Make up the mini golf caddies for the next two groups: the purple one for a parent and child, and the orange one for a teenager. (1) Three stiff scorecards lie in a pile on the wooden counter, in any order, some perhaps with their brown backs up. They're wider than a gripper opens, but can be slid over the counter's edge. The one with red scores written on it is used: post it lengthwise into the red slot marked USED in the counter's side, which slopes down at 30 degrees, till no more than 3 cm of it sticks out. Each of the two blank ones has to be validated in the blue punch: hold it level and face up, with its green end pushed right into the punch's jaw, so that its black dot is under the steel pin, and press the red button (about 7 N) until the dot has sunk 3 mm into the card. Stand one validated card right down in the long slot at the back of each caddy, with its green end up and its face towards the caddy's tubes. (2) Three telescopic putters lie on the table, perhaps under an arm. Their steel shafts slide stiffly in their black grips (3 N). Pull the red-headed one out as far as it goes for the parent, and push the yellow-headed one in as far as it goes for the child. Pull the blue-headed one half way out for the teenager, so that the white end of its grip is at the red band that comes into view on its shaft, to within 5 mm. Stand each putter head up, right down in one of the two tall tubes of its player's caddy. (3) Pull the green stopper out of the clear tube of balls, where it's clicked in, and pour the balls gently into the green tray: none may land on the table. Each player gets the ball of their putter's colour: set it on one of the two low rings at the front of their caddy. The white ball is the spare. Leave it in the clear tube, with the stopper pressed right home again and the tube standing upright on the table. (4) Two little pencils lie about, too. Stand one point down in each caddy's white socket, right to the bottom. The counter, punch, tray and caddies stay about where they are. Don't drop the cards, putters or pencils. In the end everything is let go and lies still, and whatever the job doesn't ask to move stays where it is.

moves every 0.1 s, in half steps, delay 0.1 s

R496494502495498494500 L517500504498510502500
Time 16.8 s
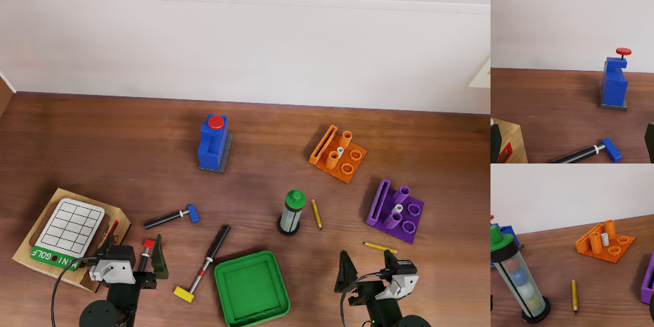C560 R565686305488511599597524509095 L449680312504506600600496496096

R493488507491494489500 L533500511496518504500
R482472518479484474500 L566512520493536507500
R472438527476474462500 L591524527491552511500
R456414546471456447500 L605540528489560513500
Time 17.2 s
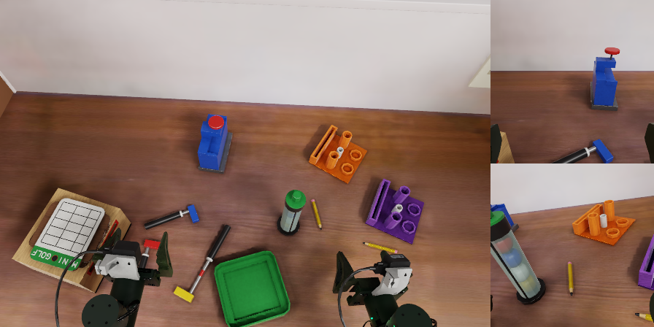C560 R564690306486526596598519509095 L454679315513506599599498487096

R444412560466440435500 L611558525485564513500
R431416571465424433500 L608568518483562514500
R425416578472414436500 L602568512485560513500
R420424582475402446460 L606560512491562511476
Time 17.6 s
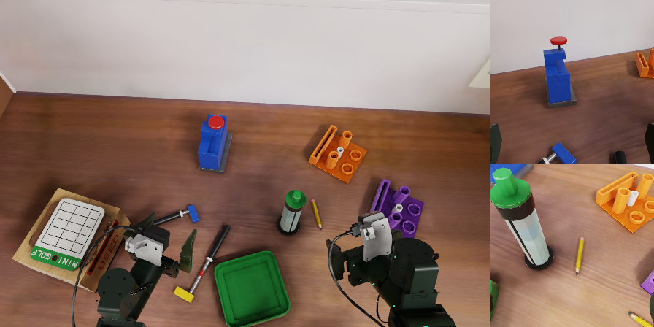C560 R556683314473562574594498535095 L469686321541513590591502459096

R414430587475394454460 L614552517495566511476
R416444585483396470466 L627552524497574508488
R417452580490400481484 L635550525501578506500
R430470561495414492492 L651556525502588502500
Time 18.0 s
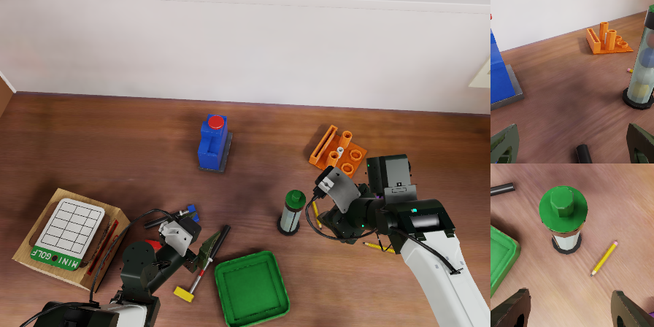C560 R545679325462586534564498577045 L485698326566521572573501432072

R437480552500426500500 L663560524504596500500
R457482534506450503500 L650550518506590495500
R468480525511468505500 L633540505505582493500
R479476516511482507500 L596524493505564493500
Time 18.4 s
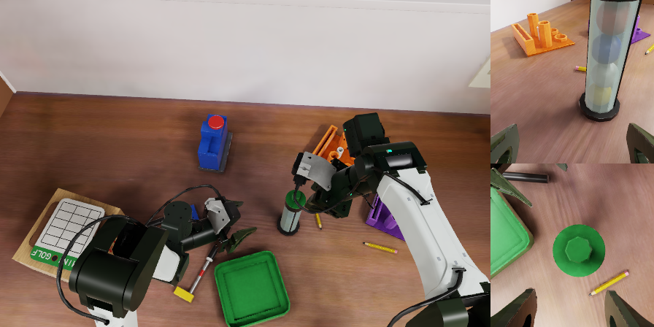C560 R539679331456589514536503593041 L509709334590523537538499408072

R483476514509488507500 L569514487505550493500
R485480512507492505500 L539504484505532493500
R487482511505494506500 L523504486504520496500
R487482511505496506500 L513504487502514498500
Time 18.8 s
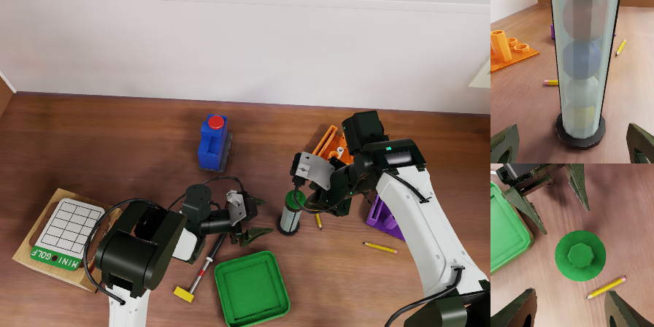C560 R538678332455588513532502595041 L519712335596520518518500402072

R489486509505496506500 L509504491502510498500
R492494505 L509504491502508498500
R494496503 L507506491500508498500
R496498502 L507502493502506498500
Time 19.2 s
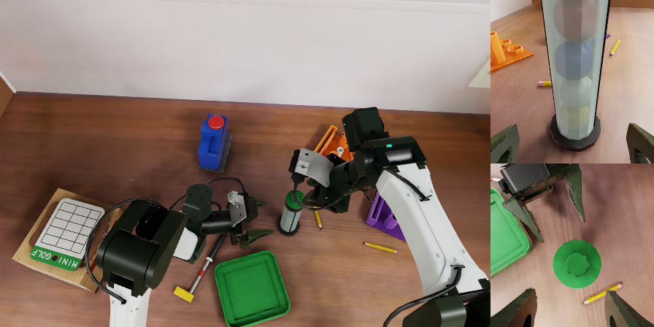C560 R537677333453587514530501595041 L519712334597520515515500401072

L504498498
hold
hold
hold
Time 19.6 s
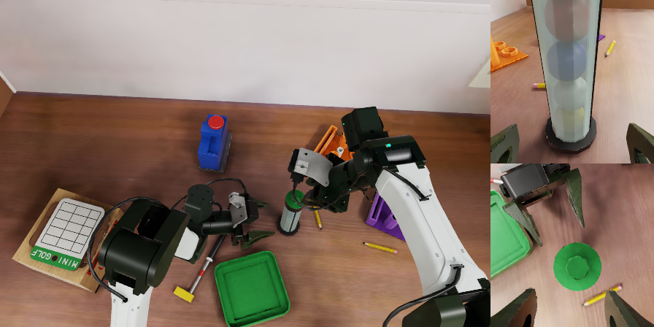C560 R536676333453587514530501595041 L520712333597519513513501401072

L511502505
L521502508
R494514505 L545502510
R487528509500502498500 L562504514
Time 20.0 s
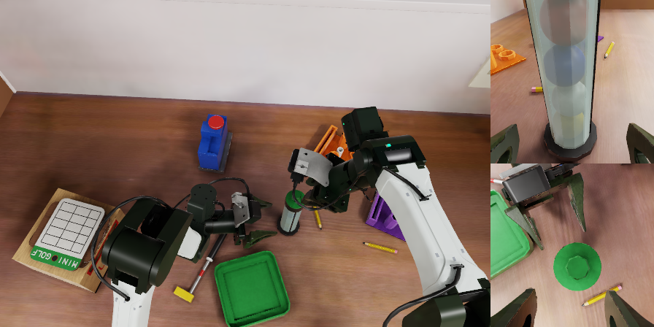C560 R536676333452587514530500595041 L523712333598518511511502401072

R479544508 L558506518496492500500
R478562500494504497500 L546508522494488503500
R485564493489504495500 L524510522494486503500
R495558490487506495500 L514508521494488503500
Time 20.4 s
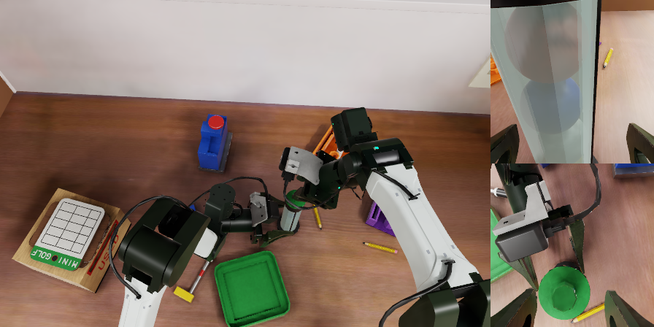C560 R532678336451585518528496596041 L532712333598517509508504400072

R503542490489506495500 L504508516494488503500
R507532489491506495500 L501506514494490501500
R507526489491506495500 L499504512494492501500
R507526489493504495500 L497504510494492501500
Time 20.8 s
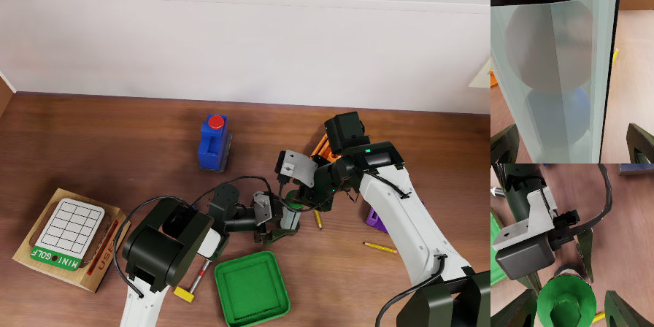C560 R530683336451586517529498596041 L534713334598518511510504401072

R509526489493504495500 L497502510494492503461
R509526489491504495500 L497504510494492503461
R507518491493504495500 L499502508496494500481
R506510495 L498502504496496500489
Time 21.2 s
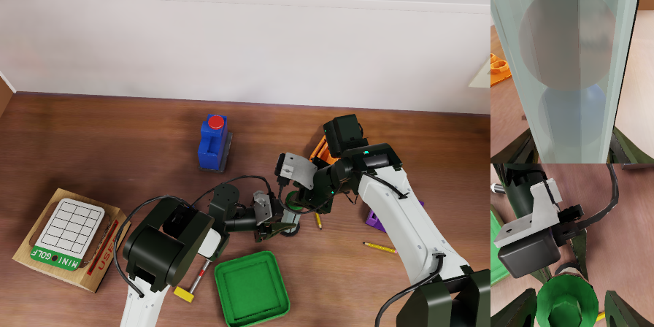C560 R530685336452586516529499596041 L534713335598518512512503401045

R504508496 L498502504496496500489
R502504496 L498502502498498500489
R500500498500500500468
R500500498500500500469
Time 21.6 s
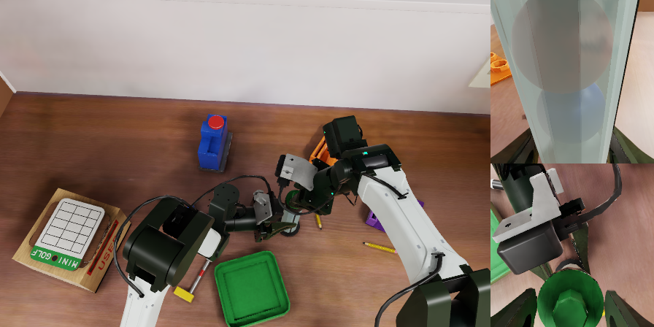C560 R531686335454587515531500595032 L534713335598518512512502401045

R500498498500500502486
R500498498500500502491
R500498498500500502491
R500498498500500502491
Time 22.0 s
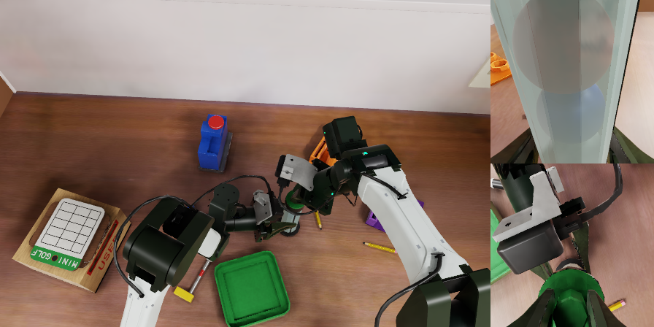C560 R531686335454587515531500595019 L534713335598518512512502401045

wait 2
R500492498 L498504500
R500486498 L498506500
R500476498 L498506500
R500468500 L498506500
R498450502 L498506500
R496436504 L498506500
R493432509507498505490 L496506504
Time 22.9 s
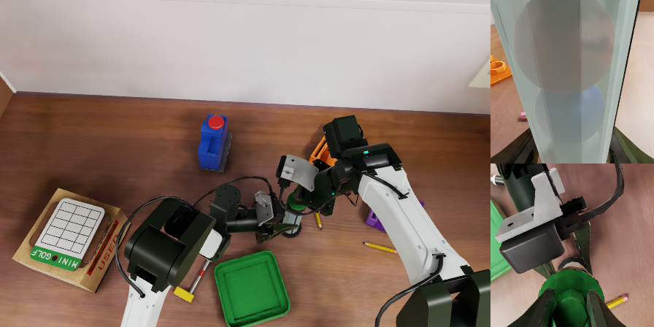C560 R532685334455588514531501595019 L535713334598517511511502401045

R491440511507498505490 L494506505
R493454515508498503490 L496506504
R494464517508498503490 L496506504
R493474515506498503490 L496504504
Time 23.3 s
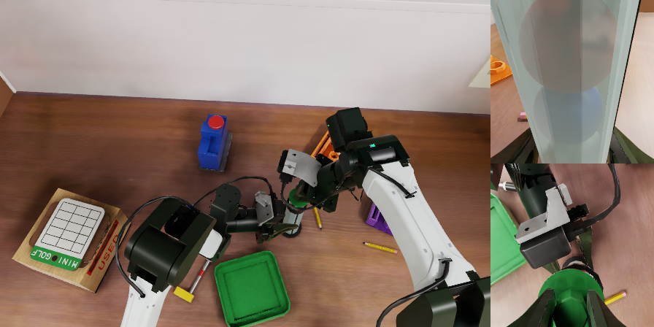C560 R532679333455588513531502595019 L535713334598517511511502401045

R493478513506498503490 L496504502
R493478513506498503490 L496504502
R493478513506498503490 L496504502
R495482511 L496504502
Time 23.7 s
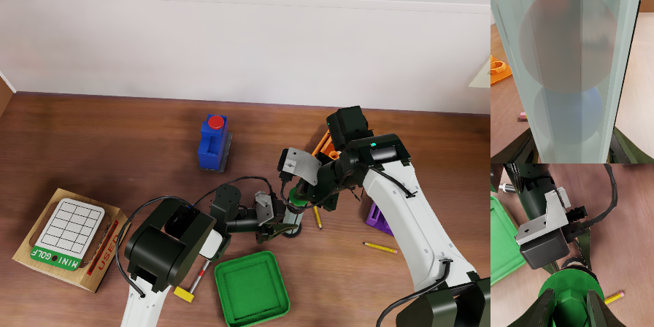C560 R532678334455588513531501595019 L535713334598517511511502401045

R497490506 L498504502
R498498502 L498504502
L498504500
L498504500
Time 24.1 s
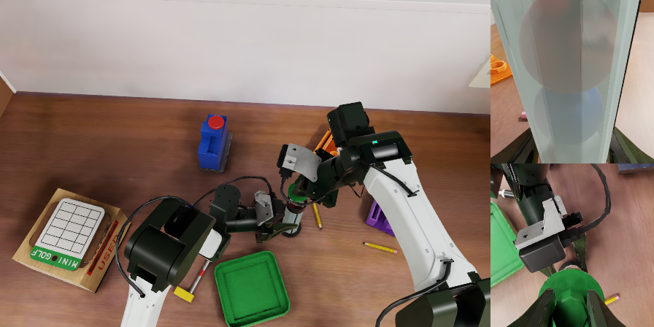C560 R531676335453587515530500595019 L535713335598517512512502401045

hold
L498504500
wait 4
R507488485
R513478471500496500490
R535464426500492500490 L494484499498498502490
R552446390504488500490 L488466497
R565468367508488501490 L468426483502494504490
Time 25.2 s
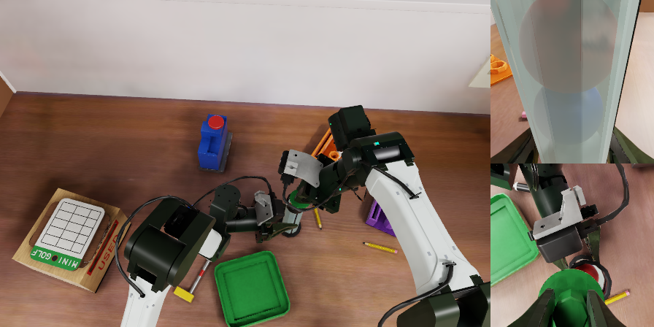C560 R533675328454588509527504596019 L534713335598518512512501401045

R571506366510490501490 L451390467506490503490
R565580383504490500490 L434370444517486514490
R555628406502488498490 L429350435534488523490
R538662440500482500490 L423348429554494537490
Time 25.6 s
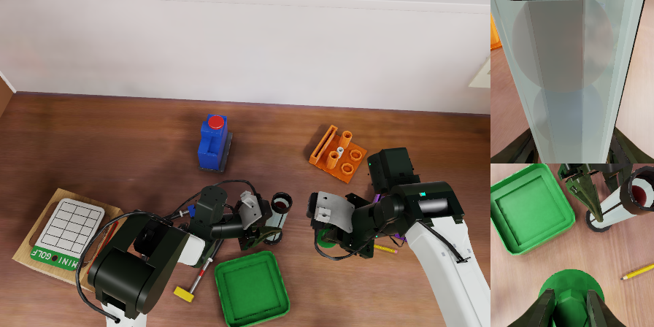C560 R544678308453588511524501597019 L522710329591536521526491404045

R525674463500478500490 L415362432563498548490
R509662487500474502490 L409400432564508560490
R500652496496472502490 L407428437561516566490
R496620496494478503490 L414458444555526567490
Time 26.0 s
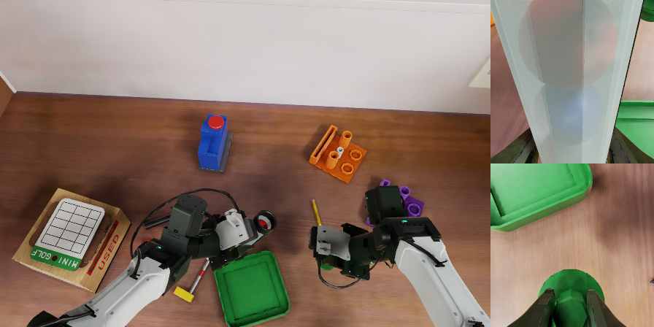C560 R547704306452587508513498599019 L504699315572563529530510405045

R497592492496482502490 L421472453553534567490
R499560488496490502490 L443480471546540558490
R500544484496494500490 L462488482541544548490
R502536480 L483490496534542539490
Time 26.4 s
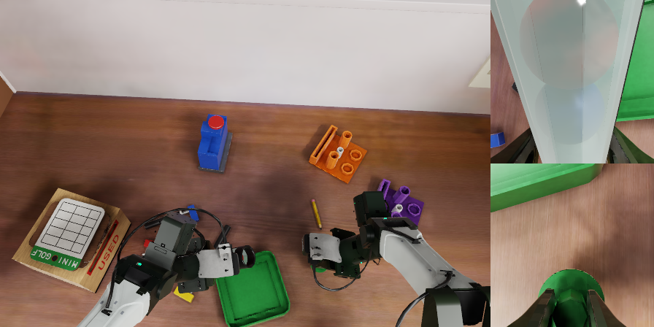C560 R547718308451587503504499600019 L486704304544585529510528404045

R502532480 L498492498529538531490
R502526480 L506494503529530529490
R502520480 L509500505527522532490
R502516480 L509508505527516534490
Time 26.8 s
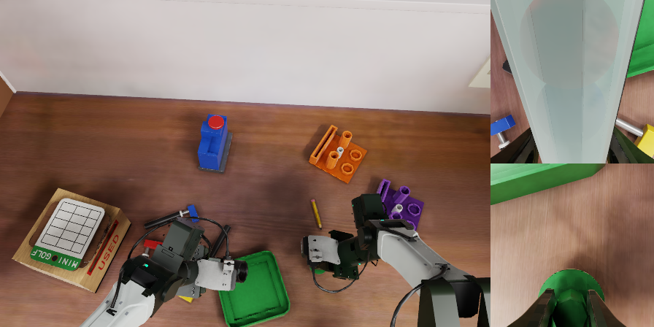C560 R547721308451587502503499600019 L481708303526591532488536407045

R502514480 L509512509527510534490
R502514480 L509510509527508530490
R502514482 L511508511527504528490
R503510486496502500523 L513500511524502518490
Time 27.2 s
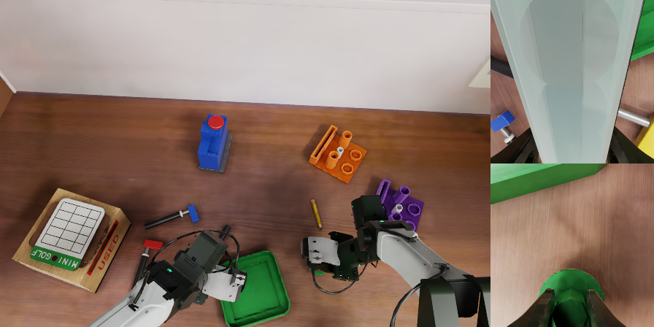C560 R547722307451587502503499600019 L480714303509593537474538411045

R501504492498502500523 L517494510521500510490
R508494497500502500515 L519484508518500504490
R512484501 L523480506516502500490
R518458500 L527476505516502498490
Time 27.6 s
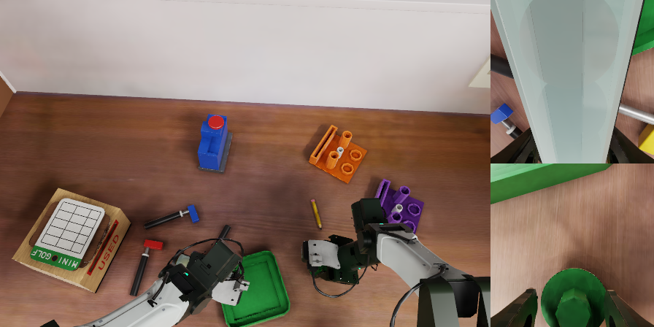C560 R547723305451587501503501600040 L478718304493590543466538414045

R518434504 L529474505516502498490
R518408520512500501500 L531472505514502499490
R515396533516500500500 L531472505514502501490
R511418529516500500500 L529472505514502501490
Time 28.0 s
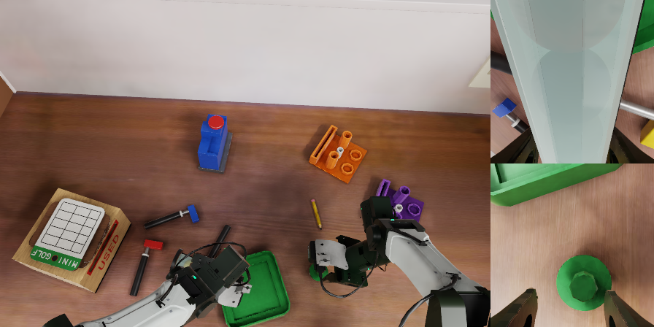C560 R550715302451587496504507600040 L478718304487587547463539416045

R506442525514498501500 L529472505514502501490
R506464518510500499500 L529472505512502499490
R504470518510500499500 L531472505512502499490
R504474518510500499500 L529472505514502499490
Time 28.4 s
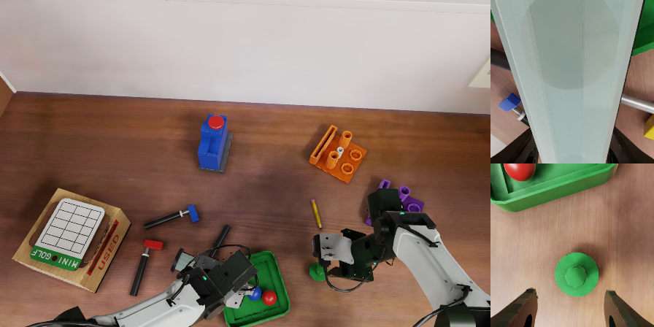C560 R550710303450587498504505600040 L479717304480585549459539417045

R504474518510500499500 L529472505514502499490
R504474518510500499500 L528474503512500495490
R504474518510500499500 L528476503509500491490
R503478514508500499500 L528478503509502487490
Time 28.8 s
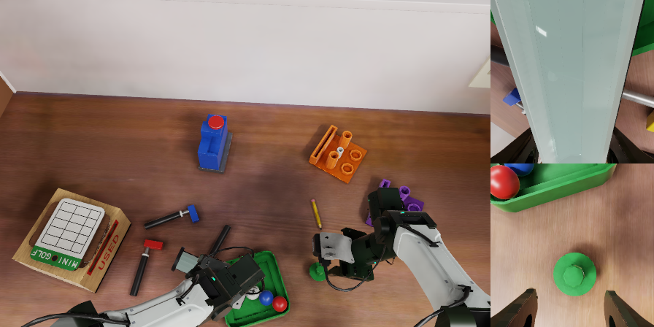C560 R551709304450587499504503600040 L479716304475582552457538418045

R503488508 L528478503507502487490
R502496504 L528478501507502487490
L528480501507502487490
L524480504505502487490
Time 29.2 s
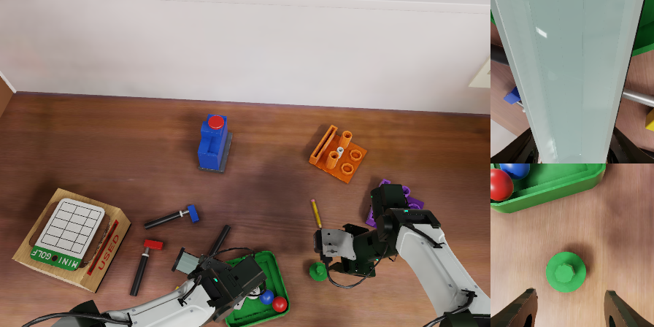C560 R551706306450587502504500600040 L479716304475581552457539419045

L517482506505500489490
L513488505503500492490
L506498499
L504502498
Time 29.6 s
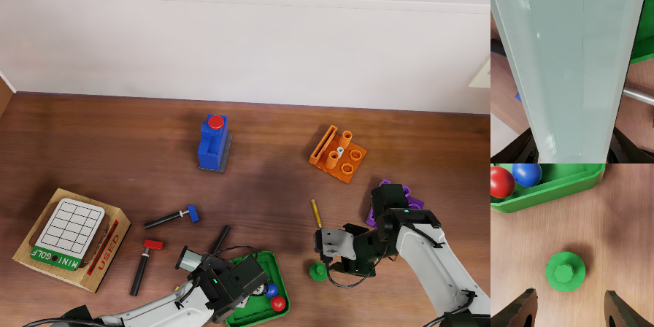C560 R551706306450587502503500600040 L481713305478581555458543420045

hold
hold
hold
hold
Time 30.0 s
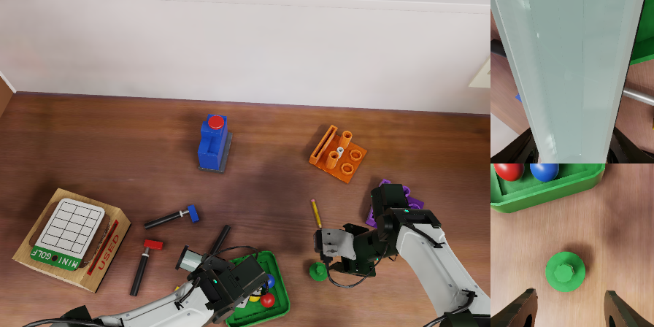C560 R551706306450587502503500600040 L482713304479581555459543420045

L498498500500502502490
L492492503501502506490
L486486503501500510490
L480482506503500512490
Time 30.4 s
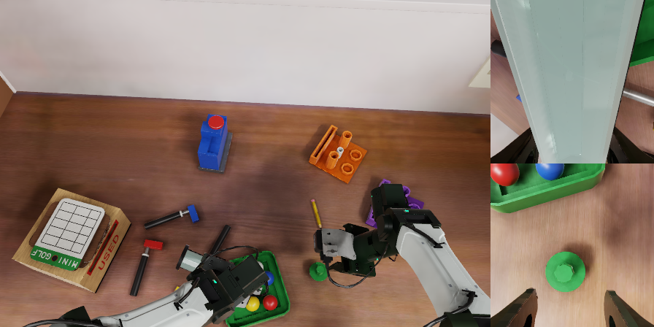C560 R551706306450587502503500600040 L482713304479581555459543420045

L479478510505500514490
L477476512505500514490
L477474514506502516490
L477474514506502516490
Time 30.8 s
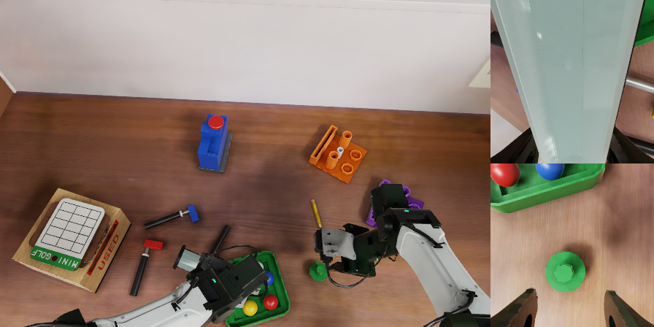C560 R551706306450587502503500600040 L480711304477580555457542420045

L475474514506502516490
L475476514505500514490
L479480512505500512490
L483482510503500508490
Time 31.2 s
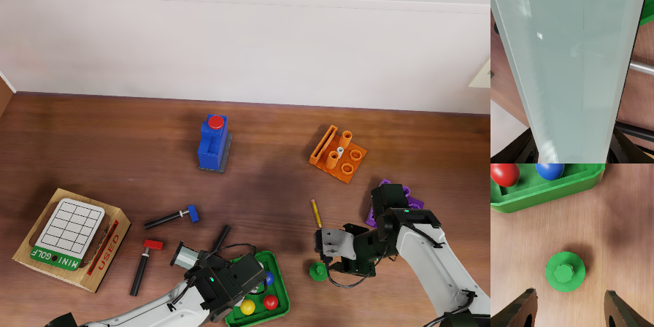C560 R551706306450587502503500600040 L479708305475579556456542421045

L485474510500500502490
L487464509498500496490
L502452518495494474490
L516448525492488457490
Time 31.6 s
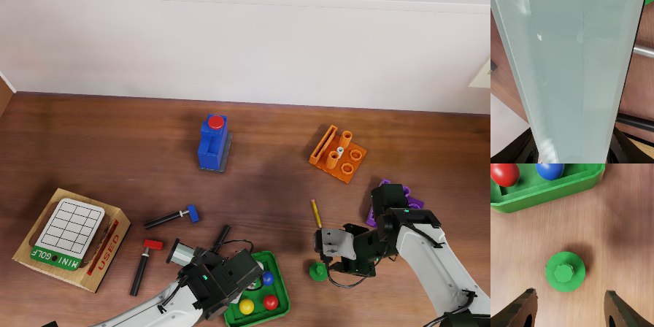C560 R551706306450587502503500600040 L478704306476579557458544421045

L544446542491486429490
L568450554489486409490
L591460570494498394490
L608468574497508386490
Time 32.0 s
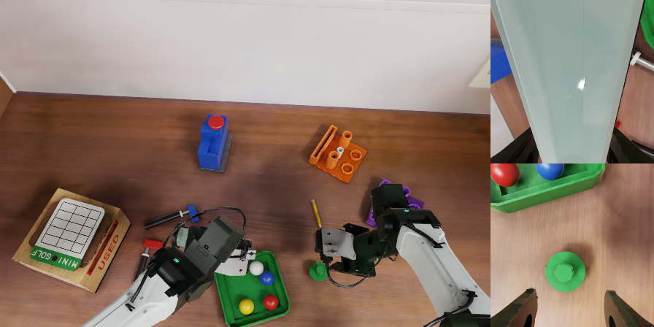C560 R551706306450587502503500600040 L482695314497583556482555418045

L611480568501524389490
L608504552498538398490
R498500498 L609532544497558412490
R496500498 L611538541504570419490
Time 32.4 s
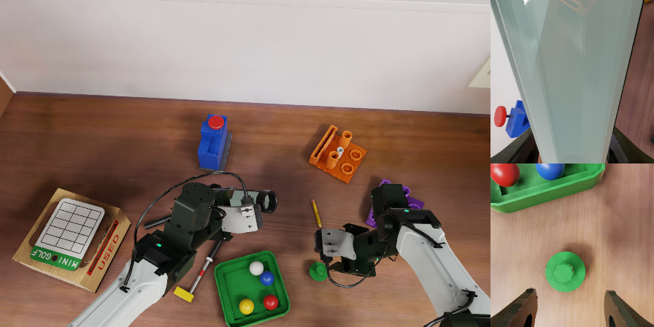C560 R551706306450587502503500600040 L501682336552552568521569431045

R471500487500490498500 L608534538510584433490
R448502477500480498500 L603534530513592445490
R416502462493490487500 L589520526514586458490
R399502454486506477500 L574498521517578468490
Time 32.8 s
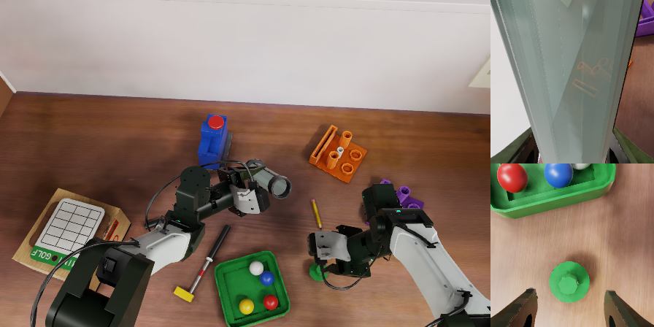C560 R546706304452587498497501600040 L518683349587515548523572435045

R399502450485540469500 L544498502508558483490
R409502455486570463500 L522506494503540492490
R421506455489590469500 L503514488498524498490
R432512458494602475500 L495518494496512500490
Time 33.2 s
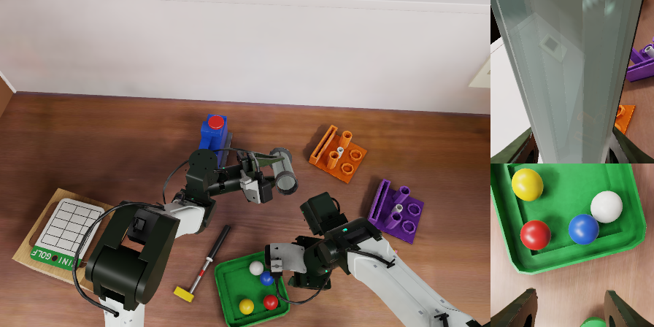C560 R527705297464593497504504600040 L526680351597501523514576437045

R444512463498604484505 L492522501494506501490
R451510469503602492505 L490522505494504501490
R470508479504584498500 L491522507
R485508487504568502500 L491522507
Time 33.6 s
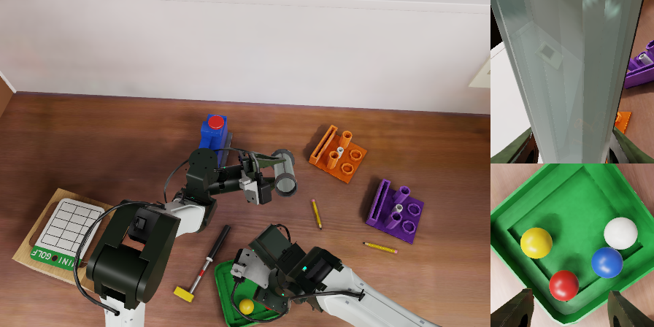C560 R513706291473596510543502590044 L527680350598500519512576436045

R502508496504546500500 L492520505
R508506497504528500500 L496510502
R510506497504516500500
R510506495504510500500
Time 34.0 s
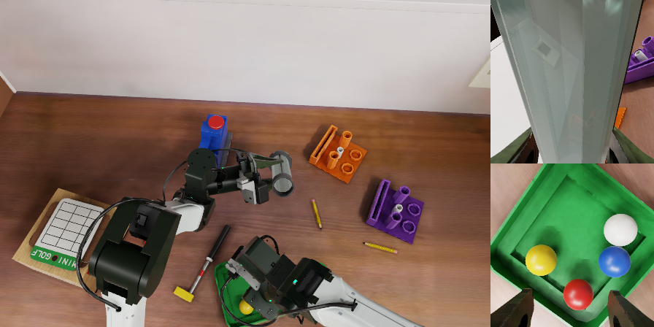C560 R511706290476596516561501579044 L526683351598501519512574434045

R507506493504506500500
R507506491
R505502493
hold
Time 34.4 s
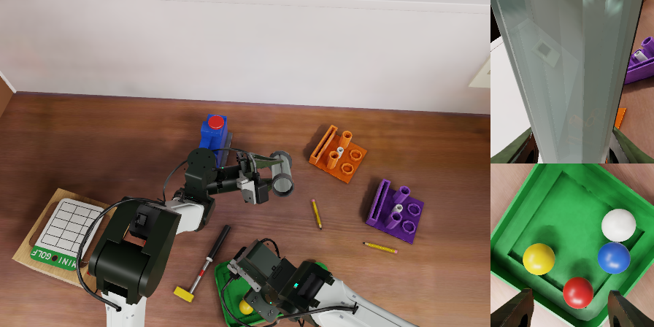C560 R512707290477596518564500577044 L526683351598501518511574434045

hold
hold
hold
hold
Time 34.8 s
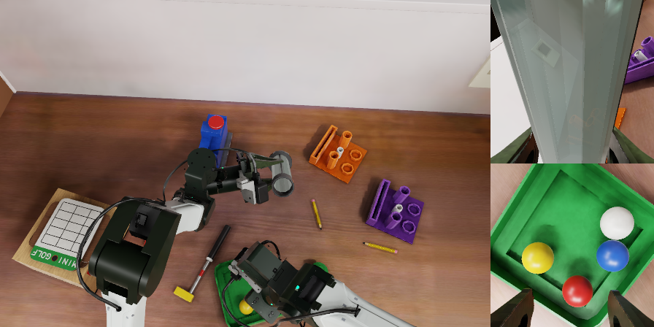C560 R513707290477595519564500577044 L526683351598501518511574434045

hold
R504504518507504507500
R507508533512510515500
R515526551518518520500
R522540564520522522500
R523546550511518511500
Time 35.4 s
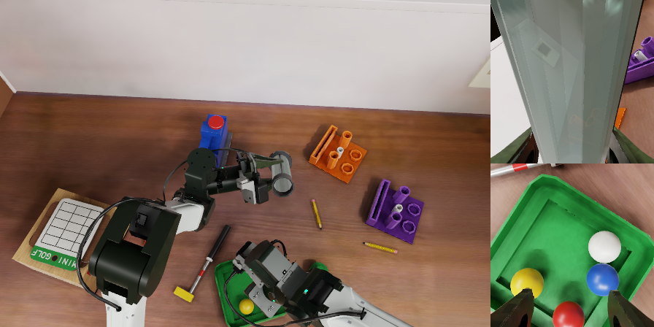C560 R511709296467589531568500573044 L526683351598501518511574434045

R521544534502514502500
R512532519498508498500
R513528509495506494500
R512520503495504494500
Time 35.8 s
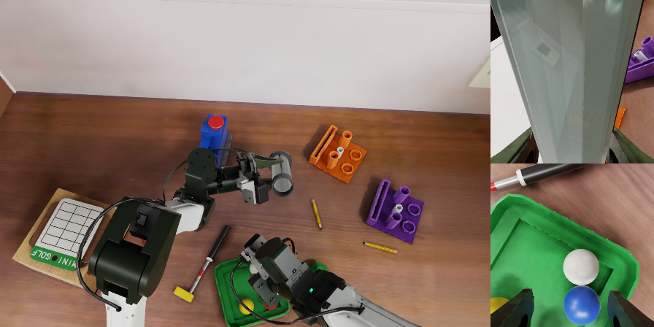C560 R512713301465586537573500569044 L526683351598501518511574434045

R511516505496504496500
R511516505496502496500
R509516505496502496500
R506512501
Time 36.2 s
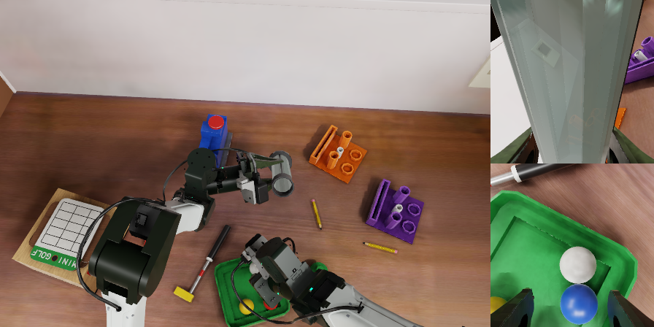C560 R513714302466586537573500568044 L526683351598501518511574434045

R502506500
hold
hold
hold
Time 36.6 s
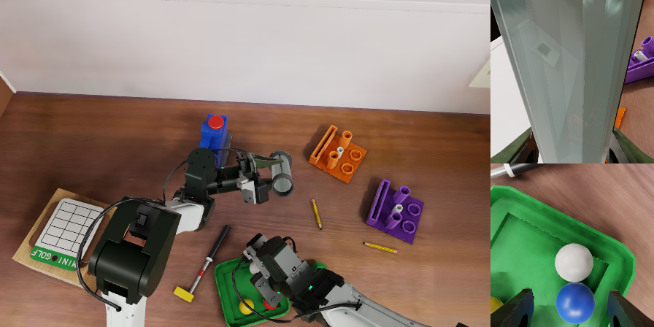C560 R514715302467587537574500567044 L526683351598501518511574434045

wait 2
R494512505
R491524509
R485544515
R482558518498498498500
R485554513
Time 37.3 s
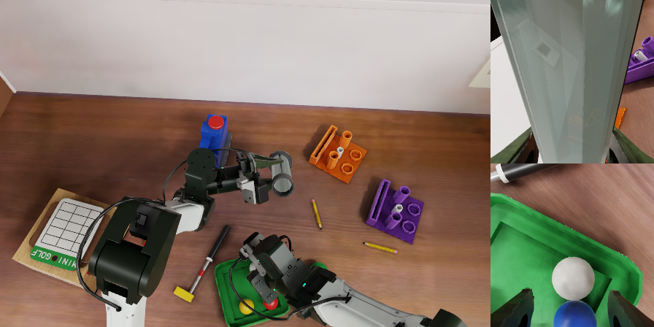C560 R512718304466586538574500567044 L526683351598501518511574434045

R491544509
R493520507
R494510505
R494502503
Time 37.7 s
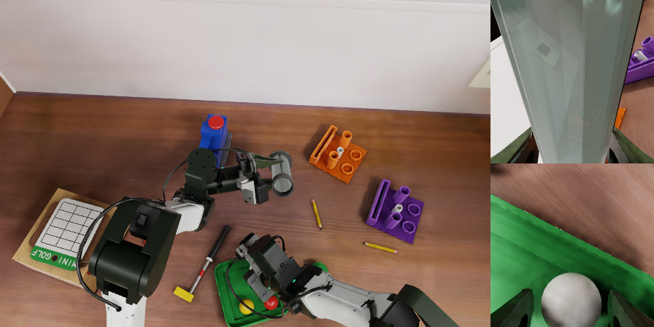C560 R511726306468588536574499567044 L526683351598501518511574434045

R494500503
R494500501
R494500503
R496500500
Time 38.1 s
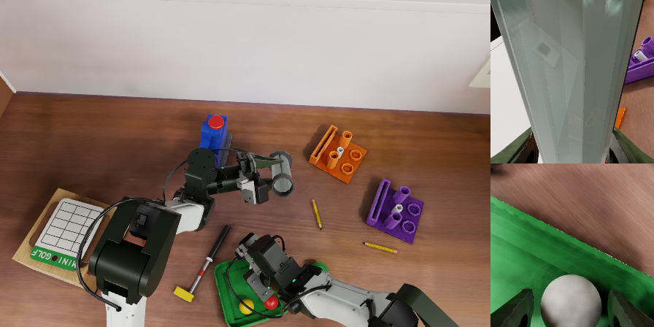C560 R510726306468587536574499567044 L526683351598501518511574434045

R496500500
R496500500500498500482
R496500500498498500482
R496498500500498502491
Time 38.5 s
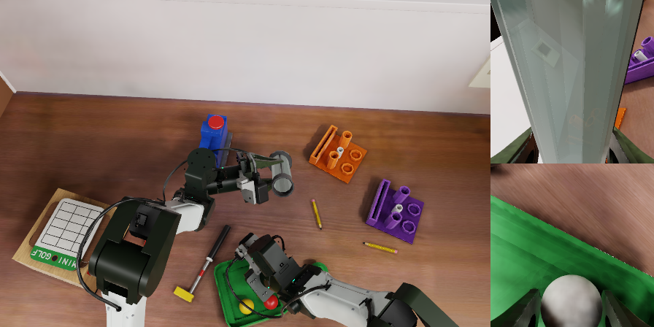C560 R510727306468587536573499568035 L526683351598501518511574434045

R496496502500500502494
R498496500500500502494
R496496500500500502494
R498496500500500502504
R498496500
R498496500
R498496500
R498496500
R498496500
hold
R498496500
hold
R500498504
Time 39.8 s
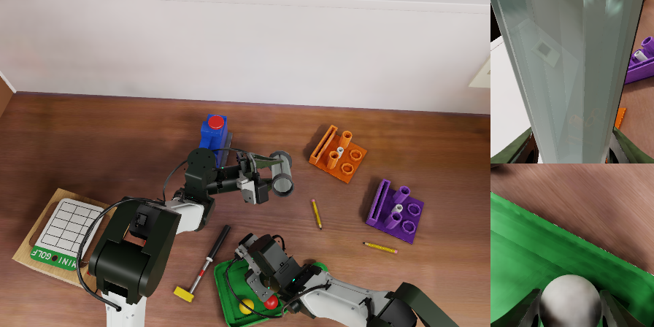C560 R510727306466587535573501569033 L526683351598501518511574434045

R502498504
R502498504
R502498504
R502498504
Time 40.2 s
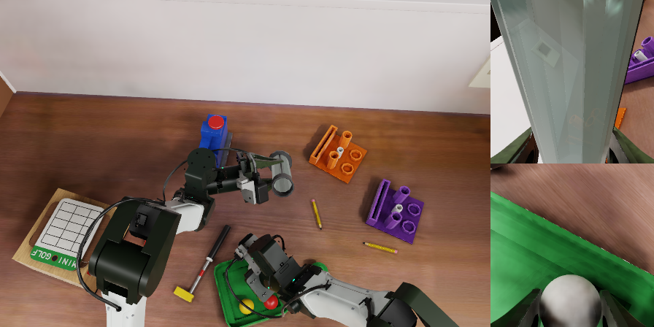C560 R510727306466587535573501569033 L526683351598501518511574434045

R502498504
R500486502
R502474502
R500448502
R495424509
R489412515508500503500
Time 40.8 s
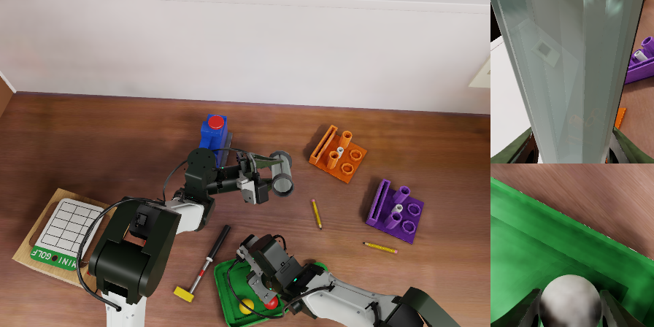C560 R511724304468589532573501569033 L526683351598501518511574434044

R489414513508500501500
R495440507508498499500
R496460504510496499500
R502474500510494497500
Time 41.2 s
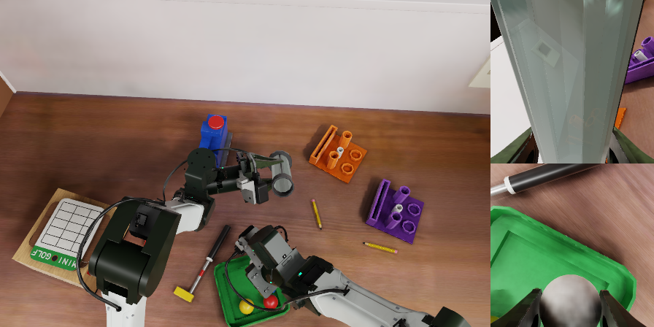C560 R510714306467588535573500568033 L526683351598501518511574434044

R506478495509492493500
R511472489515488488500
R517468484519482484500
R528450477528472475500
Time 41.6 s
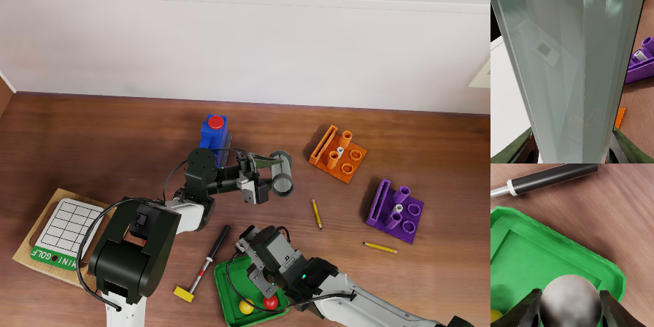C560 R511710305468587538571495571033 L526683351598501518511574434044

R539442472535464464500
R552408475549450447500
R561384484560442432500
R555356513567440421500
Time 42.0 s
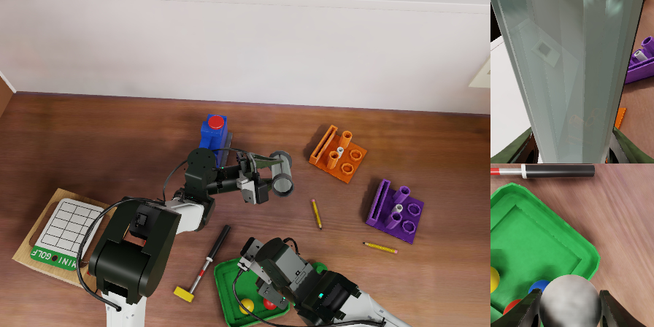C560 R518699300475585546552472581033 L526683351598501518511574434044

R544330542572440419500
R535332575563458422500
R532340597551476425500
R513382611533496447500
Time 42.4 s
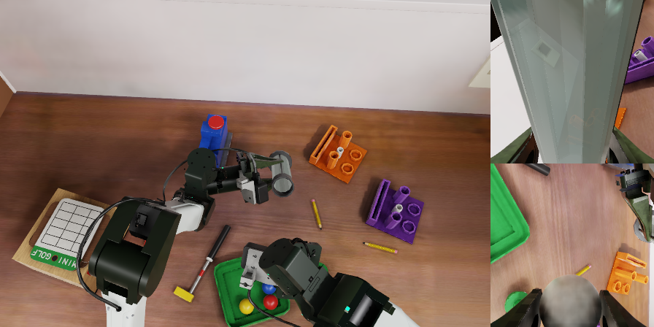C560 R523674306487574566513435575033 L526683351598501518511574434044

R505428614517510464500
R502472586506512477500
R498490562503510486500
R499494532501506490500
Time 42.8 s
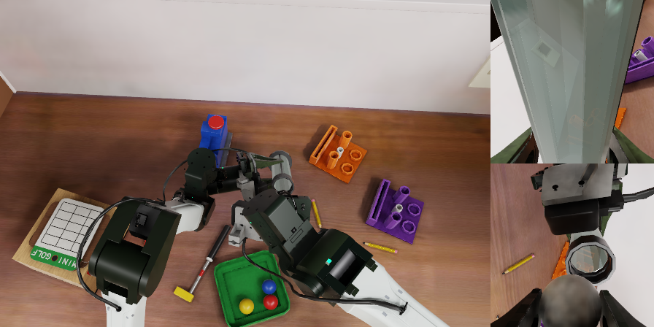C560 R522663322500568573504427568033 L526683351598501518511574434044

R502492518501504494500
R505494510501502494500
R507494507
R507496505
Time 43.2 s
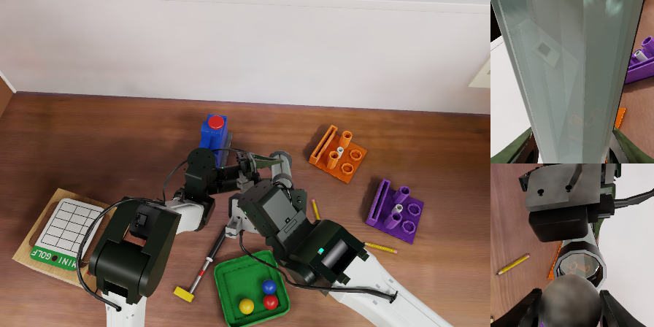C560 R521662325502568573503427568033 L526683351598501518511574434044

R507496505
R505498506
R502500504
hold
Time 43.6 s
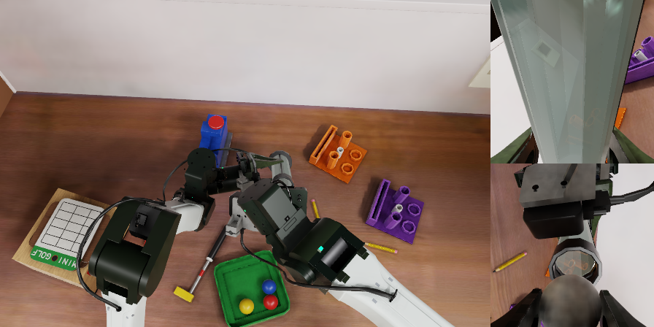C560 R522661325503568574502426567033 L526683351598501518511574434044

hold
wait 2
R501506506
R501512512498498502500
R506522524
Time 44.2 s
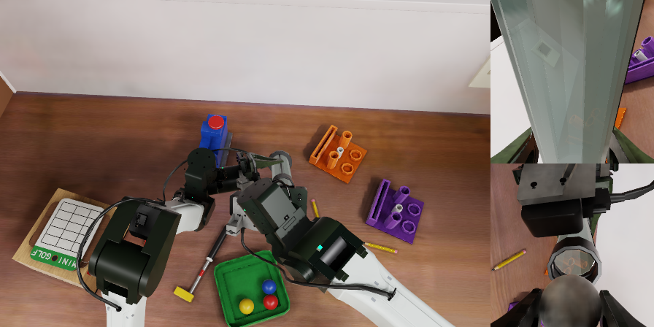C560 R522662326505567574502426567033 L526683351598501518511574434044

R507530529
R504542524
R502552516492496497500
R497550506492494497500
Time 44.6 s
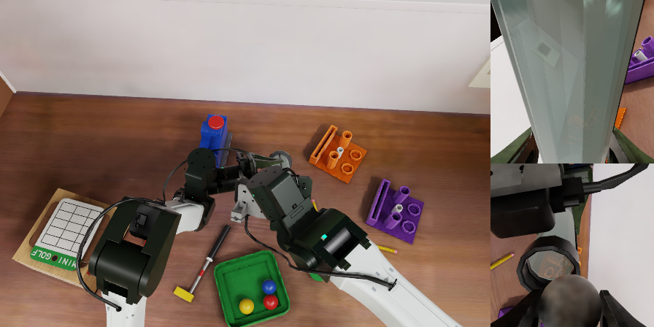C560 R524662332505565576505424565033 L526683351598501518511574434044

R496542500492494499500
R497534494492494499500
R495530492494496499500
R495530492494496501500
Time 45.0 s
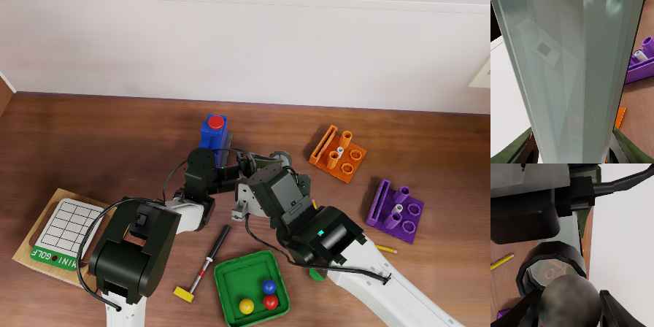C560 R525664333505566575503425566033 L526683351598501519512574434044

R495530492494496501500
R497530492494496501514
R497522494494498501513
R497512494496498500508
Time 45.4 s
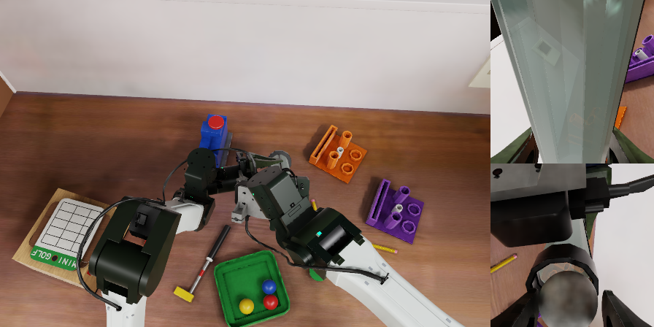C560 R524666333504567575503425566041 L525683351598501519512574434044

R500508496 L502496496
R500508496 L502496496
R500506498 L502496496
L502496496
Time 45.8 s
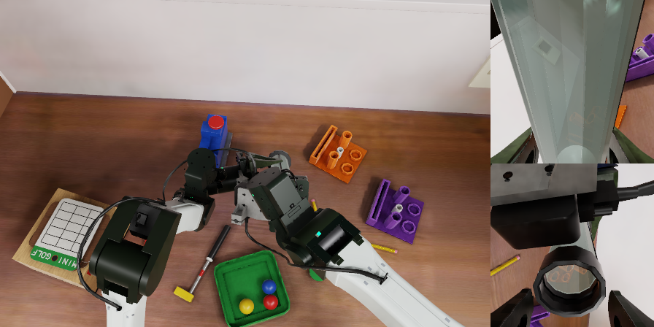C560 R524667332504567574502426567045 L525684352598501520512574434044

L502496496
R500490484 L502496496
R499478470 L502496496
R498464456 L503498494
R497446452 L505502491
R493434473511504507500 L514526477492502501490
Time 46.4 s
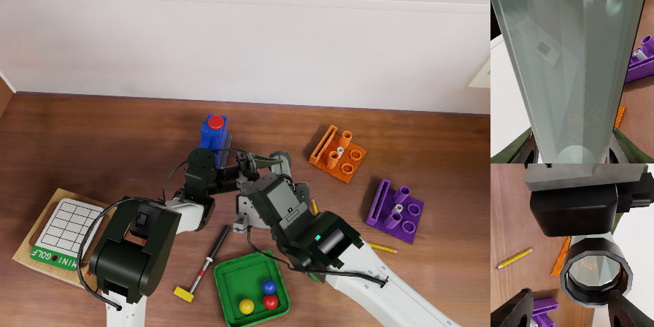C560 R525669327506572569499431572045 L526683351598501519512574434044

R495430490517506510500 L522550460482504502490
R496438502517506510500 L532584439446504503490
R498446504515504509500 L539608428412502507490
R510454501515506507500 L532618437392496508490
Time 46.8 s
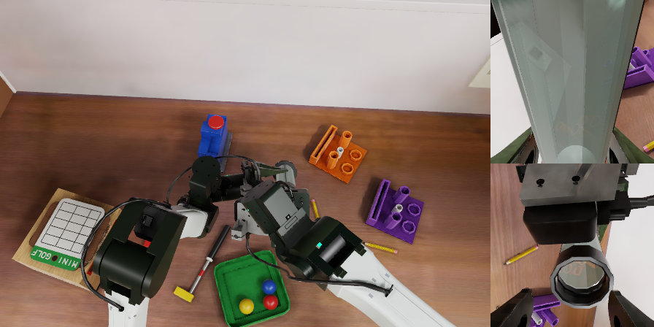C560 R524667324506572569499431572045 L529687344599502514509567427044

R520458496515508507500 L523614452388490509490
R548500479507508505500 L511606471398484510490
R573548465498506502500 L506600481411482511490
R586592455470496499500 L501586488437484510490
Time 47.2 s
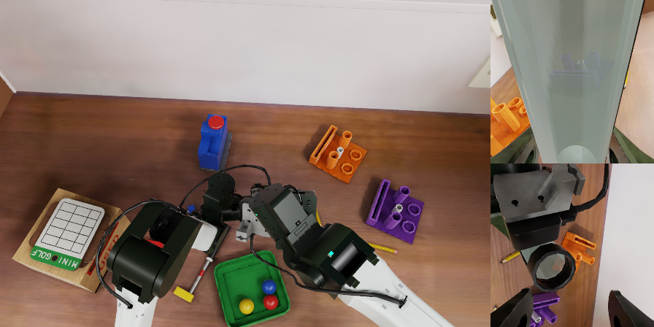C560 R528666322505570572503428570045 L534700337599512511508525403044

R582608454445484497500 L499574492459488508490
R568618453425472511500 L497566492475492506490
R555628446414464526500 L497562492482494506490
R539634446417466552495 L497548492488496505490
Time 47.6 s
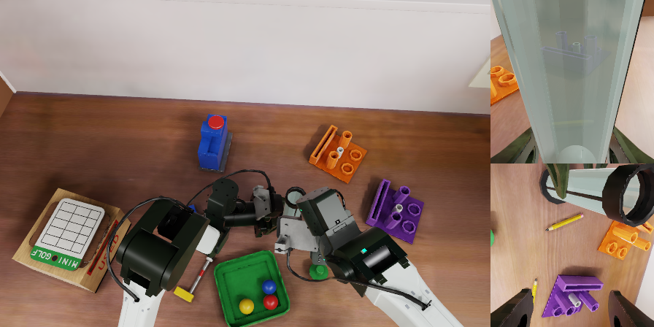C560 R544680316508584553503446584045 L534708337598516512512506401044

R523642446422468570495 L497538494492496505490
R503626447441474578500 L499528494494496505490
R486604455460480582500 L499524494496496504490
R471566473481484570500 L497524494496496504490
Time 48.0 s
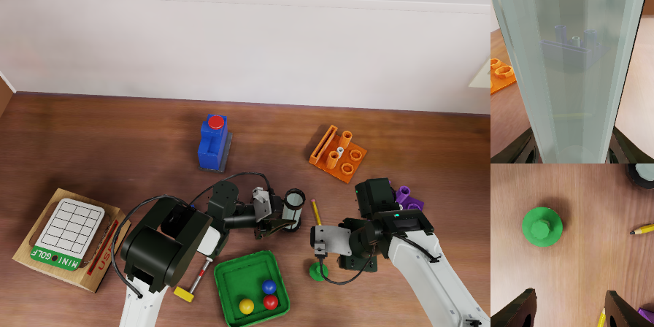C560 R557705308478597510509492599041 L534711336598516512512503401044

R468542485491486555500 L499524494496496504490
R469516493500488538500 L497524494494498505490
R477506494500490524500 L497518494
R483502496502494516500 L498510496
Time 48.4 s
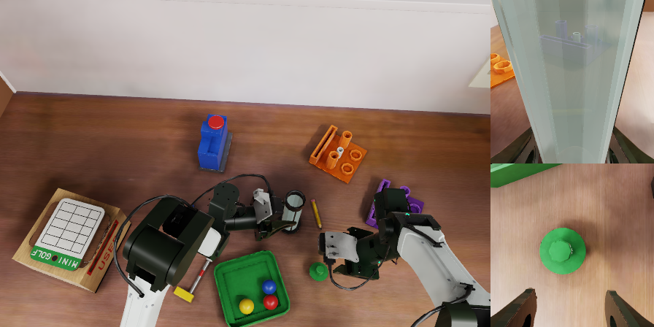C560 R555712306455590502507501600041 L534713336598517513513502401044

R488504497501496510500 L498508496
R492506497499496508500 L498508496
R492506497499498506500 L498506496
R494504497499498506500 L498506496
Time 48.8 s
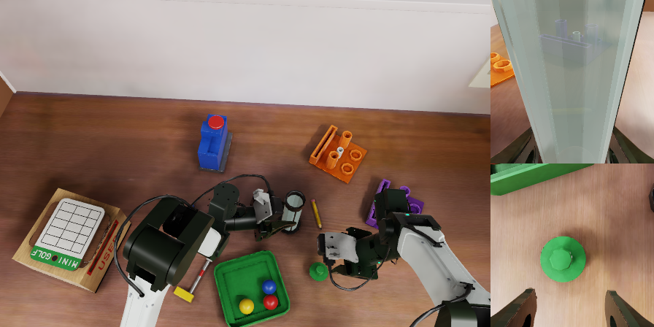C560 R554712306452588502505500600041 L534713336598518513513502401044

R496502496 L498506496
L498506496
L498506496
L498506496
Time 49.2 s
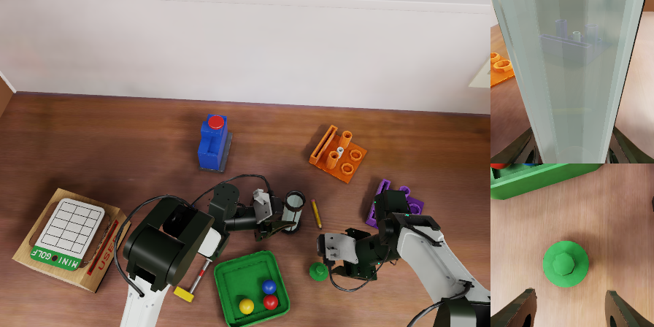C560 R553712305450587502504501600041 L534713336598518513513502401044

L498506498
L498506498
L498506498
L500504498
L500504498
hold
R494512499
R483522496
R471542491
R462556486496500498500
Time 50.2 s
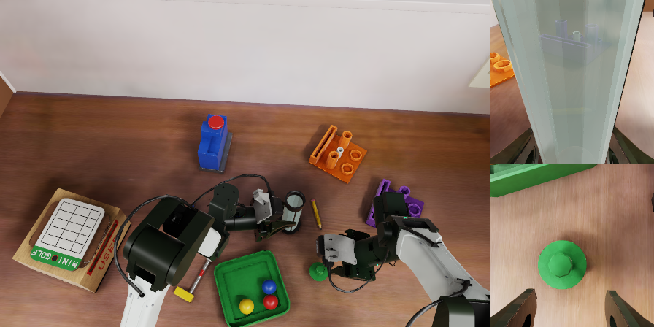C560 R553715306450587504504498600041 L534713336598518513513502401044

R464550485492500499500
R472538485490502499500
R483520496494502499500
R490510497
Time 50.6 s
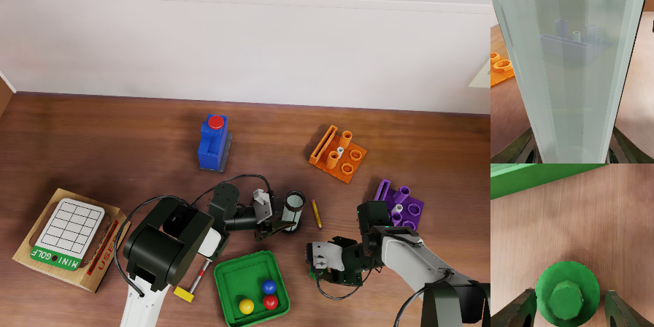C560 R548723304450587502503500600041 L534713336598518513513502401044

R494502497
R494500497
R494500497
R494500497
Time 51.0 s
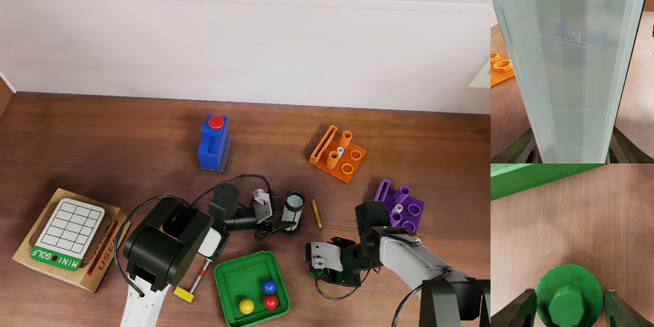C560 R548723304450587501504501600041 L534713336598518513513502401044

R498500498500500498468
R498500498500500498468
R500500498500502498486
R502500500500500498491
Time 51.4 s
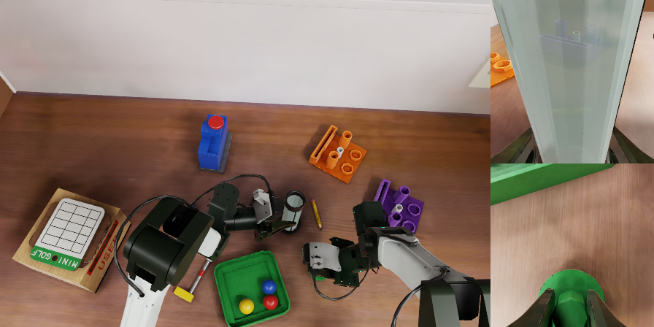C560 R547723304450586501504501600019 L534713336598518513513502401044

R502500500500500498491
R502500500502500498491
hold
hold
hold
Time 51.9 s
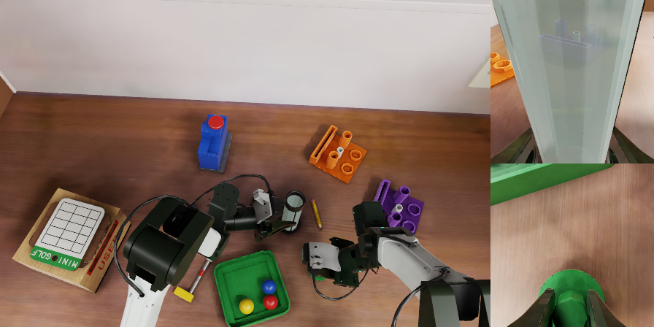C560 R547723304450587501504501600019 L534713336598518513513502401044

hold
R502490498
R502480498
R504452496498506498490
R505426493498510498490
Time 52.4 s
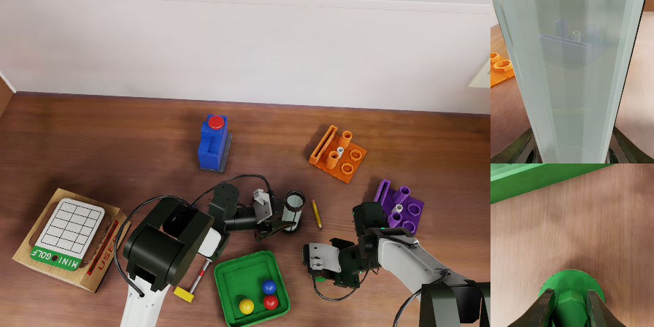C560 R547723303451587501504501600019 L534713336598518513513502401044

R504378502502522496490
R503340514504532496490
R493312535503538494490
R485304552503540494490
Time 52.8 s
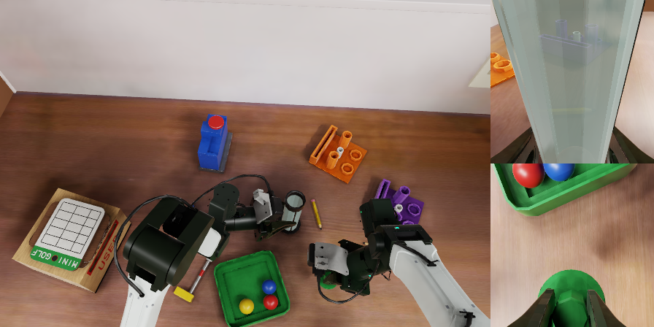C560 R549705297456590497514510599019 L534713336598518513513502401044

R471318575501538494490
R463334590499538494490
R451366617496538496490
R443390634494540497490
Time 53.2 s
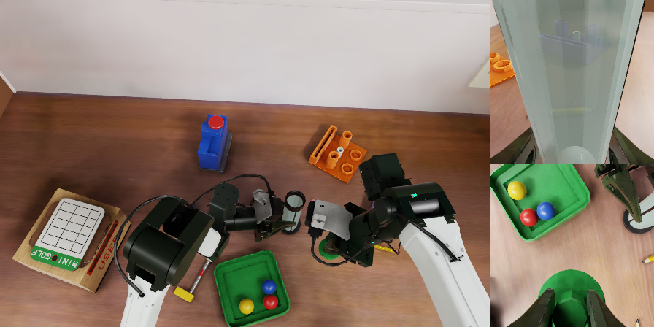C560 R545679305460592503528509596019 L534713336598518513513502401044

R441430640494540497490
R445458636496540498490
R460492604496534498490
R473512577498528500490
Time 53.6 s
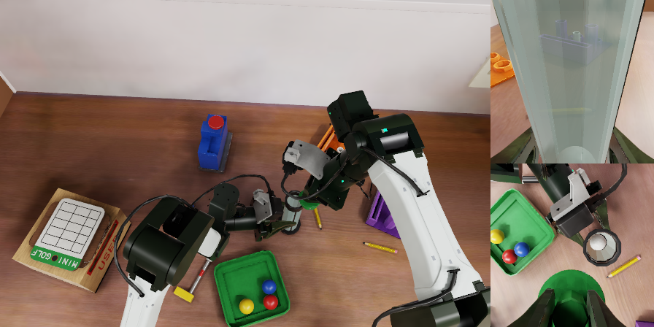C560 R534666329465594507546511588019 L534713336598518513513502401044

R486526542500518502490
R493530527502512504490
R497538510500506502490
R498534500
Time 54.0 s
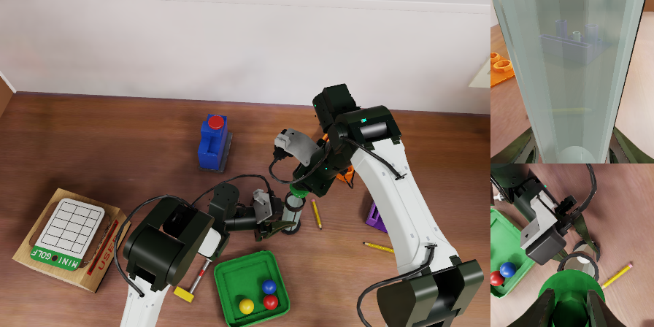C560 R531673336467594508554512583019 L534713336598518513513502401044

R498520500
R498508498507500505490
R498496500507500505490
R498490500507500505490
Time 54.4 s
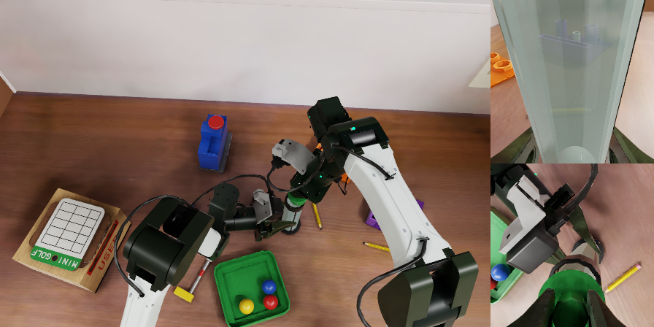C560 R532681336469595506555513582019 L534713336598518513513502401044

R498484502507500505490
R498480502507500505490
R498476502509500505490
R498476502509500505490
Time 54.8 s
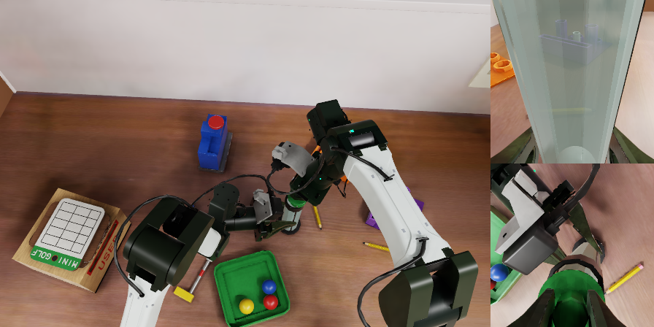C560 R532683336469595506555513582019 L534713336598518513513502401044

R498476502507500505490
R496476504507500505490
R496478504507500505490
R496480504507500505490
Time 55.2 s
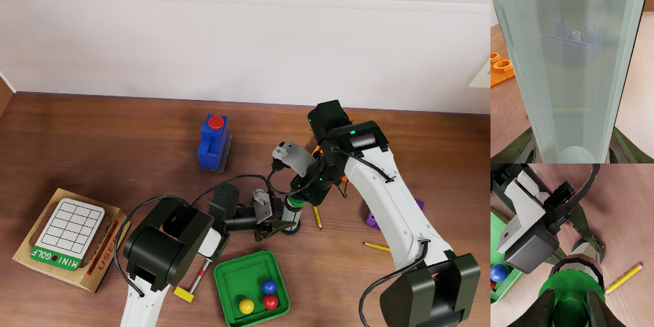C560 R532682335468595507555512582019 L534713336598518513513502401044

R496484504504500504490
R496490502
R498496504
R498496504
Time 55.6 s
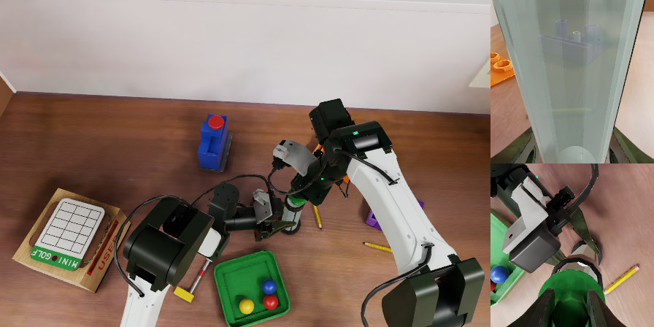C560 R531680335467594509555511583019 L534713336598518513513502401044

R498496504
hold
hold
R500504498
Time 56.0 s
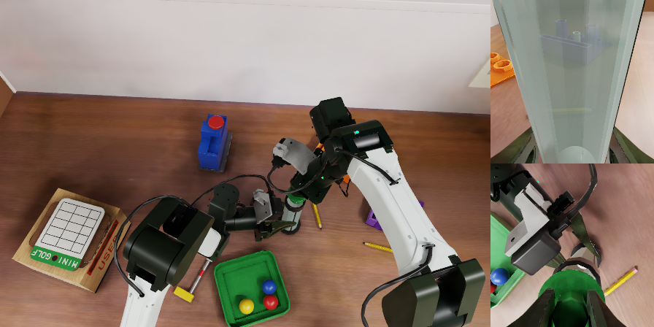C560 R531679336466594510555511583019 L534713336598518513513502401044

R500506498
R500506500
R502506500
R502506500
R504506500
R508508499498500502490
R506510497
R506512495
R508512495
R508514495
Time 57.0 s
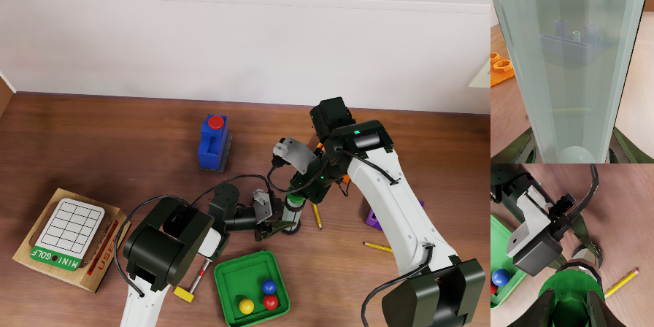C560 R531679336465593510555512583019 L534713336598518513513502401044

R508518497494500501490
R506524497494498499490
R506530499492498499490
R506538499490498497490
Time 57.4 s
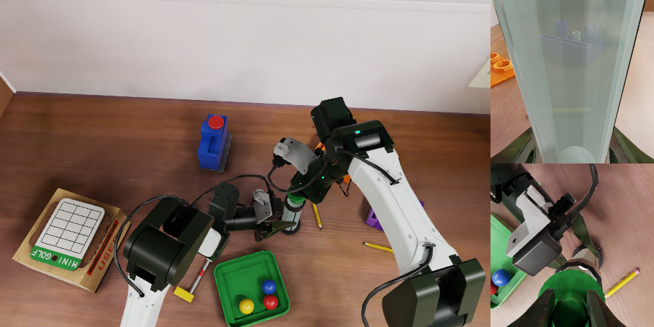C560 R531679336465593510555512583019 L534713336598518513513502401044

R506542499488498497490
R506544499488498497490
R506536499492498499490
R506530497496498498490
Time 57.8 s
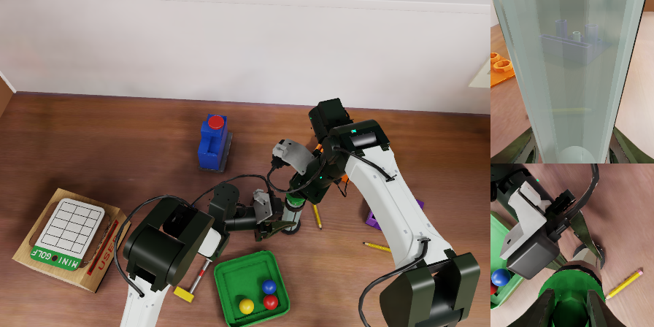C560 R531682336466594507555514582019 L534713336598518513513502401044

R508528495506498503490
R507528493517498506490
R509518487523498508490
R509506487527498509490
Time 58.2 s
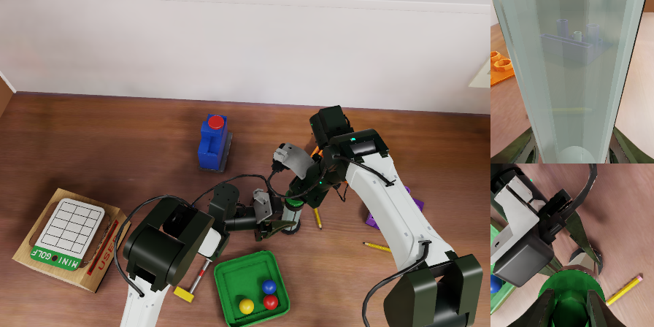C560 R531685337463592512555511583019 L534713336597518514514501401044

R509510489523498508490
R509512489519498508490
R507518489513498505490
R507524491
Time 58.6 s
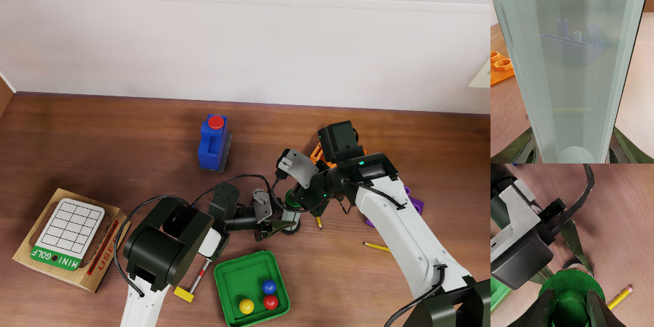C560 R531686336459588524554503584019 L534713336597518514514501401044

R507524491
R507522491
R507520491
R507520491
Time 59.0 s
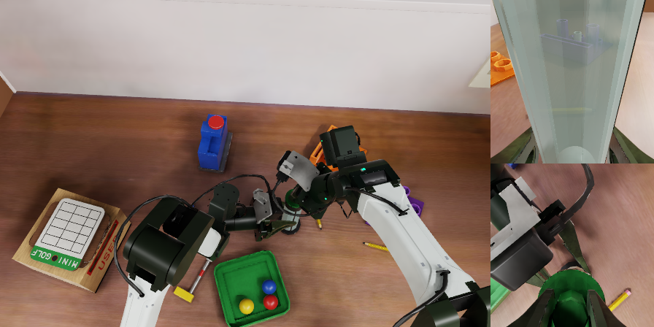C560 R531686336458586527554501584019 L534713336597518514514501401044

R507522491
R507522491
R507520493
R507520493494500497490
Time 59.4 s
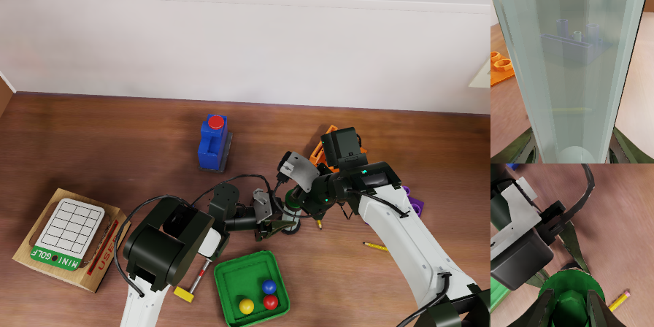C560 R531686336457586528554500584019 L534713336597518514514502401044

R507520493494500497490
R506520495494502497490
R506520495494502497490
R506520495493502495490
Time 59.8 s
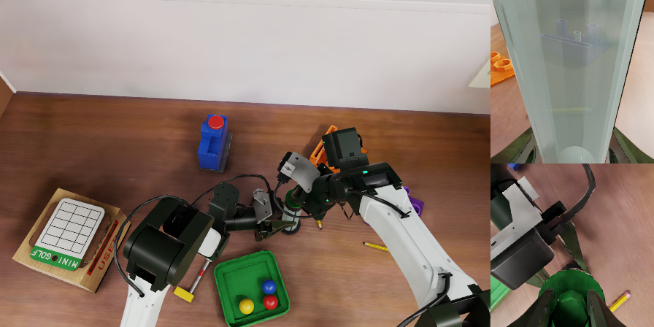C560 R531686336456585528553500585019 L534713336597518514514502401044

R506520495493502495490
R506520495493502495490
R506520495493502495490
R506518495496502496490
R506518495496502496490
R506518495494502497490
R506518495494502497490
R506518495494502497490
R506514495493502495490
R506510495493502495490
R506506497494502497490
R504500500496502496490
R504502500
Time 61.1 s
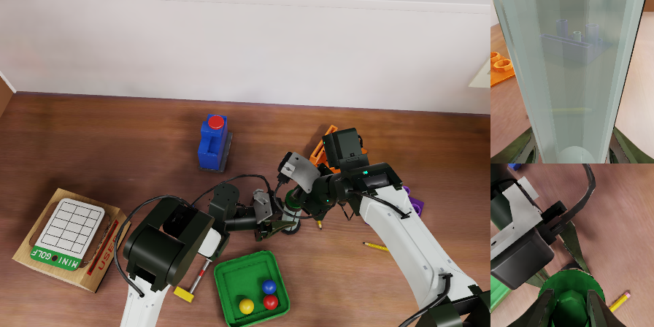C560 R531686336456585528553500585019 L534713336597518514514502401044

R504502500
R504502502498502496522
R504502502496502496522
R504500502498502496515
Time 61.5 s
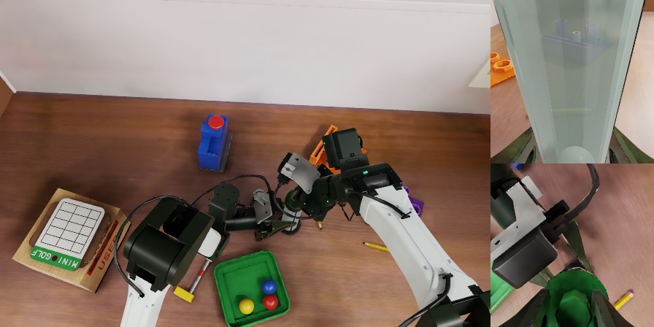C560 R531686335456585527553501585025 L534713336597518514513502401044

R509502509499504492500
R509500511501504494500
R507500509501502494500
R509496505
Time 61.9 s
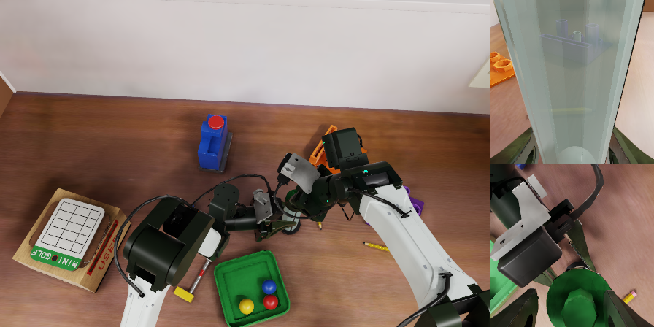C560 R531686335455586525552502585039 L534713336597518514514502401044

R510488501 L500498500
R516466494 L498486500
R519442490 L498476500
R518422494507500505500 L498468502
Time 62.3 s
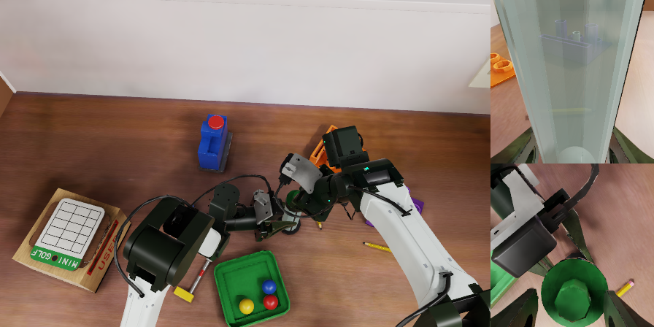C560 R534686333461589523554503584039 L534713336597518513513503401044

R506400501513498509500 L496460504500498498490
R492408505517494512500 L471454513500484498490
R487424507517494514500 L448444521502470500490
R484442504515494515500 L404432546500442502490
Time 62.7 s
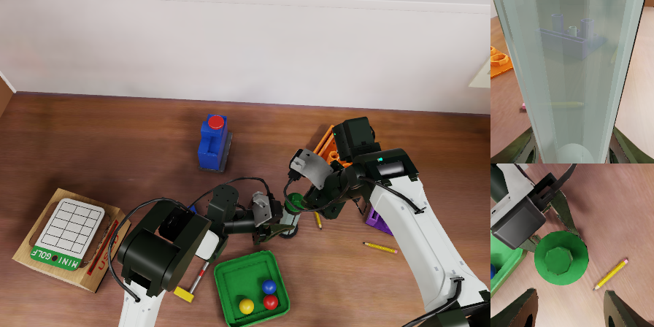C560 R538680332464591521556503583039 L533713334597521513513501401044

R484446504515494515500 L367416575504420502490
R477448494511496513500 L338404610506400499490
R472450485509498513500 L326392631512390497490
R457470446495510509500 L323386638516388494490
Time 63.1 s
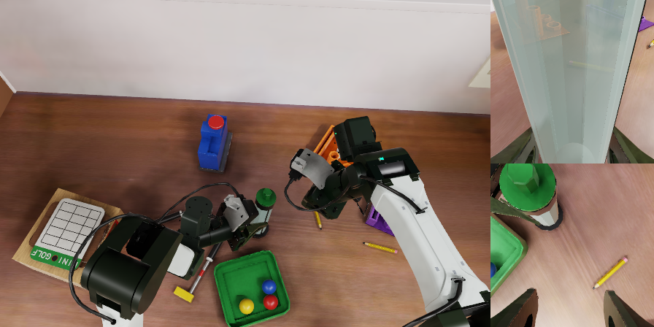C560 R538680332465591521556503582039 L512711337583532545548498412045

R443490411482522506500 L317388638517388492490
R427528366470534499500 L307396641519384492490
R425558351463546492500 L297398640523382490490
R430580354466552483500 L301400640527386489490
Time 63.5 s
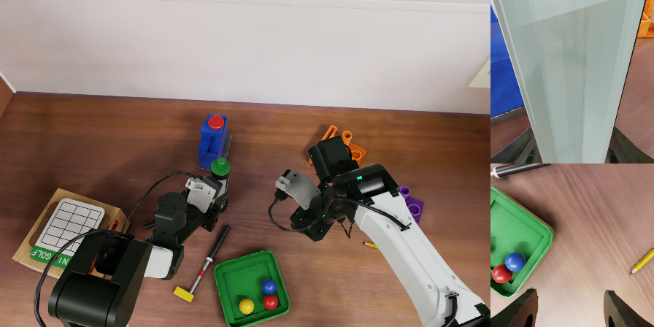C560 R531686317473596510563510577039 L485708353546537580586503449045

R435590368474556478500 L307392643535390489490
R445588389486554477506 L313414641535394487490
R454586404492552479506 L312438631533394487490
R465570433496544484500 L329454617537402486490
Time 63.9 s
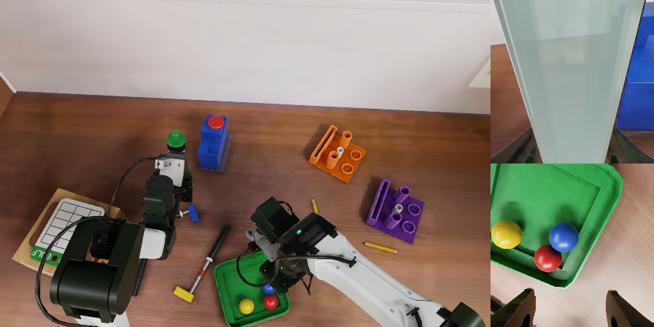C560 R522704294493600499578506562043 L459707371500534594600509497045

R475558452497538488500 L345458603541410488490
R480526476502528498500 L385456577539430490490
R481506488503518506500 L415448556537448490490
R481494494501510510500 L439446534531464491490
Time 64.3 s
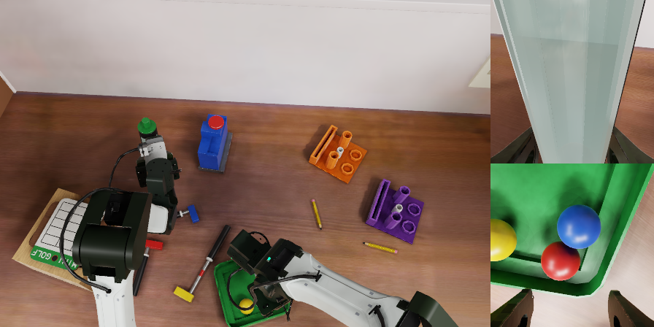C560 R520714287505600498587497550045 L442712383468529590595509531045

R481494492499506512500 L454446525527474489490
R481494492499502512500 L462444522525482490490
R481492490499502512500 L466444521523484492490
R483492490499500510500 L468444521523486492490
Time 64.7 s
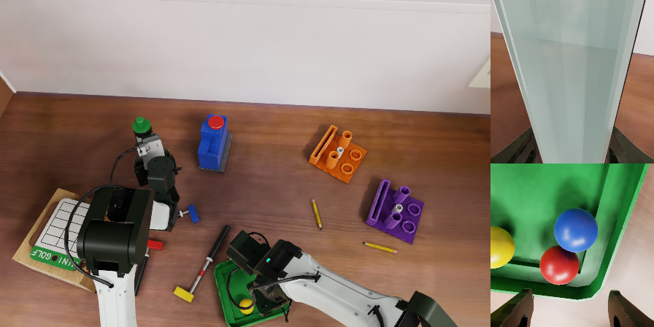C560 R520714288505600500589495546045 L438713385460525588592508539044

R485490491499500510500 L468444521523486492490
R489490495499500510500 L474446521521488492490
R494490497499500508500 L488450519520494494490
R496492498 L501464514514498497490
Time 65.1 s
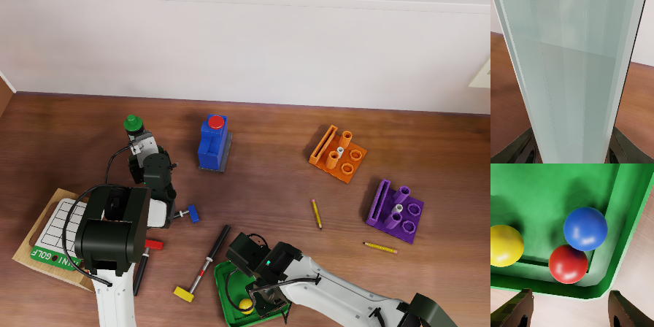C560 R519714287502600499589498546045 L434710386455522586589504546044

L505478508508500497490
L504486504
L504486504
L506488503
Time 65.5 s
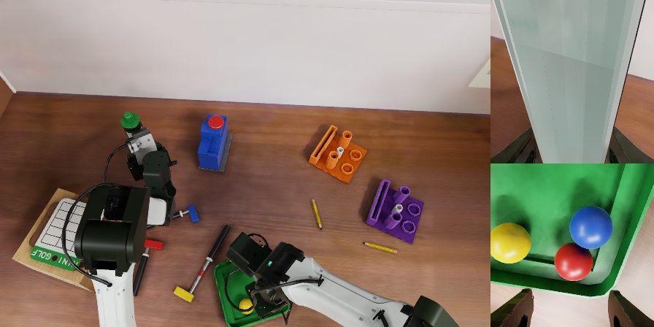C560 R518713286501600499589500545045 L434708387454519587588501547044

L504488502
L504488502
L502490502
L502490502
L502490502
L502490502
L500490500
L500490500
L502494500
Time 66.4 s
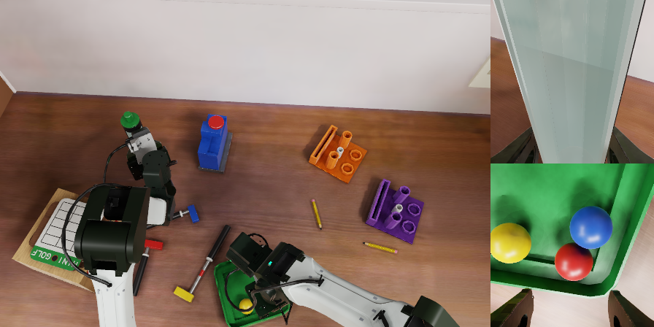C560 R518713286500600499589500545045 L434707388454519587588500547045

L502498500
hold
hold
R500514502500498500500 L500512500
R500528502500496498500 L502520500
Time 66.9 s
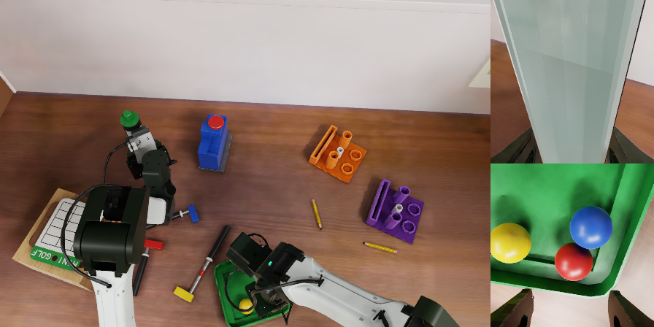C560 R518713287500600499589500546045 L434706388454518587588500547045

R504550500500494496500 L502536500498502500490
R508570499497494494500 L502556500
R512572495495496492500 L502568500492502501490
R513566493493496491500 L502580498488502501490
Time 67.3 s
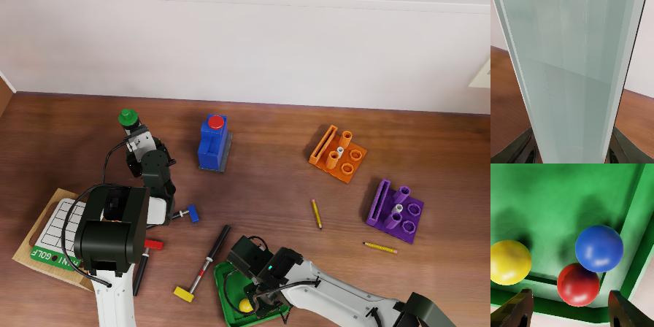C560 R517719288497600502588502548045 L434704388454514588588497547045

R512542495495498492500 L502572496488502501490
R510530495495498492500 L502558496490502501490
R510522495495500492500 L502548498490502501490
R508520497495500494500 L502548498490502501490
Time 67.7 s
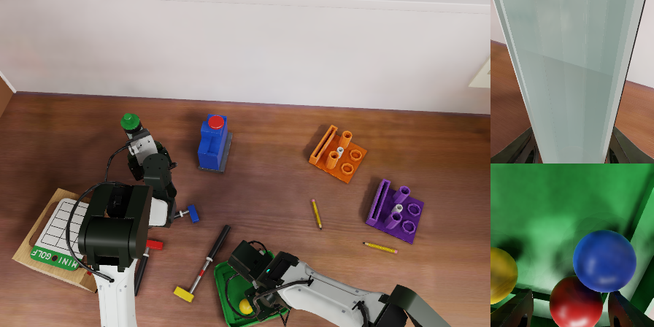C560 R517724287498600501587501549045 L434708388454515588588498547045

R510518497495500494500 L502548498490502501528
R510518497495500494500 L502548498490502501528
R510518497495502492500 L501546494490502501518
R508516497495502494500 L503542492490502501500
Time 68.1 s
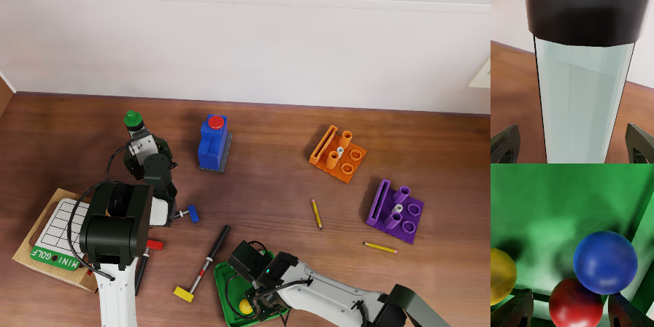C560 R517725287498600501587501550045 L434709389454515588588498547071

R506514499497502494500 L503528494492502501500
R504506500 L502514496
R504504502 L501508494
L503508494
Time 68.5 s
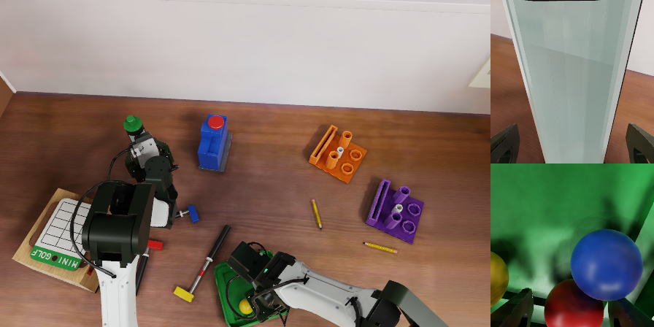C560 R518726286500600499587500550045 L434713388455517587589499546072

R502502502500500498482 L512506479
R502502502500500498482 L519502464
R500502500500500500491 L527496443
R498500498498500500494 L538476434
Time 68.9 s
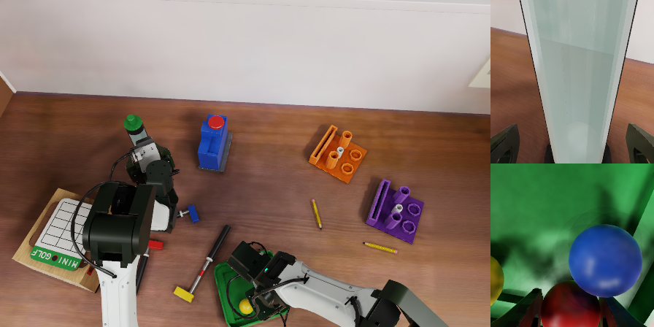C560 R518726287501600499587499549033 L435715386455520587589500546072

R498500498498500500494 L530456441506496499500
R498500498498500500494 L520446454510494499500
R498500498500500500504 L505450473512492499500
L496460484510492497500
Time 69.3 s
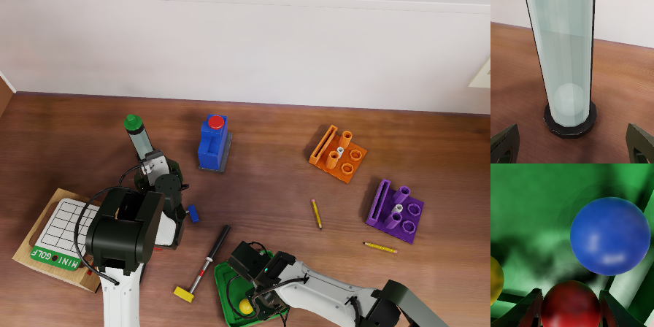C560 R518726287501600499587499549033 L441716376458522588590503543072

L495466490508492497500
L495466492508494497500
L495466494508494497500
L497466494508494497500
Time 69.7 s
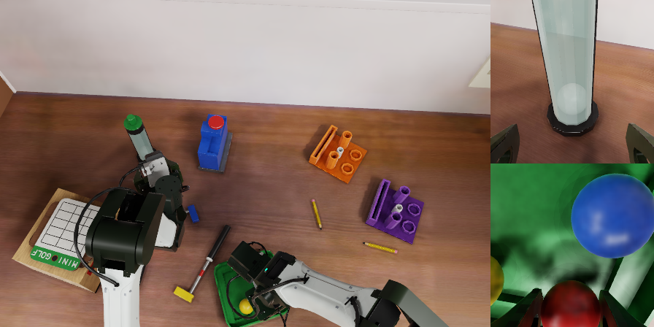C560 R518726287501600499587499549033 L441715375457521588590503544072

L498472496508496497500
L500486496
hold
hold
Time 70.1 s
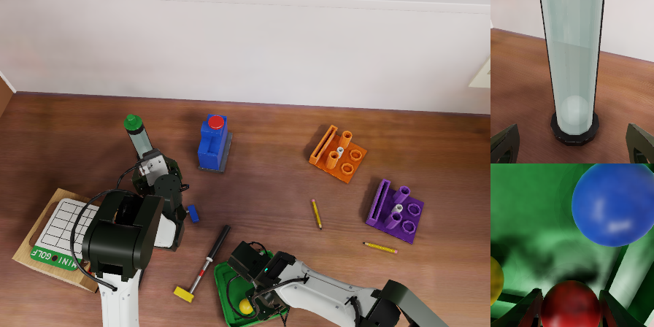C560 R518726287501600499587499549033 L441712375455519587589501546072

hold
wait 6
R500488500
R500476500
R498448502
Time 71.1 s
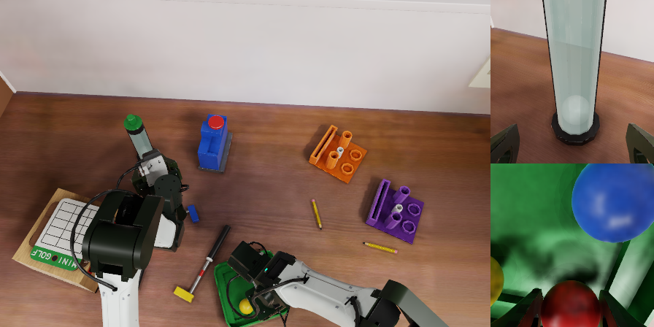C560 R518726287501600499587499549033 L441711375455518587589500546072

R496424504
R498408516507502507500
R497398530512502515500
R535402555513510515500
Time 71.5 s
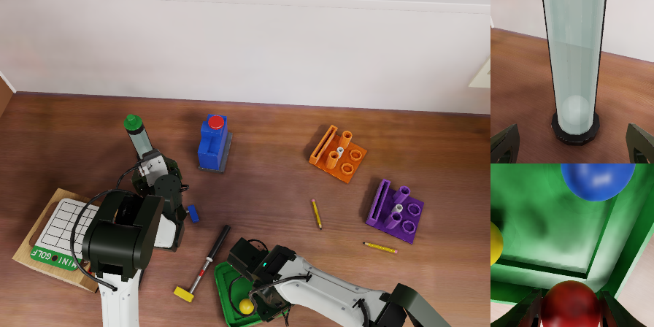C560 R521719285507600494587497549033 L441711375455518587589500546072

R577410573511516513500
R615422591511520511500
R632428600513520509500
R643436603513518509500
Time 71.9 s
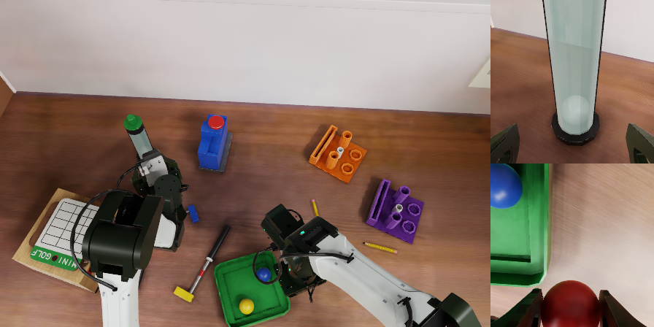C560 R536709296504600493594499534033 L441711375455518587589500546072

R647440602515516507500
R644446599515510505500
R640458593510504501500
R644468593506498499500
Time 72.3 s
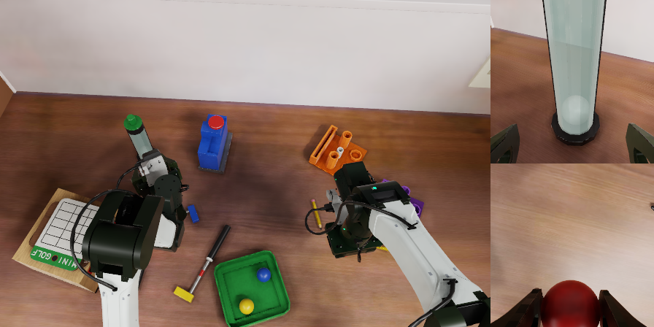C560 R561702312500600496599500516033 L441711375455518587589500546072

R652468594508496499500
R658468597508490499500
R658468597508486497500
R652472594510480497500
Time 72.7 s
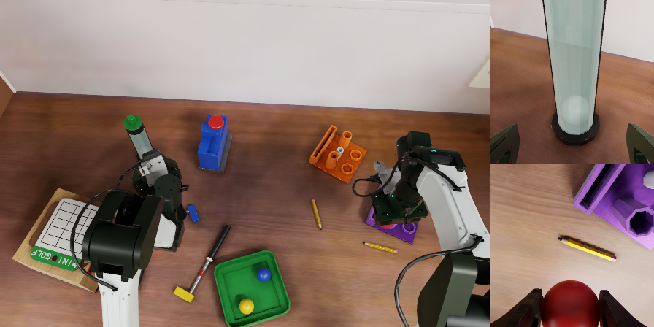C560 R587700328499600496600501509033 L441711375455518587589500546072

R645476588510476497500
R617484571508476497500
R594492557508478495500
R556504535508482495500
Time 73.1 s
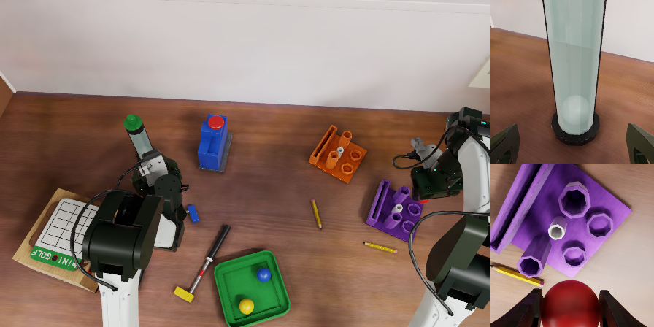C560 R608700341499600497599502513033 L441711375455518587589500546072

R532512521508486495500
R517514508506490495500
R512520503504492496500
R507522493500494498500
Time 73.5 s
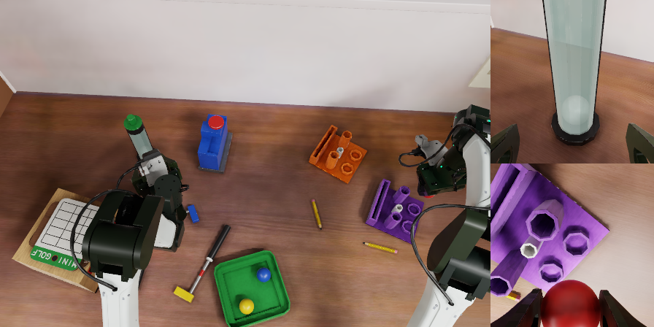C560 R614704346500600499598500519033 L441711375455518587589500546072

R507516491
R507506493
R507498493
R507494493
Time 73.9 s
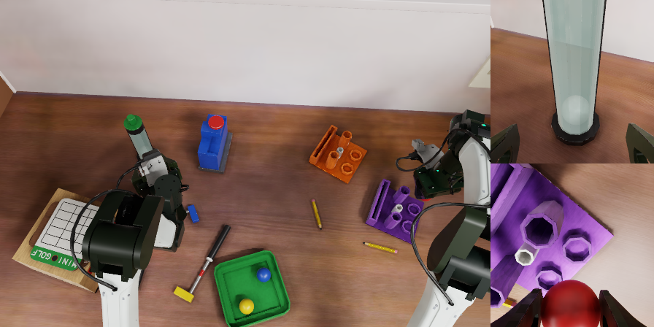C560 R614708346499600499598501520033 L441711375455518587589500546072

R507494493
R507494493
R508492495
R508490495
R506488497
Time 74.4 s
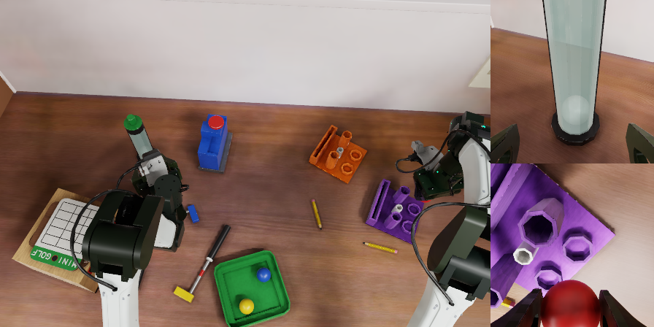C560 R614708345499600498598501521033 L441711375455518587589500546072

R504488500
R502484502
R502484502
R500484502
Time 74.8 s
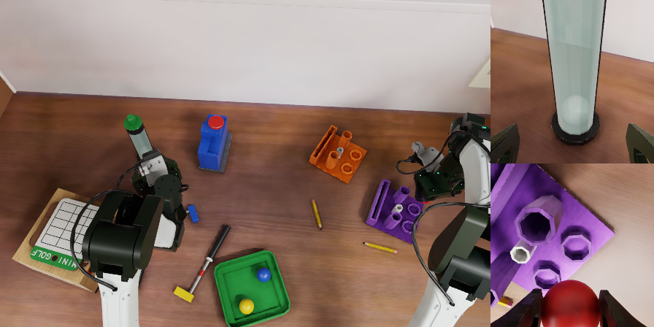C560 R615709345499600497598502522033 L441711375455518587589500546072

R502484502
R500488502
R500494502
hold
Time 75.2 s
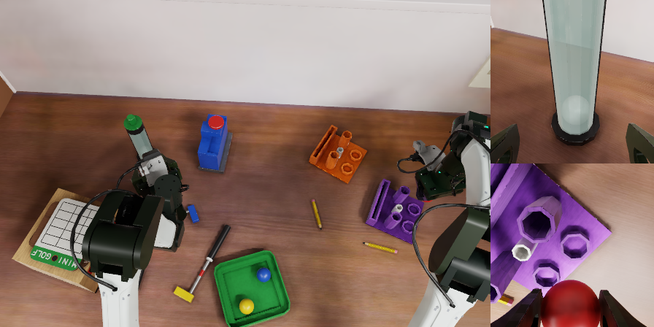C560 R615707345500600499598501522033 L441711375455518587589500546072

hold
hold
R500510502
R498520502
R498542498
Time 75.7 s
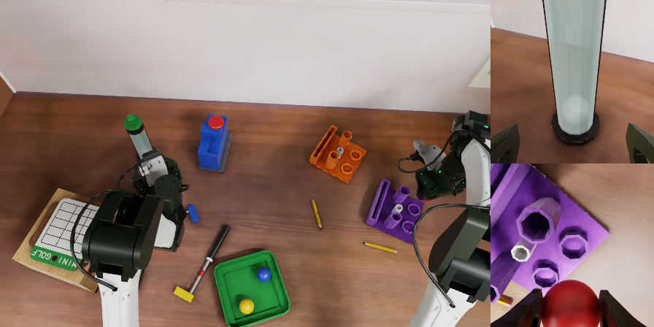C560 R615707345500600500598500522033 L441711375455518587589500546072

R497558494
R497562492
R499562492
R499562490
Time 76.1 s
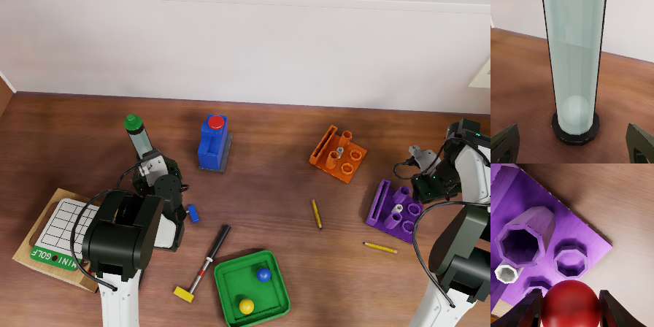C560 R616715346501600501598499522033 L441711375455518587589500546072

R499564488494500503500
R499558488492500503500
R497552488492500505500
R497546490492500505500
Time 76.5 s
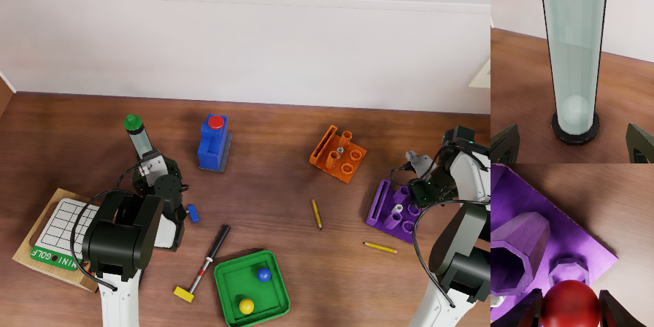C560 R616720346502600503598498522033 L441711375455518587589500546072

R497542486490500505500
R495540486490500505500
R495540488490500505500
R495540488490500505514
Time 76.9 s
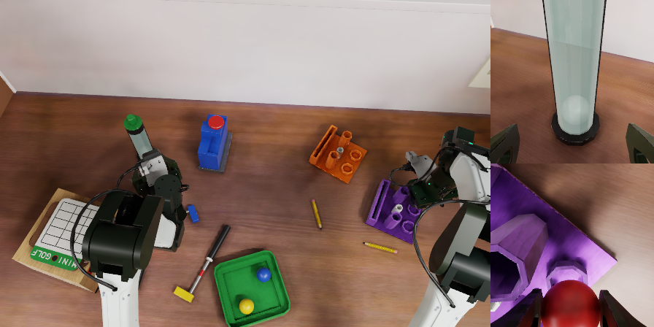C560 R616721346502600503598497522033 L441711375455518587589500546072

R495538488490500505514
R495536488492500505509
R497528490494500503500
R497514494
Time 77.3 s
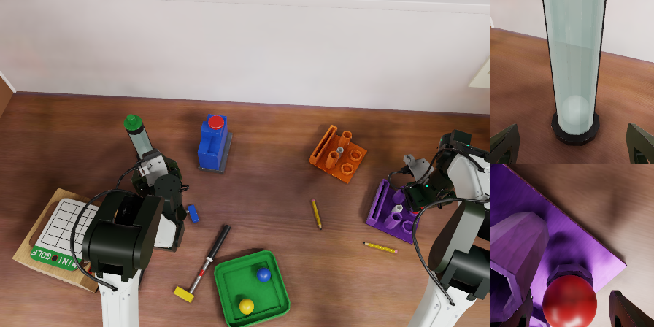C560 R616724345501600501598499522046 L441711375455518587589500546072

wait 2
R500498502
R500480500
R500464500
R494434503
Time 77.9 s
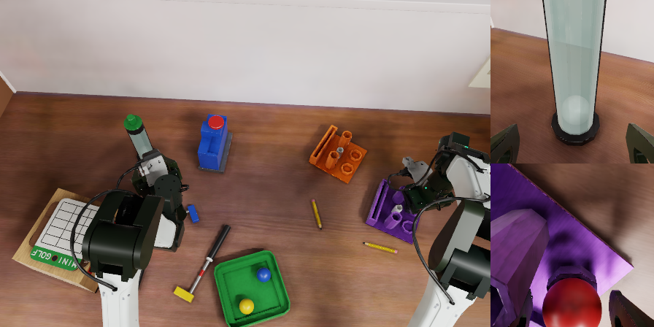C560 R615725344500600499598500521046 L441711375455518587589500546072

R493406511
R469384507510502497500
R443372493514504495500
R401372471516504494500
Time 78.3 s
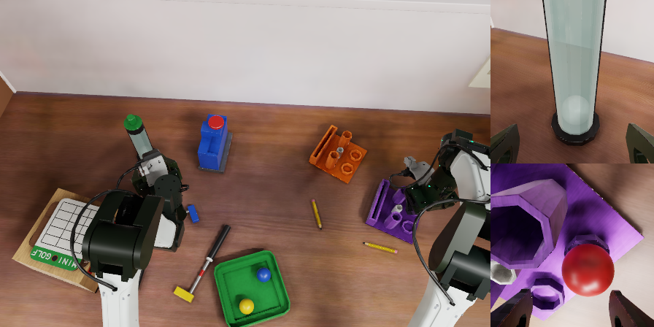C560 R613719341498600493598504521046 L441711375455518587589500546072

R362382447514504495500
R343412431510502497500
R344436427508500499500
R344454423506496499500
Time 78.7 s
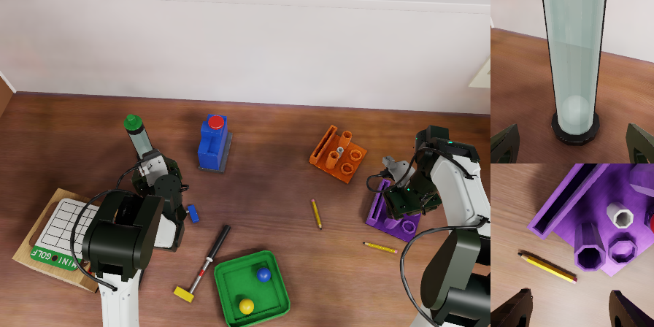C560 R591704331499600496597502524046 L441711375455518587589500546072

R340460421508494501500
R335466420508488501500
R335470418510484501500
R335480418508480503500
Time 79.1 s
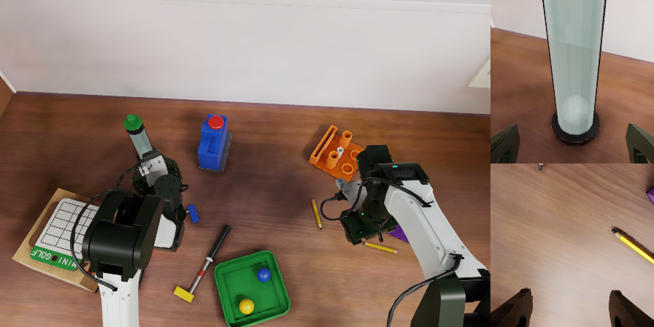C560 R564701316501600495593501536046 L441711375455518587589500546072

R335486416508476503500
R337496415506474503500
R339502413506474503500
R347510416507478505500
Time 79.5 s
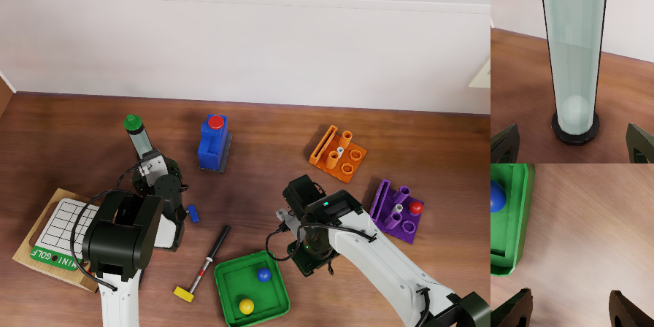C560 R540702304502600496585500553046 L441711375455518587589500546072

R356520420505482506500
R378540427500490502500
R393554434498496500500
R425546455
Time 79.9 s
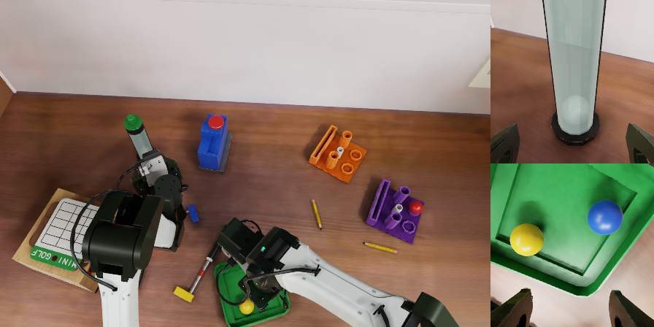C560 R512707290501600500573500569046 L441711375455518587589500546072

R453534468498506500500
R478514484500508502500
R489504491500506502500
R493498491
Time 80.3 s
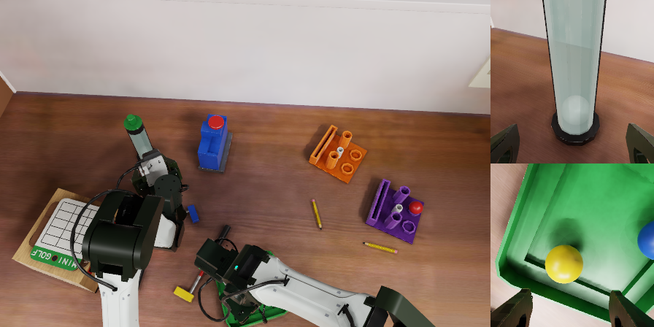C560 R505713286502600499573499568046 L441711375455518587589500546072

R493496491
R493496491
R493496491
R495496492
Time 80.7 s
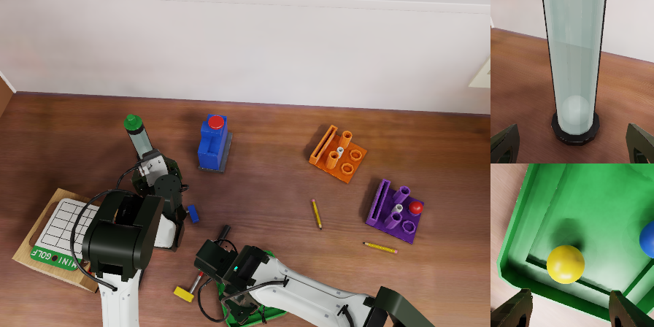C560 R505713285502600499574499568046 L441711375455518587589500546072

R498496496
R498496498
R498496500
R498496500
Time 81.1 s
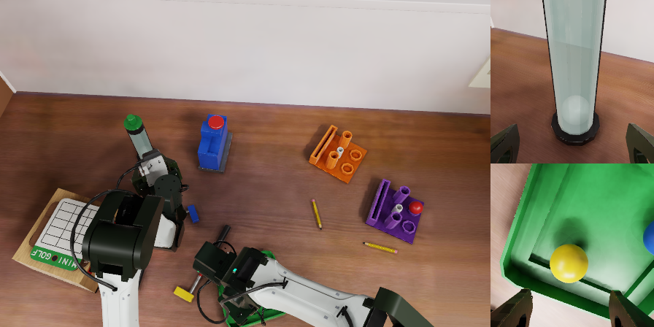C560 R505714285502600499574499567046 L441711375455518587589500546072

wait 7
R498510500
R498524500
R500548496
R503568494496500498500
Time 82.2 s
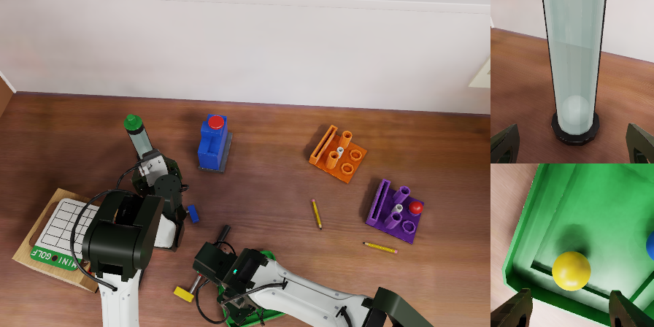C560 R504714285500600501574500567046 L441711375455518587589500546072

R507570491493502495500
R513566489493502491500
R513546493495502492500
R510532495495502494500
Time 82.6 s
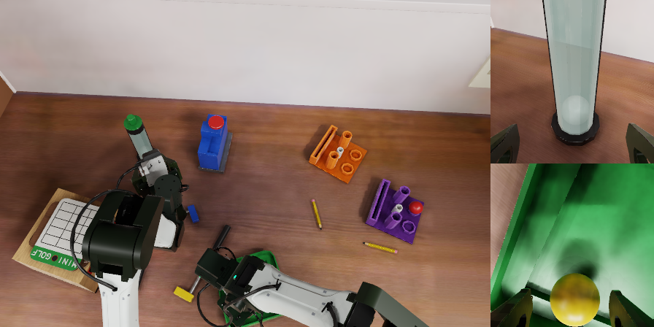C560 R503722285498600501574501567046 L441711375455518587589500546072

R510524495495500494500
R510520495495500494500
R510520495495500492500
R510520497495500492500
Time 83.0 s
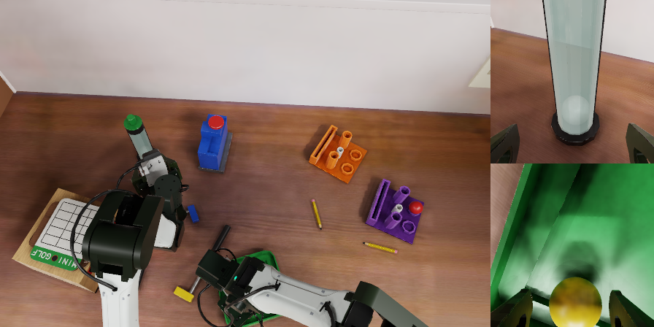C560 R503724285497600501574502567046 L441711375455518587589500546072

R510520497495500494500
R508514497
R506506499500500498481
R502504500500500498481
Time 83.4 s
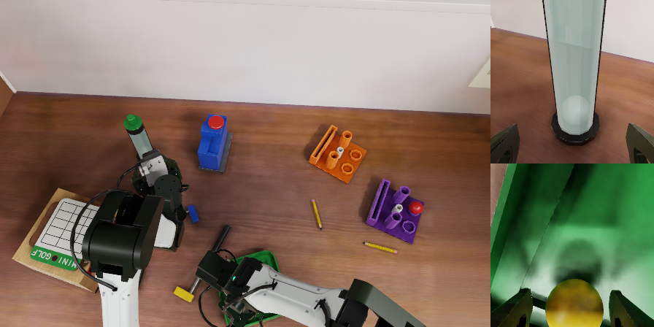C560 R504726284499600499574501567042 L441711375455518587589500546072

R502504500500500498490
R502504502500500498494
R502504502500500498494
R502504500500500498494
R500504500500500498504
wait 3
R502490500
R502478498
R500450500
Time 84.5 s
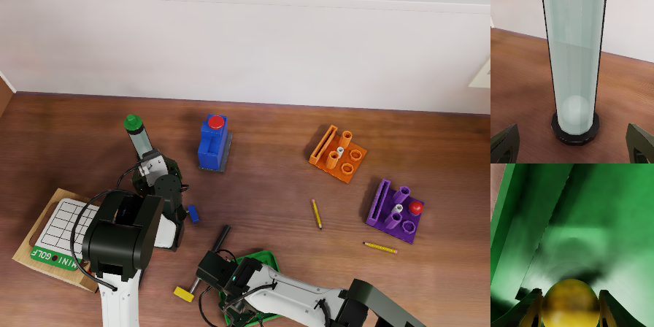C560 R504726284499600499574501567033 L441711375455518587589500546072

R492424505
R496402520505508510500
R501390534510514515500
R537390551512534517500
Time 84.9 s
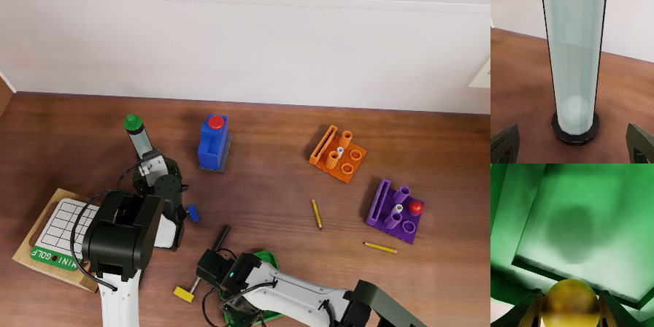C560 R508720282507600494574499567033 L441711375455518587589500546072

R569398566514550517500
R610412578513572513500
R638424581511584509500
R660438577507596505500
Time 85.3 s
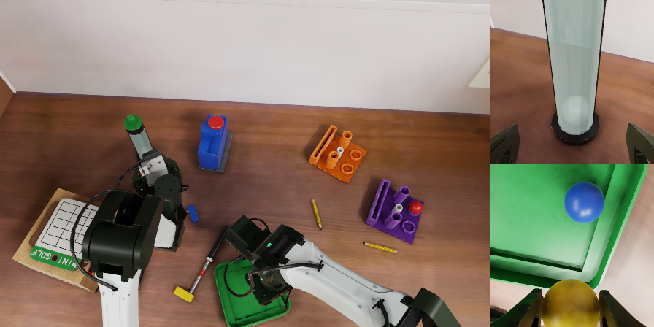C560 R522708293502600496590500543033 L441711375455518587589500546072

R666448572506600503500
R666454570508600503500
R664452572508598501500
R662448579512596501500
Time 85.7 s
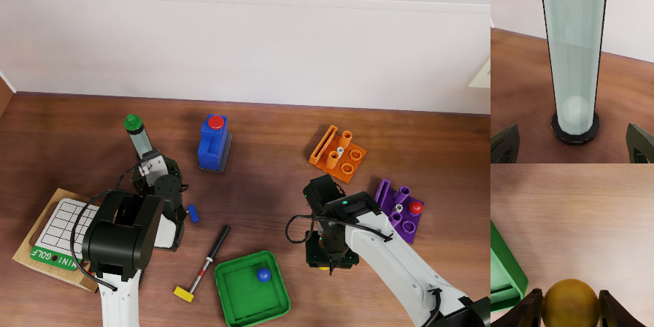C560 R547704304500600494600499495033 L441711375455518587589500546072

R662448591514594501500
R665460586510588499500
R667466582508584497500
R660466579508574497500
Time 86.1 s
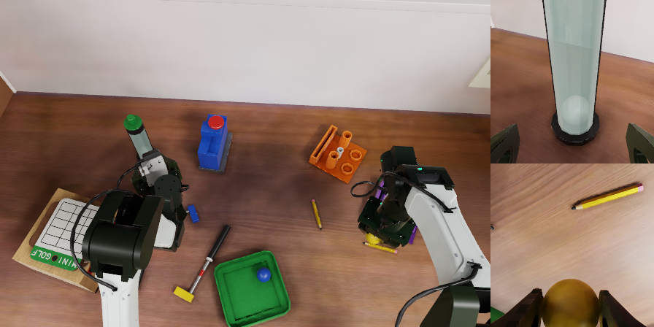C560 R579699318498600496580500440033 L441711375455518587589500546072

R654468575508568497500
R627476564508554495500
R602482552510542495500
R561496532508528495500
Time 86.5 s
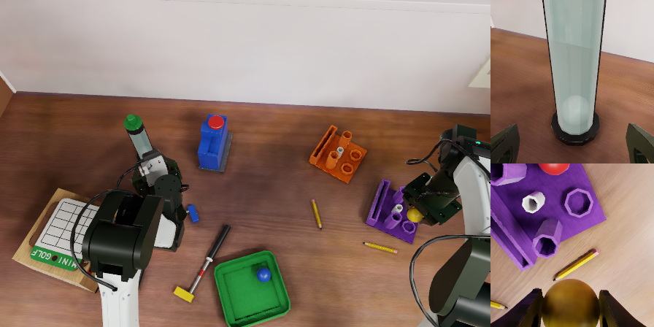C560 R603699330497600497555499416033 L441711375455518587589500546072

R540506520508518495500
R521512512506510495500
R515516511506506495500
R510516499504506498500
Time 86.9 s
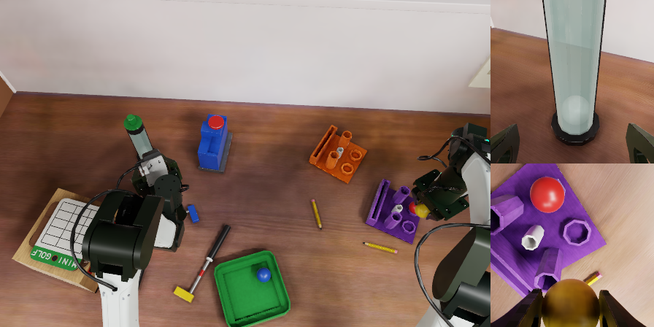C560 R608702334498600499548500412033 L441711375455518587589500546072

R508514495
R507504493
R508496497
R508494497
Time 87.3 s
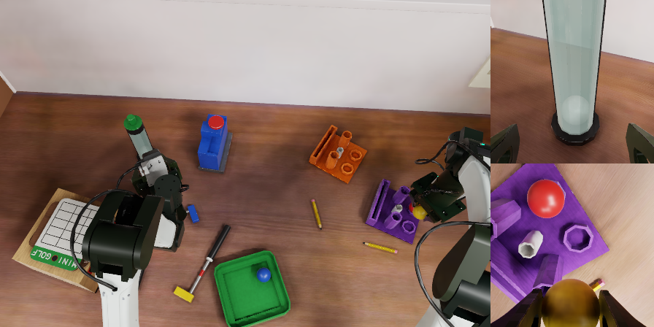C560 R608705333498600499548500412033 L441711375455518587589500546072

R508492497
R508492497
R508492497
R508492497
R506492499
R502490500
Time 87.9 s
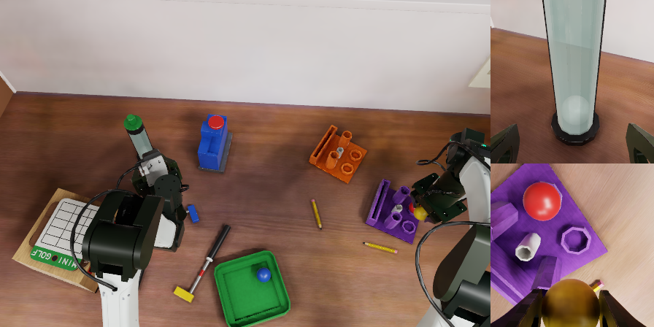C560 R609706333498600499546500411033 L441711375455518587589500546072

R502490500
R502490500
R502490500
R502490500
R502492500
R502490500
R502492502
R500494502
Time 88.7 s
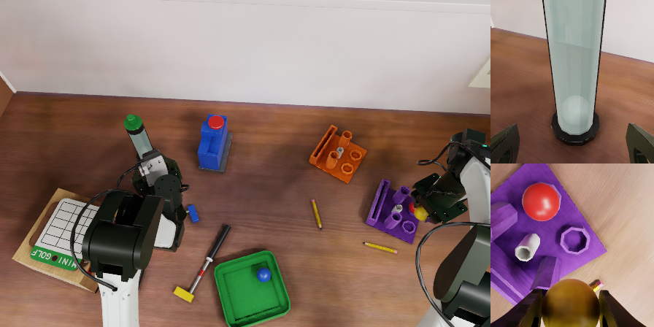C560 R609705333498600499546500411033 L441711375455518587589500546072

hold
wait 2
R500508502
R500518502
R500536500
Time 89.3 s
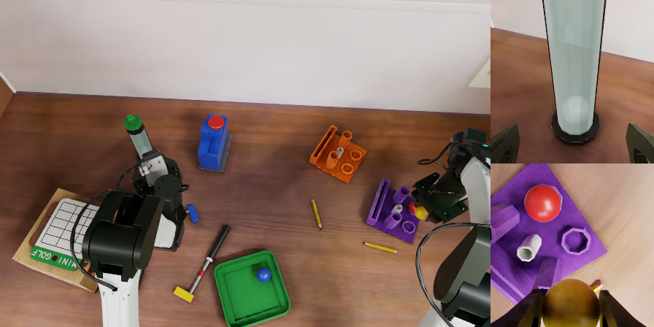C560 R609705333498600500546501411033 L441711375455518587589500546072

R499552494
R499562492
R499570492494498503500
R499572492492498503500
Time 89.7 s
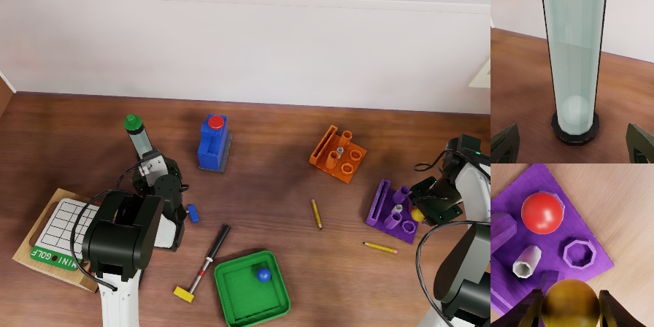C560 R610711334499600503546503411033 L441711375455518587589500546072

R499578490490498503500
R497578486488498503500
R494576484486498505500
R494562484488498505500
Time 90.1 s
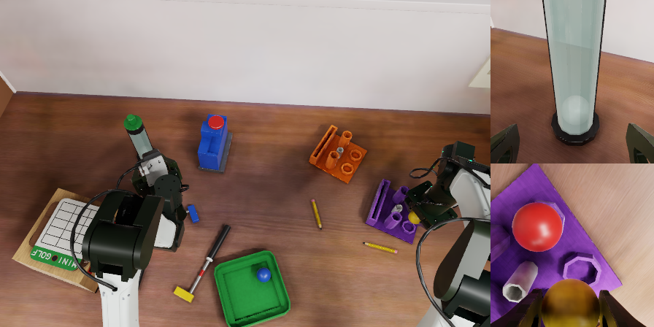C560 R610718335501600505545504411033 L441711375455518587589500546072

R497550486490498505500
R497542486488498505500
R495538488488498505500
R495538490490498505500
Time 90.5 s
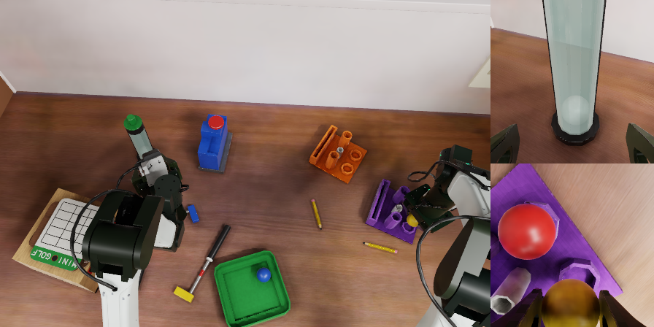C560 R610720334501600504545503411033 L441711375455518587589500546072

R495536490490498505500
R495536490490498505514
R495530490492498503514
R497516494496498502509
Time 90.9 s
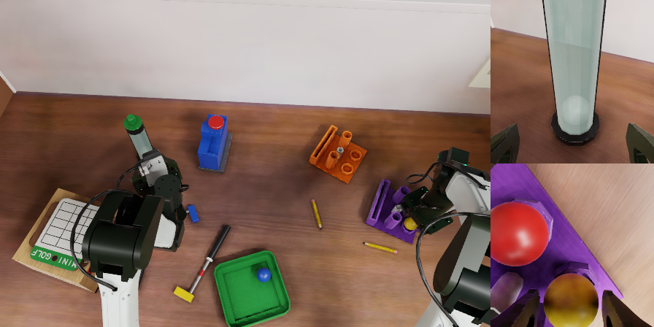C560 R610723333499600501545501411041 L441711375455518587589500546072

R498506498
R498504498
R498504498
R498494498
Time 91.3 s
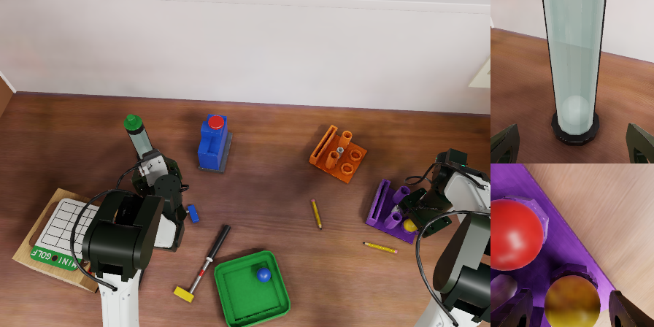C560 R610724333499600500546501411046 L441711375455518587589500546072

R498484498
R498458500
R498432502
R497416514
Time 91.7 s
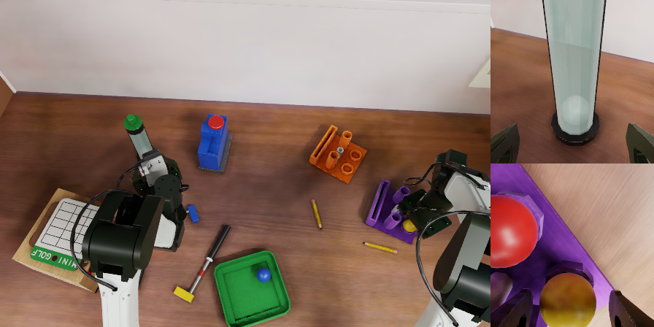C560 R609724332498600498546500411046 L441711375455518587589500546072

R495406529510498497500
R490408539514500495500
R486414546516502494500
R472420543516502494500
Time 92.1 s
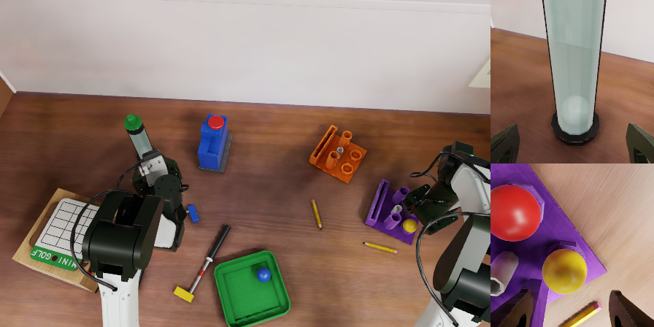C560 R609717331496600494546496411046 L441711375455518587589500546072

R462424542514502495500
R451426535512502497500
R447426533514502495500
R424424525514502497500
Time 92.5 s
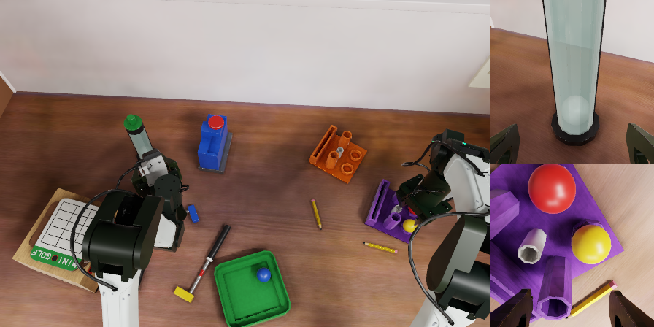C560 R603711335497600494547496412046 L441711375455518587589500546072

R403420517514500497500
R370416507516498496500
R347422493514498499500
R326440469510498499500
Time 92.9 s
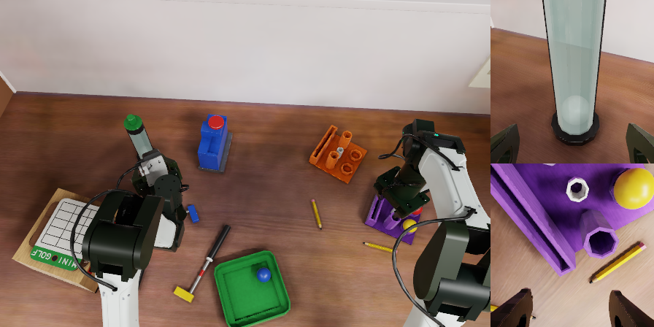C560 R586705337498600496552498414046 L441711375455518587589500546072

R319456453506496501500
R326468445506496501500
R336474442506498501500
R337486433508498501500
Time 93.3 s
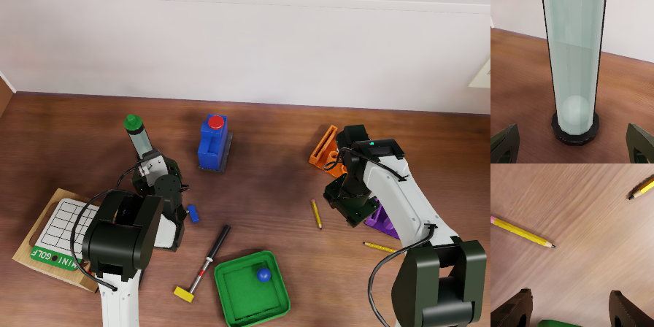C560 R557702329499600495560496420046 L441711375455518587589500546072

R334494430508496503500
R341508415506496503500
R351518410506498503500
R385526411506502503500
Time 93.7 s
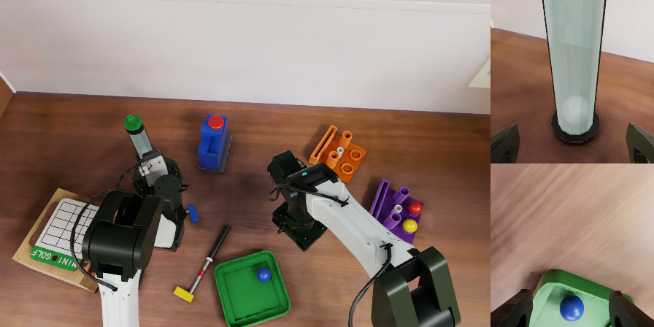C560 R529706317501600496568496427046 L441711375455518587589500546072

R414530418507506505500
R452522438504510504500
R472510457504510504500
R482492478507510505500
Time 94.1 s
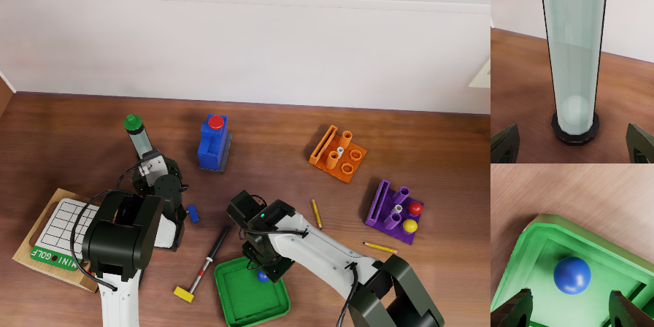C560 R516715304502600496570496429046 L441711375455518587589500546072

R487482489507506505500
R489474495507504507500
R490472499507504507500
R490472499507502507500
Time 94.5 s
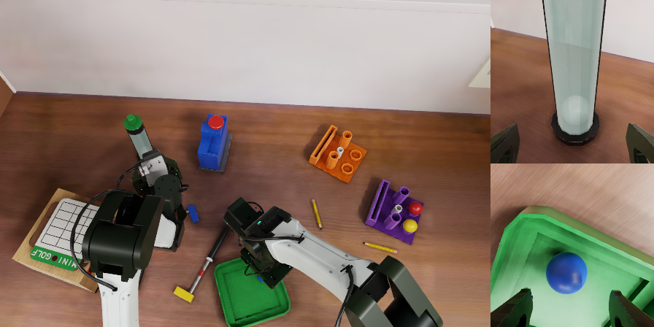C560 R516716302502600496568495427046 L441711375455518587589500546072

R490474499507502505500
R490478497505502506500
R494488497
R498496498
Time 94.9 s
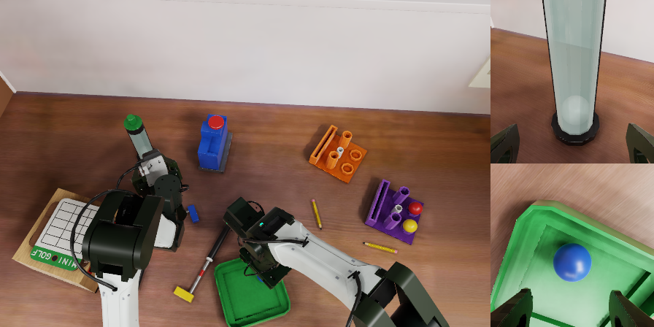C560 R515713302500600499568499426046 L441711375455518587589500546072

hold
hold
R500512500
R502526502
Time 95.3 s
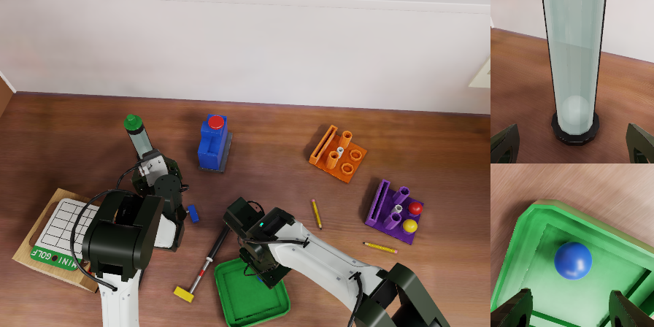C560 R515713302499600499567500426046 L441711375455518587589500546072

R504552502
R508572501
R512572497496500496500
R513568493493500493500
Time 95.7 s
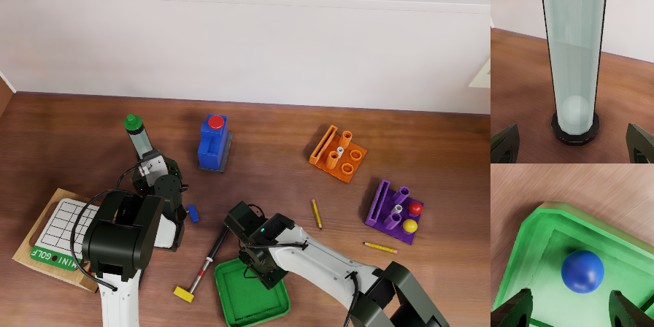C560 R513718303496600502567504426046 L441711375455518587589500546072

R511550493493500493500
R510538495493500495500
R510530497493500495500
R510528497493500495500
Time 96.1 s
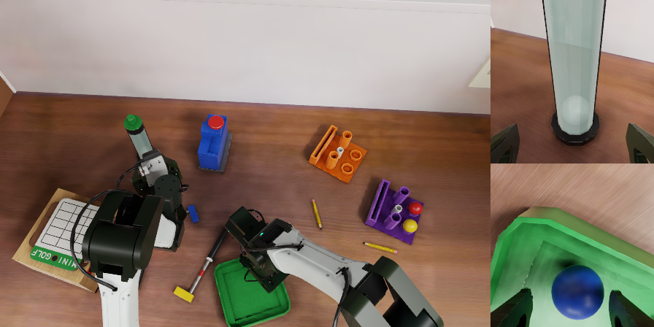C560 R514723303497600502567503426046 L441711375455518587589500546072

R508526497493500495500
R508524497493500495500
R508524497495500494500
R508524497495500494500
R506518497496500496481
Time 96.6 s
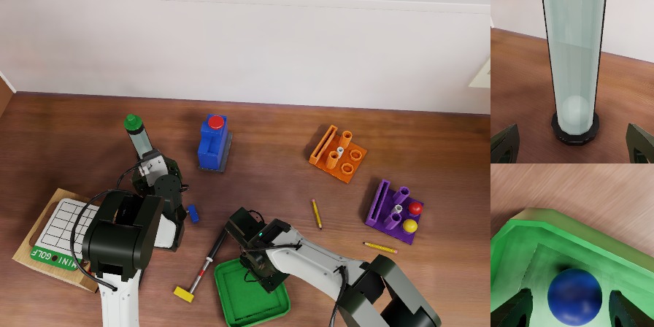C560 R514724302498600500567502426046 L441711375455518587589500546072

R504510500498500498481
R504504502500500500490
R502504502500500500494
R504504502500500500494
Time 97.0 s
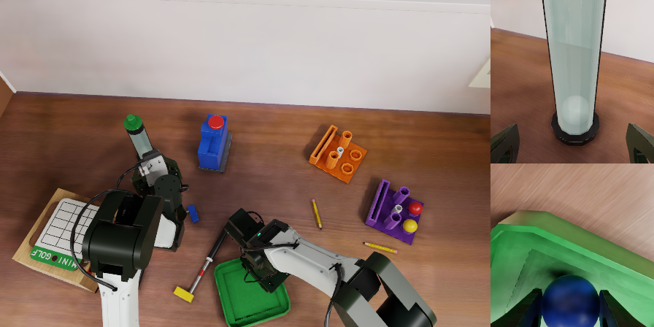C560 R515726302499600499567500426033 L441711375455518587589500546072

R502504502500500500494
R502504500500500498504
R502504500
R502504502
R502504502
R502504502
R502504500
R502504500
R502504502
R502504500
R502502500
hold
R502504500
R502504502
R504490500
R504478500
R502454500
R500430502
R496408520507498505500
R492392537513496513500
R519386572522492518500
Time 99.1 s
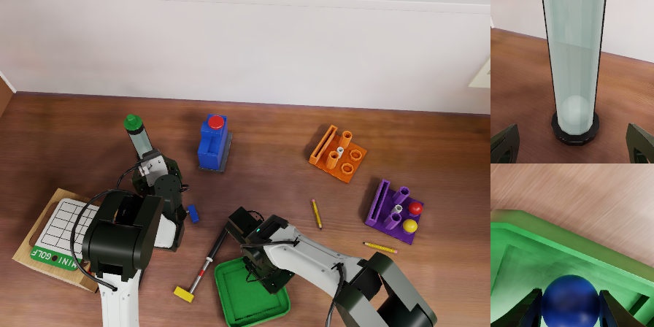C560 R518722300504600493567492426033 L441711375455518587589500546072

R544386600528486521500
R575398629532478519500
R592406642536470515500
R597416645537462508500
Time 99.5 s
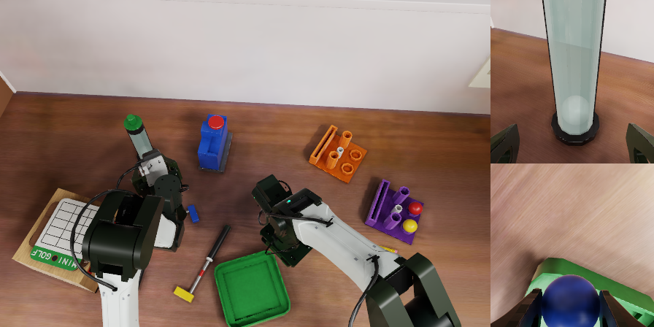C560 R528712315498600502568503427033 L441711375455518587589500546072

R596422643539458504500
R592432644540452498500
R594446640537450492500
R598454641535446485500
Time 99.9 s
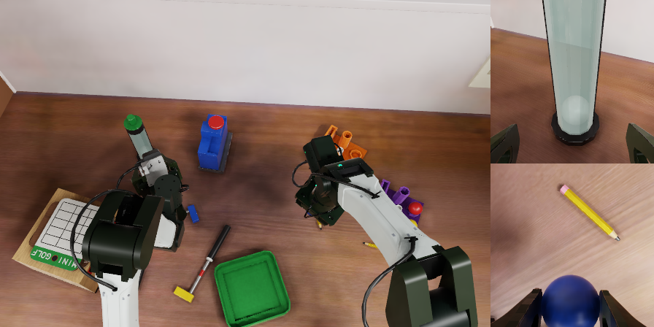C560 R544705336494599516575515436033 L441711375455518587589500546072

R603452647536444480500
R605450653538440474500
R607450652537438470500
R598454641535440468500
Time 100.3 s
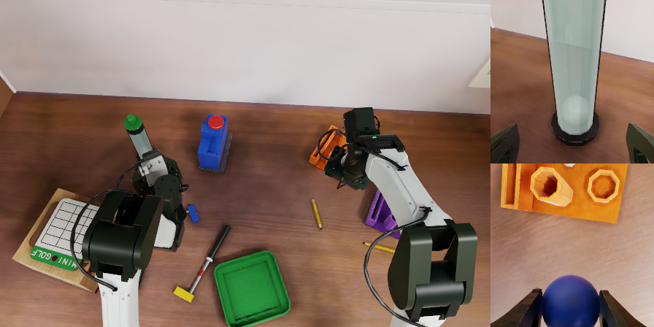C560 R565705362497595531590516459033 L441711375455518587589500546072

R589456630531442467500
R566462604525450471500
R551466586524456476500
R526480556519468484500
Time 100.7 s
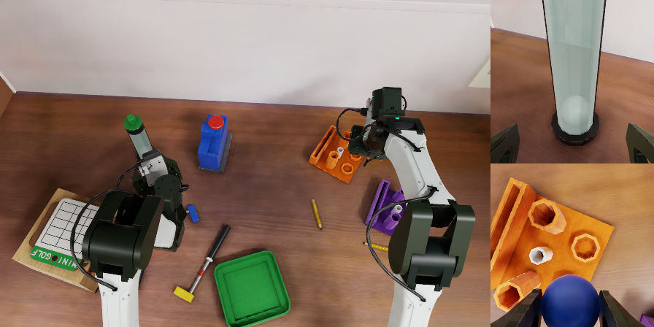C560 R581706381502591542598505483033 L441711375455518587589500546072

R510490537515478490500
R498494522512486495500
R493500513508490499500
R492506501502494502500
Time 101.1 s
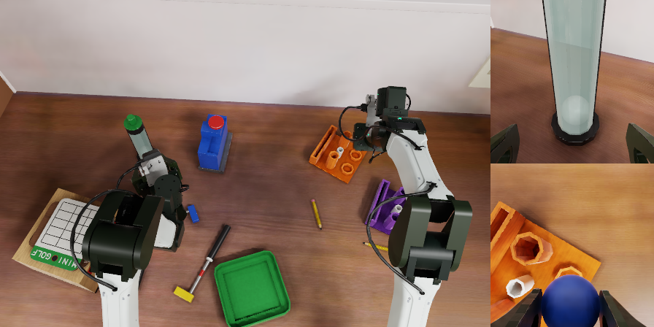C560 R584708387504587548600500493033 L441711375455518587589500546072

R490504499
R492494501
R492486501
R492482503504496502500
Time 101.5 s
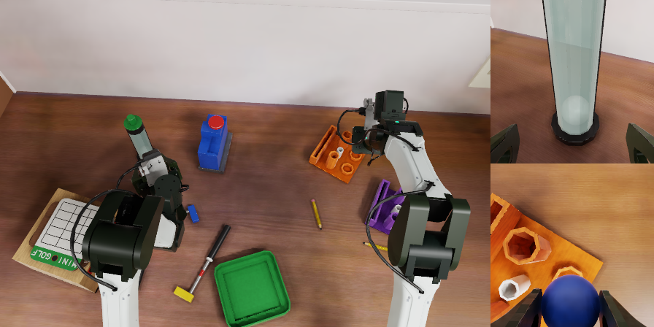C560 R584711387504588548600499494033 L441711375455518587589500546072

R492482503504496502500
R492480503504496504500
R490480501504496504500
R492480501
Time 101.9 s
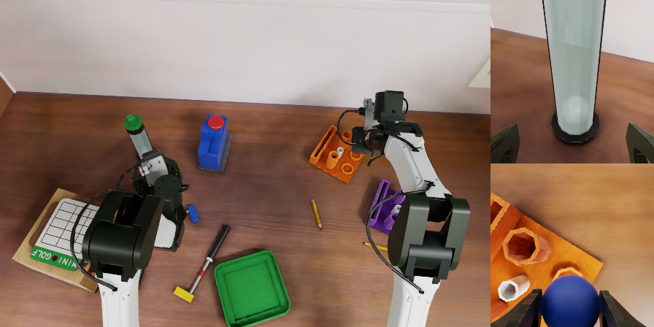C560 R584712387504588548600499494033 L441711375455518587589500546072

R494480501
R494478503
R496478504
R498478502
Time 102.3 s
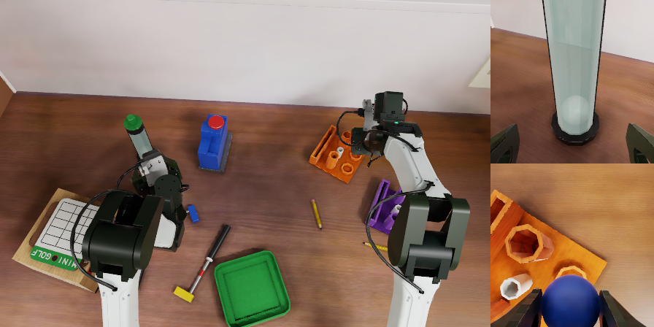C560 R584712387502588547600500495033 L441711375455518587589500546072

R498478502
R500478502
R500480504
R500486502
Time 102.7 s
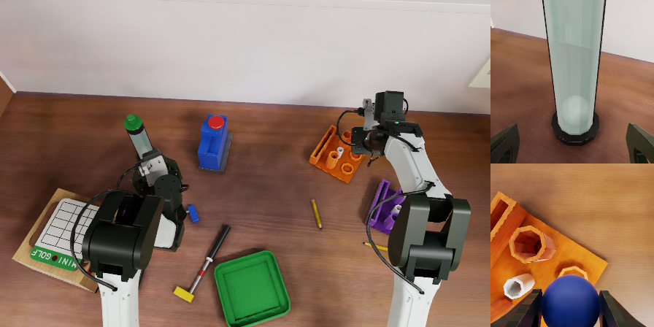C560 R584711387502588548600500496033 L441711375455518587589500546072

R500492502
hold
hold
hold
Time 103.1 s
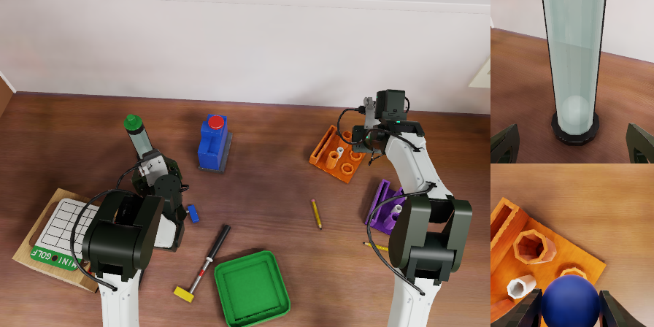C560 R584710387502587549600500495033 L441711375455518587589500546072

R500510500
R500520500
R500542498
R500560496
R499568494
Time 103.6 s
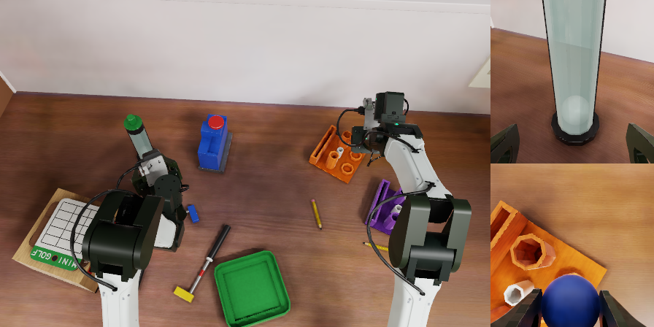C560 R584712388502586551600500495033 L441711375455518587589500546072

R499576492492500501500
R499578490490500501500
R499580490490500501500
R499580488488500501500
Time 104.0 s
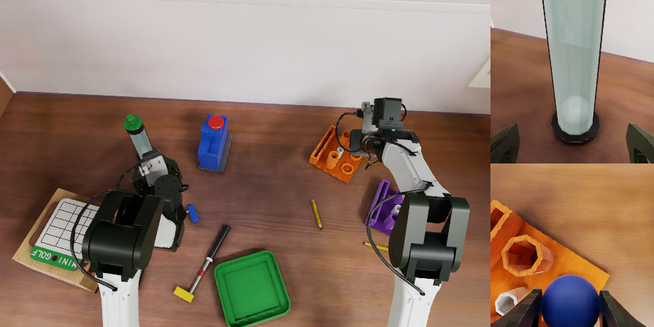C560 R584715389502584554600500495033 L441711375455518587589500546072

R499578486486500501500
R499574486486500501500
R499572486486500501500
R499572486486500501500
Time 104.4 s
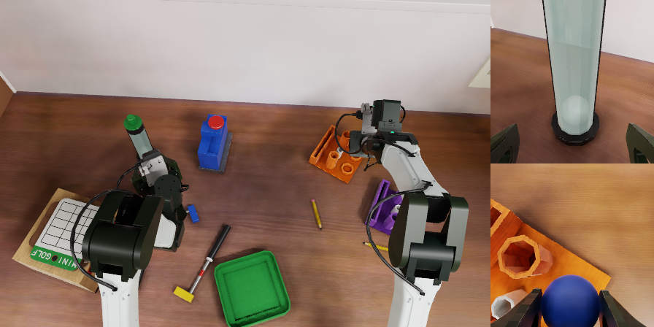C560 R584716389502584555600500495033 L441711375455518587589500546072

R499570486486500501500
R499570486486500501514
R499562486486500501514
R499538490492500501509
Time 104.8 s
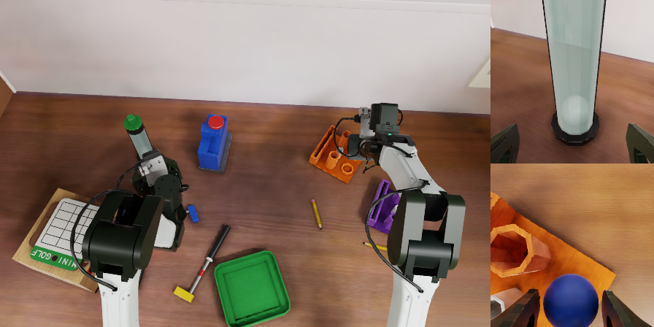C560 R584720389502585552600500495037 L441711375455518587589500546072

R500514496
hold
hold
R502490496
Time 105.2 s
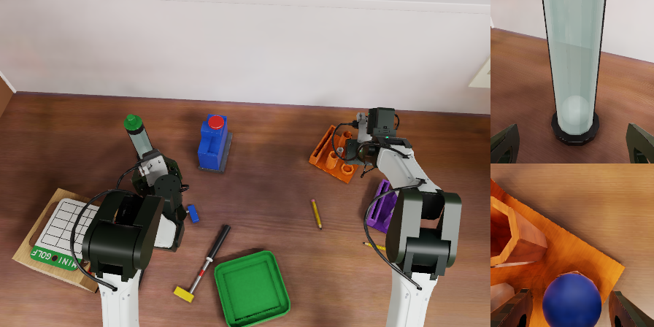C560 R583725387502587549600500496046 L441711375455518587589500546072

R501482492
R501456486
R500426484
R501394466
R502364456510502499500
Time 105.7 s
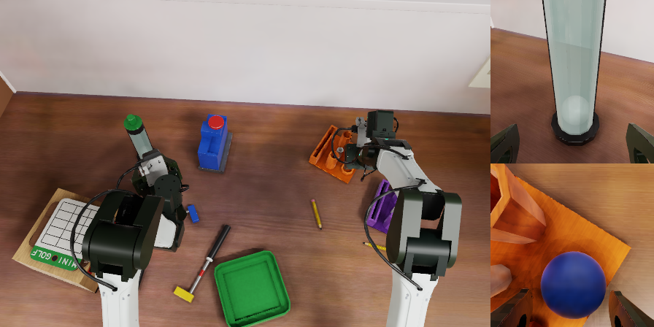C560 R583727384501589545600501496046 L441711375455518587589500546072

R507358425510506501500
R512368400510510503500
R521398369496532520500
R528418357486554538500
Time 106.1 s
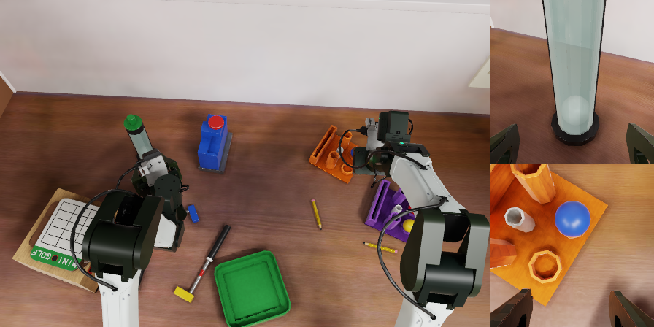C560 R583710369502590544600502493046 L441711375455518587589500546072

R533438360479580552500
R531448368476596561500
R528462377474606561482
R527472381472612561482
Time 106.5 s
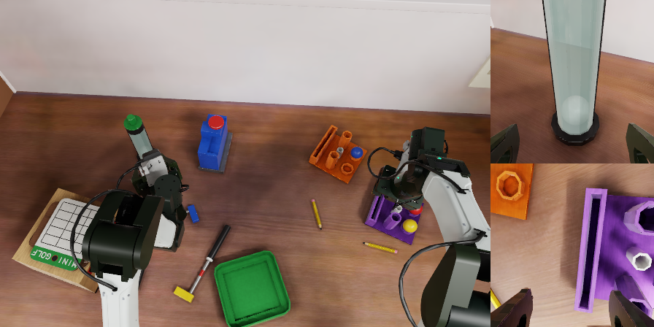C560 R590704344494596527587518455042 L441711375455518587589500546072

R525486387471616557491
R528494391469618555500
R525510407471614551500
R525522423470610547500
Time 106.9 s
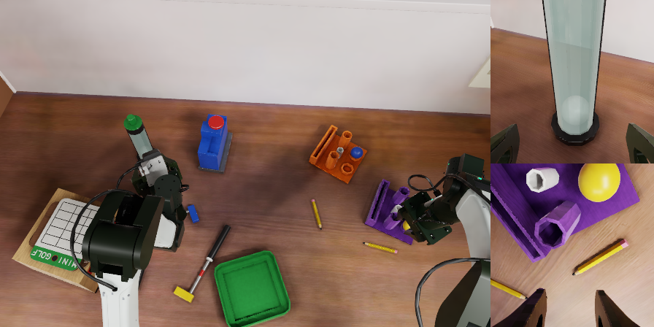C560 R596706324479597515540523411029 L441711375455518587589500546072

R517538452470598543500
R512552479468590541500
R502554498471568535500
R495544507475550529500
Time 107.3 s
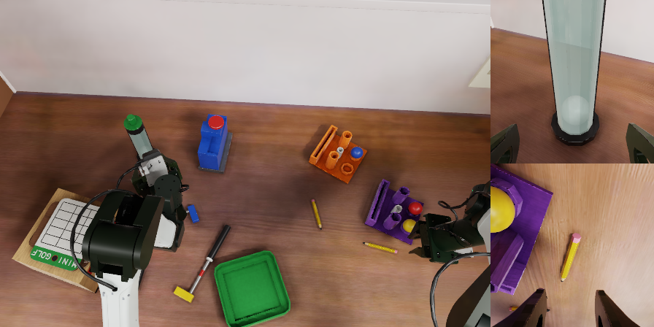C560 R601714316465593512490509401029 L441711375455518587589500546072

R497516510487530515500
R503498514497520506500
R508488515502512502500
R509486513504508500500
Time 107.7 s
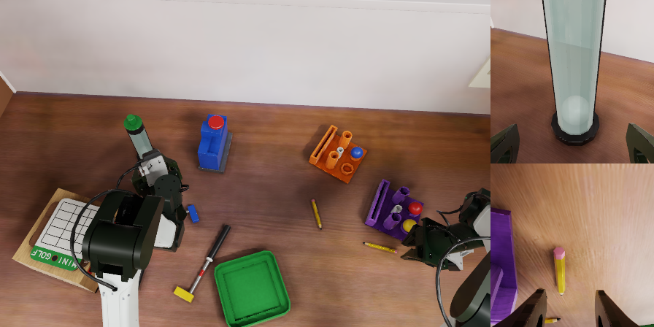C560 R599719315458591508476498403029 L441711375455518587589500546072

R511486513504506500500
R511488513504506498500
R511488513504504498500
R507492509
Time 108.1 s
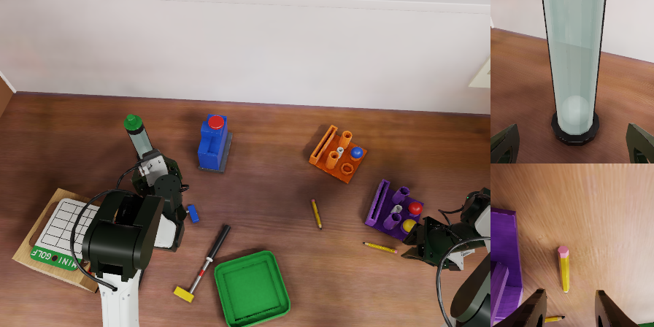C560 R599719316458590510473498404029 L441711375455518587589500546072

R505494506
R502496502
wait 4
R492510503
R486522505
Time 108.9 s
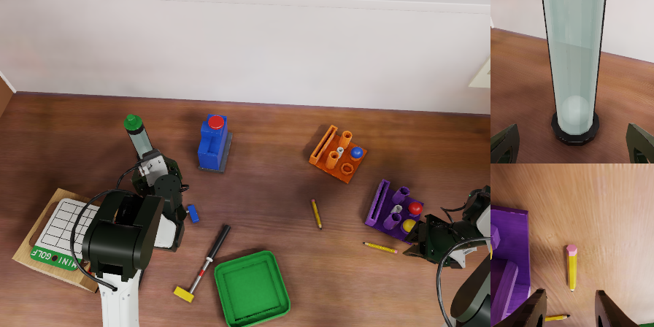C560 R600718317459590512472500404029 L441711375455518587589500546072

R474546505
R460570498496498504500
R450572487491498507500
R452564481487498509500
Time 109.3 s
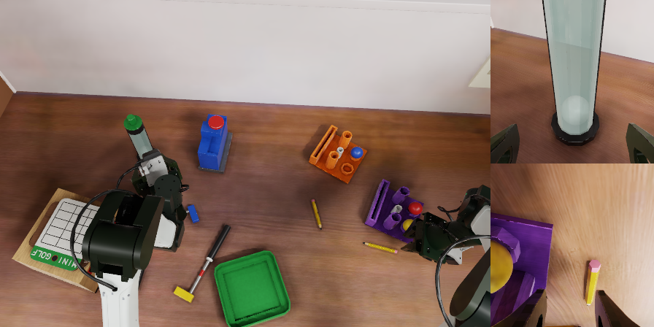C560 R601721321463591517471506405029 L441711375455518587589500546072

R464540481489498507500
R472530483491498507500
R474524482492498505500
R474522482492498505500
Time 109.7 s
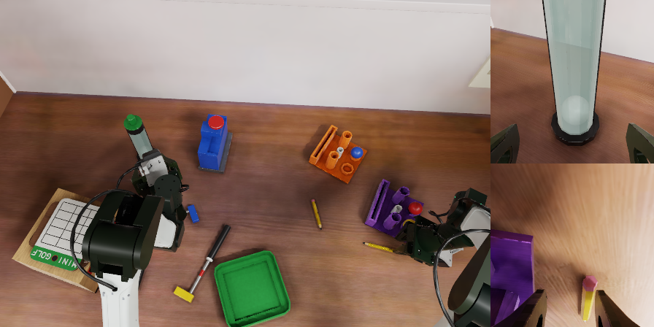C560 R598727321461591515471504404029 L441711375455518587589500546072

R474522480492498505500
R476520480492496505500
R482516484494498505472
R489508493496498502472
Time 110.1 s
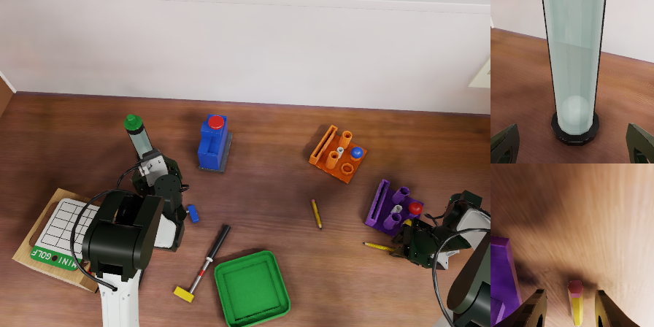C560 R596728319460590514471501404019 L441711375455518587589500546072

R495506494498498500492
R495506494498498500494
R497506494498498500494
R497506494498498500494
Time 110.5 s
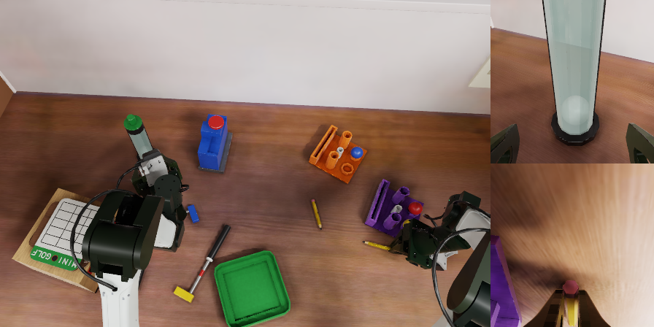C560 R595728319459590513471501404008 L441711375455518587589500546072

R497506494
R497506494
R497506494
R497506494
R498506496
R498506496
R498506496
R498506496
R498506496
R500506496
R499506494
R500506496
R500506496
R497498494
R497490494
R497468494
R499444494
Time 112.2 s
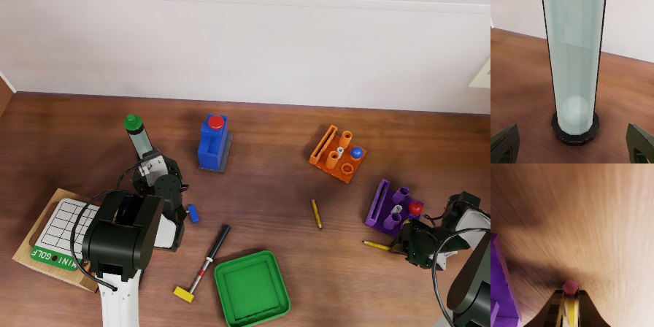C560 R595728319458590513471500404008 L441711375455518587589500546072

R503414488502502496494
R513386489509504491494
R519360506513490469494
R518354520511476453494
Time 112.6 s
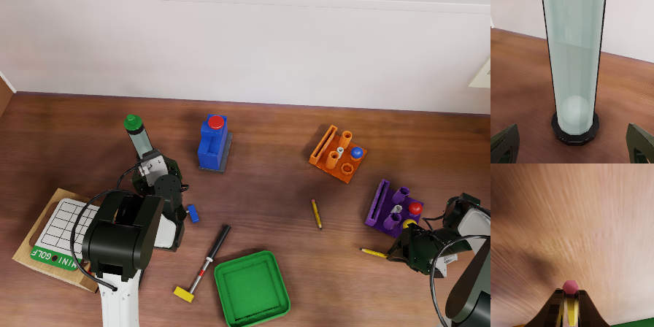C560 R591721312455589504473491404008 L441711375455518587589500546072

R529366545511458423494
R538378559509446403494
R550390563509448391494
R563396564511454386494
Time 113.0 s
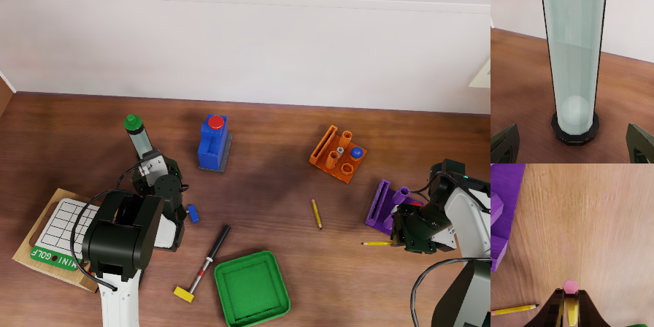C560 R589706317485599497497496400008 L441711375455518587589500546072

R571396565517466386494
R573392573525472385494
R574394583531480382494
R573394585533488380494
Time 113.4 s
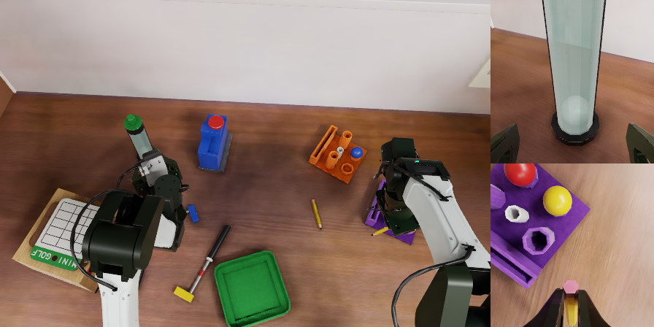C560 R592699328537593504521496402008 L441711375455518587589500546072

R569412570529500389494
R566434554522510397494
R557456529514514420494
R546464518512512441494
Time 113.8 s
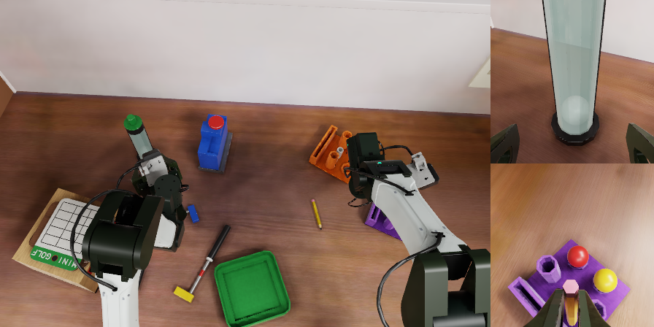C560 R598693342576562521526501403008 L441711375455518587589500546072

R533476505508510461494
R522492500506508475494
R516504496504506483494
R514510499505504489494
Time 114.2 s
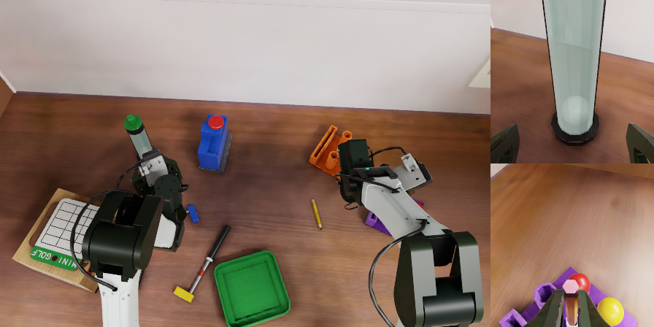C560 R601695343585548520523499403008 L441711375455518587589500546072

R512506501505504491494
R510504501503504492494
R510498501503504492494
R510492503505504493494
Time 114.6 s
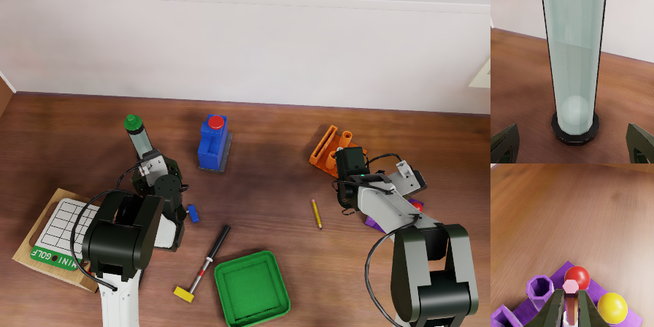C560 R602702343586546519523498403008 L441711375455518587589500546072

R510482503507504493494
R510482503506502495494
R508482501504502496494
R508482503
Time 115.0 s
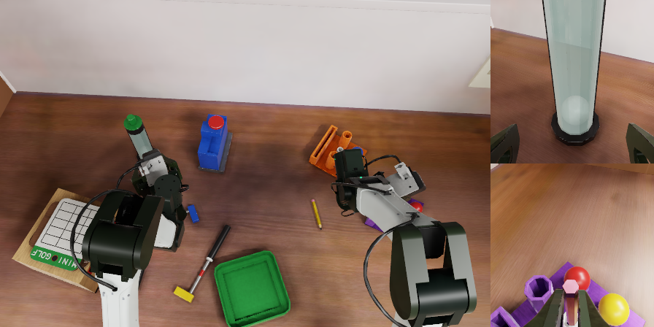C560 R602703343587545520523499403008 L441711375455518587589500546072

R508480503
R508480503
R508480503
R508482503
R506482503
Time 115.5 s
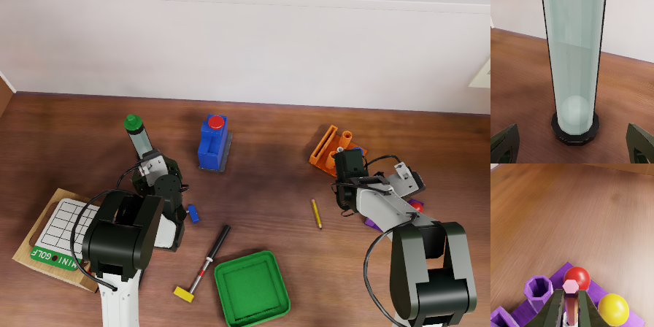C560 R602703343587545520523498403008 L441711375455518587589500546072

R504482504
R502484504
R500486504
R501486506
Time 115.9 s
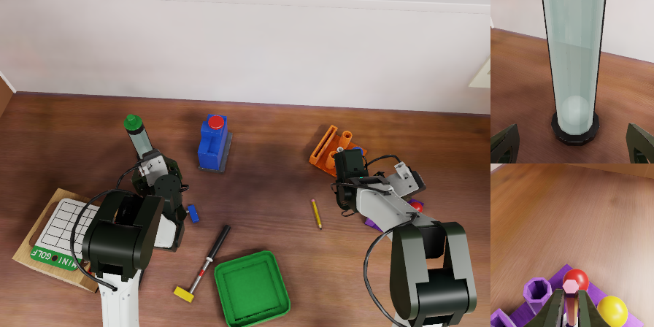C560 R602702343588543519523498403008 L441711375455518587589500546072

R501488506
R500490504
R500492502
R500492502
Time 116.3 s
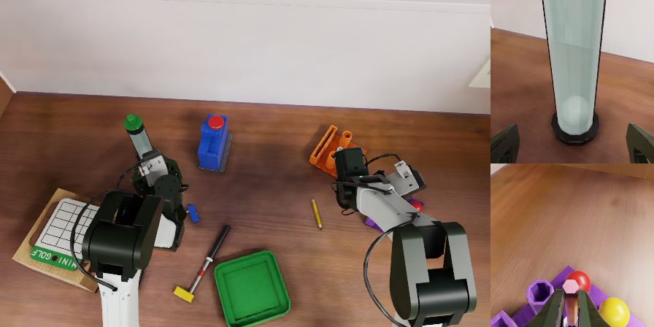C560 R602701343588543520523498403008 L441711375455518587589500546072

R500494500
R500494500
hold
hold
hold
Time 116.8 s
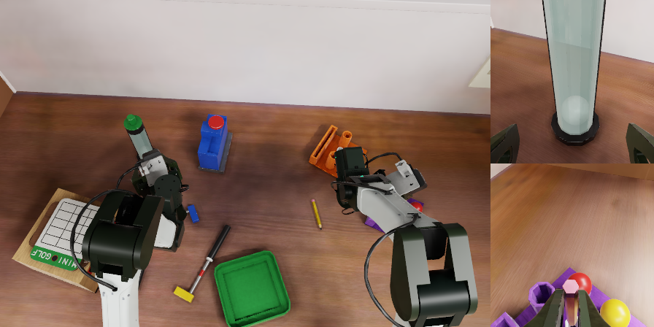C560 R602700344588543520523499403008 L441711375455518587589500546072

hold
R500500500502502500494
R502500500
R502500502508504499494
R502500502510504497494
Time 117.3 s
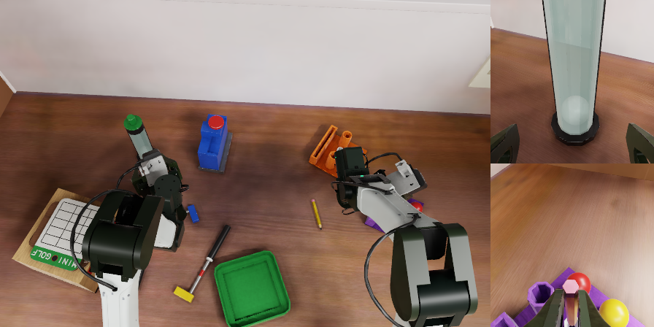C560 R602700343588543520522499403008 L441711375455518587589500546072

R502502502508504497494
R502508500
R502516500500502500494
R500524498496502500494
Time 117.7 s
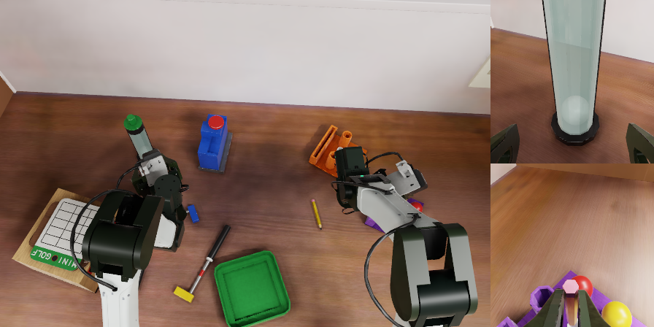C560 R603700344589542520521502402008 L441711375455518587589500546072

R500532498494502499494
R500540498492502499494
R500542498490500499494
R500544498488500499494
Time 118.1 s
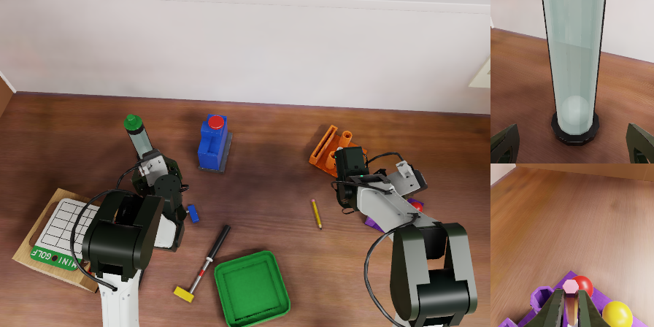C560 R603700344589542520521502402008 L441711375455518587589500546072

R500540496490500499494
R500536498490500499494
R500534498492500499494
R500534498492500499494
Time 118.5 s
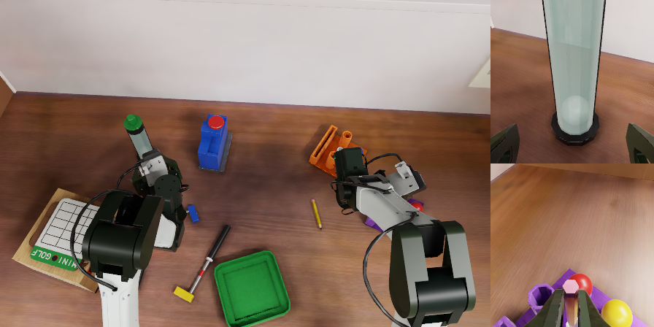C560 R603701344589542519521501402008 L441711375455518587589500546072

R500534498492500499494
R500528498494500501494
R500514498
R500506498
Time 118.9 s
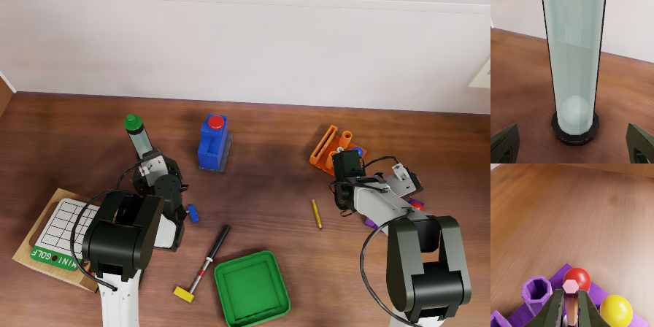C560 R603705343589542518521498402008 L441711375455518587589500546072

R500506498
R500506498
R500506496
R500504496
R500504496
R500504496
R500504496
R500504496
R500504498
R500504498
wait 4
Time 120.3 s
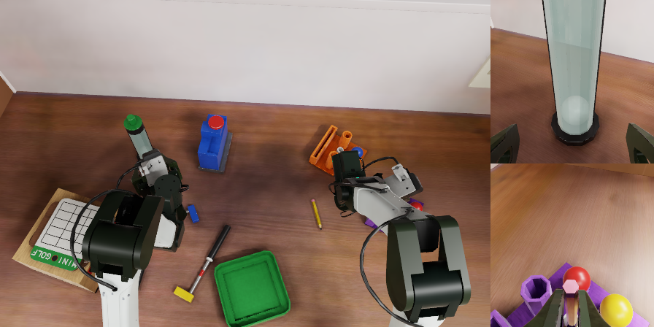C560 R603705343589542518521498402008 L441711375455518587589500546072

hold
R502508496496500500494
R501516494
R501524492
R501530492
R501534492
R501532492
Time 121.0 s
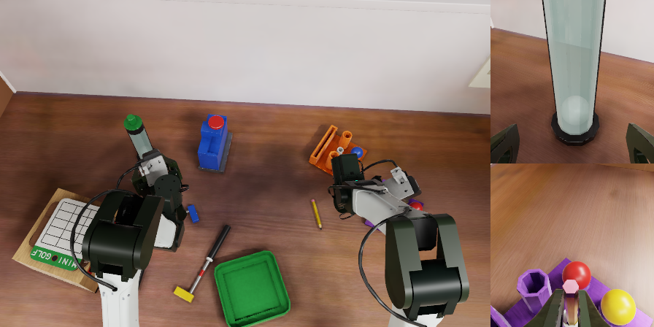C560 R603708343589542518521499402008 L441711375455518587589500546072

R501520494496500498494
R502508496498500498494
R502502496
R502500496
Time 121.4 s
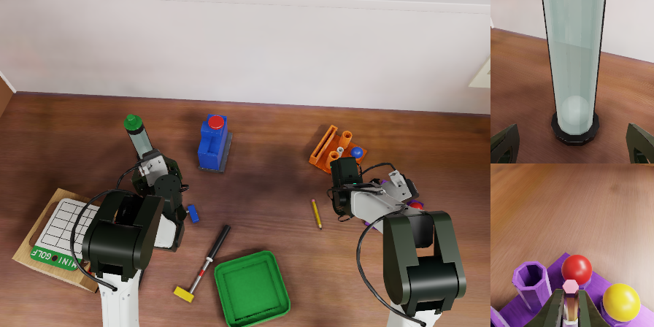C560 R603711343589542518520499402008 L441711375455518587589500546072

R502500496
R500502496
R500500496498500500516
R502500496498500500516
R500500496500500500511
hold
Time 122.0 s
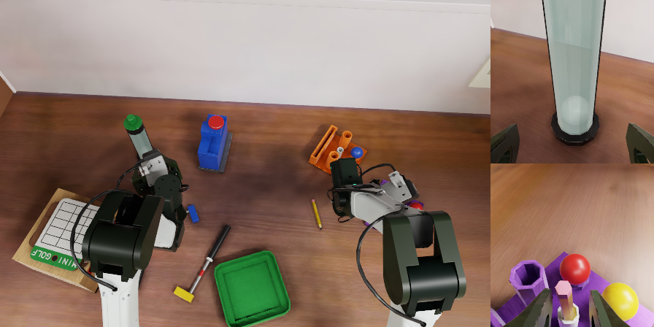C560 R603711342589542518520498402022 L441711375455518587589500546072

hold
R500496502
R492494501
R484490502
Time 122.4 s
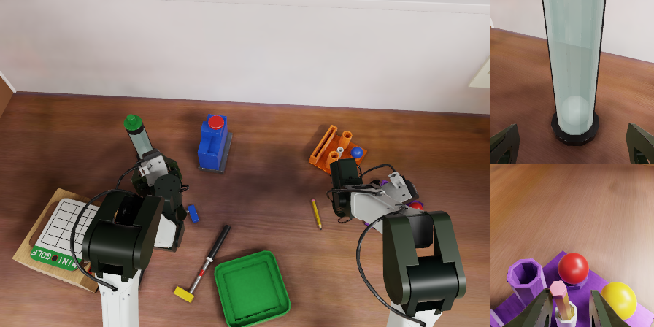C560 R603712342589542518520498402022 L441711375455518587589500546072

R464474498
R446456501
R418440520514492501500
R405432537520486504500
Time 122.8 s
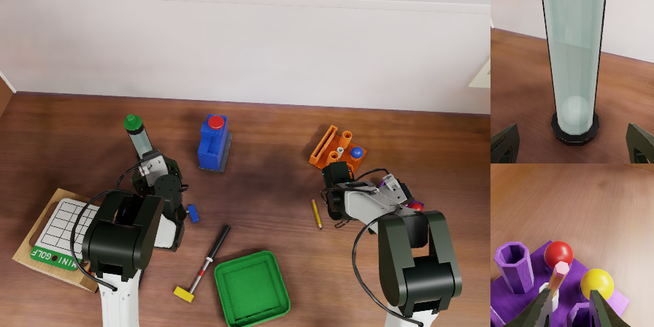C560 R598710338589543514521489403022 L441711375455518587589500546072

R398446546501474512500
R396458548480466520500
R404476546449456533500
R410490541424448542500
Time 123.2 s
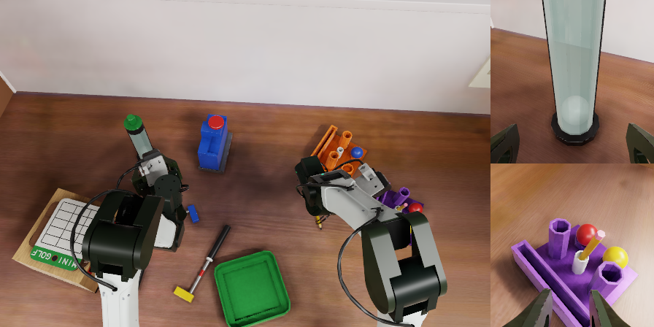C560 R584705342586547522532486406022 L441711375455518587589500546072

R415506536410440549506
R413524535405432555506
R408540529406424561500
R404544527410420567500
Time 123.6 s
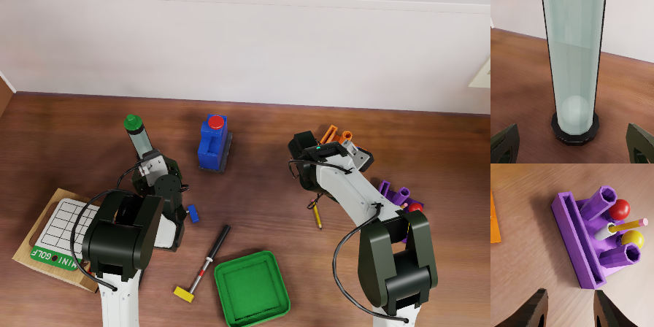C560 R571703347565575514562458434027 L441711375455518587589500546072

R406544525421416574500
R406546525429414579500
R413546518443418580500
R421546518456424581500
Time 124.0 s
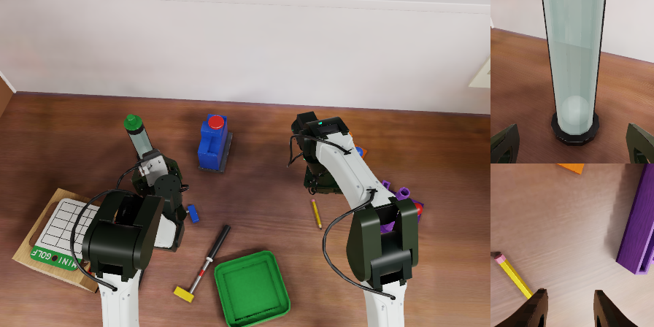C560 R559710349535594495592465481027 L441711375455518587589500546072

R437534510470440567500
R451524511483454554500
R465508507494470537500
R473498509498482524500
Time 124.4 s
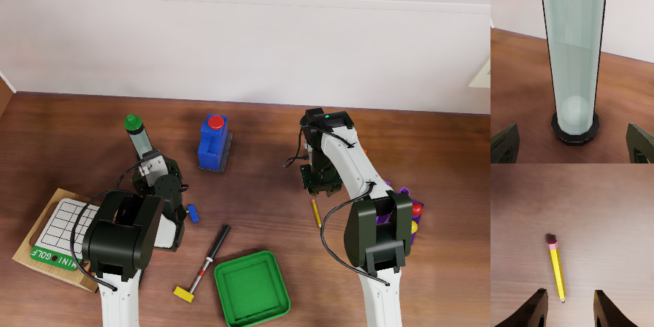C560 R553717350511598483599490508027 L441711375455518587589500546072

R481494510502490516500
R487494511503494512500
R489496511503496510500
R491496509503498508500
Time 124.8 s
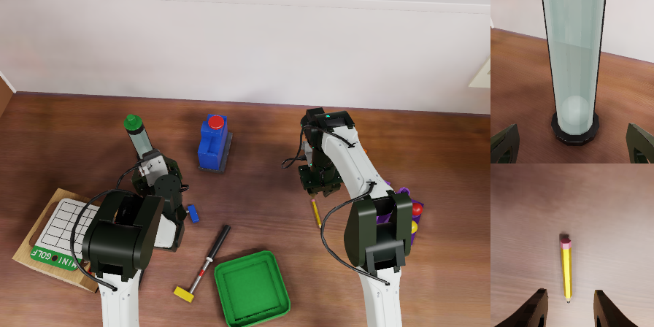C560 R551717350506598482599497515027 L441711375455518587589500546072

R493496509503498508500
R497498506
R498500504
hold
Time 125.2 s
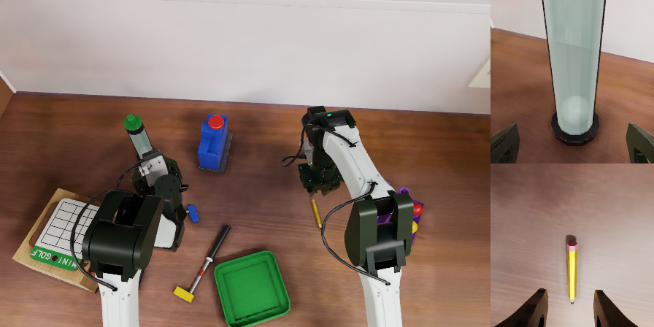C560 R550716351503599483599500516027 L441711375455518587589500546072

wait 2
R500512498
R500522498
R501546492
R504566480494502497500
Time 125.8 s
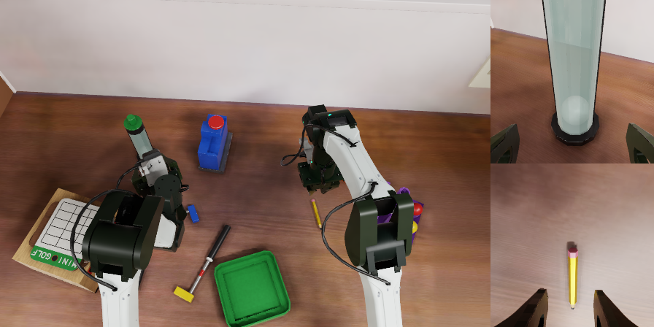C560 R550716352502599485599501516027 L441711375455518587589500546072

R503564474492502497500
R504554476494502497500
R504540480
R504530480
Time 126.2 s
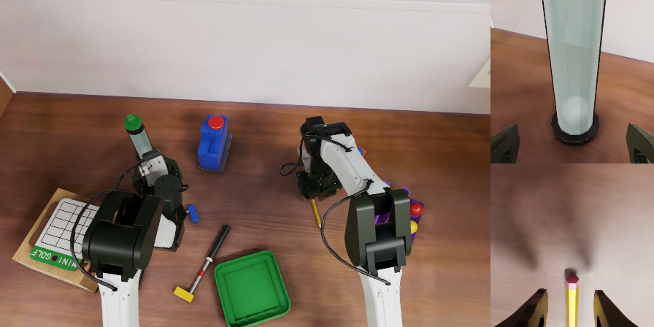C560 R550727351502599484599501516027 L441711375455518587589500546072

R502518484
R503512486
R503510486
R503510486
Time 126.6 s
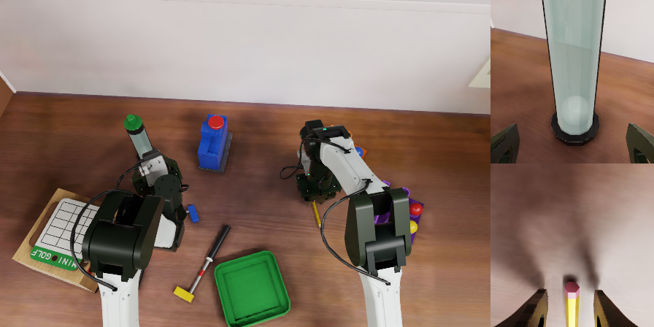C560 R550729350502599484599501516027 L441711375455518587589500546072

R503510486
R503508486
R503506488498500498473
R503506488496500498473
R501506488496502500492
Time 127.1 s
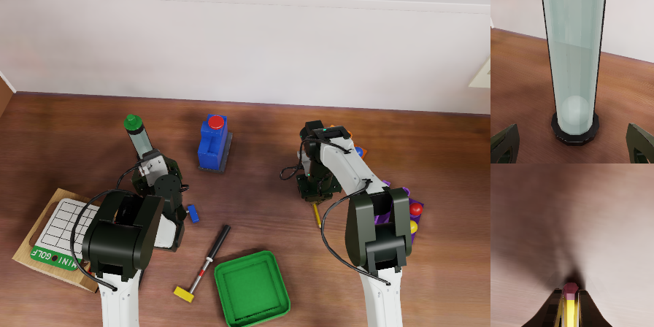C560 R550729350503599484599500516009 L441711375455518587589500546072

R499506488496502500493
R501506490496500500493
R499506492498500500493
R499506492
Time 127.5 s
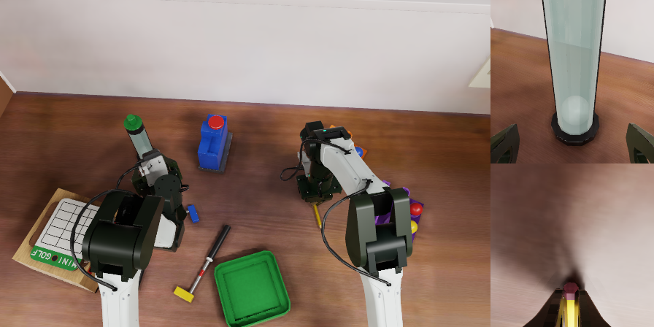C560 R550729349503599484599500516008 L441711375455518587589500546072

R499506492
R499506494
R499506494
R499506494
R499506494
R499506494
R499506494
R499506494
R499506494
R499506494
R499506494
R499506494
R499498494
R499492494
R499466492
R501440492
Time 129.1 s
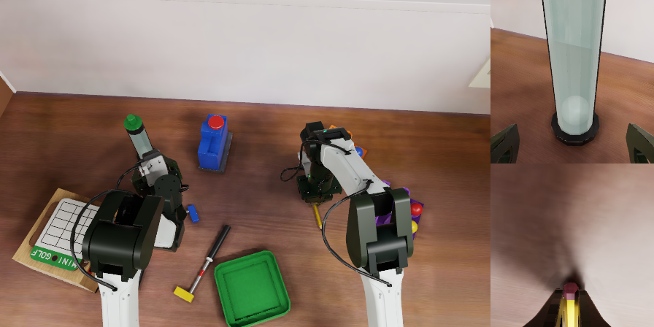C560 R550729349503599484599500516008 L441711375455518587589500546072

R513406491502504500493
R524374502510508503493
R538348537526510520493
R551334569542510536493
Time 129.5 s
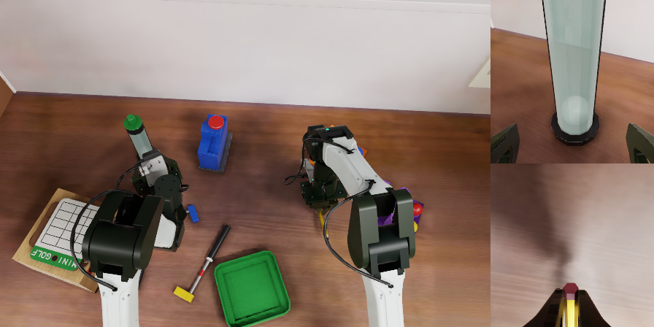C560 R553725341505596472599500516008 L441711375455518587589500546072

R553344591561500564493
R545360594572486583493
R527374596587468588493
R512384585595454585493
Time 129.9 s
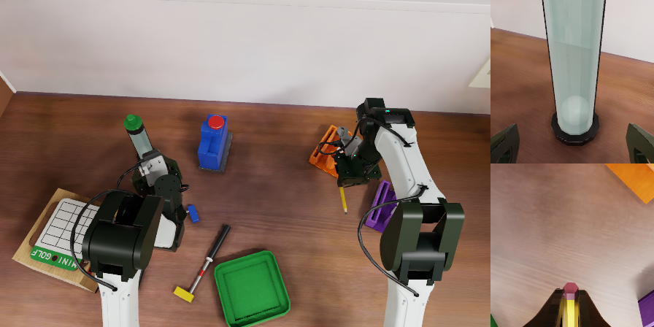C560 R565706355474597500596526511008 L441711375455518587589500546072

R498394583604444574493
R492392581611438566493
R492392579618436555493
R492398579621436547493
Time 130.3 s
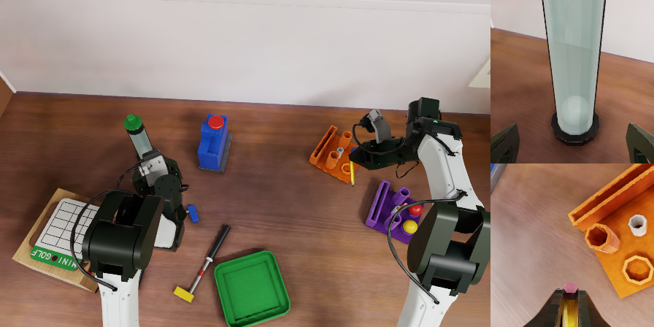C560 R571699368443576530580544541008 L441711375455518587589500546072

R489430569610438540493
R490452565602442534494
R491458553587454526494
R494454539576464521494
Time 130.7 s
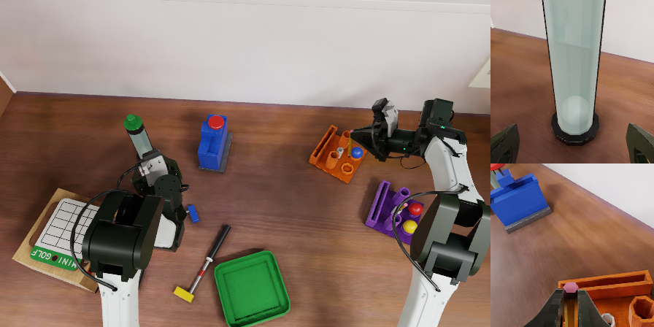C560 R571694383418537544553521582008 L441711375455518587589500546072

R496462520553476513493
R499480508535484509494
R503496506523490506494
R505506508518494502494
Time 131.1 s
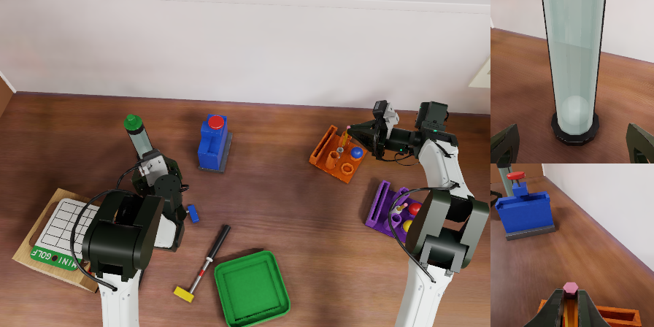C560 R570695387411522541543506590008 L441711375455518587589500546072

R507512505514496503494
R506516503510496503493
R504516500506496503493
R504514500506498503493
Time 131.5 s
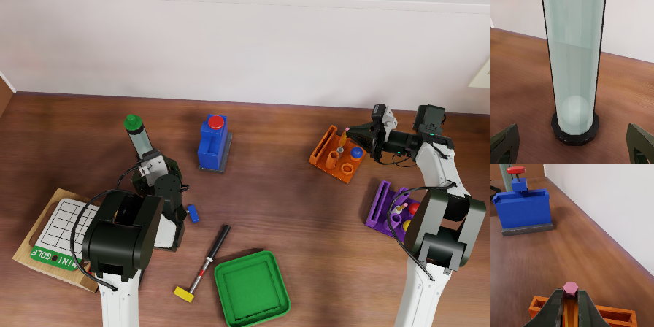C560 R570698387411520541542502591008 L441711375455518587589500546072

R506502501506498501493
R504492500
R506486501506498503493
R506484503508498501493
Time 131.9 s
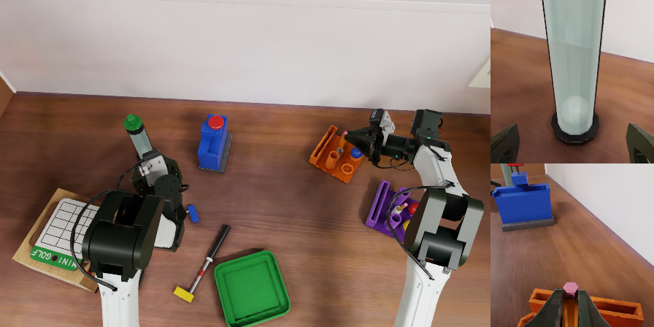C560 R570702387411520540542503591008 L441711375455518587589500546072

R506486503506498501493
R506486503506498501493
R505484506506498501493
R505486506506498501493
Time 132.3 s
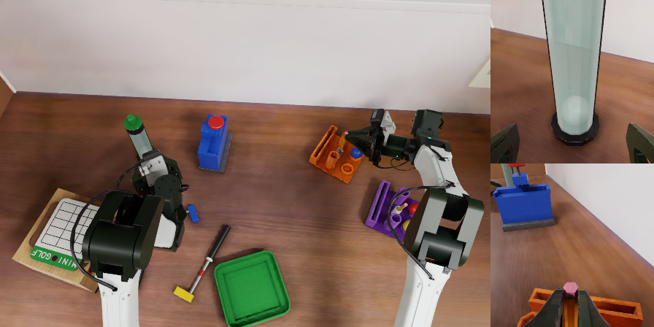C560 R570701387411520540541502591008 L441711375455518587589500546072

R502486504
R500490502
R500496500
hold
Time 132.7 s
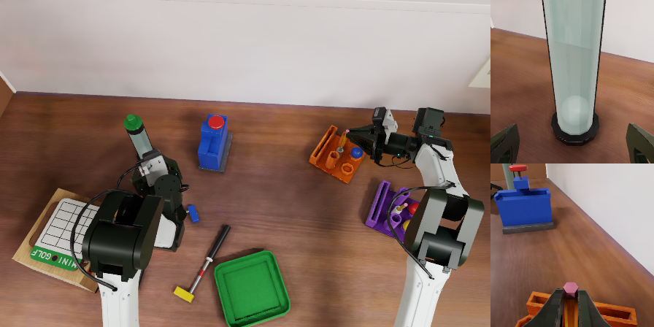C560 R571700387410518540541500591008 L441711375455518587589500546072

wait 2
R500500502502500500493
hold
R500502502504500500493
R500504502
R498510500
R498520498496500502493
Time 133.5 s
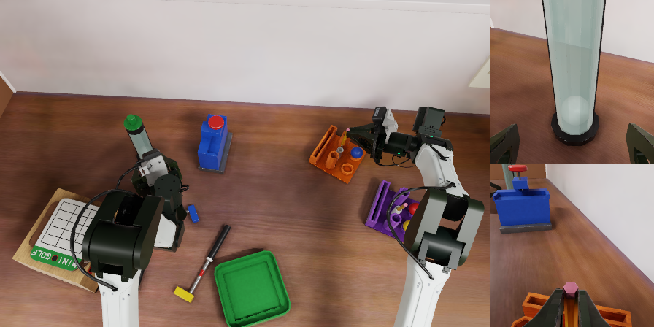C560 R571699388410517540540497591008 L441711375455518587589500546072

R498528496492500505493
R497536494488500505493
R497540492486500505493
R497534492488500503493
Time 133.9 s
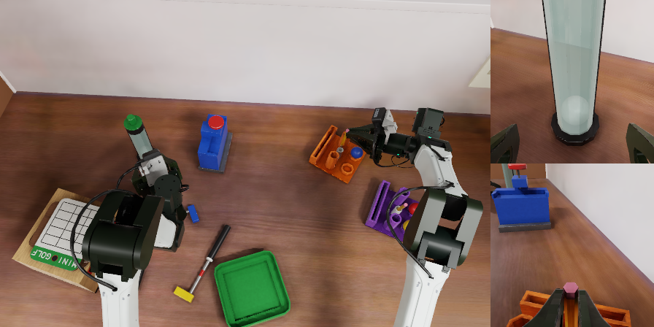C560 R571701388410517540540497592008 L441711375455518587589500546072

R497532494490500503493
R498526496492502501493
R498518498
R498512496
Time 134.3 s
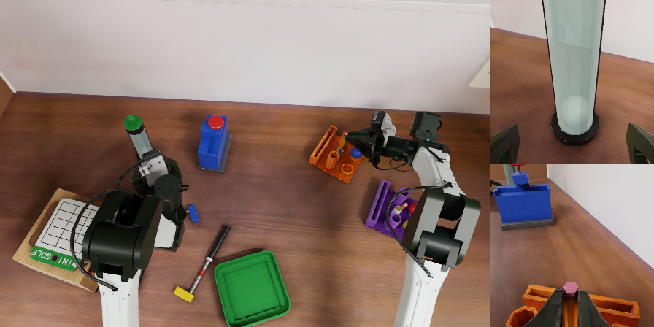C560 R571704388410516539540500592008 L441711375455518587589500546072

R498512496
R498512496
R498512496
R498510496
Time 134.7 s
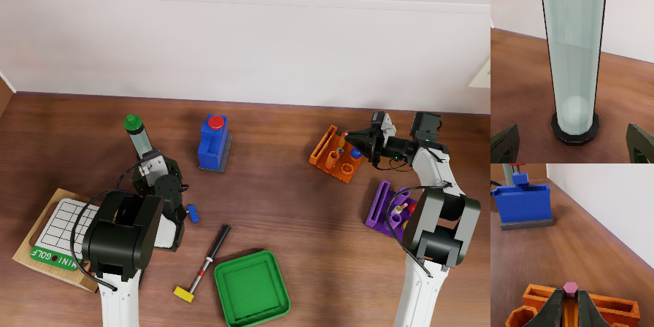C560 R571704388410516539540501592008 L441711375455518587589500546072

R498506498
hold
R498496500
R498494500
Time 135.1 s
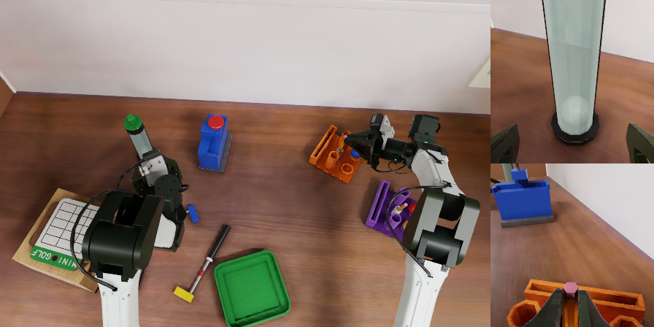C560 R571706387410517540541503591008 L441711375455518587589500546072

R498494500
R498492500
R498492500
R498492500
R498492500
R500492500
R500498498 L498486498496502496500
R500504496500498502493 L497472494491504493500
R498512496 L503432474482508482500
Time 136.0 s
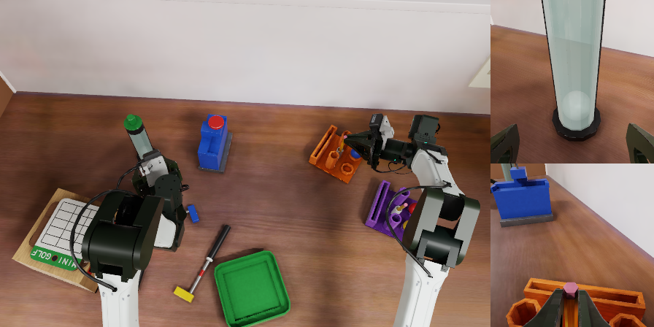C560 R571707387410518540541503591008 L441713374455522587589503545072

R498518496 L512394457479512470500
R498524496 L519376428476512456500
R498532496502500500493 L525382409473510446500
R498532496 L535414380464506437500
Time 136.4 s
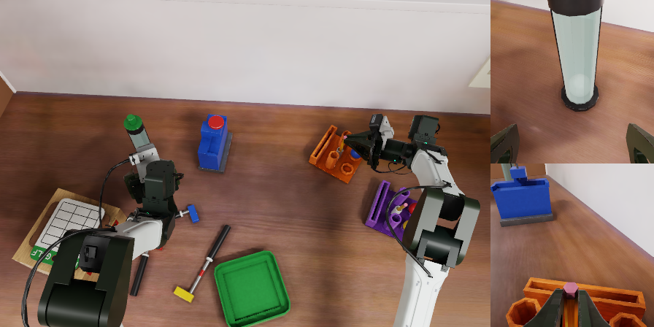C560 R571707387410518540541502591008 L443701363464549580592503539072

R497528494 L544432371461500431500
R498516498 L553446366459490428464
R498514498 L557462362453482426464
R498512498 L557490362447472429482
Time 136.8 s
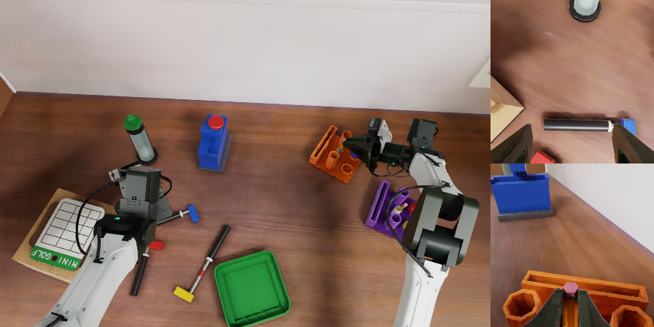C560 R571709387410517540541501591008 L447695338480578559592493540054

R500512498 L557508368445464431500
R500512498498500502515 L558540372439454436500
R500512498498500502515 L558560374432444438500
R504510496498500502512 L552586392430440446500
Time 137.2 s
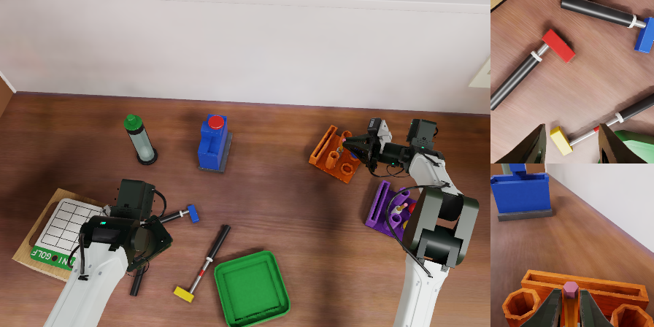C560 R571710387410517541541501591016 L455698310504598520578484561036

R510504495 L547608403425438453500
R529496485 L536592432440448464500
R548486479 L526566459457456474500
R559472488516498496500 L518532482476470484500
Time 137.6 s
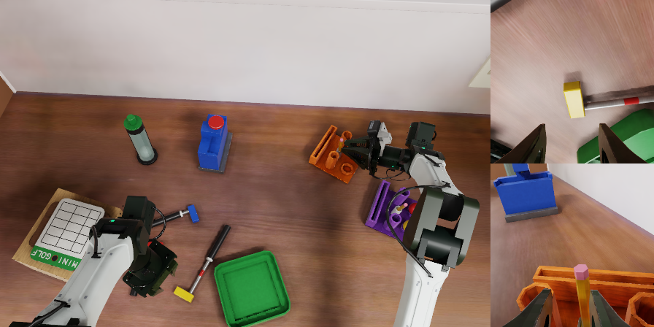C560 R571711384410519539541511591022 L460713296523597489556496583036

R560470496525498494500 L511516489485482489500
R536486502529498491500 L505508491491488493500
R517502504527498491500 L503506492494492497500
R504506504516498496500 L501508492494494497500
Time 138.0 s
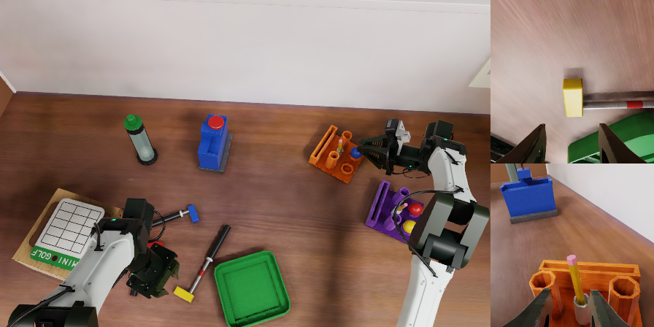C560 R579706382410519540542507591022 L462715295529595485550498587036

R502506500508498499500 L501508492494494499500
R500506500506498501500 L499506494496496498500
R500506500 L500504496
R502506502
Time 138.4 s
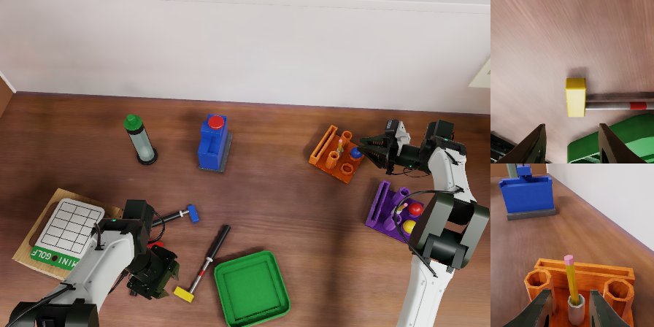C560 R579706382410518540541502591022 L462716295530594484548500588036

R502508500
R502506502
R502498502
R502492504
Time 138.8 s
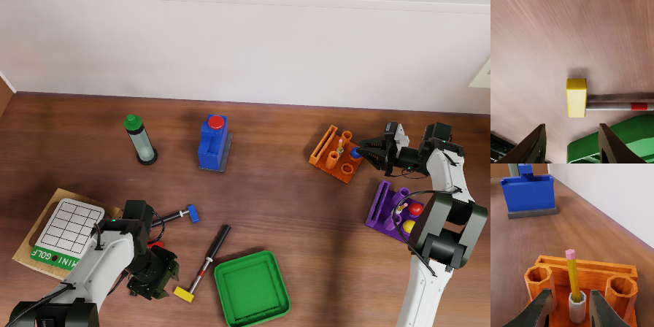C560 R579708382410517540541502591022 L462716294530594484547500588036

R502492502
R502494502
hold
hold
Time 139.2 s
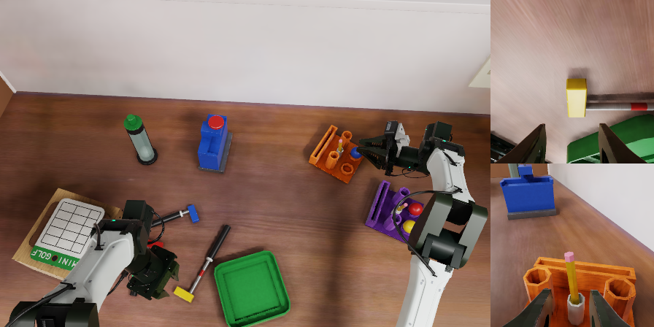C560 R579707383410517540540501591022 L462716294530594484547500588036

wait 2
L504512500
L510526497
L515546492
L519558490496502500500
L521550486
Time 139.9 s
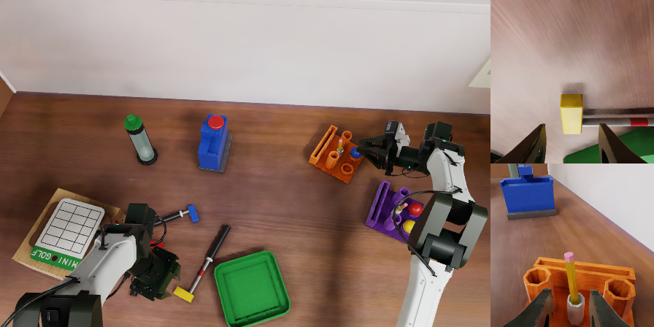C560 R579707383410517540541501591022 L463722295530594486547498588036

L519536486
L513518491
L510508495
L508502495
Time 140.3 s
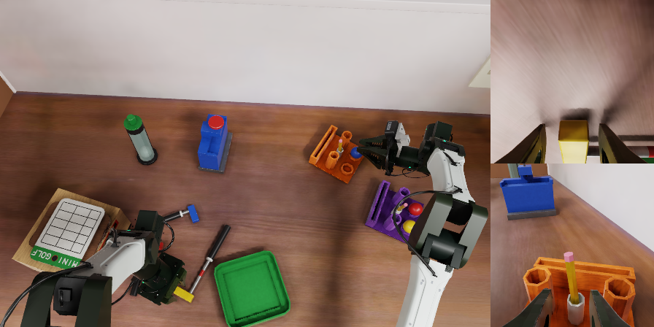C560 R579707383410517540541502591022 L465728294530594484547500588036

L506502497
L506502497
L506502495
L506502497500502500472
L506502495500502500472
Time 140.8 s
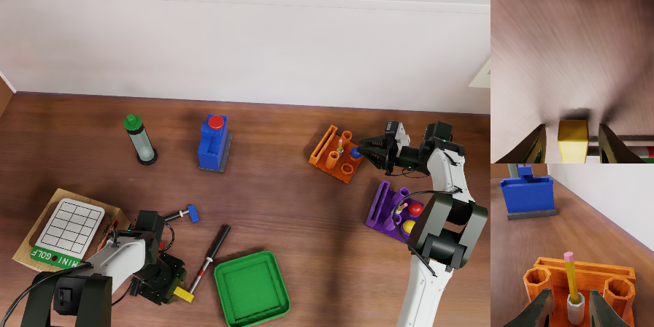C560 R579707383410517540541502591022 L465728294530594484547500589028

L504502496500502500488
L502502498500502500492
L502502496500502500492
L502502496500502500492
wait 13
R494486499509498493500 L502494496
R487474495519498488500 L502488496
R472436485545498471500 L500460498
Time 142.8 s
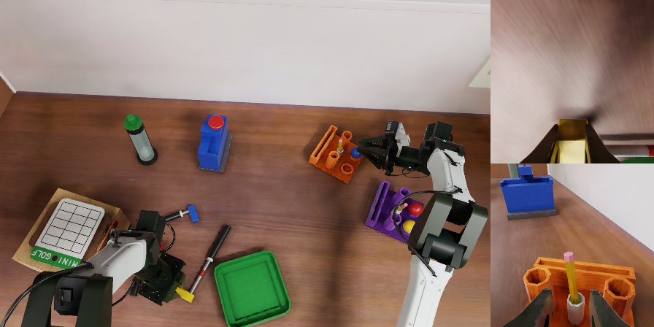C560 R579707383410517540541500591022 L465728294531594484547499588017

R459396474568496459500 L500434502502498498490
R442362457586496451500 L511398527517484484490
R423356449597492446500 L524376558531470469490
R399376431599492446500 L552344581543460442490
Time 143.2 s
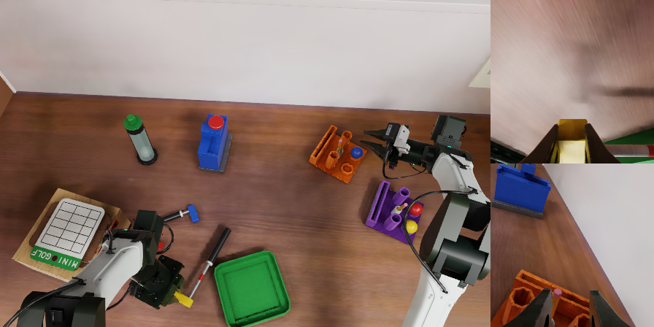C560 R578694381413518547537461584022 L466722290531593480547503588017

R392400424603494446500 L571322594545454421490
R388422420602496452512 L586312596543466409490
R390432420600498458512 L591310590539480406490
R390446420599498466506 L584328574532494417490
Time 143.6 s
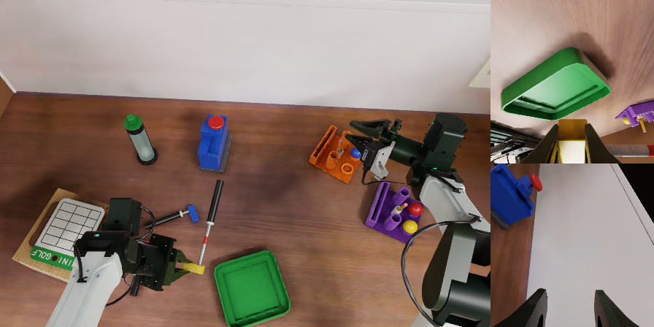C560 R562670370415510552513409539028 L473701302559580509524472593017

R388454420600498472500 L572344555523504425490
R382466419591496481500 L549378533517508446490
R377472417583494488500 L532408521510508461490
R367480412554484497500 L519438510508506475490
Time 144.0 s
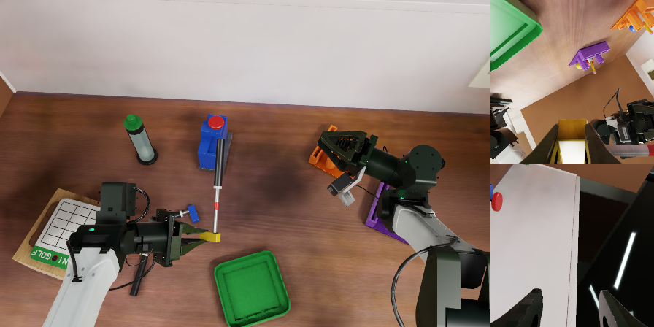C560 R539656354411490544495405468034 L484681313583552521507453588017

R361486409530476501500 L511452509509504485490
R365508417512474503500 L507458507509502489490
R374530426506474503500 L505462508509502493490
R403542457500484502500 L505462508509502493490
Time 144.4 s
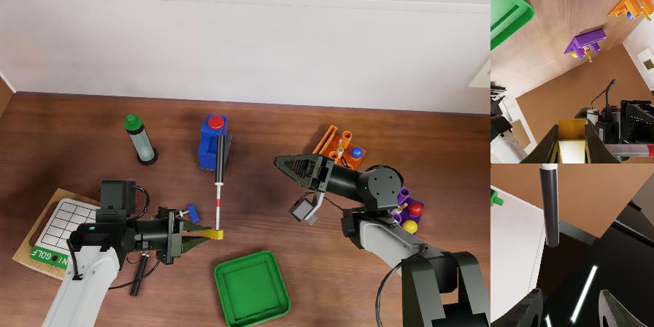C560 R516653339405483524503414449034 L485679313586547520505454589017

R424550483494492503500 L505464508509504493490
R438544508492502501500 L503468506510502495490
R441526516494506501500 L502478502508502497490
R450508519498508502500 L500490500
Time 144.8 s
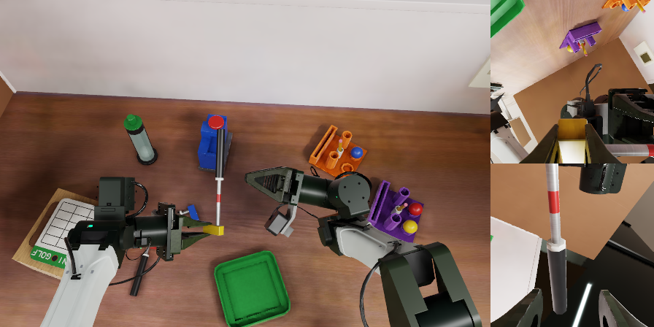C560 R503658333403483515507413451034 L486675314587544521504451587018

R460500522502510504500 L500492500
R476508520500510502500 L498494500
R486514517498508502500
R489514515498508502500
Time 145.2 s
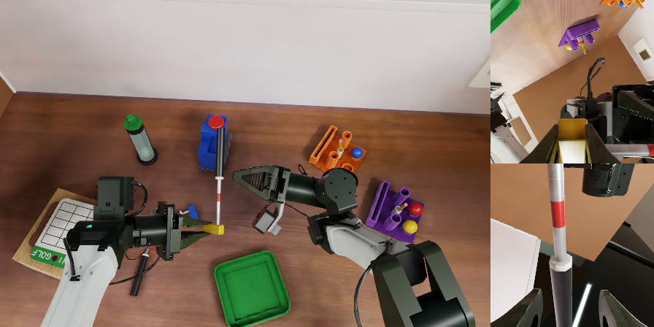C560 R498656334403483516507414450034 L486674314588543521504450586018

R489514513498508500500
R491512511498506500500
R491512509
R493510509
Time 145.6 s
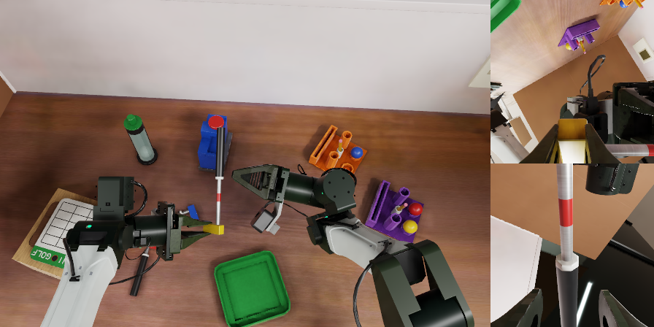C560 R498657335403483517507414450034 L486674314588543521504450586018

R495508507
R498502504
hold
hold
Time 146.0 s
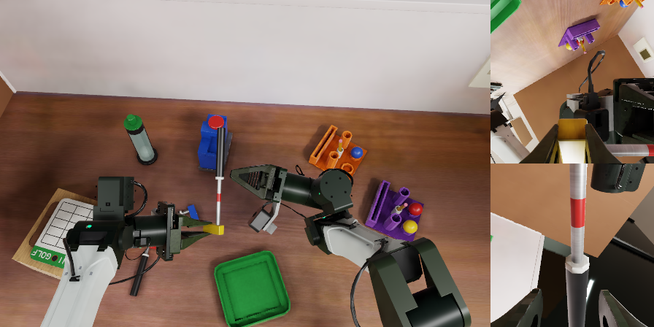C560 R497658336403483519506413450034 L486674314588543521504450586018

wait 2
R488498499500500502500
R476494500
R466490501
R462486506
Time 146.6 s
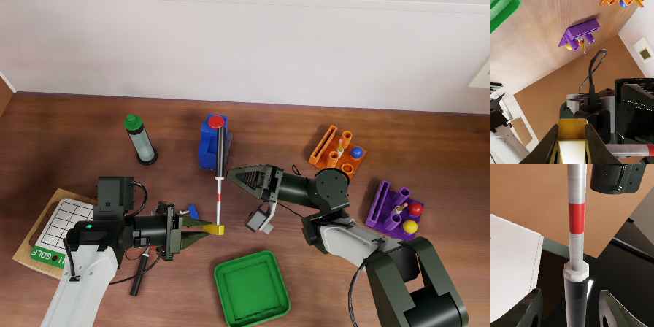C560 R495658336403482518507413451034 L486674314588543521505449586018

R473488507
R482494506
R493500507
R496500504
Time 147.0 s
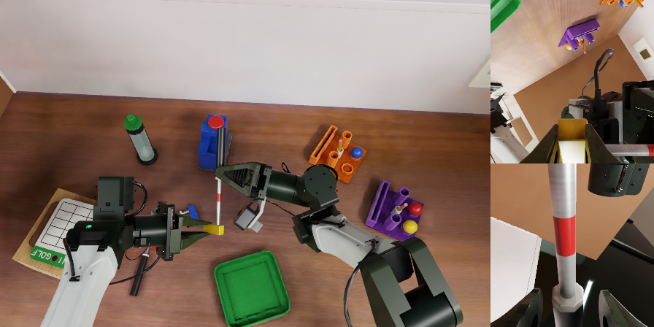C560 R490656336403482518507413450034 L486674314588543521505449586018

hold
hold
R500500500502500502474
R500500500502500502474
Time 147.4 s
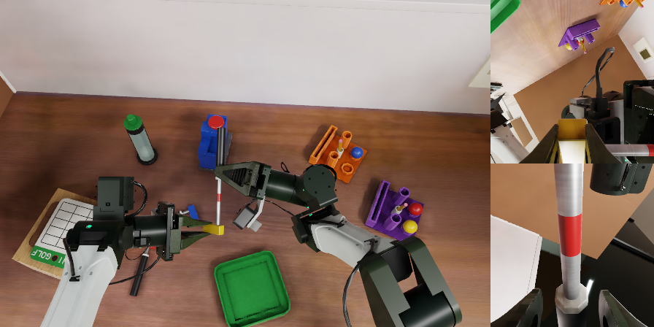C560 R489656337403482519506413450027 L486674314588543521505449586018

R500500500502500502489
R500500500500500500493
R500500500500500500493
R500500500500500500493
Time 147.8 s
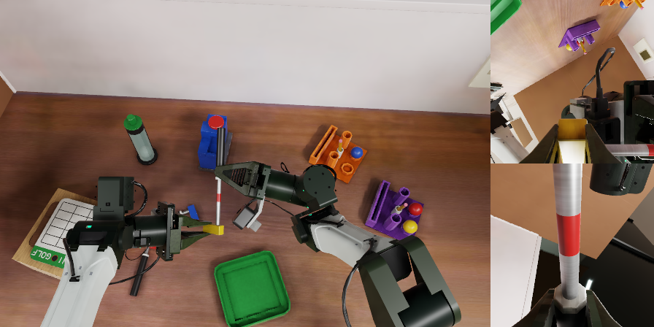C560 R489656337404482519507414450016 L486674314587544521505450586018

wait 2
L503494508
L503490514
L503478534
L503470552
R500506498 L504464564
R500506496 L504462566
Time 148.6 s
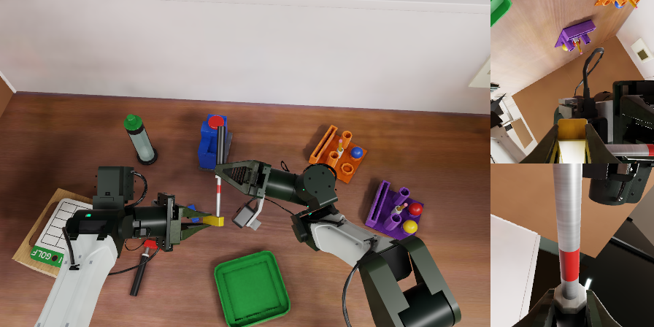C560 R489655337404481519507414450016 L486671319587544521505449586018

R500506496 L504466560
R500506496 L503470554
R500506496 L502476542
R500506496 L501480536
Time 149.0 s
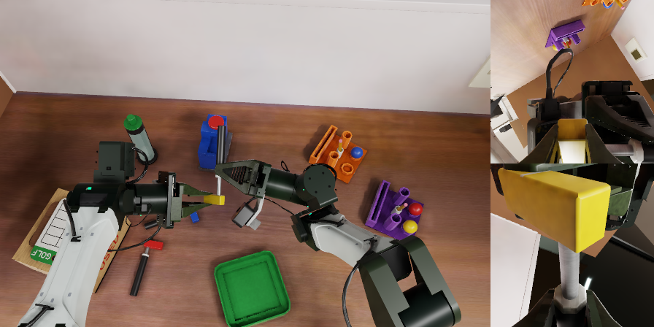C560 R489655338404481520507414449016 L487667327587544521506449586018

R500506496 L503486526
R499506494 L502490520
R500506496 L501494514
R500506496 L501494512
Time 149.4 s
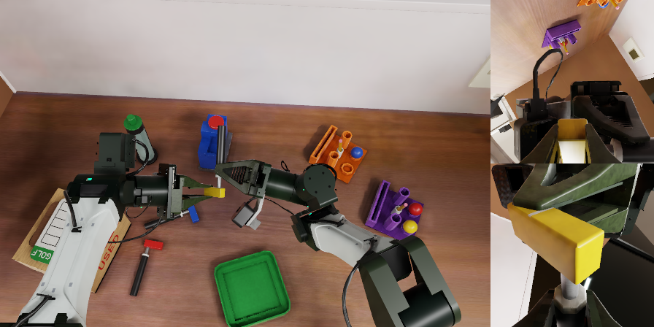C560 R489655338404481520507414449016 L487665330587544521506449586018

R500506496 L501494512
R500506496 L501494512
R500506498 L501496510
R500506496 L501496508
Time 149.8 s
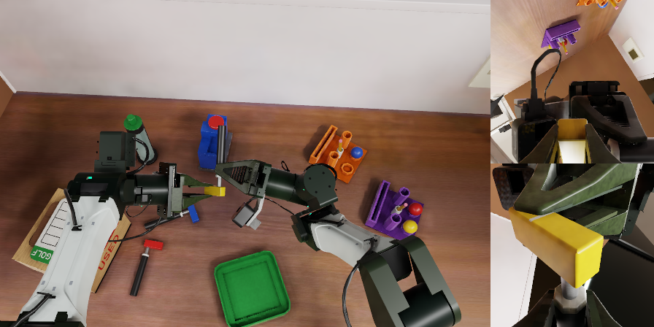C560 R489655338404481520507414449016 L487665330587544520506449586018

R500506496 L499496506
R497506494 L498496504
R497504494 L500496504
R497504494 L500496504
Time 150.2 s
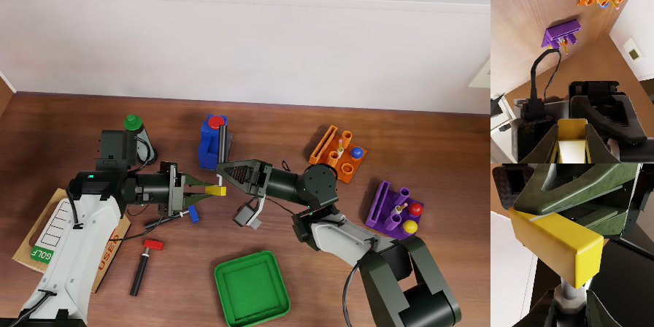C560 R490655338404481521506414450016 L487665331587544520506450586018

R497504494 L500496502
R497504492 L500496502
R495504492 L500496502
R495504492 L500496502
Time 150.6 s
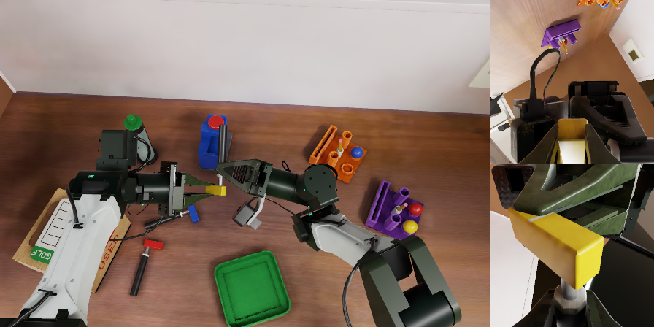C560 R490655338404481521507413451016 L487665331587544520505450587018

R495504492
R495504492
R495504492
R495504492
R495504492 L500500498
R495504490 L500500496
R495504490 L499502494
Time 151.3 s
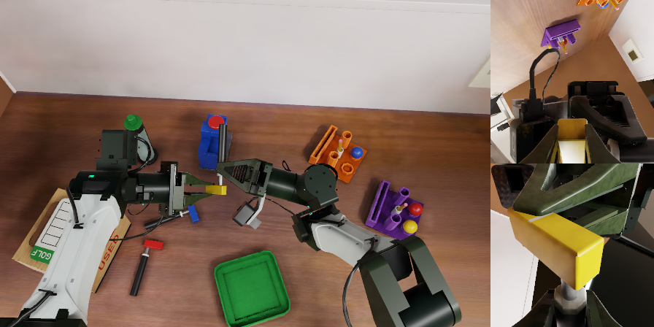C560 R490655339404481522506413451016 L488665331587544520505450587017

R495504490 L499502492
R495504490 L499502492
R495504490 L499502492
R495504490 L497502492502500500517
R495504490502494498490 L497502492502500500517
R495504488502494498490 L489500489500500500512
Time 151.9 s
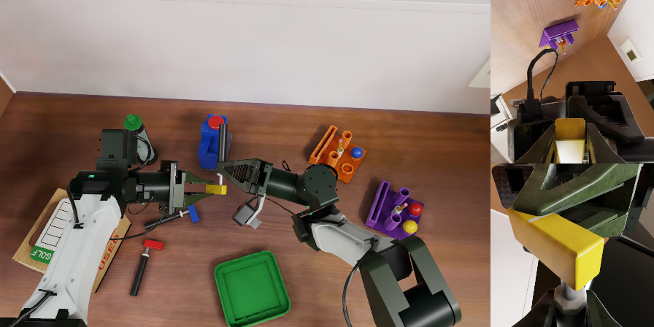C560 R490655339404480522506413451016 L488664331587544521504450587021

R497500494 L480498484
R498498496 L460486480
L444476481508504501500
R513498507496504500490 L447478487514506503500
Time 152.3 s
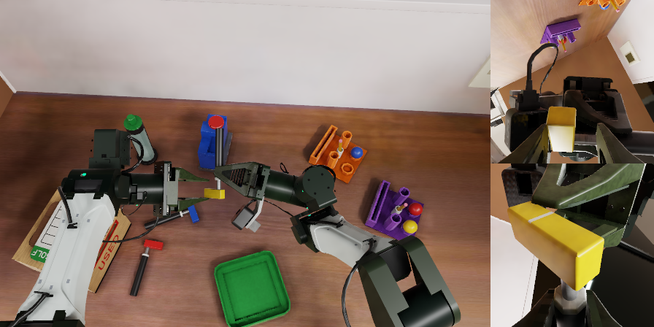C560 R489656337404481519507413450016 L485663330588544520502455589033

R525494514490512503490 L462494486515508505500
R556494515467524507490 L483514488509510505500
R582486512447534511490 L493526491502508504500
R622476514427552517490 L497530492498508504500
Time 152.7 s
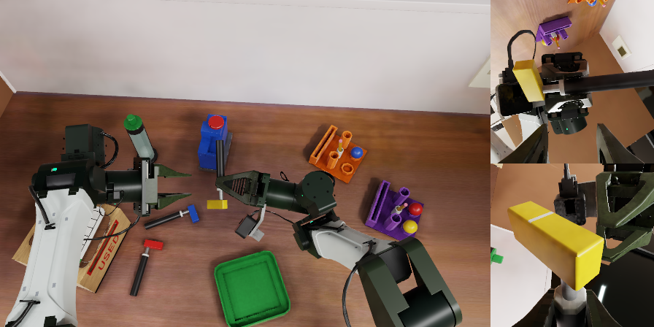C560 R491664333403488519504407463016 L477656329588542524501448586034

R646466518416566524490 L497532492494506503500
R657478519409576531490 L497532492494504503500
R661492523407582535490 L497532492494504503500
R659500525412586541490 L499530492494504503500
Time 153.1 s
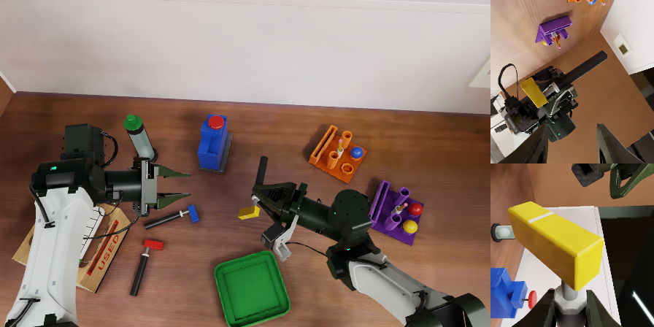C560 R510668331412503547503401511016 L477656329588542523503447585034

R657502523420588542490 L499528494494502503500
R659506521424594544490 L499522494494500503500
R666512516424598546490 L499514494
R672514515430606547490 L500508498
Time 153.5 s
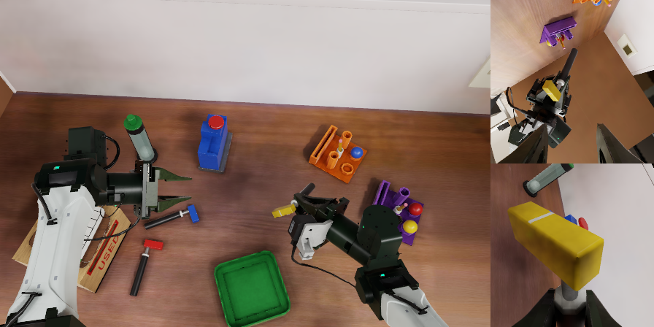C560 R532676329435526571528420554016 L477659328588542521504448585034

R674516513436612548490 L498506498
R670514512446614545490 L500504498
R666504512456614540490
R670494516463620536490
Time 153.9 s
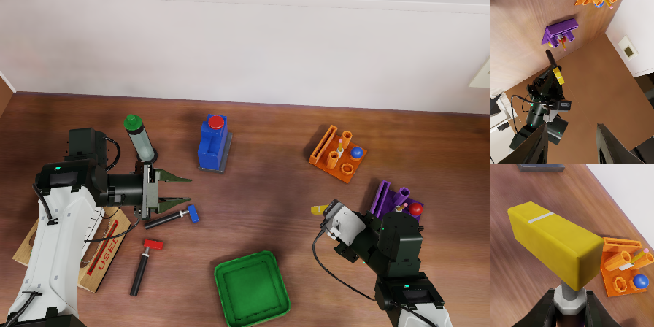C560 R555689326468554578568457559016 L477660328588543521504449586034

R674490517469626533490
R680504515471630529490
R682516508472632523490
R663514506481622514490
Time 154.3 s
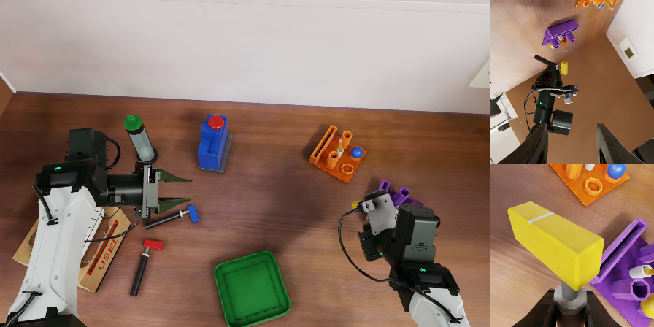C560 R577698325500575566596482520016 L477660328587544521505449586034

R647506508489610507490
R617492509498588500490
R596482513504570496490
R568468516509548491490
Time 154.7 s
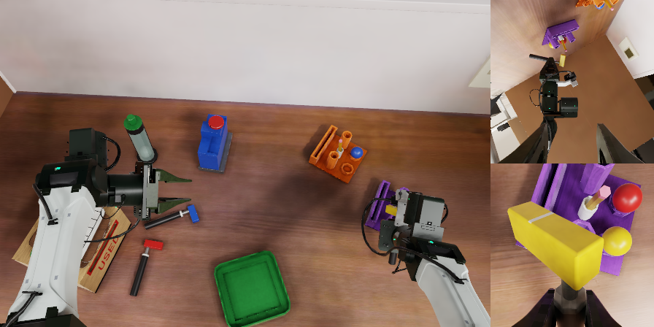C560 R593707323522586546597488477016 L477660328587544521504450586034

R554460517511532491490
R544456516513522489490
R542456518513518489490
R540456518513516489490
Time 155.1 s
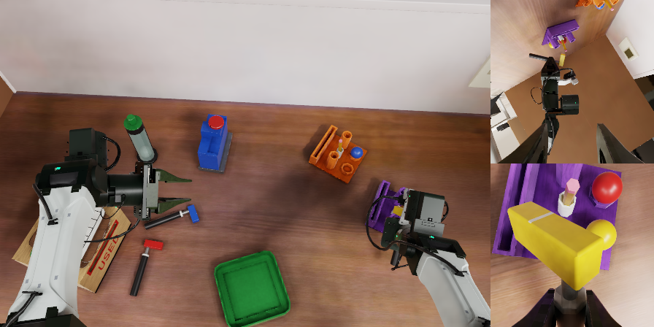C560 R596708323526587543594488468016 L477660328587544521504450586034

R538456518513516489490
R532464515511514491490
R521474508507508493490
R513484505506504495490
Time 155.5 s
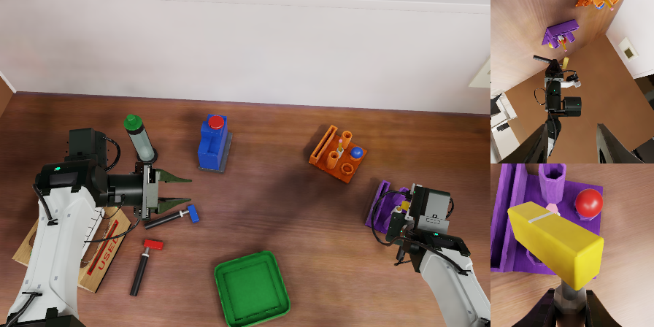C560 R600704324531584544591486462016 L477660328587544521504449586034

R504488504
R500490504
R498492502
R498494502
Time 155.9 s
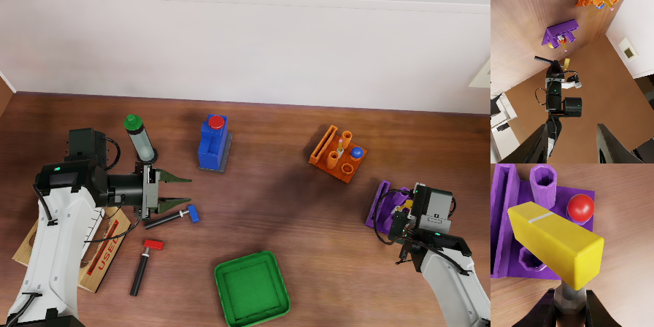C560 R601703325533583544591485460016 L477660328587544521504449586034

R498496502
hold
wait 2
R505486526512500497490
R511470551525500494490
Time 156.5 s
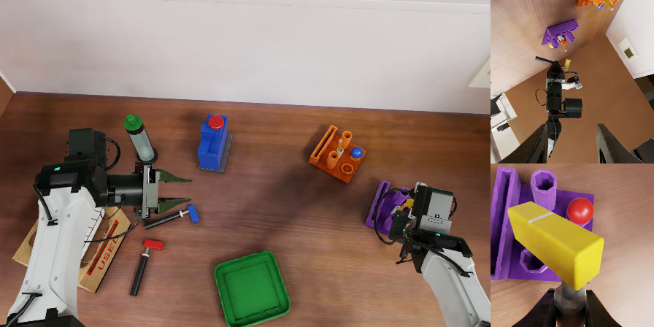C560 R601703325534583545590485460016 L477660328587544521504449586034

R518442585547500489490
R524426606559500486490
R522428598557500486490
R516446583547500489490
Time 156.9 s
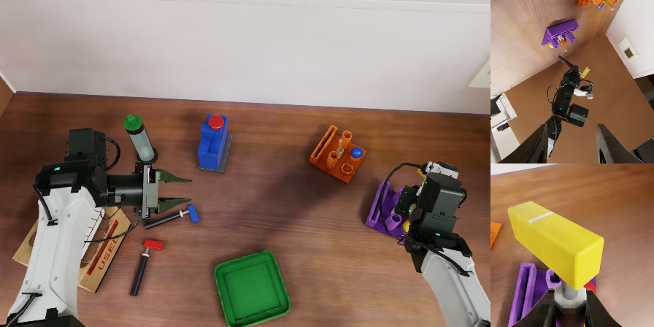C560 R605687342540557572589493456016 L477660328587544521504449586034

R512464563537498492490
R509476551530498495490
R504508538514498499490
R501532530502498500490
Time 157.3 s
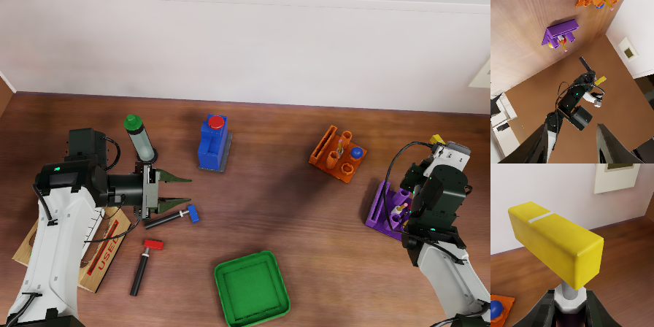C560 R608675354544531584589500454016 L477660328587544521504449586034

R500556522492498503490
R500566516488498505490
R497572512484498506490
R497574510482498506490
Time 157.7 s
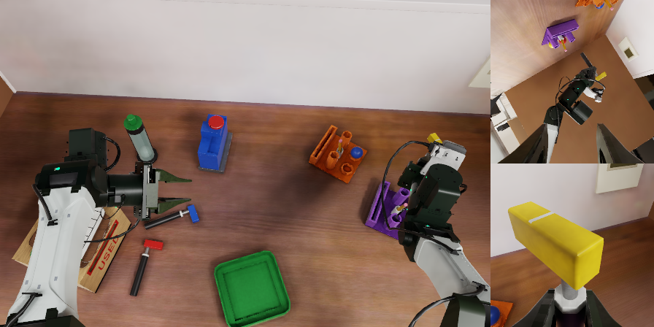C560 R609679356544531584589500454016 L477660328587544521504449586034

R497576508482498506490
R497576508482498506490
R497570506484498506490
R494564505484498506490
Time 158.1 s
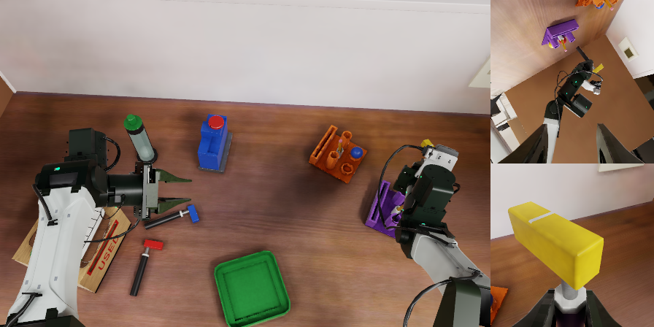C560 R609687357543538582589498454016 L477660328587544521504449586034

R494556505486498505490
R494554505488498505490
R494556503486498505490
R494556503486498503490
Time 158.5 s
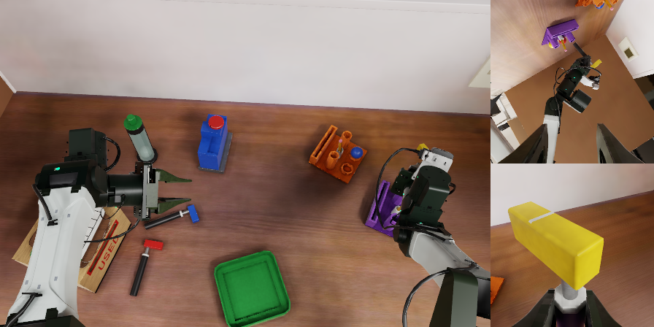C560 R609692357543541580589497454016 L477660328587544521504449586034

R494548503488498503490
R494546503490498503490
R494538503492498503490
R494534503492498503490
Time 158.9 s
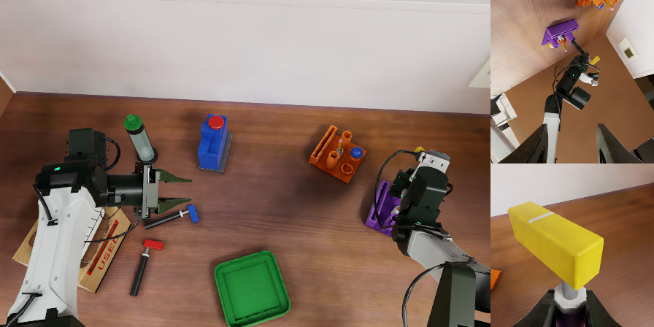C560 R609695357542544579589497454016 L477660328587544521504449586034

R494530501492498503490
R494530501492498503490
R494530501492498503490
R494530501492498503490
R494526501494498503490
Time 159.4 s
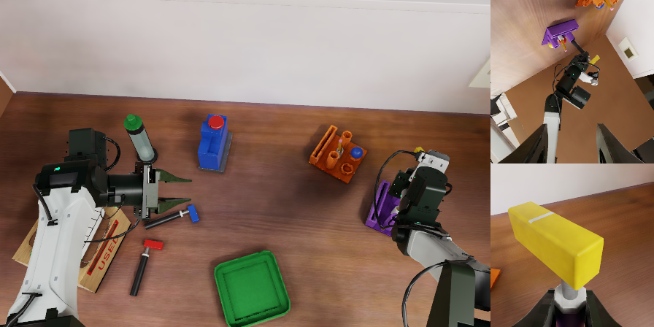C560 R609696358542544579589497454016 L477660328587544521504449586034

R496520498
R498512498
R498510498
R498508498
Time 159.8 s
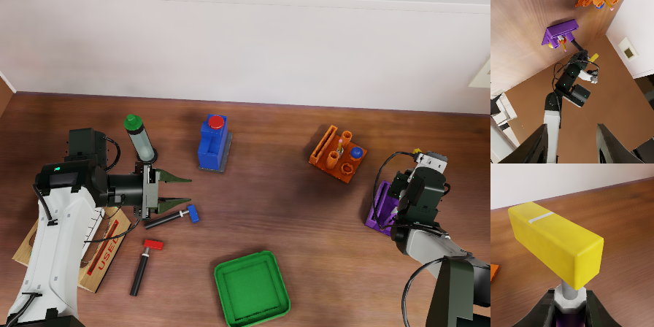C560 R609698358542546579589496455016 L477660328587544521504449586034

R498506498
R498504498
R498504498
R498504498
hold
R500504498
R500504498
R500504498
R500504498
R500504498
hold
R497512494498500500490 L490514499493496509500
R497520492496500500490 L482526496488492519500
R497526488500500500490 L465566489472484545500
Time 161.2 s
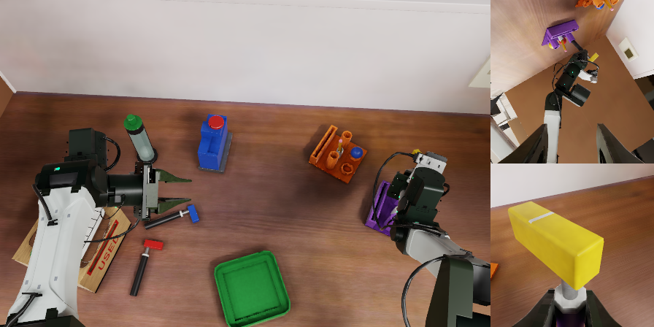C560 R609699358542546578589496455016 L477660328587544521504449586034

R497528486504500498490 L448600485460478568500
R496528484508500497490 L436632482454476589500
R496528482510500497490 L428652479452478601500
R496526480512500495490 L417668478457480615500
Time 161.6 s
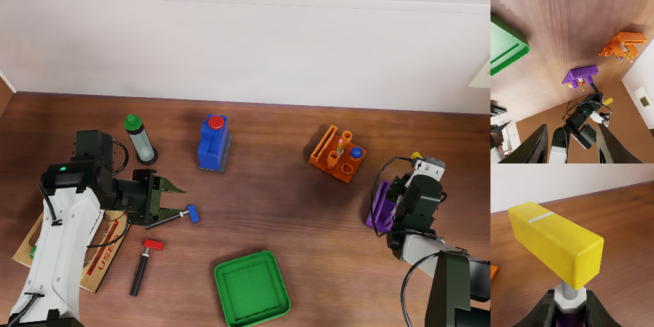C560 R609701357543540581589498454016 L472673326567571519510466593034

R496524478512500495490 L408680479460480624500
R496526482508500495490 L402676485472484625500
R496532484506500495490 L398662486482486624500
R497536486504500496490 L403630489495488611500
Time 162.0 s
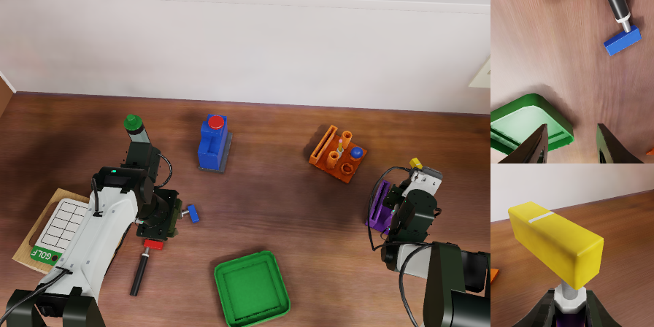C560 R608703355543531585589500454016 L465699323520598506519490598034

R497536486504500496490 L411604493502492598500
R497532486 L425564497503492574500
R497530488500500498490 L441538498501494554500
R499520492 L458516500503494536500
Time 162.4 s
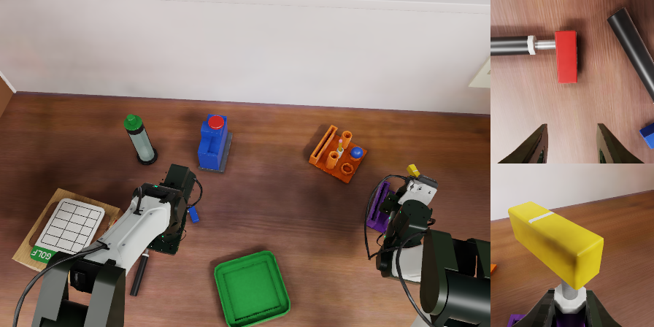C560 R608707354544526586589502454016 L456715321479598506520498598034

R501512494500500498490 L472510501500496524500
R502506496 L480508498498498518500
R500504496 L484510498497500514500
R500504496 L486510497497500512500
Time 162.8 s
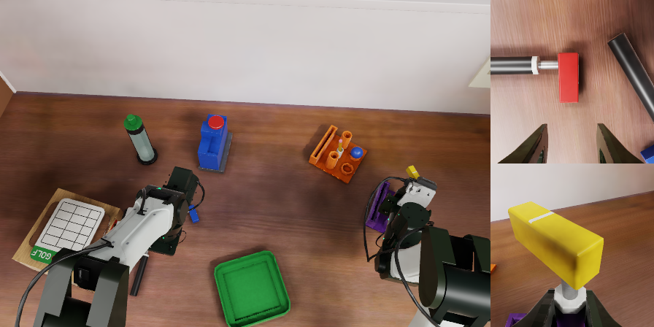C560 R608708354544525586589502454016 L454715322472596508518498598034

R500504496 L485510495497500512500
R500504496498500498514 L488508497497500510500
R500504496498500498514 L492504499499500506500
R500504496498500498510 L496502500
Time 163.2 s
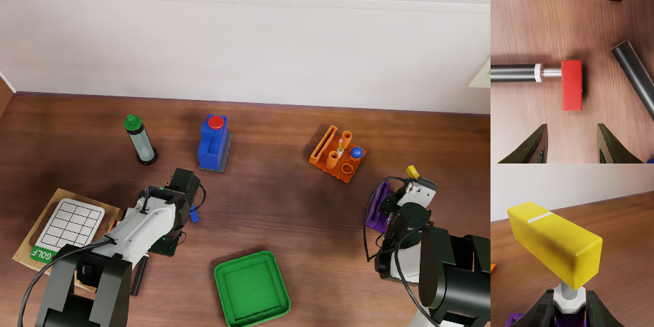C560 R608708354544525586589502454023 L452716321468594506518499598034

R500504496
hold
hold
R496498496
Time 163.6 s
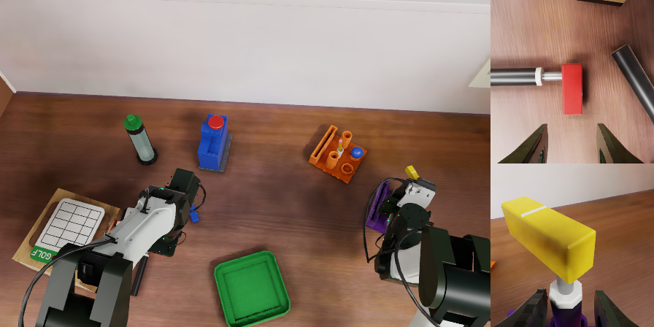C560 R608709353544525586589502454028 L452716322467594507518500598034

R491496493
R483486473
R476474460
R476458460
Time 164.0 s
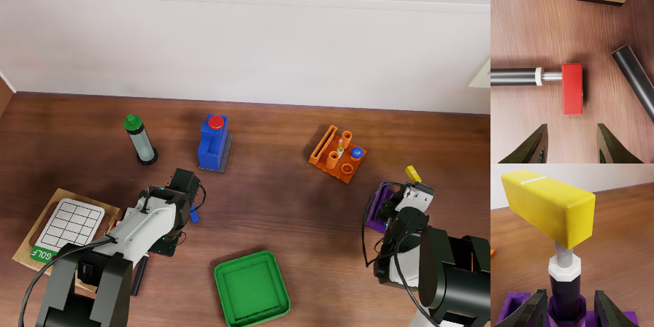C560 R606711350543528586589501455028 L452716322467594507518500598034

R483452466508502497500
R492454483510504497500
R499464494508504497500
R502472500506504499500
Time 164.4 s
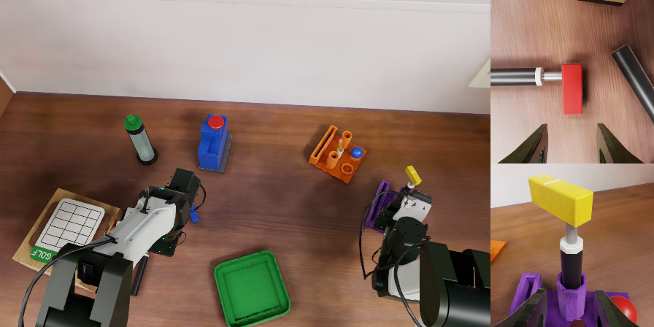C560 R603708345542528586590500456028 L452716322467594507518500598034

R502474500506502499500
R502472502508502499500
R502472502508502499500
R502478502506502499500
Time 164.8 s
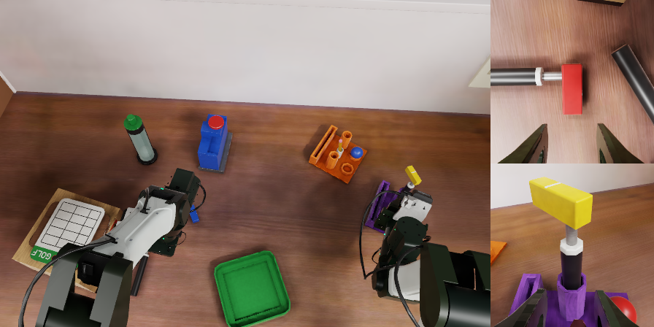C560 R603708344543528586590500456028 L452716322467594507518500598034

R502486500
R500494500
hold
hold
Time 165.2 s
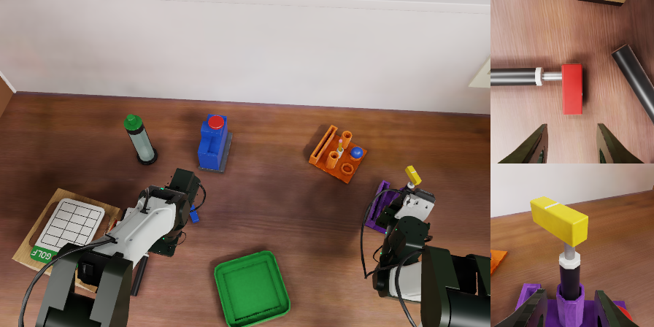C560 R603705345544525586589501455028 L452716322467594507518500598034

hold
hold
L494514501
L488526499
L480546498
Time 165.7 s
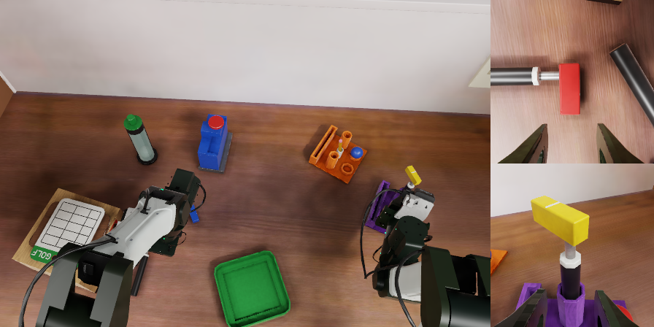C560 R603705345544526586589501455028 L452717322467594508518498598034

L474558497
L472550497
L475538494494502503500
L484518500
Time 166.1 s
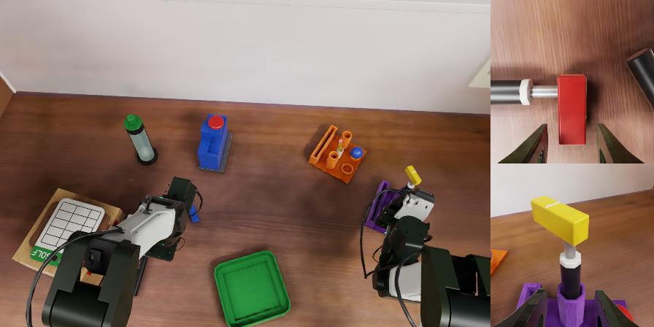C560 R603705345543526586589501455028 L450726322467594508518498598034

L488508499
L488502501
L488500501
L488500501
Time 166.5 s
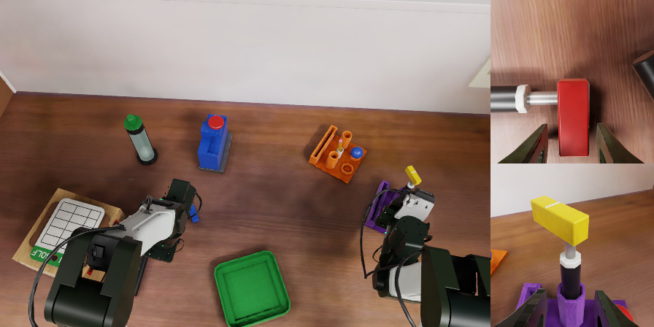C560 R603705345543526586589501455028 L449728322467594507519499598034

L488500501
L490502499498500500475
L494500499498500500475
L498500500498500500488
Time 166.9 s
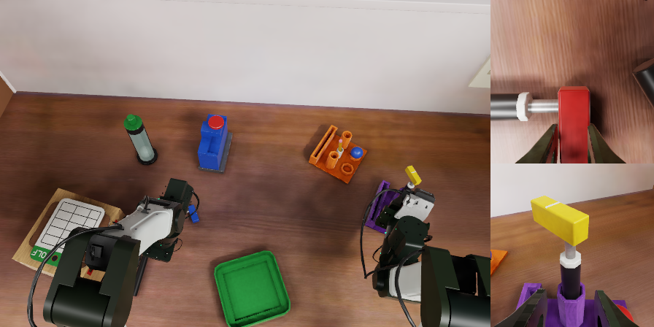C560 R603705345543526586589501455028 L448728322467594507519499598019

L500500500500500500492
L500500500500500500492
L500500500500500500492
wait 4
R493488489504496504500 L500494500
R488474477509490507500 L500486500
R461448452516474517500 L502462500
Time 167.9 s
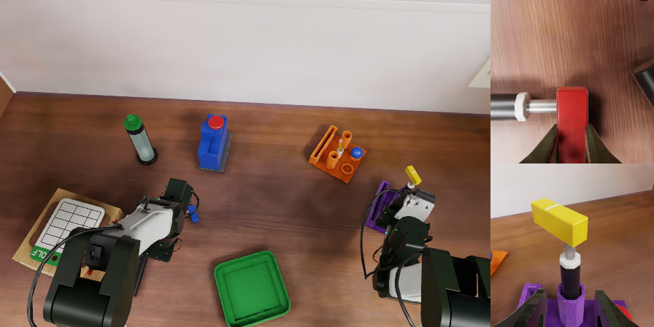C560 R603705344544525586589501455028 L448728322467594507519499598018

R437428436522460524500 L504440502
R414414424527446532500 L524408516508508499490
R394412422529436533500 L543382534516514496490
R364416421528422535500 L582364534519526488490
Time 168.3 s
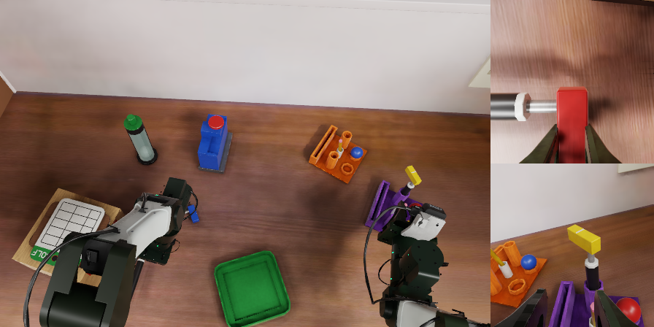C560 R594691332525517595595516472028 L448722318465594500519508598018

R344418421526412536500 L613358527516536482490
R324426425519398534506 L633360521517540452490
R312434426515388531506 L638364519517538424490
R309456436505380526500 L639370509515540406490
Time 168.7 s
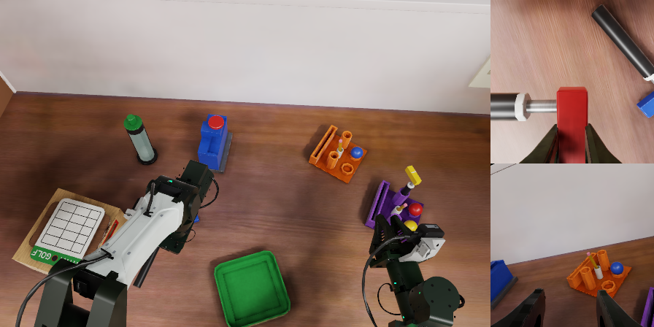C560 R572674319483501599593533516032 L463703321478597509536500593018

R310472442498376522500 L643372500516546398490
R323486461493380515500 L644376494520554396490
R341492475491384509500 L646372492526560393490
R371502498490400505500 L652362491534570392490
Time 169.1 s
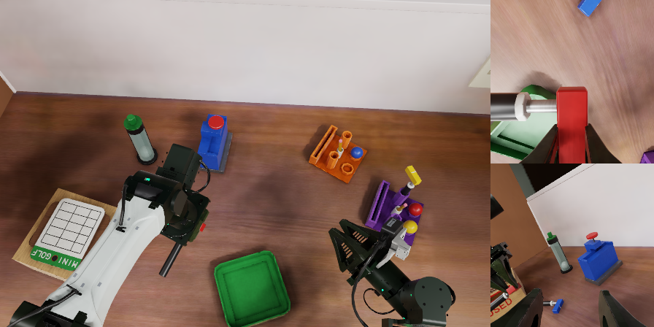C560 R544669313430493571564539566033 L481688322526595515548474584018

R394514510490412501500 L651354483540578392490
R425518513492434499500 L640358472540580398490
R449516513494450499500 L627364464541580406490
R461508508498470498500 L598386458533568424490
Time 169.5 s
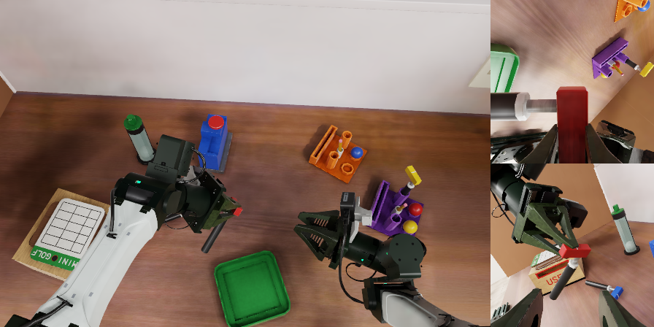C560 R528670315407493537530544585033 L502672325573567515549434557018

R463504510498482500500 L576412456522558442490
R459498512500490500500 L551442463512542461490
R454500521 L535452470509528473490
R460498526 L524456478510518481490
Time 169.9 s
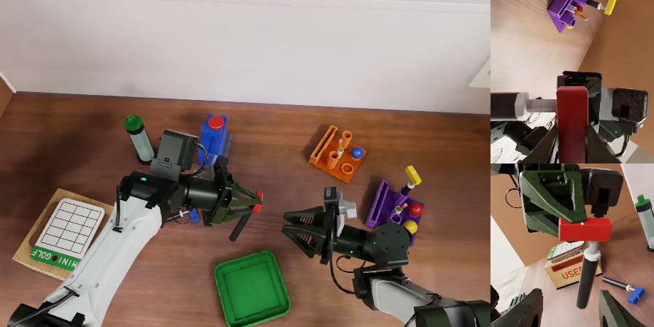C560 R521670315404494525520545587033 L510664322589545502541418539018

R469500529 L520460480509514485490
R485502528504506500500 L516464480507512489490
R494504525504506500500 L516466482507512489490
R498504522504506498500 L513470487507508491490
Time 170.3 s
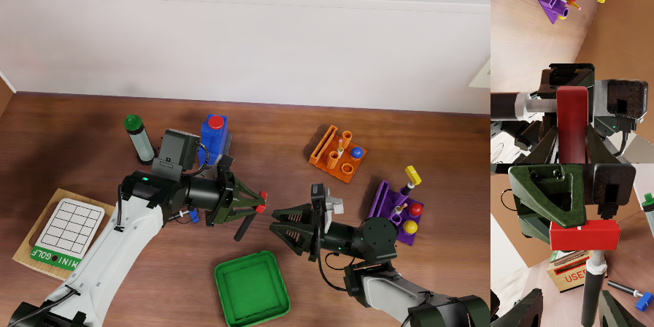C560 R516670316403494525519546587033 L512662321591541499539415536018

R498504520 L507474493505504493490
R498502518 L504478498506502495490
R500498516506502499500 L500482498
R499502512 L500486498
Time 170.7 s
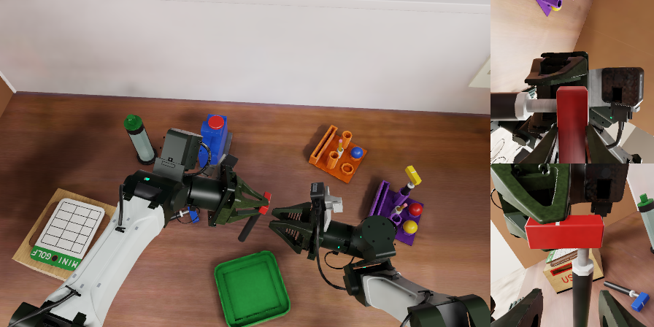C560 R516670317404494526521545587033 L513660320592539497537414534018

R499504508 L500492498
R500500504 L500496500
hold
hold
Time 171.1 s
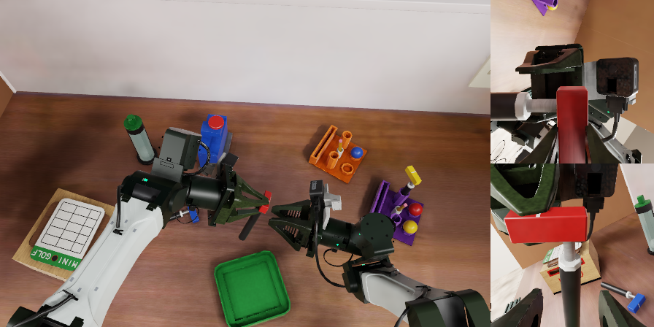C560 R516671318404494527521545587033 L513659320592538497537413533018

hold
hold
R488500503
R476498506502500502500
R463496510
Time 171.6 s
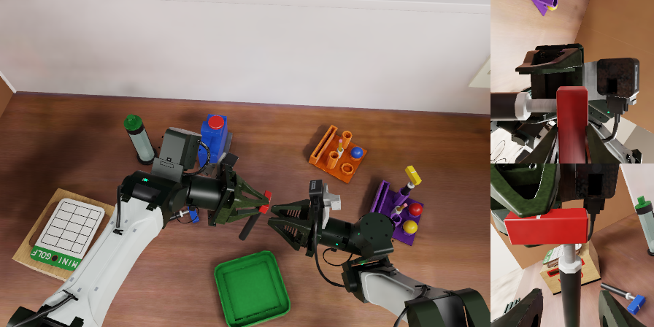C560 R516670319404494527521544587033 L513659320592538497537413533018

R457496512502502502500
R467496513
R479500512
R491502509
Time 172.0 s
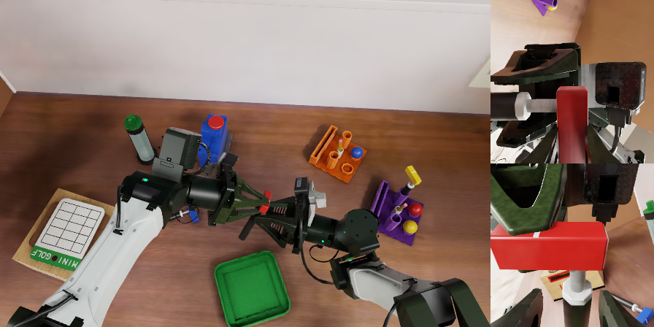C560 R509669320404492525520542589033 L513659320592538497537413533018

R494504505
R498504502
R498506502
R498506502498502498474
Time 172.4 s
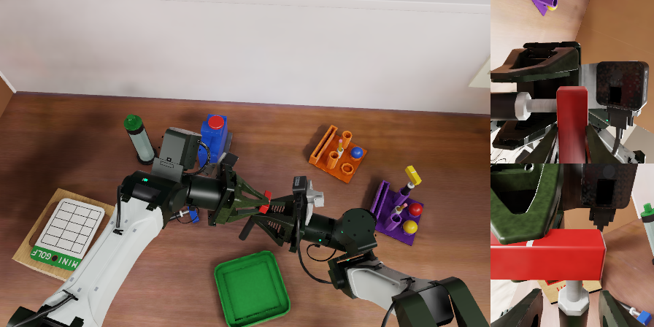C560 R508669320404492526521542589033 L513659320592538497537413533018

R498506500498500498474
R500502500498500500489
R500502500498500500493
R500502500498500500493
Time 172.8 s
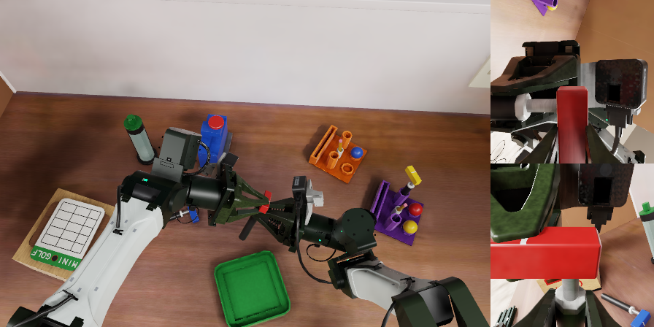C560 R508669321404492527521542588016 L513658320592538497537413533018

R500502500498500500493
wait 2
L502494504
L505488508498498502490
L513466515
L522450520
R502508498 L529442525
R502508500 L529444525
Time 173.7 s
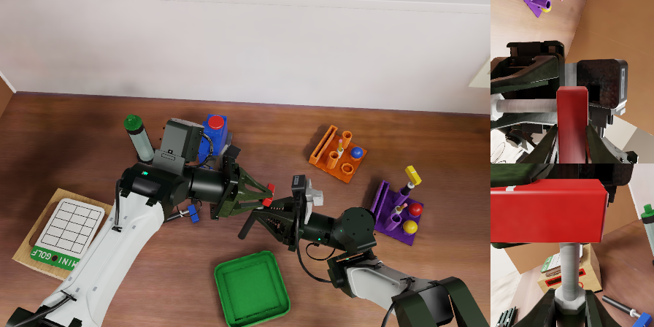C560 R507668321404492526521542589016 L515654321592539498537413532018

R502508500 L526450524
R502508500 L522458520
R502508498 L518470516
R502508500 L515476515
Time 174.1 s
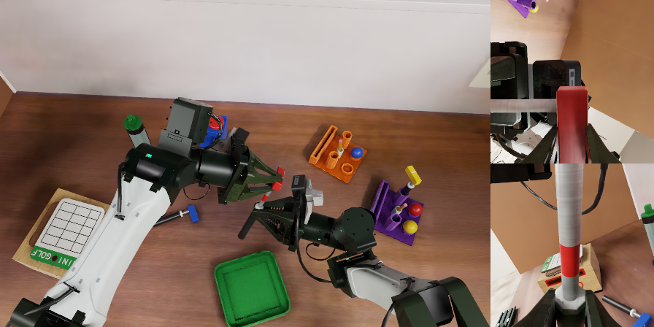C560 R507668321404492526521542589016 L519644325592539498537413532018

R502508500 L511486511
R502508498 L509492509
R502508498 L507492505
R502508498 L507492505
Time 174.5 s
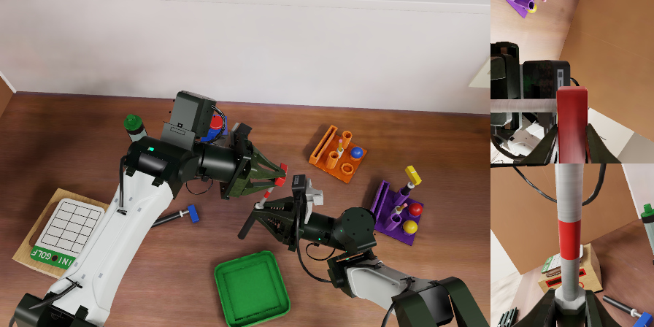C560 R507668321404492527521543588016 L520643326592540498538413533018

R502506498 L507492505
R502506498 L507490505
R500504498 L504490504
R498504496 L502488502
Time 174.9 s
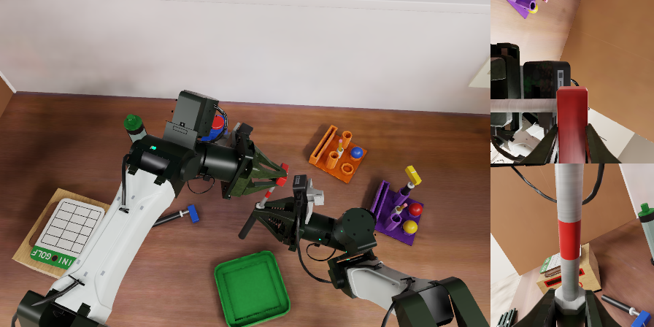C560 R508669321404492528522543587016 L520643326592540498539414533018

R497504494 L500488502
R497504494 L500488500
R497504492 L500488500
R497504492 L500488498
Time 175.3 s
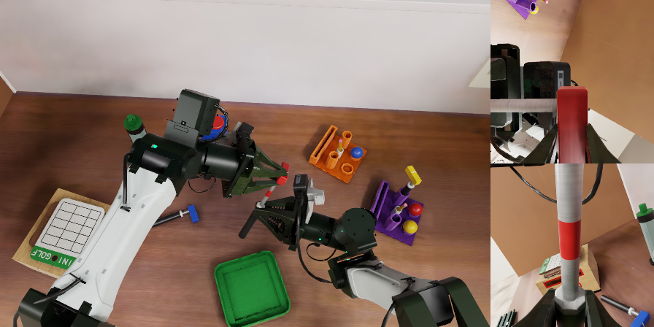C560 R508669322405492529522544587016 L521643327591541498539414533018

R497504492 L500490498
R497504492 L500490498
R495504492 L500490498
R497504492 L500490496
R497504492504496498490 L502492496
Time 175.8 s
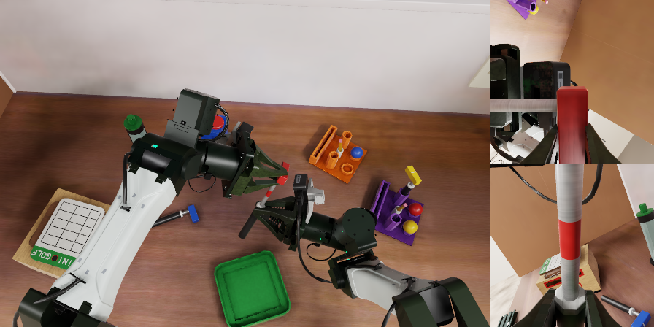C560 R508669322405492529522544587016 L521643327591541498539414534017

R495504492504496498490 L502492496
R495504492504496498490 L502492496
R495506492504496498490 L502492496
R495506492504496498490 L502494496
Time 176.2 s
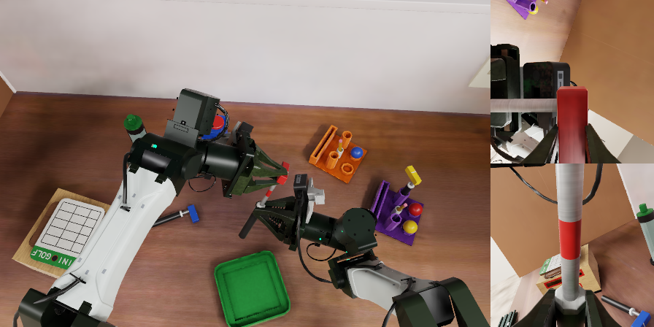C560 R508669322405492529522544587016 L521643327591541498539414534017

R495506492504496498490 L500494496
R495506492504496498490 L500494496
R495506492504496498490 L502494496
R495506492504496498490 L502494496
R495506492504496498490 L500494496
R495506492504496498490 L500494496
R495506492504496498490 L502494496
R495506492504496498490 L499498494
R495506492504496498490 L495500494
R495506492504496498490 L495502494
R495508492504496498490 L495504492
R495508492504496498490 L497506492
R495508492504496498490 L497506492
R493508491504494496490 L497506492502502498517
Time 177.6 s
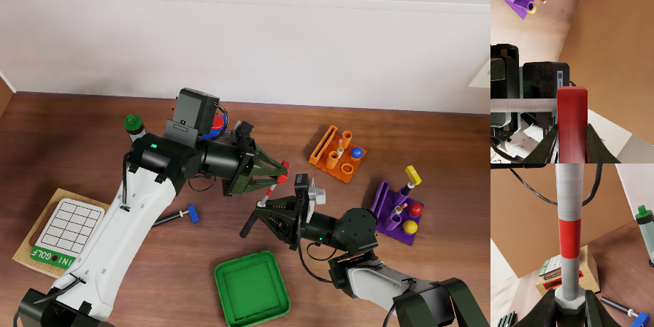C560 R509668322405491529523544587016 L521642327592540498538414534017

R493508491504494496490 L497508492502502500517
R493508489502494498490 L495512490502502500512
R493506489498492498490 L493522493
R493508489496492498490 L493522493503502506500
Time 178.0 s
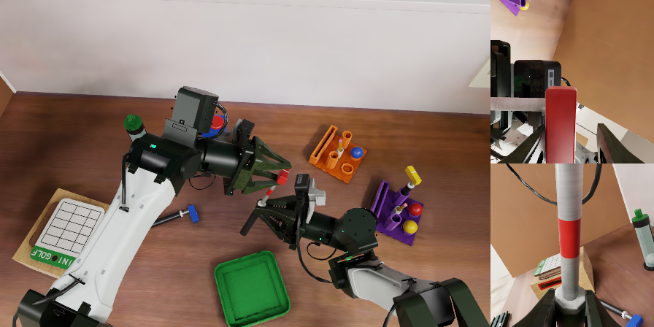C560 R509668322405492530524540588016 L521640327593537497535413534034

R495504492496494500490 L496518496503500506500
R495502494 L488514499
R496502496 L480510502
L464500505
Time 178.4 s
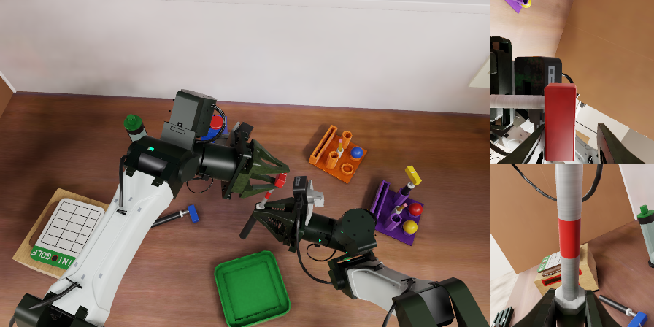C560 R508669321404492528523540589016 L520641325593537497536413534034

R502498504 L449490511
R513490505502504500490 L448486519508498503500
R521482508506508499490 L454488525513498505500
R561474512509524493490 L472512527509498509500
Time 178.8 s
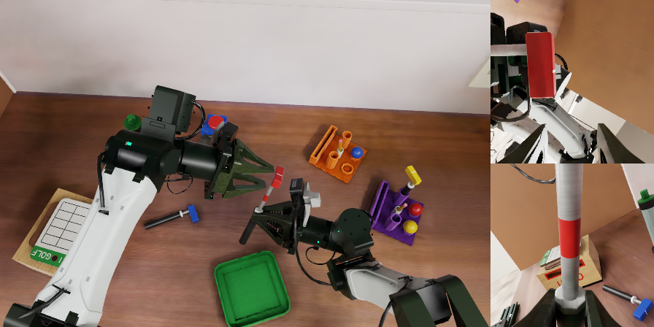C560 R507673320404495527522547586016 L514637323594535495534413536034

R604466518515538487490 L487530531507496511500
R645460524522552478490 L493542533503494514500
R660464529529558471490 L495548535498492516500
R674482529527562463490 L495548535498492516500
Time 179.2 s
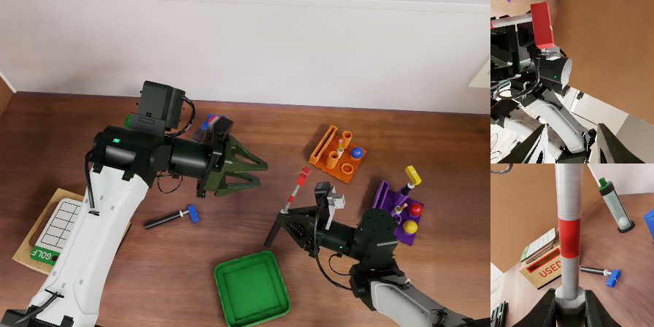C560 R524677322411509544541555573016 L511632322595532494532410531034

R682496533522562458490 L493548535498492516500
R688506532518560454490 L495548535496492517500
R688508534515554450490 L495542531495492515500
R687506538513546448490 L496528520499494510500
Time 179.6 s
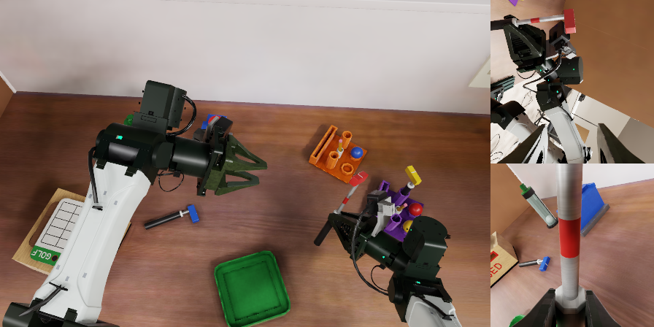C560 R553686324433528568571552548016 L511635324594535495534412532034

R687498544513538445490 L495512511501496506500
R665500544509528449490 L498506504
R644506538507518453490
R606496534510510461490
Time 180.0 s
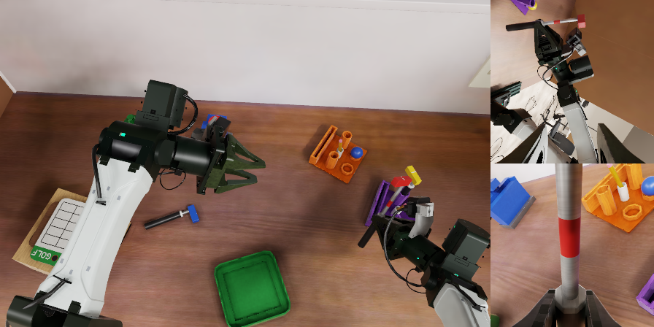C560 R577694326453544577585544527016 L510638326592538497537413532034

R581486530513504467490
R553470525515500472490
R541462524518500476490
R532456523518500480490
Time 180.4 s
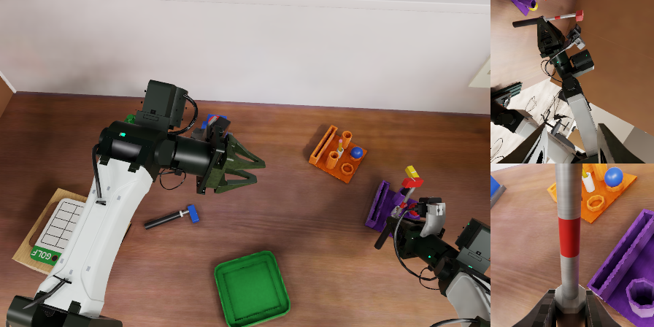C560 R588700328460551576590537522016 L510638326592538497537413532034

R530456523516500482490
R530456523517500484490
R530456523517502484490
R524464518513500487490
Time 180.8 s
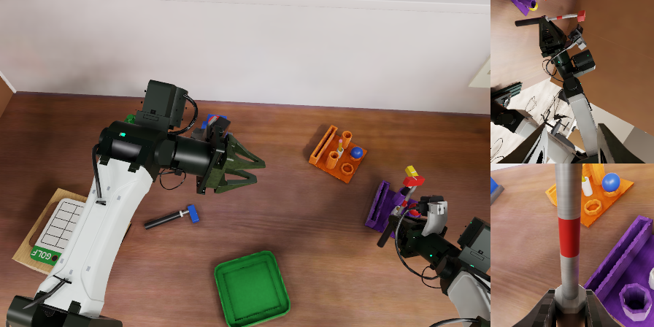C560 R589699329462550577591533524016 L510638326592538497537413532034

R513476511509500491490
R507482505505500493490
R502490502
R502490502
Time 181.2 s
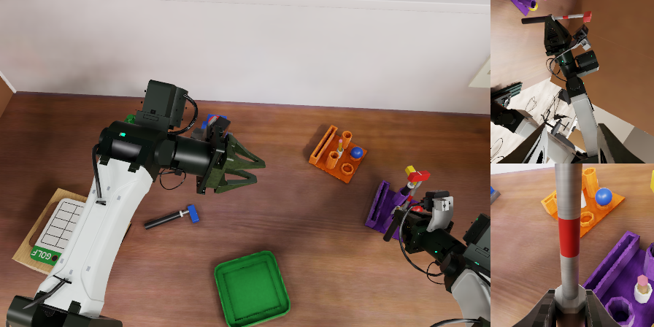C560 R591696331463549579592529525016 L510638326592538497537413532034

R502490502
R500492500
R500496500
hold
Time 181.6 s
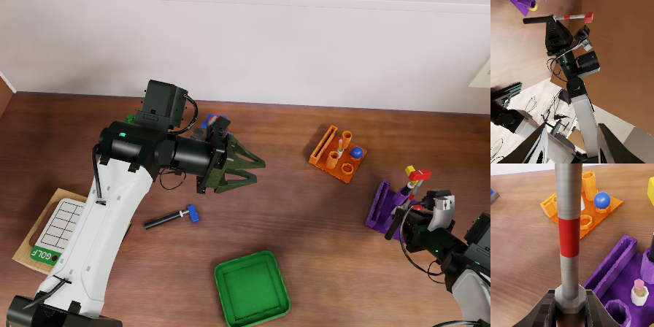C560 R592695331464549580593527525016 L510638326592538497537413532034

hold
hold
R503498506504500500490
R507494511508500497490
R512486521515500492490
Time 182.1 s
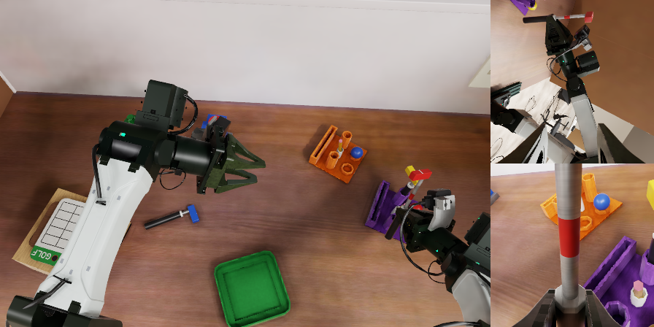C560 R592694331465548580593526525015 L510638326592538497537413532034

R517486527519500490490
R517492527517500492490
R512504523512500497490
R510514519508498499490
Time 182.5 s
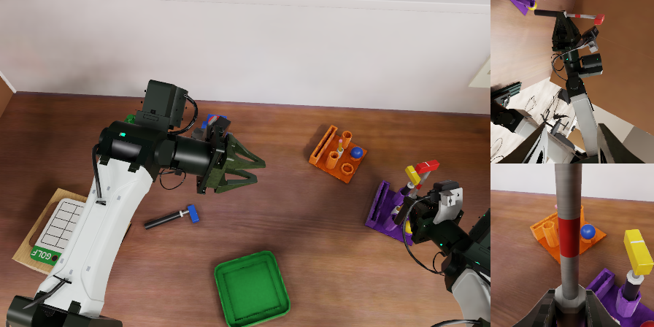C560 R596689336469539587595512528016 L510638326592538497537413532034

R508516517506498501490
R503526512
R501530508497498508490
R498536504493498511490
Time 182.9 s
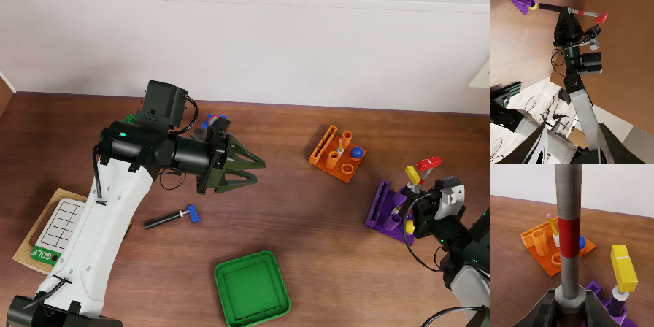C560 R598689340471535589596507529016 L510638326592538497537413533034

R496540502491498511490
R496540500491498511490
R496540500491498511490
R496540500491498511490
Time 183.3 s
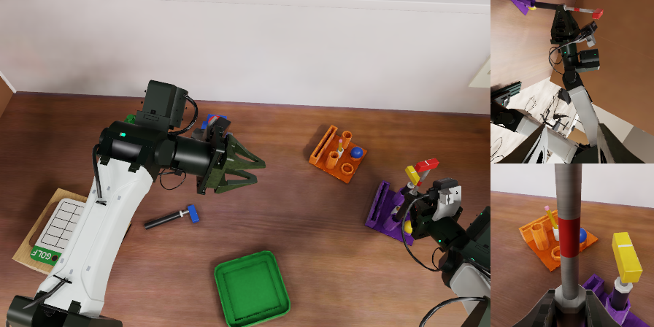C560 R598692340470537588595510528016 L510638326592538497537413533034

R496540500491498511490
R494536501493498511490
R494530499493498511490
R494528497493500511490
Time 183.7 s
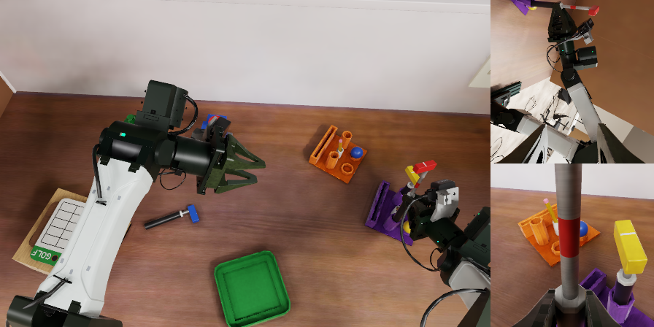C560 R598695340469538587595512528016 L510638326592538497537413533034

R494524497493500509490
R494524497493500509490
R494524497493500509490
R494524497495500509490
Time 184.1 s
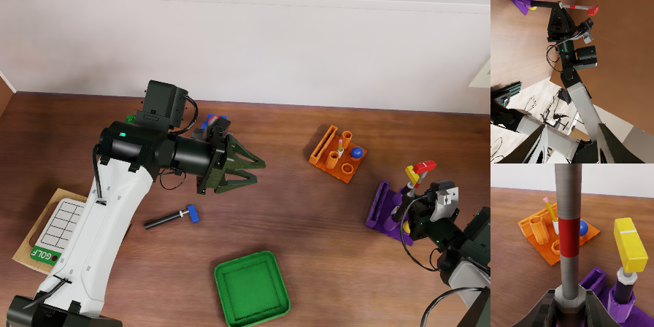C560 R598696340469538587595513528016 L510638326592538497537413533034

R494522497495498507490
R494516497495498507490
R494510497
R494508497
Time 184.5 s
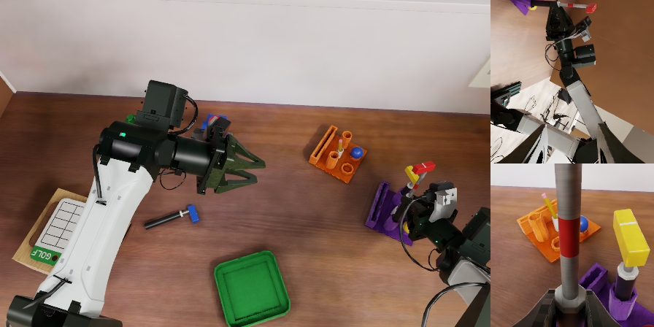C560 R598698340468539586595515528016 L510638326592538497537413533034

R494506497
R496504496
R496502496
R496502496
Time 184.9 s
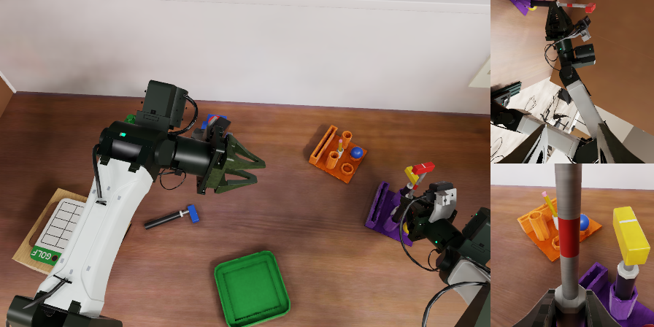C560 R598698340468540586595516528016 L510638326592538497537413533034

R496502498
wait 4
R496510496 L478502502501492506500
R495518494498502502490 L458506502501484512500
R493526493502502500490 L406518503503464526500
R493532489506504495490 L361526501506450538500
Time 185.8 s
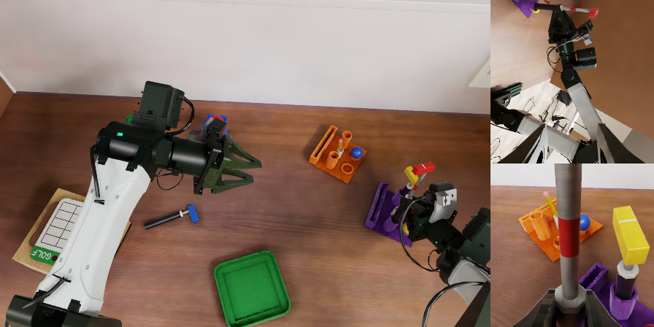C560 R598698340467539586595517528016 L508639327592539498537414535034

R494532484507506493490 L329530499509440549500
R498532484509508491490 L317540498507438556500
R498530482509508489490 L313558500502440562500
R498528482509508489490 L309570500496442565500
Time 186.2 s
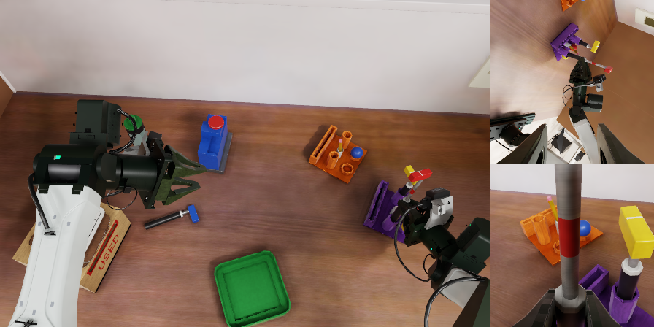C560 R596700339469532590595509530016 L481646327577558526540425552034

R498530484507510491490 L307574499490446565490
R501534488507510493490 L304572493484450566490
R503536488504510496490 L304572489478454564495
R503536490504510496490 L304574487474458563500
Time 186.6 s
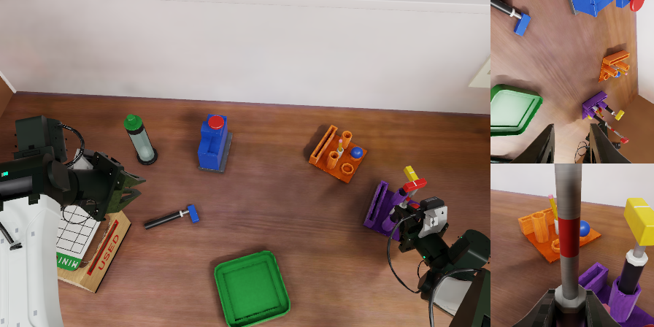C560 R595703337471526592596503529016 L451657328547578541539440570025

R503532490504508496490 L304582487466464560500
R503532492502508496490 L303582483461468558500
R505522493500508496490 L310574484461474556500
R506514497502508496490 L312560488463478556500
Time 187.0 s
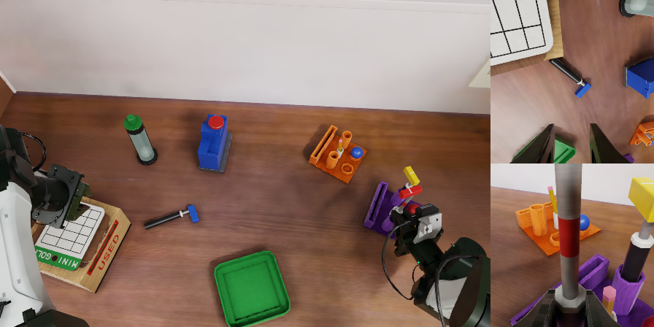C560 R595707336472524593596501529016 L426669327522592533534461586025

R508506499502506496490 L322548491465484554500
R508504499502506496490 L330546488465488552500
R508504499500506496490 L362542487470492543500
R508504499500506496490 L390536487475496537500
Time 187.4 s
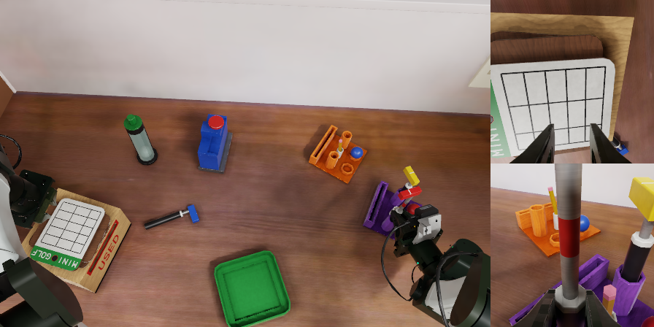C560 R595708336472523593596500529016 L398684327498599514528487595025

R508504499500506496514 L429530489485500528500
R508504499500506496514 L451528493490502521500
R510502497500506496510 L471530489491502515500
R510500495502506496500 L480538482491500509500
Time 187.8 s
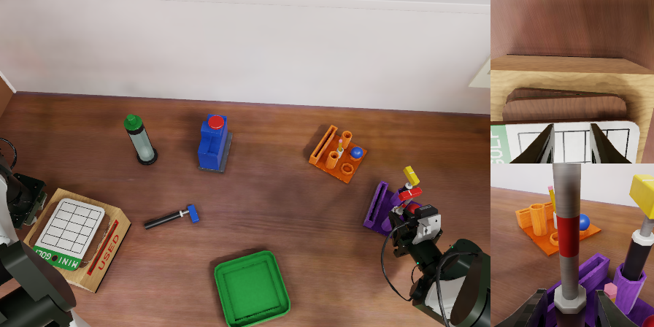C560 R595708336472523593596500529028 L389690328489599509528495596025

R514494479501506494500 L484536483491500507500
R517488464501506494500 L484530483491502507500
R513472445503504494500 L485520485493502507500
R504450433507502489500 L483514486493500507500
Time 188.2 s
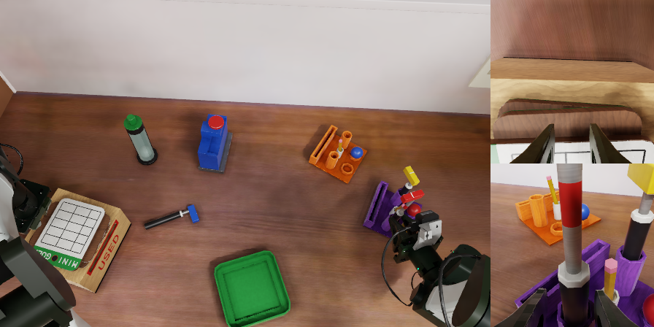C560 R596710332474526593596504526028 L389696328488599508528496596025

R453442430511490489500 L483506488493500507500
R409444430513482487500 L483502488493500507500
R361458437511464489500 L483502488493500509500
R336466444509454491500 L483500488495500509500
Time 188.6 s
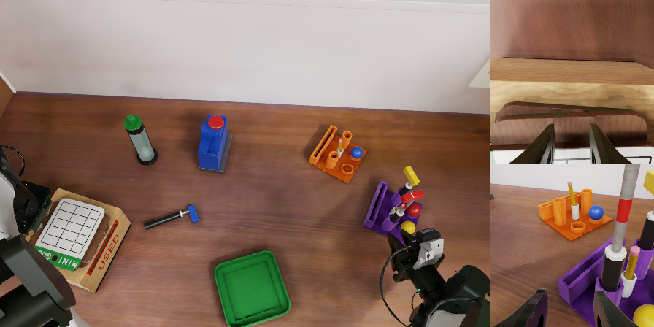C560 R587704320470526592595504530028 L389698327488599507528496596025

R323472455514442483500 L483500488495500509500
R323476459522438476500 L487498489495502507500
R324484465535436462500 L491498493496502504500
R328492468546438451500 L496498496
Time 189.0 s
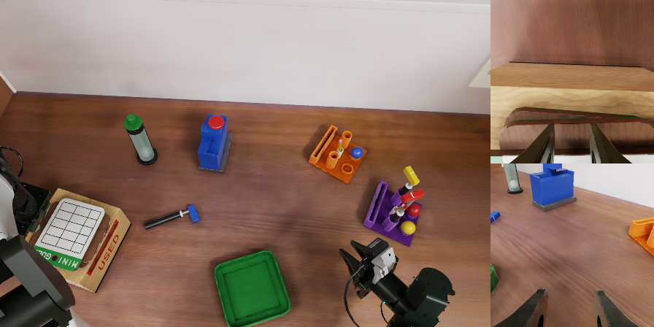C560 R559700312444524579581498558028 L387698326486599506528499596025

R331494478557442446500
R336498486565448447500
R337494500574456455500
R335482514583462462500
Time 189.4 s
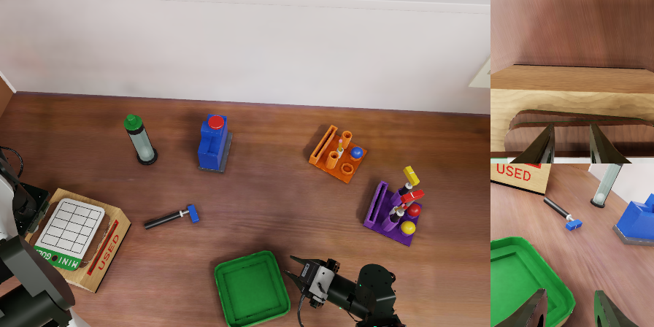C560 R523701302416523549539463584028 L386698326485599505529500596025

R337482520581474470500
R342480523582482476500
R338480528583490482500
R330478531583496486500
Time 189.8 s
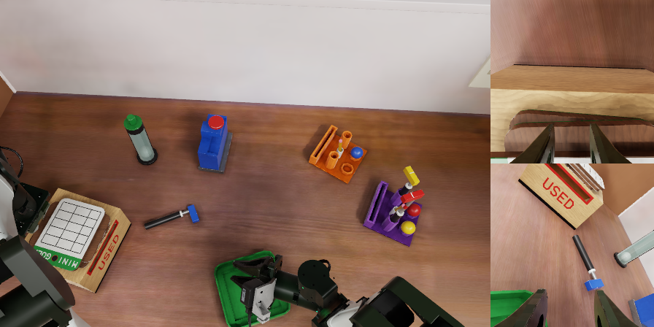C560 R493702300408520534510430571028 L386698326485599505529500596025

R324474533583504490500
R325470537582510492500
R330468547580518494500
R334470552576524495500
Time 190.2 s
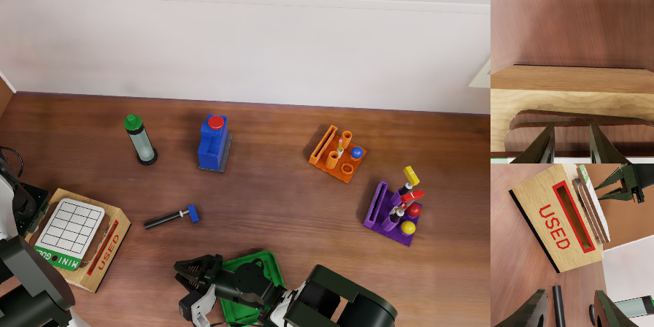C560 R462702301406513532501408540028 L386698326485599505529500596025

R357476558566528496500
R379476560558530494500
R413474559542528498500
R435472553530524499500
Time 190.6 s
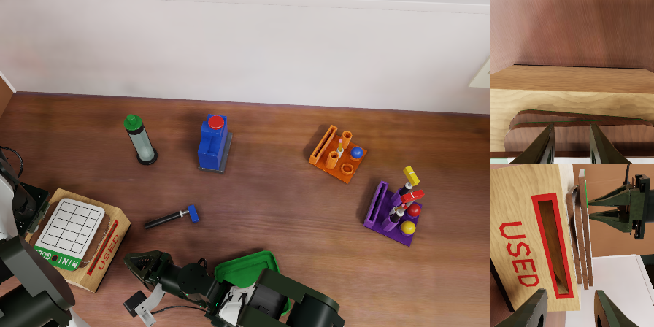C560 R437702307408505540500401511028 L386698326485599505529500596025

R450474547520518502500
R456476540514512503500
R467478531510510503500
R474478525508508503500
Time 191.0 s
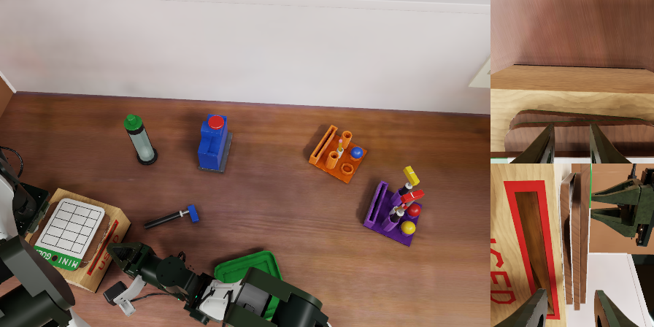C560 R428701312410503544498400503028 L386698326485599505529500596025

R484476520507508505500
R490478517507508505500
R493480515505508506500
R495482513504508504500
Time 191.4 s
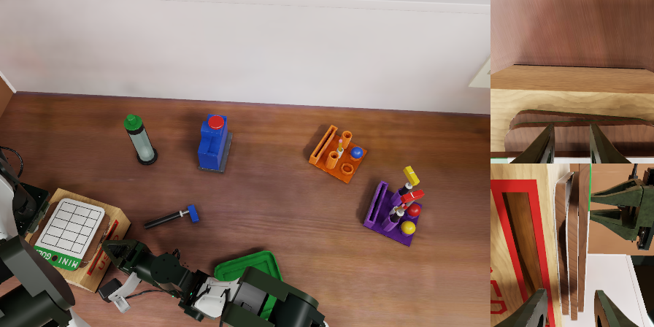C560 R426701314411503545498400502028 L386698326485599505529500596025

R495480513504508504500
R497480512505508506500
R497482510504506504500
R499490506
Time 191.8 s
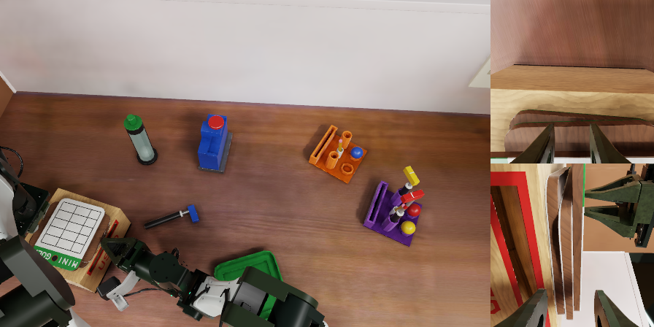C560 R426700315412502547499400502028 L386698326485599505529500596025

R498494502
hold
hold
hold
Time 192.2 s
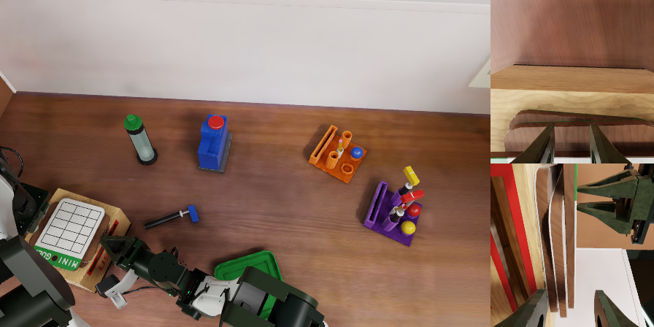C560 R426699316412501548500400500028 L386698326485599505529500596025

hold
R498498498
R496498498 L500500500
R494498501500498502500 L502502500
R492498501 L502502500500498498500
R496502500
hold
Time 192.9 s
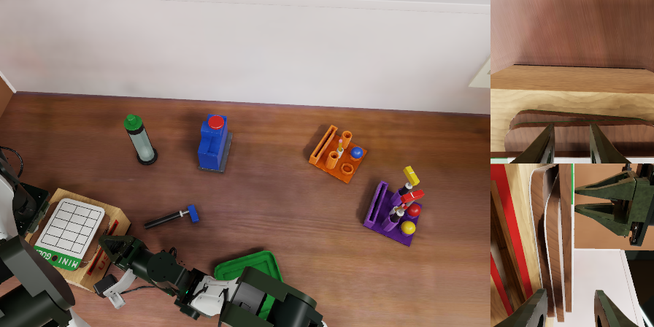C560 R425698316412500548500400500028 L386698326485599505529500596025

hold
hold
hold
R498502498 L500502500
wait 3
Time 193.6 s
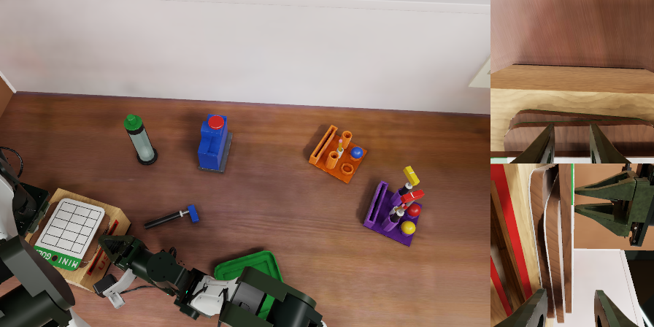C560 R425698316412499548500400500028 L387698326485599505528500596025

hold
L504504500
L510504499500500496500
L522506496497502492500
L530506495495502488500
L536508495495502486500
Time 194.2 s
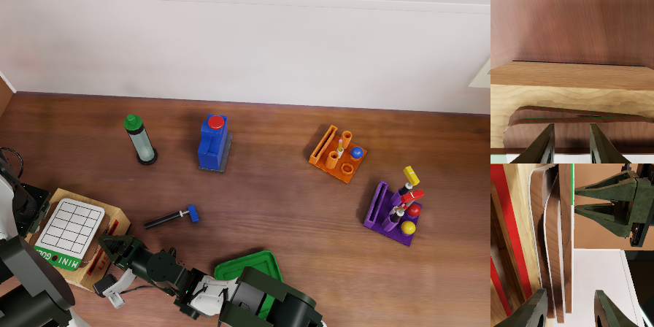C560 R425698316412500548500400500028 L388698325487599504528500596025

L536508497497502486500
L536508499499502486500
L540508498496502484500
L546508496496502482500
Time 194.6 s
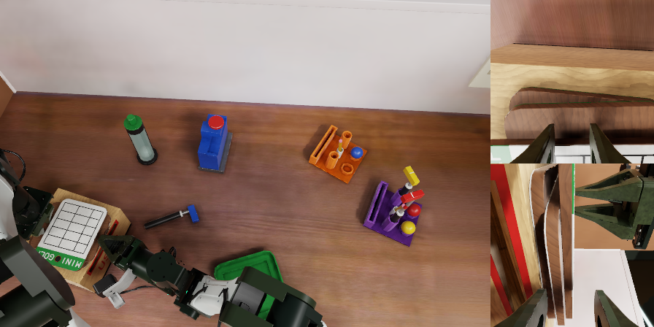C560 R425698316412500548500400500028 L391698323493600502527500596025

L548508497496504480500
L544506500496504482500
L542506500498504484500
L531506505499504490500
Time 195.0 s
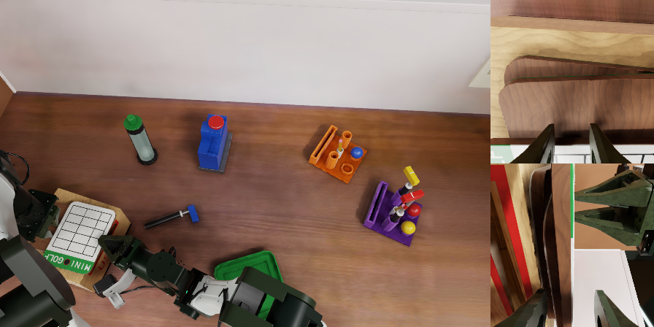C560 R425698316412500548500400500028 L396699322502600499526500596025

L524506504499504492500
L520506502497504494500
L518506502
R502500500500500500472 L517506504
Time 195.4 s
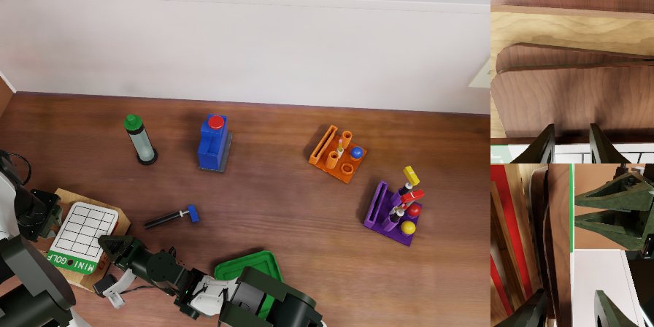C560 R425698316412500548500400500028 L398699322504600499527499596025

R500500500500500500472 L515506505
R500498500500500502489 L512506503
R500498500500500500488 L512506503
R502498500500500500488 L512506503
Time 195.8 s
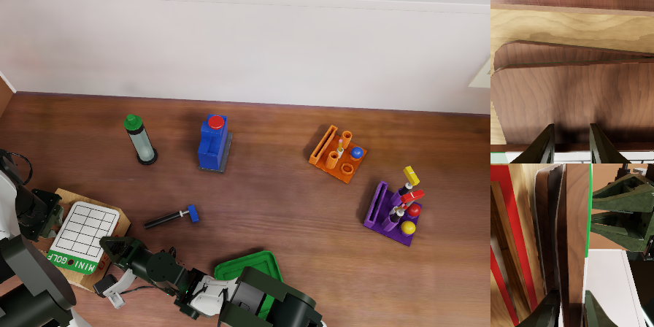C560 R425699316412500548500400500013 L398699322504600499527500596025

L510506503
L510506503
L510504503
L510504503
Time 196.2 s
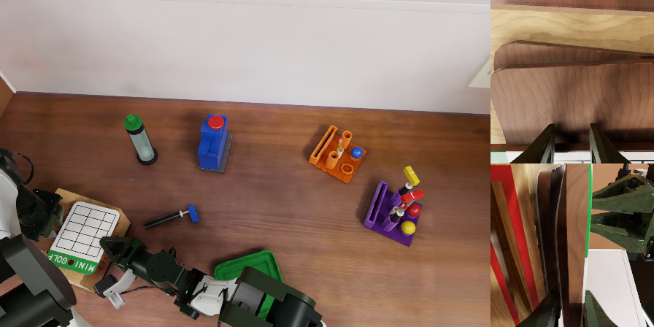C560 R425699316412500548500400501013 L398699322504600498527501596025

R500494500 L510502501
R500494498 L508502501
R500494498 L508500501
R500494498 L508500499
R500494498 L508500499
R500494498 L508500501
R500494498 L508502501
R500494498 L508500501
R500496498 L508500499
R500494498 L508500499
R500496498 L508500499
R500494498 L508502501
R500496498 L508500501
R500496498500498502514 L508502499
R500496498500498502511 L508500499
R500496498500498502508 L506500499
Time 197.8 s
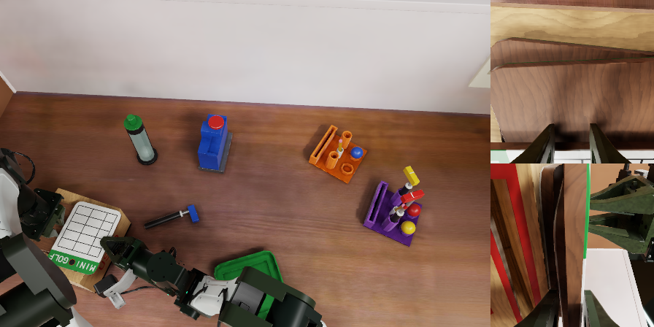C560 R425699316412500548500400500019 L400699322505600498528500596025

L488502497
R502502504 L483502496
R502502504 L483500496
R502502504 L485502493
R502502504 L487500495
R502502504 L491500495
R504504504 L491500495
R510504503 L495500492496498504500
R516504502 L497500492494498505500
R516504500 L501500492494498505500
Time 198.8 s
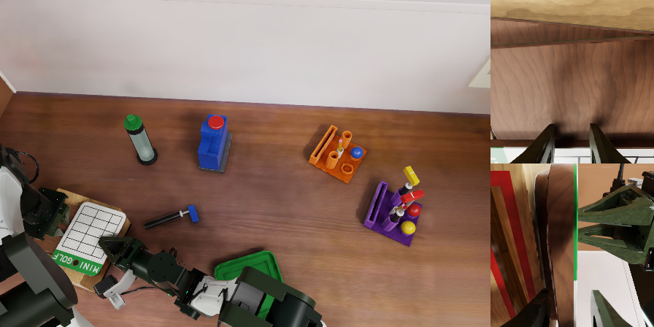C560 R425699315412500547501400501023 L402699323508600498529499596025

R512496501 L505500491492500505500
R506488499 L503500492494498505500
R506486499 L501500492494498505500
R506486501 L501500492494498505500
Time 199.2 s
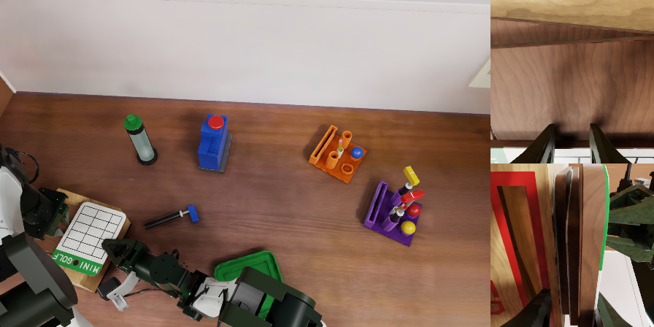C560 R426701315412501547500400501023 L402699323508600498529499596025

R504486500 L501500492494498505500
R504488502502502500477 L501500492494498505500
R502490502502502500477 L501500492494498505500
R502502502500502498494 L501500492494498505500
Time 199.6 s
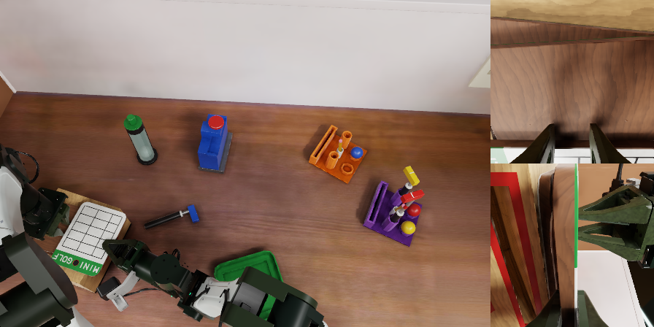C560 R426699314411499546501400500007 L402699323508600498529499596025

R500506502500502498495 L501500492494498505500
R500506502500502498495 L501500492494500505500
R500506502 L501500492494500505500
R500504502 L501500492494500505500
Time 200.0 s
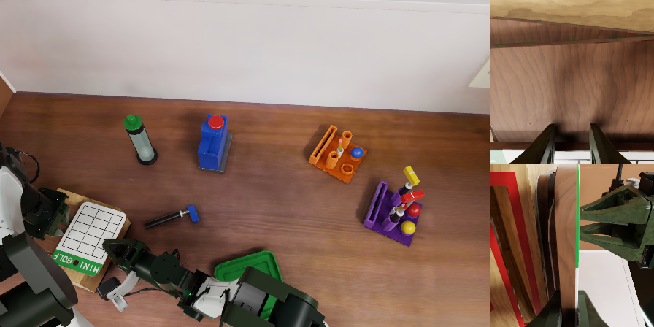C560 R426699314411500546501400501007 L402699323507600498528500596024

L501500492
L501500492
L501500492
L501500492
L501500492
L499500492
L501500492
L501500492
L501500492
L501500492
L501500492
L501500492
L501500492
L501500492
L501500492
L497492492
L493486493
R500496500 L493460495
R500488500 L492436499
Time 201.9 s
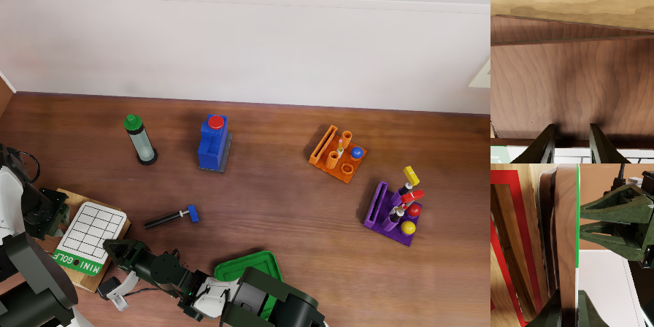C560 R426699315412500547500400500007 L402699322507600496528502596024

R509480493 L517418527509518507500
R519470488 L534414561523534514500
R544464480 L578420595534560519500
R562458472 L605420612540578522500
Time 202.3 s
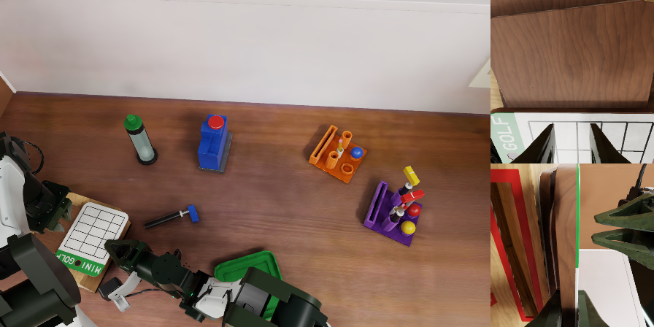C560 R428698314412502547499400501007 L407692324506600494537504593024

R593456481502504504494 L623418627550590523500
R616456497503510506494 L627416630554592523500
R646464532503522506494 L629420630554590521475
R664474558502534504494 L631422630554586521475
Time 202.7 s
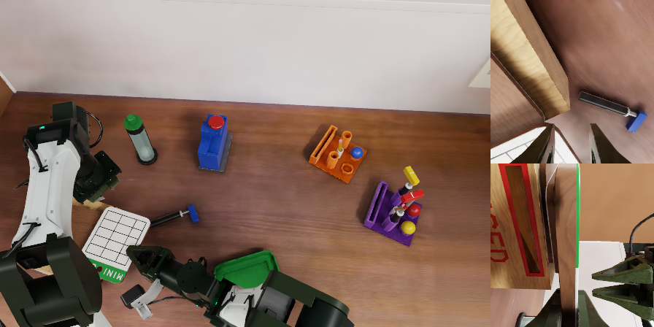C560 R444695310413502550498400501007 L429688343500599512575492566016

R671488582502556504494 L633426630554582521493
R671496590502572504494 L635436630552578519500
R664502597500584502494 L631454626548572519500
R663506603500592502494 L626464620546566520500
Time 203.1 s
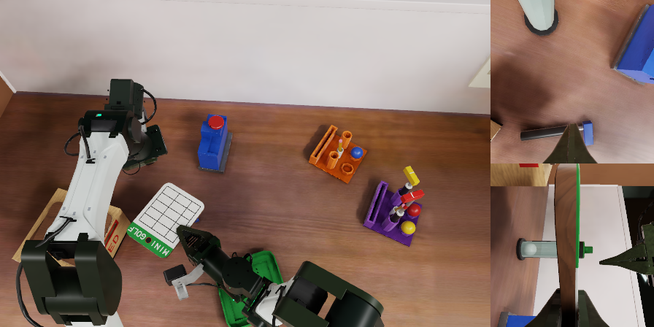C560 R467694321427501569500400501007 L450682361503593535594486530000

R666502616502602504494 L626466618546562520500
R673508622502610504494 L628464620548558519500
R668524634500616504494 L611470606546550518500
R660534641498618502494 L593480589540540518500
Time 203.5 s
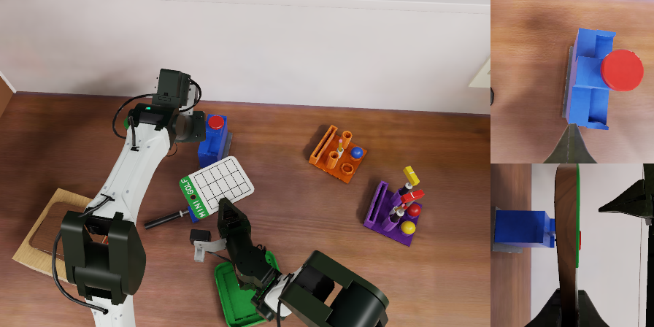C560 R491694338468500595500400500007 L473683380512584553599489494000

R638542637496614502494 L558486561530526515500
R617540629498608502494 L533484545525516510500
R574536599500584502494 L513480529519510506500
R541534572498564502494 L504484518515506505500
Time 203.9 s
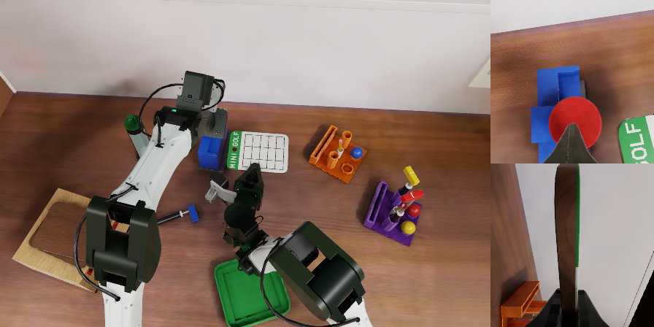C560 R513699366532500595500400500007 L485687390518577562597497476000

R502534538498540502494 L503490510509504505500
R476532518500522502494 L503484510509502505500
R465534507502512502494 L503476512508502503500
R456538506 L503476512508502503500
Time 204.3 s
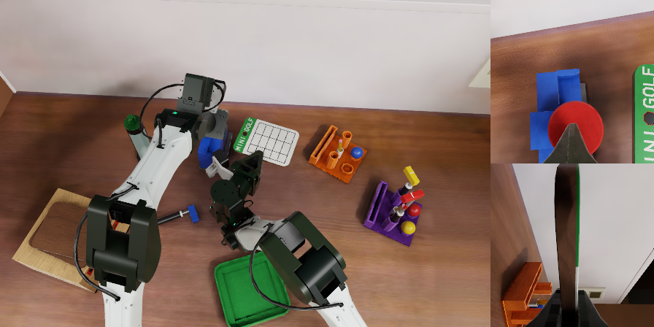C560 R514702374552500585501400499007 L485688391518576562597498474000

R454536502 L503476512508502503500
R460532502 L503476512508502503500
R468530503496496496494 L503476512508500503500
R478528502496494496494 L503478510508500501500
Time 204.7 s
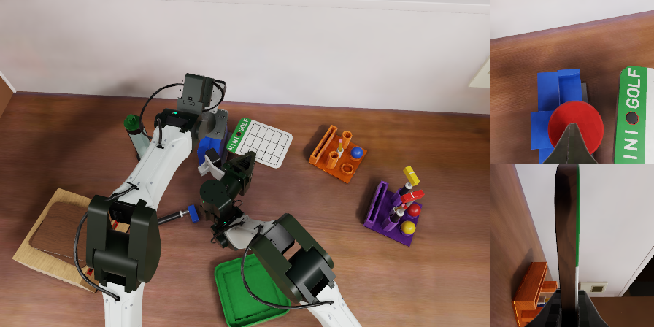C560 R510704375555500583502400498007 L485688391518576562597499474000

R486524503 L505478510508500499500
R488522503 L503482508
R488522503 L500486504
R488522503 L500490502
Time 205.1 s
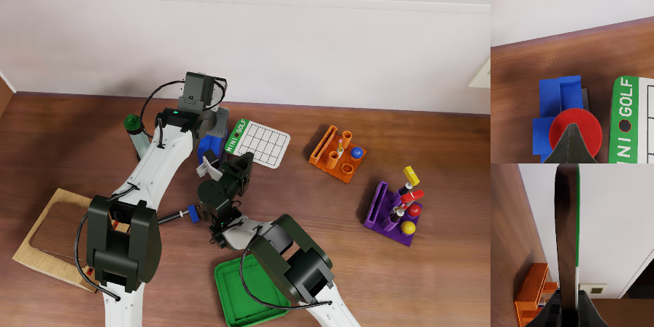C560 R509704374555500584501400499007 L486686392517575564597500474000

R490520503
R492516503
R492502503
R494494503
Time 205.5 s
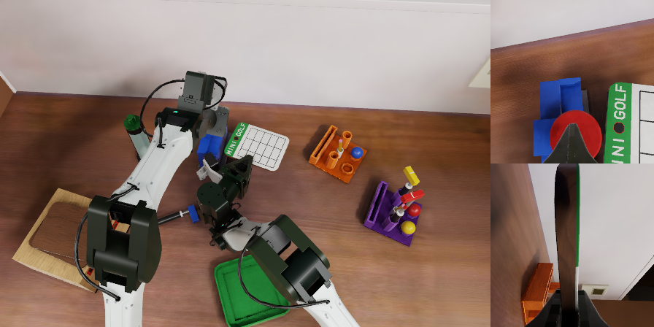C560 R509708374555501584499400501007 L486686392517574565597500474000

R496494500
R496496500
R498496500
R498496500
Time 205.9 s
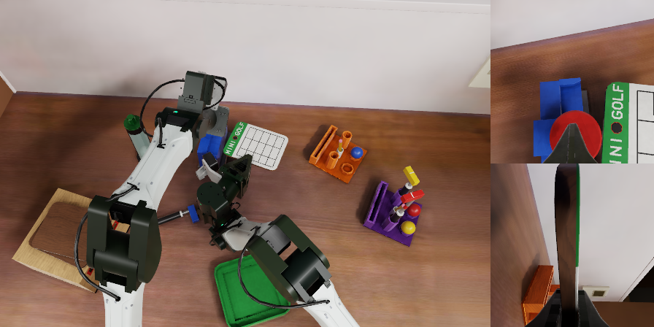C560 R508708375554500584500400500007 L486686392517574565597500474000

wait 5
R500498500 L502500500
R496498500
R496498502
R496500502 L502502500
R496504502
R496506502498498498494
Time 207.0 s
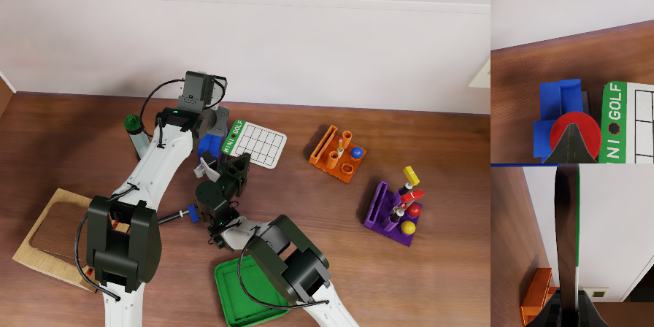C560 R507706375553500585501400499007 L486686392517574565597500474000

R490508505500494498494
R485508510500488498494
R479508512500482498494
R473508515500480498494
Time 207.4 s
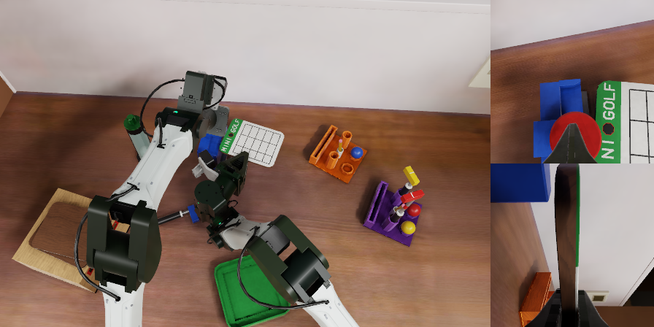C560 R505706376550500586501400499007 L486686392518574565597500474000

R471508515500478498494
R473508513500478498494
R475508512500482498494
R479510510498484498494
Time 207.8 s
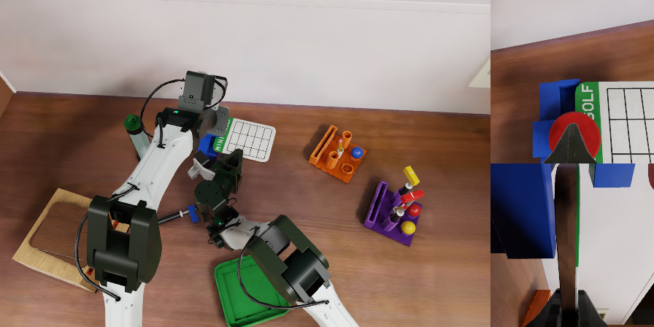C560 R501706378541499591501400499007 L486686392518574565596500474000

R483510508498486498494
R484510506500488498494
R488512505500490498494 L500510500498502500500
R488514505498490496494 L500516500496502502500
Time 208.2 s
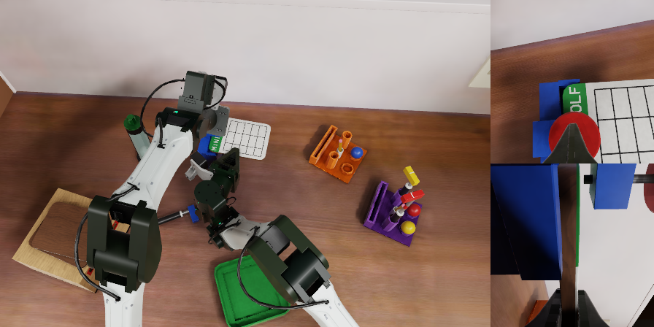C560 R499706379537500593501400499007 L486686392518574565596500474000

R488514503498490496494 L500526500494502503500
R488514503498490496494 L500536502492500503500
R488514503498490496494 L500544502490500503500
R488514505498490496494 L500554502488500503500
R488514503498490496494 L500552500488500503500
R494514503498494496494 L500548500490500503500
R494514503498494498494 L500546500490500503500
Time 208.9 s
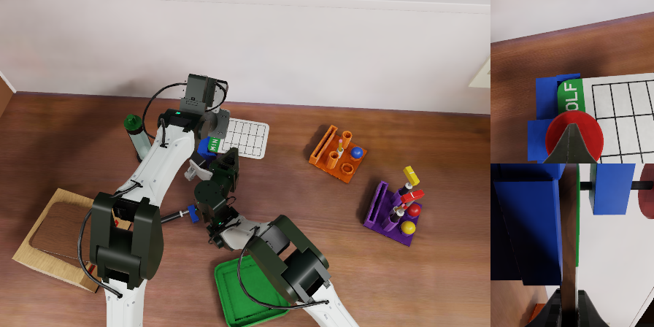C560 R498706379535500593501400499007 L486689392517576563596500474000

R494514503498494498494 L500554500488500503500
R494512501 L500552500490500503500
R494512501 L500548498490500503500
R494510501 L500548496490500503500
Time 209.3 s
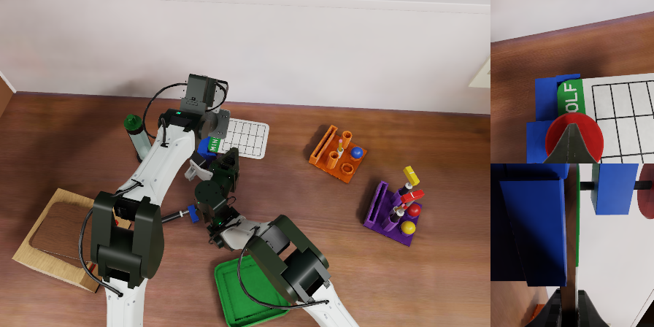C560 R498706380535500594501400499007 L486690393517576563596500474000

R494510501 L500548496488500503500
R494508499 L500548496488500503500
R496508498 L500548496488502503500
R496506498 L499544494490502503500
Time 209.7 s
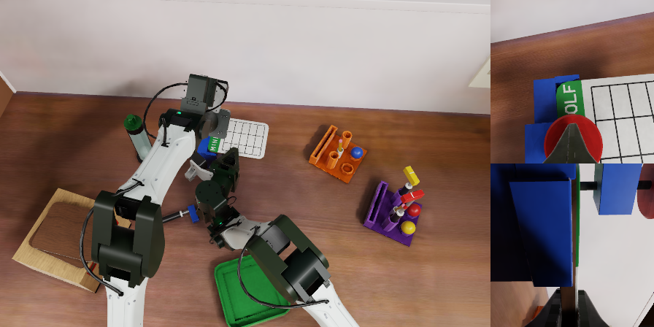C560 R498707380534500594502400499007 L486690393517576563597500474000

R496500496 L499534492492500503500
R496498496 L497528492492500503500
R496498496 L497528492492500501500
R496498496 L497526494492500501500
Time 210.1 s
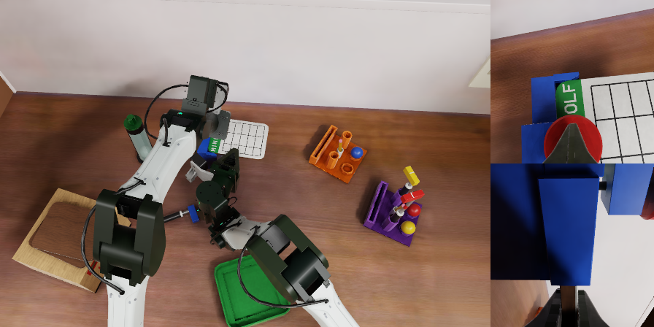C560 R498708380534500594501400500007 L486692393517576562597500474000

R496498496 L499524494494500501500
R496496496 L497522494
R496496496 L497524492494500503500
R498498498 L497524492494500503500
R498498498 L497524494494500503500
R498498498 L497524494494500501500
R498498498 L499522494
R498498498 L497522494
R498498498 L497522494
R498498498 L497522494
R498498498 L497512494496500502500
R498498498 L497500494498500500500
R498498498 L497476494504500500500
R498498498 L497454494508500497500
R502496496500504500494 L497422488510500497500
R508492495502506500494 L498392482510502497500
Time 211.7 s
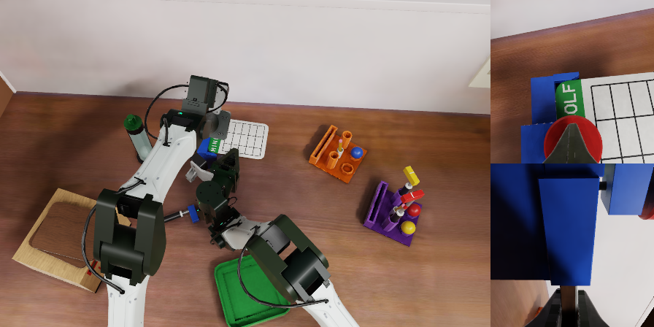C560 R498708380534500594501400500007 L486693393517577562597500474000

R523494488500518500494 L506356453510502495500
R538494482500528500494 L516322432517504490500
R556496472500540502494 L530294395509484469500
R573498465498552502494 L537286364499462448500
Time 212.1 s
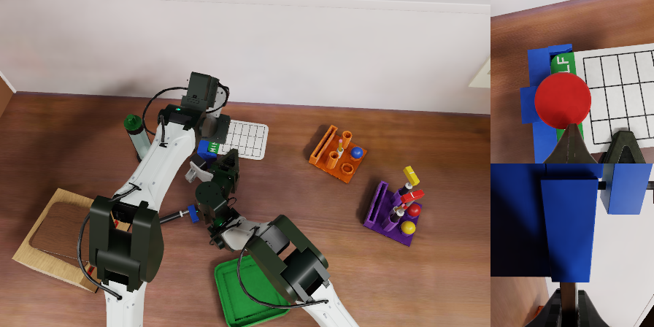C560 R498708379534500594501400500007 L486687383515583554596500473000

R577496462500546504494 L539304345485436429500
R581494460501542508494 L541328341474420416500
R583492462503530512494 L540362337464410417540
R581486464506522516494 L544388337458406418540
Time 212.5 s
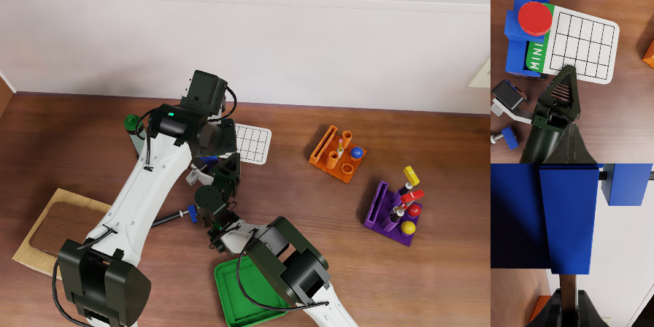C560 R500708377537500593500400500007 L492669361521587545598478496000

R577484464508512519494 L544418357461414429524
R569478469510504521494 L541438380466424439500
R562472474510498523494 L527450423479442454500
R554464481511494527494 L515454452491458465500
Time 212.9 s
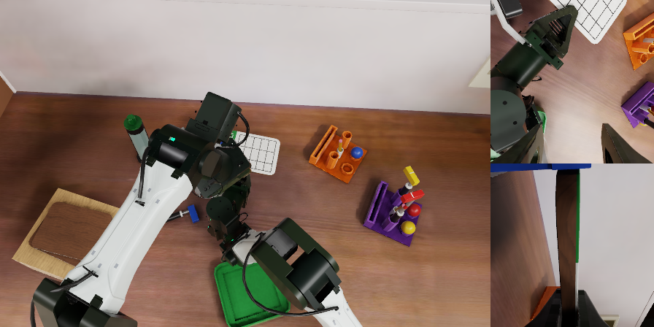C560 R506710369532503595505400502007 L499664337530590530578458547040

R553442485515492535494 L506448475501474474500
R551420491520492542494 L503440486510484479500
R554418493520494544494 L501432490516492482500
R552426493516492545494 L501432490517496484500
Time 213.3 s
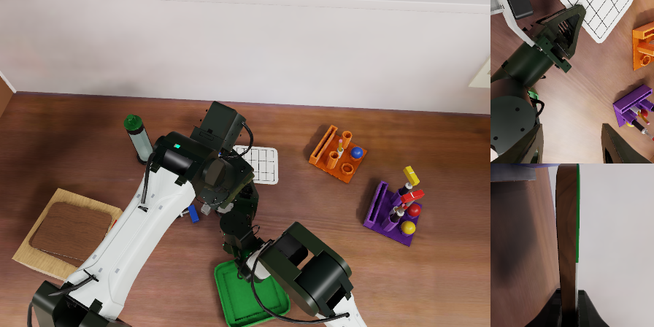C560 R507711362517507598509401506007 L501667333531591526569459560040

R554430495514492543494 L499432492519498484500
R554430495512492543494 L501432492519498484500
R556428495512494545494 L499438492517498486500
R558428494510494545494 L497454492513498491500
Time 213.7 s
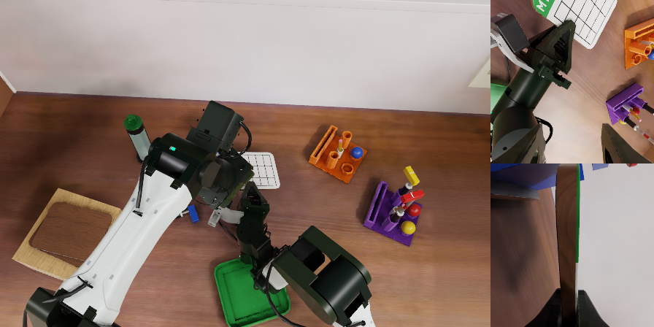C560 R508708355497511599523403511007 L501663333534589529566455560040

R561428490507492550494 L500472498508500495500
R563428486503488554494 L500488500
R565420470494478565494
R566412455487468576494
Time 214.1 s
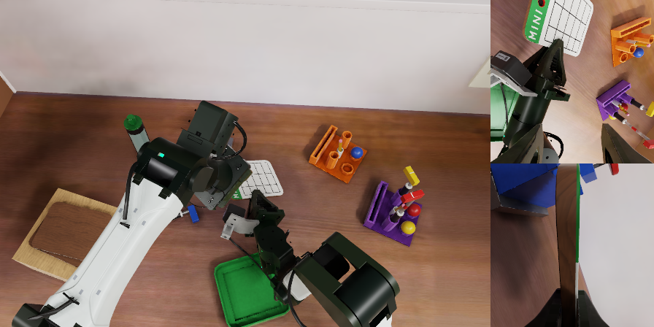C560 R511706349481514597534408520007 L501658332536587533564451559040

R559406450478464581494
R547406449472462581494
R529410469473470571494 L505506506
R517412490476476561494 L507518509
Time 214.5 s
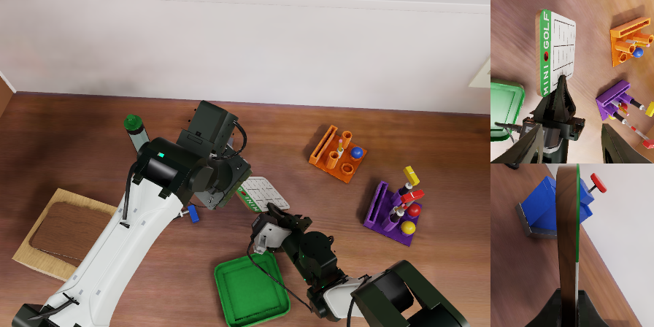C560 R517697335450520584554431549007 L501658332537587533564450558040

R517428512486492544494 L513536515
R523440528495504531494 L518556516
R530448537504514520494 L513566511492498505500
R537450547508522515494 L509564509493498507500
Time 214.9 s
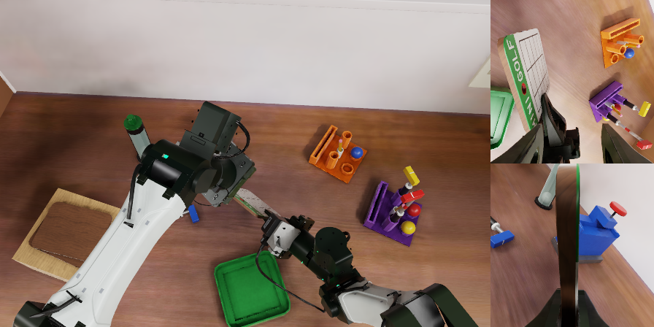C560 R514693329433521571555450567007 L503659335539584537563446556040

R541448550511526511494 L505552506493498507500
R543450554511528511494 L500542502493498507500
R537450549513526509494 L498536500492498505500
R528460537511520505494 L496534502492498505500
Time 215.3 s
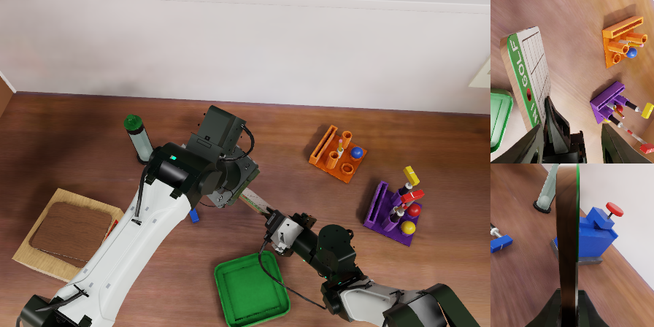C560 R515692330433520572557452567007 L505662335539585536564447556040

R520480524506516501494 L496536500493498507500
R515494515502512500494 L496528500494498505500
R511500509500508498494 L496518502
R505500506 L498506502
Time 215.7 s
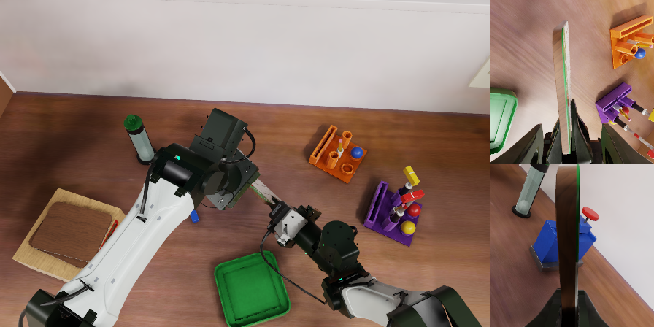C560 R518687335438515577563451560007 L505666335538586534564449557040

hold
hold
hold
hold
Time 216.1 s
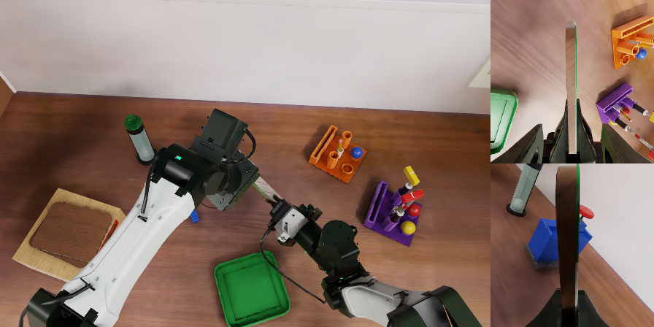C560 R519687336440515579565451558007 L505666335538586534564450558040

hold
hold
hold
L503510506
L507522509498500502500
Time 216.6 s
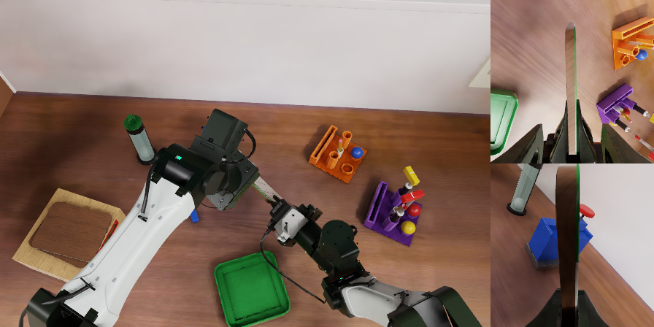C560 R519687336440515579564451559007 L505666335537586534564449558040

L511538513
L513546515
L513538511
L510526503
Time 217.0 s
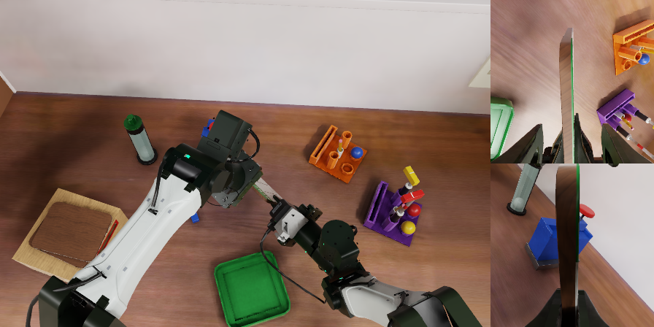C560 R519687336440515579564451559007 L506671338537586534564450558040

L506512499
L504504498
L502502498
L502502498
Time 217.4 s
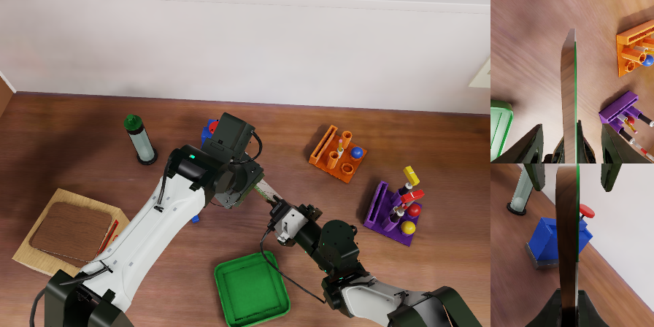C560 R519687336440515579564450558007 L507674339536587533564451558040

L502502498
L502502498
L502502498500502500460
L502502498500502500460
L502502498500502500484
L502500498500502500494
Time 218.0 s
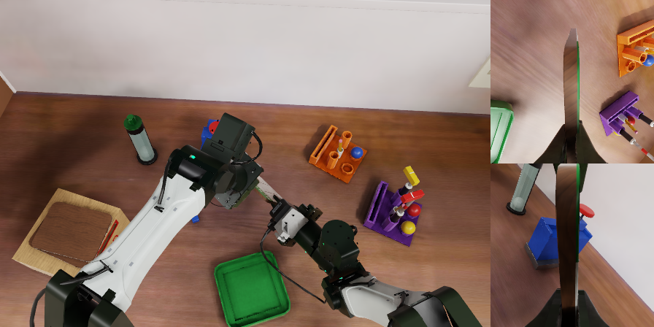C560 R519687336440515579564451558007 L507674339536587533565451558007

L502500498500502500494
L502500498500500500494
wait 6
R500500498500500502524
R502500498500500502524
R509500487500500500517
R516500476 L495494507
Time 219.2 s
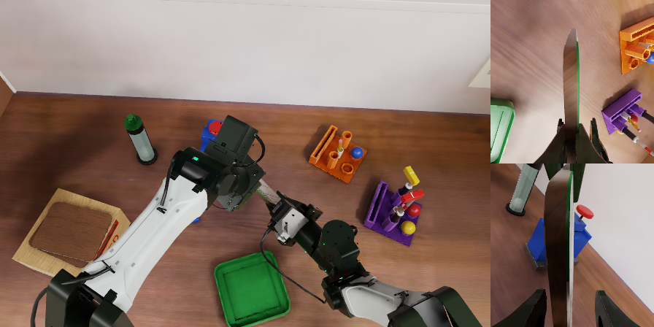C560 R519686336440514579565450558029 L508675338536587532566451558007

R532502455 L495494507
R548520435494500497500 L495494507
R552530435485504491500 L496492502
R547530443481508488500 L498492500
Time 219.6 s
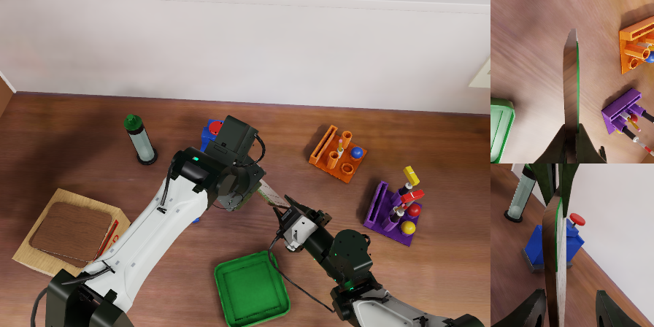C560 R524682330441512580565449556030 L508675338536587532566451558007

R534528457476512482500 L498492500
R529528469472518477500 L498492500
R519530492478518478500 L498492500
R508510517490516483500 L498492500
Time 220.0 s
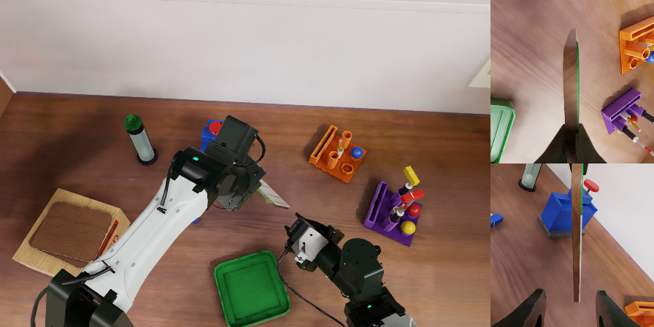C560 R529686322446530579563453562030 L508675338536587532566451558007

R496512539495514490510 L498492500
R486532546493510493510 L500492498
R486540540493506495505 L500492500
R487534531493504495500 L500492500
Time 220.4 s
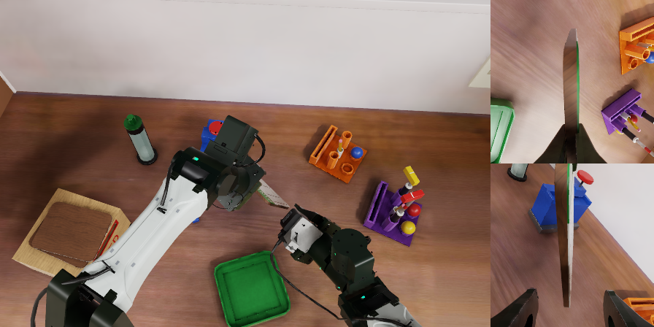C560 R527686327451533581564450559039 L508675338536587532565451558007

R492524517496504496500 L500492500
R495516511 L500492500
R498516504 L500492500
R500518504 L500492500
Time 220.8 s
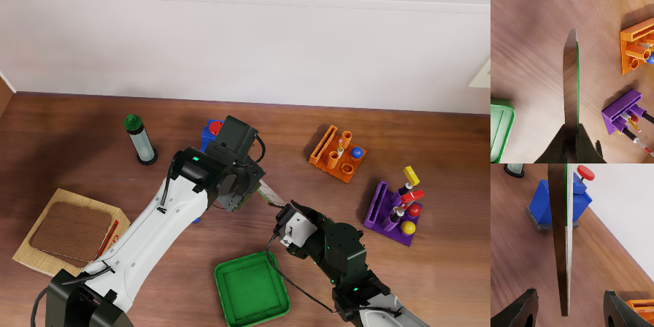C560 R526688329452534581564450559039 L508675338536588532565452558007

R498518504 L500492500
R498518504 L500492500
R500514502 L500492500
R500506502 L500492500
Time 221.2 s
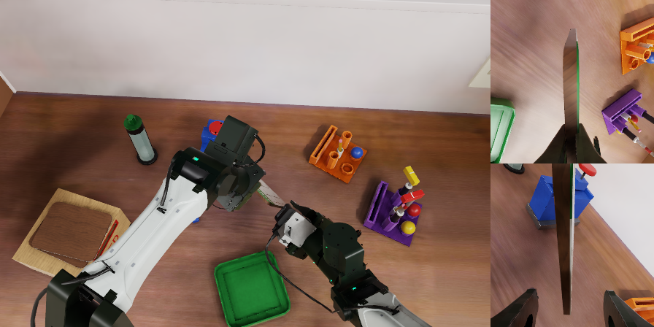C560 R526689330453535581564450559039 L508675338536587532565452558007

L500494500
hold
hold
hold
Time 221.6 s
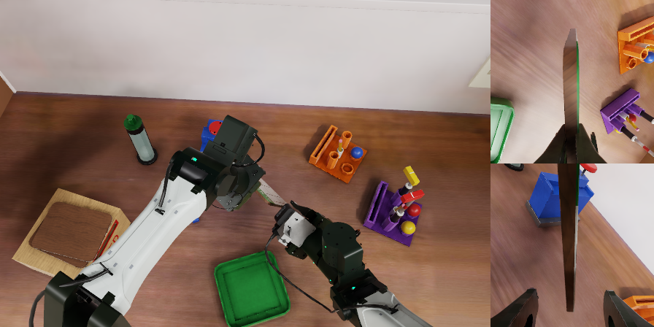C560 R526690330454536581564450559039 L508674338536587533565451558007

hold
R495506509498502500500
R490510517496504498500
R486516525494504499500
R485518530496506498500
R490516525
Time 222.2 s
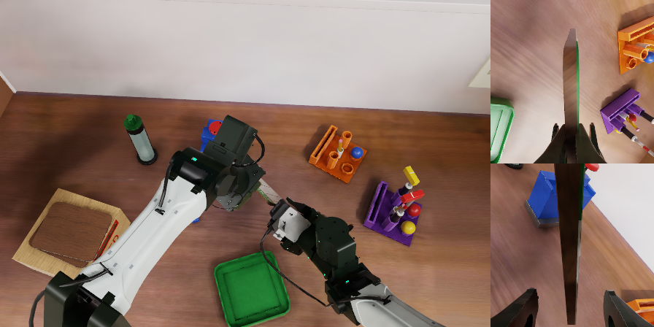C560 R524691333455537581564450559039 L508674338536587533565451558007

R494512517
R501506508
R500502504
hold
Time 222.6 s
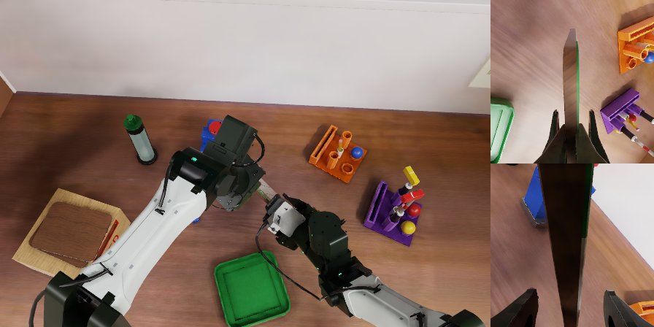C560 R523693336456538581565450558039 L508674338536587533565451558007

hold
R502500500498500500461
R500500500498500500461
R500502500498500500486
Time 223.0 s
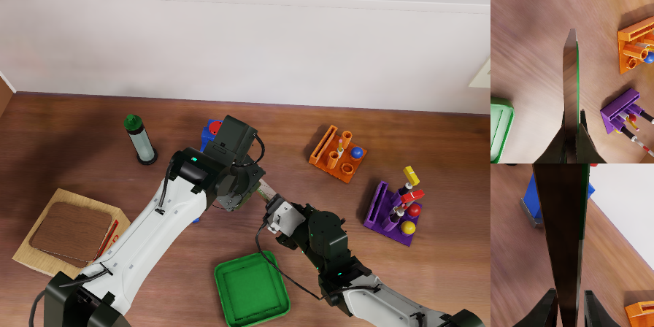C560 R523693336456538581565450558015 L508674338536587533565451558007

R502502500500500500495
R502502500500500500495
R500502500500500500495
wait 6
L502502500500500500524
L502500500500500500524
L502500500500500500517
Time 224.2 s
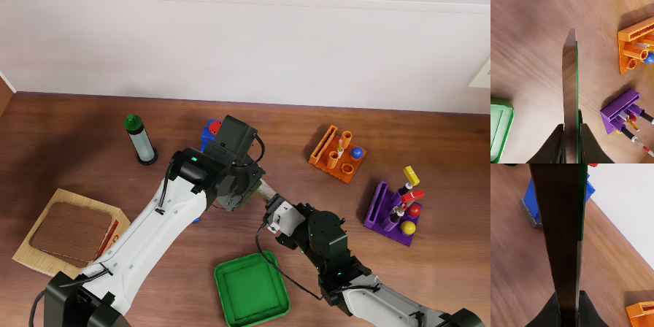C560 R523693336456538581565451558007 L508674338536587533565451558021

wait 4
L498498500
L493486495
L489474489
R504496500500502500494 L478452480
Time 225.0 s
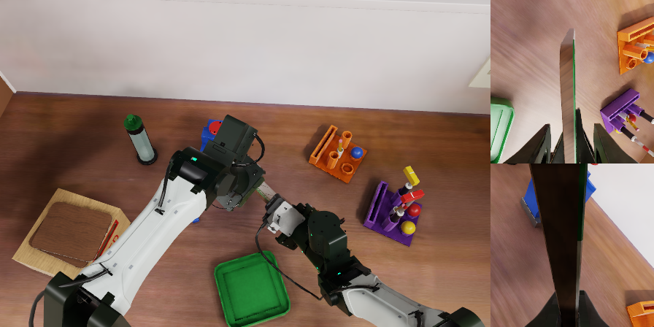C560 R523694336456539581565451558007 L508674337536587533565451558030

R506494499498504500494 L469434475
R541482504495526507494 L436438478505498506500
R573468507493548511494 L406452481505496514500
R620456514496580520494 L365482479504496524500
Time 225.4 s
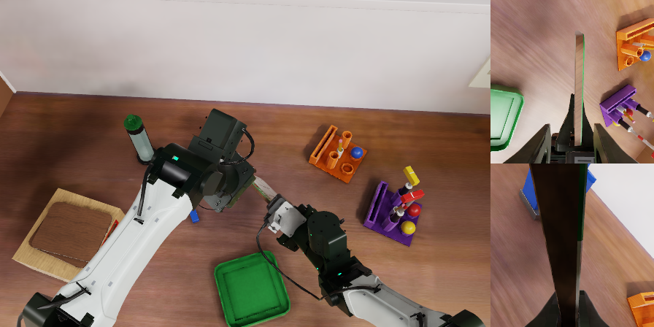C560 R525694336461542582568453556007 L501664333534588533564452560030

R653460519499604526494 L339504479505494532500
R681476523503622530494 L319528473500492540500
R695484521511632531494 L312548466492492545500
R697486519516624525494 L312558464486490546494
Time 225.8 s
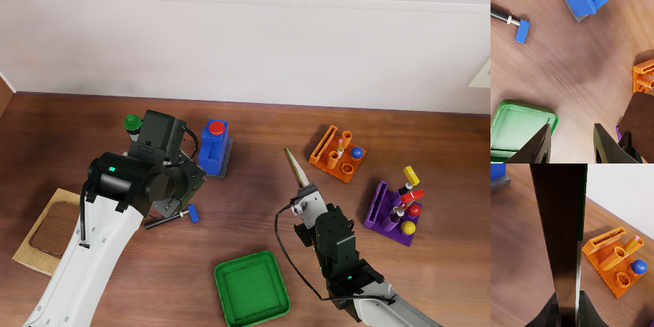C560 R545691338499542591590461519007 L475661330520590539564458564030

R696496515518612518494 L309560462482488544494
R672514509511586511494 L311560458476486541500
R641522504509564505494 L311558456472486539500
R589528505506538501494 L325556457469488533500
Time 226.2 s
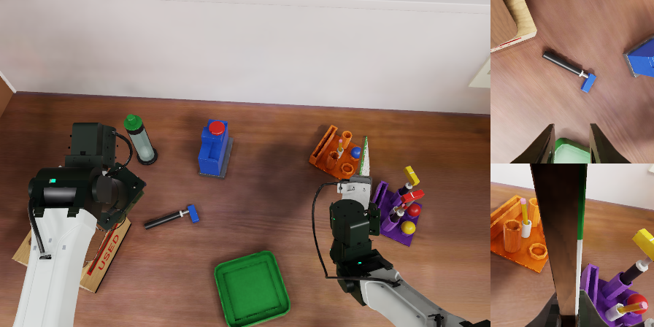C560 R573692341543539582589469468007 L443666326497593535560473576024

R551536503504522500494 L339556457465490528500
R524546500500510500494 L366556463464494522500
R517558492494506499494 L384552469465498515500
R517566486492506499494 L425536477473502511500
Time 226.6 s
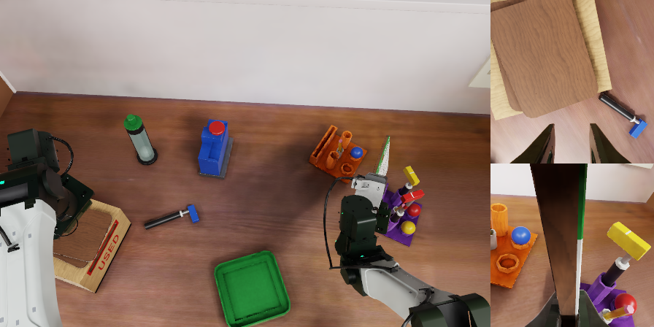C560 R580695343551534579586472456007 L417671320482596523553490584024

R514568483490506499494 L454524486481504508500
R514556483490506499494 L479516492486506503500
R514546483492504499494 L485514493490504501500
R513534485494504499494 L489516495490504501500
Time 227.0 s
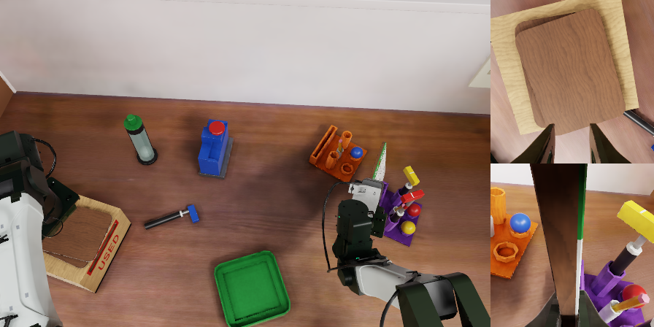C560 R581702344551535578586472456007 L410673319478596518553496585024

R514530483492504497494 L491518495490504501500
R512526483492504497494 L491518495490502499500
R512524483492504497494 L493518495490502499500
R512524483492504497494 L494514497492502499500
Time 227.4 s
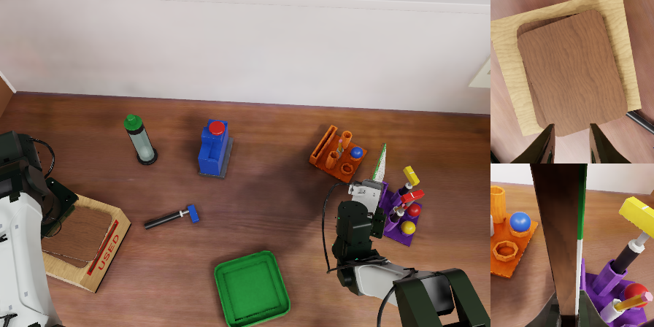C560 R581702344551535578586472456007 L410674318478596517553497584024

R512524483492504497494 L498508498
R513520487494504499494 L498504498
R509510493
R506504495
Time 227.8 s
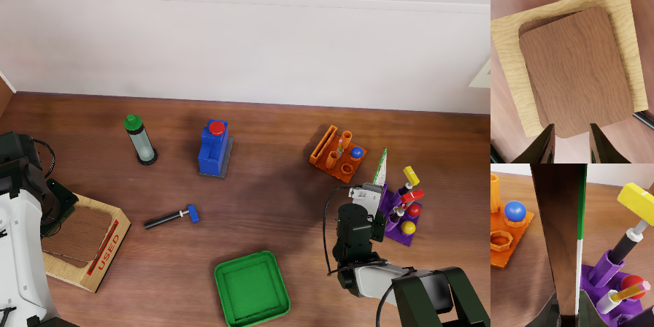C560 R582705342553537577585470456007 L409675318478597514554500584024

hold
hold
hold
hold
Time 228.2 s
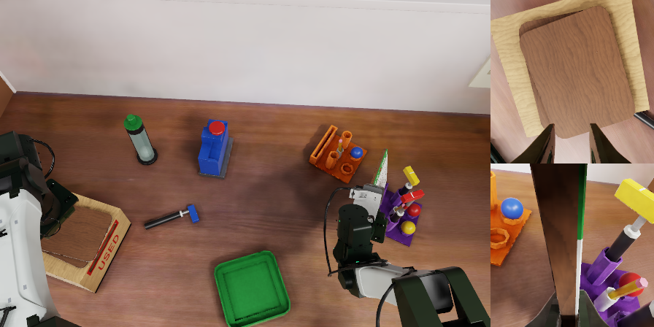C560 R582706341553537576584470456007 L409675318478597514554500584024

hold
R500502500
R502506500498502500494
R502512500
R502516498496502500494
R502520498494502499494
R500520498494502499494
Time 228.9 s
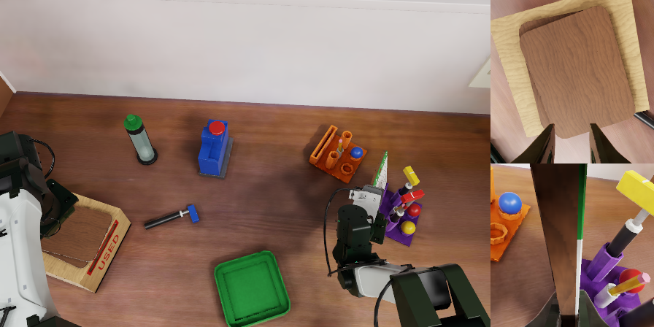C560 R583707341554538575584469456007 L409675318478597514554500584024

R500524498492500499494
R500518500
R500520498494500499494
R500520498494500499494
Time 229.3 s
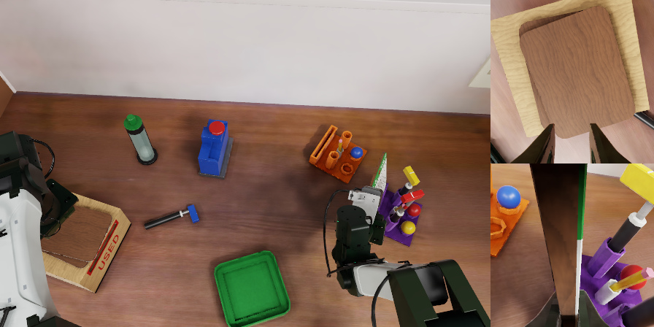C560 R583709341554539575584468456007 L409675318478597514554500584024

R500518496492500499494
R500510498
R500508498
R500508498
R500508498
R500508498
R500506498
R500504500
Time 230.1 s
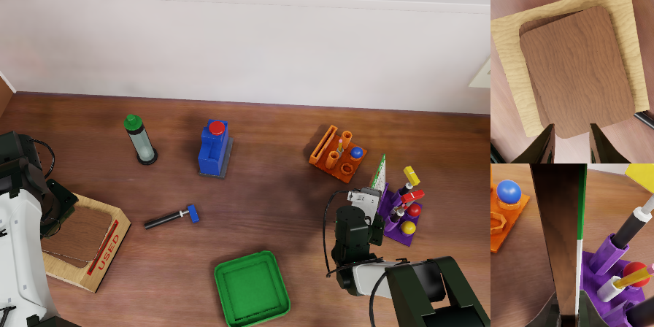C560 R583710341554540574584468456007 L409675318478597514554500584024

R500504500
hold
R500504498
R500504498
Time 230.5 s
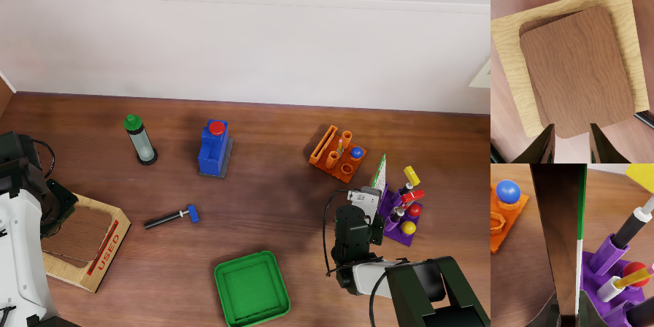C560 R583710341554540574584468456007 L409675318478597514554500584024

R500504498
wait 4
R502510496 L487498507500494498500
R505516491496500502494 L471496513497488494500
R511520487501500510494 L429514531497472488500
R515522485506502518494 L398534544496460482500
R516524482511500527494 L394556546496458480500
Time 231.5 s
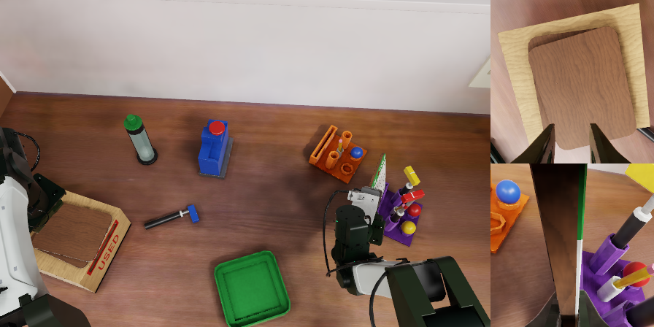C560 R583710341554540574584468456007 L403675320479597511549501587024

R517522484513500531494 L406568543496462478500
R514524483513500531494 L439562534500472484500
R510526483511498529494 L464558526503480488500
R509526485509498527494 L490548517503488492500
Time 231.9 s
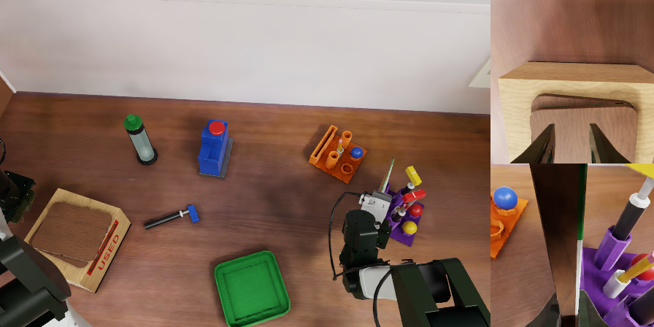C560 R585712340549541577587484453007 L384688326488599501529503596024

R507526485508500523494 L497544514506494495500
R505526487508500519494 L505546508504496496500
R503526490508500517494 L510552497499498494500
R497516494509498513494 L512546497499498494500
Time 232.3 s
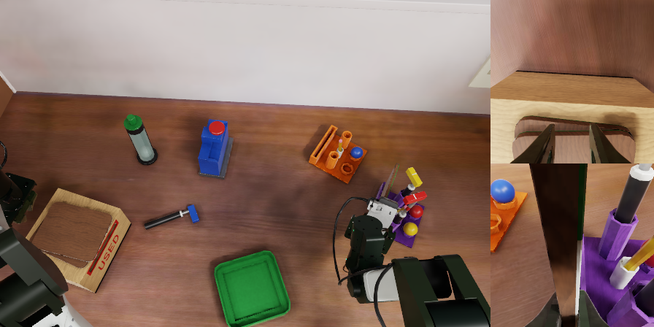C560 R587716339546543578588494452007 L382693329488599503526500597024

R492514501507496511494 L510544497
R486508503505494510494 L510534497
R484502506505494508494 L510526495499498494500
R484502506503494508494 L510522495
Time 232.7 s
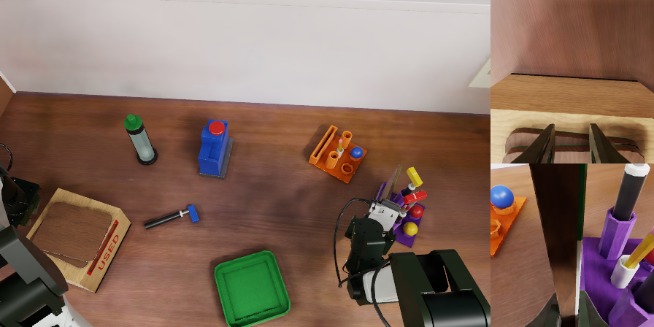C560 R587716339546541579587497451007 L382698329488599503526500597024

R484502506503494508494 L510520497
R484502506505494508516 L510518497
R484502506505494508516 L510516497
R486500505505494508512 L510516497
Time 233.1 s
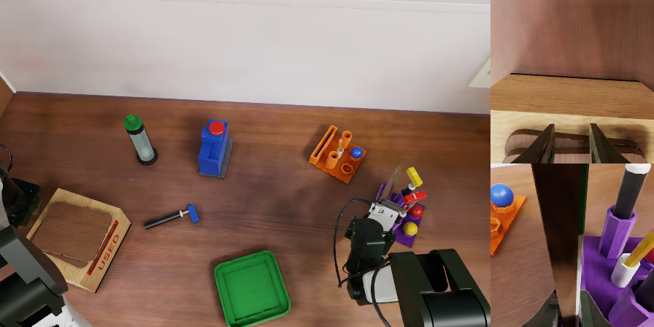C560 R587717339545542579587497452015 L382698329488599503526500597024

R491484507509496505500 L508512497
R493484507506496503500 L504506500
R493486507506496503500 L502504500
R494486505506498501500
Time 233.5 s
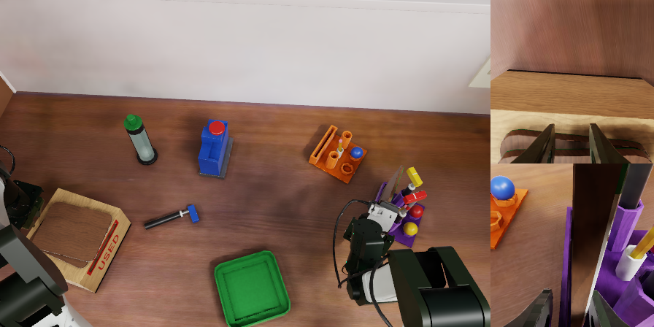C560 R586718339544543579588499452021 L383700328490599503525500597024

R496486500
R495480486
R487474473
R476464462504500502500
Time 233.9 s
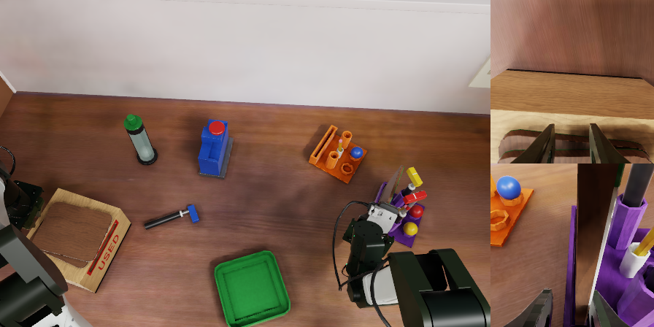C560 R585718337541543581589501454021 L383700328491600503525499597024

R471460455504502502500
R444444459516492519500
R418434468526484536500
R379434474530470559500
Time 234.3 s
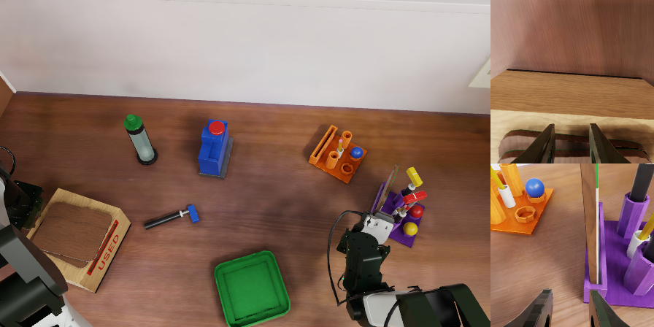C560 R576711330533542584591508460021 L383700328490599503525499597024

R345444477530456577500
R321458475521446590500
R311468474513440595500
R304472473501438596511
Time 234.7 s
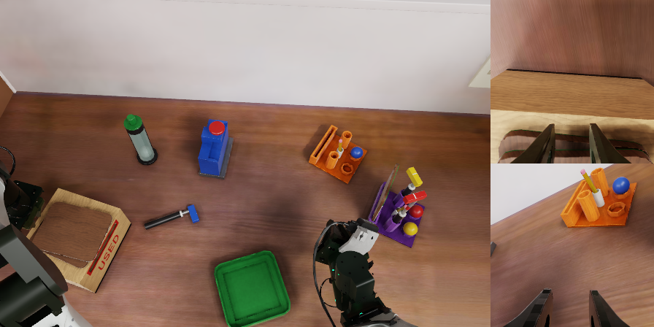C560 R551701326496533594587547488021 L383700328490600503525499597024

R302484469491434593511
R302496467478434588505
R298492469474432585500
R296484474468432582500
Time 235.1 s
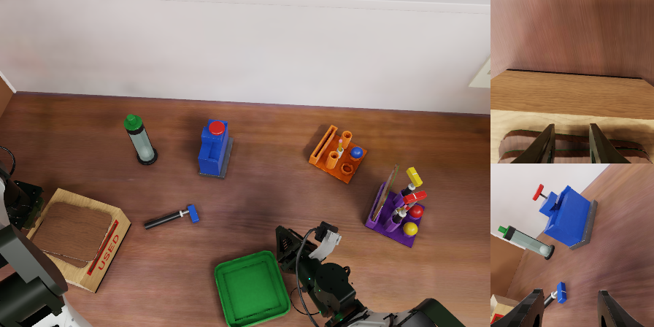C560 R520698321450520585554583512032 L383700328491600503525499597024

R296482474463430576500
R298488471460430566500
R298490469461432556500
R302494467471442537500
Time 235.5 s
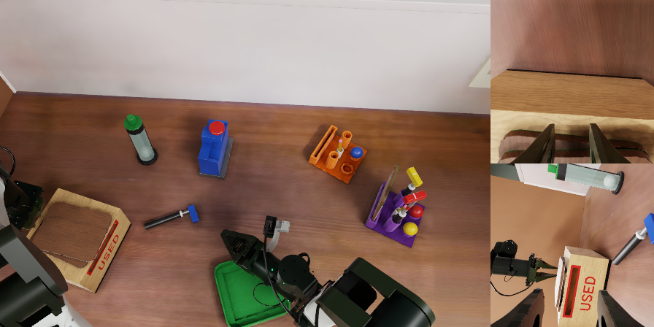C560 R488696317419506558514599509032 L383700328491600503525499597024

R304494467482452522500
R317500474491462511500
R329508480496472504500
R352518490500480502500
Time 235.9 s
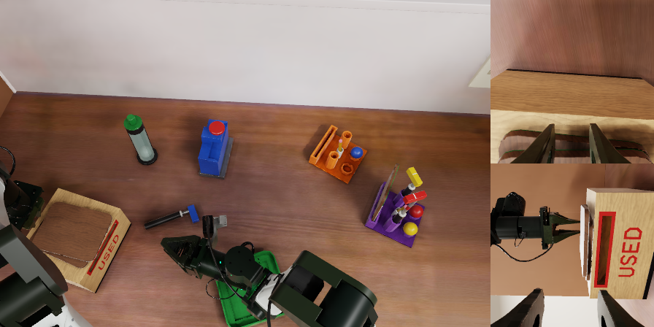C560 R456696312406500533500600499032 L383700328490600503525499597024

R367522493502486502500
R396520502502492502500
R419518510
R435510516
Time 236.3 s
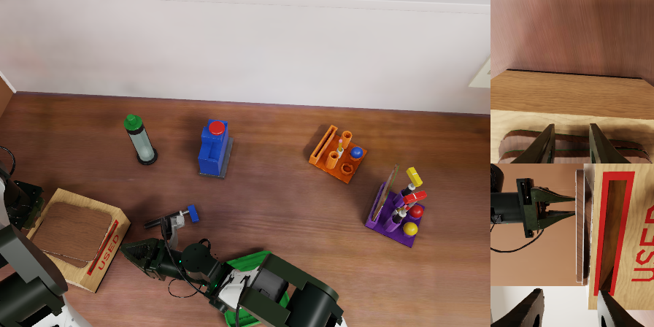C560 R435699310403500524499600498032 L383700328490600503525499597024

R444506520
R453504517
R461506514
R473508513
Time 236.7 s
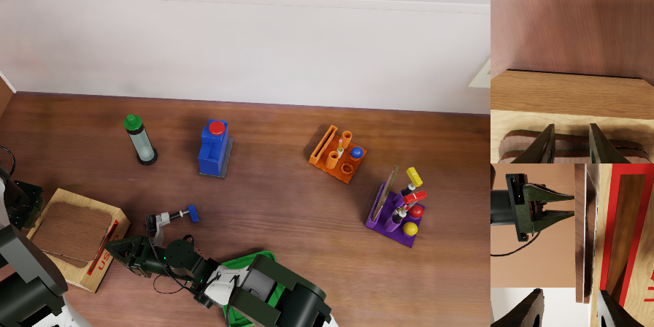C560 R428699311402499522499600498032 L383700328490600503525499597024

R483510510
R487512509502506498500
R487510509502506498500
R489510509502506500500
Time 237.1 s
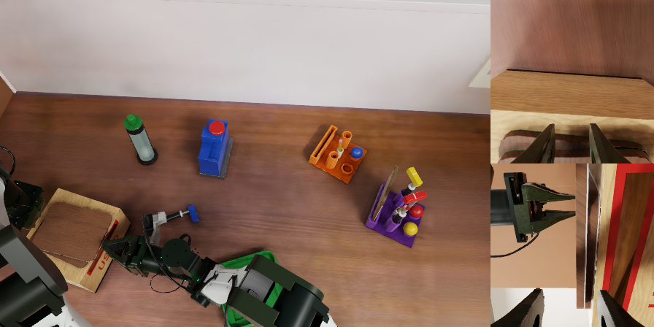C560 R427699311402500522499600498032 L383700328491600503525499597024

R489506509504506500500
R491508509
R495504507
R499502506
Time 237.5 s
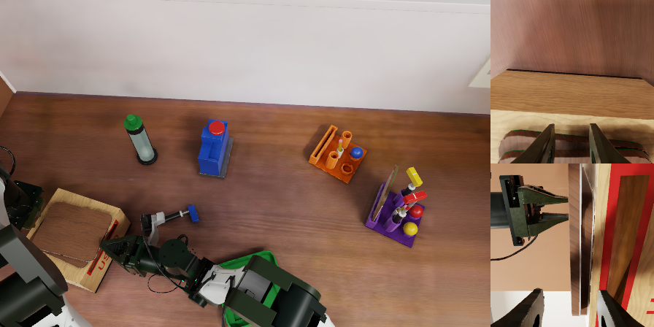C560 R425700312403500523499600498032 L383700328490600503525499597024

hold
hold
hold
hold
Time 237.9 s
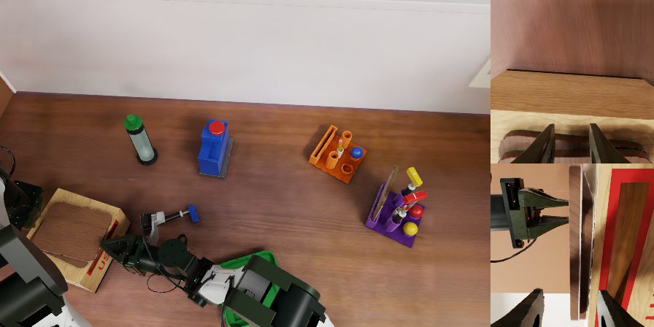C560 R425700313403500524499600500032 L383700328491600503525499597024

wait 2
R498500500 L502500500
R494500501
R494500499 L512500499498502496500
R494500497 L522500498497502492500
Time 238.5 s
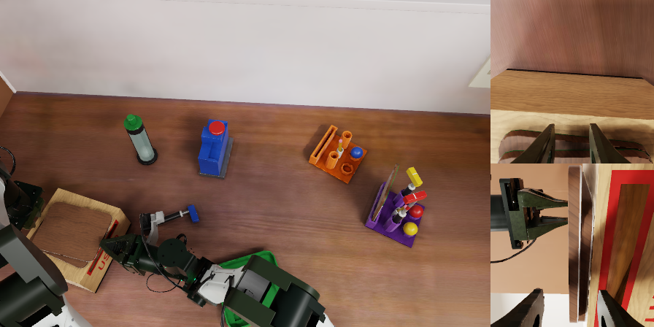C560 R425700313403500524500600500032 L383700328491600503525500597024

R496500496 L534502495495502486500
R498500496 L542502494494502484500
L542502496496502482500
L542502498496500482500
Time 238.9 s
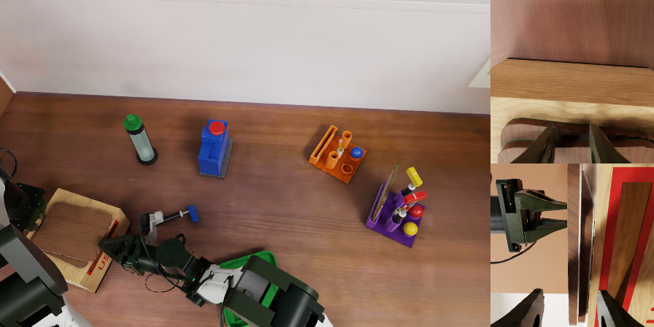C560 R424700313403500524500600500032 L386701327496600501525500597024

L538502500497500486500
L532502503499500488500
L524502504499500492500
L522502502497500494500
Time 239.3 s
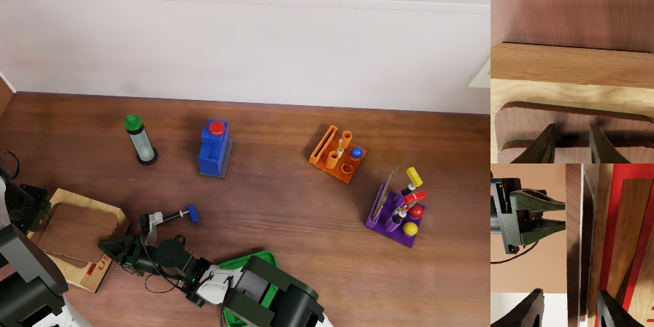C560 R424700312403500524500600500032 L389701326501600500525499597024

L520502502
L518502500
R500500500500500500468 L518502500
R500500500500500500468 L516502500
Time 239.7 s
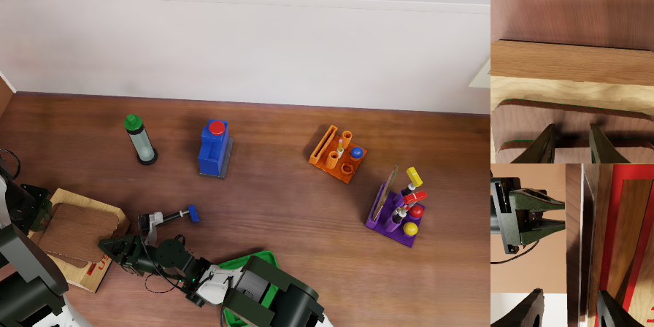C560 R424700312403500524500600500021 L390701326502600500525499597024

R500500500500500500490 L514500501
R500500500500500500495 L512500501
R500500500500500500495 L512500501
R500500500500500500495 L510500501
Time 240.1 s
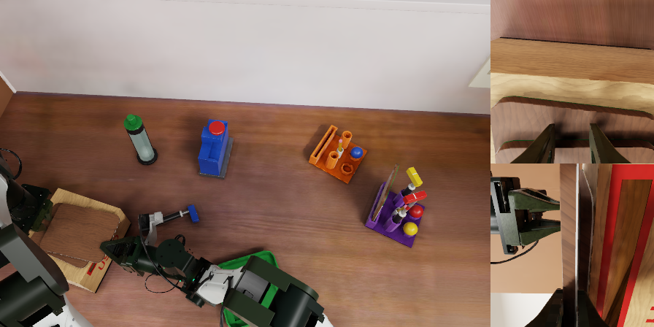C560 R424700312403500524500600500007 L390701326501600500524500597024

L510500501
L510500501
L510500501
L510500501
L508500501
L508500501
L508500501
L508500503
L508500501
L508500501
L510500501
L508500501
L508500501
L508500501
L508500501
L506492501
L502486502
R500494500 L500462502
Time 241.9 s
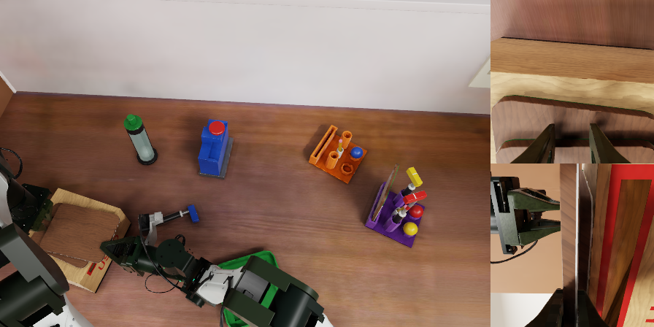C560 R424700312403500524500600500007 L390700326501600499524501597024

R500488500 L498442504
R512480501 L487442513508502501500
R526470501 L466448521513500511500
R550460493 L463466514509498513500
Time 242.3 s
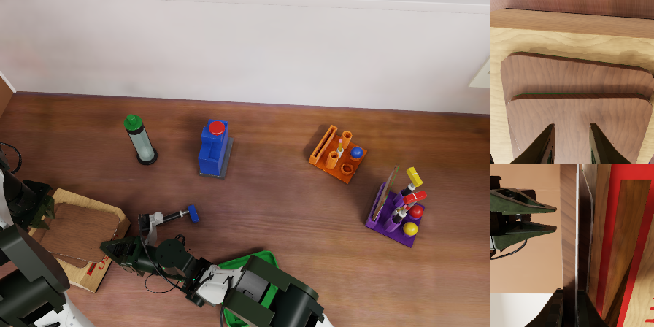C560 R424700312403500524500600500007 L395695325509599495525503597024

R571450485 L463480510507498513500
R591426483502504502494 L463486508507500513500
R608402492506508503494 L463488508507500511500
R607388508532520497494 L465486507507500513500
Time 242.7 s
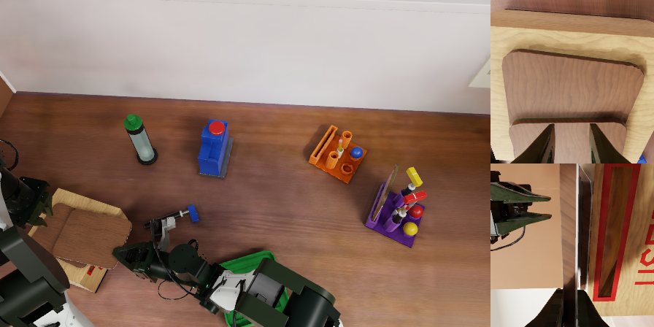C560 R432699309403504524503600498007 L395692325509600496525501597024

R598386519560528492494 L463488508507498513500
R583406524588538477494 L468488503505500512500
R573434527603544462494 L474490503505500510500
R570450535610550449494 L480494498501500508500
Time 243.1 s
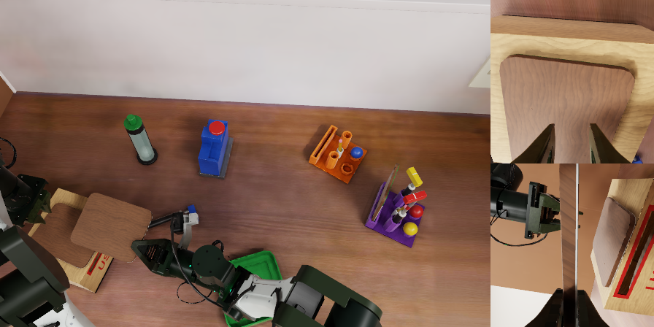C560 R447685309407502537512597523007 L394691327507600499525499597024

R570450541613554441494 L486496497
R570450541614554431494 L492498499
R573450543615558421494 L496500498
R573454547608558413494
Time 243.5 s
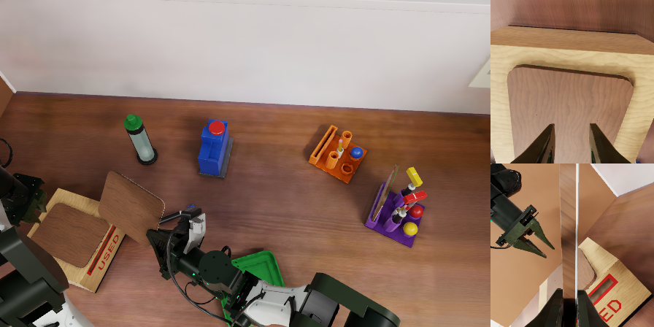C560 R455682316419502558547563562007 L392690327505600499525500597024

R573458549600558408494
R571462551589558403494
R569460552583558400494
R564458554576558396494
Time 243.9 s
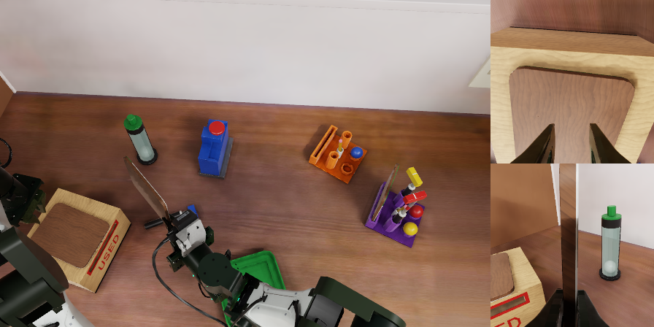C560 R462681322435503576576509565007 L391690327504600499525500597024

R556452557570558395494
R548460564560558390494
R545482566549562385494
R538502565537562380494
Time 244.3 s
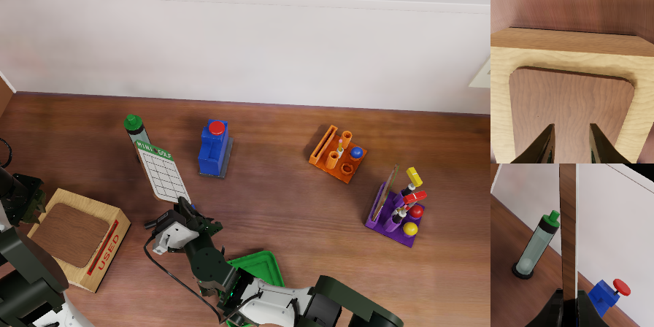C560 R470676332462500592575441531007 L391690327504600499525500597024

R534510563528562377494
R528504558519556388494
R523502550512550396494
R520500536506540421494
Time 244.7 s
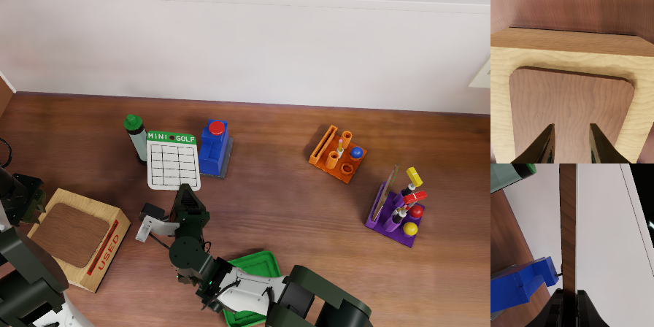C560 R471680341488500599531405504007 L391690327504600499525500597024

R519496526505530443494
R516494517503520466494
R513490511500512484494
R511488507501506494494
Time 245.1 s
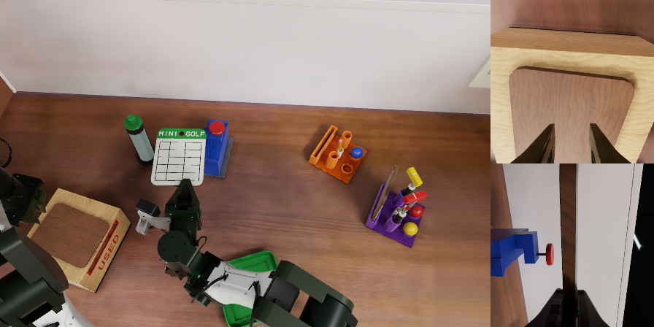C560 R472681344501500600501400500007 L391690327504600499525500597024

R507486507
R505486508
R505486508
R505486506
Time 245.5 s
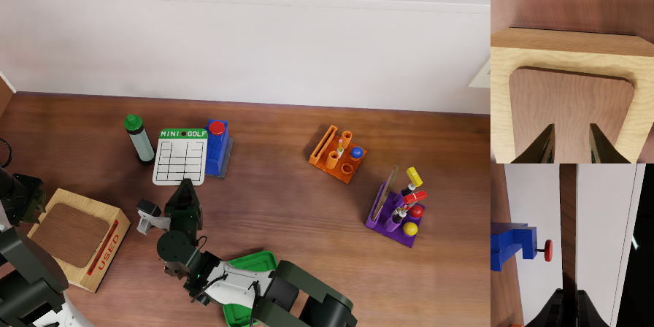C560 R473681344502500600498400500007 L391690327504600499525500597024

R504488504
R504490504
R504490504
R504490504
R504492504
R502492502
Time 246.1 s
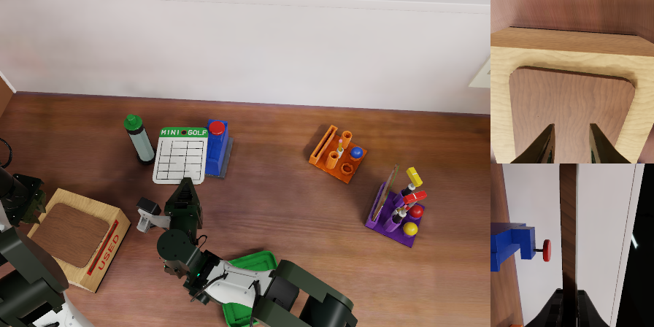C560 R473681345503500600498400500007 L391690327504600499525500597024

R500492500
R500494498
R500494498
R500494498
R500496498
R500496498
R500496498
R500496498
R500496498
R500496500
hold
R500496498
R500494498500490504494
R502490498501482508494
R512490497499460514494
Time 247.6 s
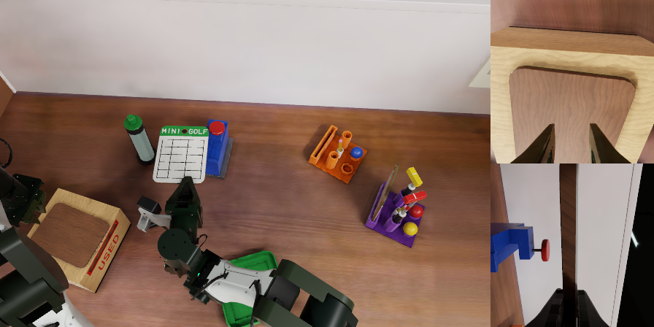C560 R473679345502499600501400499007 L391690327504600499525500597024

R522498498500442518494
R524510500496430520494
R516522498492424523494
R507530491488418523494
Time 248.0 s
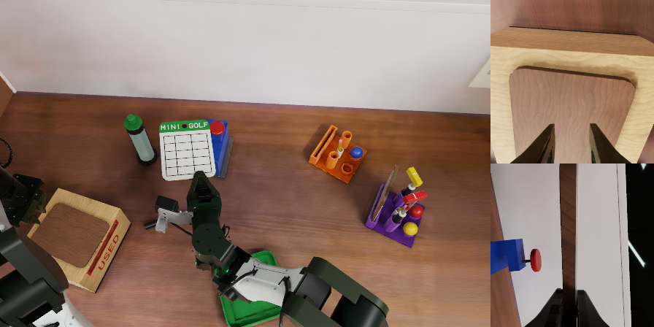C560 R480675346480497598513401499007 L391690327504600499525500597024

R502536484484412524494
R502538478480412522494
R501538472478410522494
R503540466474410521494 L519498506503506492500
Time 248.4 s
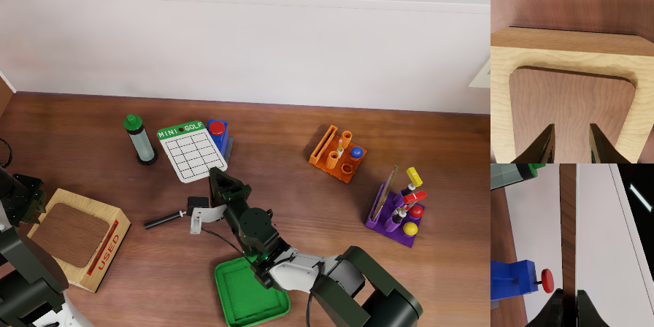C560 R487677349449497586526404512007 L391690327504600499525500597024

R504542459472410519494 L535496513506510483500
R506544455467410515494 L581492524512522461500
R506550453465412513494 L620488537520532442500
R508558455463410510494 L660482555532540420500
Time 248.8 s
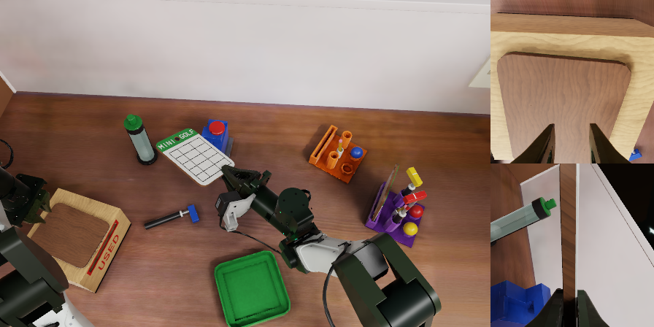C560 R492678349422495562530410531007 L397690327514599501529495596024

R508562461458408506494 L690476570541546408500
R527570463462422504494 L706472574548544399500
R545576464464436501494 L712468574552542394500
R555580467472460499494 L708466568550534395516
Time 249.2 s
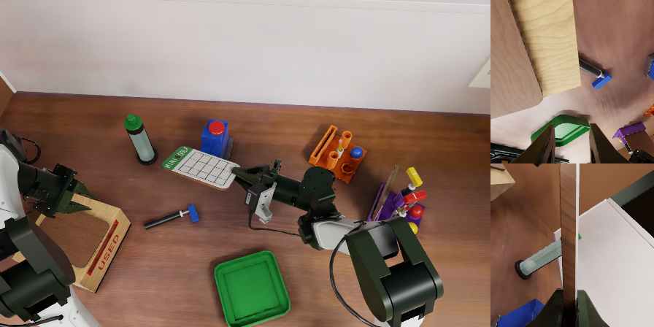C560 R497680348405496532521417552007 L423689335555583508540465585024

R558576474478480496494 L699462565550526399516
R536564476482490496494 L668464556544516411508
R518564478482494496494 L637466549537510426500
R504558480483494496494 L604474540529502447500
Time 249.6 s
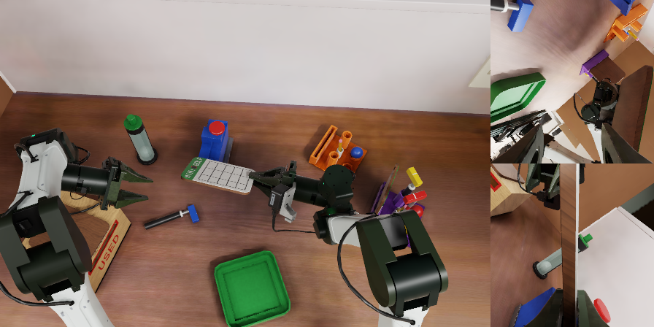C560 R506683347403496523517420557007 L453687343588547508528435570040

R502556484483494496494 L583484532521498464500
R502556484483496496494 L562484520510498475500
R503556486483496496494 L547480509500496482500
R503548490486498497494 L529478507499496486500
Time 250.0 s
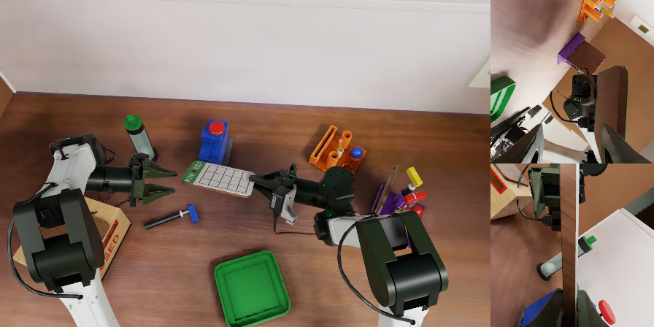C560 R506684345403496522516420558007 L464688347594533511520423561040

R501532494490498499494 L520474500497496490500
R502514498 L514468501499498492500
L512468501501498494500
L512468503505500493500
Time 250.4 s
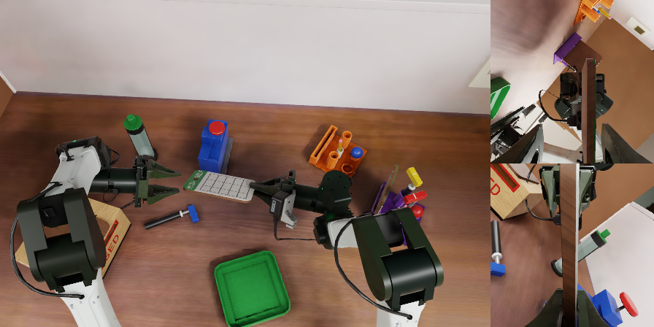C560 R506690344402499521514424563007 L466690347595530512516424563040

L512468501505500493500
L510472501506500495500
L506476501
L502486502
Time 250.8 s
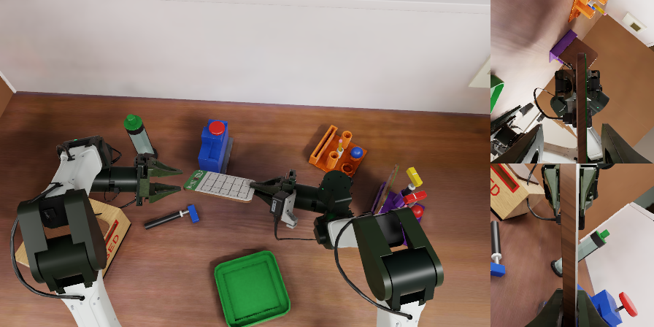C560 R506690344402499521515424563007 L467687348595528512515423562040

L500496502
hold
hold
L512502503
L522504504
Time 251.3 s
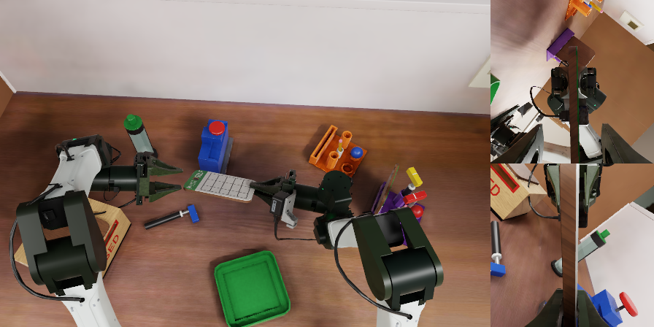C560 R506690344402499521515424563007 L468686348595527513514423562040

L536508502498500502500
L544510496490500501500
L535512493486498499500
L525512492484496498500
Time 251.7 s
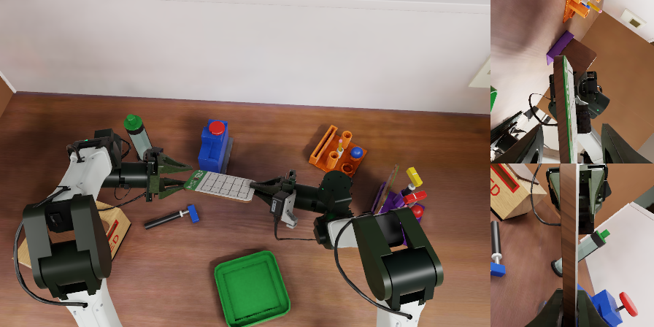C560 R506690344402499521515424563007 L474686349595528512516420557040

L511512491486496497500
L503508492488496499500
L501508494492498499500
L499506494
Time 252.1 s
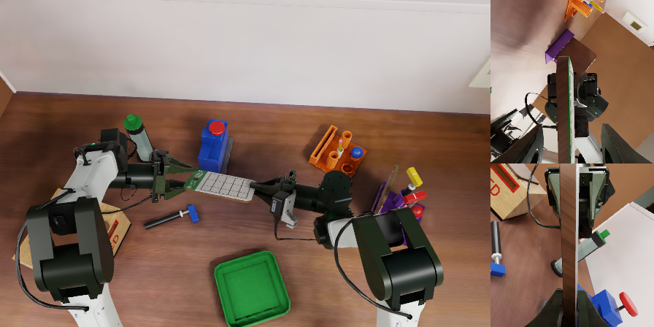C560 R506690344402499521515424563007 L476687349595528512515423562040

L499508494
L501508494
L501506494498500500460
L500504496500500500460
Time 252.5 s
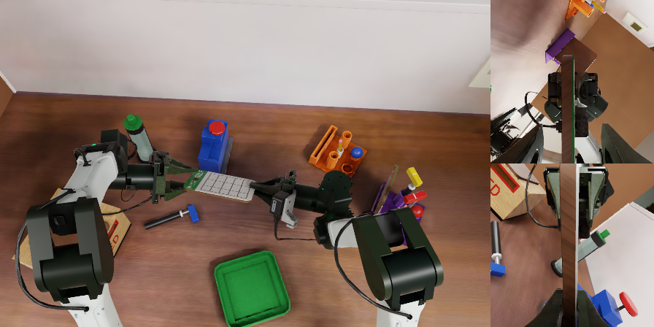C560 R506690344402499521515424563007 L476687349595528512515424563028

L500500500502500502485
L500500500502500500494
L500500500500500500494
L500500500500500500494
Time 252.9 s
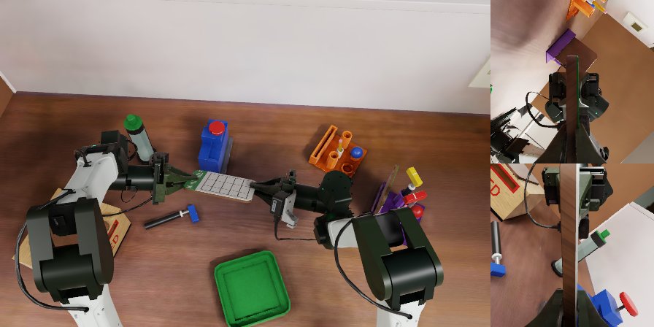C560 R506690344402499521515424563007 L476687348595528512515424563007

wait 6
R500500500502500500524
R500500500502500500524
R514500497500500500517
R525502494
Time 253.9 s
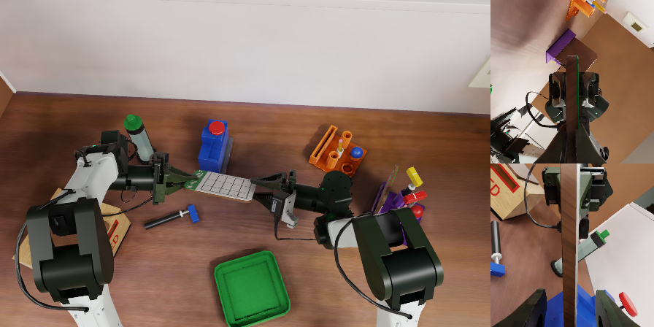C560 R506690344402499521515424563029 L476687348595528512515424563007

R549502487
R566504477
R564482458496504498500
R553456443494508499500
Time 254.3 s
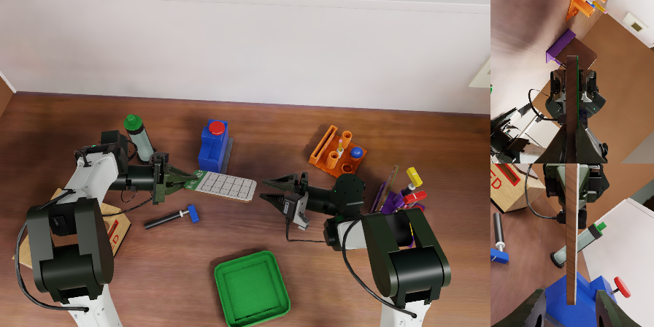C560 R515692343403499524516424563030 L476687348595528512515424563007

R530430435489526495500
R518420442483546492500
R516428454480564482500
R517436470479574474500
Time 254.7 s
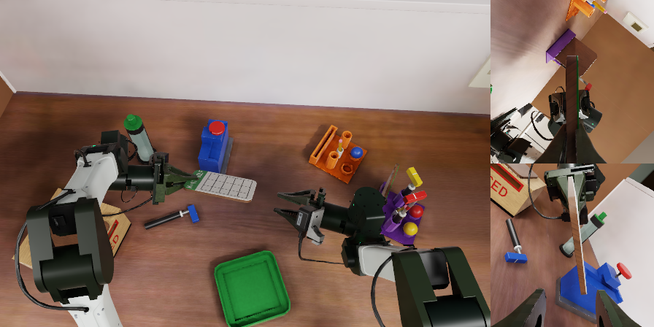C560 R521685332407508536522434572030 L476687348595528512515424563007

R522442478482576462511 L500500500500500502494
R531444485485576453511 L500500500500500504494
R533444491493568446505 L514492497496500520494
R534426503503560445500 L527482491494498537494
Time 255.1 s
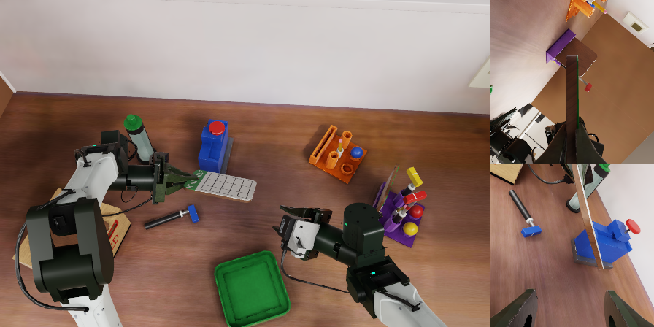C560 R521682322427539556530445578040 L476687348595529512515424563007

R533426513509548451500 L555474485492488559494
R530436515514538458500 L571478481489476573494
R524452516513526473500 L574492479488458567494
R517462512513518485500 L563510486492442559494
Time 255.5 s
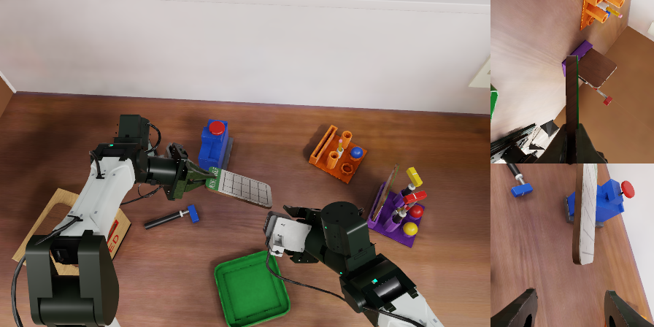C560 R523676320451557566528439574040 L489679345584552515535426557007

R506474518511512493500 L538526494492436541494
R496484520508506497500 L522528502495434531494
R483494532506504499500 L499526510494448521494
R476498541508502501500 L487522515493460515494
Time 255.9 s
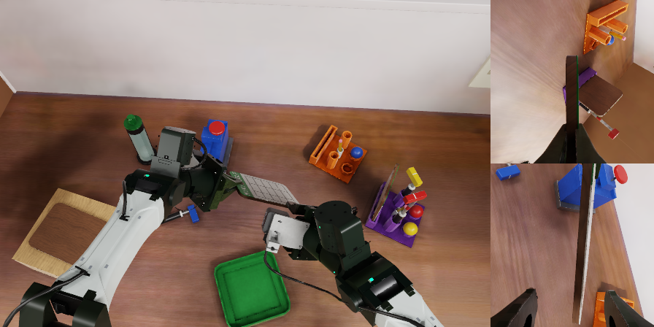C560 R525676323458559569529436571040 L501678341568565533536431562007

R477496536508500503500 L480516520495472509494
R481492528506500501500 L484514518499482508494
R485484515 L487510513501488506494
R489476511506500503500 L491506511501492506494
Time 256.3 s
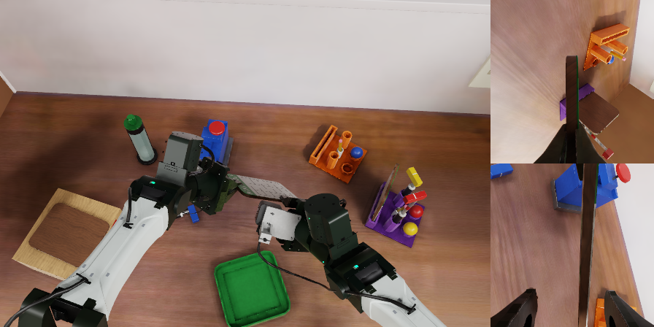C560 R522680327459559570529436571040 L500680341562568538531434568007

R491468507508500503500 L491506509500494504494
R491468507508500503500 L493504509500494504494
R491470507508500503500 L493504507
R491468507508500503500 L495504507
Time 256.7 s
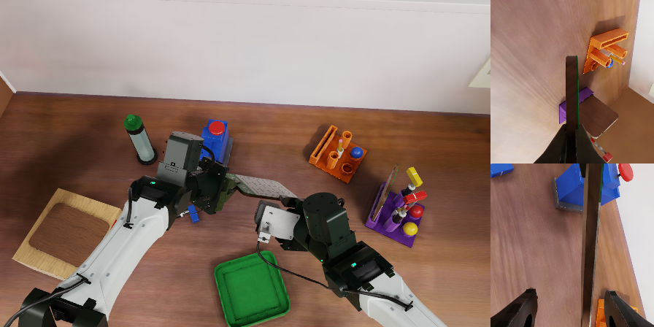C560 R522681328459559570529436571040 L499680342561569540530434569007

R494474505506500503500 L498502504
R496484502
R498490500
R500492498
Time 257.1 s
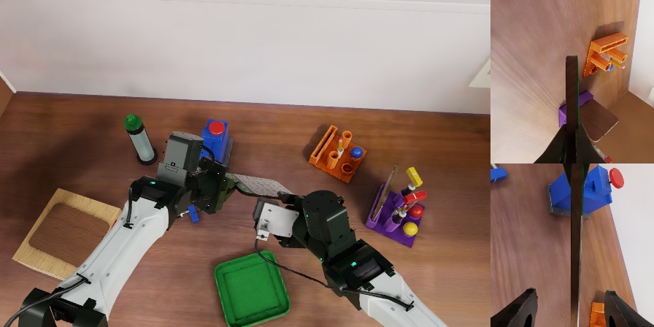C560 R521678329459557571529434570040 L499681343559569541530434569007

R500494500
R500494500
R500494500
R500494500
R500496498
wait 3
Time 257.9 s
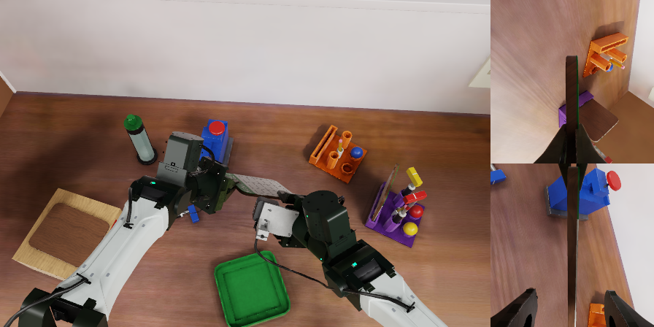C560 R521677329458556572529434569040 L499681343559569541530434569007

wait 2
R497508510
R492516521
R485528532498500502500
R482544538494500501500
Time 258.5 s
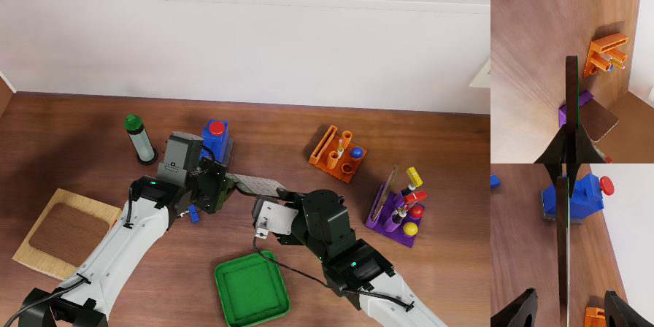C560 R520676331457553573531432567040 L499681343559569541530434569007

R485544530492500499500
R490536521492500499500
R495522515
R497516510
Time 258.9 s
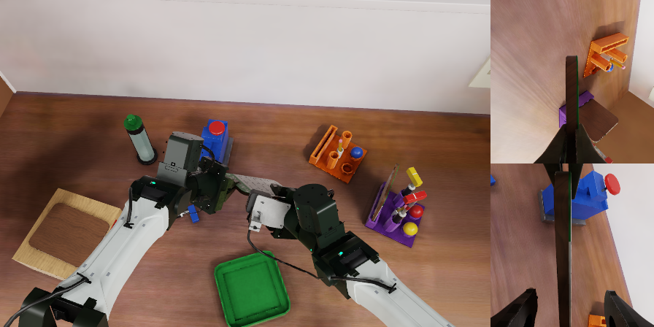C560 R517680335458554573531433568040 L499681343559570541530434569007

R499516506
R501516506
R501516506
R499518506
R498516502496498498460
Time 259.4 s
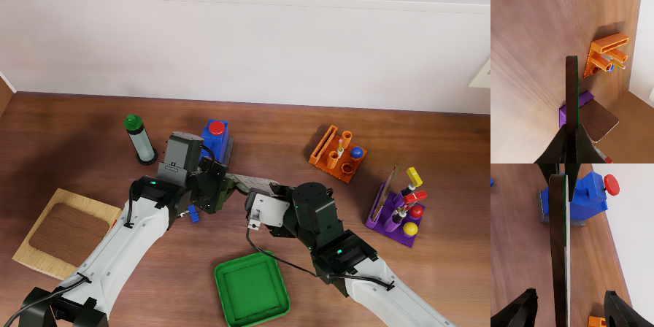C560 R517681335458554572531433568040 L499681343559570541530434569007

R500510500498498498460
R500502500500498500485
R500500500500498500495
R500502500500498500495
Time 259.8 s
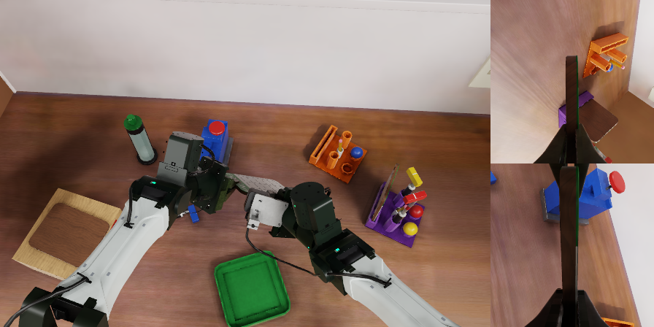C560 R517682336458556572530434569007 L499681343559569541530434569007

R500500500500498500495
hold
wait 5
L498500500500500500524
L496500500500500500524
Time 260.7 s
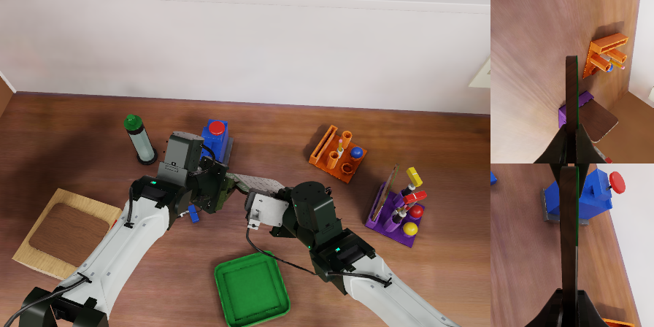C560 R517682336457556571530434569007 L499681343559569541530434569010

L485492495500500500516
L475484490
R504500502 L464468479
R504500502 L449448473
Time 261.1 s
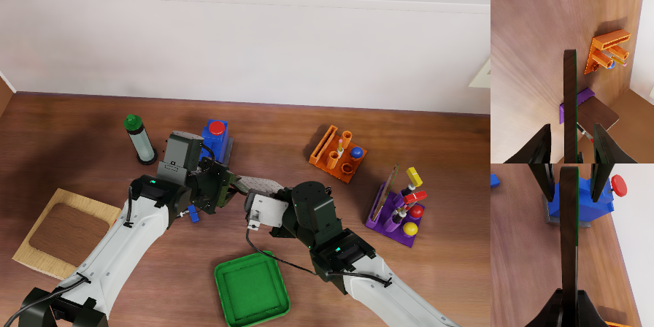C560 R516682335456556571529435570007 L499680341560570538530436571029

L451440475508500501500
L462444480512500501500
R502500500 L472466483508500501500
R502500498502502498495 L476482482
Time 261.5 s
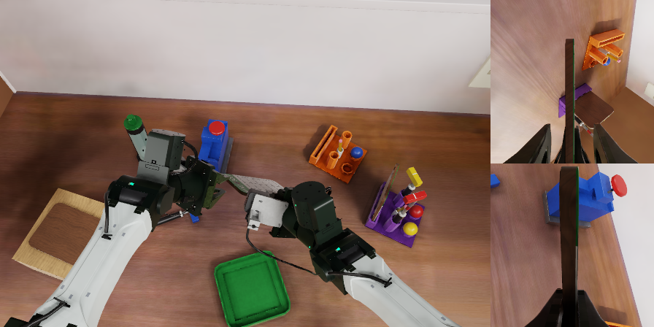C560 R516682335456556571529435570007 L493673338560569540529435570029

R517504490517508486495 L469486495502496504500
R532506483534514477495 L463482508504492504500
R547540507548530461495 L457484550513496513470
R551568533557542448495 L456492587520500522470
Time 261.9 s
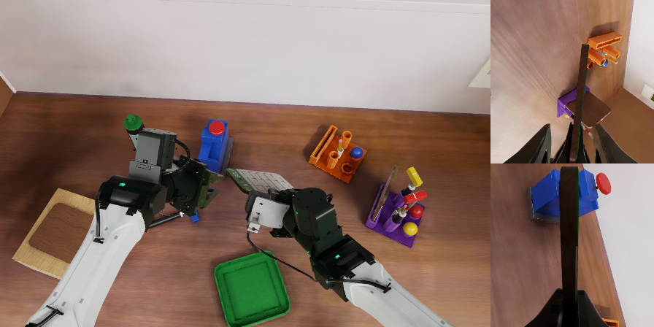C560 R518680337461546580530424558007 L490670338559569542527434570019

R544594564551556441495 L464514606533522547491
R541624570536566436495 L470538605541538568500
R528614578528576439494 L472542607549554586500
R514586587529582445495 L472540609556564597500
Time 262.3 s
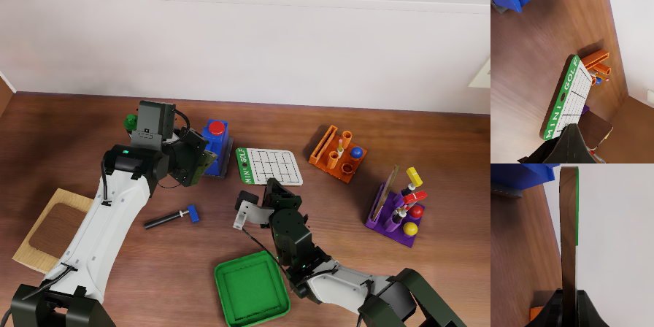C560 R519689348485522596524406525007 L488669353554570546541430558000

R500546584526580459495 L477542611554572605500
R499532568519578466495 L482548606551578610500
R496522539508560477495 L484550602545578608500
R488520517502544484495 L485550596539576607500
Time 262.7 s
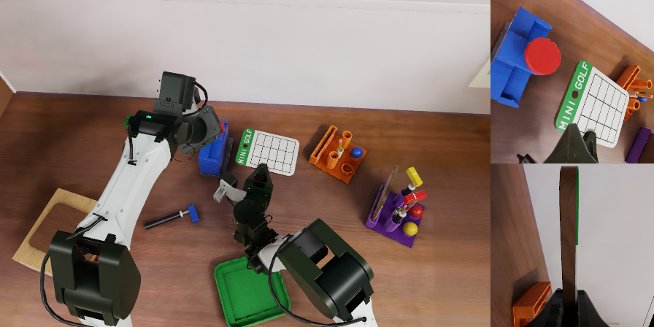C560 R516702366528503596506400502007 L488673374537577552586450514000

R478520502499528490495 L483548576529564592500
R466526497497516492495 L484544558524552578500
R461530494495508494495 L481542532513534555500
R461530494495504494495 L481542516508520539500
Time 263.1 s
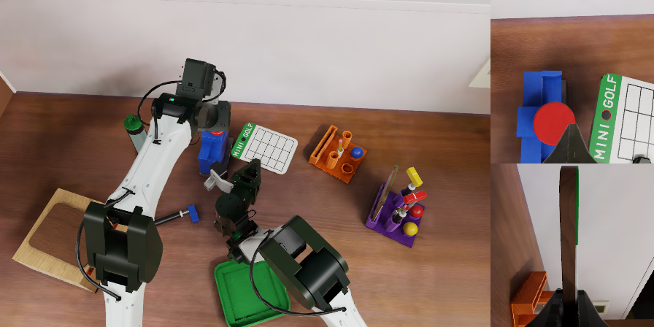C560 R513703369540499591503400498007 L489679386524580555597484481000

R471524495 L483536508505510526500
R483518494 L484536504502504518500
R491514493 L483542496495500515500
R493512493 L485542491493498513500
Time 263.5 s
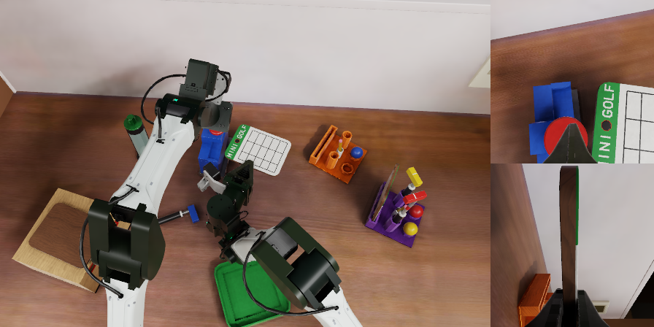C560 R508705369542499591501400499007 L489680389520579558596496472000

R491514493 L485538491493498513500
R491514493 L485538491493498513500
R491514493 L485538491493498513500
R491512493 L485536491493498513500
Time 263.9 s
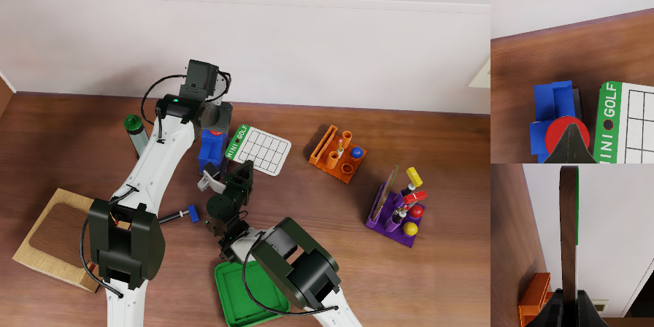C560 R508706369542500591501400499007 L488681389520579558596497472000

R495508494 L489530493495500511500
L494520497497500506500
L496514498
L498506500
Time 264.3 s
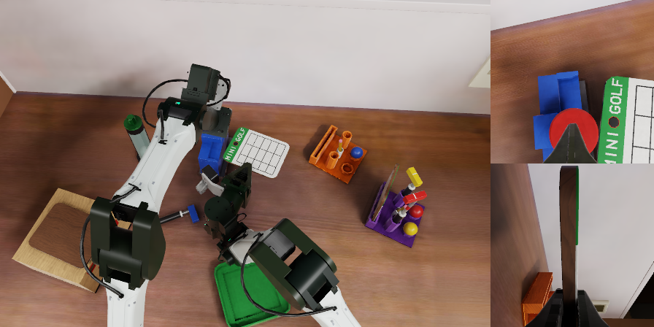C560 R507707368542500591500400500007 L487684388516581556596501472000

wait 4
R498502500 L500504500
R496502498 L500504502
R496502498 L500506502
R496500496 L502504502
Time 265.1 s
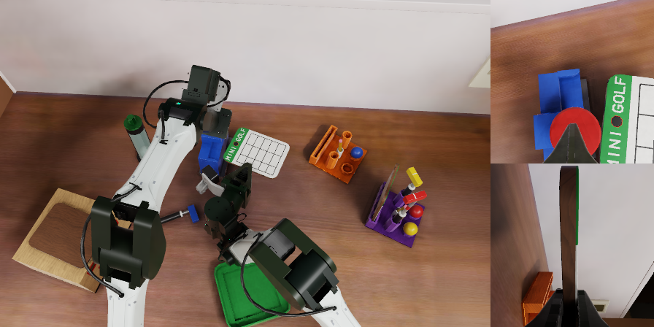C560 R507707368542500591500400500007 L487686388515582556596501472000

R494500499
R494498501500498502494
R491498509500494502494
R487496515500488502494
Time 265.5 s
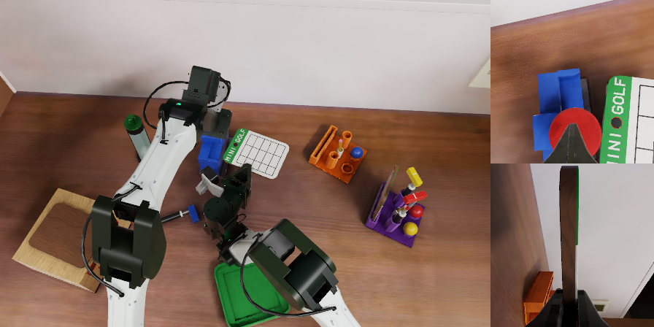C560 R507708368542501591499400501007 L487686388515582556596501472000

R480492520502482504494
R474490525505476506494
R468490525505472506494
R466490525505472506494
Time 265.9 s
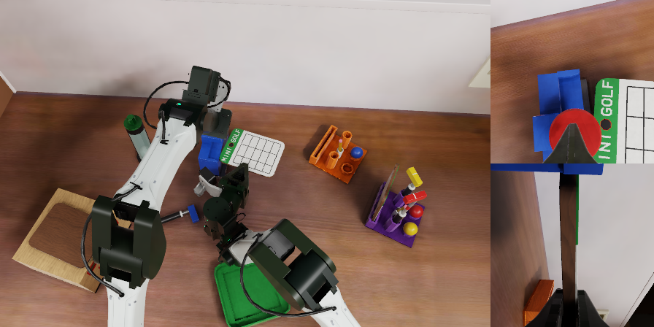C560 R505708369537501593498400502007 L487686388515582556596501472000

R464490526505470506494
R460488524505468506494
R460490520505470506494
R456490518504468504494
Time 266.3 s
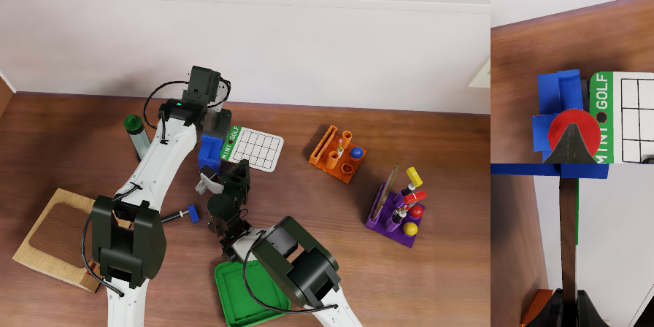C560 R505708372532501595498400502007 L487686388515582556596501472000

R455492514504470504494 L500504500498500500500
R455494510504470504494 L500510500
R457496508502474504494 L500520502494500501500
R458496506502476504494 L500528502494500503500
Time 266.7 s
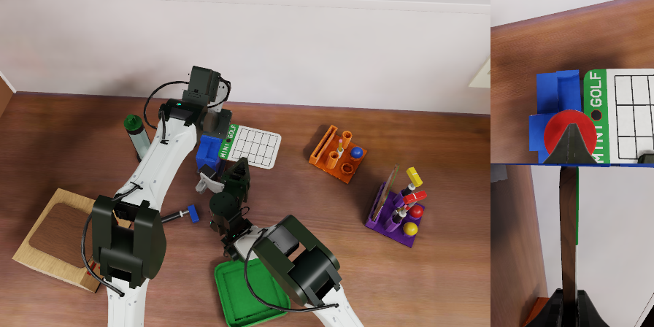C560 R504708373529501596498400502007 L487687388515582556596501472000

R460496506502478504494 L500532502492500503500
R460496506502478504494 L500526502494500503500
R460496506502478504494 L500530502494500503500
R460496506502478504494 L500534500492500503500
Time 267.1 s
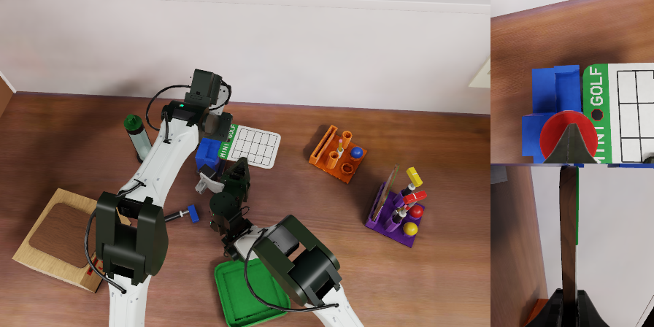C560 R504708373528501596499400501007 L487691388514583553596501472000

R462496506502478504494 L500534500492500503500
R464496503502480502494 L500534500492500501500
R468496503502482502494 L500526500494500501500
R468496503502484502494 L500526500494500501500
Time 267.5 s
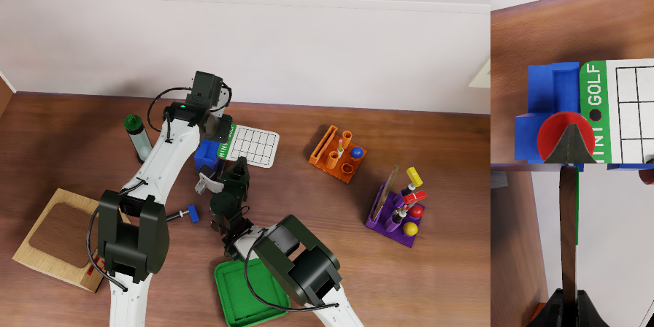C560 R503708374526501597500400501007 L487693388514584552596501472000

R470496501502484500494 L500526500494500503500
R472496501502486500494 L500526498492500503500
R474496499502488500494 L500526498492500501500
R476496496500490500494 L502526498492500501500
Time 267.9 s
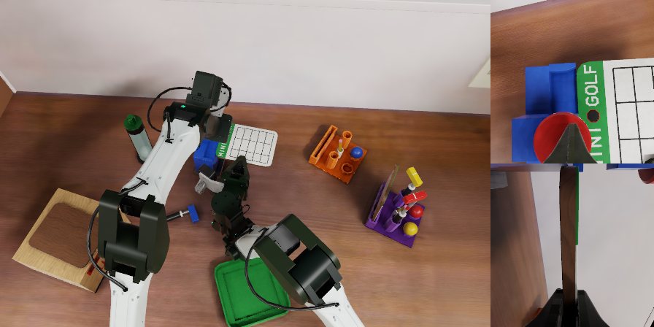C560 R503708375523501597500400501007 L486693389513584553596502473000

R480496496500492500494 L502524496492500501500
R480496496500492500494 L501524494494500501500
R482496496500494500494 L501524494494500501500
R482496496500494500494 L499524492494500501500
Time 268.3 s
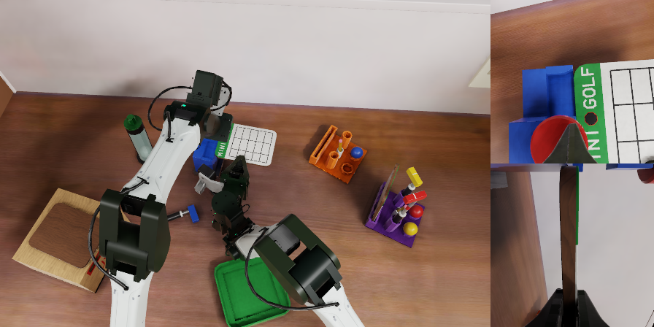C560 R502708375523501597500400501007 L487693389513584553596502473000

R482496496500494500494 L499524494494500501500
R482496496500494500494 L501524494494500501500
R482496496500494500494 L499524494494500501500
R482496496500494500494 L499524494494500501500
R482496496500494500494 L501524494494500501500
R482496496500494500494 L501524494494500501500
R482496496500494500494 L501512494496502500500
R482496496500494500494 L499502494498500500500
R482496496500494500494 L499478494502500498500
R482496496500494500494 L499456494508500497500
R485492493500498500494 L501448494510502497500
R489490491502500500494 L499442492510500495500
R502490484500512500494 L499442492510500495500
R516492474500522500494 L499442492510500495500
R531492465500536502494 L499442492510502497500
R546494455498548502494 L499442492510500497500
R556494458498550502494 L500446496510500497500
R567494463498552502494 L500454498510500497500
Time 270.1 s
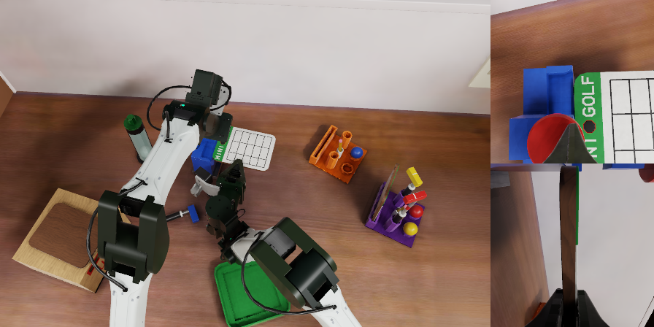C560 R501708371527501596500400501007 L486691388514584553596502473000

R570494473498546502494 L502470500506500497500
R571494481500544502494 L500484500
R573494485500542502494 L500482504
R573494487500540502494 L500482504
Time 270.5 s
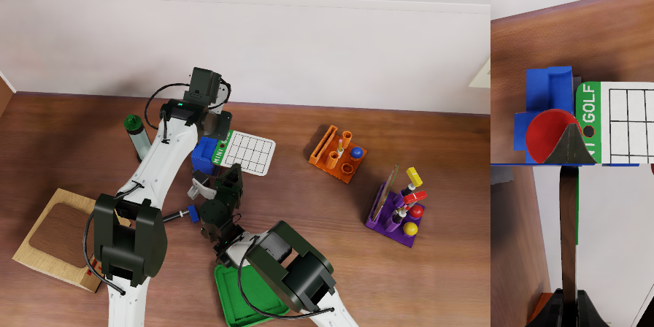C560 R500708369531501595500400501007 L486689387514583554596501472000

R573494489500540502494 L500484504
R573494489500540500494 L500484504
R569494489500538500494 L500490504
R567498489498538500494 L500494504
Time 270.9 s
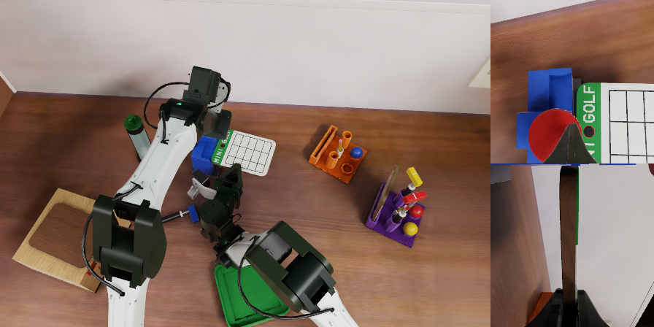C560 R500708369531500595501400500007 L486687387515582555596501472000

R561498488498534500494 L500496504
R553498487498530500494 L500498504
R545498490498526500494 L500498504
R537498490498522500494 L500498504
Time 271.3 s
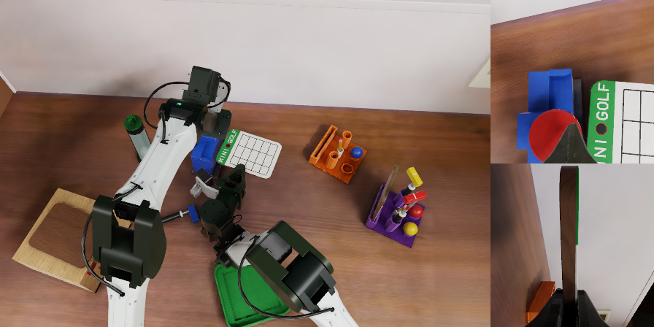C560 R504708368538501592501400500007 L486687388515582555596501472000

R527496491500516500494
R517494492500510502494
R508494495
R504494498
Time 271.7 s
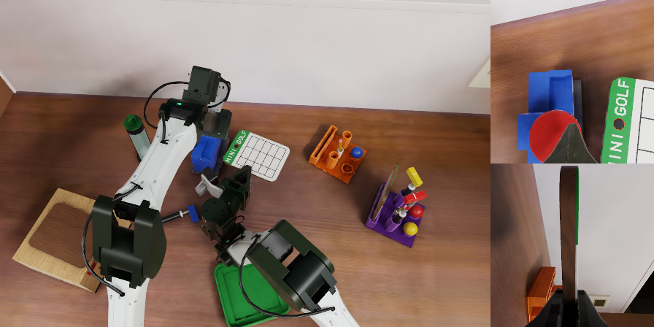C560 R507708367545501589500400501007 L486687388515582555596501472000

R502492500
R500492500
R498494500
hold
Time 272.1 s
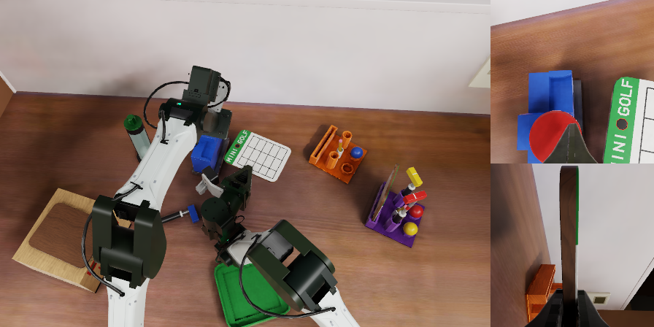C560 R508707367546501589501400501007 L487686388515582555596501473000

hold
R500504500
hold
hold
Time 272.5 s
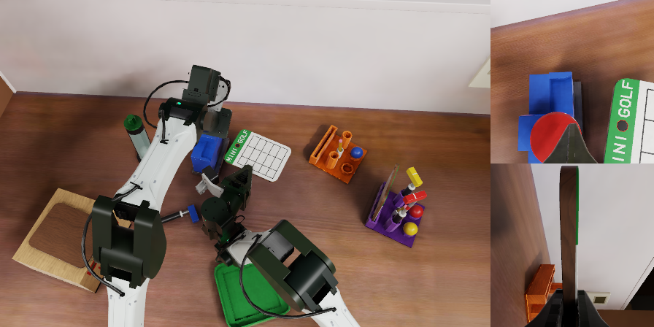C560 R508707367546501589501400501007 L487686388515582556596501473000

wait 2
R494500499 L500504500
R488500497
R482500498
R476498498
R472496501502502502494 L500504500
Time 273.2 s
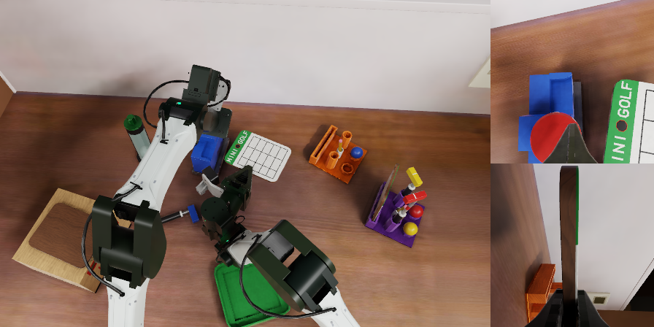C560 R508708367546502589500400502007 L487686388515582556596501473000

R470494501
R466498499
R465510495 L500504498
R467514493500504498494 L500504498
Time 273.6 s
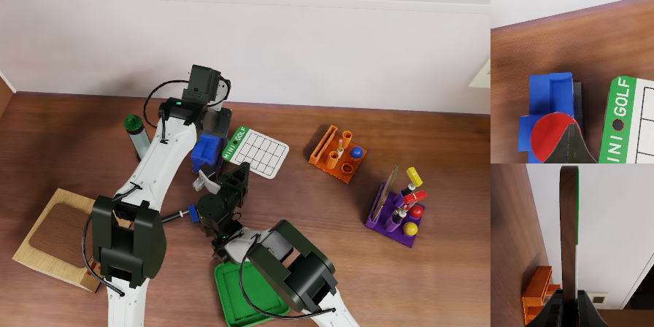C560 R506705368547501588502400500007 L487686388515582556596501473000

R473522495 L500504498
R479530494498502496494 L500504498
R483540494495502492494 L500504500
R485542493493502493494 L500504498
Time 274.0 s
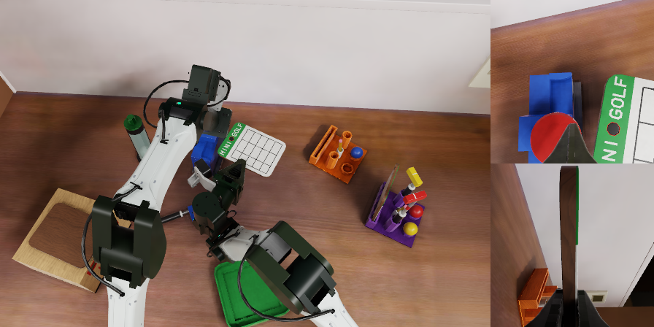C560 R504702368548500588504400498007 L487686388515582556596501473000

R483540494493500493494
R483536494495500494494 L500504498
R485532493 L500504498
R492522497 L500504500
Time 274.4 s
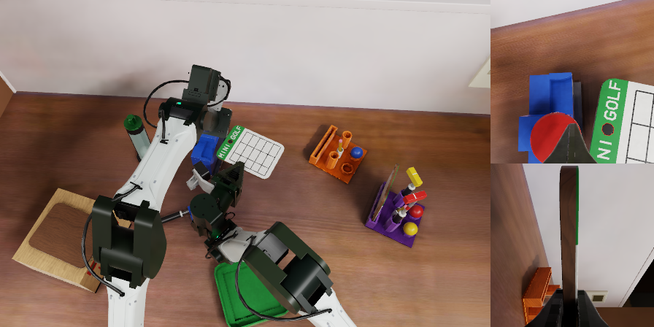C560 R502705367548500588502400500007 L487686388515582556596501473000

R498508500
R502496502
R502496502
hold
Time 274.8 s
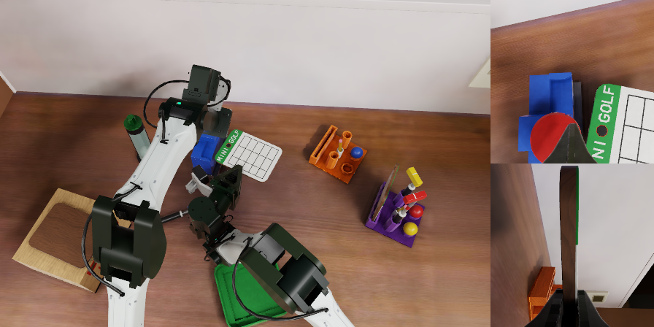C560 R501707367548501588500400501007 L487686388515582556596501473000

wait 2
L492504501500502500500
L486504501500504498500
R498500504500498500494 L478504502498508500500
R497498508500494500494 L478504500498512500500
R489498515500488500494 L474502501498512500500
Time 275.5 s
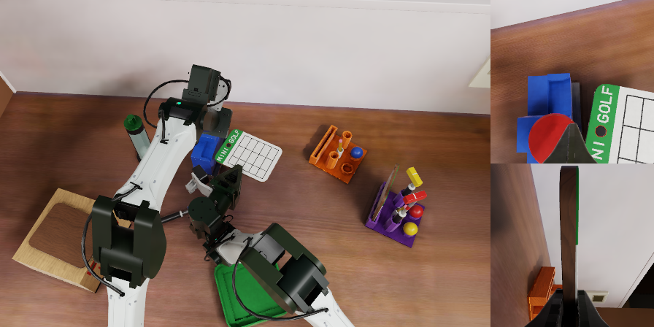C560 R501707367548501588500400500007 L487686388516581556596501471000

R480498522500482500494 L474504501498512500500
R474498525502476500494 L482504498498510500500
R472496527502474500494 L490504497498508500500
R474498527502474500494 L492504497498506500500
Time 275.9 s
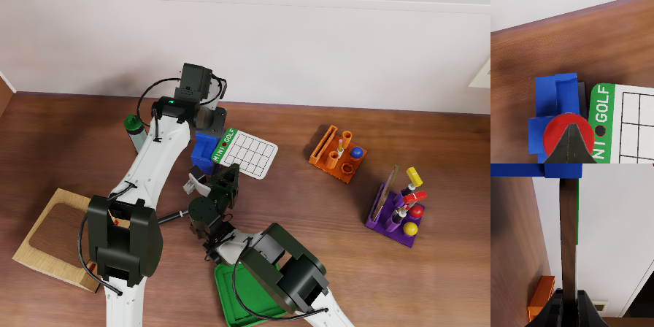C560 R499707368542500591501400500007 L484686389518581555595500468000

R476498526500474500494 L490504497
R478500524500478498494 L490504497
R480500520500480500494 L490504497
R482500518500482500494 L494504497
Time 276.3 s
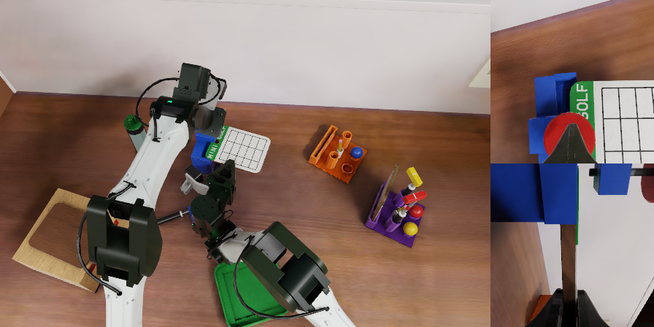C560 R496707371533500594501400500007 L484686389519581555594500466000

R481502516500482498494 L496504496
R483504514500486498494 L500512496
R487506509500488498494 L500516498498500500500
R489506507498490498494 L500520502496500500500
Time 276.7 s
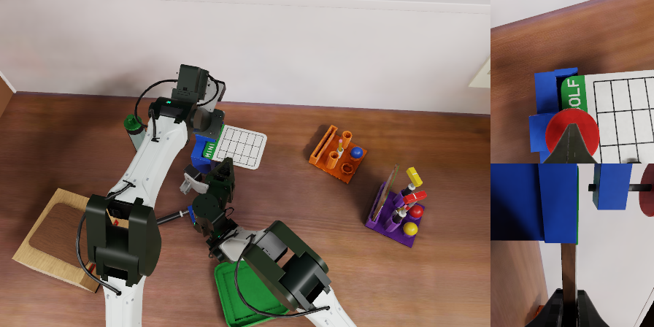C560 R495707373528500596500400500007 L483688388519583553594500466000

R491508507498492498494 L501518506
R492508505498492500494 L501526508496500500500
R492508505498494500494 L501536506494500503500
R494508505498494500494 L499542508492500503500
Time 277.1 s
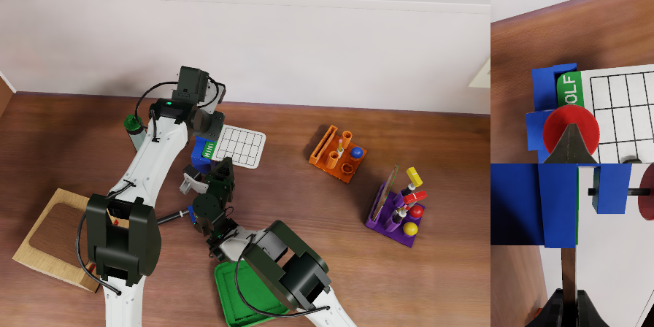C560 R494707373527500596500400500007 L483689387520583552594500465000

R494506503 L499544508492498503500
R494504503 L501544508492498503500
R494504503 L501540506494498503500
R494502501 L499536506494498503500
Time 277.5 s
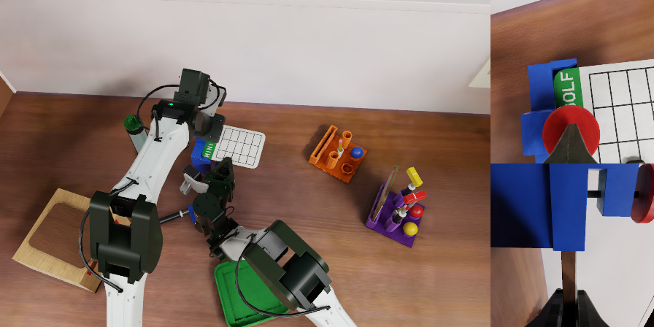C560 R494707373526501597500400501007 L483692388519584550594499465000

R494502501 L501536506494498503500
R496500500 L499536506494498503500
R496500500 L499536506494498503500
R496500500 L499536506494498503500
R496500500 L499536506494498503500
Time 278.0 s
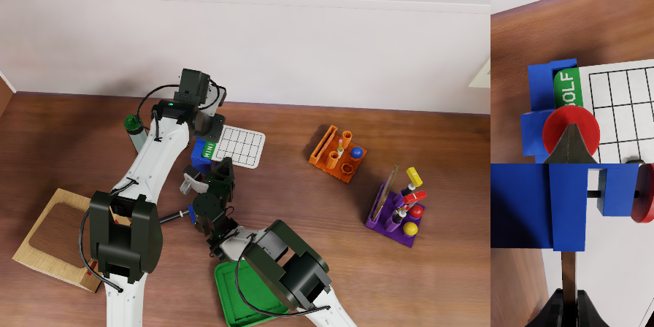C560 R494708373526501597501400501007 L483692388519584550594499465000

R496500500 L498534504494498503500
R496500500 L498530502494498503500
R496500500 L498528500
L498528496494498501500
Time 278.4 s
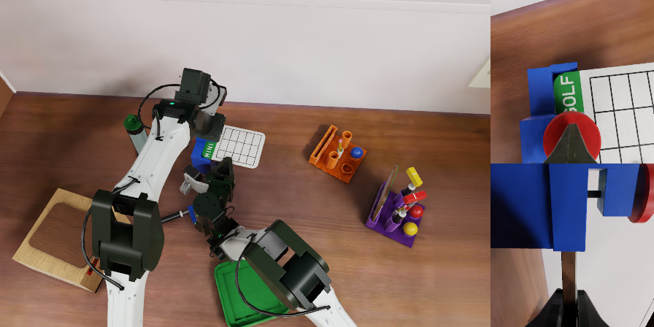C560 R494708373526501597501400501007 L484693389519584550594500465000

L498528496494498501500
L497528494494498501500
L497528494494498503500
L497528494492498503500
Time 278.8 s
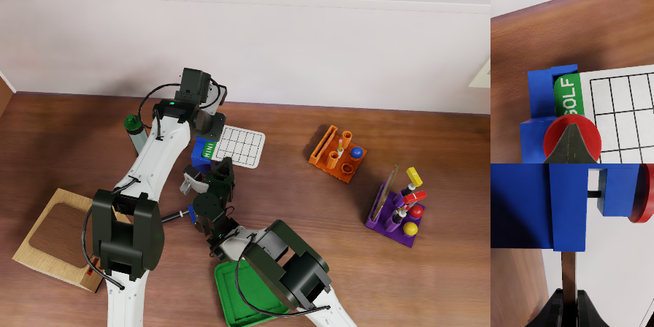C560 R494708373526501597501400501007 L484693389519584551594500465000

L497528492492498503500
L497528494494498503500
L497528492492498501500
L497528490492498501500
L497518492494498501500
L495506492498498500500
L497484492502498500500
L495460490506498499500
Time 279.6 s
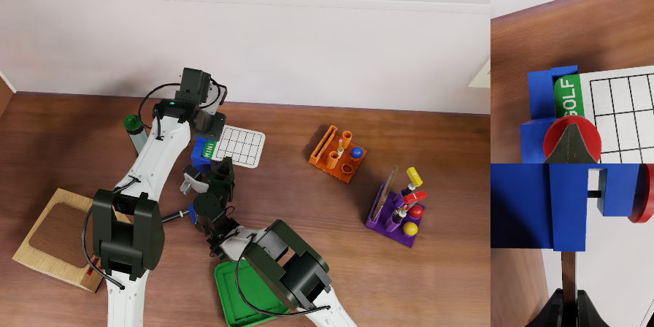C560 R494708374525501597501400501007 L484693389519584551594500465000

R502498496502502500494 L495434490508498499500
R507494491502508500494 L495410488508498499500
R520496482500520500494 L497388492510498497500
R535496470500532500494 L500374502516498496500
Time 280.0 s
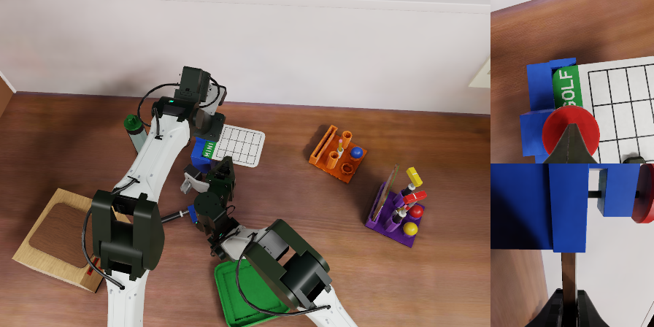C560 R494708374525501597501400501007 L483692388519585549594499465000

R548498459500544502494 L485392491514492497500
R561500446498556502494 L470410481510486497500
R579500446498558500494 L430422441502470496500
R591500447498554500494 L397412410497456494500
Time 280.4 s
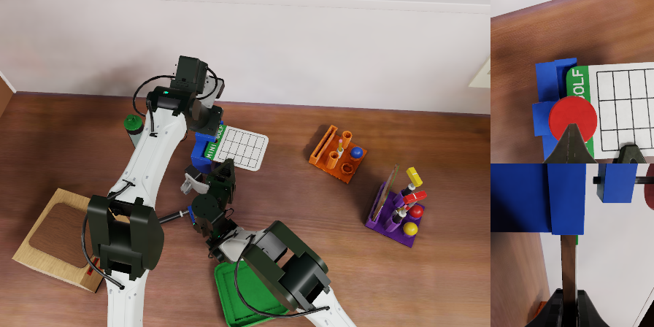C560 R496707371532501595501400500007 L481685385518587546594498467000

R598500450498544502494 L368402382497440494500
R600492454498536502494 L359396375501432494500
R597462448508526521494 L356414367502428496500
R595418449522520544494 L358436365500424496500
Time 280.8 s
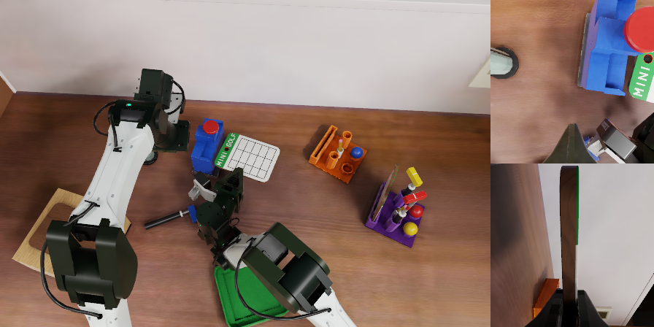C560 R503711366539502592499400503007 L461681367506592539600496494000

R598360458542514578494 L363450369498422496524
R601328468554510599494 L367456372498422498524
R624332490560514617494 L367458372498418500515
R643352508560516623494 L365460368498412502500
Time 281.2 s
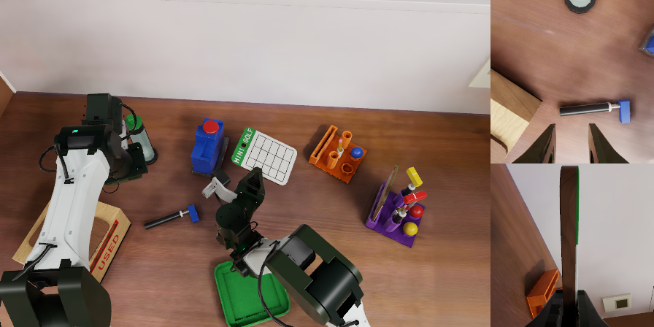C560 R514695361536502593531405490007 L438680346494596529594496533023

R658388537562522625494 L371460372500412504500
R662416559562526625494 L378462377501414506500
R645462582552530597494 L406462403505428508500
R626480600545534574494 L428462423507442509500
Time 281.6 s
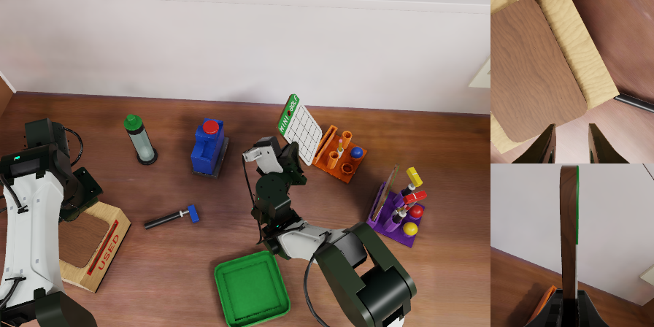C560 R536681370541501591575442467007 L416680326485598515571500571023

R586506598533532547494 L461464452509464509500
R558552581512528525494 L481464468509478509500
R537568547503524512494 L494464480511488509500
R528558521505522508494 L498464482511492509500
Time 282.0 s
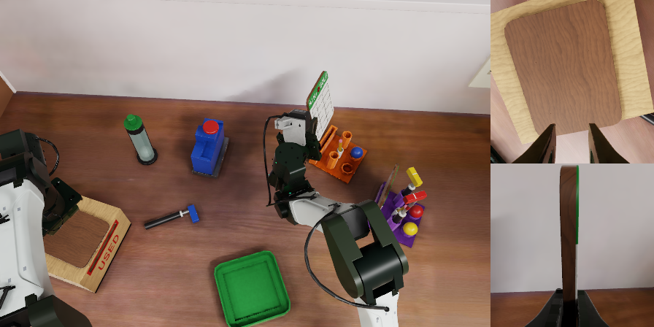C560 R547685388548500588583466455007 L409680320482598510557502582023

R530540501507522505494 L498464484511494509500
R534530495507524505494 L498464484511494509500
R537526490505524506494 L499466488509494507500
R537524488505524506494 L499478490507496505500
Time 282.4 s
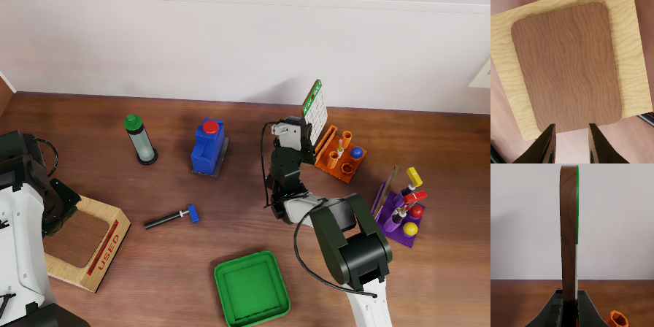C560 R545695391547501588583467456007 L409677319480597512555501583023

R537518488507524505494 L498490496
R537512488506524503494 L498494500
R537504488504524504494
R537496488504524504494
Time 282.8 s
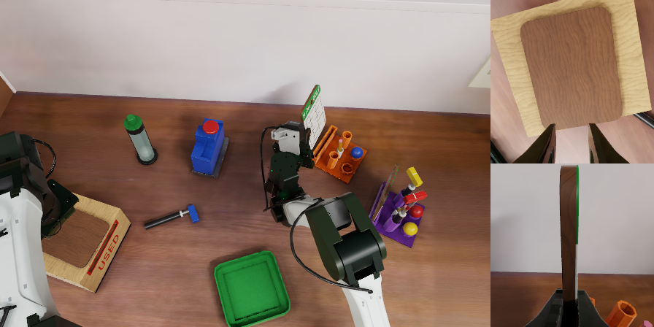C560 R545699391547500588584468456007 L409675318478597513554501584023

R537488488504524504494
R537488488504524504494
R537488488504524504494
R537488488504524504494
R535492489504522504494
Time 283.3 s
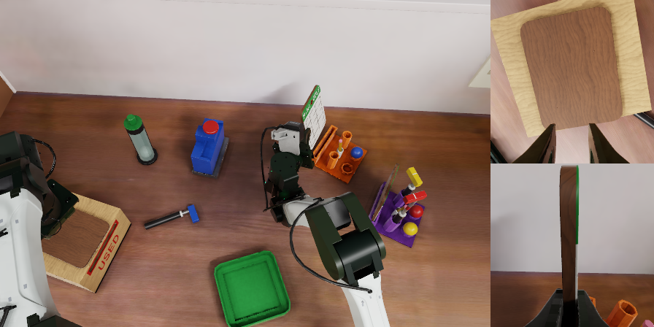C560 R545699391547500588584468455007 L409675318478597513554501584023

R531496487502522502494
R525498488500518502494
R519502488500514502494
R511504491500510500494
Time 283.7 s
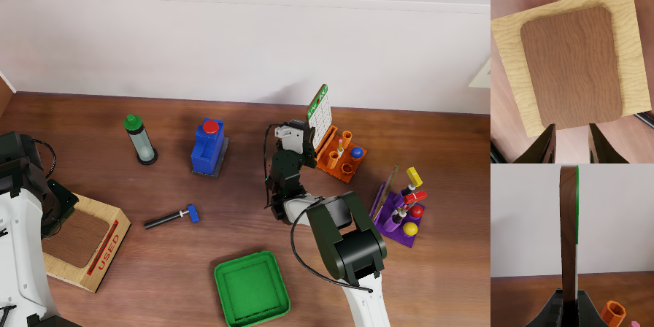C560 R549698390553499585581470449007 L409675318478597513554501584023

R508504495
R502504498
hold
hold
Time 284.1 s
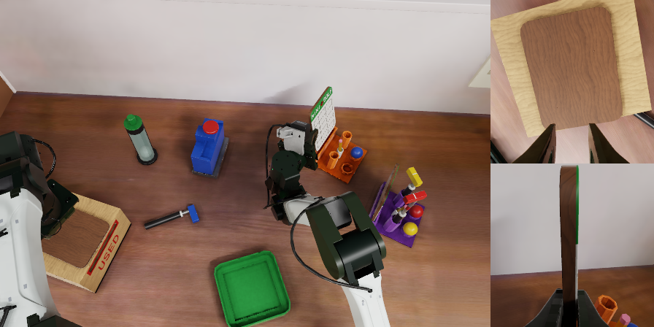C560 R550698389556499583579470446007 L409675318478597513554501584023

R496498502
hold
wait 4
R496502500498498500494
R496504502498496498494
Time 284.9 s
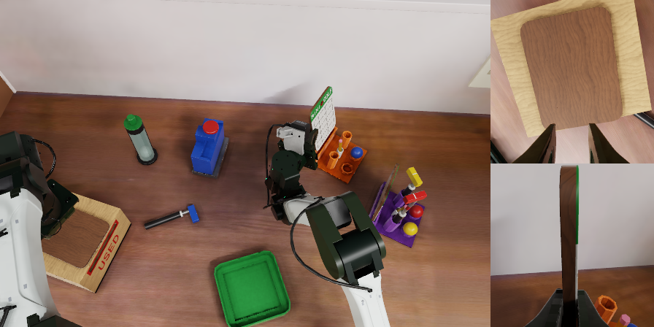C560 R550698389557499582579470446007 L409675318478597513554501584023

R496508502496496496494
R498514500496498496494
R498518500494498497494
R498524500494498497494
R498524500494498497494
R498526500494498497494
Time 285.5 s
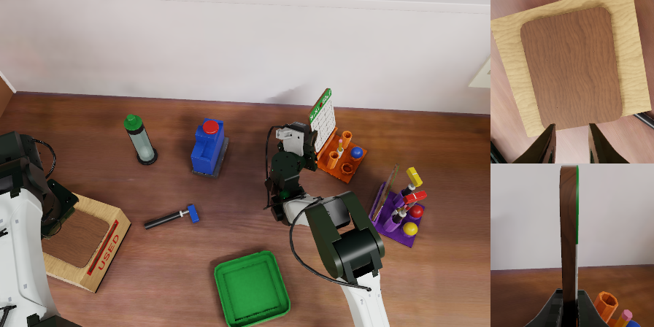C560 R550700389556500583578468447007 L409675318478597513554501584023

R498526500494498499494
R498520500
R498518500
R500516498
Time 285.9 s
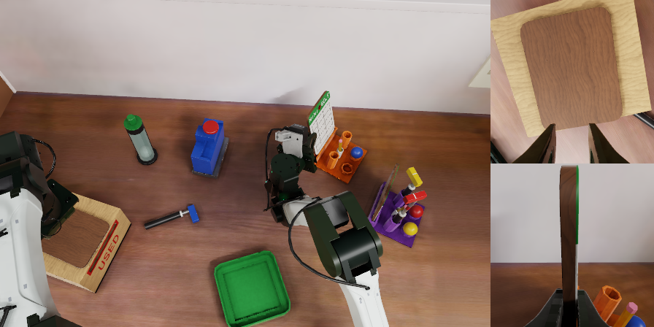C560 R550703389556501583578466447007 L409675318478597513554501584023

R500514498
R500508498
R500508498
R500508498
R500508498
R500506498
R500506498
R500506498
R500506498
R500506498
R500506498
R500506498
R506512497 L485500508498496496500
R512520495496500500494 L470498517497494494500
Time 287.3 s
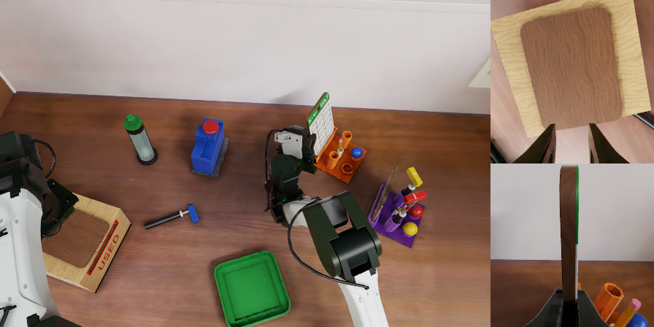C560 R550704389556501583578466448007 L409675318478596514554500584023

R519520492503502508494 L429522533493486489500
R527520487508502515494 L402554544486482481500
R533520485512502523494 L392582547484482477500
R535516485517502529494 L402594546486486477500
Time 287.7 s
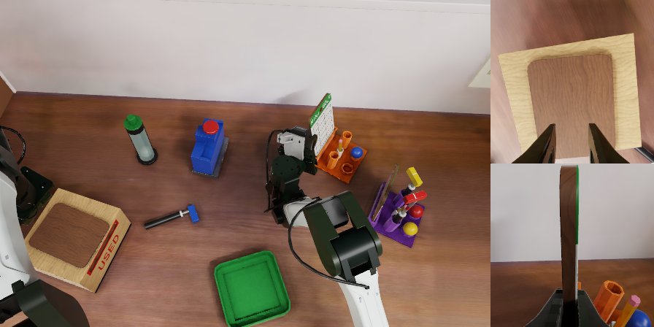C560 R551704389556501583580472446007 L394676325479597512544499590023

R533520485515502527494 L435588532490494481500
R531520485512502525494 L462580522492498485500
R527522485510502521494 L487570513495502490500
R525520488510502517494 L497566508497502492500
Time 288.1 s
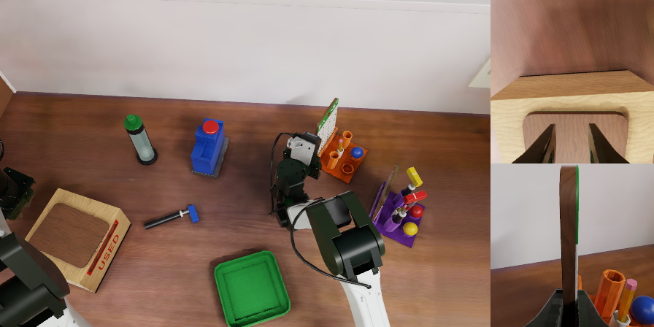C560 R554706387556501583582488445007 L382689330486599506538500593023

R523520490509502513494 L506566497493502493500
R521520490509502511494 L515574487489502489500
R511516493507502507494 L515572485489502489500
R502510496505500506494 L515568485489502491500
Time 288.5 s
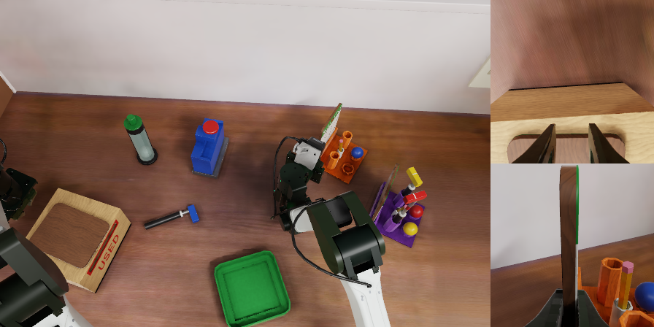C560 R555709386555502583583498445007 L380693333484598509538497592023

R494506497 L515560485489502491500
R490500499502500502494 L515552485489502491500
R492500499 L513544485489502491500
L513540485489502491500
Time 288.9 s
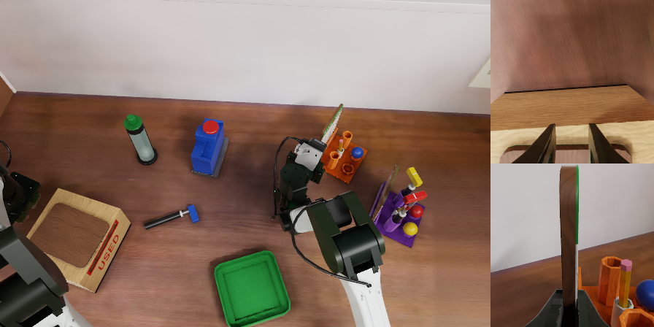C560 R556709386556501583583500444007 L380697332485598509538497592023

R496500500502500500516 L513540485489502491500
R496500500502500500516 L513540485489502491500
R496500500500500500512 L513540485489502491500
R496492500 L511534487491502491500
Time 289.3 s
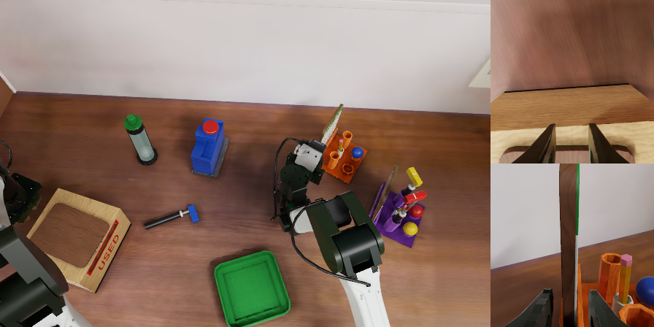C560 R556710386556502583583500444021 L381698332486599508538498592023

R496488500 L507520493495502494500
R498488500 L504506496
R498488500
R500490498
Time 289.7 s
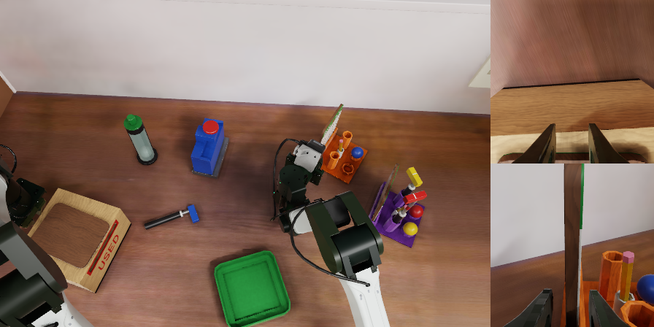C560 R555711386555502583583499445021 L382702331489599505539500592023

R490490485
R481490472
R467488451500498498500
R459486434495496494500
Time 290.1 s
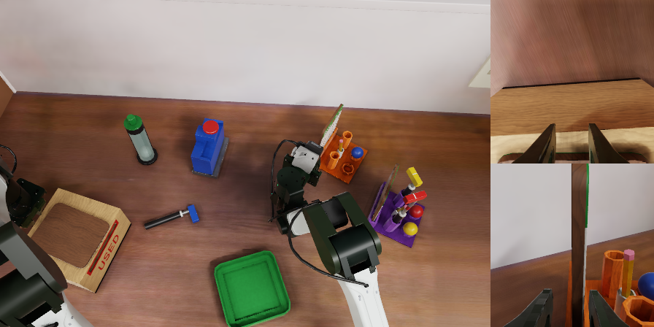C560 R553711384555501584584500445021 L382702331489599505539500592023

R435460428490480481500
R414434426487464469500
R384426419485446453500
R359432413484430441500
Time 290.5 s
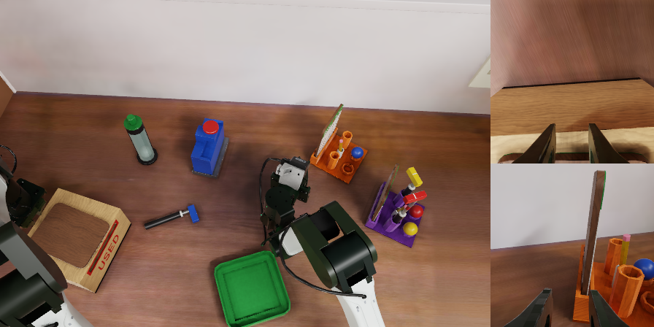C560 R541708371545502589589491455021 L382702330489599505539500592023

R338450407485420429500
R332460404490416423500
R328466402500416420511
R327468398508416421511
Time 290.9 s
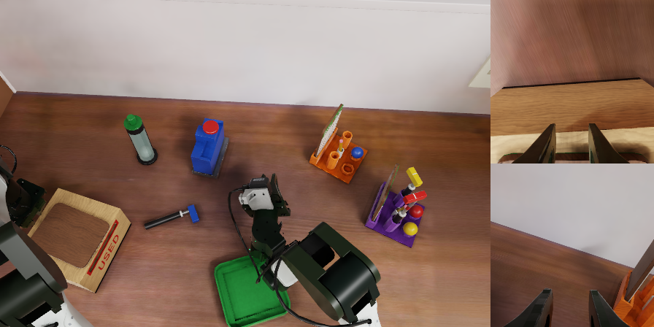C560 R516701356507501600592460494024 L382702330489599505539500592023

R327474394518416420505
R329474390525416423500
R335478393533420428500
R341480395538424434500
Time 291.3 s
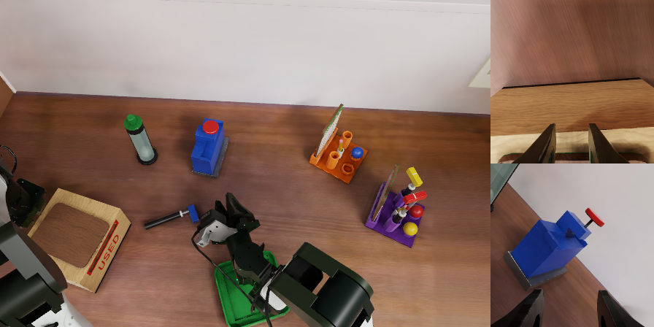C560 R488699340464500593566430526032 L382702330489599505539500592023

R337486395546426437500
R329484394553424443500
R325496394557426446500
R329522396559428446500
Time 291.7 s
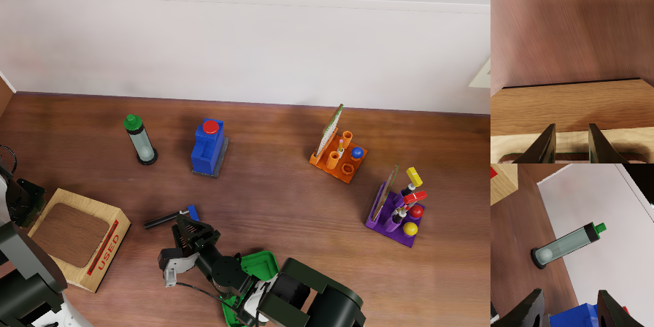C560 R462695324432497573533410528032 L382702330489599505539500592023

R351540412556438454500
R370540426553444463500
R403534453540460474500
R425528473528472481500
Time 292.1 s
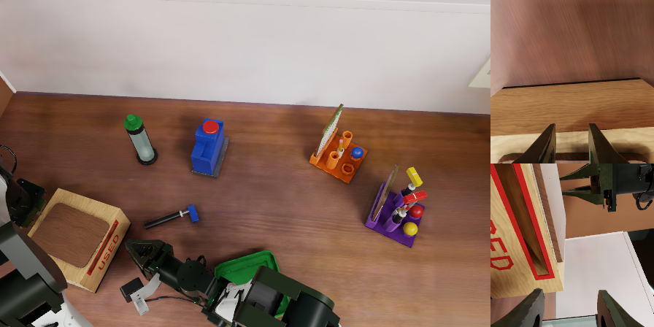C560 R438699312412499548507401510032 L382702330489599505539500592023

R443518491519484490500
R450516503511490493500
R462516506505492493500
R470518503503494494500
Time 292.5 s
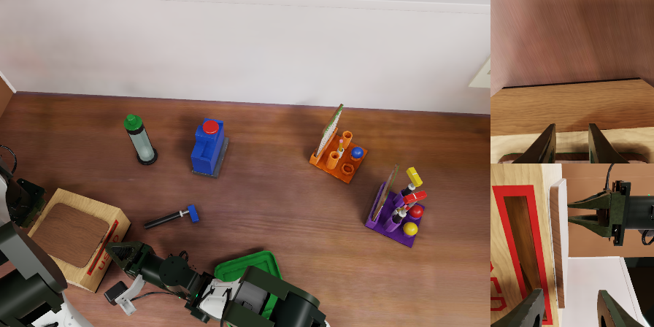C560 R428700312409498542503400501032 L382702330489599505539500592023

R482516500502494496500
R490518497502496496500
R495522494501496494500
R495522494501496494500
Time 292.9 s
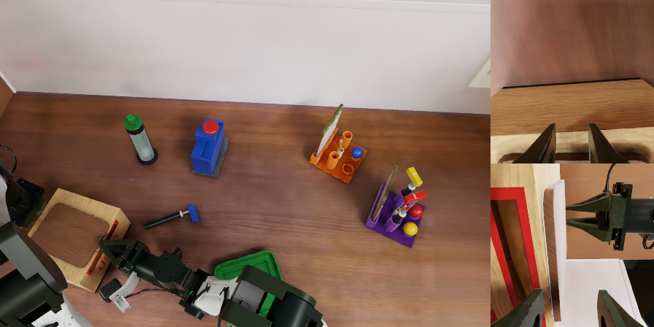C560 R425699313409498541503400500032 L382702330489599505539500592023

R495522494501496494500
R495522494499496494500
R495518494500496496500
R497510494
R498502496
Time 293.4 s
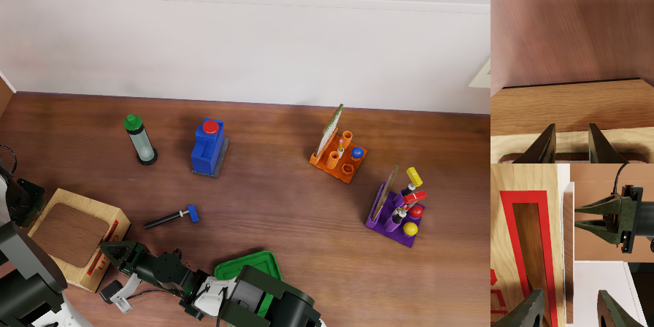C560 R425702313408500540500400501032 L382702330489599505539500592023

hold
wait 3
R498498502 L502500500
R496498504 L504502500
R494500505 L512502499498500496500
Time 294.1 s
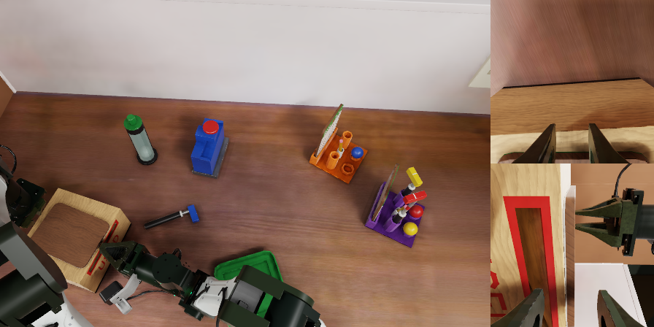C560 R425702312408500539501400500032 L382702330489599505539500592023

R494504503 L520502498495502492500
R496506502 L528502495495502488500
R500506502 L532502497495502488500
R500504502 L532502499497500486500
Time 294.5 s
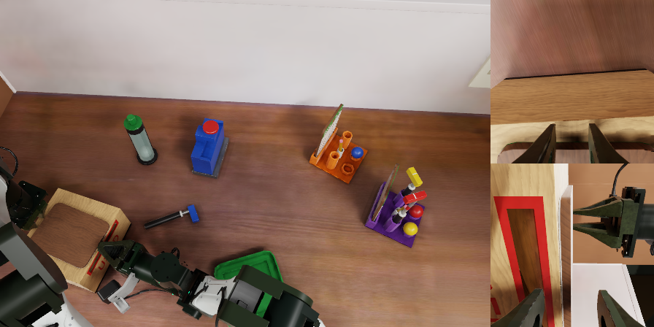C560 R424702313408499539501400500032 L384702328492600502539501592023

R500504500 L534502497497500486500
R500504500 L538502498496500484500
L538502498496500484500
L534500501497500486500
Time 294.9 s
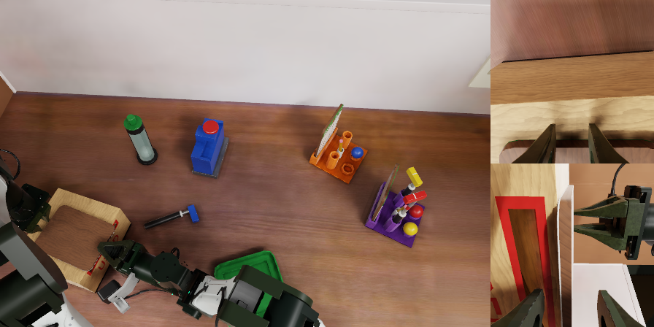C560 R424702313408499539501400500032 L388702326499600499539501592023

L529500505499500490500
L521500508
L517500508
L515500509
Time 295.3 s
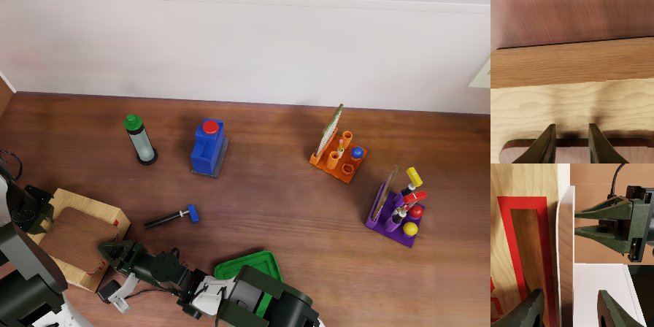C560 R424702313408500539500400500032 L390702326503600499539500592023

L513500507
R500500502500500500469 L511500507
R500500500500500500469 L505500506
R500500500500500500490
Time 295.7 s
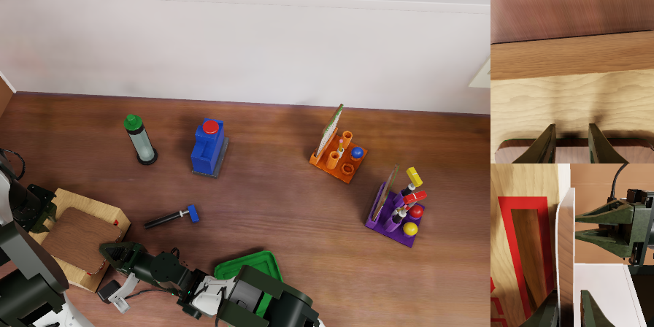C560 R424702313408500539500400500009 L392702326504600499539500592023

R500500500500500500495
R500500500500500500495
R500500500500500500495
hold
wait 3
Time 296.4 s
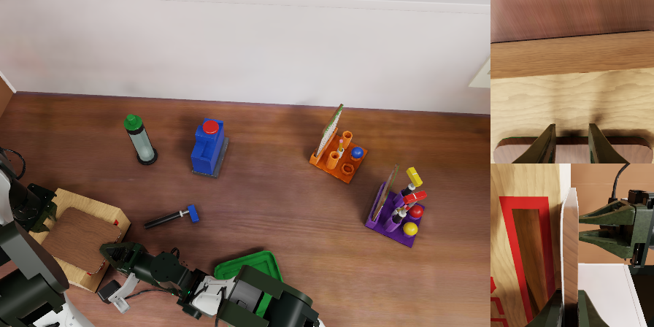C560 R424702313408500539500400500007 L392702326504600499539500592023

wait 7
L498504500
hold
hold
hold
L496496498
L492488499
R500494500 L490464499
R500488500 L488446499
R512478497 L488448499
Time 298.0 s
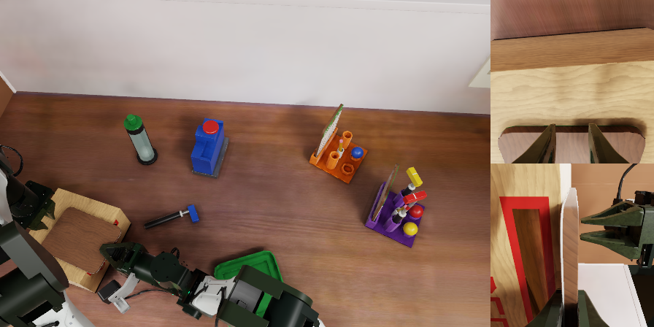C560 R424702313408500539500400500007 L392698327505600498539500592023

R524468494 L490460501
R549456485 L494482497
R572444477 L494494497
R584420472 L496502496
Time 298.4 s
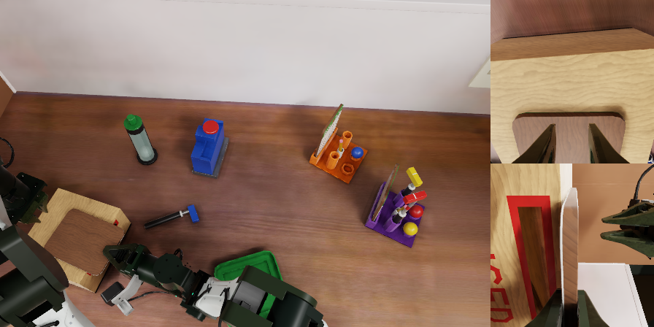C560 R427702311408502539498400501007 L391692328504600499539499592023

R585394468502500504494 L495502494
R583378470502498496494 L495502494
R584372472499498488494 L495502494
R592378473496496480494 L496502496
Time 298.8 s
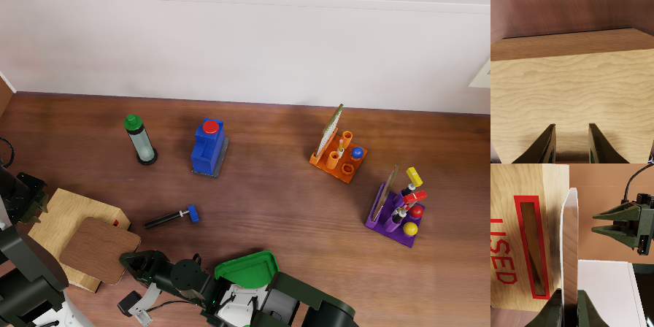C560 R439694304408511538490401505007 L391692328504600499539499592023

R602390474495496474494 L496500496
R606418478493496473494 L496500496
R605442480493496471494 L496500496
R568490495491496471494
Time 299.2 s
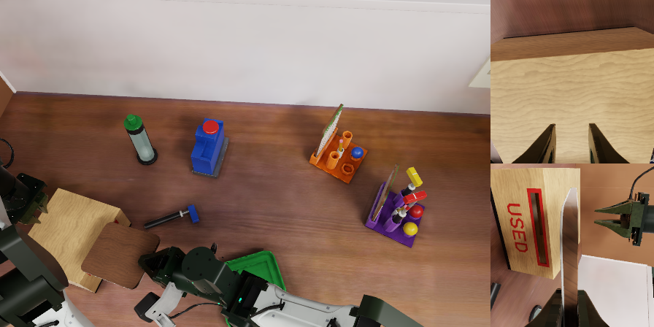C560 R454682300412534534469406513007 L391692327505600499540499592023

R531526509491494473494
R490536521492492479494
R465528528494492484494
R458516526497494492494
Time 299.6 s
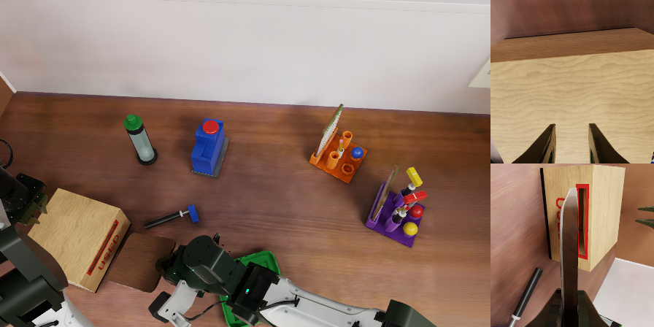C560 R460688299420552529452415520007 L391692327505600499540499592023

R460508520
R465498515
R469498513502498504494
R475492512505498506494
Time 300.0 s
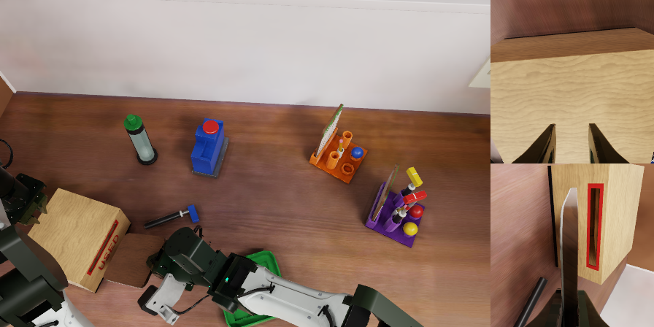C560 R453694303423558526446418521007 L391692327505600499540499592023

R479486512505498506494
R487482507505498508494
R491478507505498508494
R492478505505498506494
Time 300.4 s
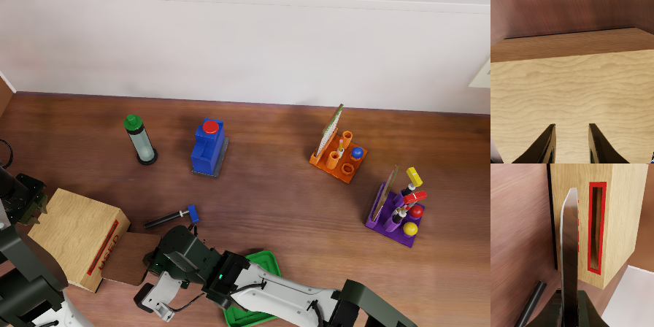C560 R451696304423558526446418521007 L391692327505600499540499592023

R494480503505498506494
R494480503505498506494
R494482503
R496482502
R496484502
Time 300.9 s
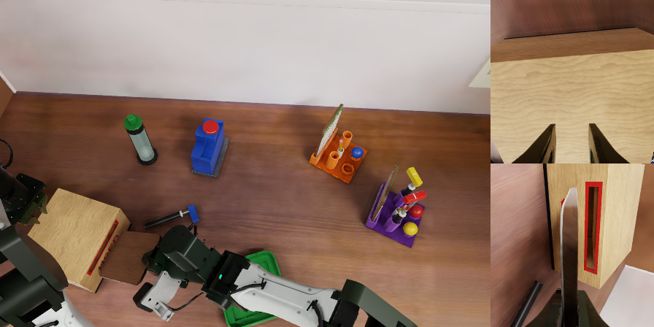C560 R451695304422557527447418520007 L391692327505600499540499592023

R496486502
R498488500
R500492500
R502494500
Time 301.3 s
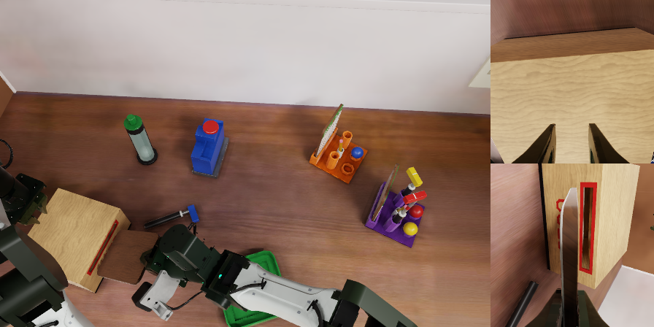C560 R450694305421556527448417519007 L391692327505600499540499592023

R502494500
R502494500
R502494500
R500496500
R500494500
R502496500
R502496500
R500496500
R500496500
R500494500
R500494500
R498490500498500504494
R496488500
R492484503501500508494
R490480505503502510494
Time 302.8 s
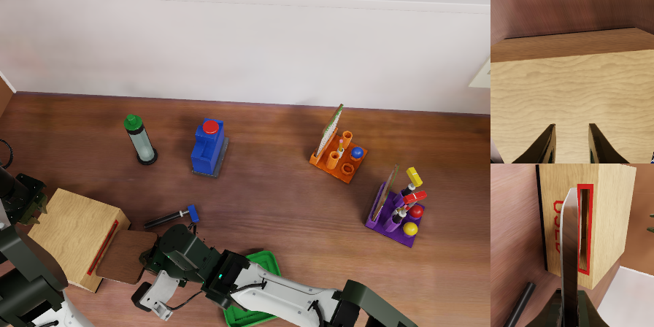C560 R450693304421555526448416519007 L391692327505600499540499592023

R488476505503502512494
R490480505503502510494
R491486507503502508494
R489490509503502510494
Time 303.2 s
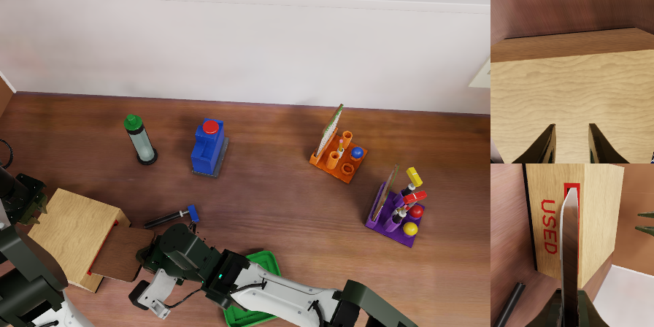C560 R449691305418551527452414517007 L391692327505600499540499592023

R487502509503502508494
R487514507500502504494
R487518507
R489520507
R491518507
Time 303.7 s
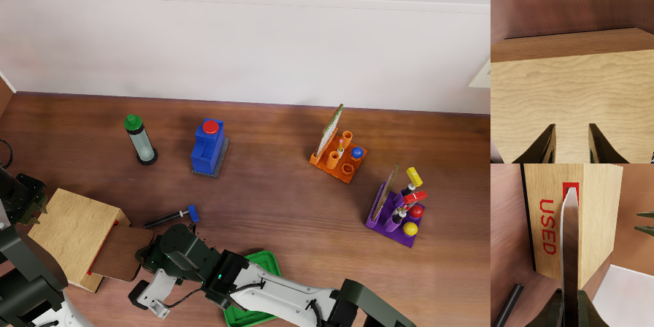C560 R448691305418550528453413517007 L391692327505600499540499592023

R493516507
R495516507
R494516505
R496512502
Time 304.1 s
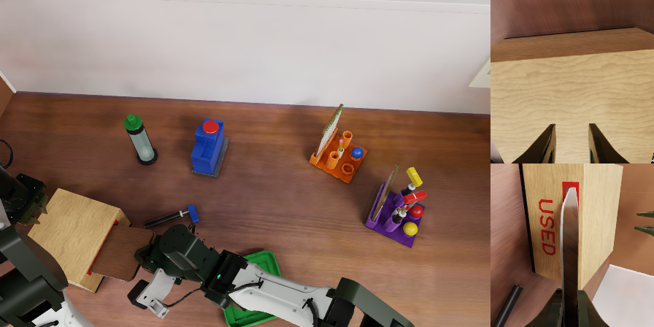C560 R447692306418549528454413516007 L391692327505600499540499592023

R498510502
R500508502
R500508502
R502506500
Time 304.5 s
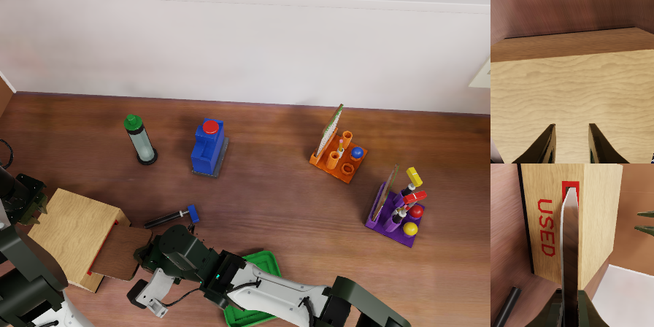C560 R447693306417548528454413516007 L391692327505600499540499592023

R502506500
R502504500
R502504500
R502504500
R502504500
R502504500
R502504500
R502504500
R502504500
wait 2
R496506496500498498494
R489508495
R482514496
R474520497
R462526502
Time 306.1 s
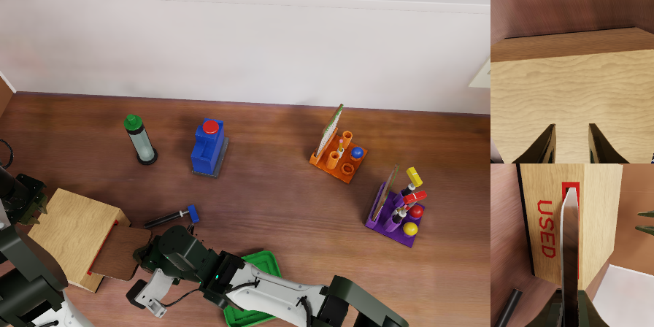C560 R446694306417548528455412517007 L391692327505600499540499592023

R454526506502496498494
R447530509
R443532510
R441534510
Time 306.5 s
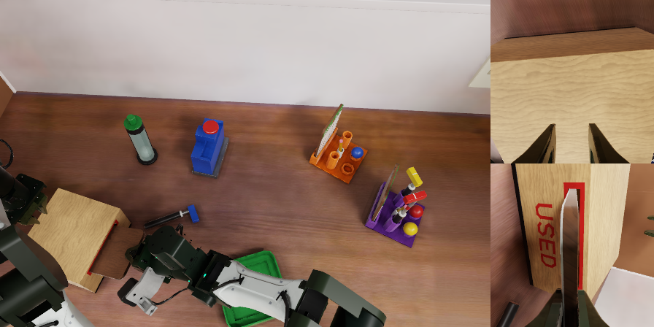C560 R441698308417548529455412517007 L391692327505600499540499592023

R439534510
R443530510
R446526507
R467516511500498496494
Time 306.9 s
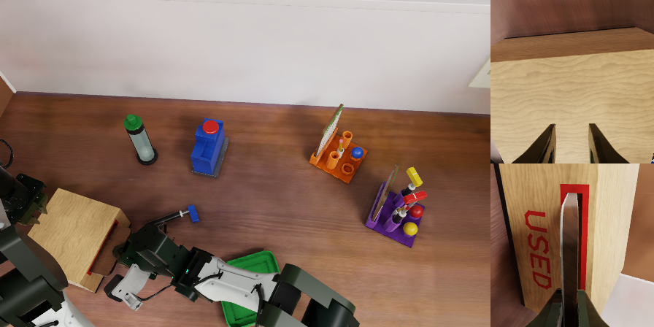C560 R431703311417548529455412516007 L391692327505600499540499592023

R481510516500500496494
R493506513
R499504512
R499504506
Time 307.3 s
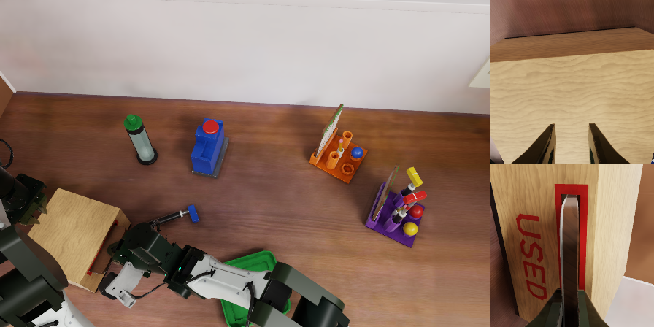C560 R428705313417548529455412517007 L391692327505600499540499592023

R496504504
R496504504500500496522
R496504504500500496522
R498504504500500496516
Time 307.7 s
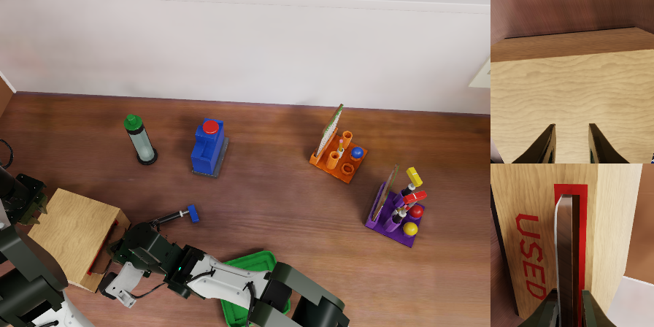C560 R428704313417548529455412517019 L391692327505600499540499592023

R500508502
R502514502
R500512502
R502508502
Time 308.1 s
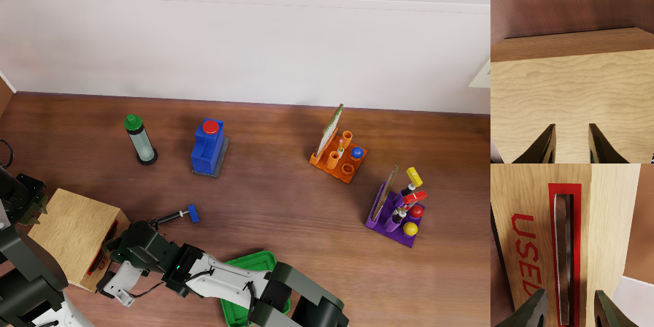C560 R427704313417548529455412517028 L391692327505600499540499592023

R502504502
R502498500
R504498500
R522488494
R539478486
R547474483
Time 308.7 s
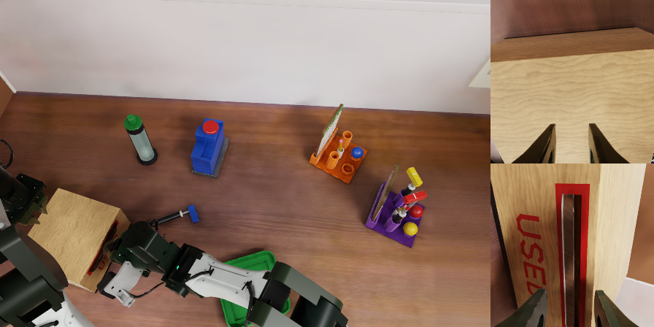C560 R428706312418550528453414518028 L391692327505600499540499592023

R545454488
R529442493505498508500
R520448496505498508500
R514460497505498508500
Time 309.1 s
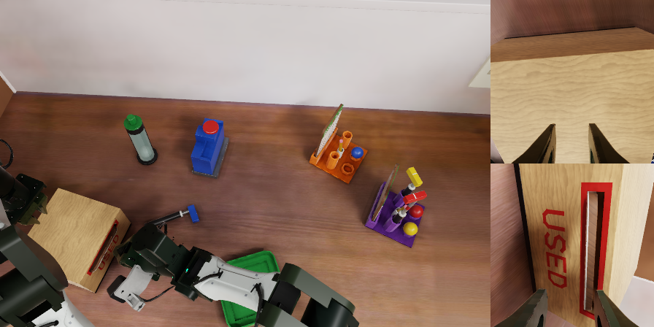C560 R433706311420552528451415518028 L391692327505600499540499592023

R511470493503498506500
R511470493503498506500
R511468493503498506500
R508470495503498506500
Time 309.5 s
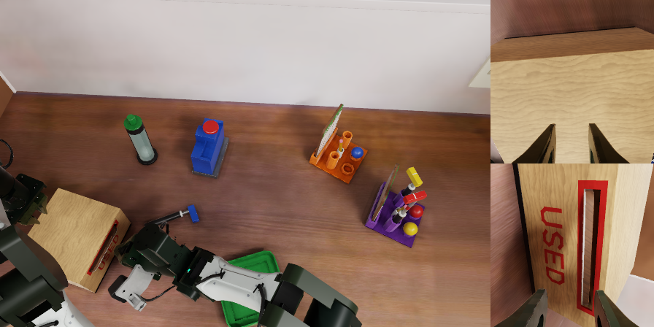C560 R434704311419551528452414518028 L391692327505600499540499592023

R504478498
R502490498
R502504498
R502506498
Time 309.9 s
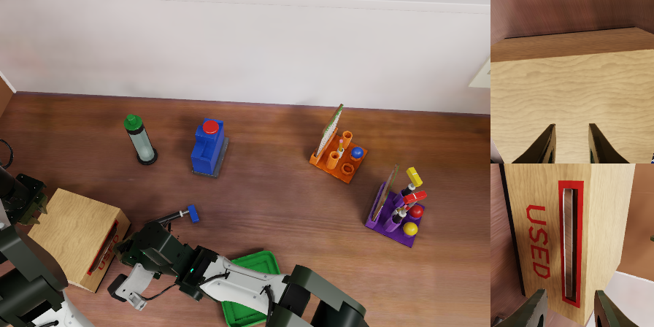C560 R435700311418549529454413516028 L391692327505600499540499592023

hold
hold
hold
R519496506500504500500 L515484505500502502500
R537492510 L527470507498506502500
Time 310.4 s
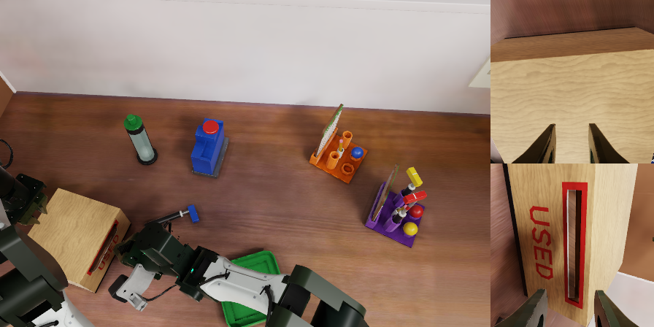C560 R435701310418549528454413516028 L391692327505600499540499592023

R587478526500514500500 L572450515500518504500
R622460540500520502500 L608434532505530508500
R653448549500528502500 L647444542507542509500
R662444553502530502500 L665468540507548507500
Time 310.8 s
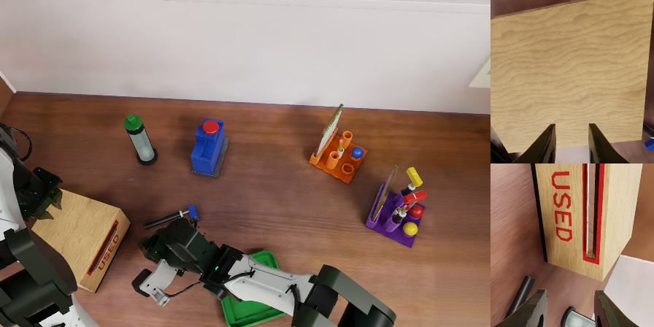C560 R451699314421551534454414521028 L404686329505600497550500586023

R666450550500532502500 L672506534503550506500
R667460548500534500500 L672532532498550504500
R675466547498538498500 L672556534498550504512
R682468549496542498500 L674568533501550506513
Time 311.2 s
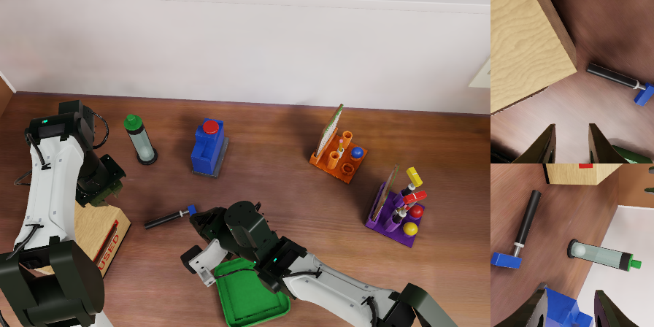C560 R477689323427548548460412527028 L431685334503600498572499569023

R678464549496544498500 L660590529501544506507
R671466548496544498500 L645610524499538506500
R649472540496540498500 L606630516493526507500
R634478535496536498500 L577638507491518507500
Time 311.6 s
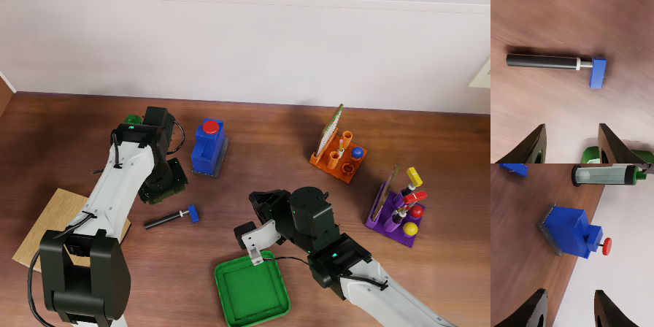C560 R512679333444548567470412537028 L463698341503600504590496542036

R593490525496526498500 L542612500491508507500
R562498516496518498500 L522584496493502507500
R527508507496508498500 L510550497495500507500
R510510503494504499500 L504534498495500507500
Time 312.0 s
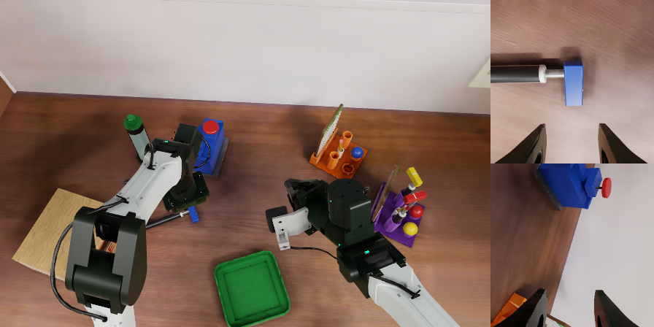C560 R528675337455548575476412541028 L470712342502600502593497537036

R502512500 L504528498495500507500
R500512500 L504526498496500504500
R500508502 L504526498494500505500
R500508502 L504526498494500505500
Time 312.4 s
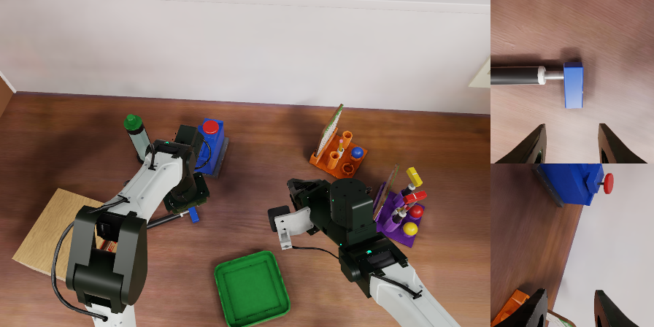C560 R529676337455549575476413542028 L470713342502600502593497537036

R500506502 L504522498496500504500
R500504504 L502510500
R498504504
R498502504
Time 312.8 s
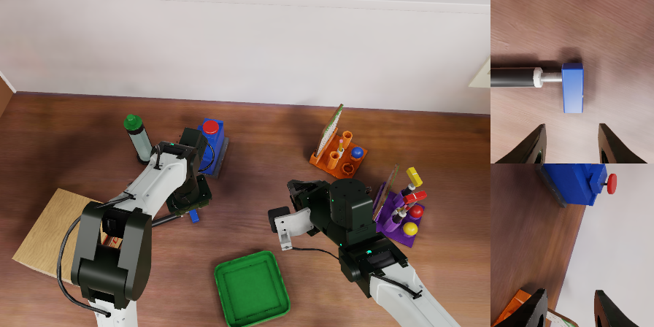C560 R529676337455550575476413543028 L471716342500600500593500537036

R498502504
R500502504
R500500504
R500496504
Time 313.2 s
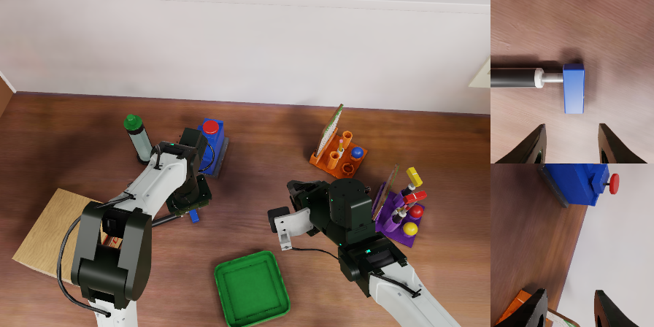C560 R529677337456550574475414544028 L471716342500600500593500537036

R500496504
R500494504
R500494502
R500494502
hold
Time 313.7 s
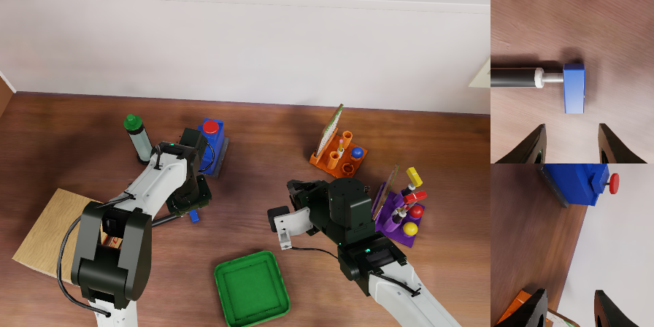C560 R529677337456550574476414544028 L471716342500600500593500537036

hold
hold
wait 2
L500514502
L500526502
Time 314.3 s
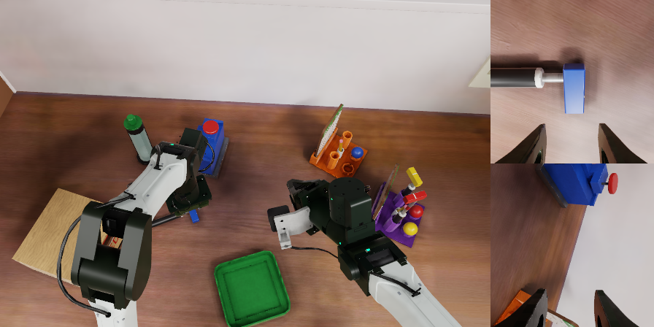C560 R529677337456550574476413544028 L471716342500600501593500537036

L500550498
L497570494
L497564492494502501500
L497548492494502501500
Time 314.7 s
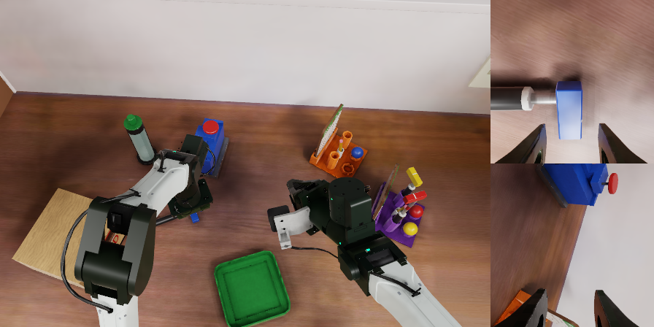C560 R529677337456550574476413544028 L471724343500600502593499537036

L498524498
L498512500
L498506498
L498506498
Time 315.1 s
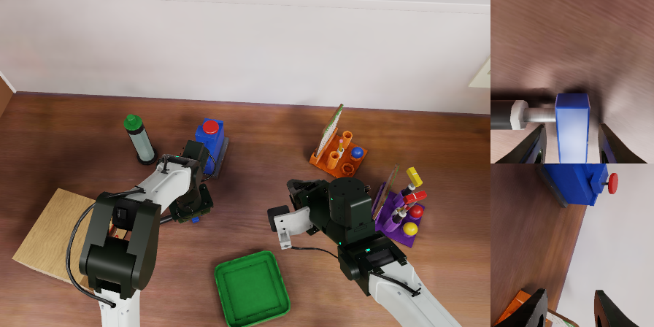C560 R529677337456550574476413544028 L471728342500600501593500537036

L498506498
L500506498
L500504498498502500472
L500502500498502500472
L500504500500502500488
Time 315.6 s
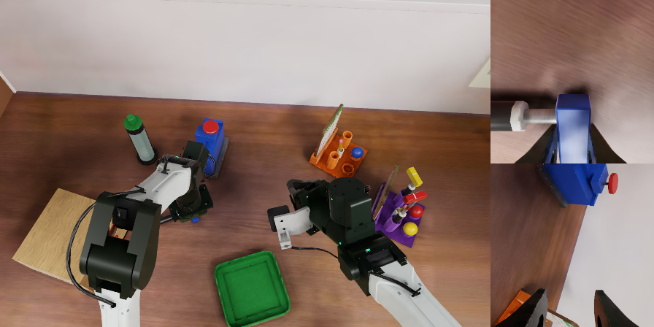C560 R529677337456550574476413544028 L471729342500600501593500537021

L500504500500502500492
L500502498498502500492
L500502498498502500492
hold
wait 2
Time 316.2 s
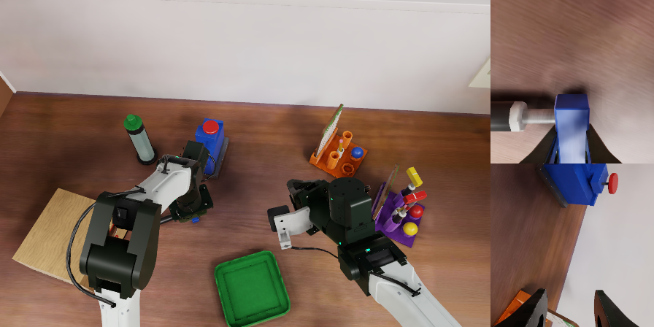C560 R529677337456550574476413544028 L471729342500600501593500536018

hold
R492496497505494510500 L500496498
R483492494510488519500 L500488498
R462488482516468539500 L502460500
R444500463517448553500 L504434500
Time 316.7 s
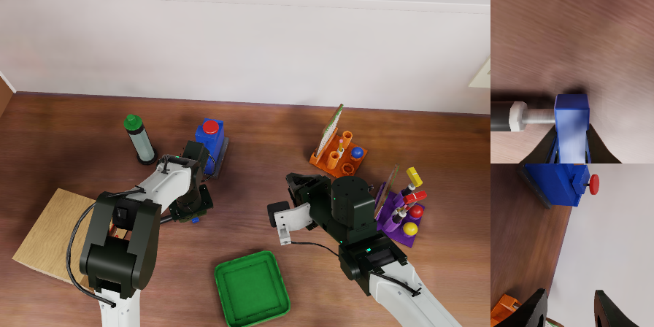C560 R527672339451540577481408535028 L471728341499600499593501536018

R427506447518424557500 L514394503508502495490
R413518436513406551500 L527360505515506492490
R409532430509394535500 L540336496524532482490
R410532426508388523500 L552328493533556469490
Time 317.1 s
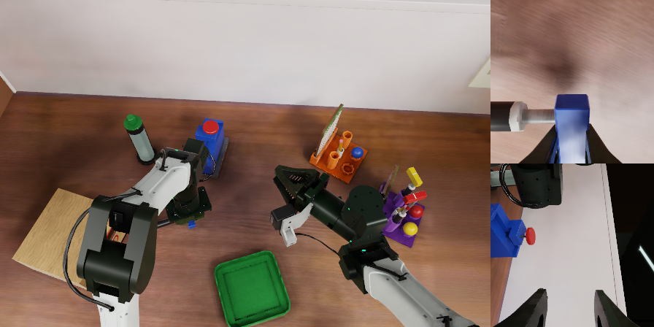C560 R518663338421502562503400507028 L470720335498600491594505533018

R423526431507398511506 L551340483540582458490
R436510442508410503506 L548356475544600452490
R459510452504436498500 L544374462546608455490
R476516460497456494500 L546386455548612459490
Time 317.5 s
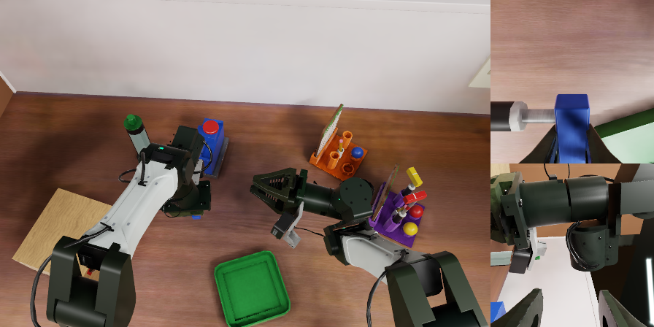C560 R507664333403490523510401500033 L476700333512599504599488501018

R487518469495474494500 L544388454556614460490
R492514481496484496500 L544384456565616462490
R493516489496490498500 L544384456571612463490
R493516491496494498500 L544386458575606467490
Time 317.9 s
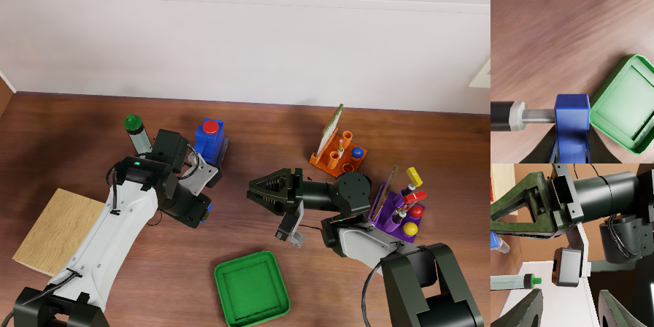C560 R505664330401491507509400500033 L481687326535593511580476445018

R483516494496496498500 L539402462568590471490
R474510497 L533414467560574476490
R458506498 L524436476544550480490
R448500505 L516450482531532485490
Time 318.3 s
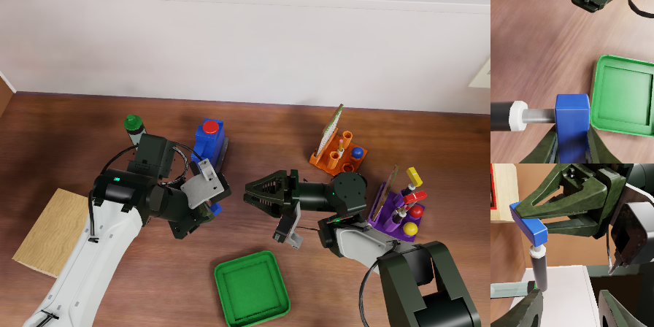C560 R502665328400492503508400503033 L487674321554582517540492409018

R453498509504504502500 L511460487521518488490
R463498512504508502500 L507464491515510488490
R479502514502508502500 L505466491513504489490
R489502513502508502500 L503466492511502489490
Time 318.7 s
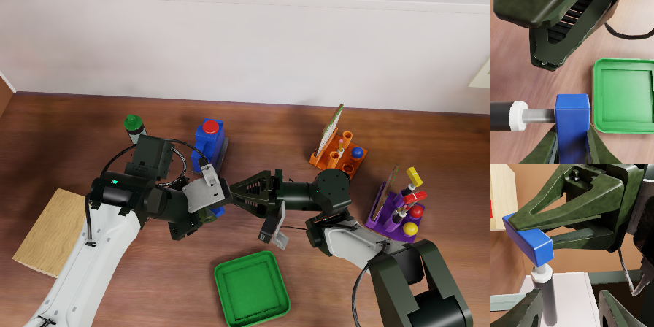C560 R495664328400492502508400504033 L488673320558580516531497405018

R495504511502506502500 L503466492509500489490
R497504508502506500500 L503470492509500491490
R497502506 L504482496506500495490
R497502506 L502494498
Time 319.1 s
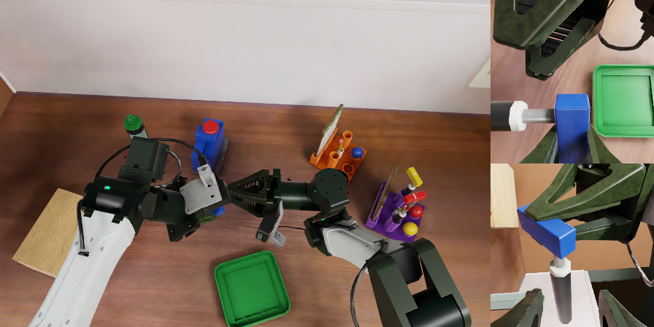C560 R495665329400492503508400504033 L488669319561577520530501405018

R496500504
hold
hold
hold
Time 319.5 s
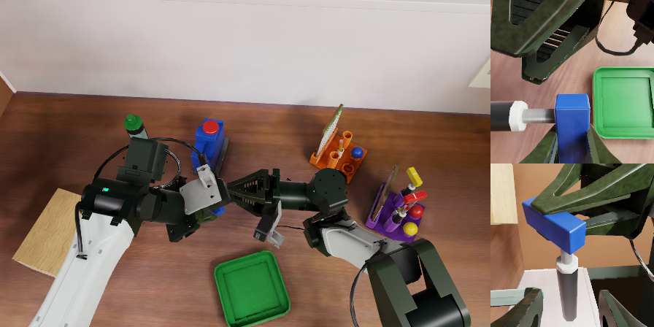C560 R495665329400492505508400502033 L488668319561577520530501405018

hold
hold
R488500499
R474500501
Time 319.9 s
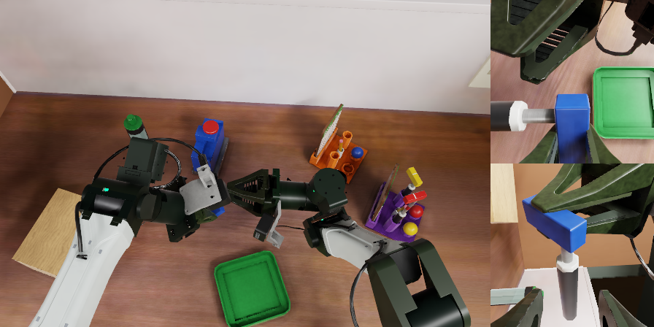C560 R494665329400492505508400503033 L488669319561577520530501405018

R458498504502500498500
R450500507
R461500508
R475502508
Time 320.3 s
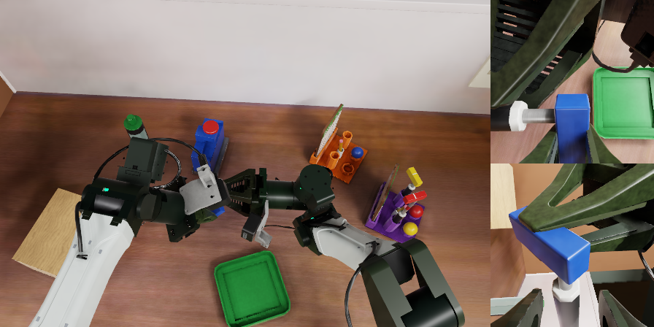C560 R487664329400493504507400503033 L488669319561577520530501405018

R489504509
R497504508
R499504506
R498504504
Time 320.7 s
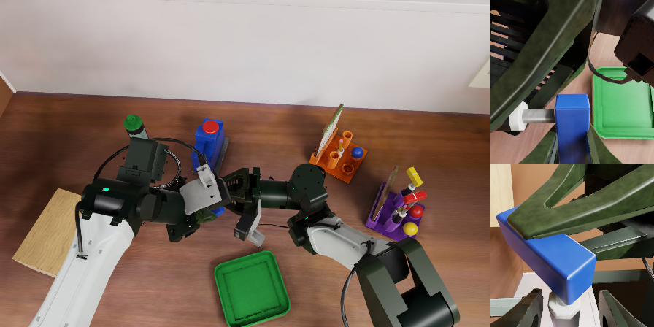C560 R485664330400493505507400502033 L488669319561577520530501405018

R498506502500500498474
R498504502500500498474
R500502502500500500489
R500498500500500502493
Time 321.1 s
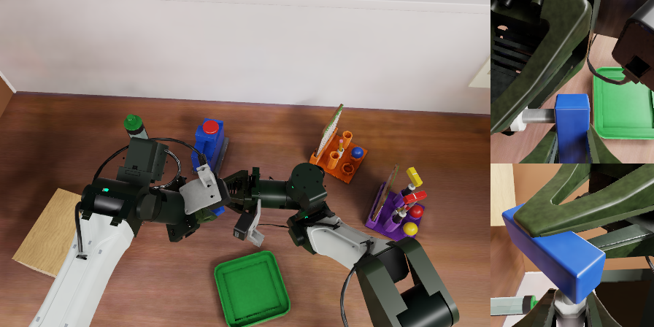C560 R485665330400494505506400502016 L488668319561576520530501405018

R500498500500500500493
R500500500500500500493
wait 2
L502500496
L505502489
L509502471
L513502452
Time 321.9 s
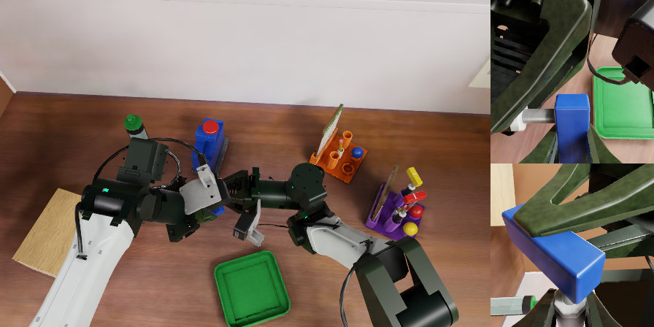C560 R485665330400494505507400502016 L488669319561577520530501405018

L515500446
R503496506 L517500448
R503498508 L513500465
R503496508 L508500475
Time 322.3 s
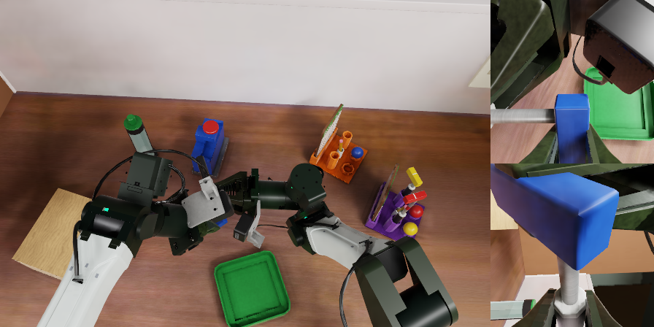C560 R485665329400494503506400502016 L490669313561576522532501405018

R503498506 L507500485
R503496506 L505500487
R501498506 L505500487
R500498504 L505500487
R500496504 L505500489
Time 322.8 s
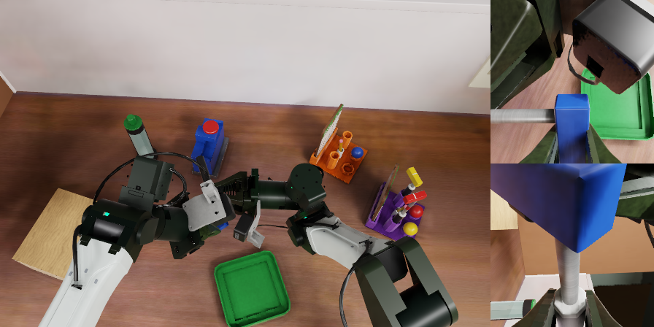C560 R485665329400494503506400502016 L490669312561577521532501405018

R500498504 L503500492
R500498504 L503500494
L502500496
L502500496
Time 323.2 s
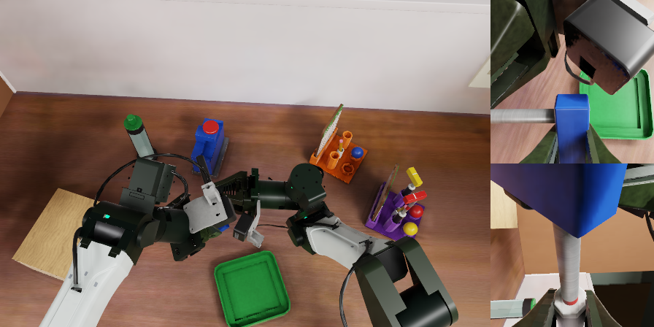C560 R485665329400494504506400502016 L490669311560577521532501405018

hold
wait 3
L502500498500502500517
L502500500500502500517
L502498500500502500512
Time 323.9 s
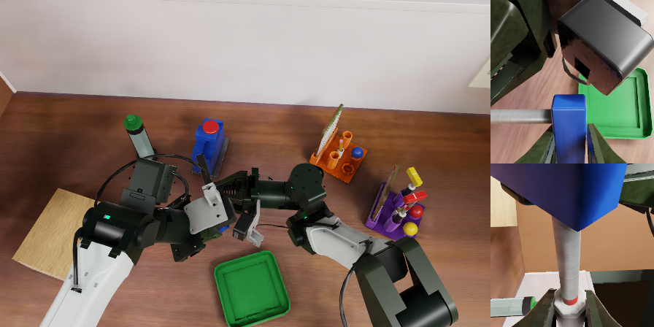C560 R485665330400494505506400502016 L491669310560577521531501405021

R499500492 L498498504
R499500492 L498498504
R499500492 L498498504
R499500492 L498498504
R499500492 L498498504
R499500492 L498498504
R499500494
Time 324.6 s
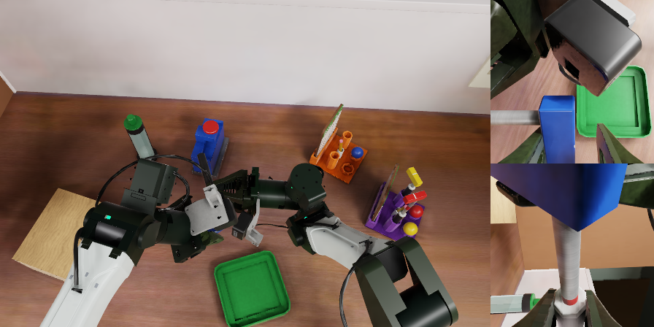C560 R485665331400493506507400502016 L491669310560577520530501405033

R501500494 L496494502
R502500496 L494490503500498498500
L482474500
L470456499
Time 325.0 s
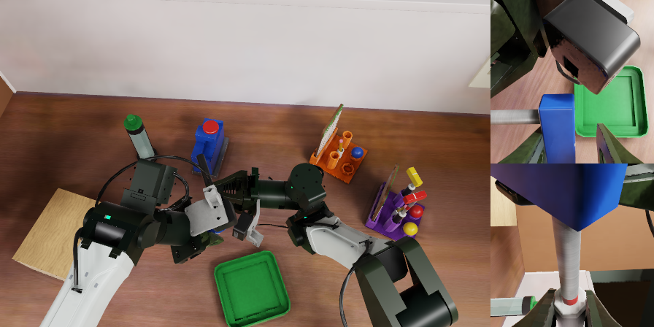C560 R485665330400494505507400502016 L490669309561577518530499405033

R504498502 L466444499506500497500
R509498507500504500490 L468442501510502497500
R540498522500512500490 L481458508512502499500
R574500539500522500490 L489474511512502499500
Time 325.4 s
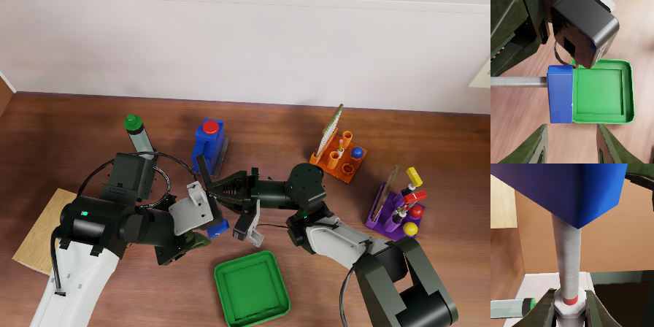C560 R485665330400494504506400502016 L485663307561577517531496405033

R614510561492536501490 L495486509508502501500
R637520565484544502490 L495488509506500501500
R628528556458548504490 L495488511506500501500
R613530547436552508490 L495490511506498501500
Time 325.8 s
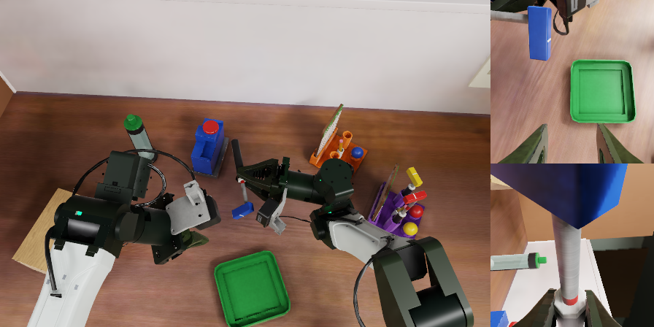C560 R502666341403494524507400506016 L485661307562577518529498404033

R601530542415556518490 L495494509
R603528546408564525490 L497498506
R610534554400572530490 L497498506
R614538555401576534490 L498500504
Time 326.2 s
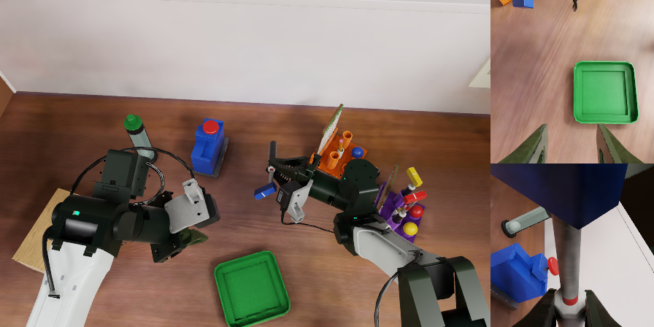C560 R516670348412504547517409539016 L484660307562577519530499405033

R616538555407582537490 L498500504
R618536557411586539490
R621528563417592540490
R625514568425596539490
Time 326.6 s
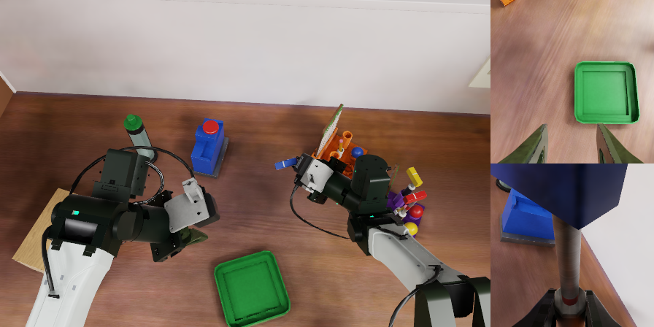C560 R534682356438533571554452569016 L484660308561577519530500405033

R627514568435600538490
R627526566439604536490
R616548559443598532490
R608564552448594527490
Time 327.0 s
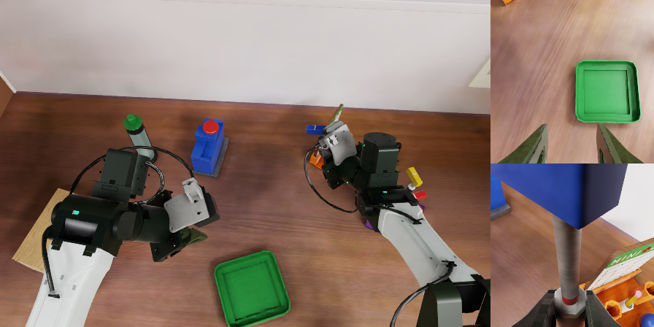C560 R552684366468556577588487546016 L484660308561577520530500405033

R584552538466574519490
R563538528479556512490
R540522516489534507490
R525514512494520503490
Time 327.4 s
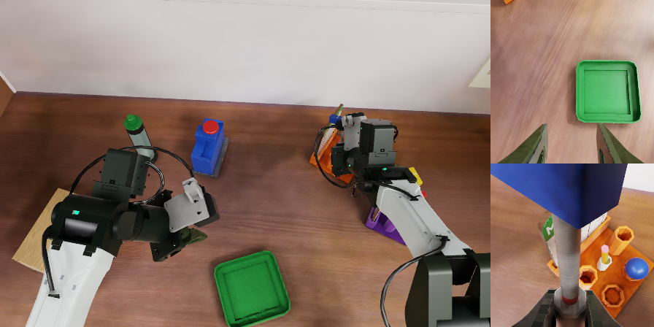C560 R562691371490569571599501513016 L484660308561577520530501405033

R517512506498510502490
R513514505498506500490
R510516503
R510516503
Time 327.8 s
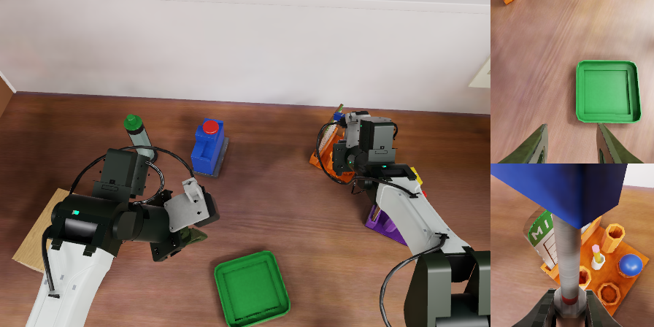C560 R564691372493570571600502508016 L484660308561577520530501405033

R508514503
R506508501
hold
hold
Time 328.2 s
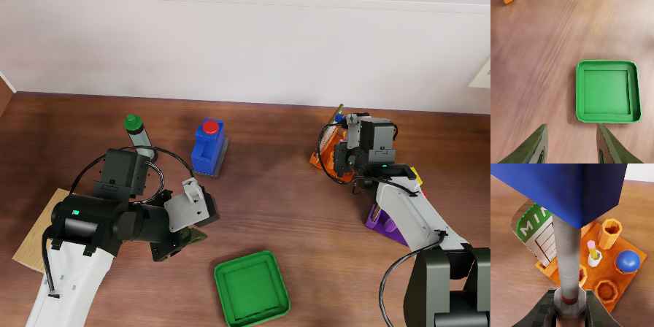C560 R565693372494571570600502507016 L484660308561577520530501405033

hold
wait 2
R499498508504500500490
R498494518508500499490
R499488530516500500490
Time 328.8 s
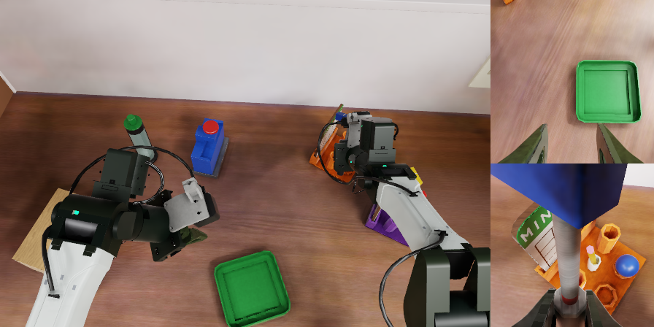C560 R565692373494569572600502507016 L484660308561577520530501405033

R498486540522500500490
R498486540522500500490
R497496534516500500490
R499508526510500499490
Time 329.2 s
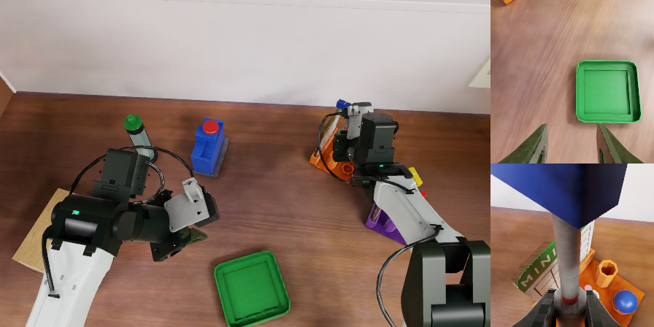C560 R565688380494558581600501507016 L484660308561577520530501405033

R498512524510500499490
R498516518
R497524512
R498532504496498498490
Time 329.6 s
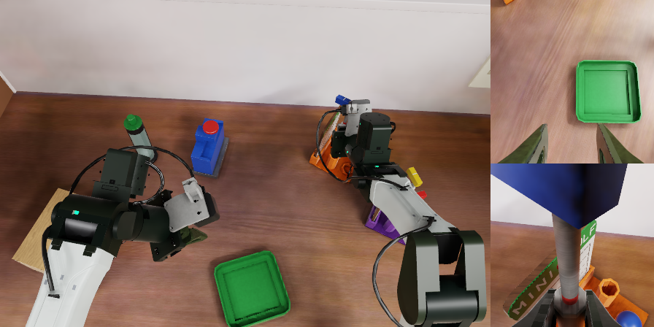C560 R565689385494552585600501506016 L484660308561577520530501405033

R498534500492498499490
R498532498492498499490
R498528500494498499490
R498528498494498499490
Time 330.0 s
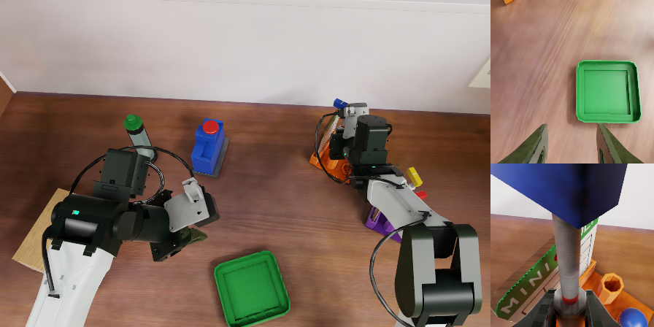C560 R565694385494554584600501506016 L484660308561577520530501405033

R498530498494498499490
R498524498
R498522498494498499490
R498516498
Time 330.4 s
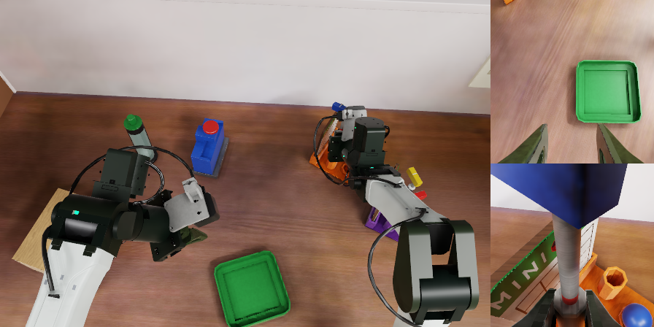C560 R565697386494556583600501506016 L484660308561577520530501405033

R498512498
R498510498
R498510498
R498510498
R498510498
R498508498
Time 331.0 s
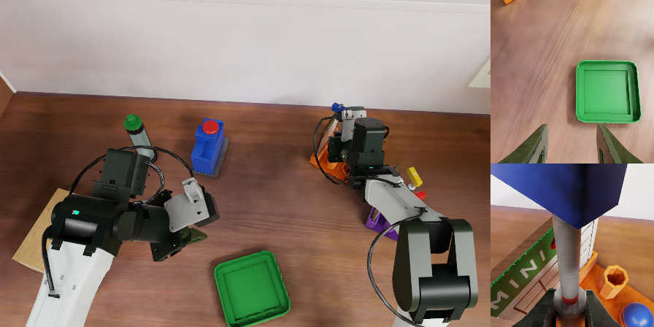C560 R565698386494556582600501506016 L484660308561577520530501405033

R498506498
R498504498
R498504498
R498504498
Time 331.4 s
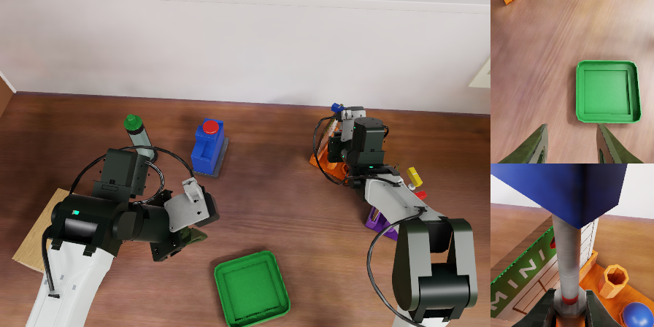C560 R565698386494557582600501507016 L484660308561577520530501405033

R498504498
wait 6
R500512496
R499524492
R499530490502500502490
R501536486506502501490
R500538482510502501490
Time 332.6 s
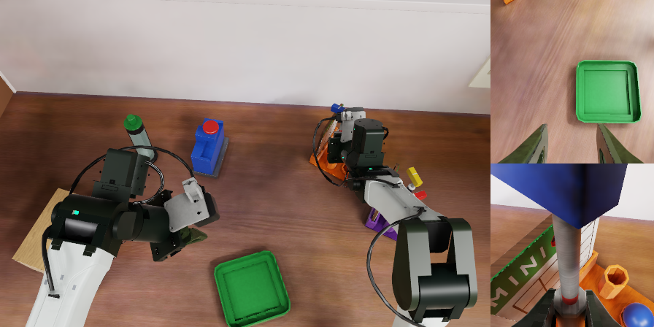C560 R565699386494555583600501507016 L484660308561577520530501405033

R500536478510502501490
R500534476510502501490
R501530474512502501490
R500534476510502501490
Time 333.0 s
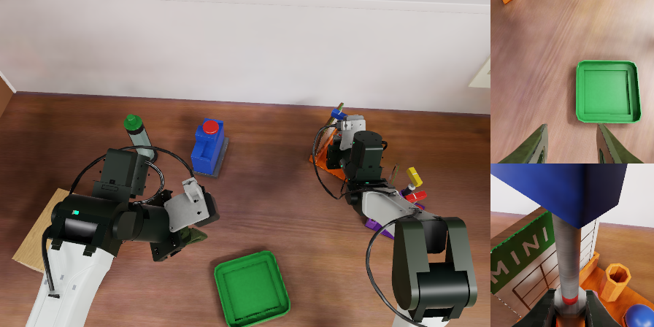C560 R565701384494546589600500507016 L484660308561577520530501405033

R500538478508502501490
R500542480506502501490
R500542480506502501490
R500538482
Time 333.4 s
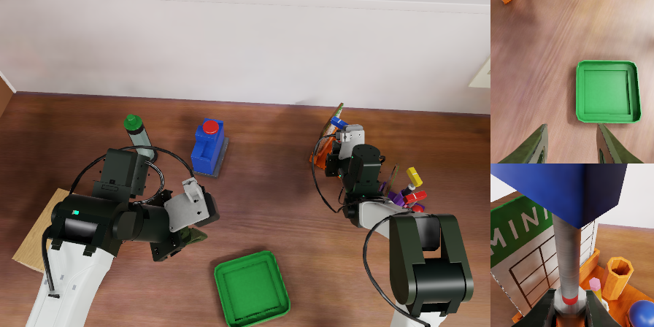C560 R565705383494539592600500507016 L484660308561577520530501405033

R500536482502502500490
R501524486
R501518488
R501508490500502500490
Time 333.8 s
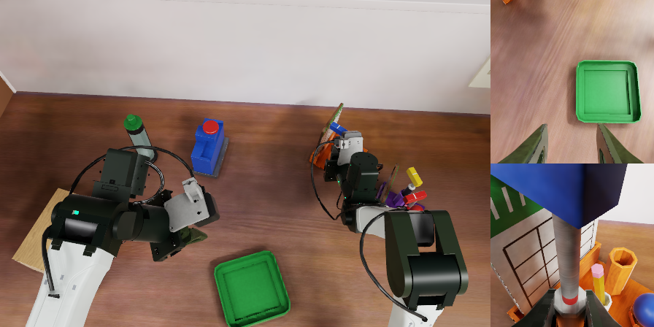C560 R565708382494537593600500507016 L484660308561577520530501405033

R501504492
R501504490
R501504490
R501504490502502500514
R501504490502502500514
R501504490500502500510
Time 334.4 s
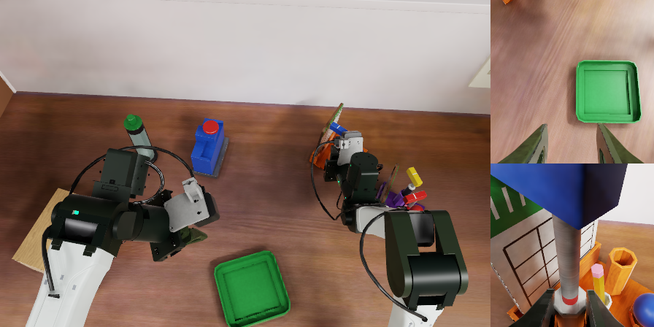C560 R565708382494536593600500507023 L484660308561577520530501405033

R501504494
hold
R502496498
R501494494
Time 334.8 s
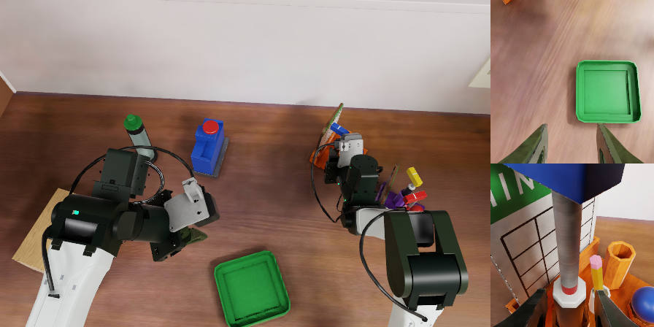C560 R565709381495537593600499506028 L484660308561577520530501405033

R501492492
R500480476
R500464462
R501434450506498501500
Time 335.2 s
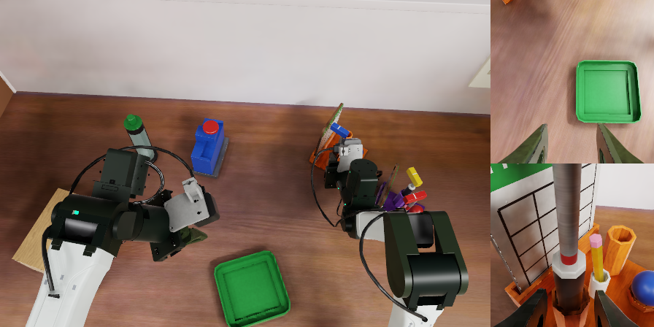C560 R565713377495540591600499506028 L484660308561577520530501405033

R503400449512498501500
R502378456512498501500
R500378458508498501500
R499394468508498501512
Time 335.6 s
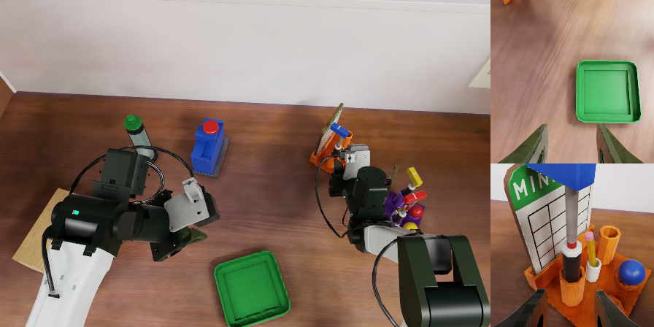C560 R566702368495540592600499506028 L484660308561577520530501405033

R498412476508498501512
R499446486506498501506
R497470490
R497480494
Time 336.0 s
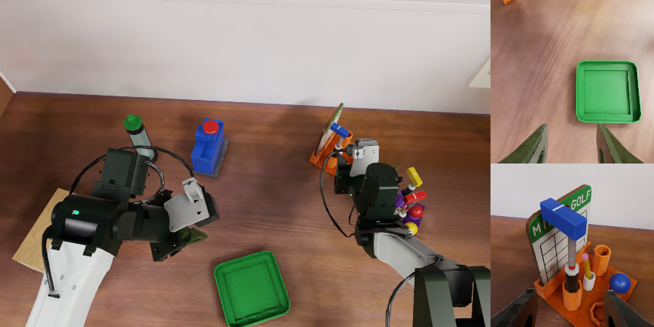C560 R566691365495538593600499506039 L484660308561577520530501405033

R498480496
R498478496
R498478496
R498480498
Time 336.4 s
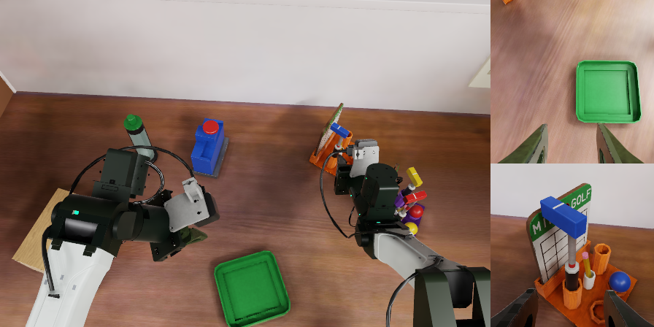C560 R566691365495538593600499506039 L484660308561577520530501405033

R498486498
R498496500
hold
hold
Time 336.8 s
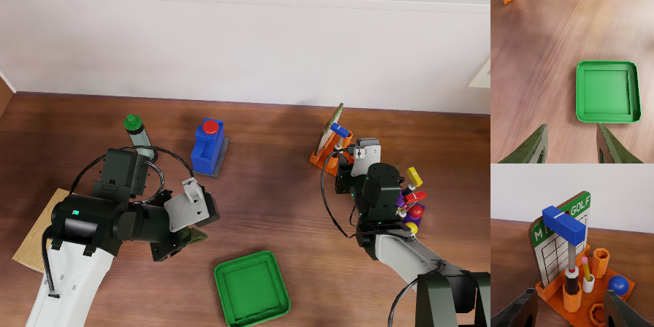C560 R566689365495536593600499506039 L484660308561577520530501405033

hold
hold
hold
hold
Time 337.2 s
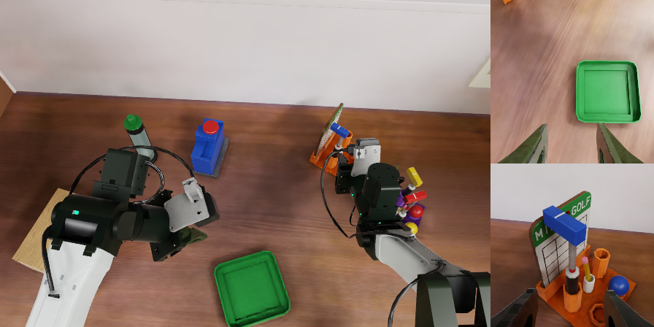C560 R566689364495536593600499506039 L484660308561577520530501405033

hold
hold
hold
hold
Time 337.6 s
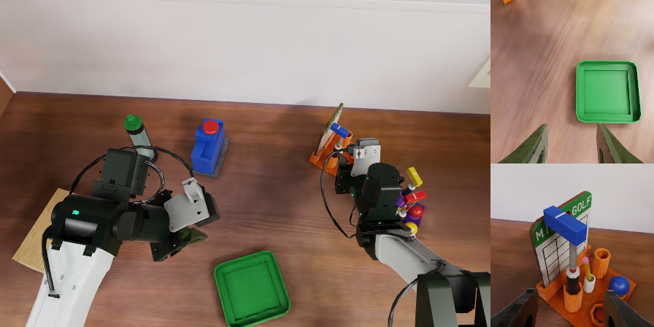C560 R566689364495536593600499506039 L484660308561577520530501405033

hold
hold
hold
hold
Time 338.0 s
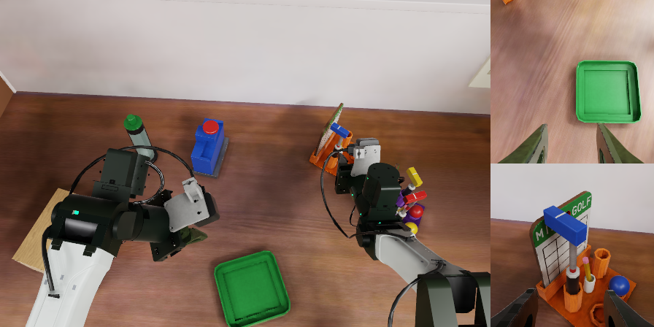C560 R566689364495536593600499506039 L484660308561577520530501405033

done
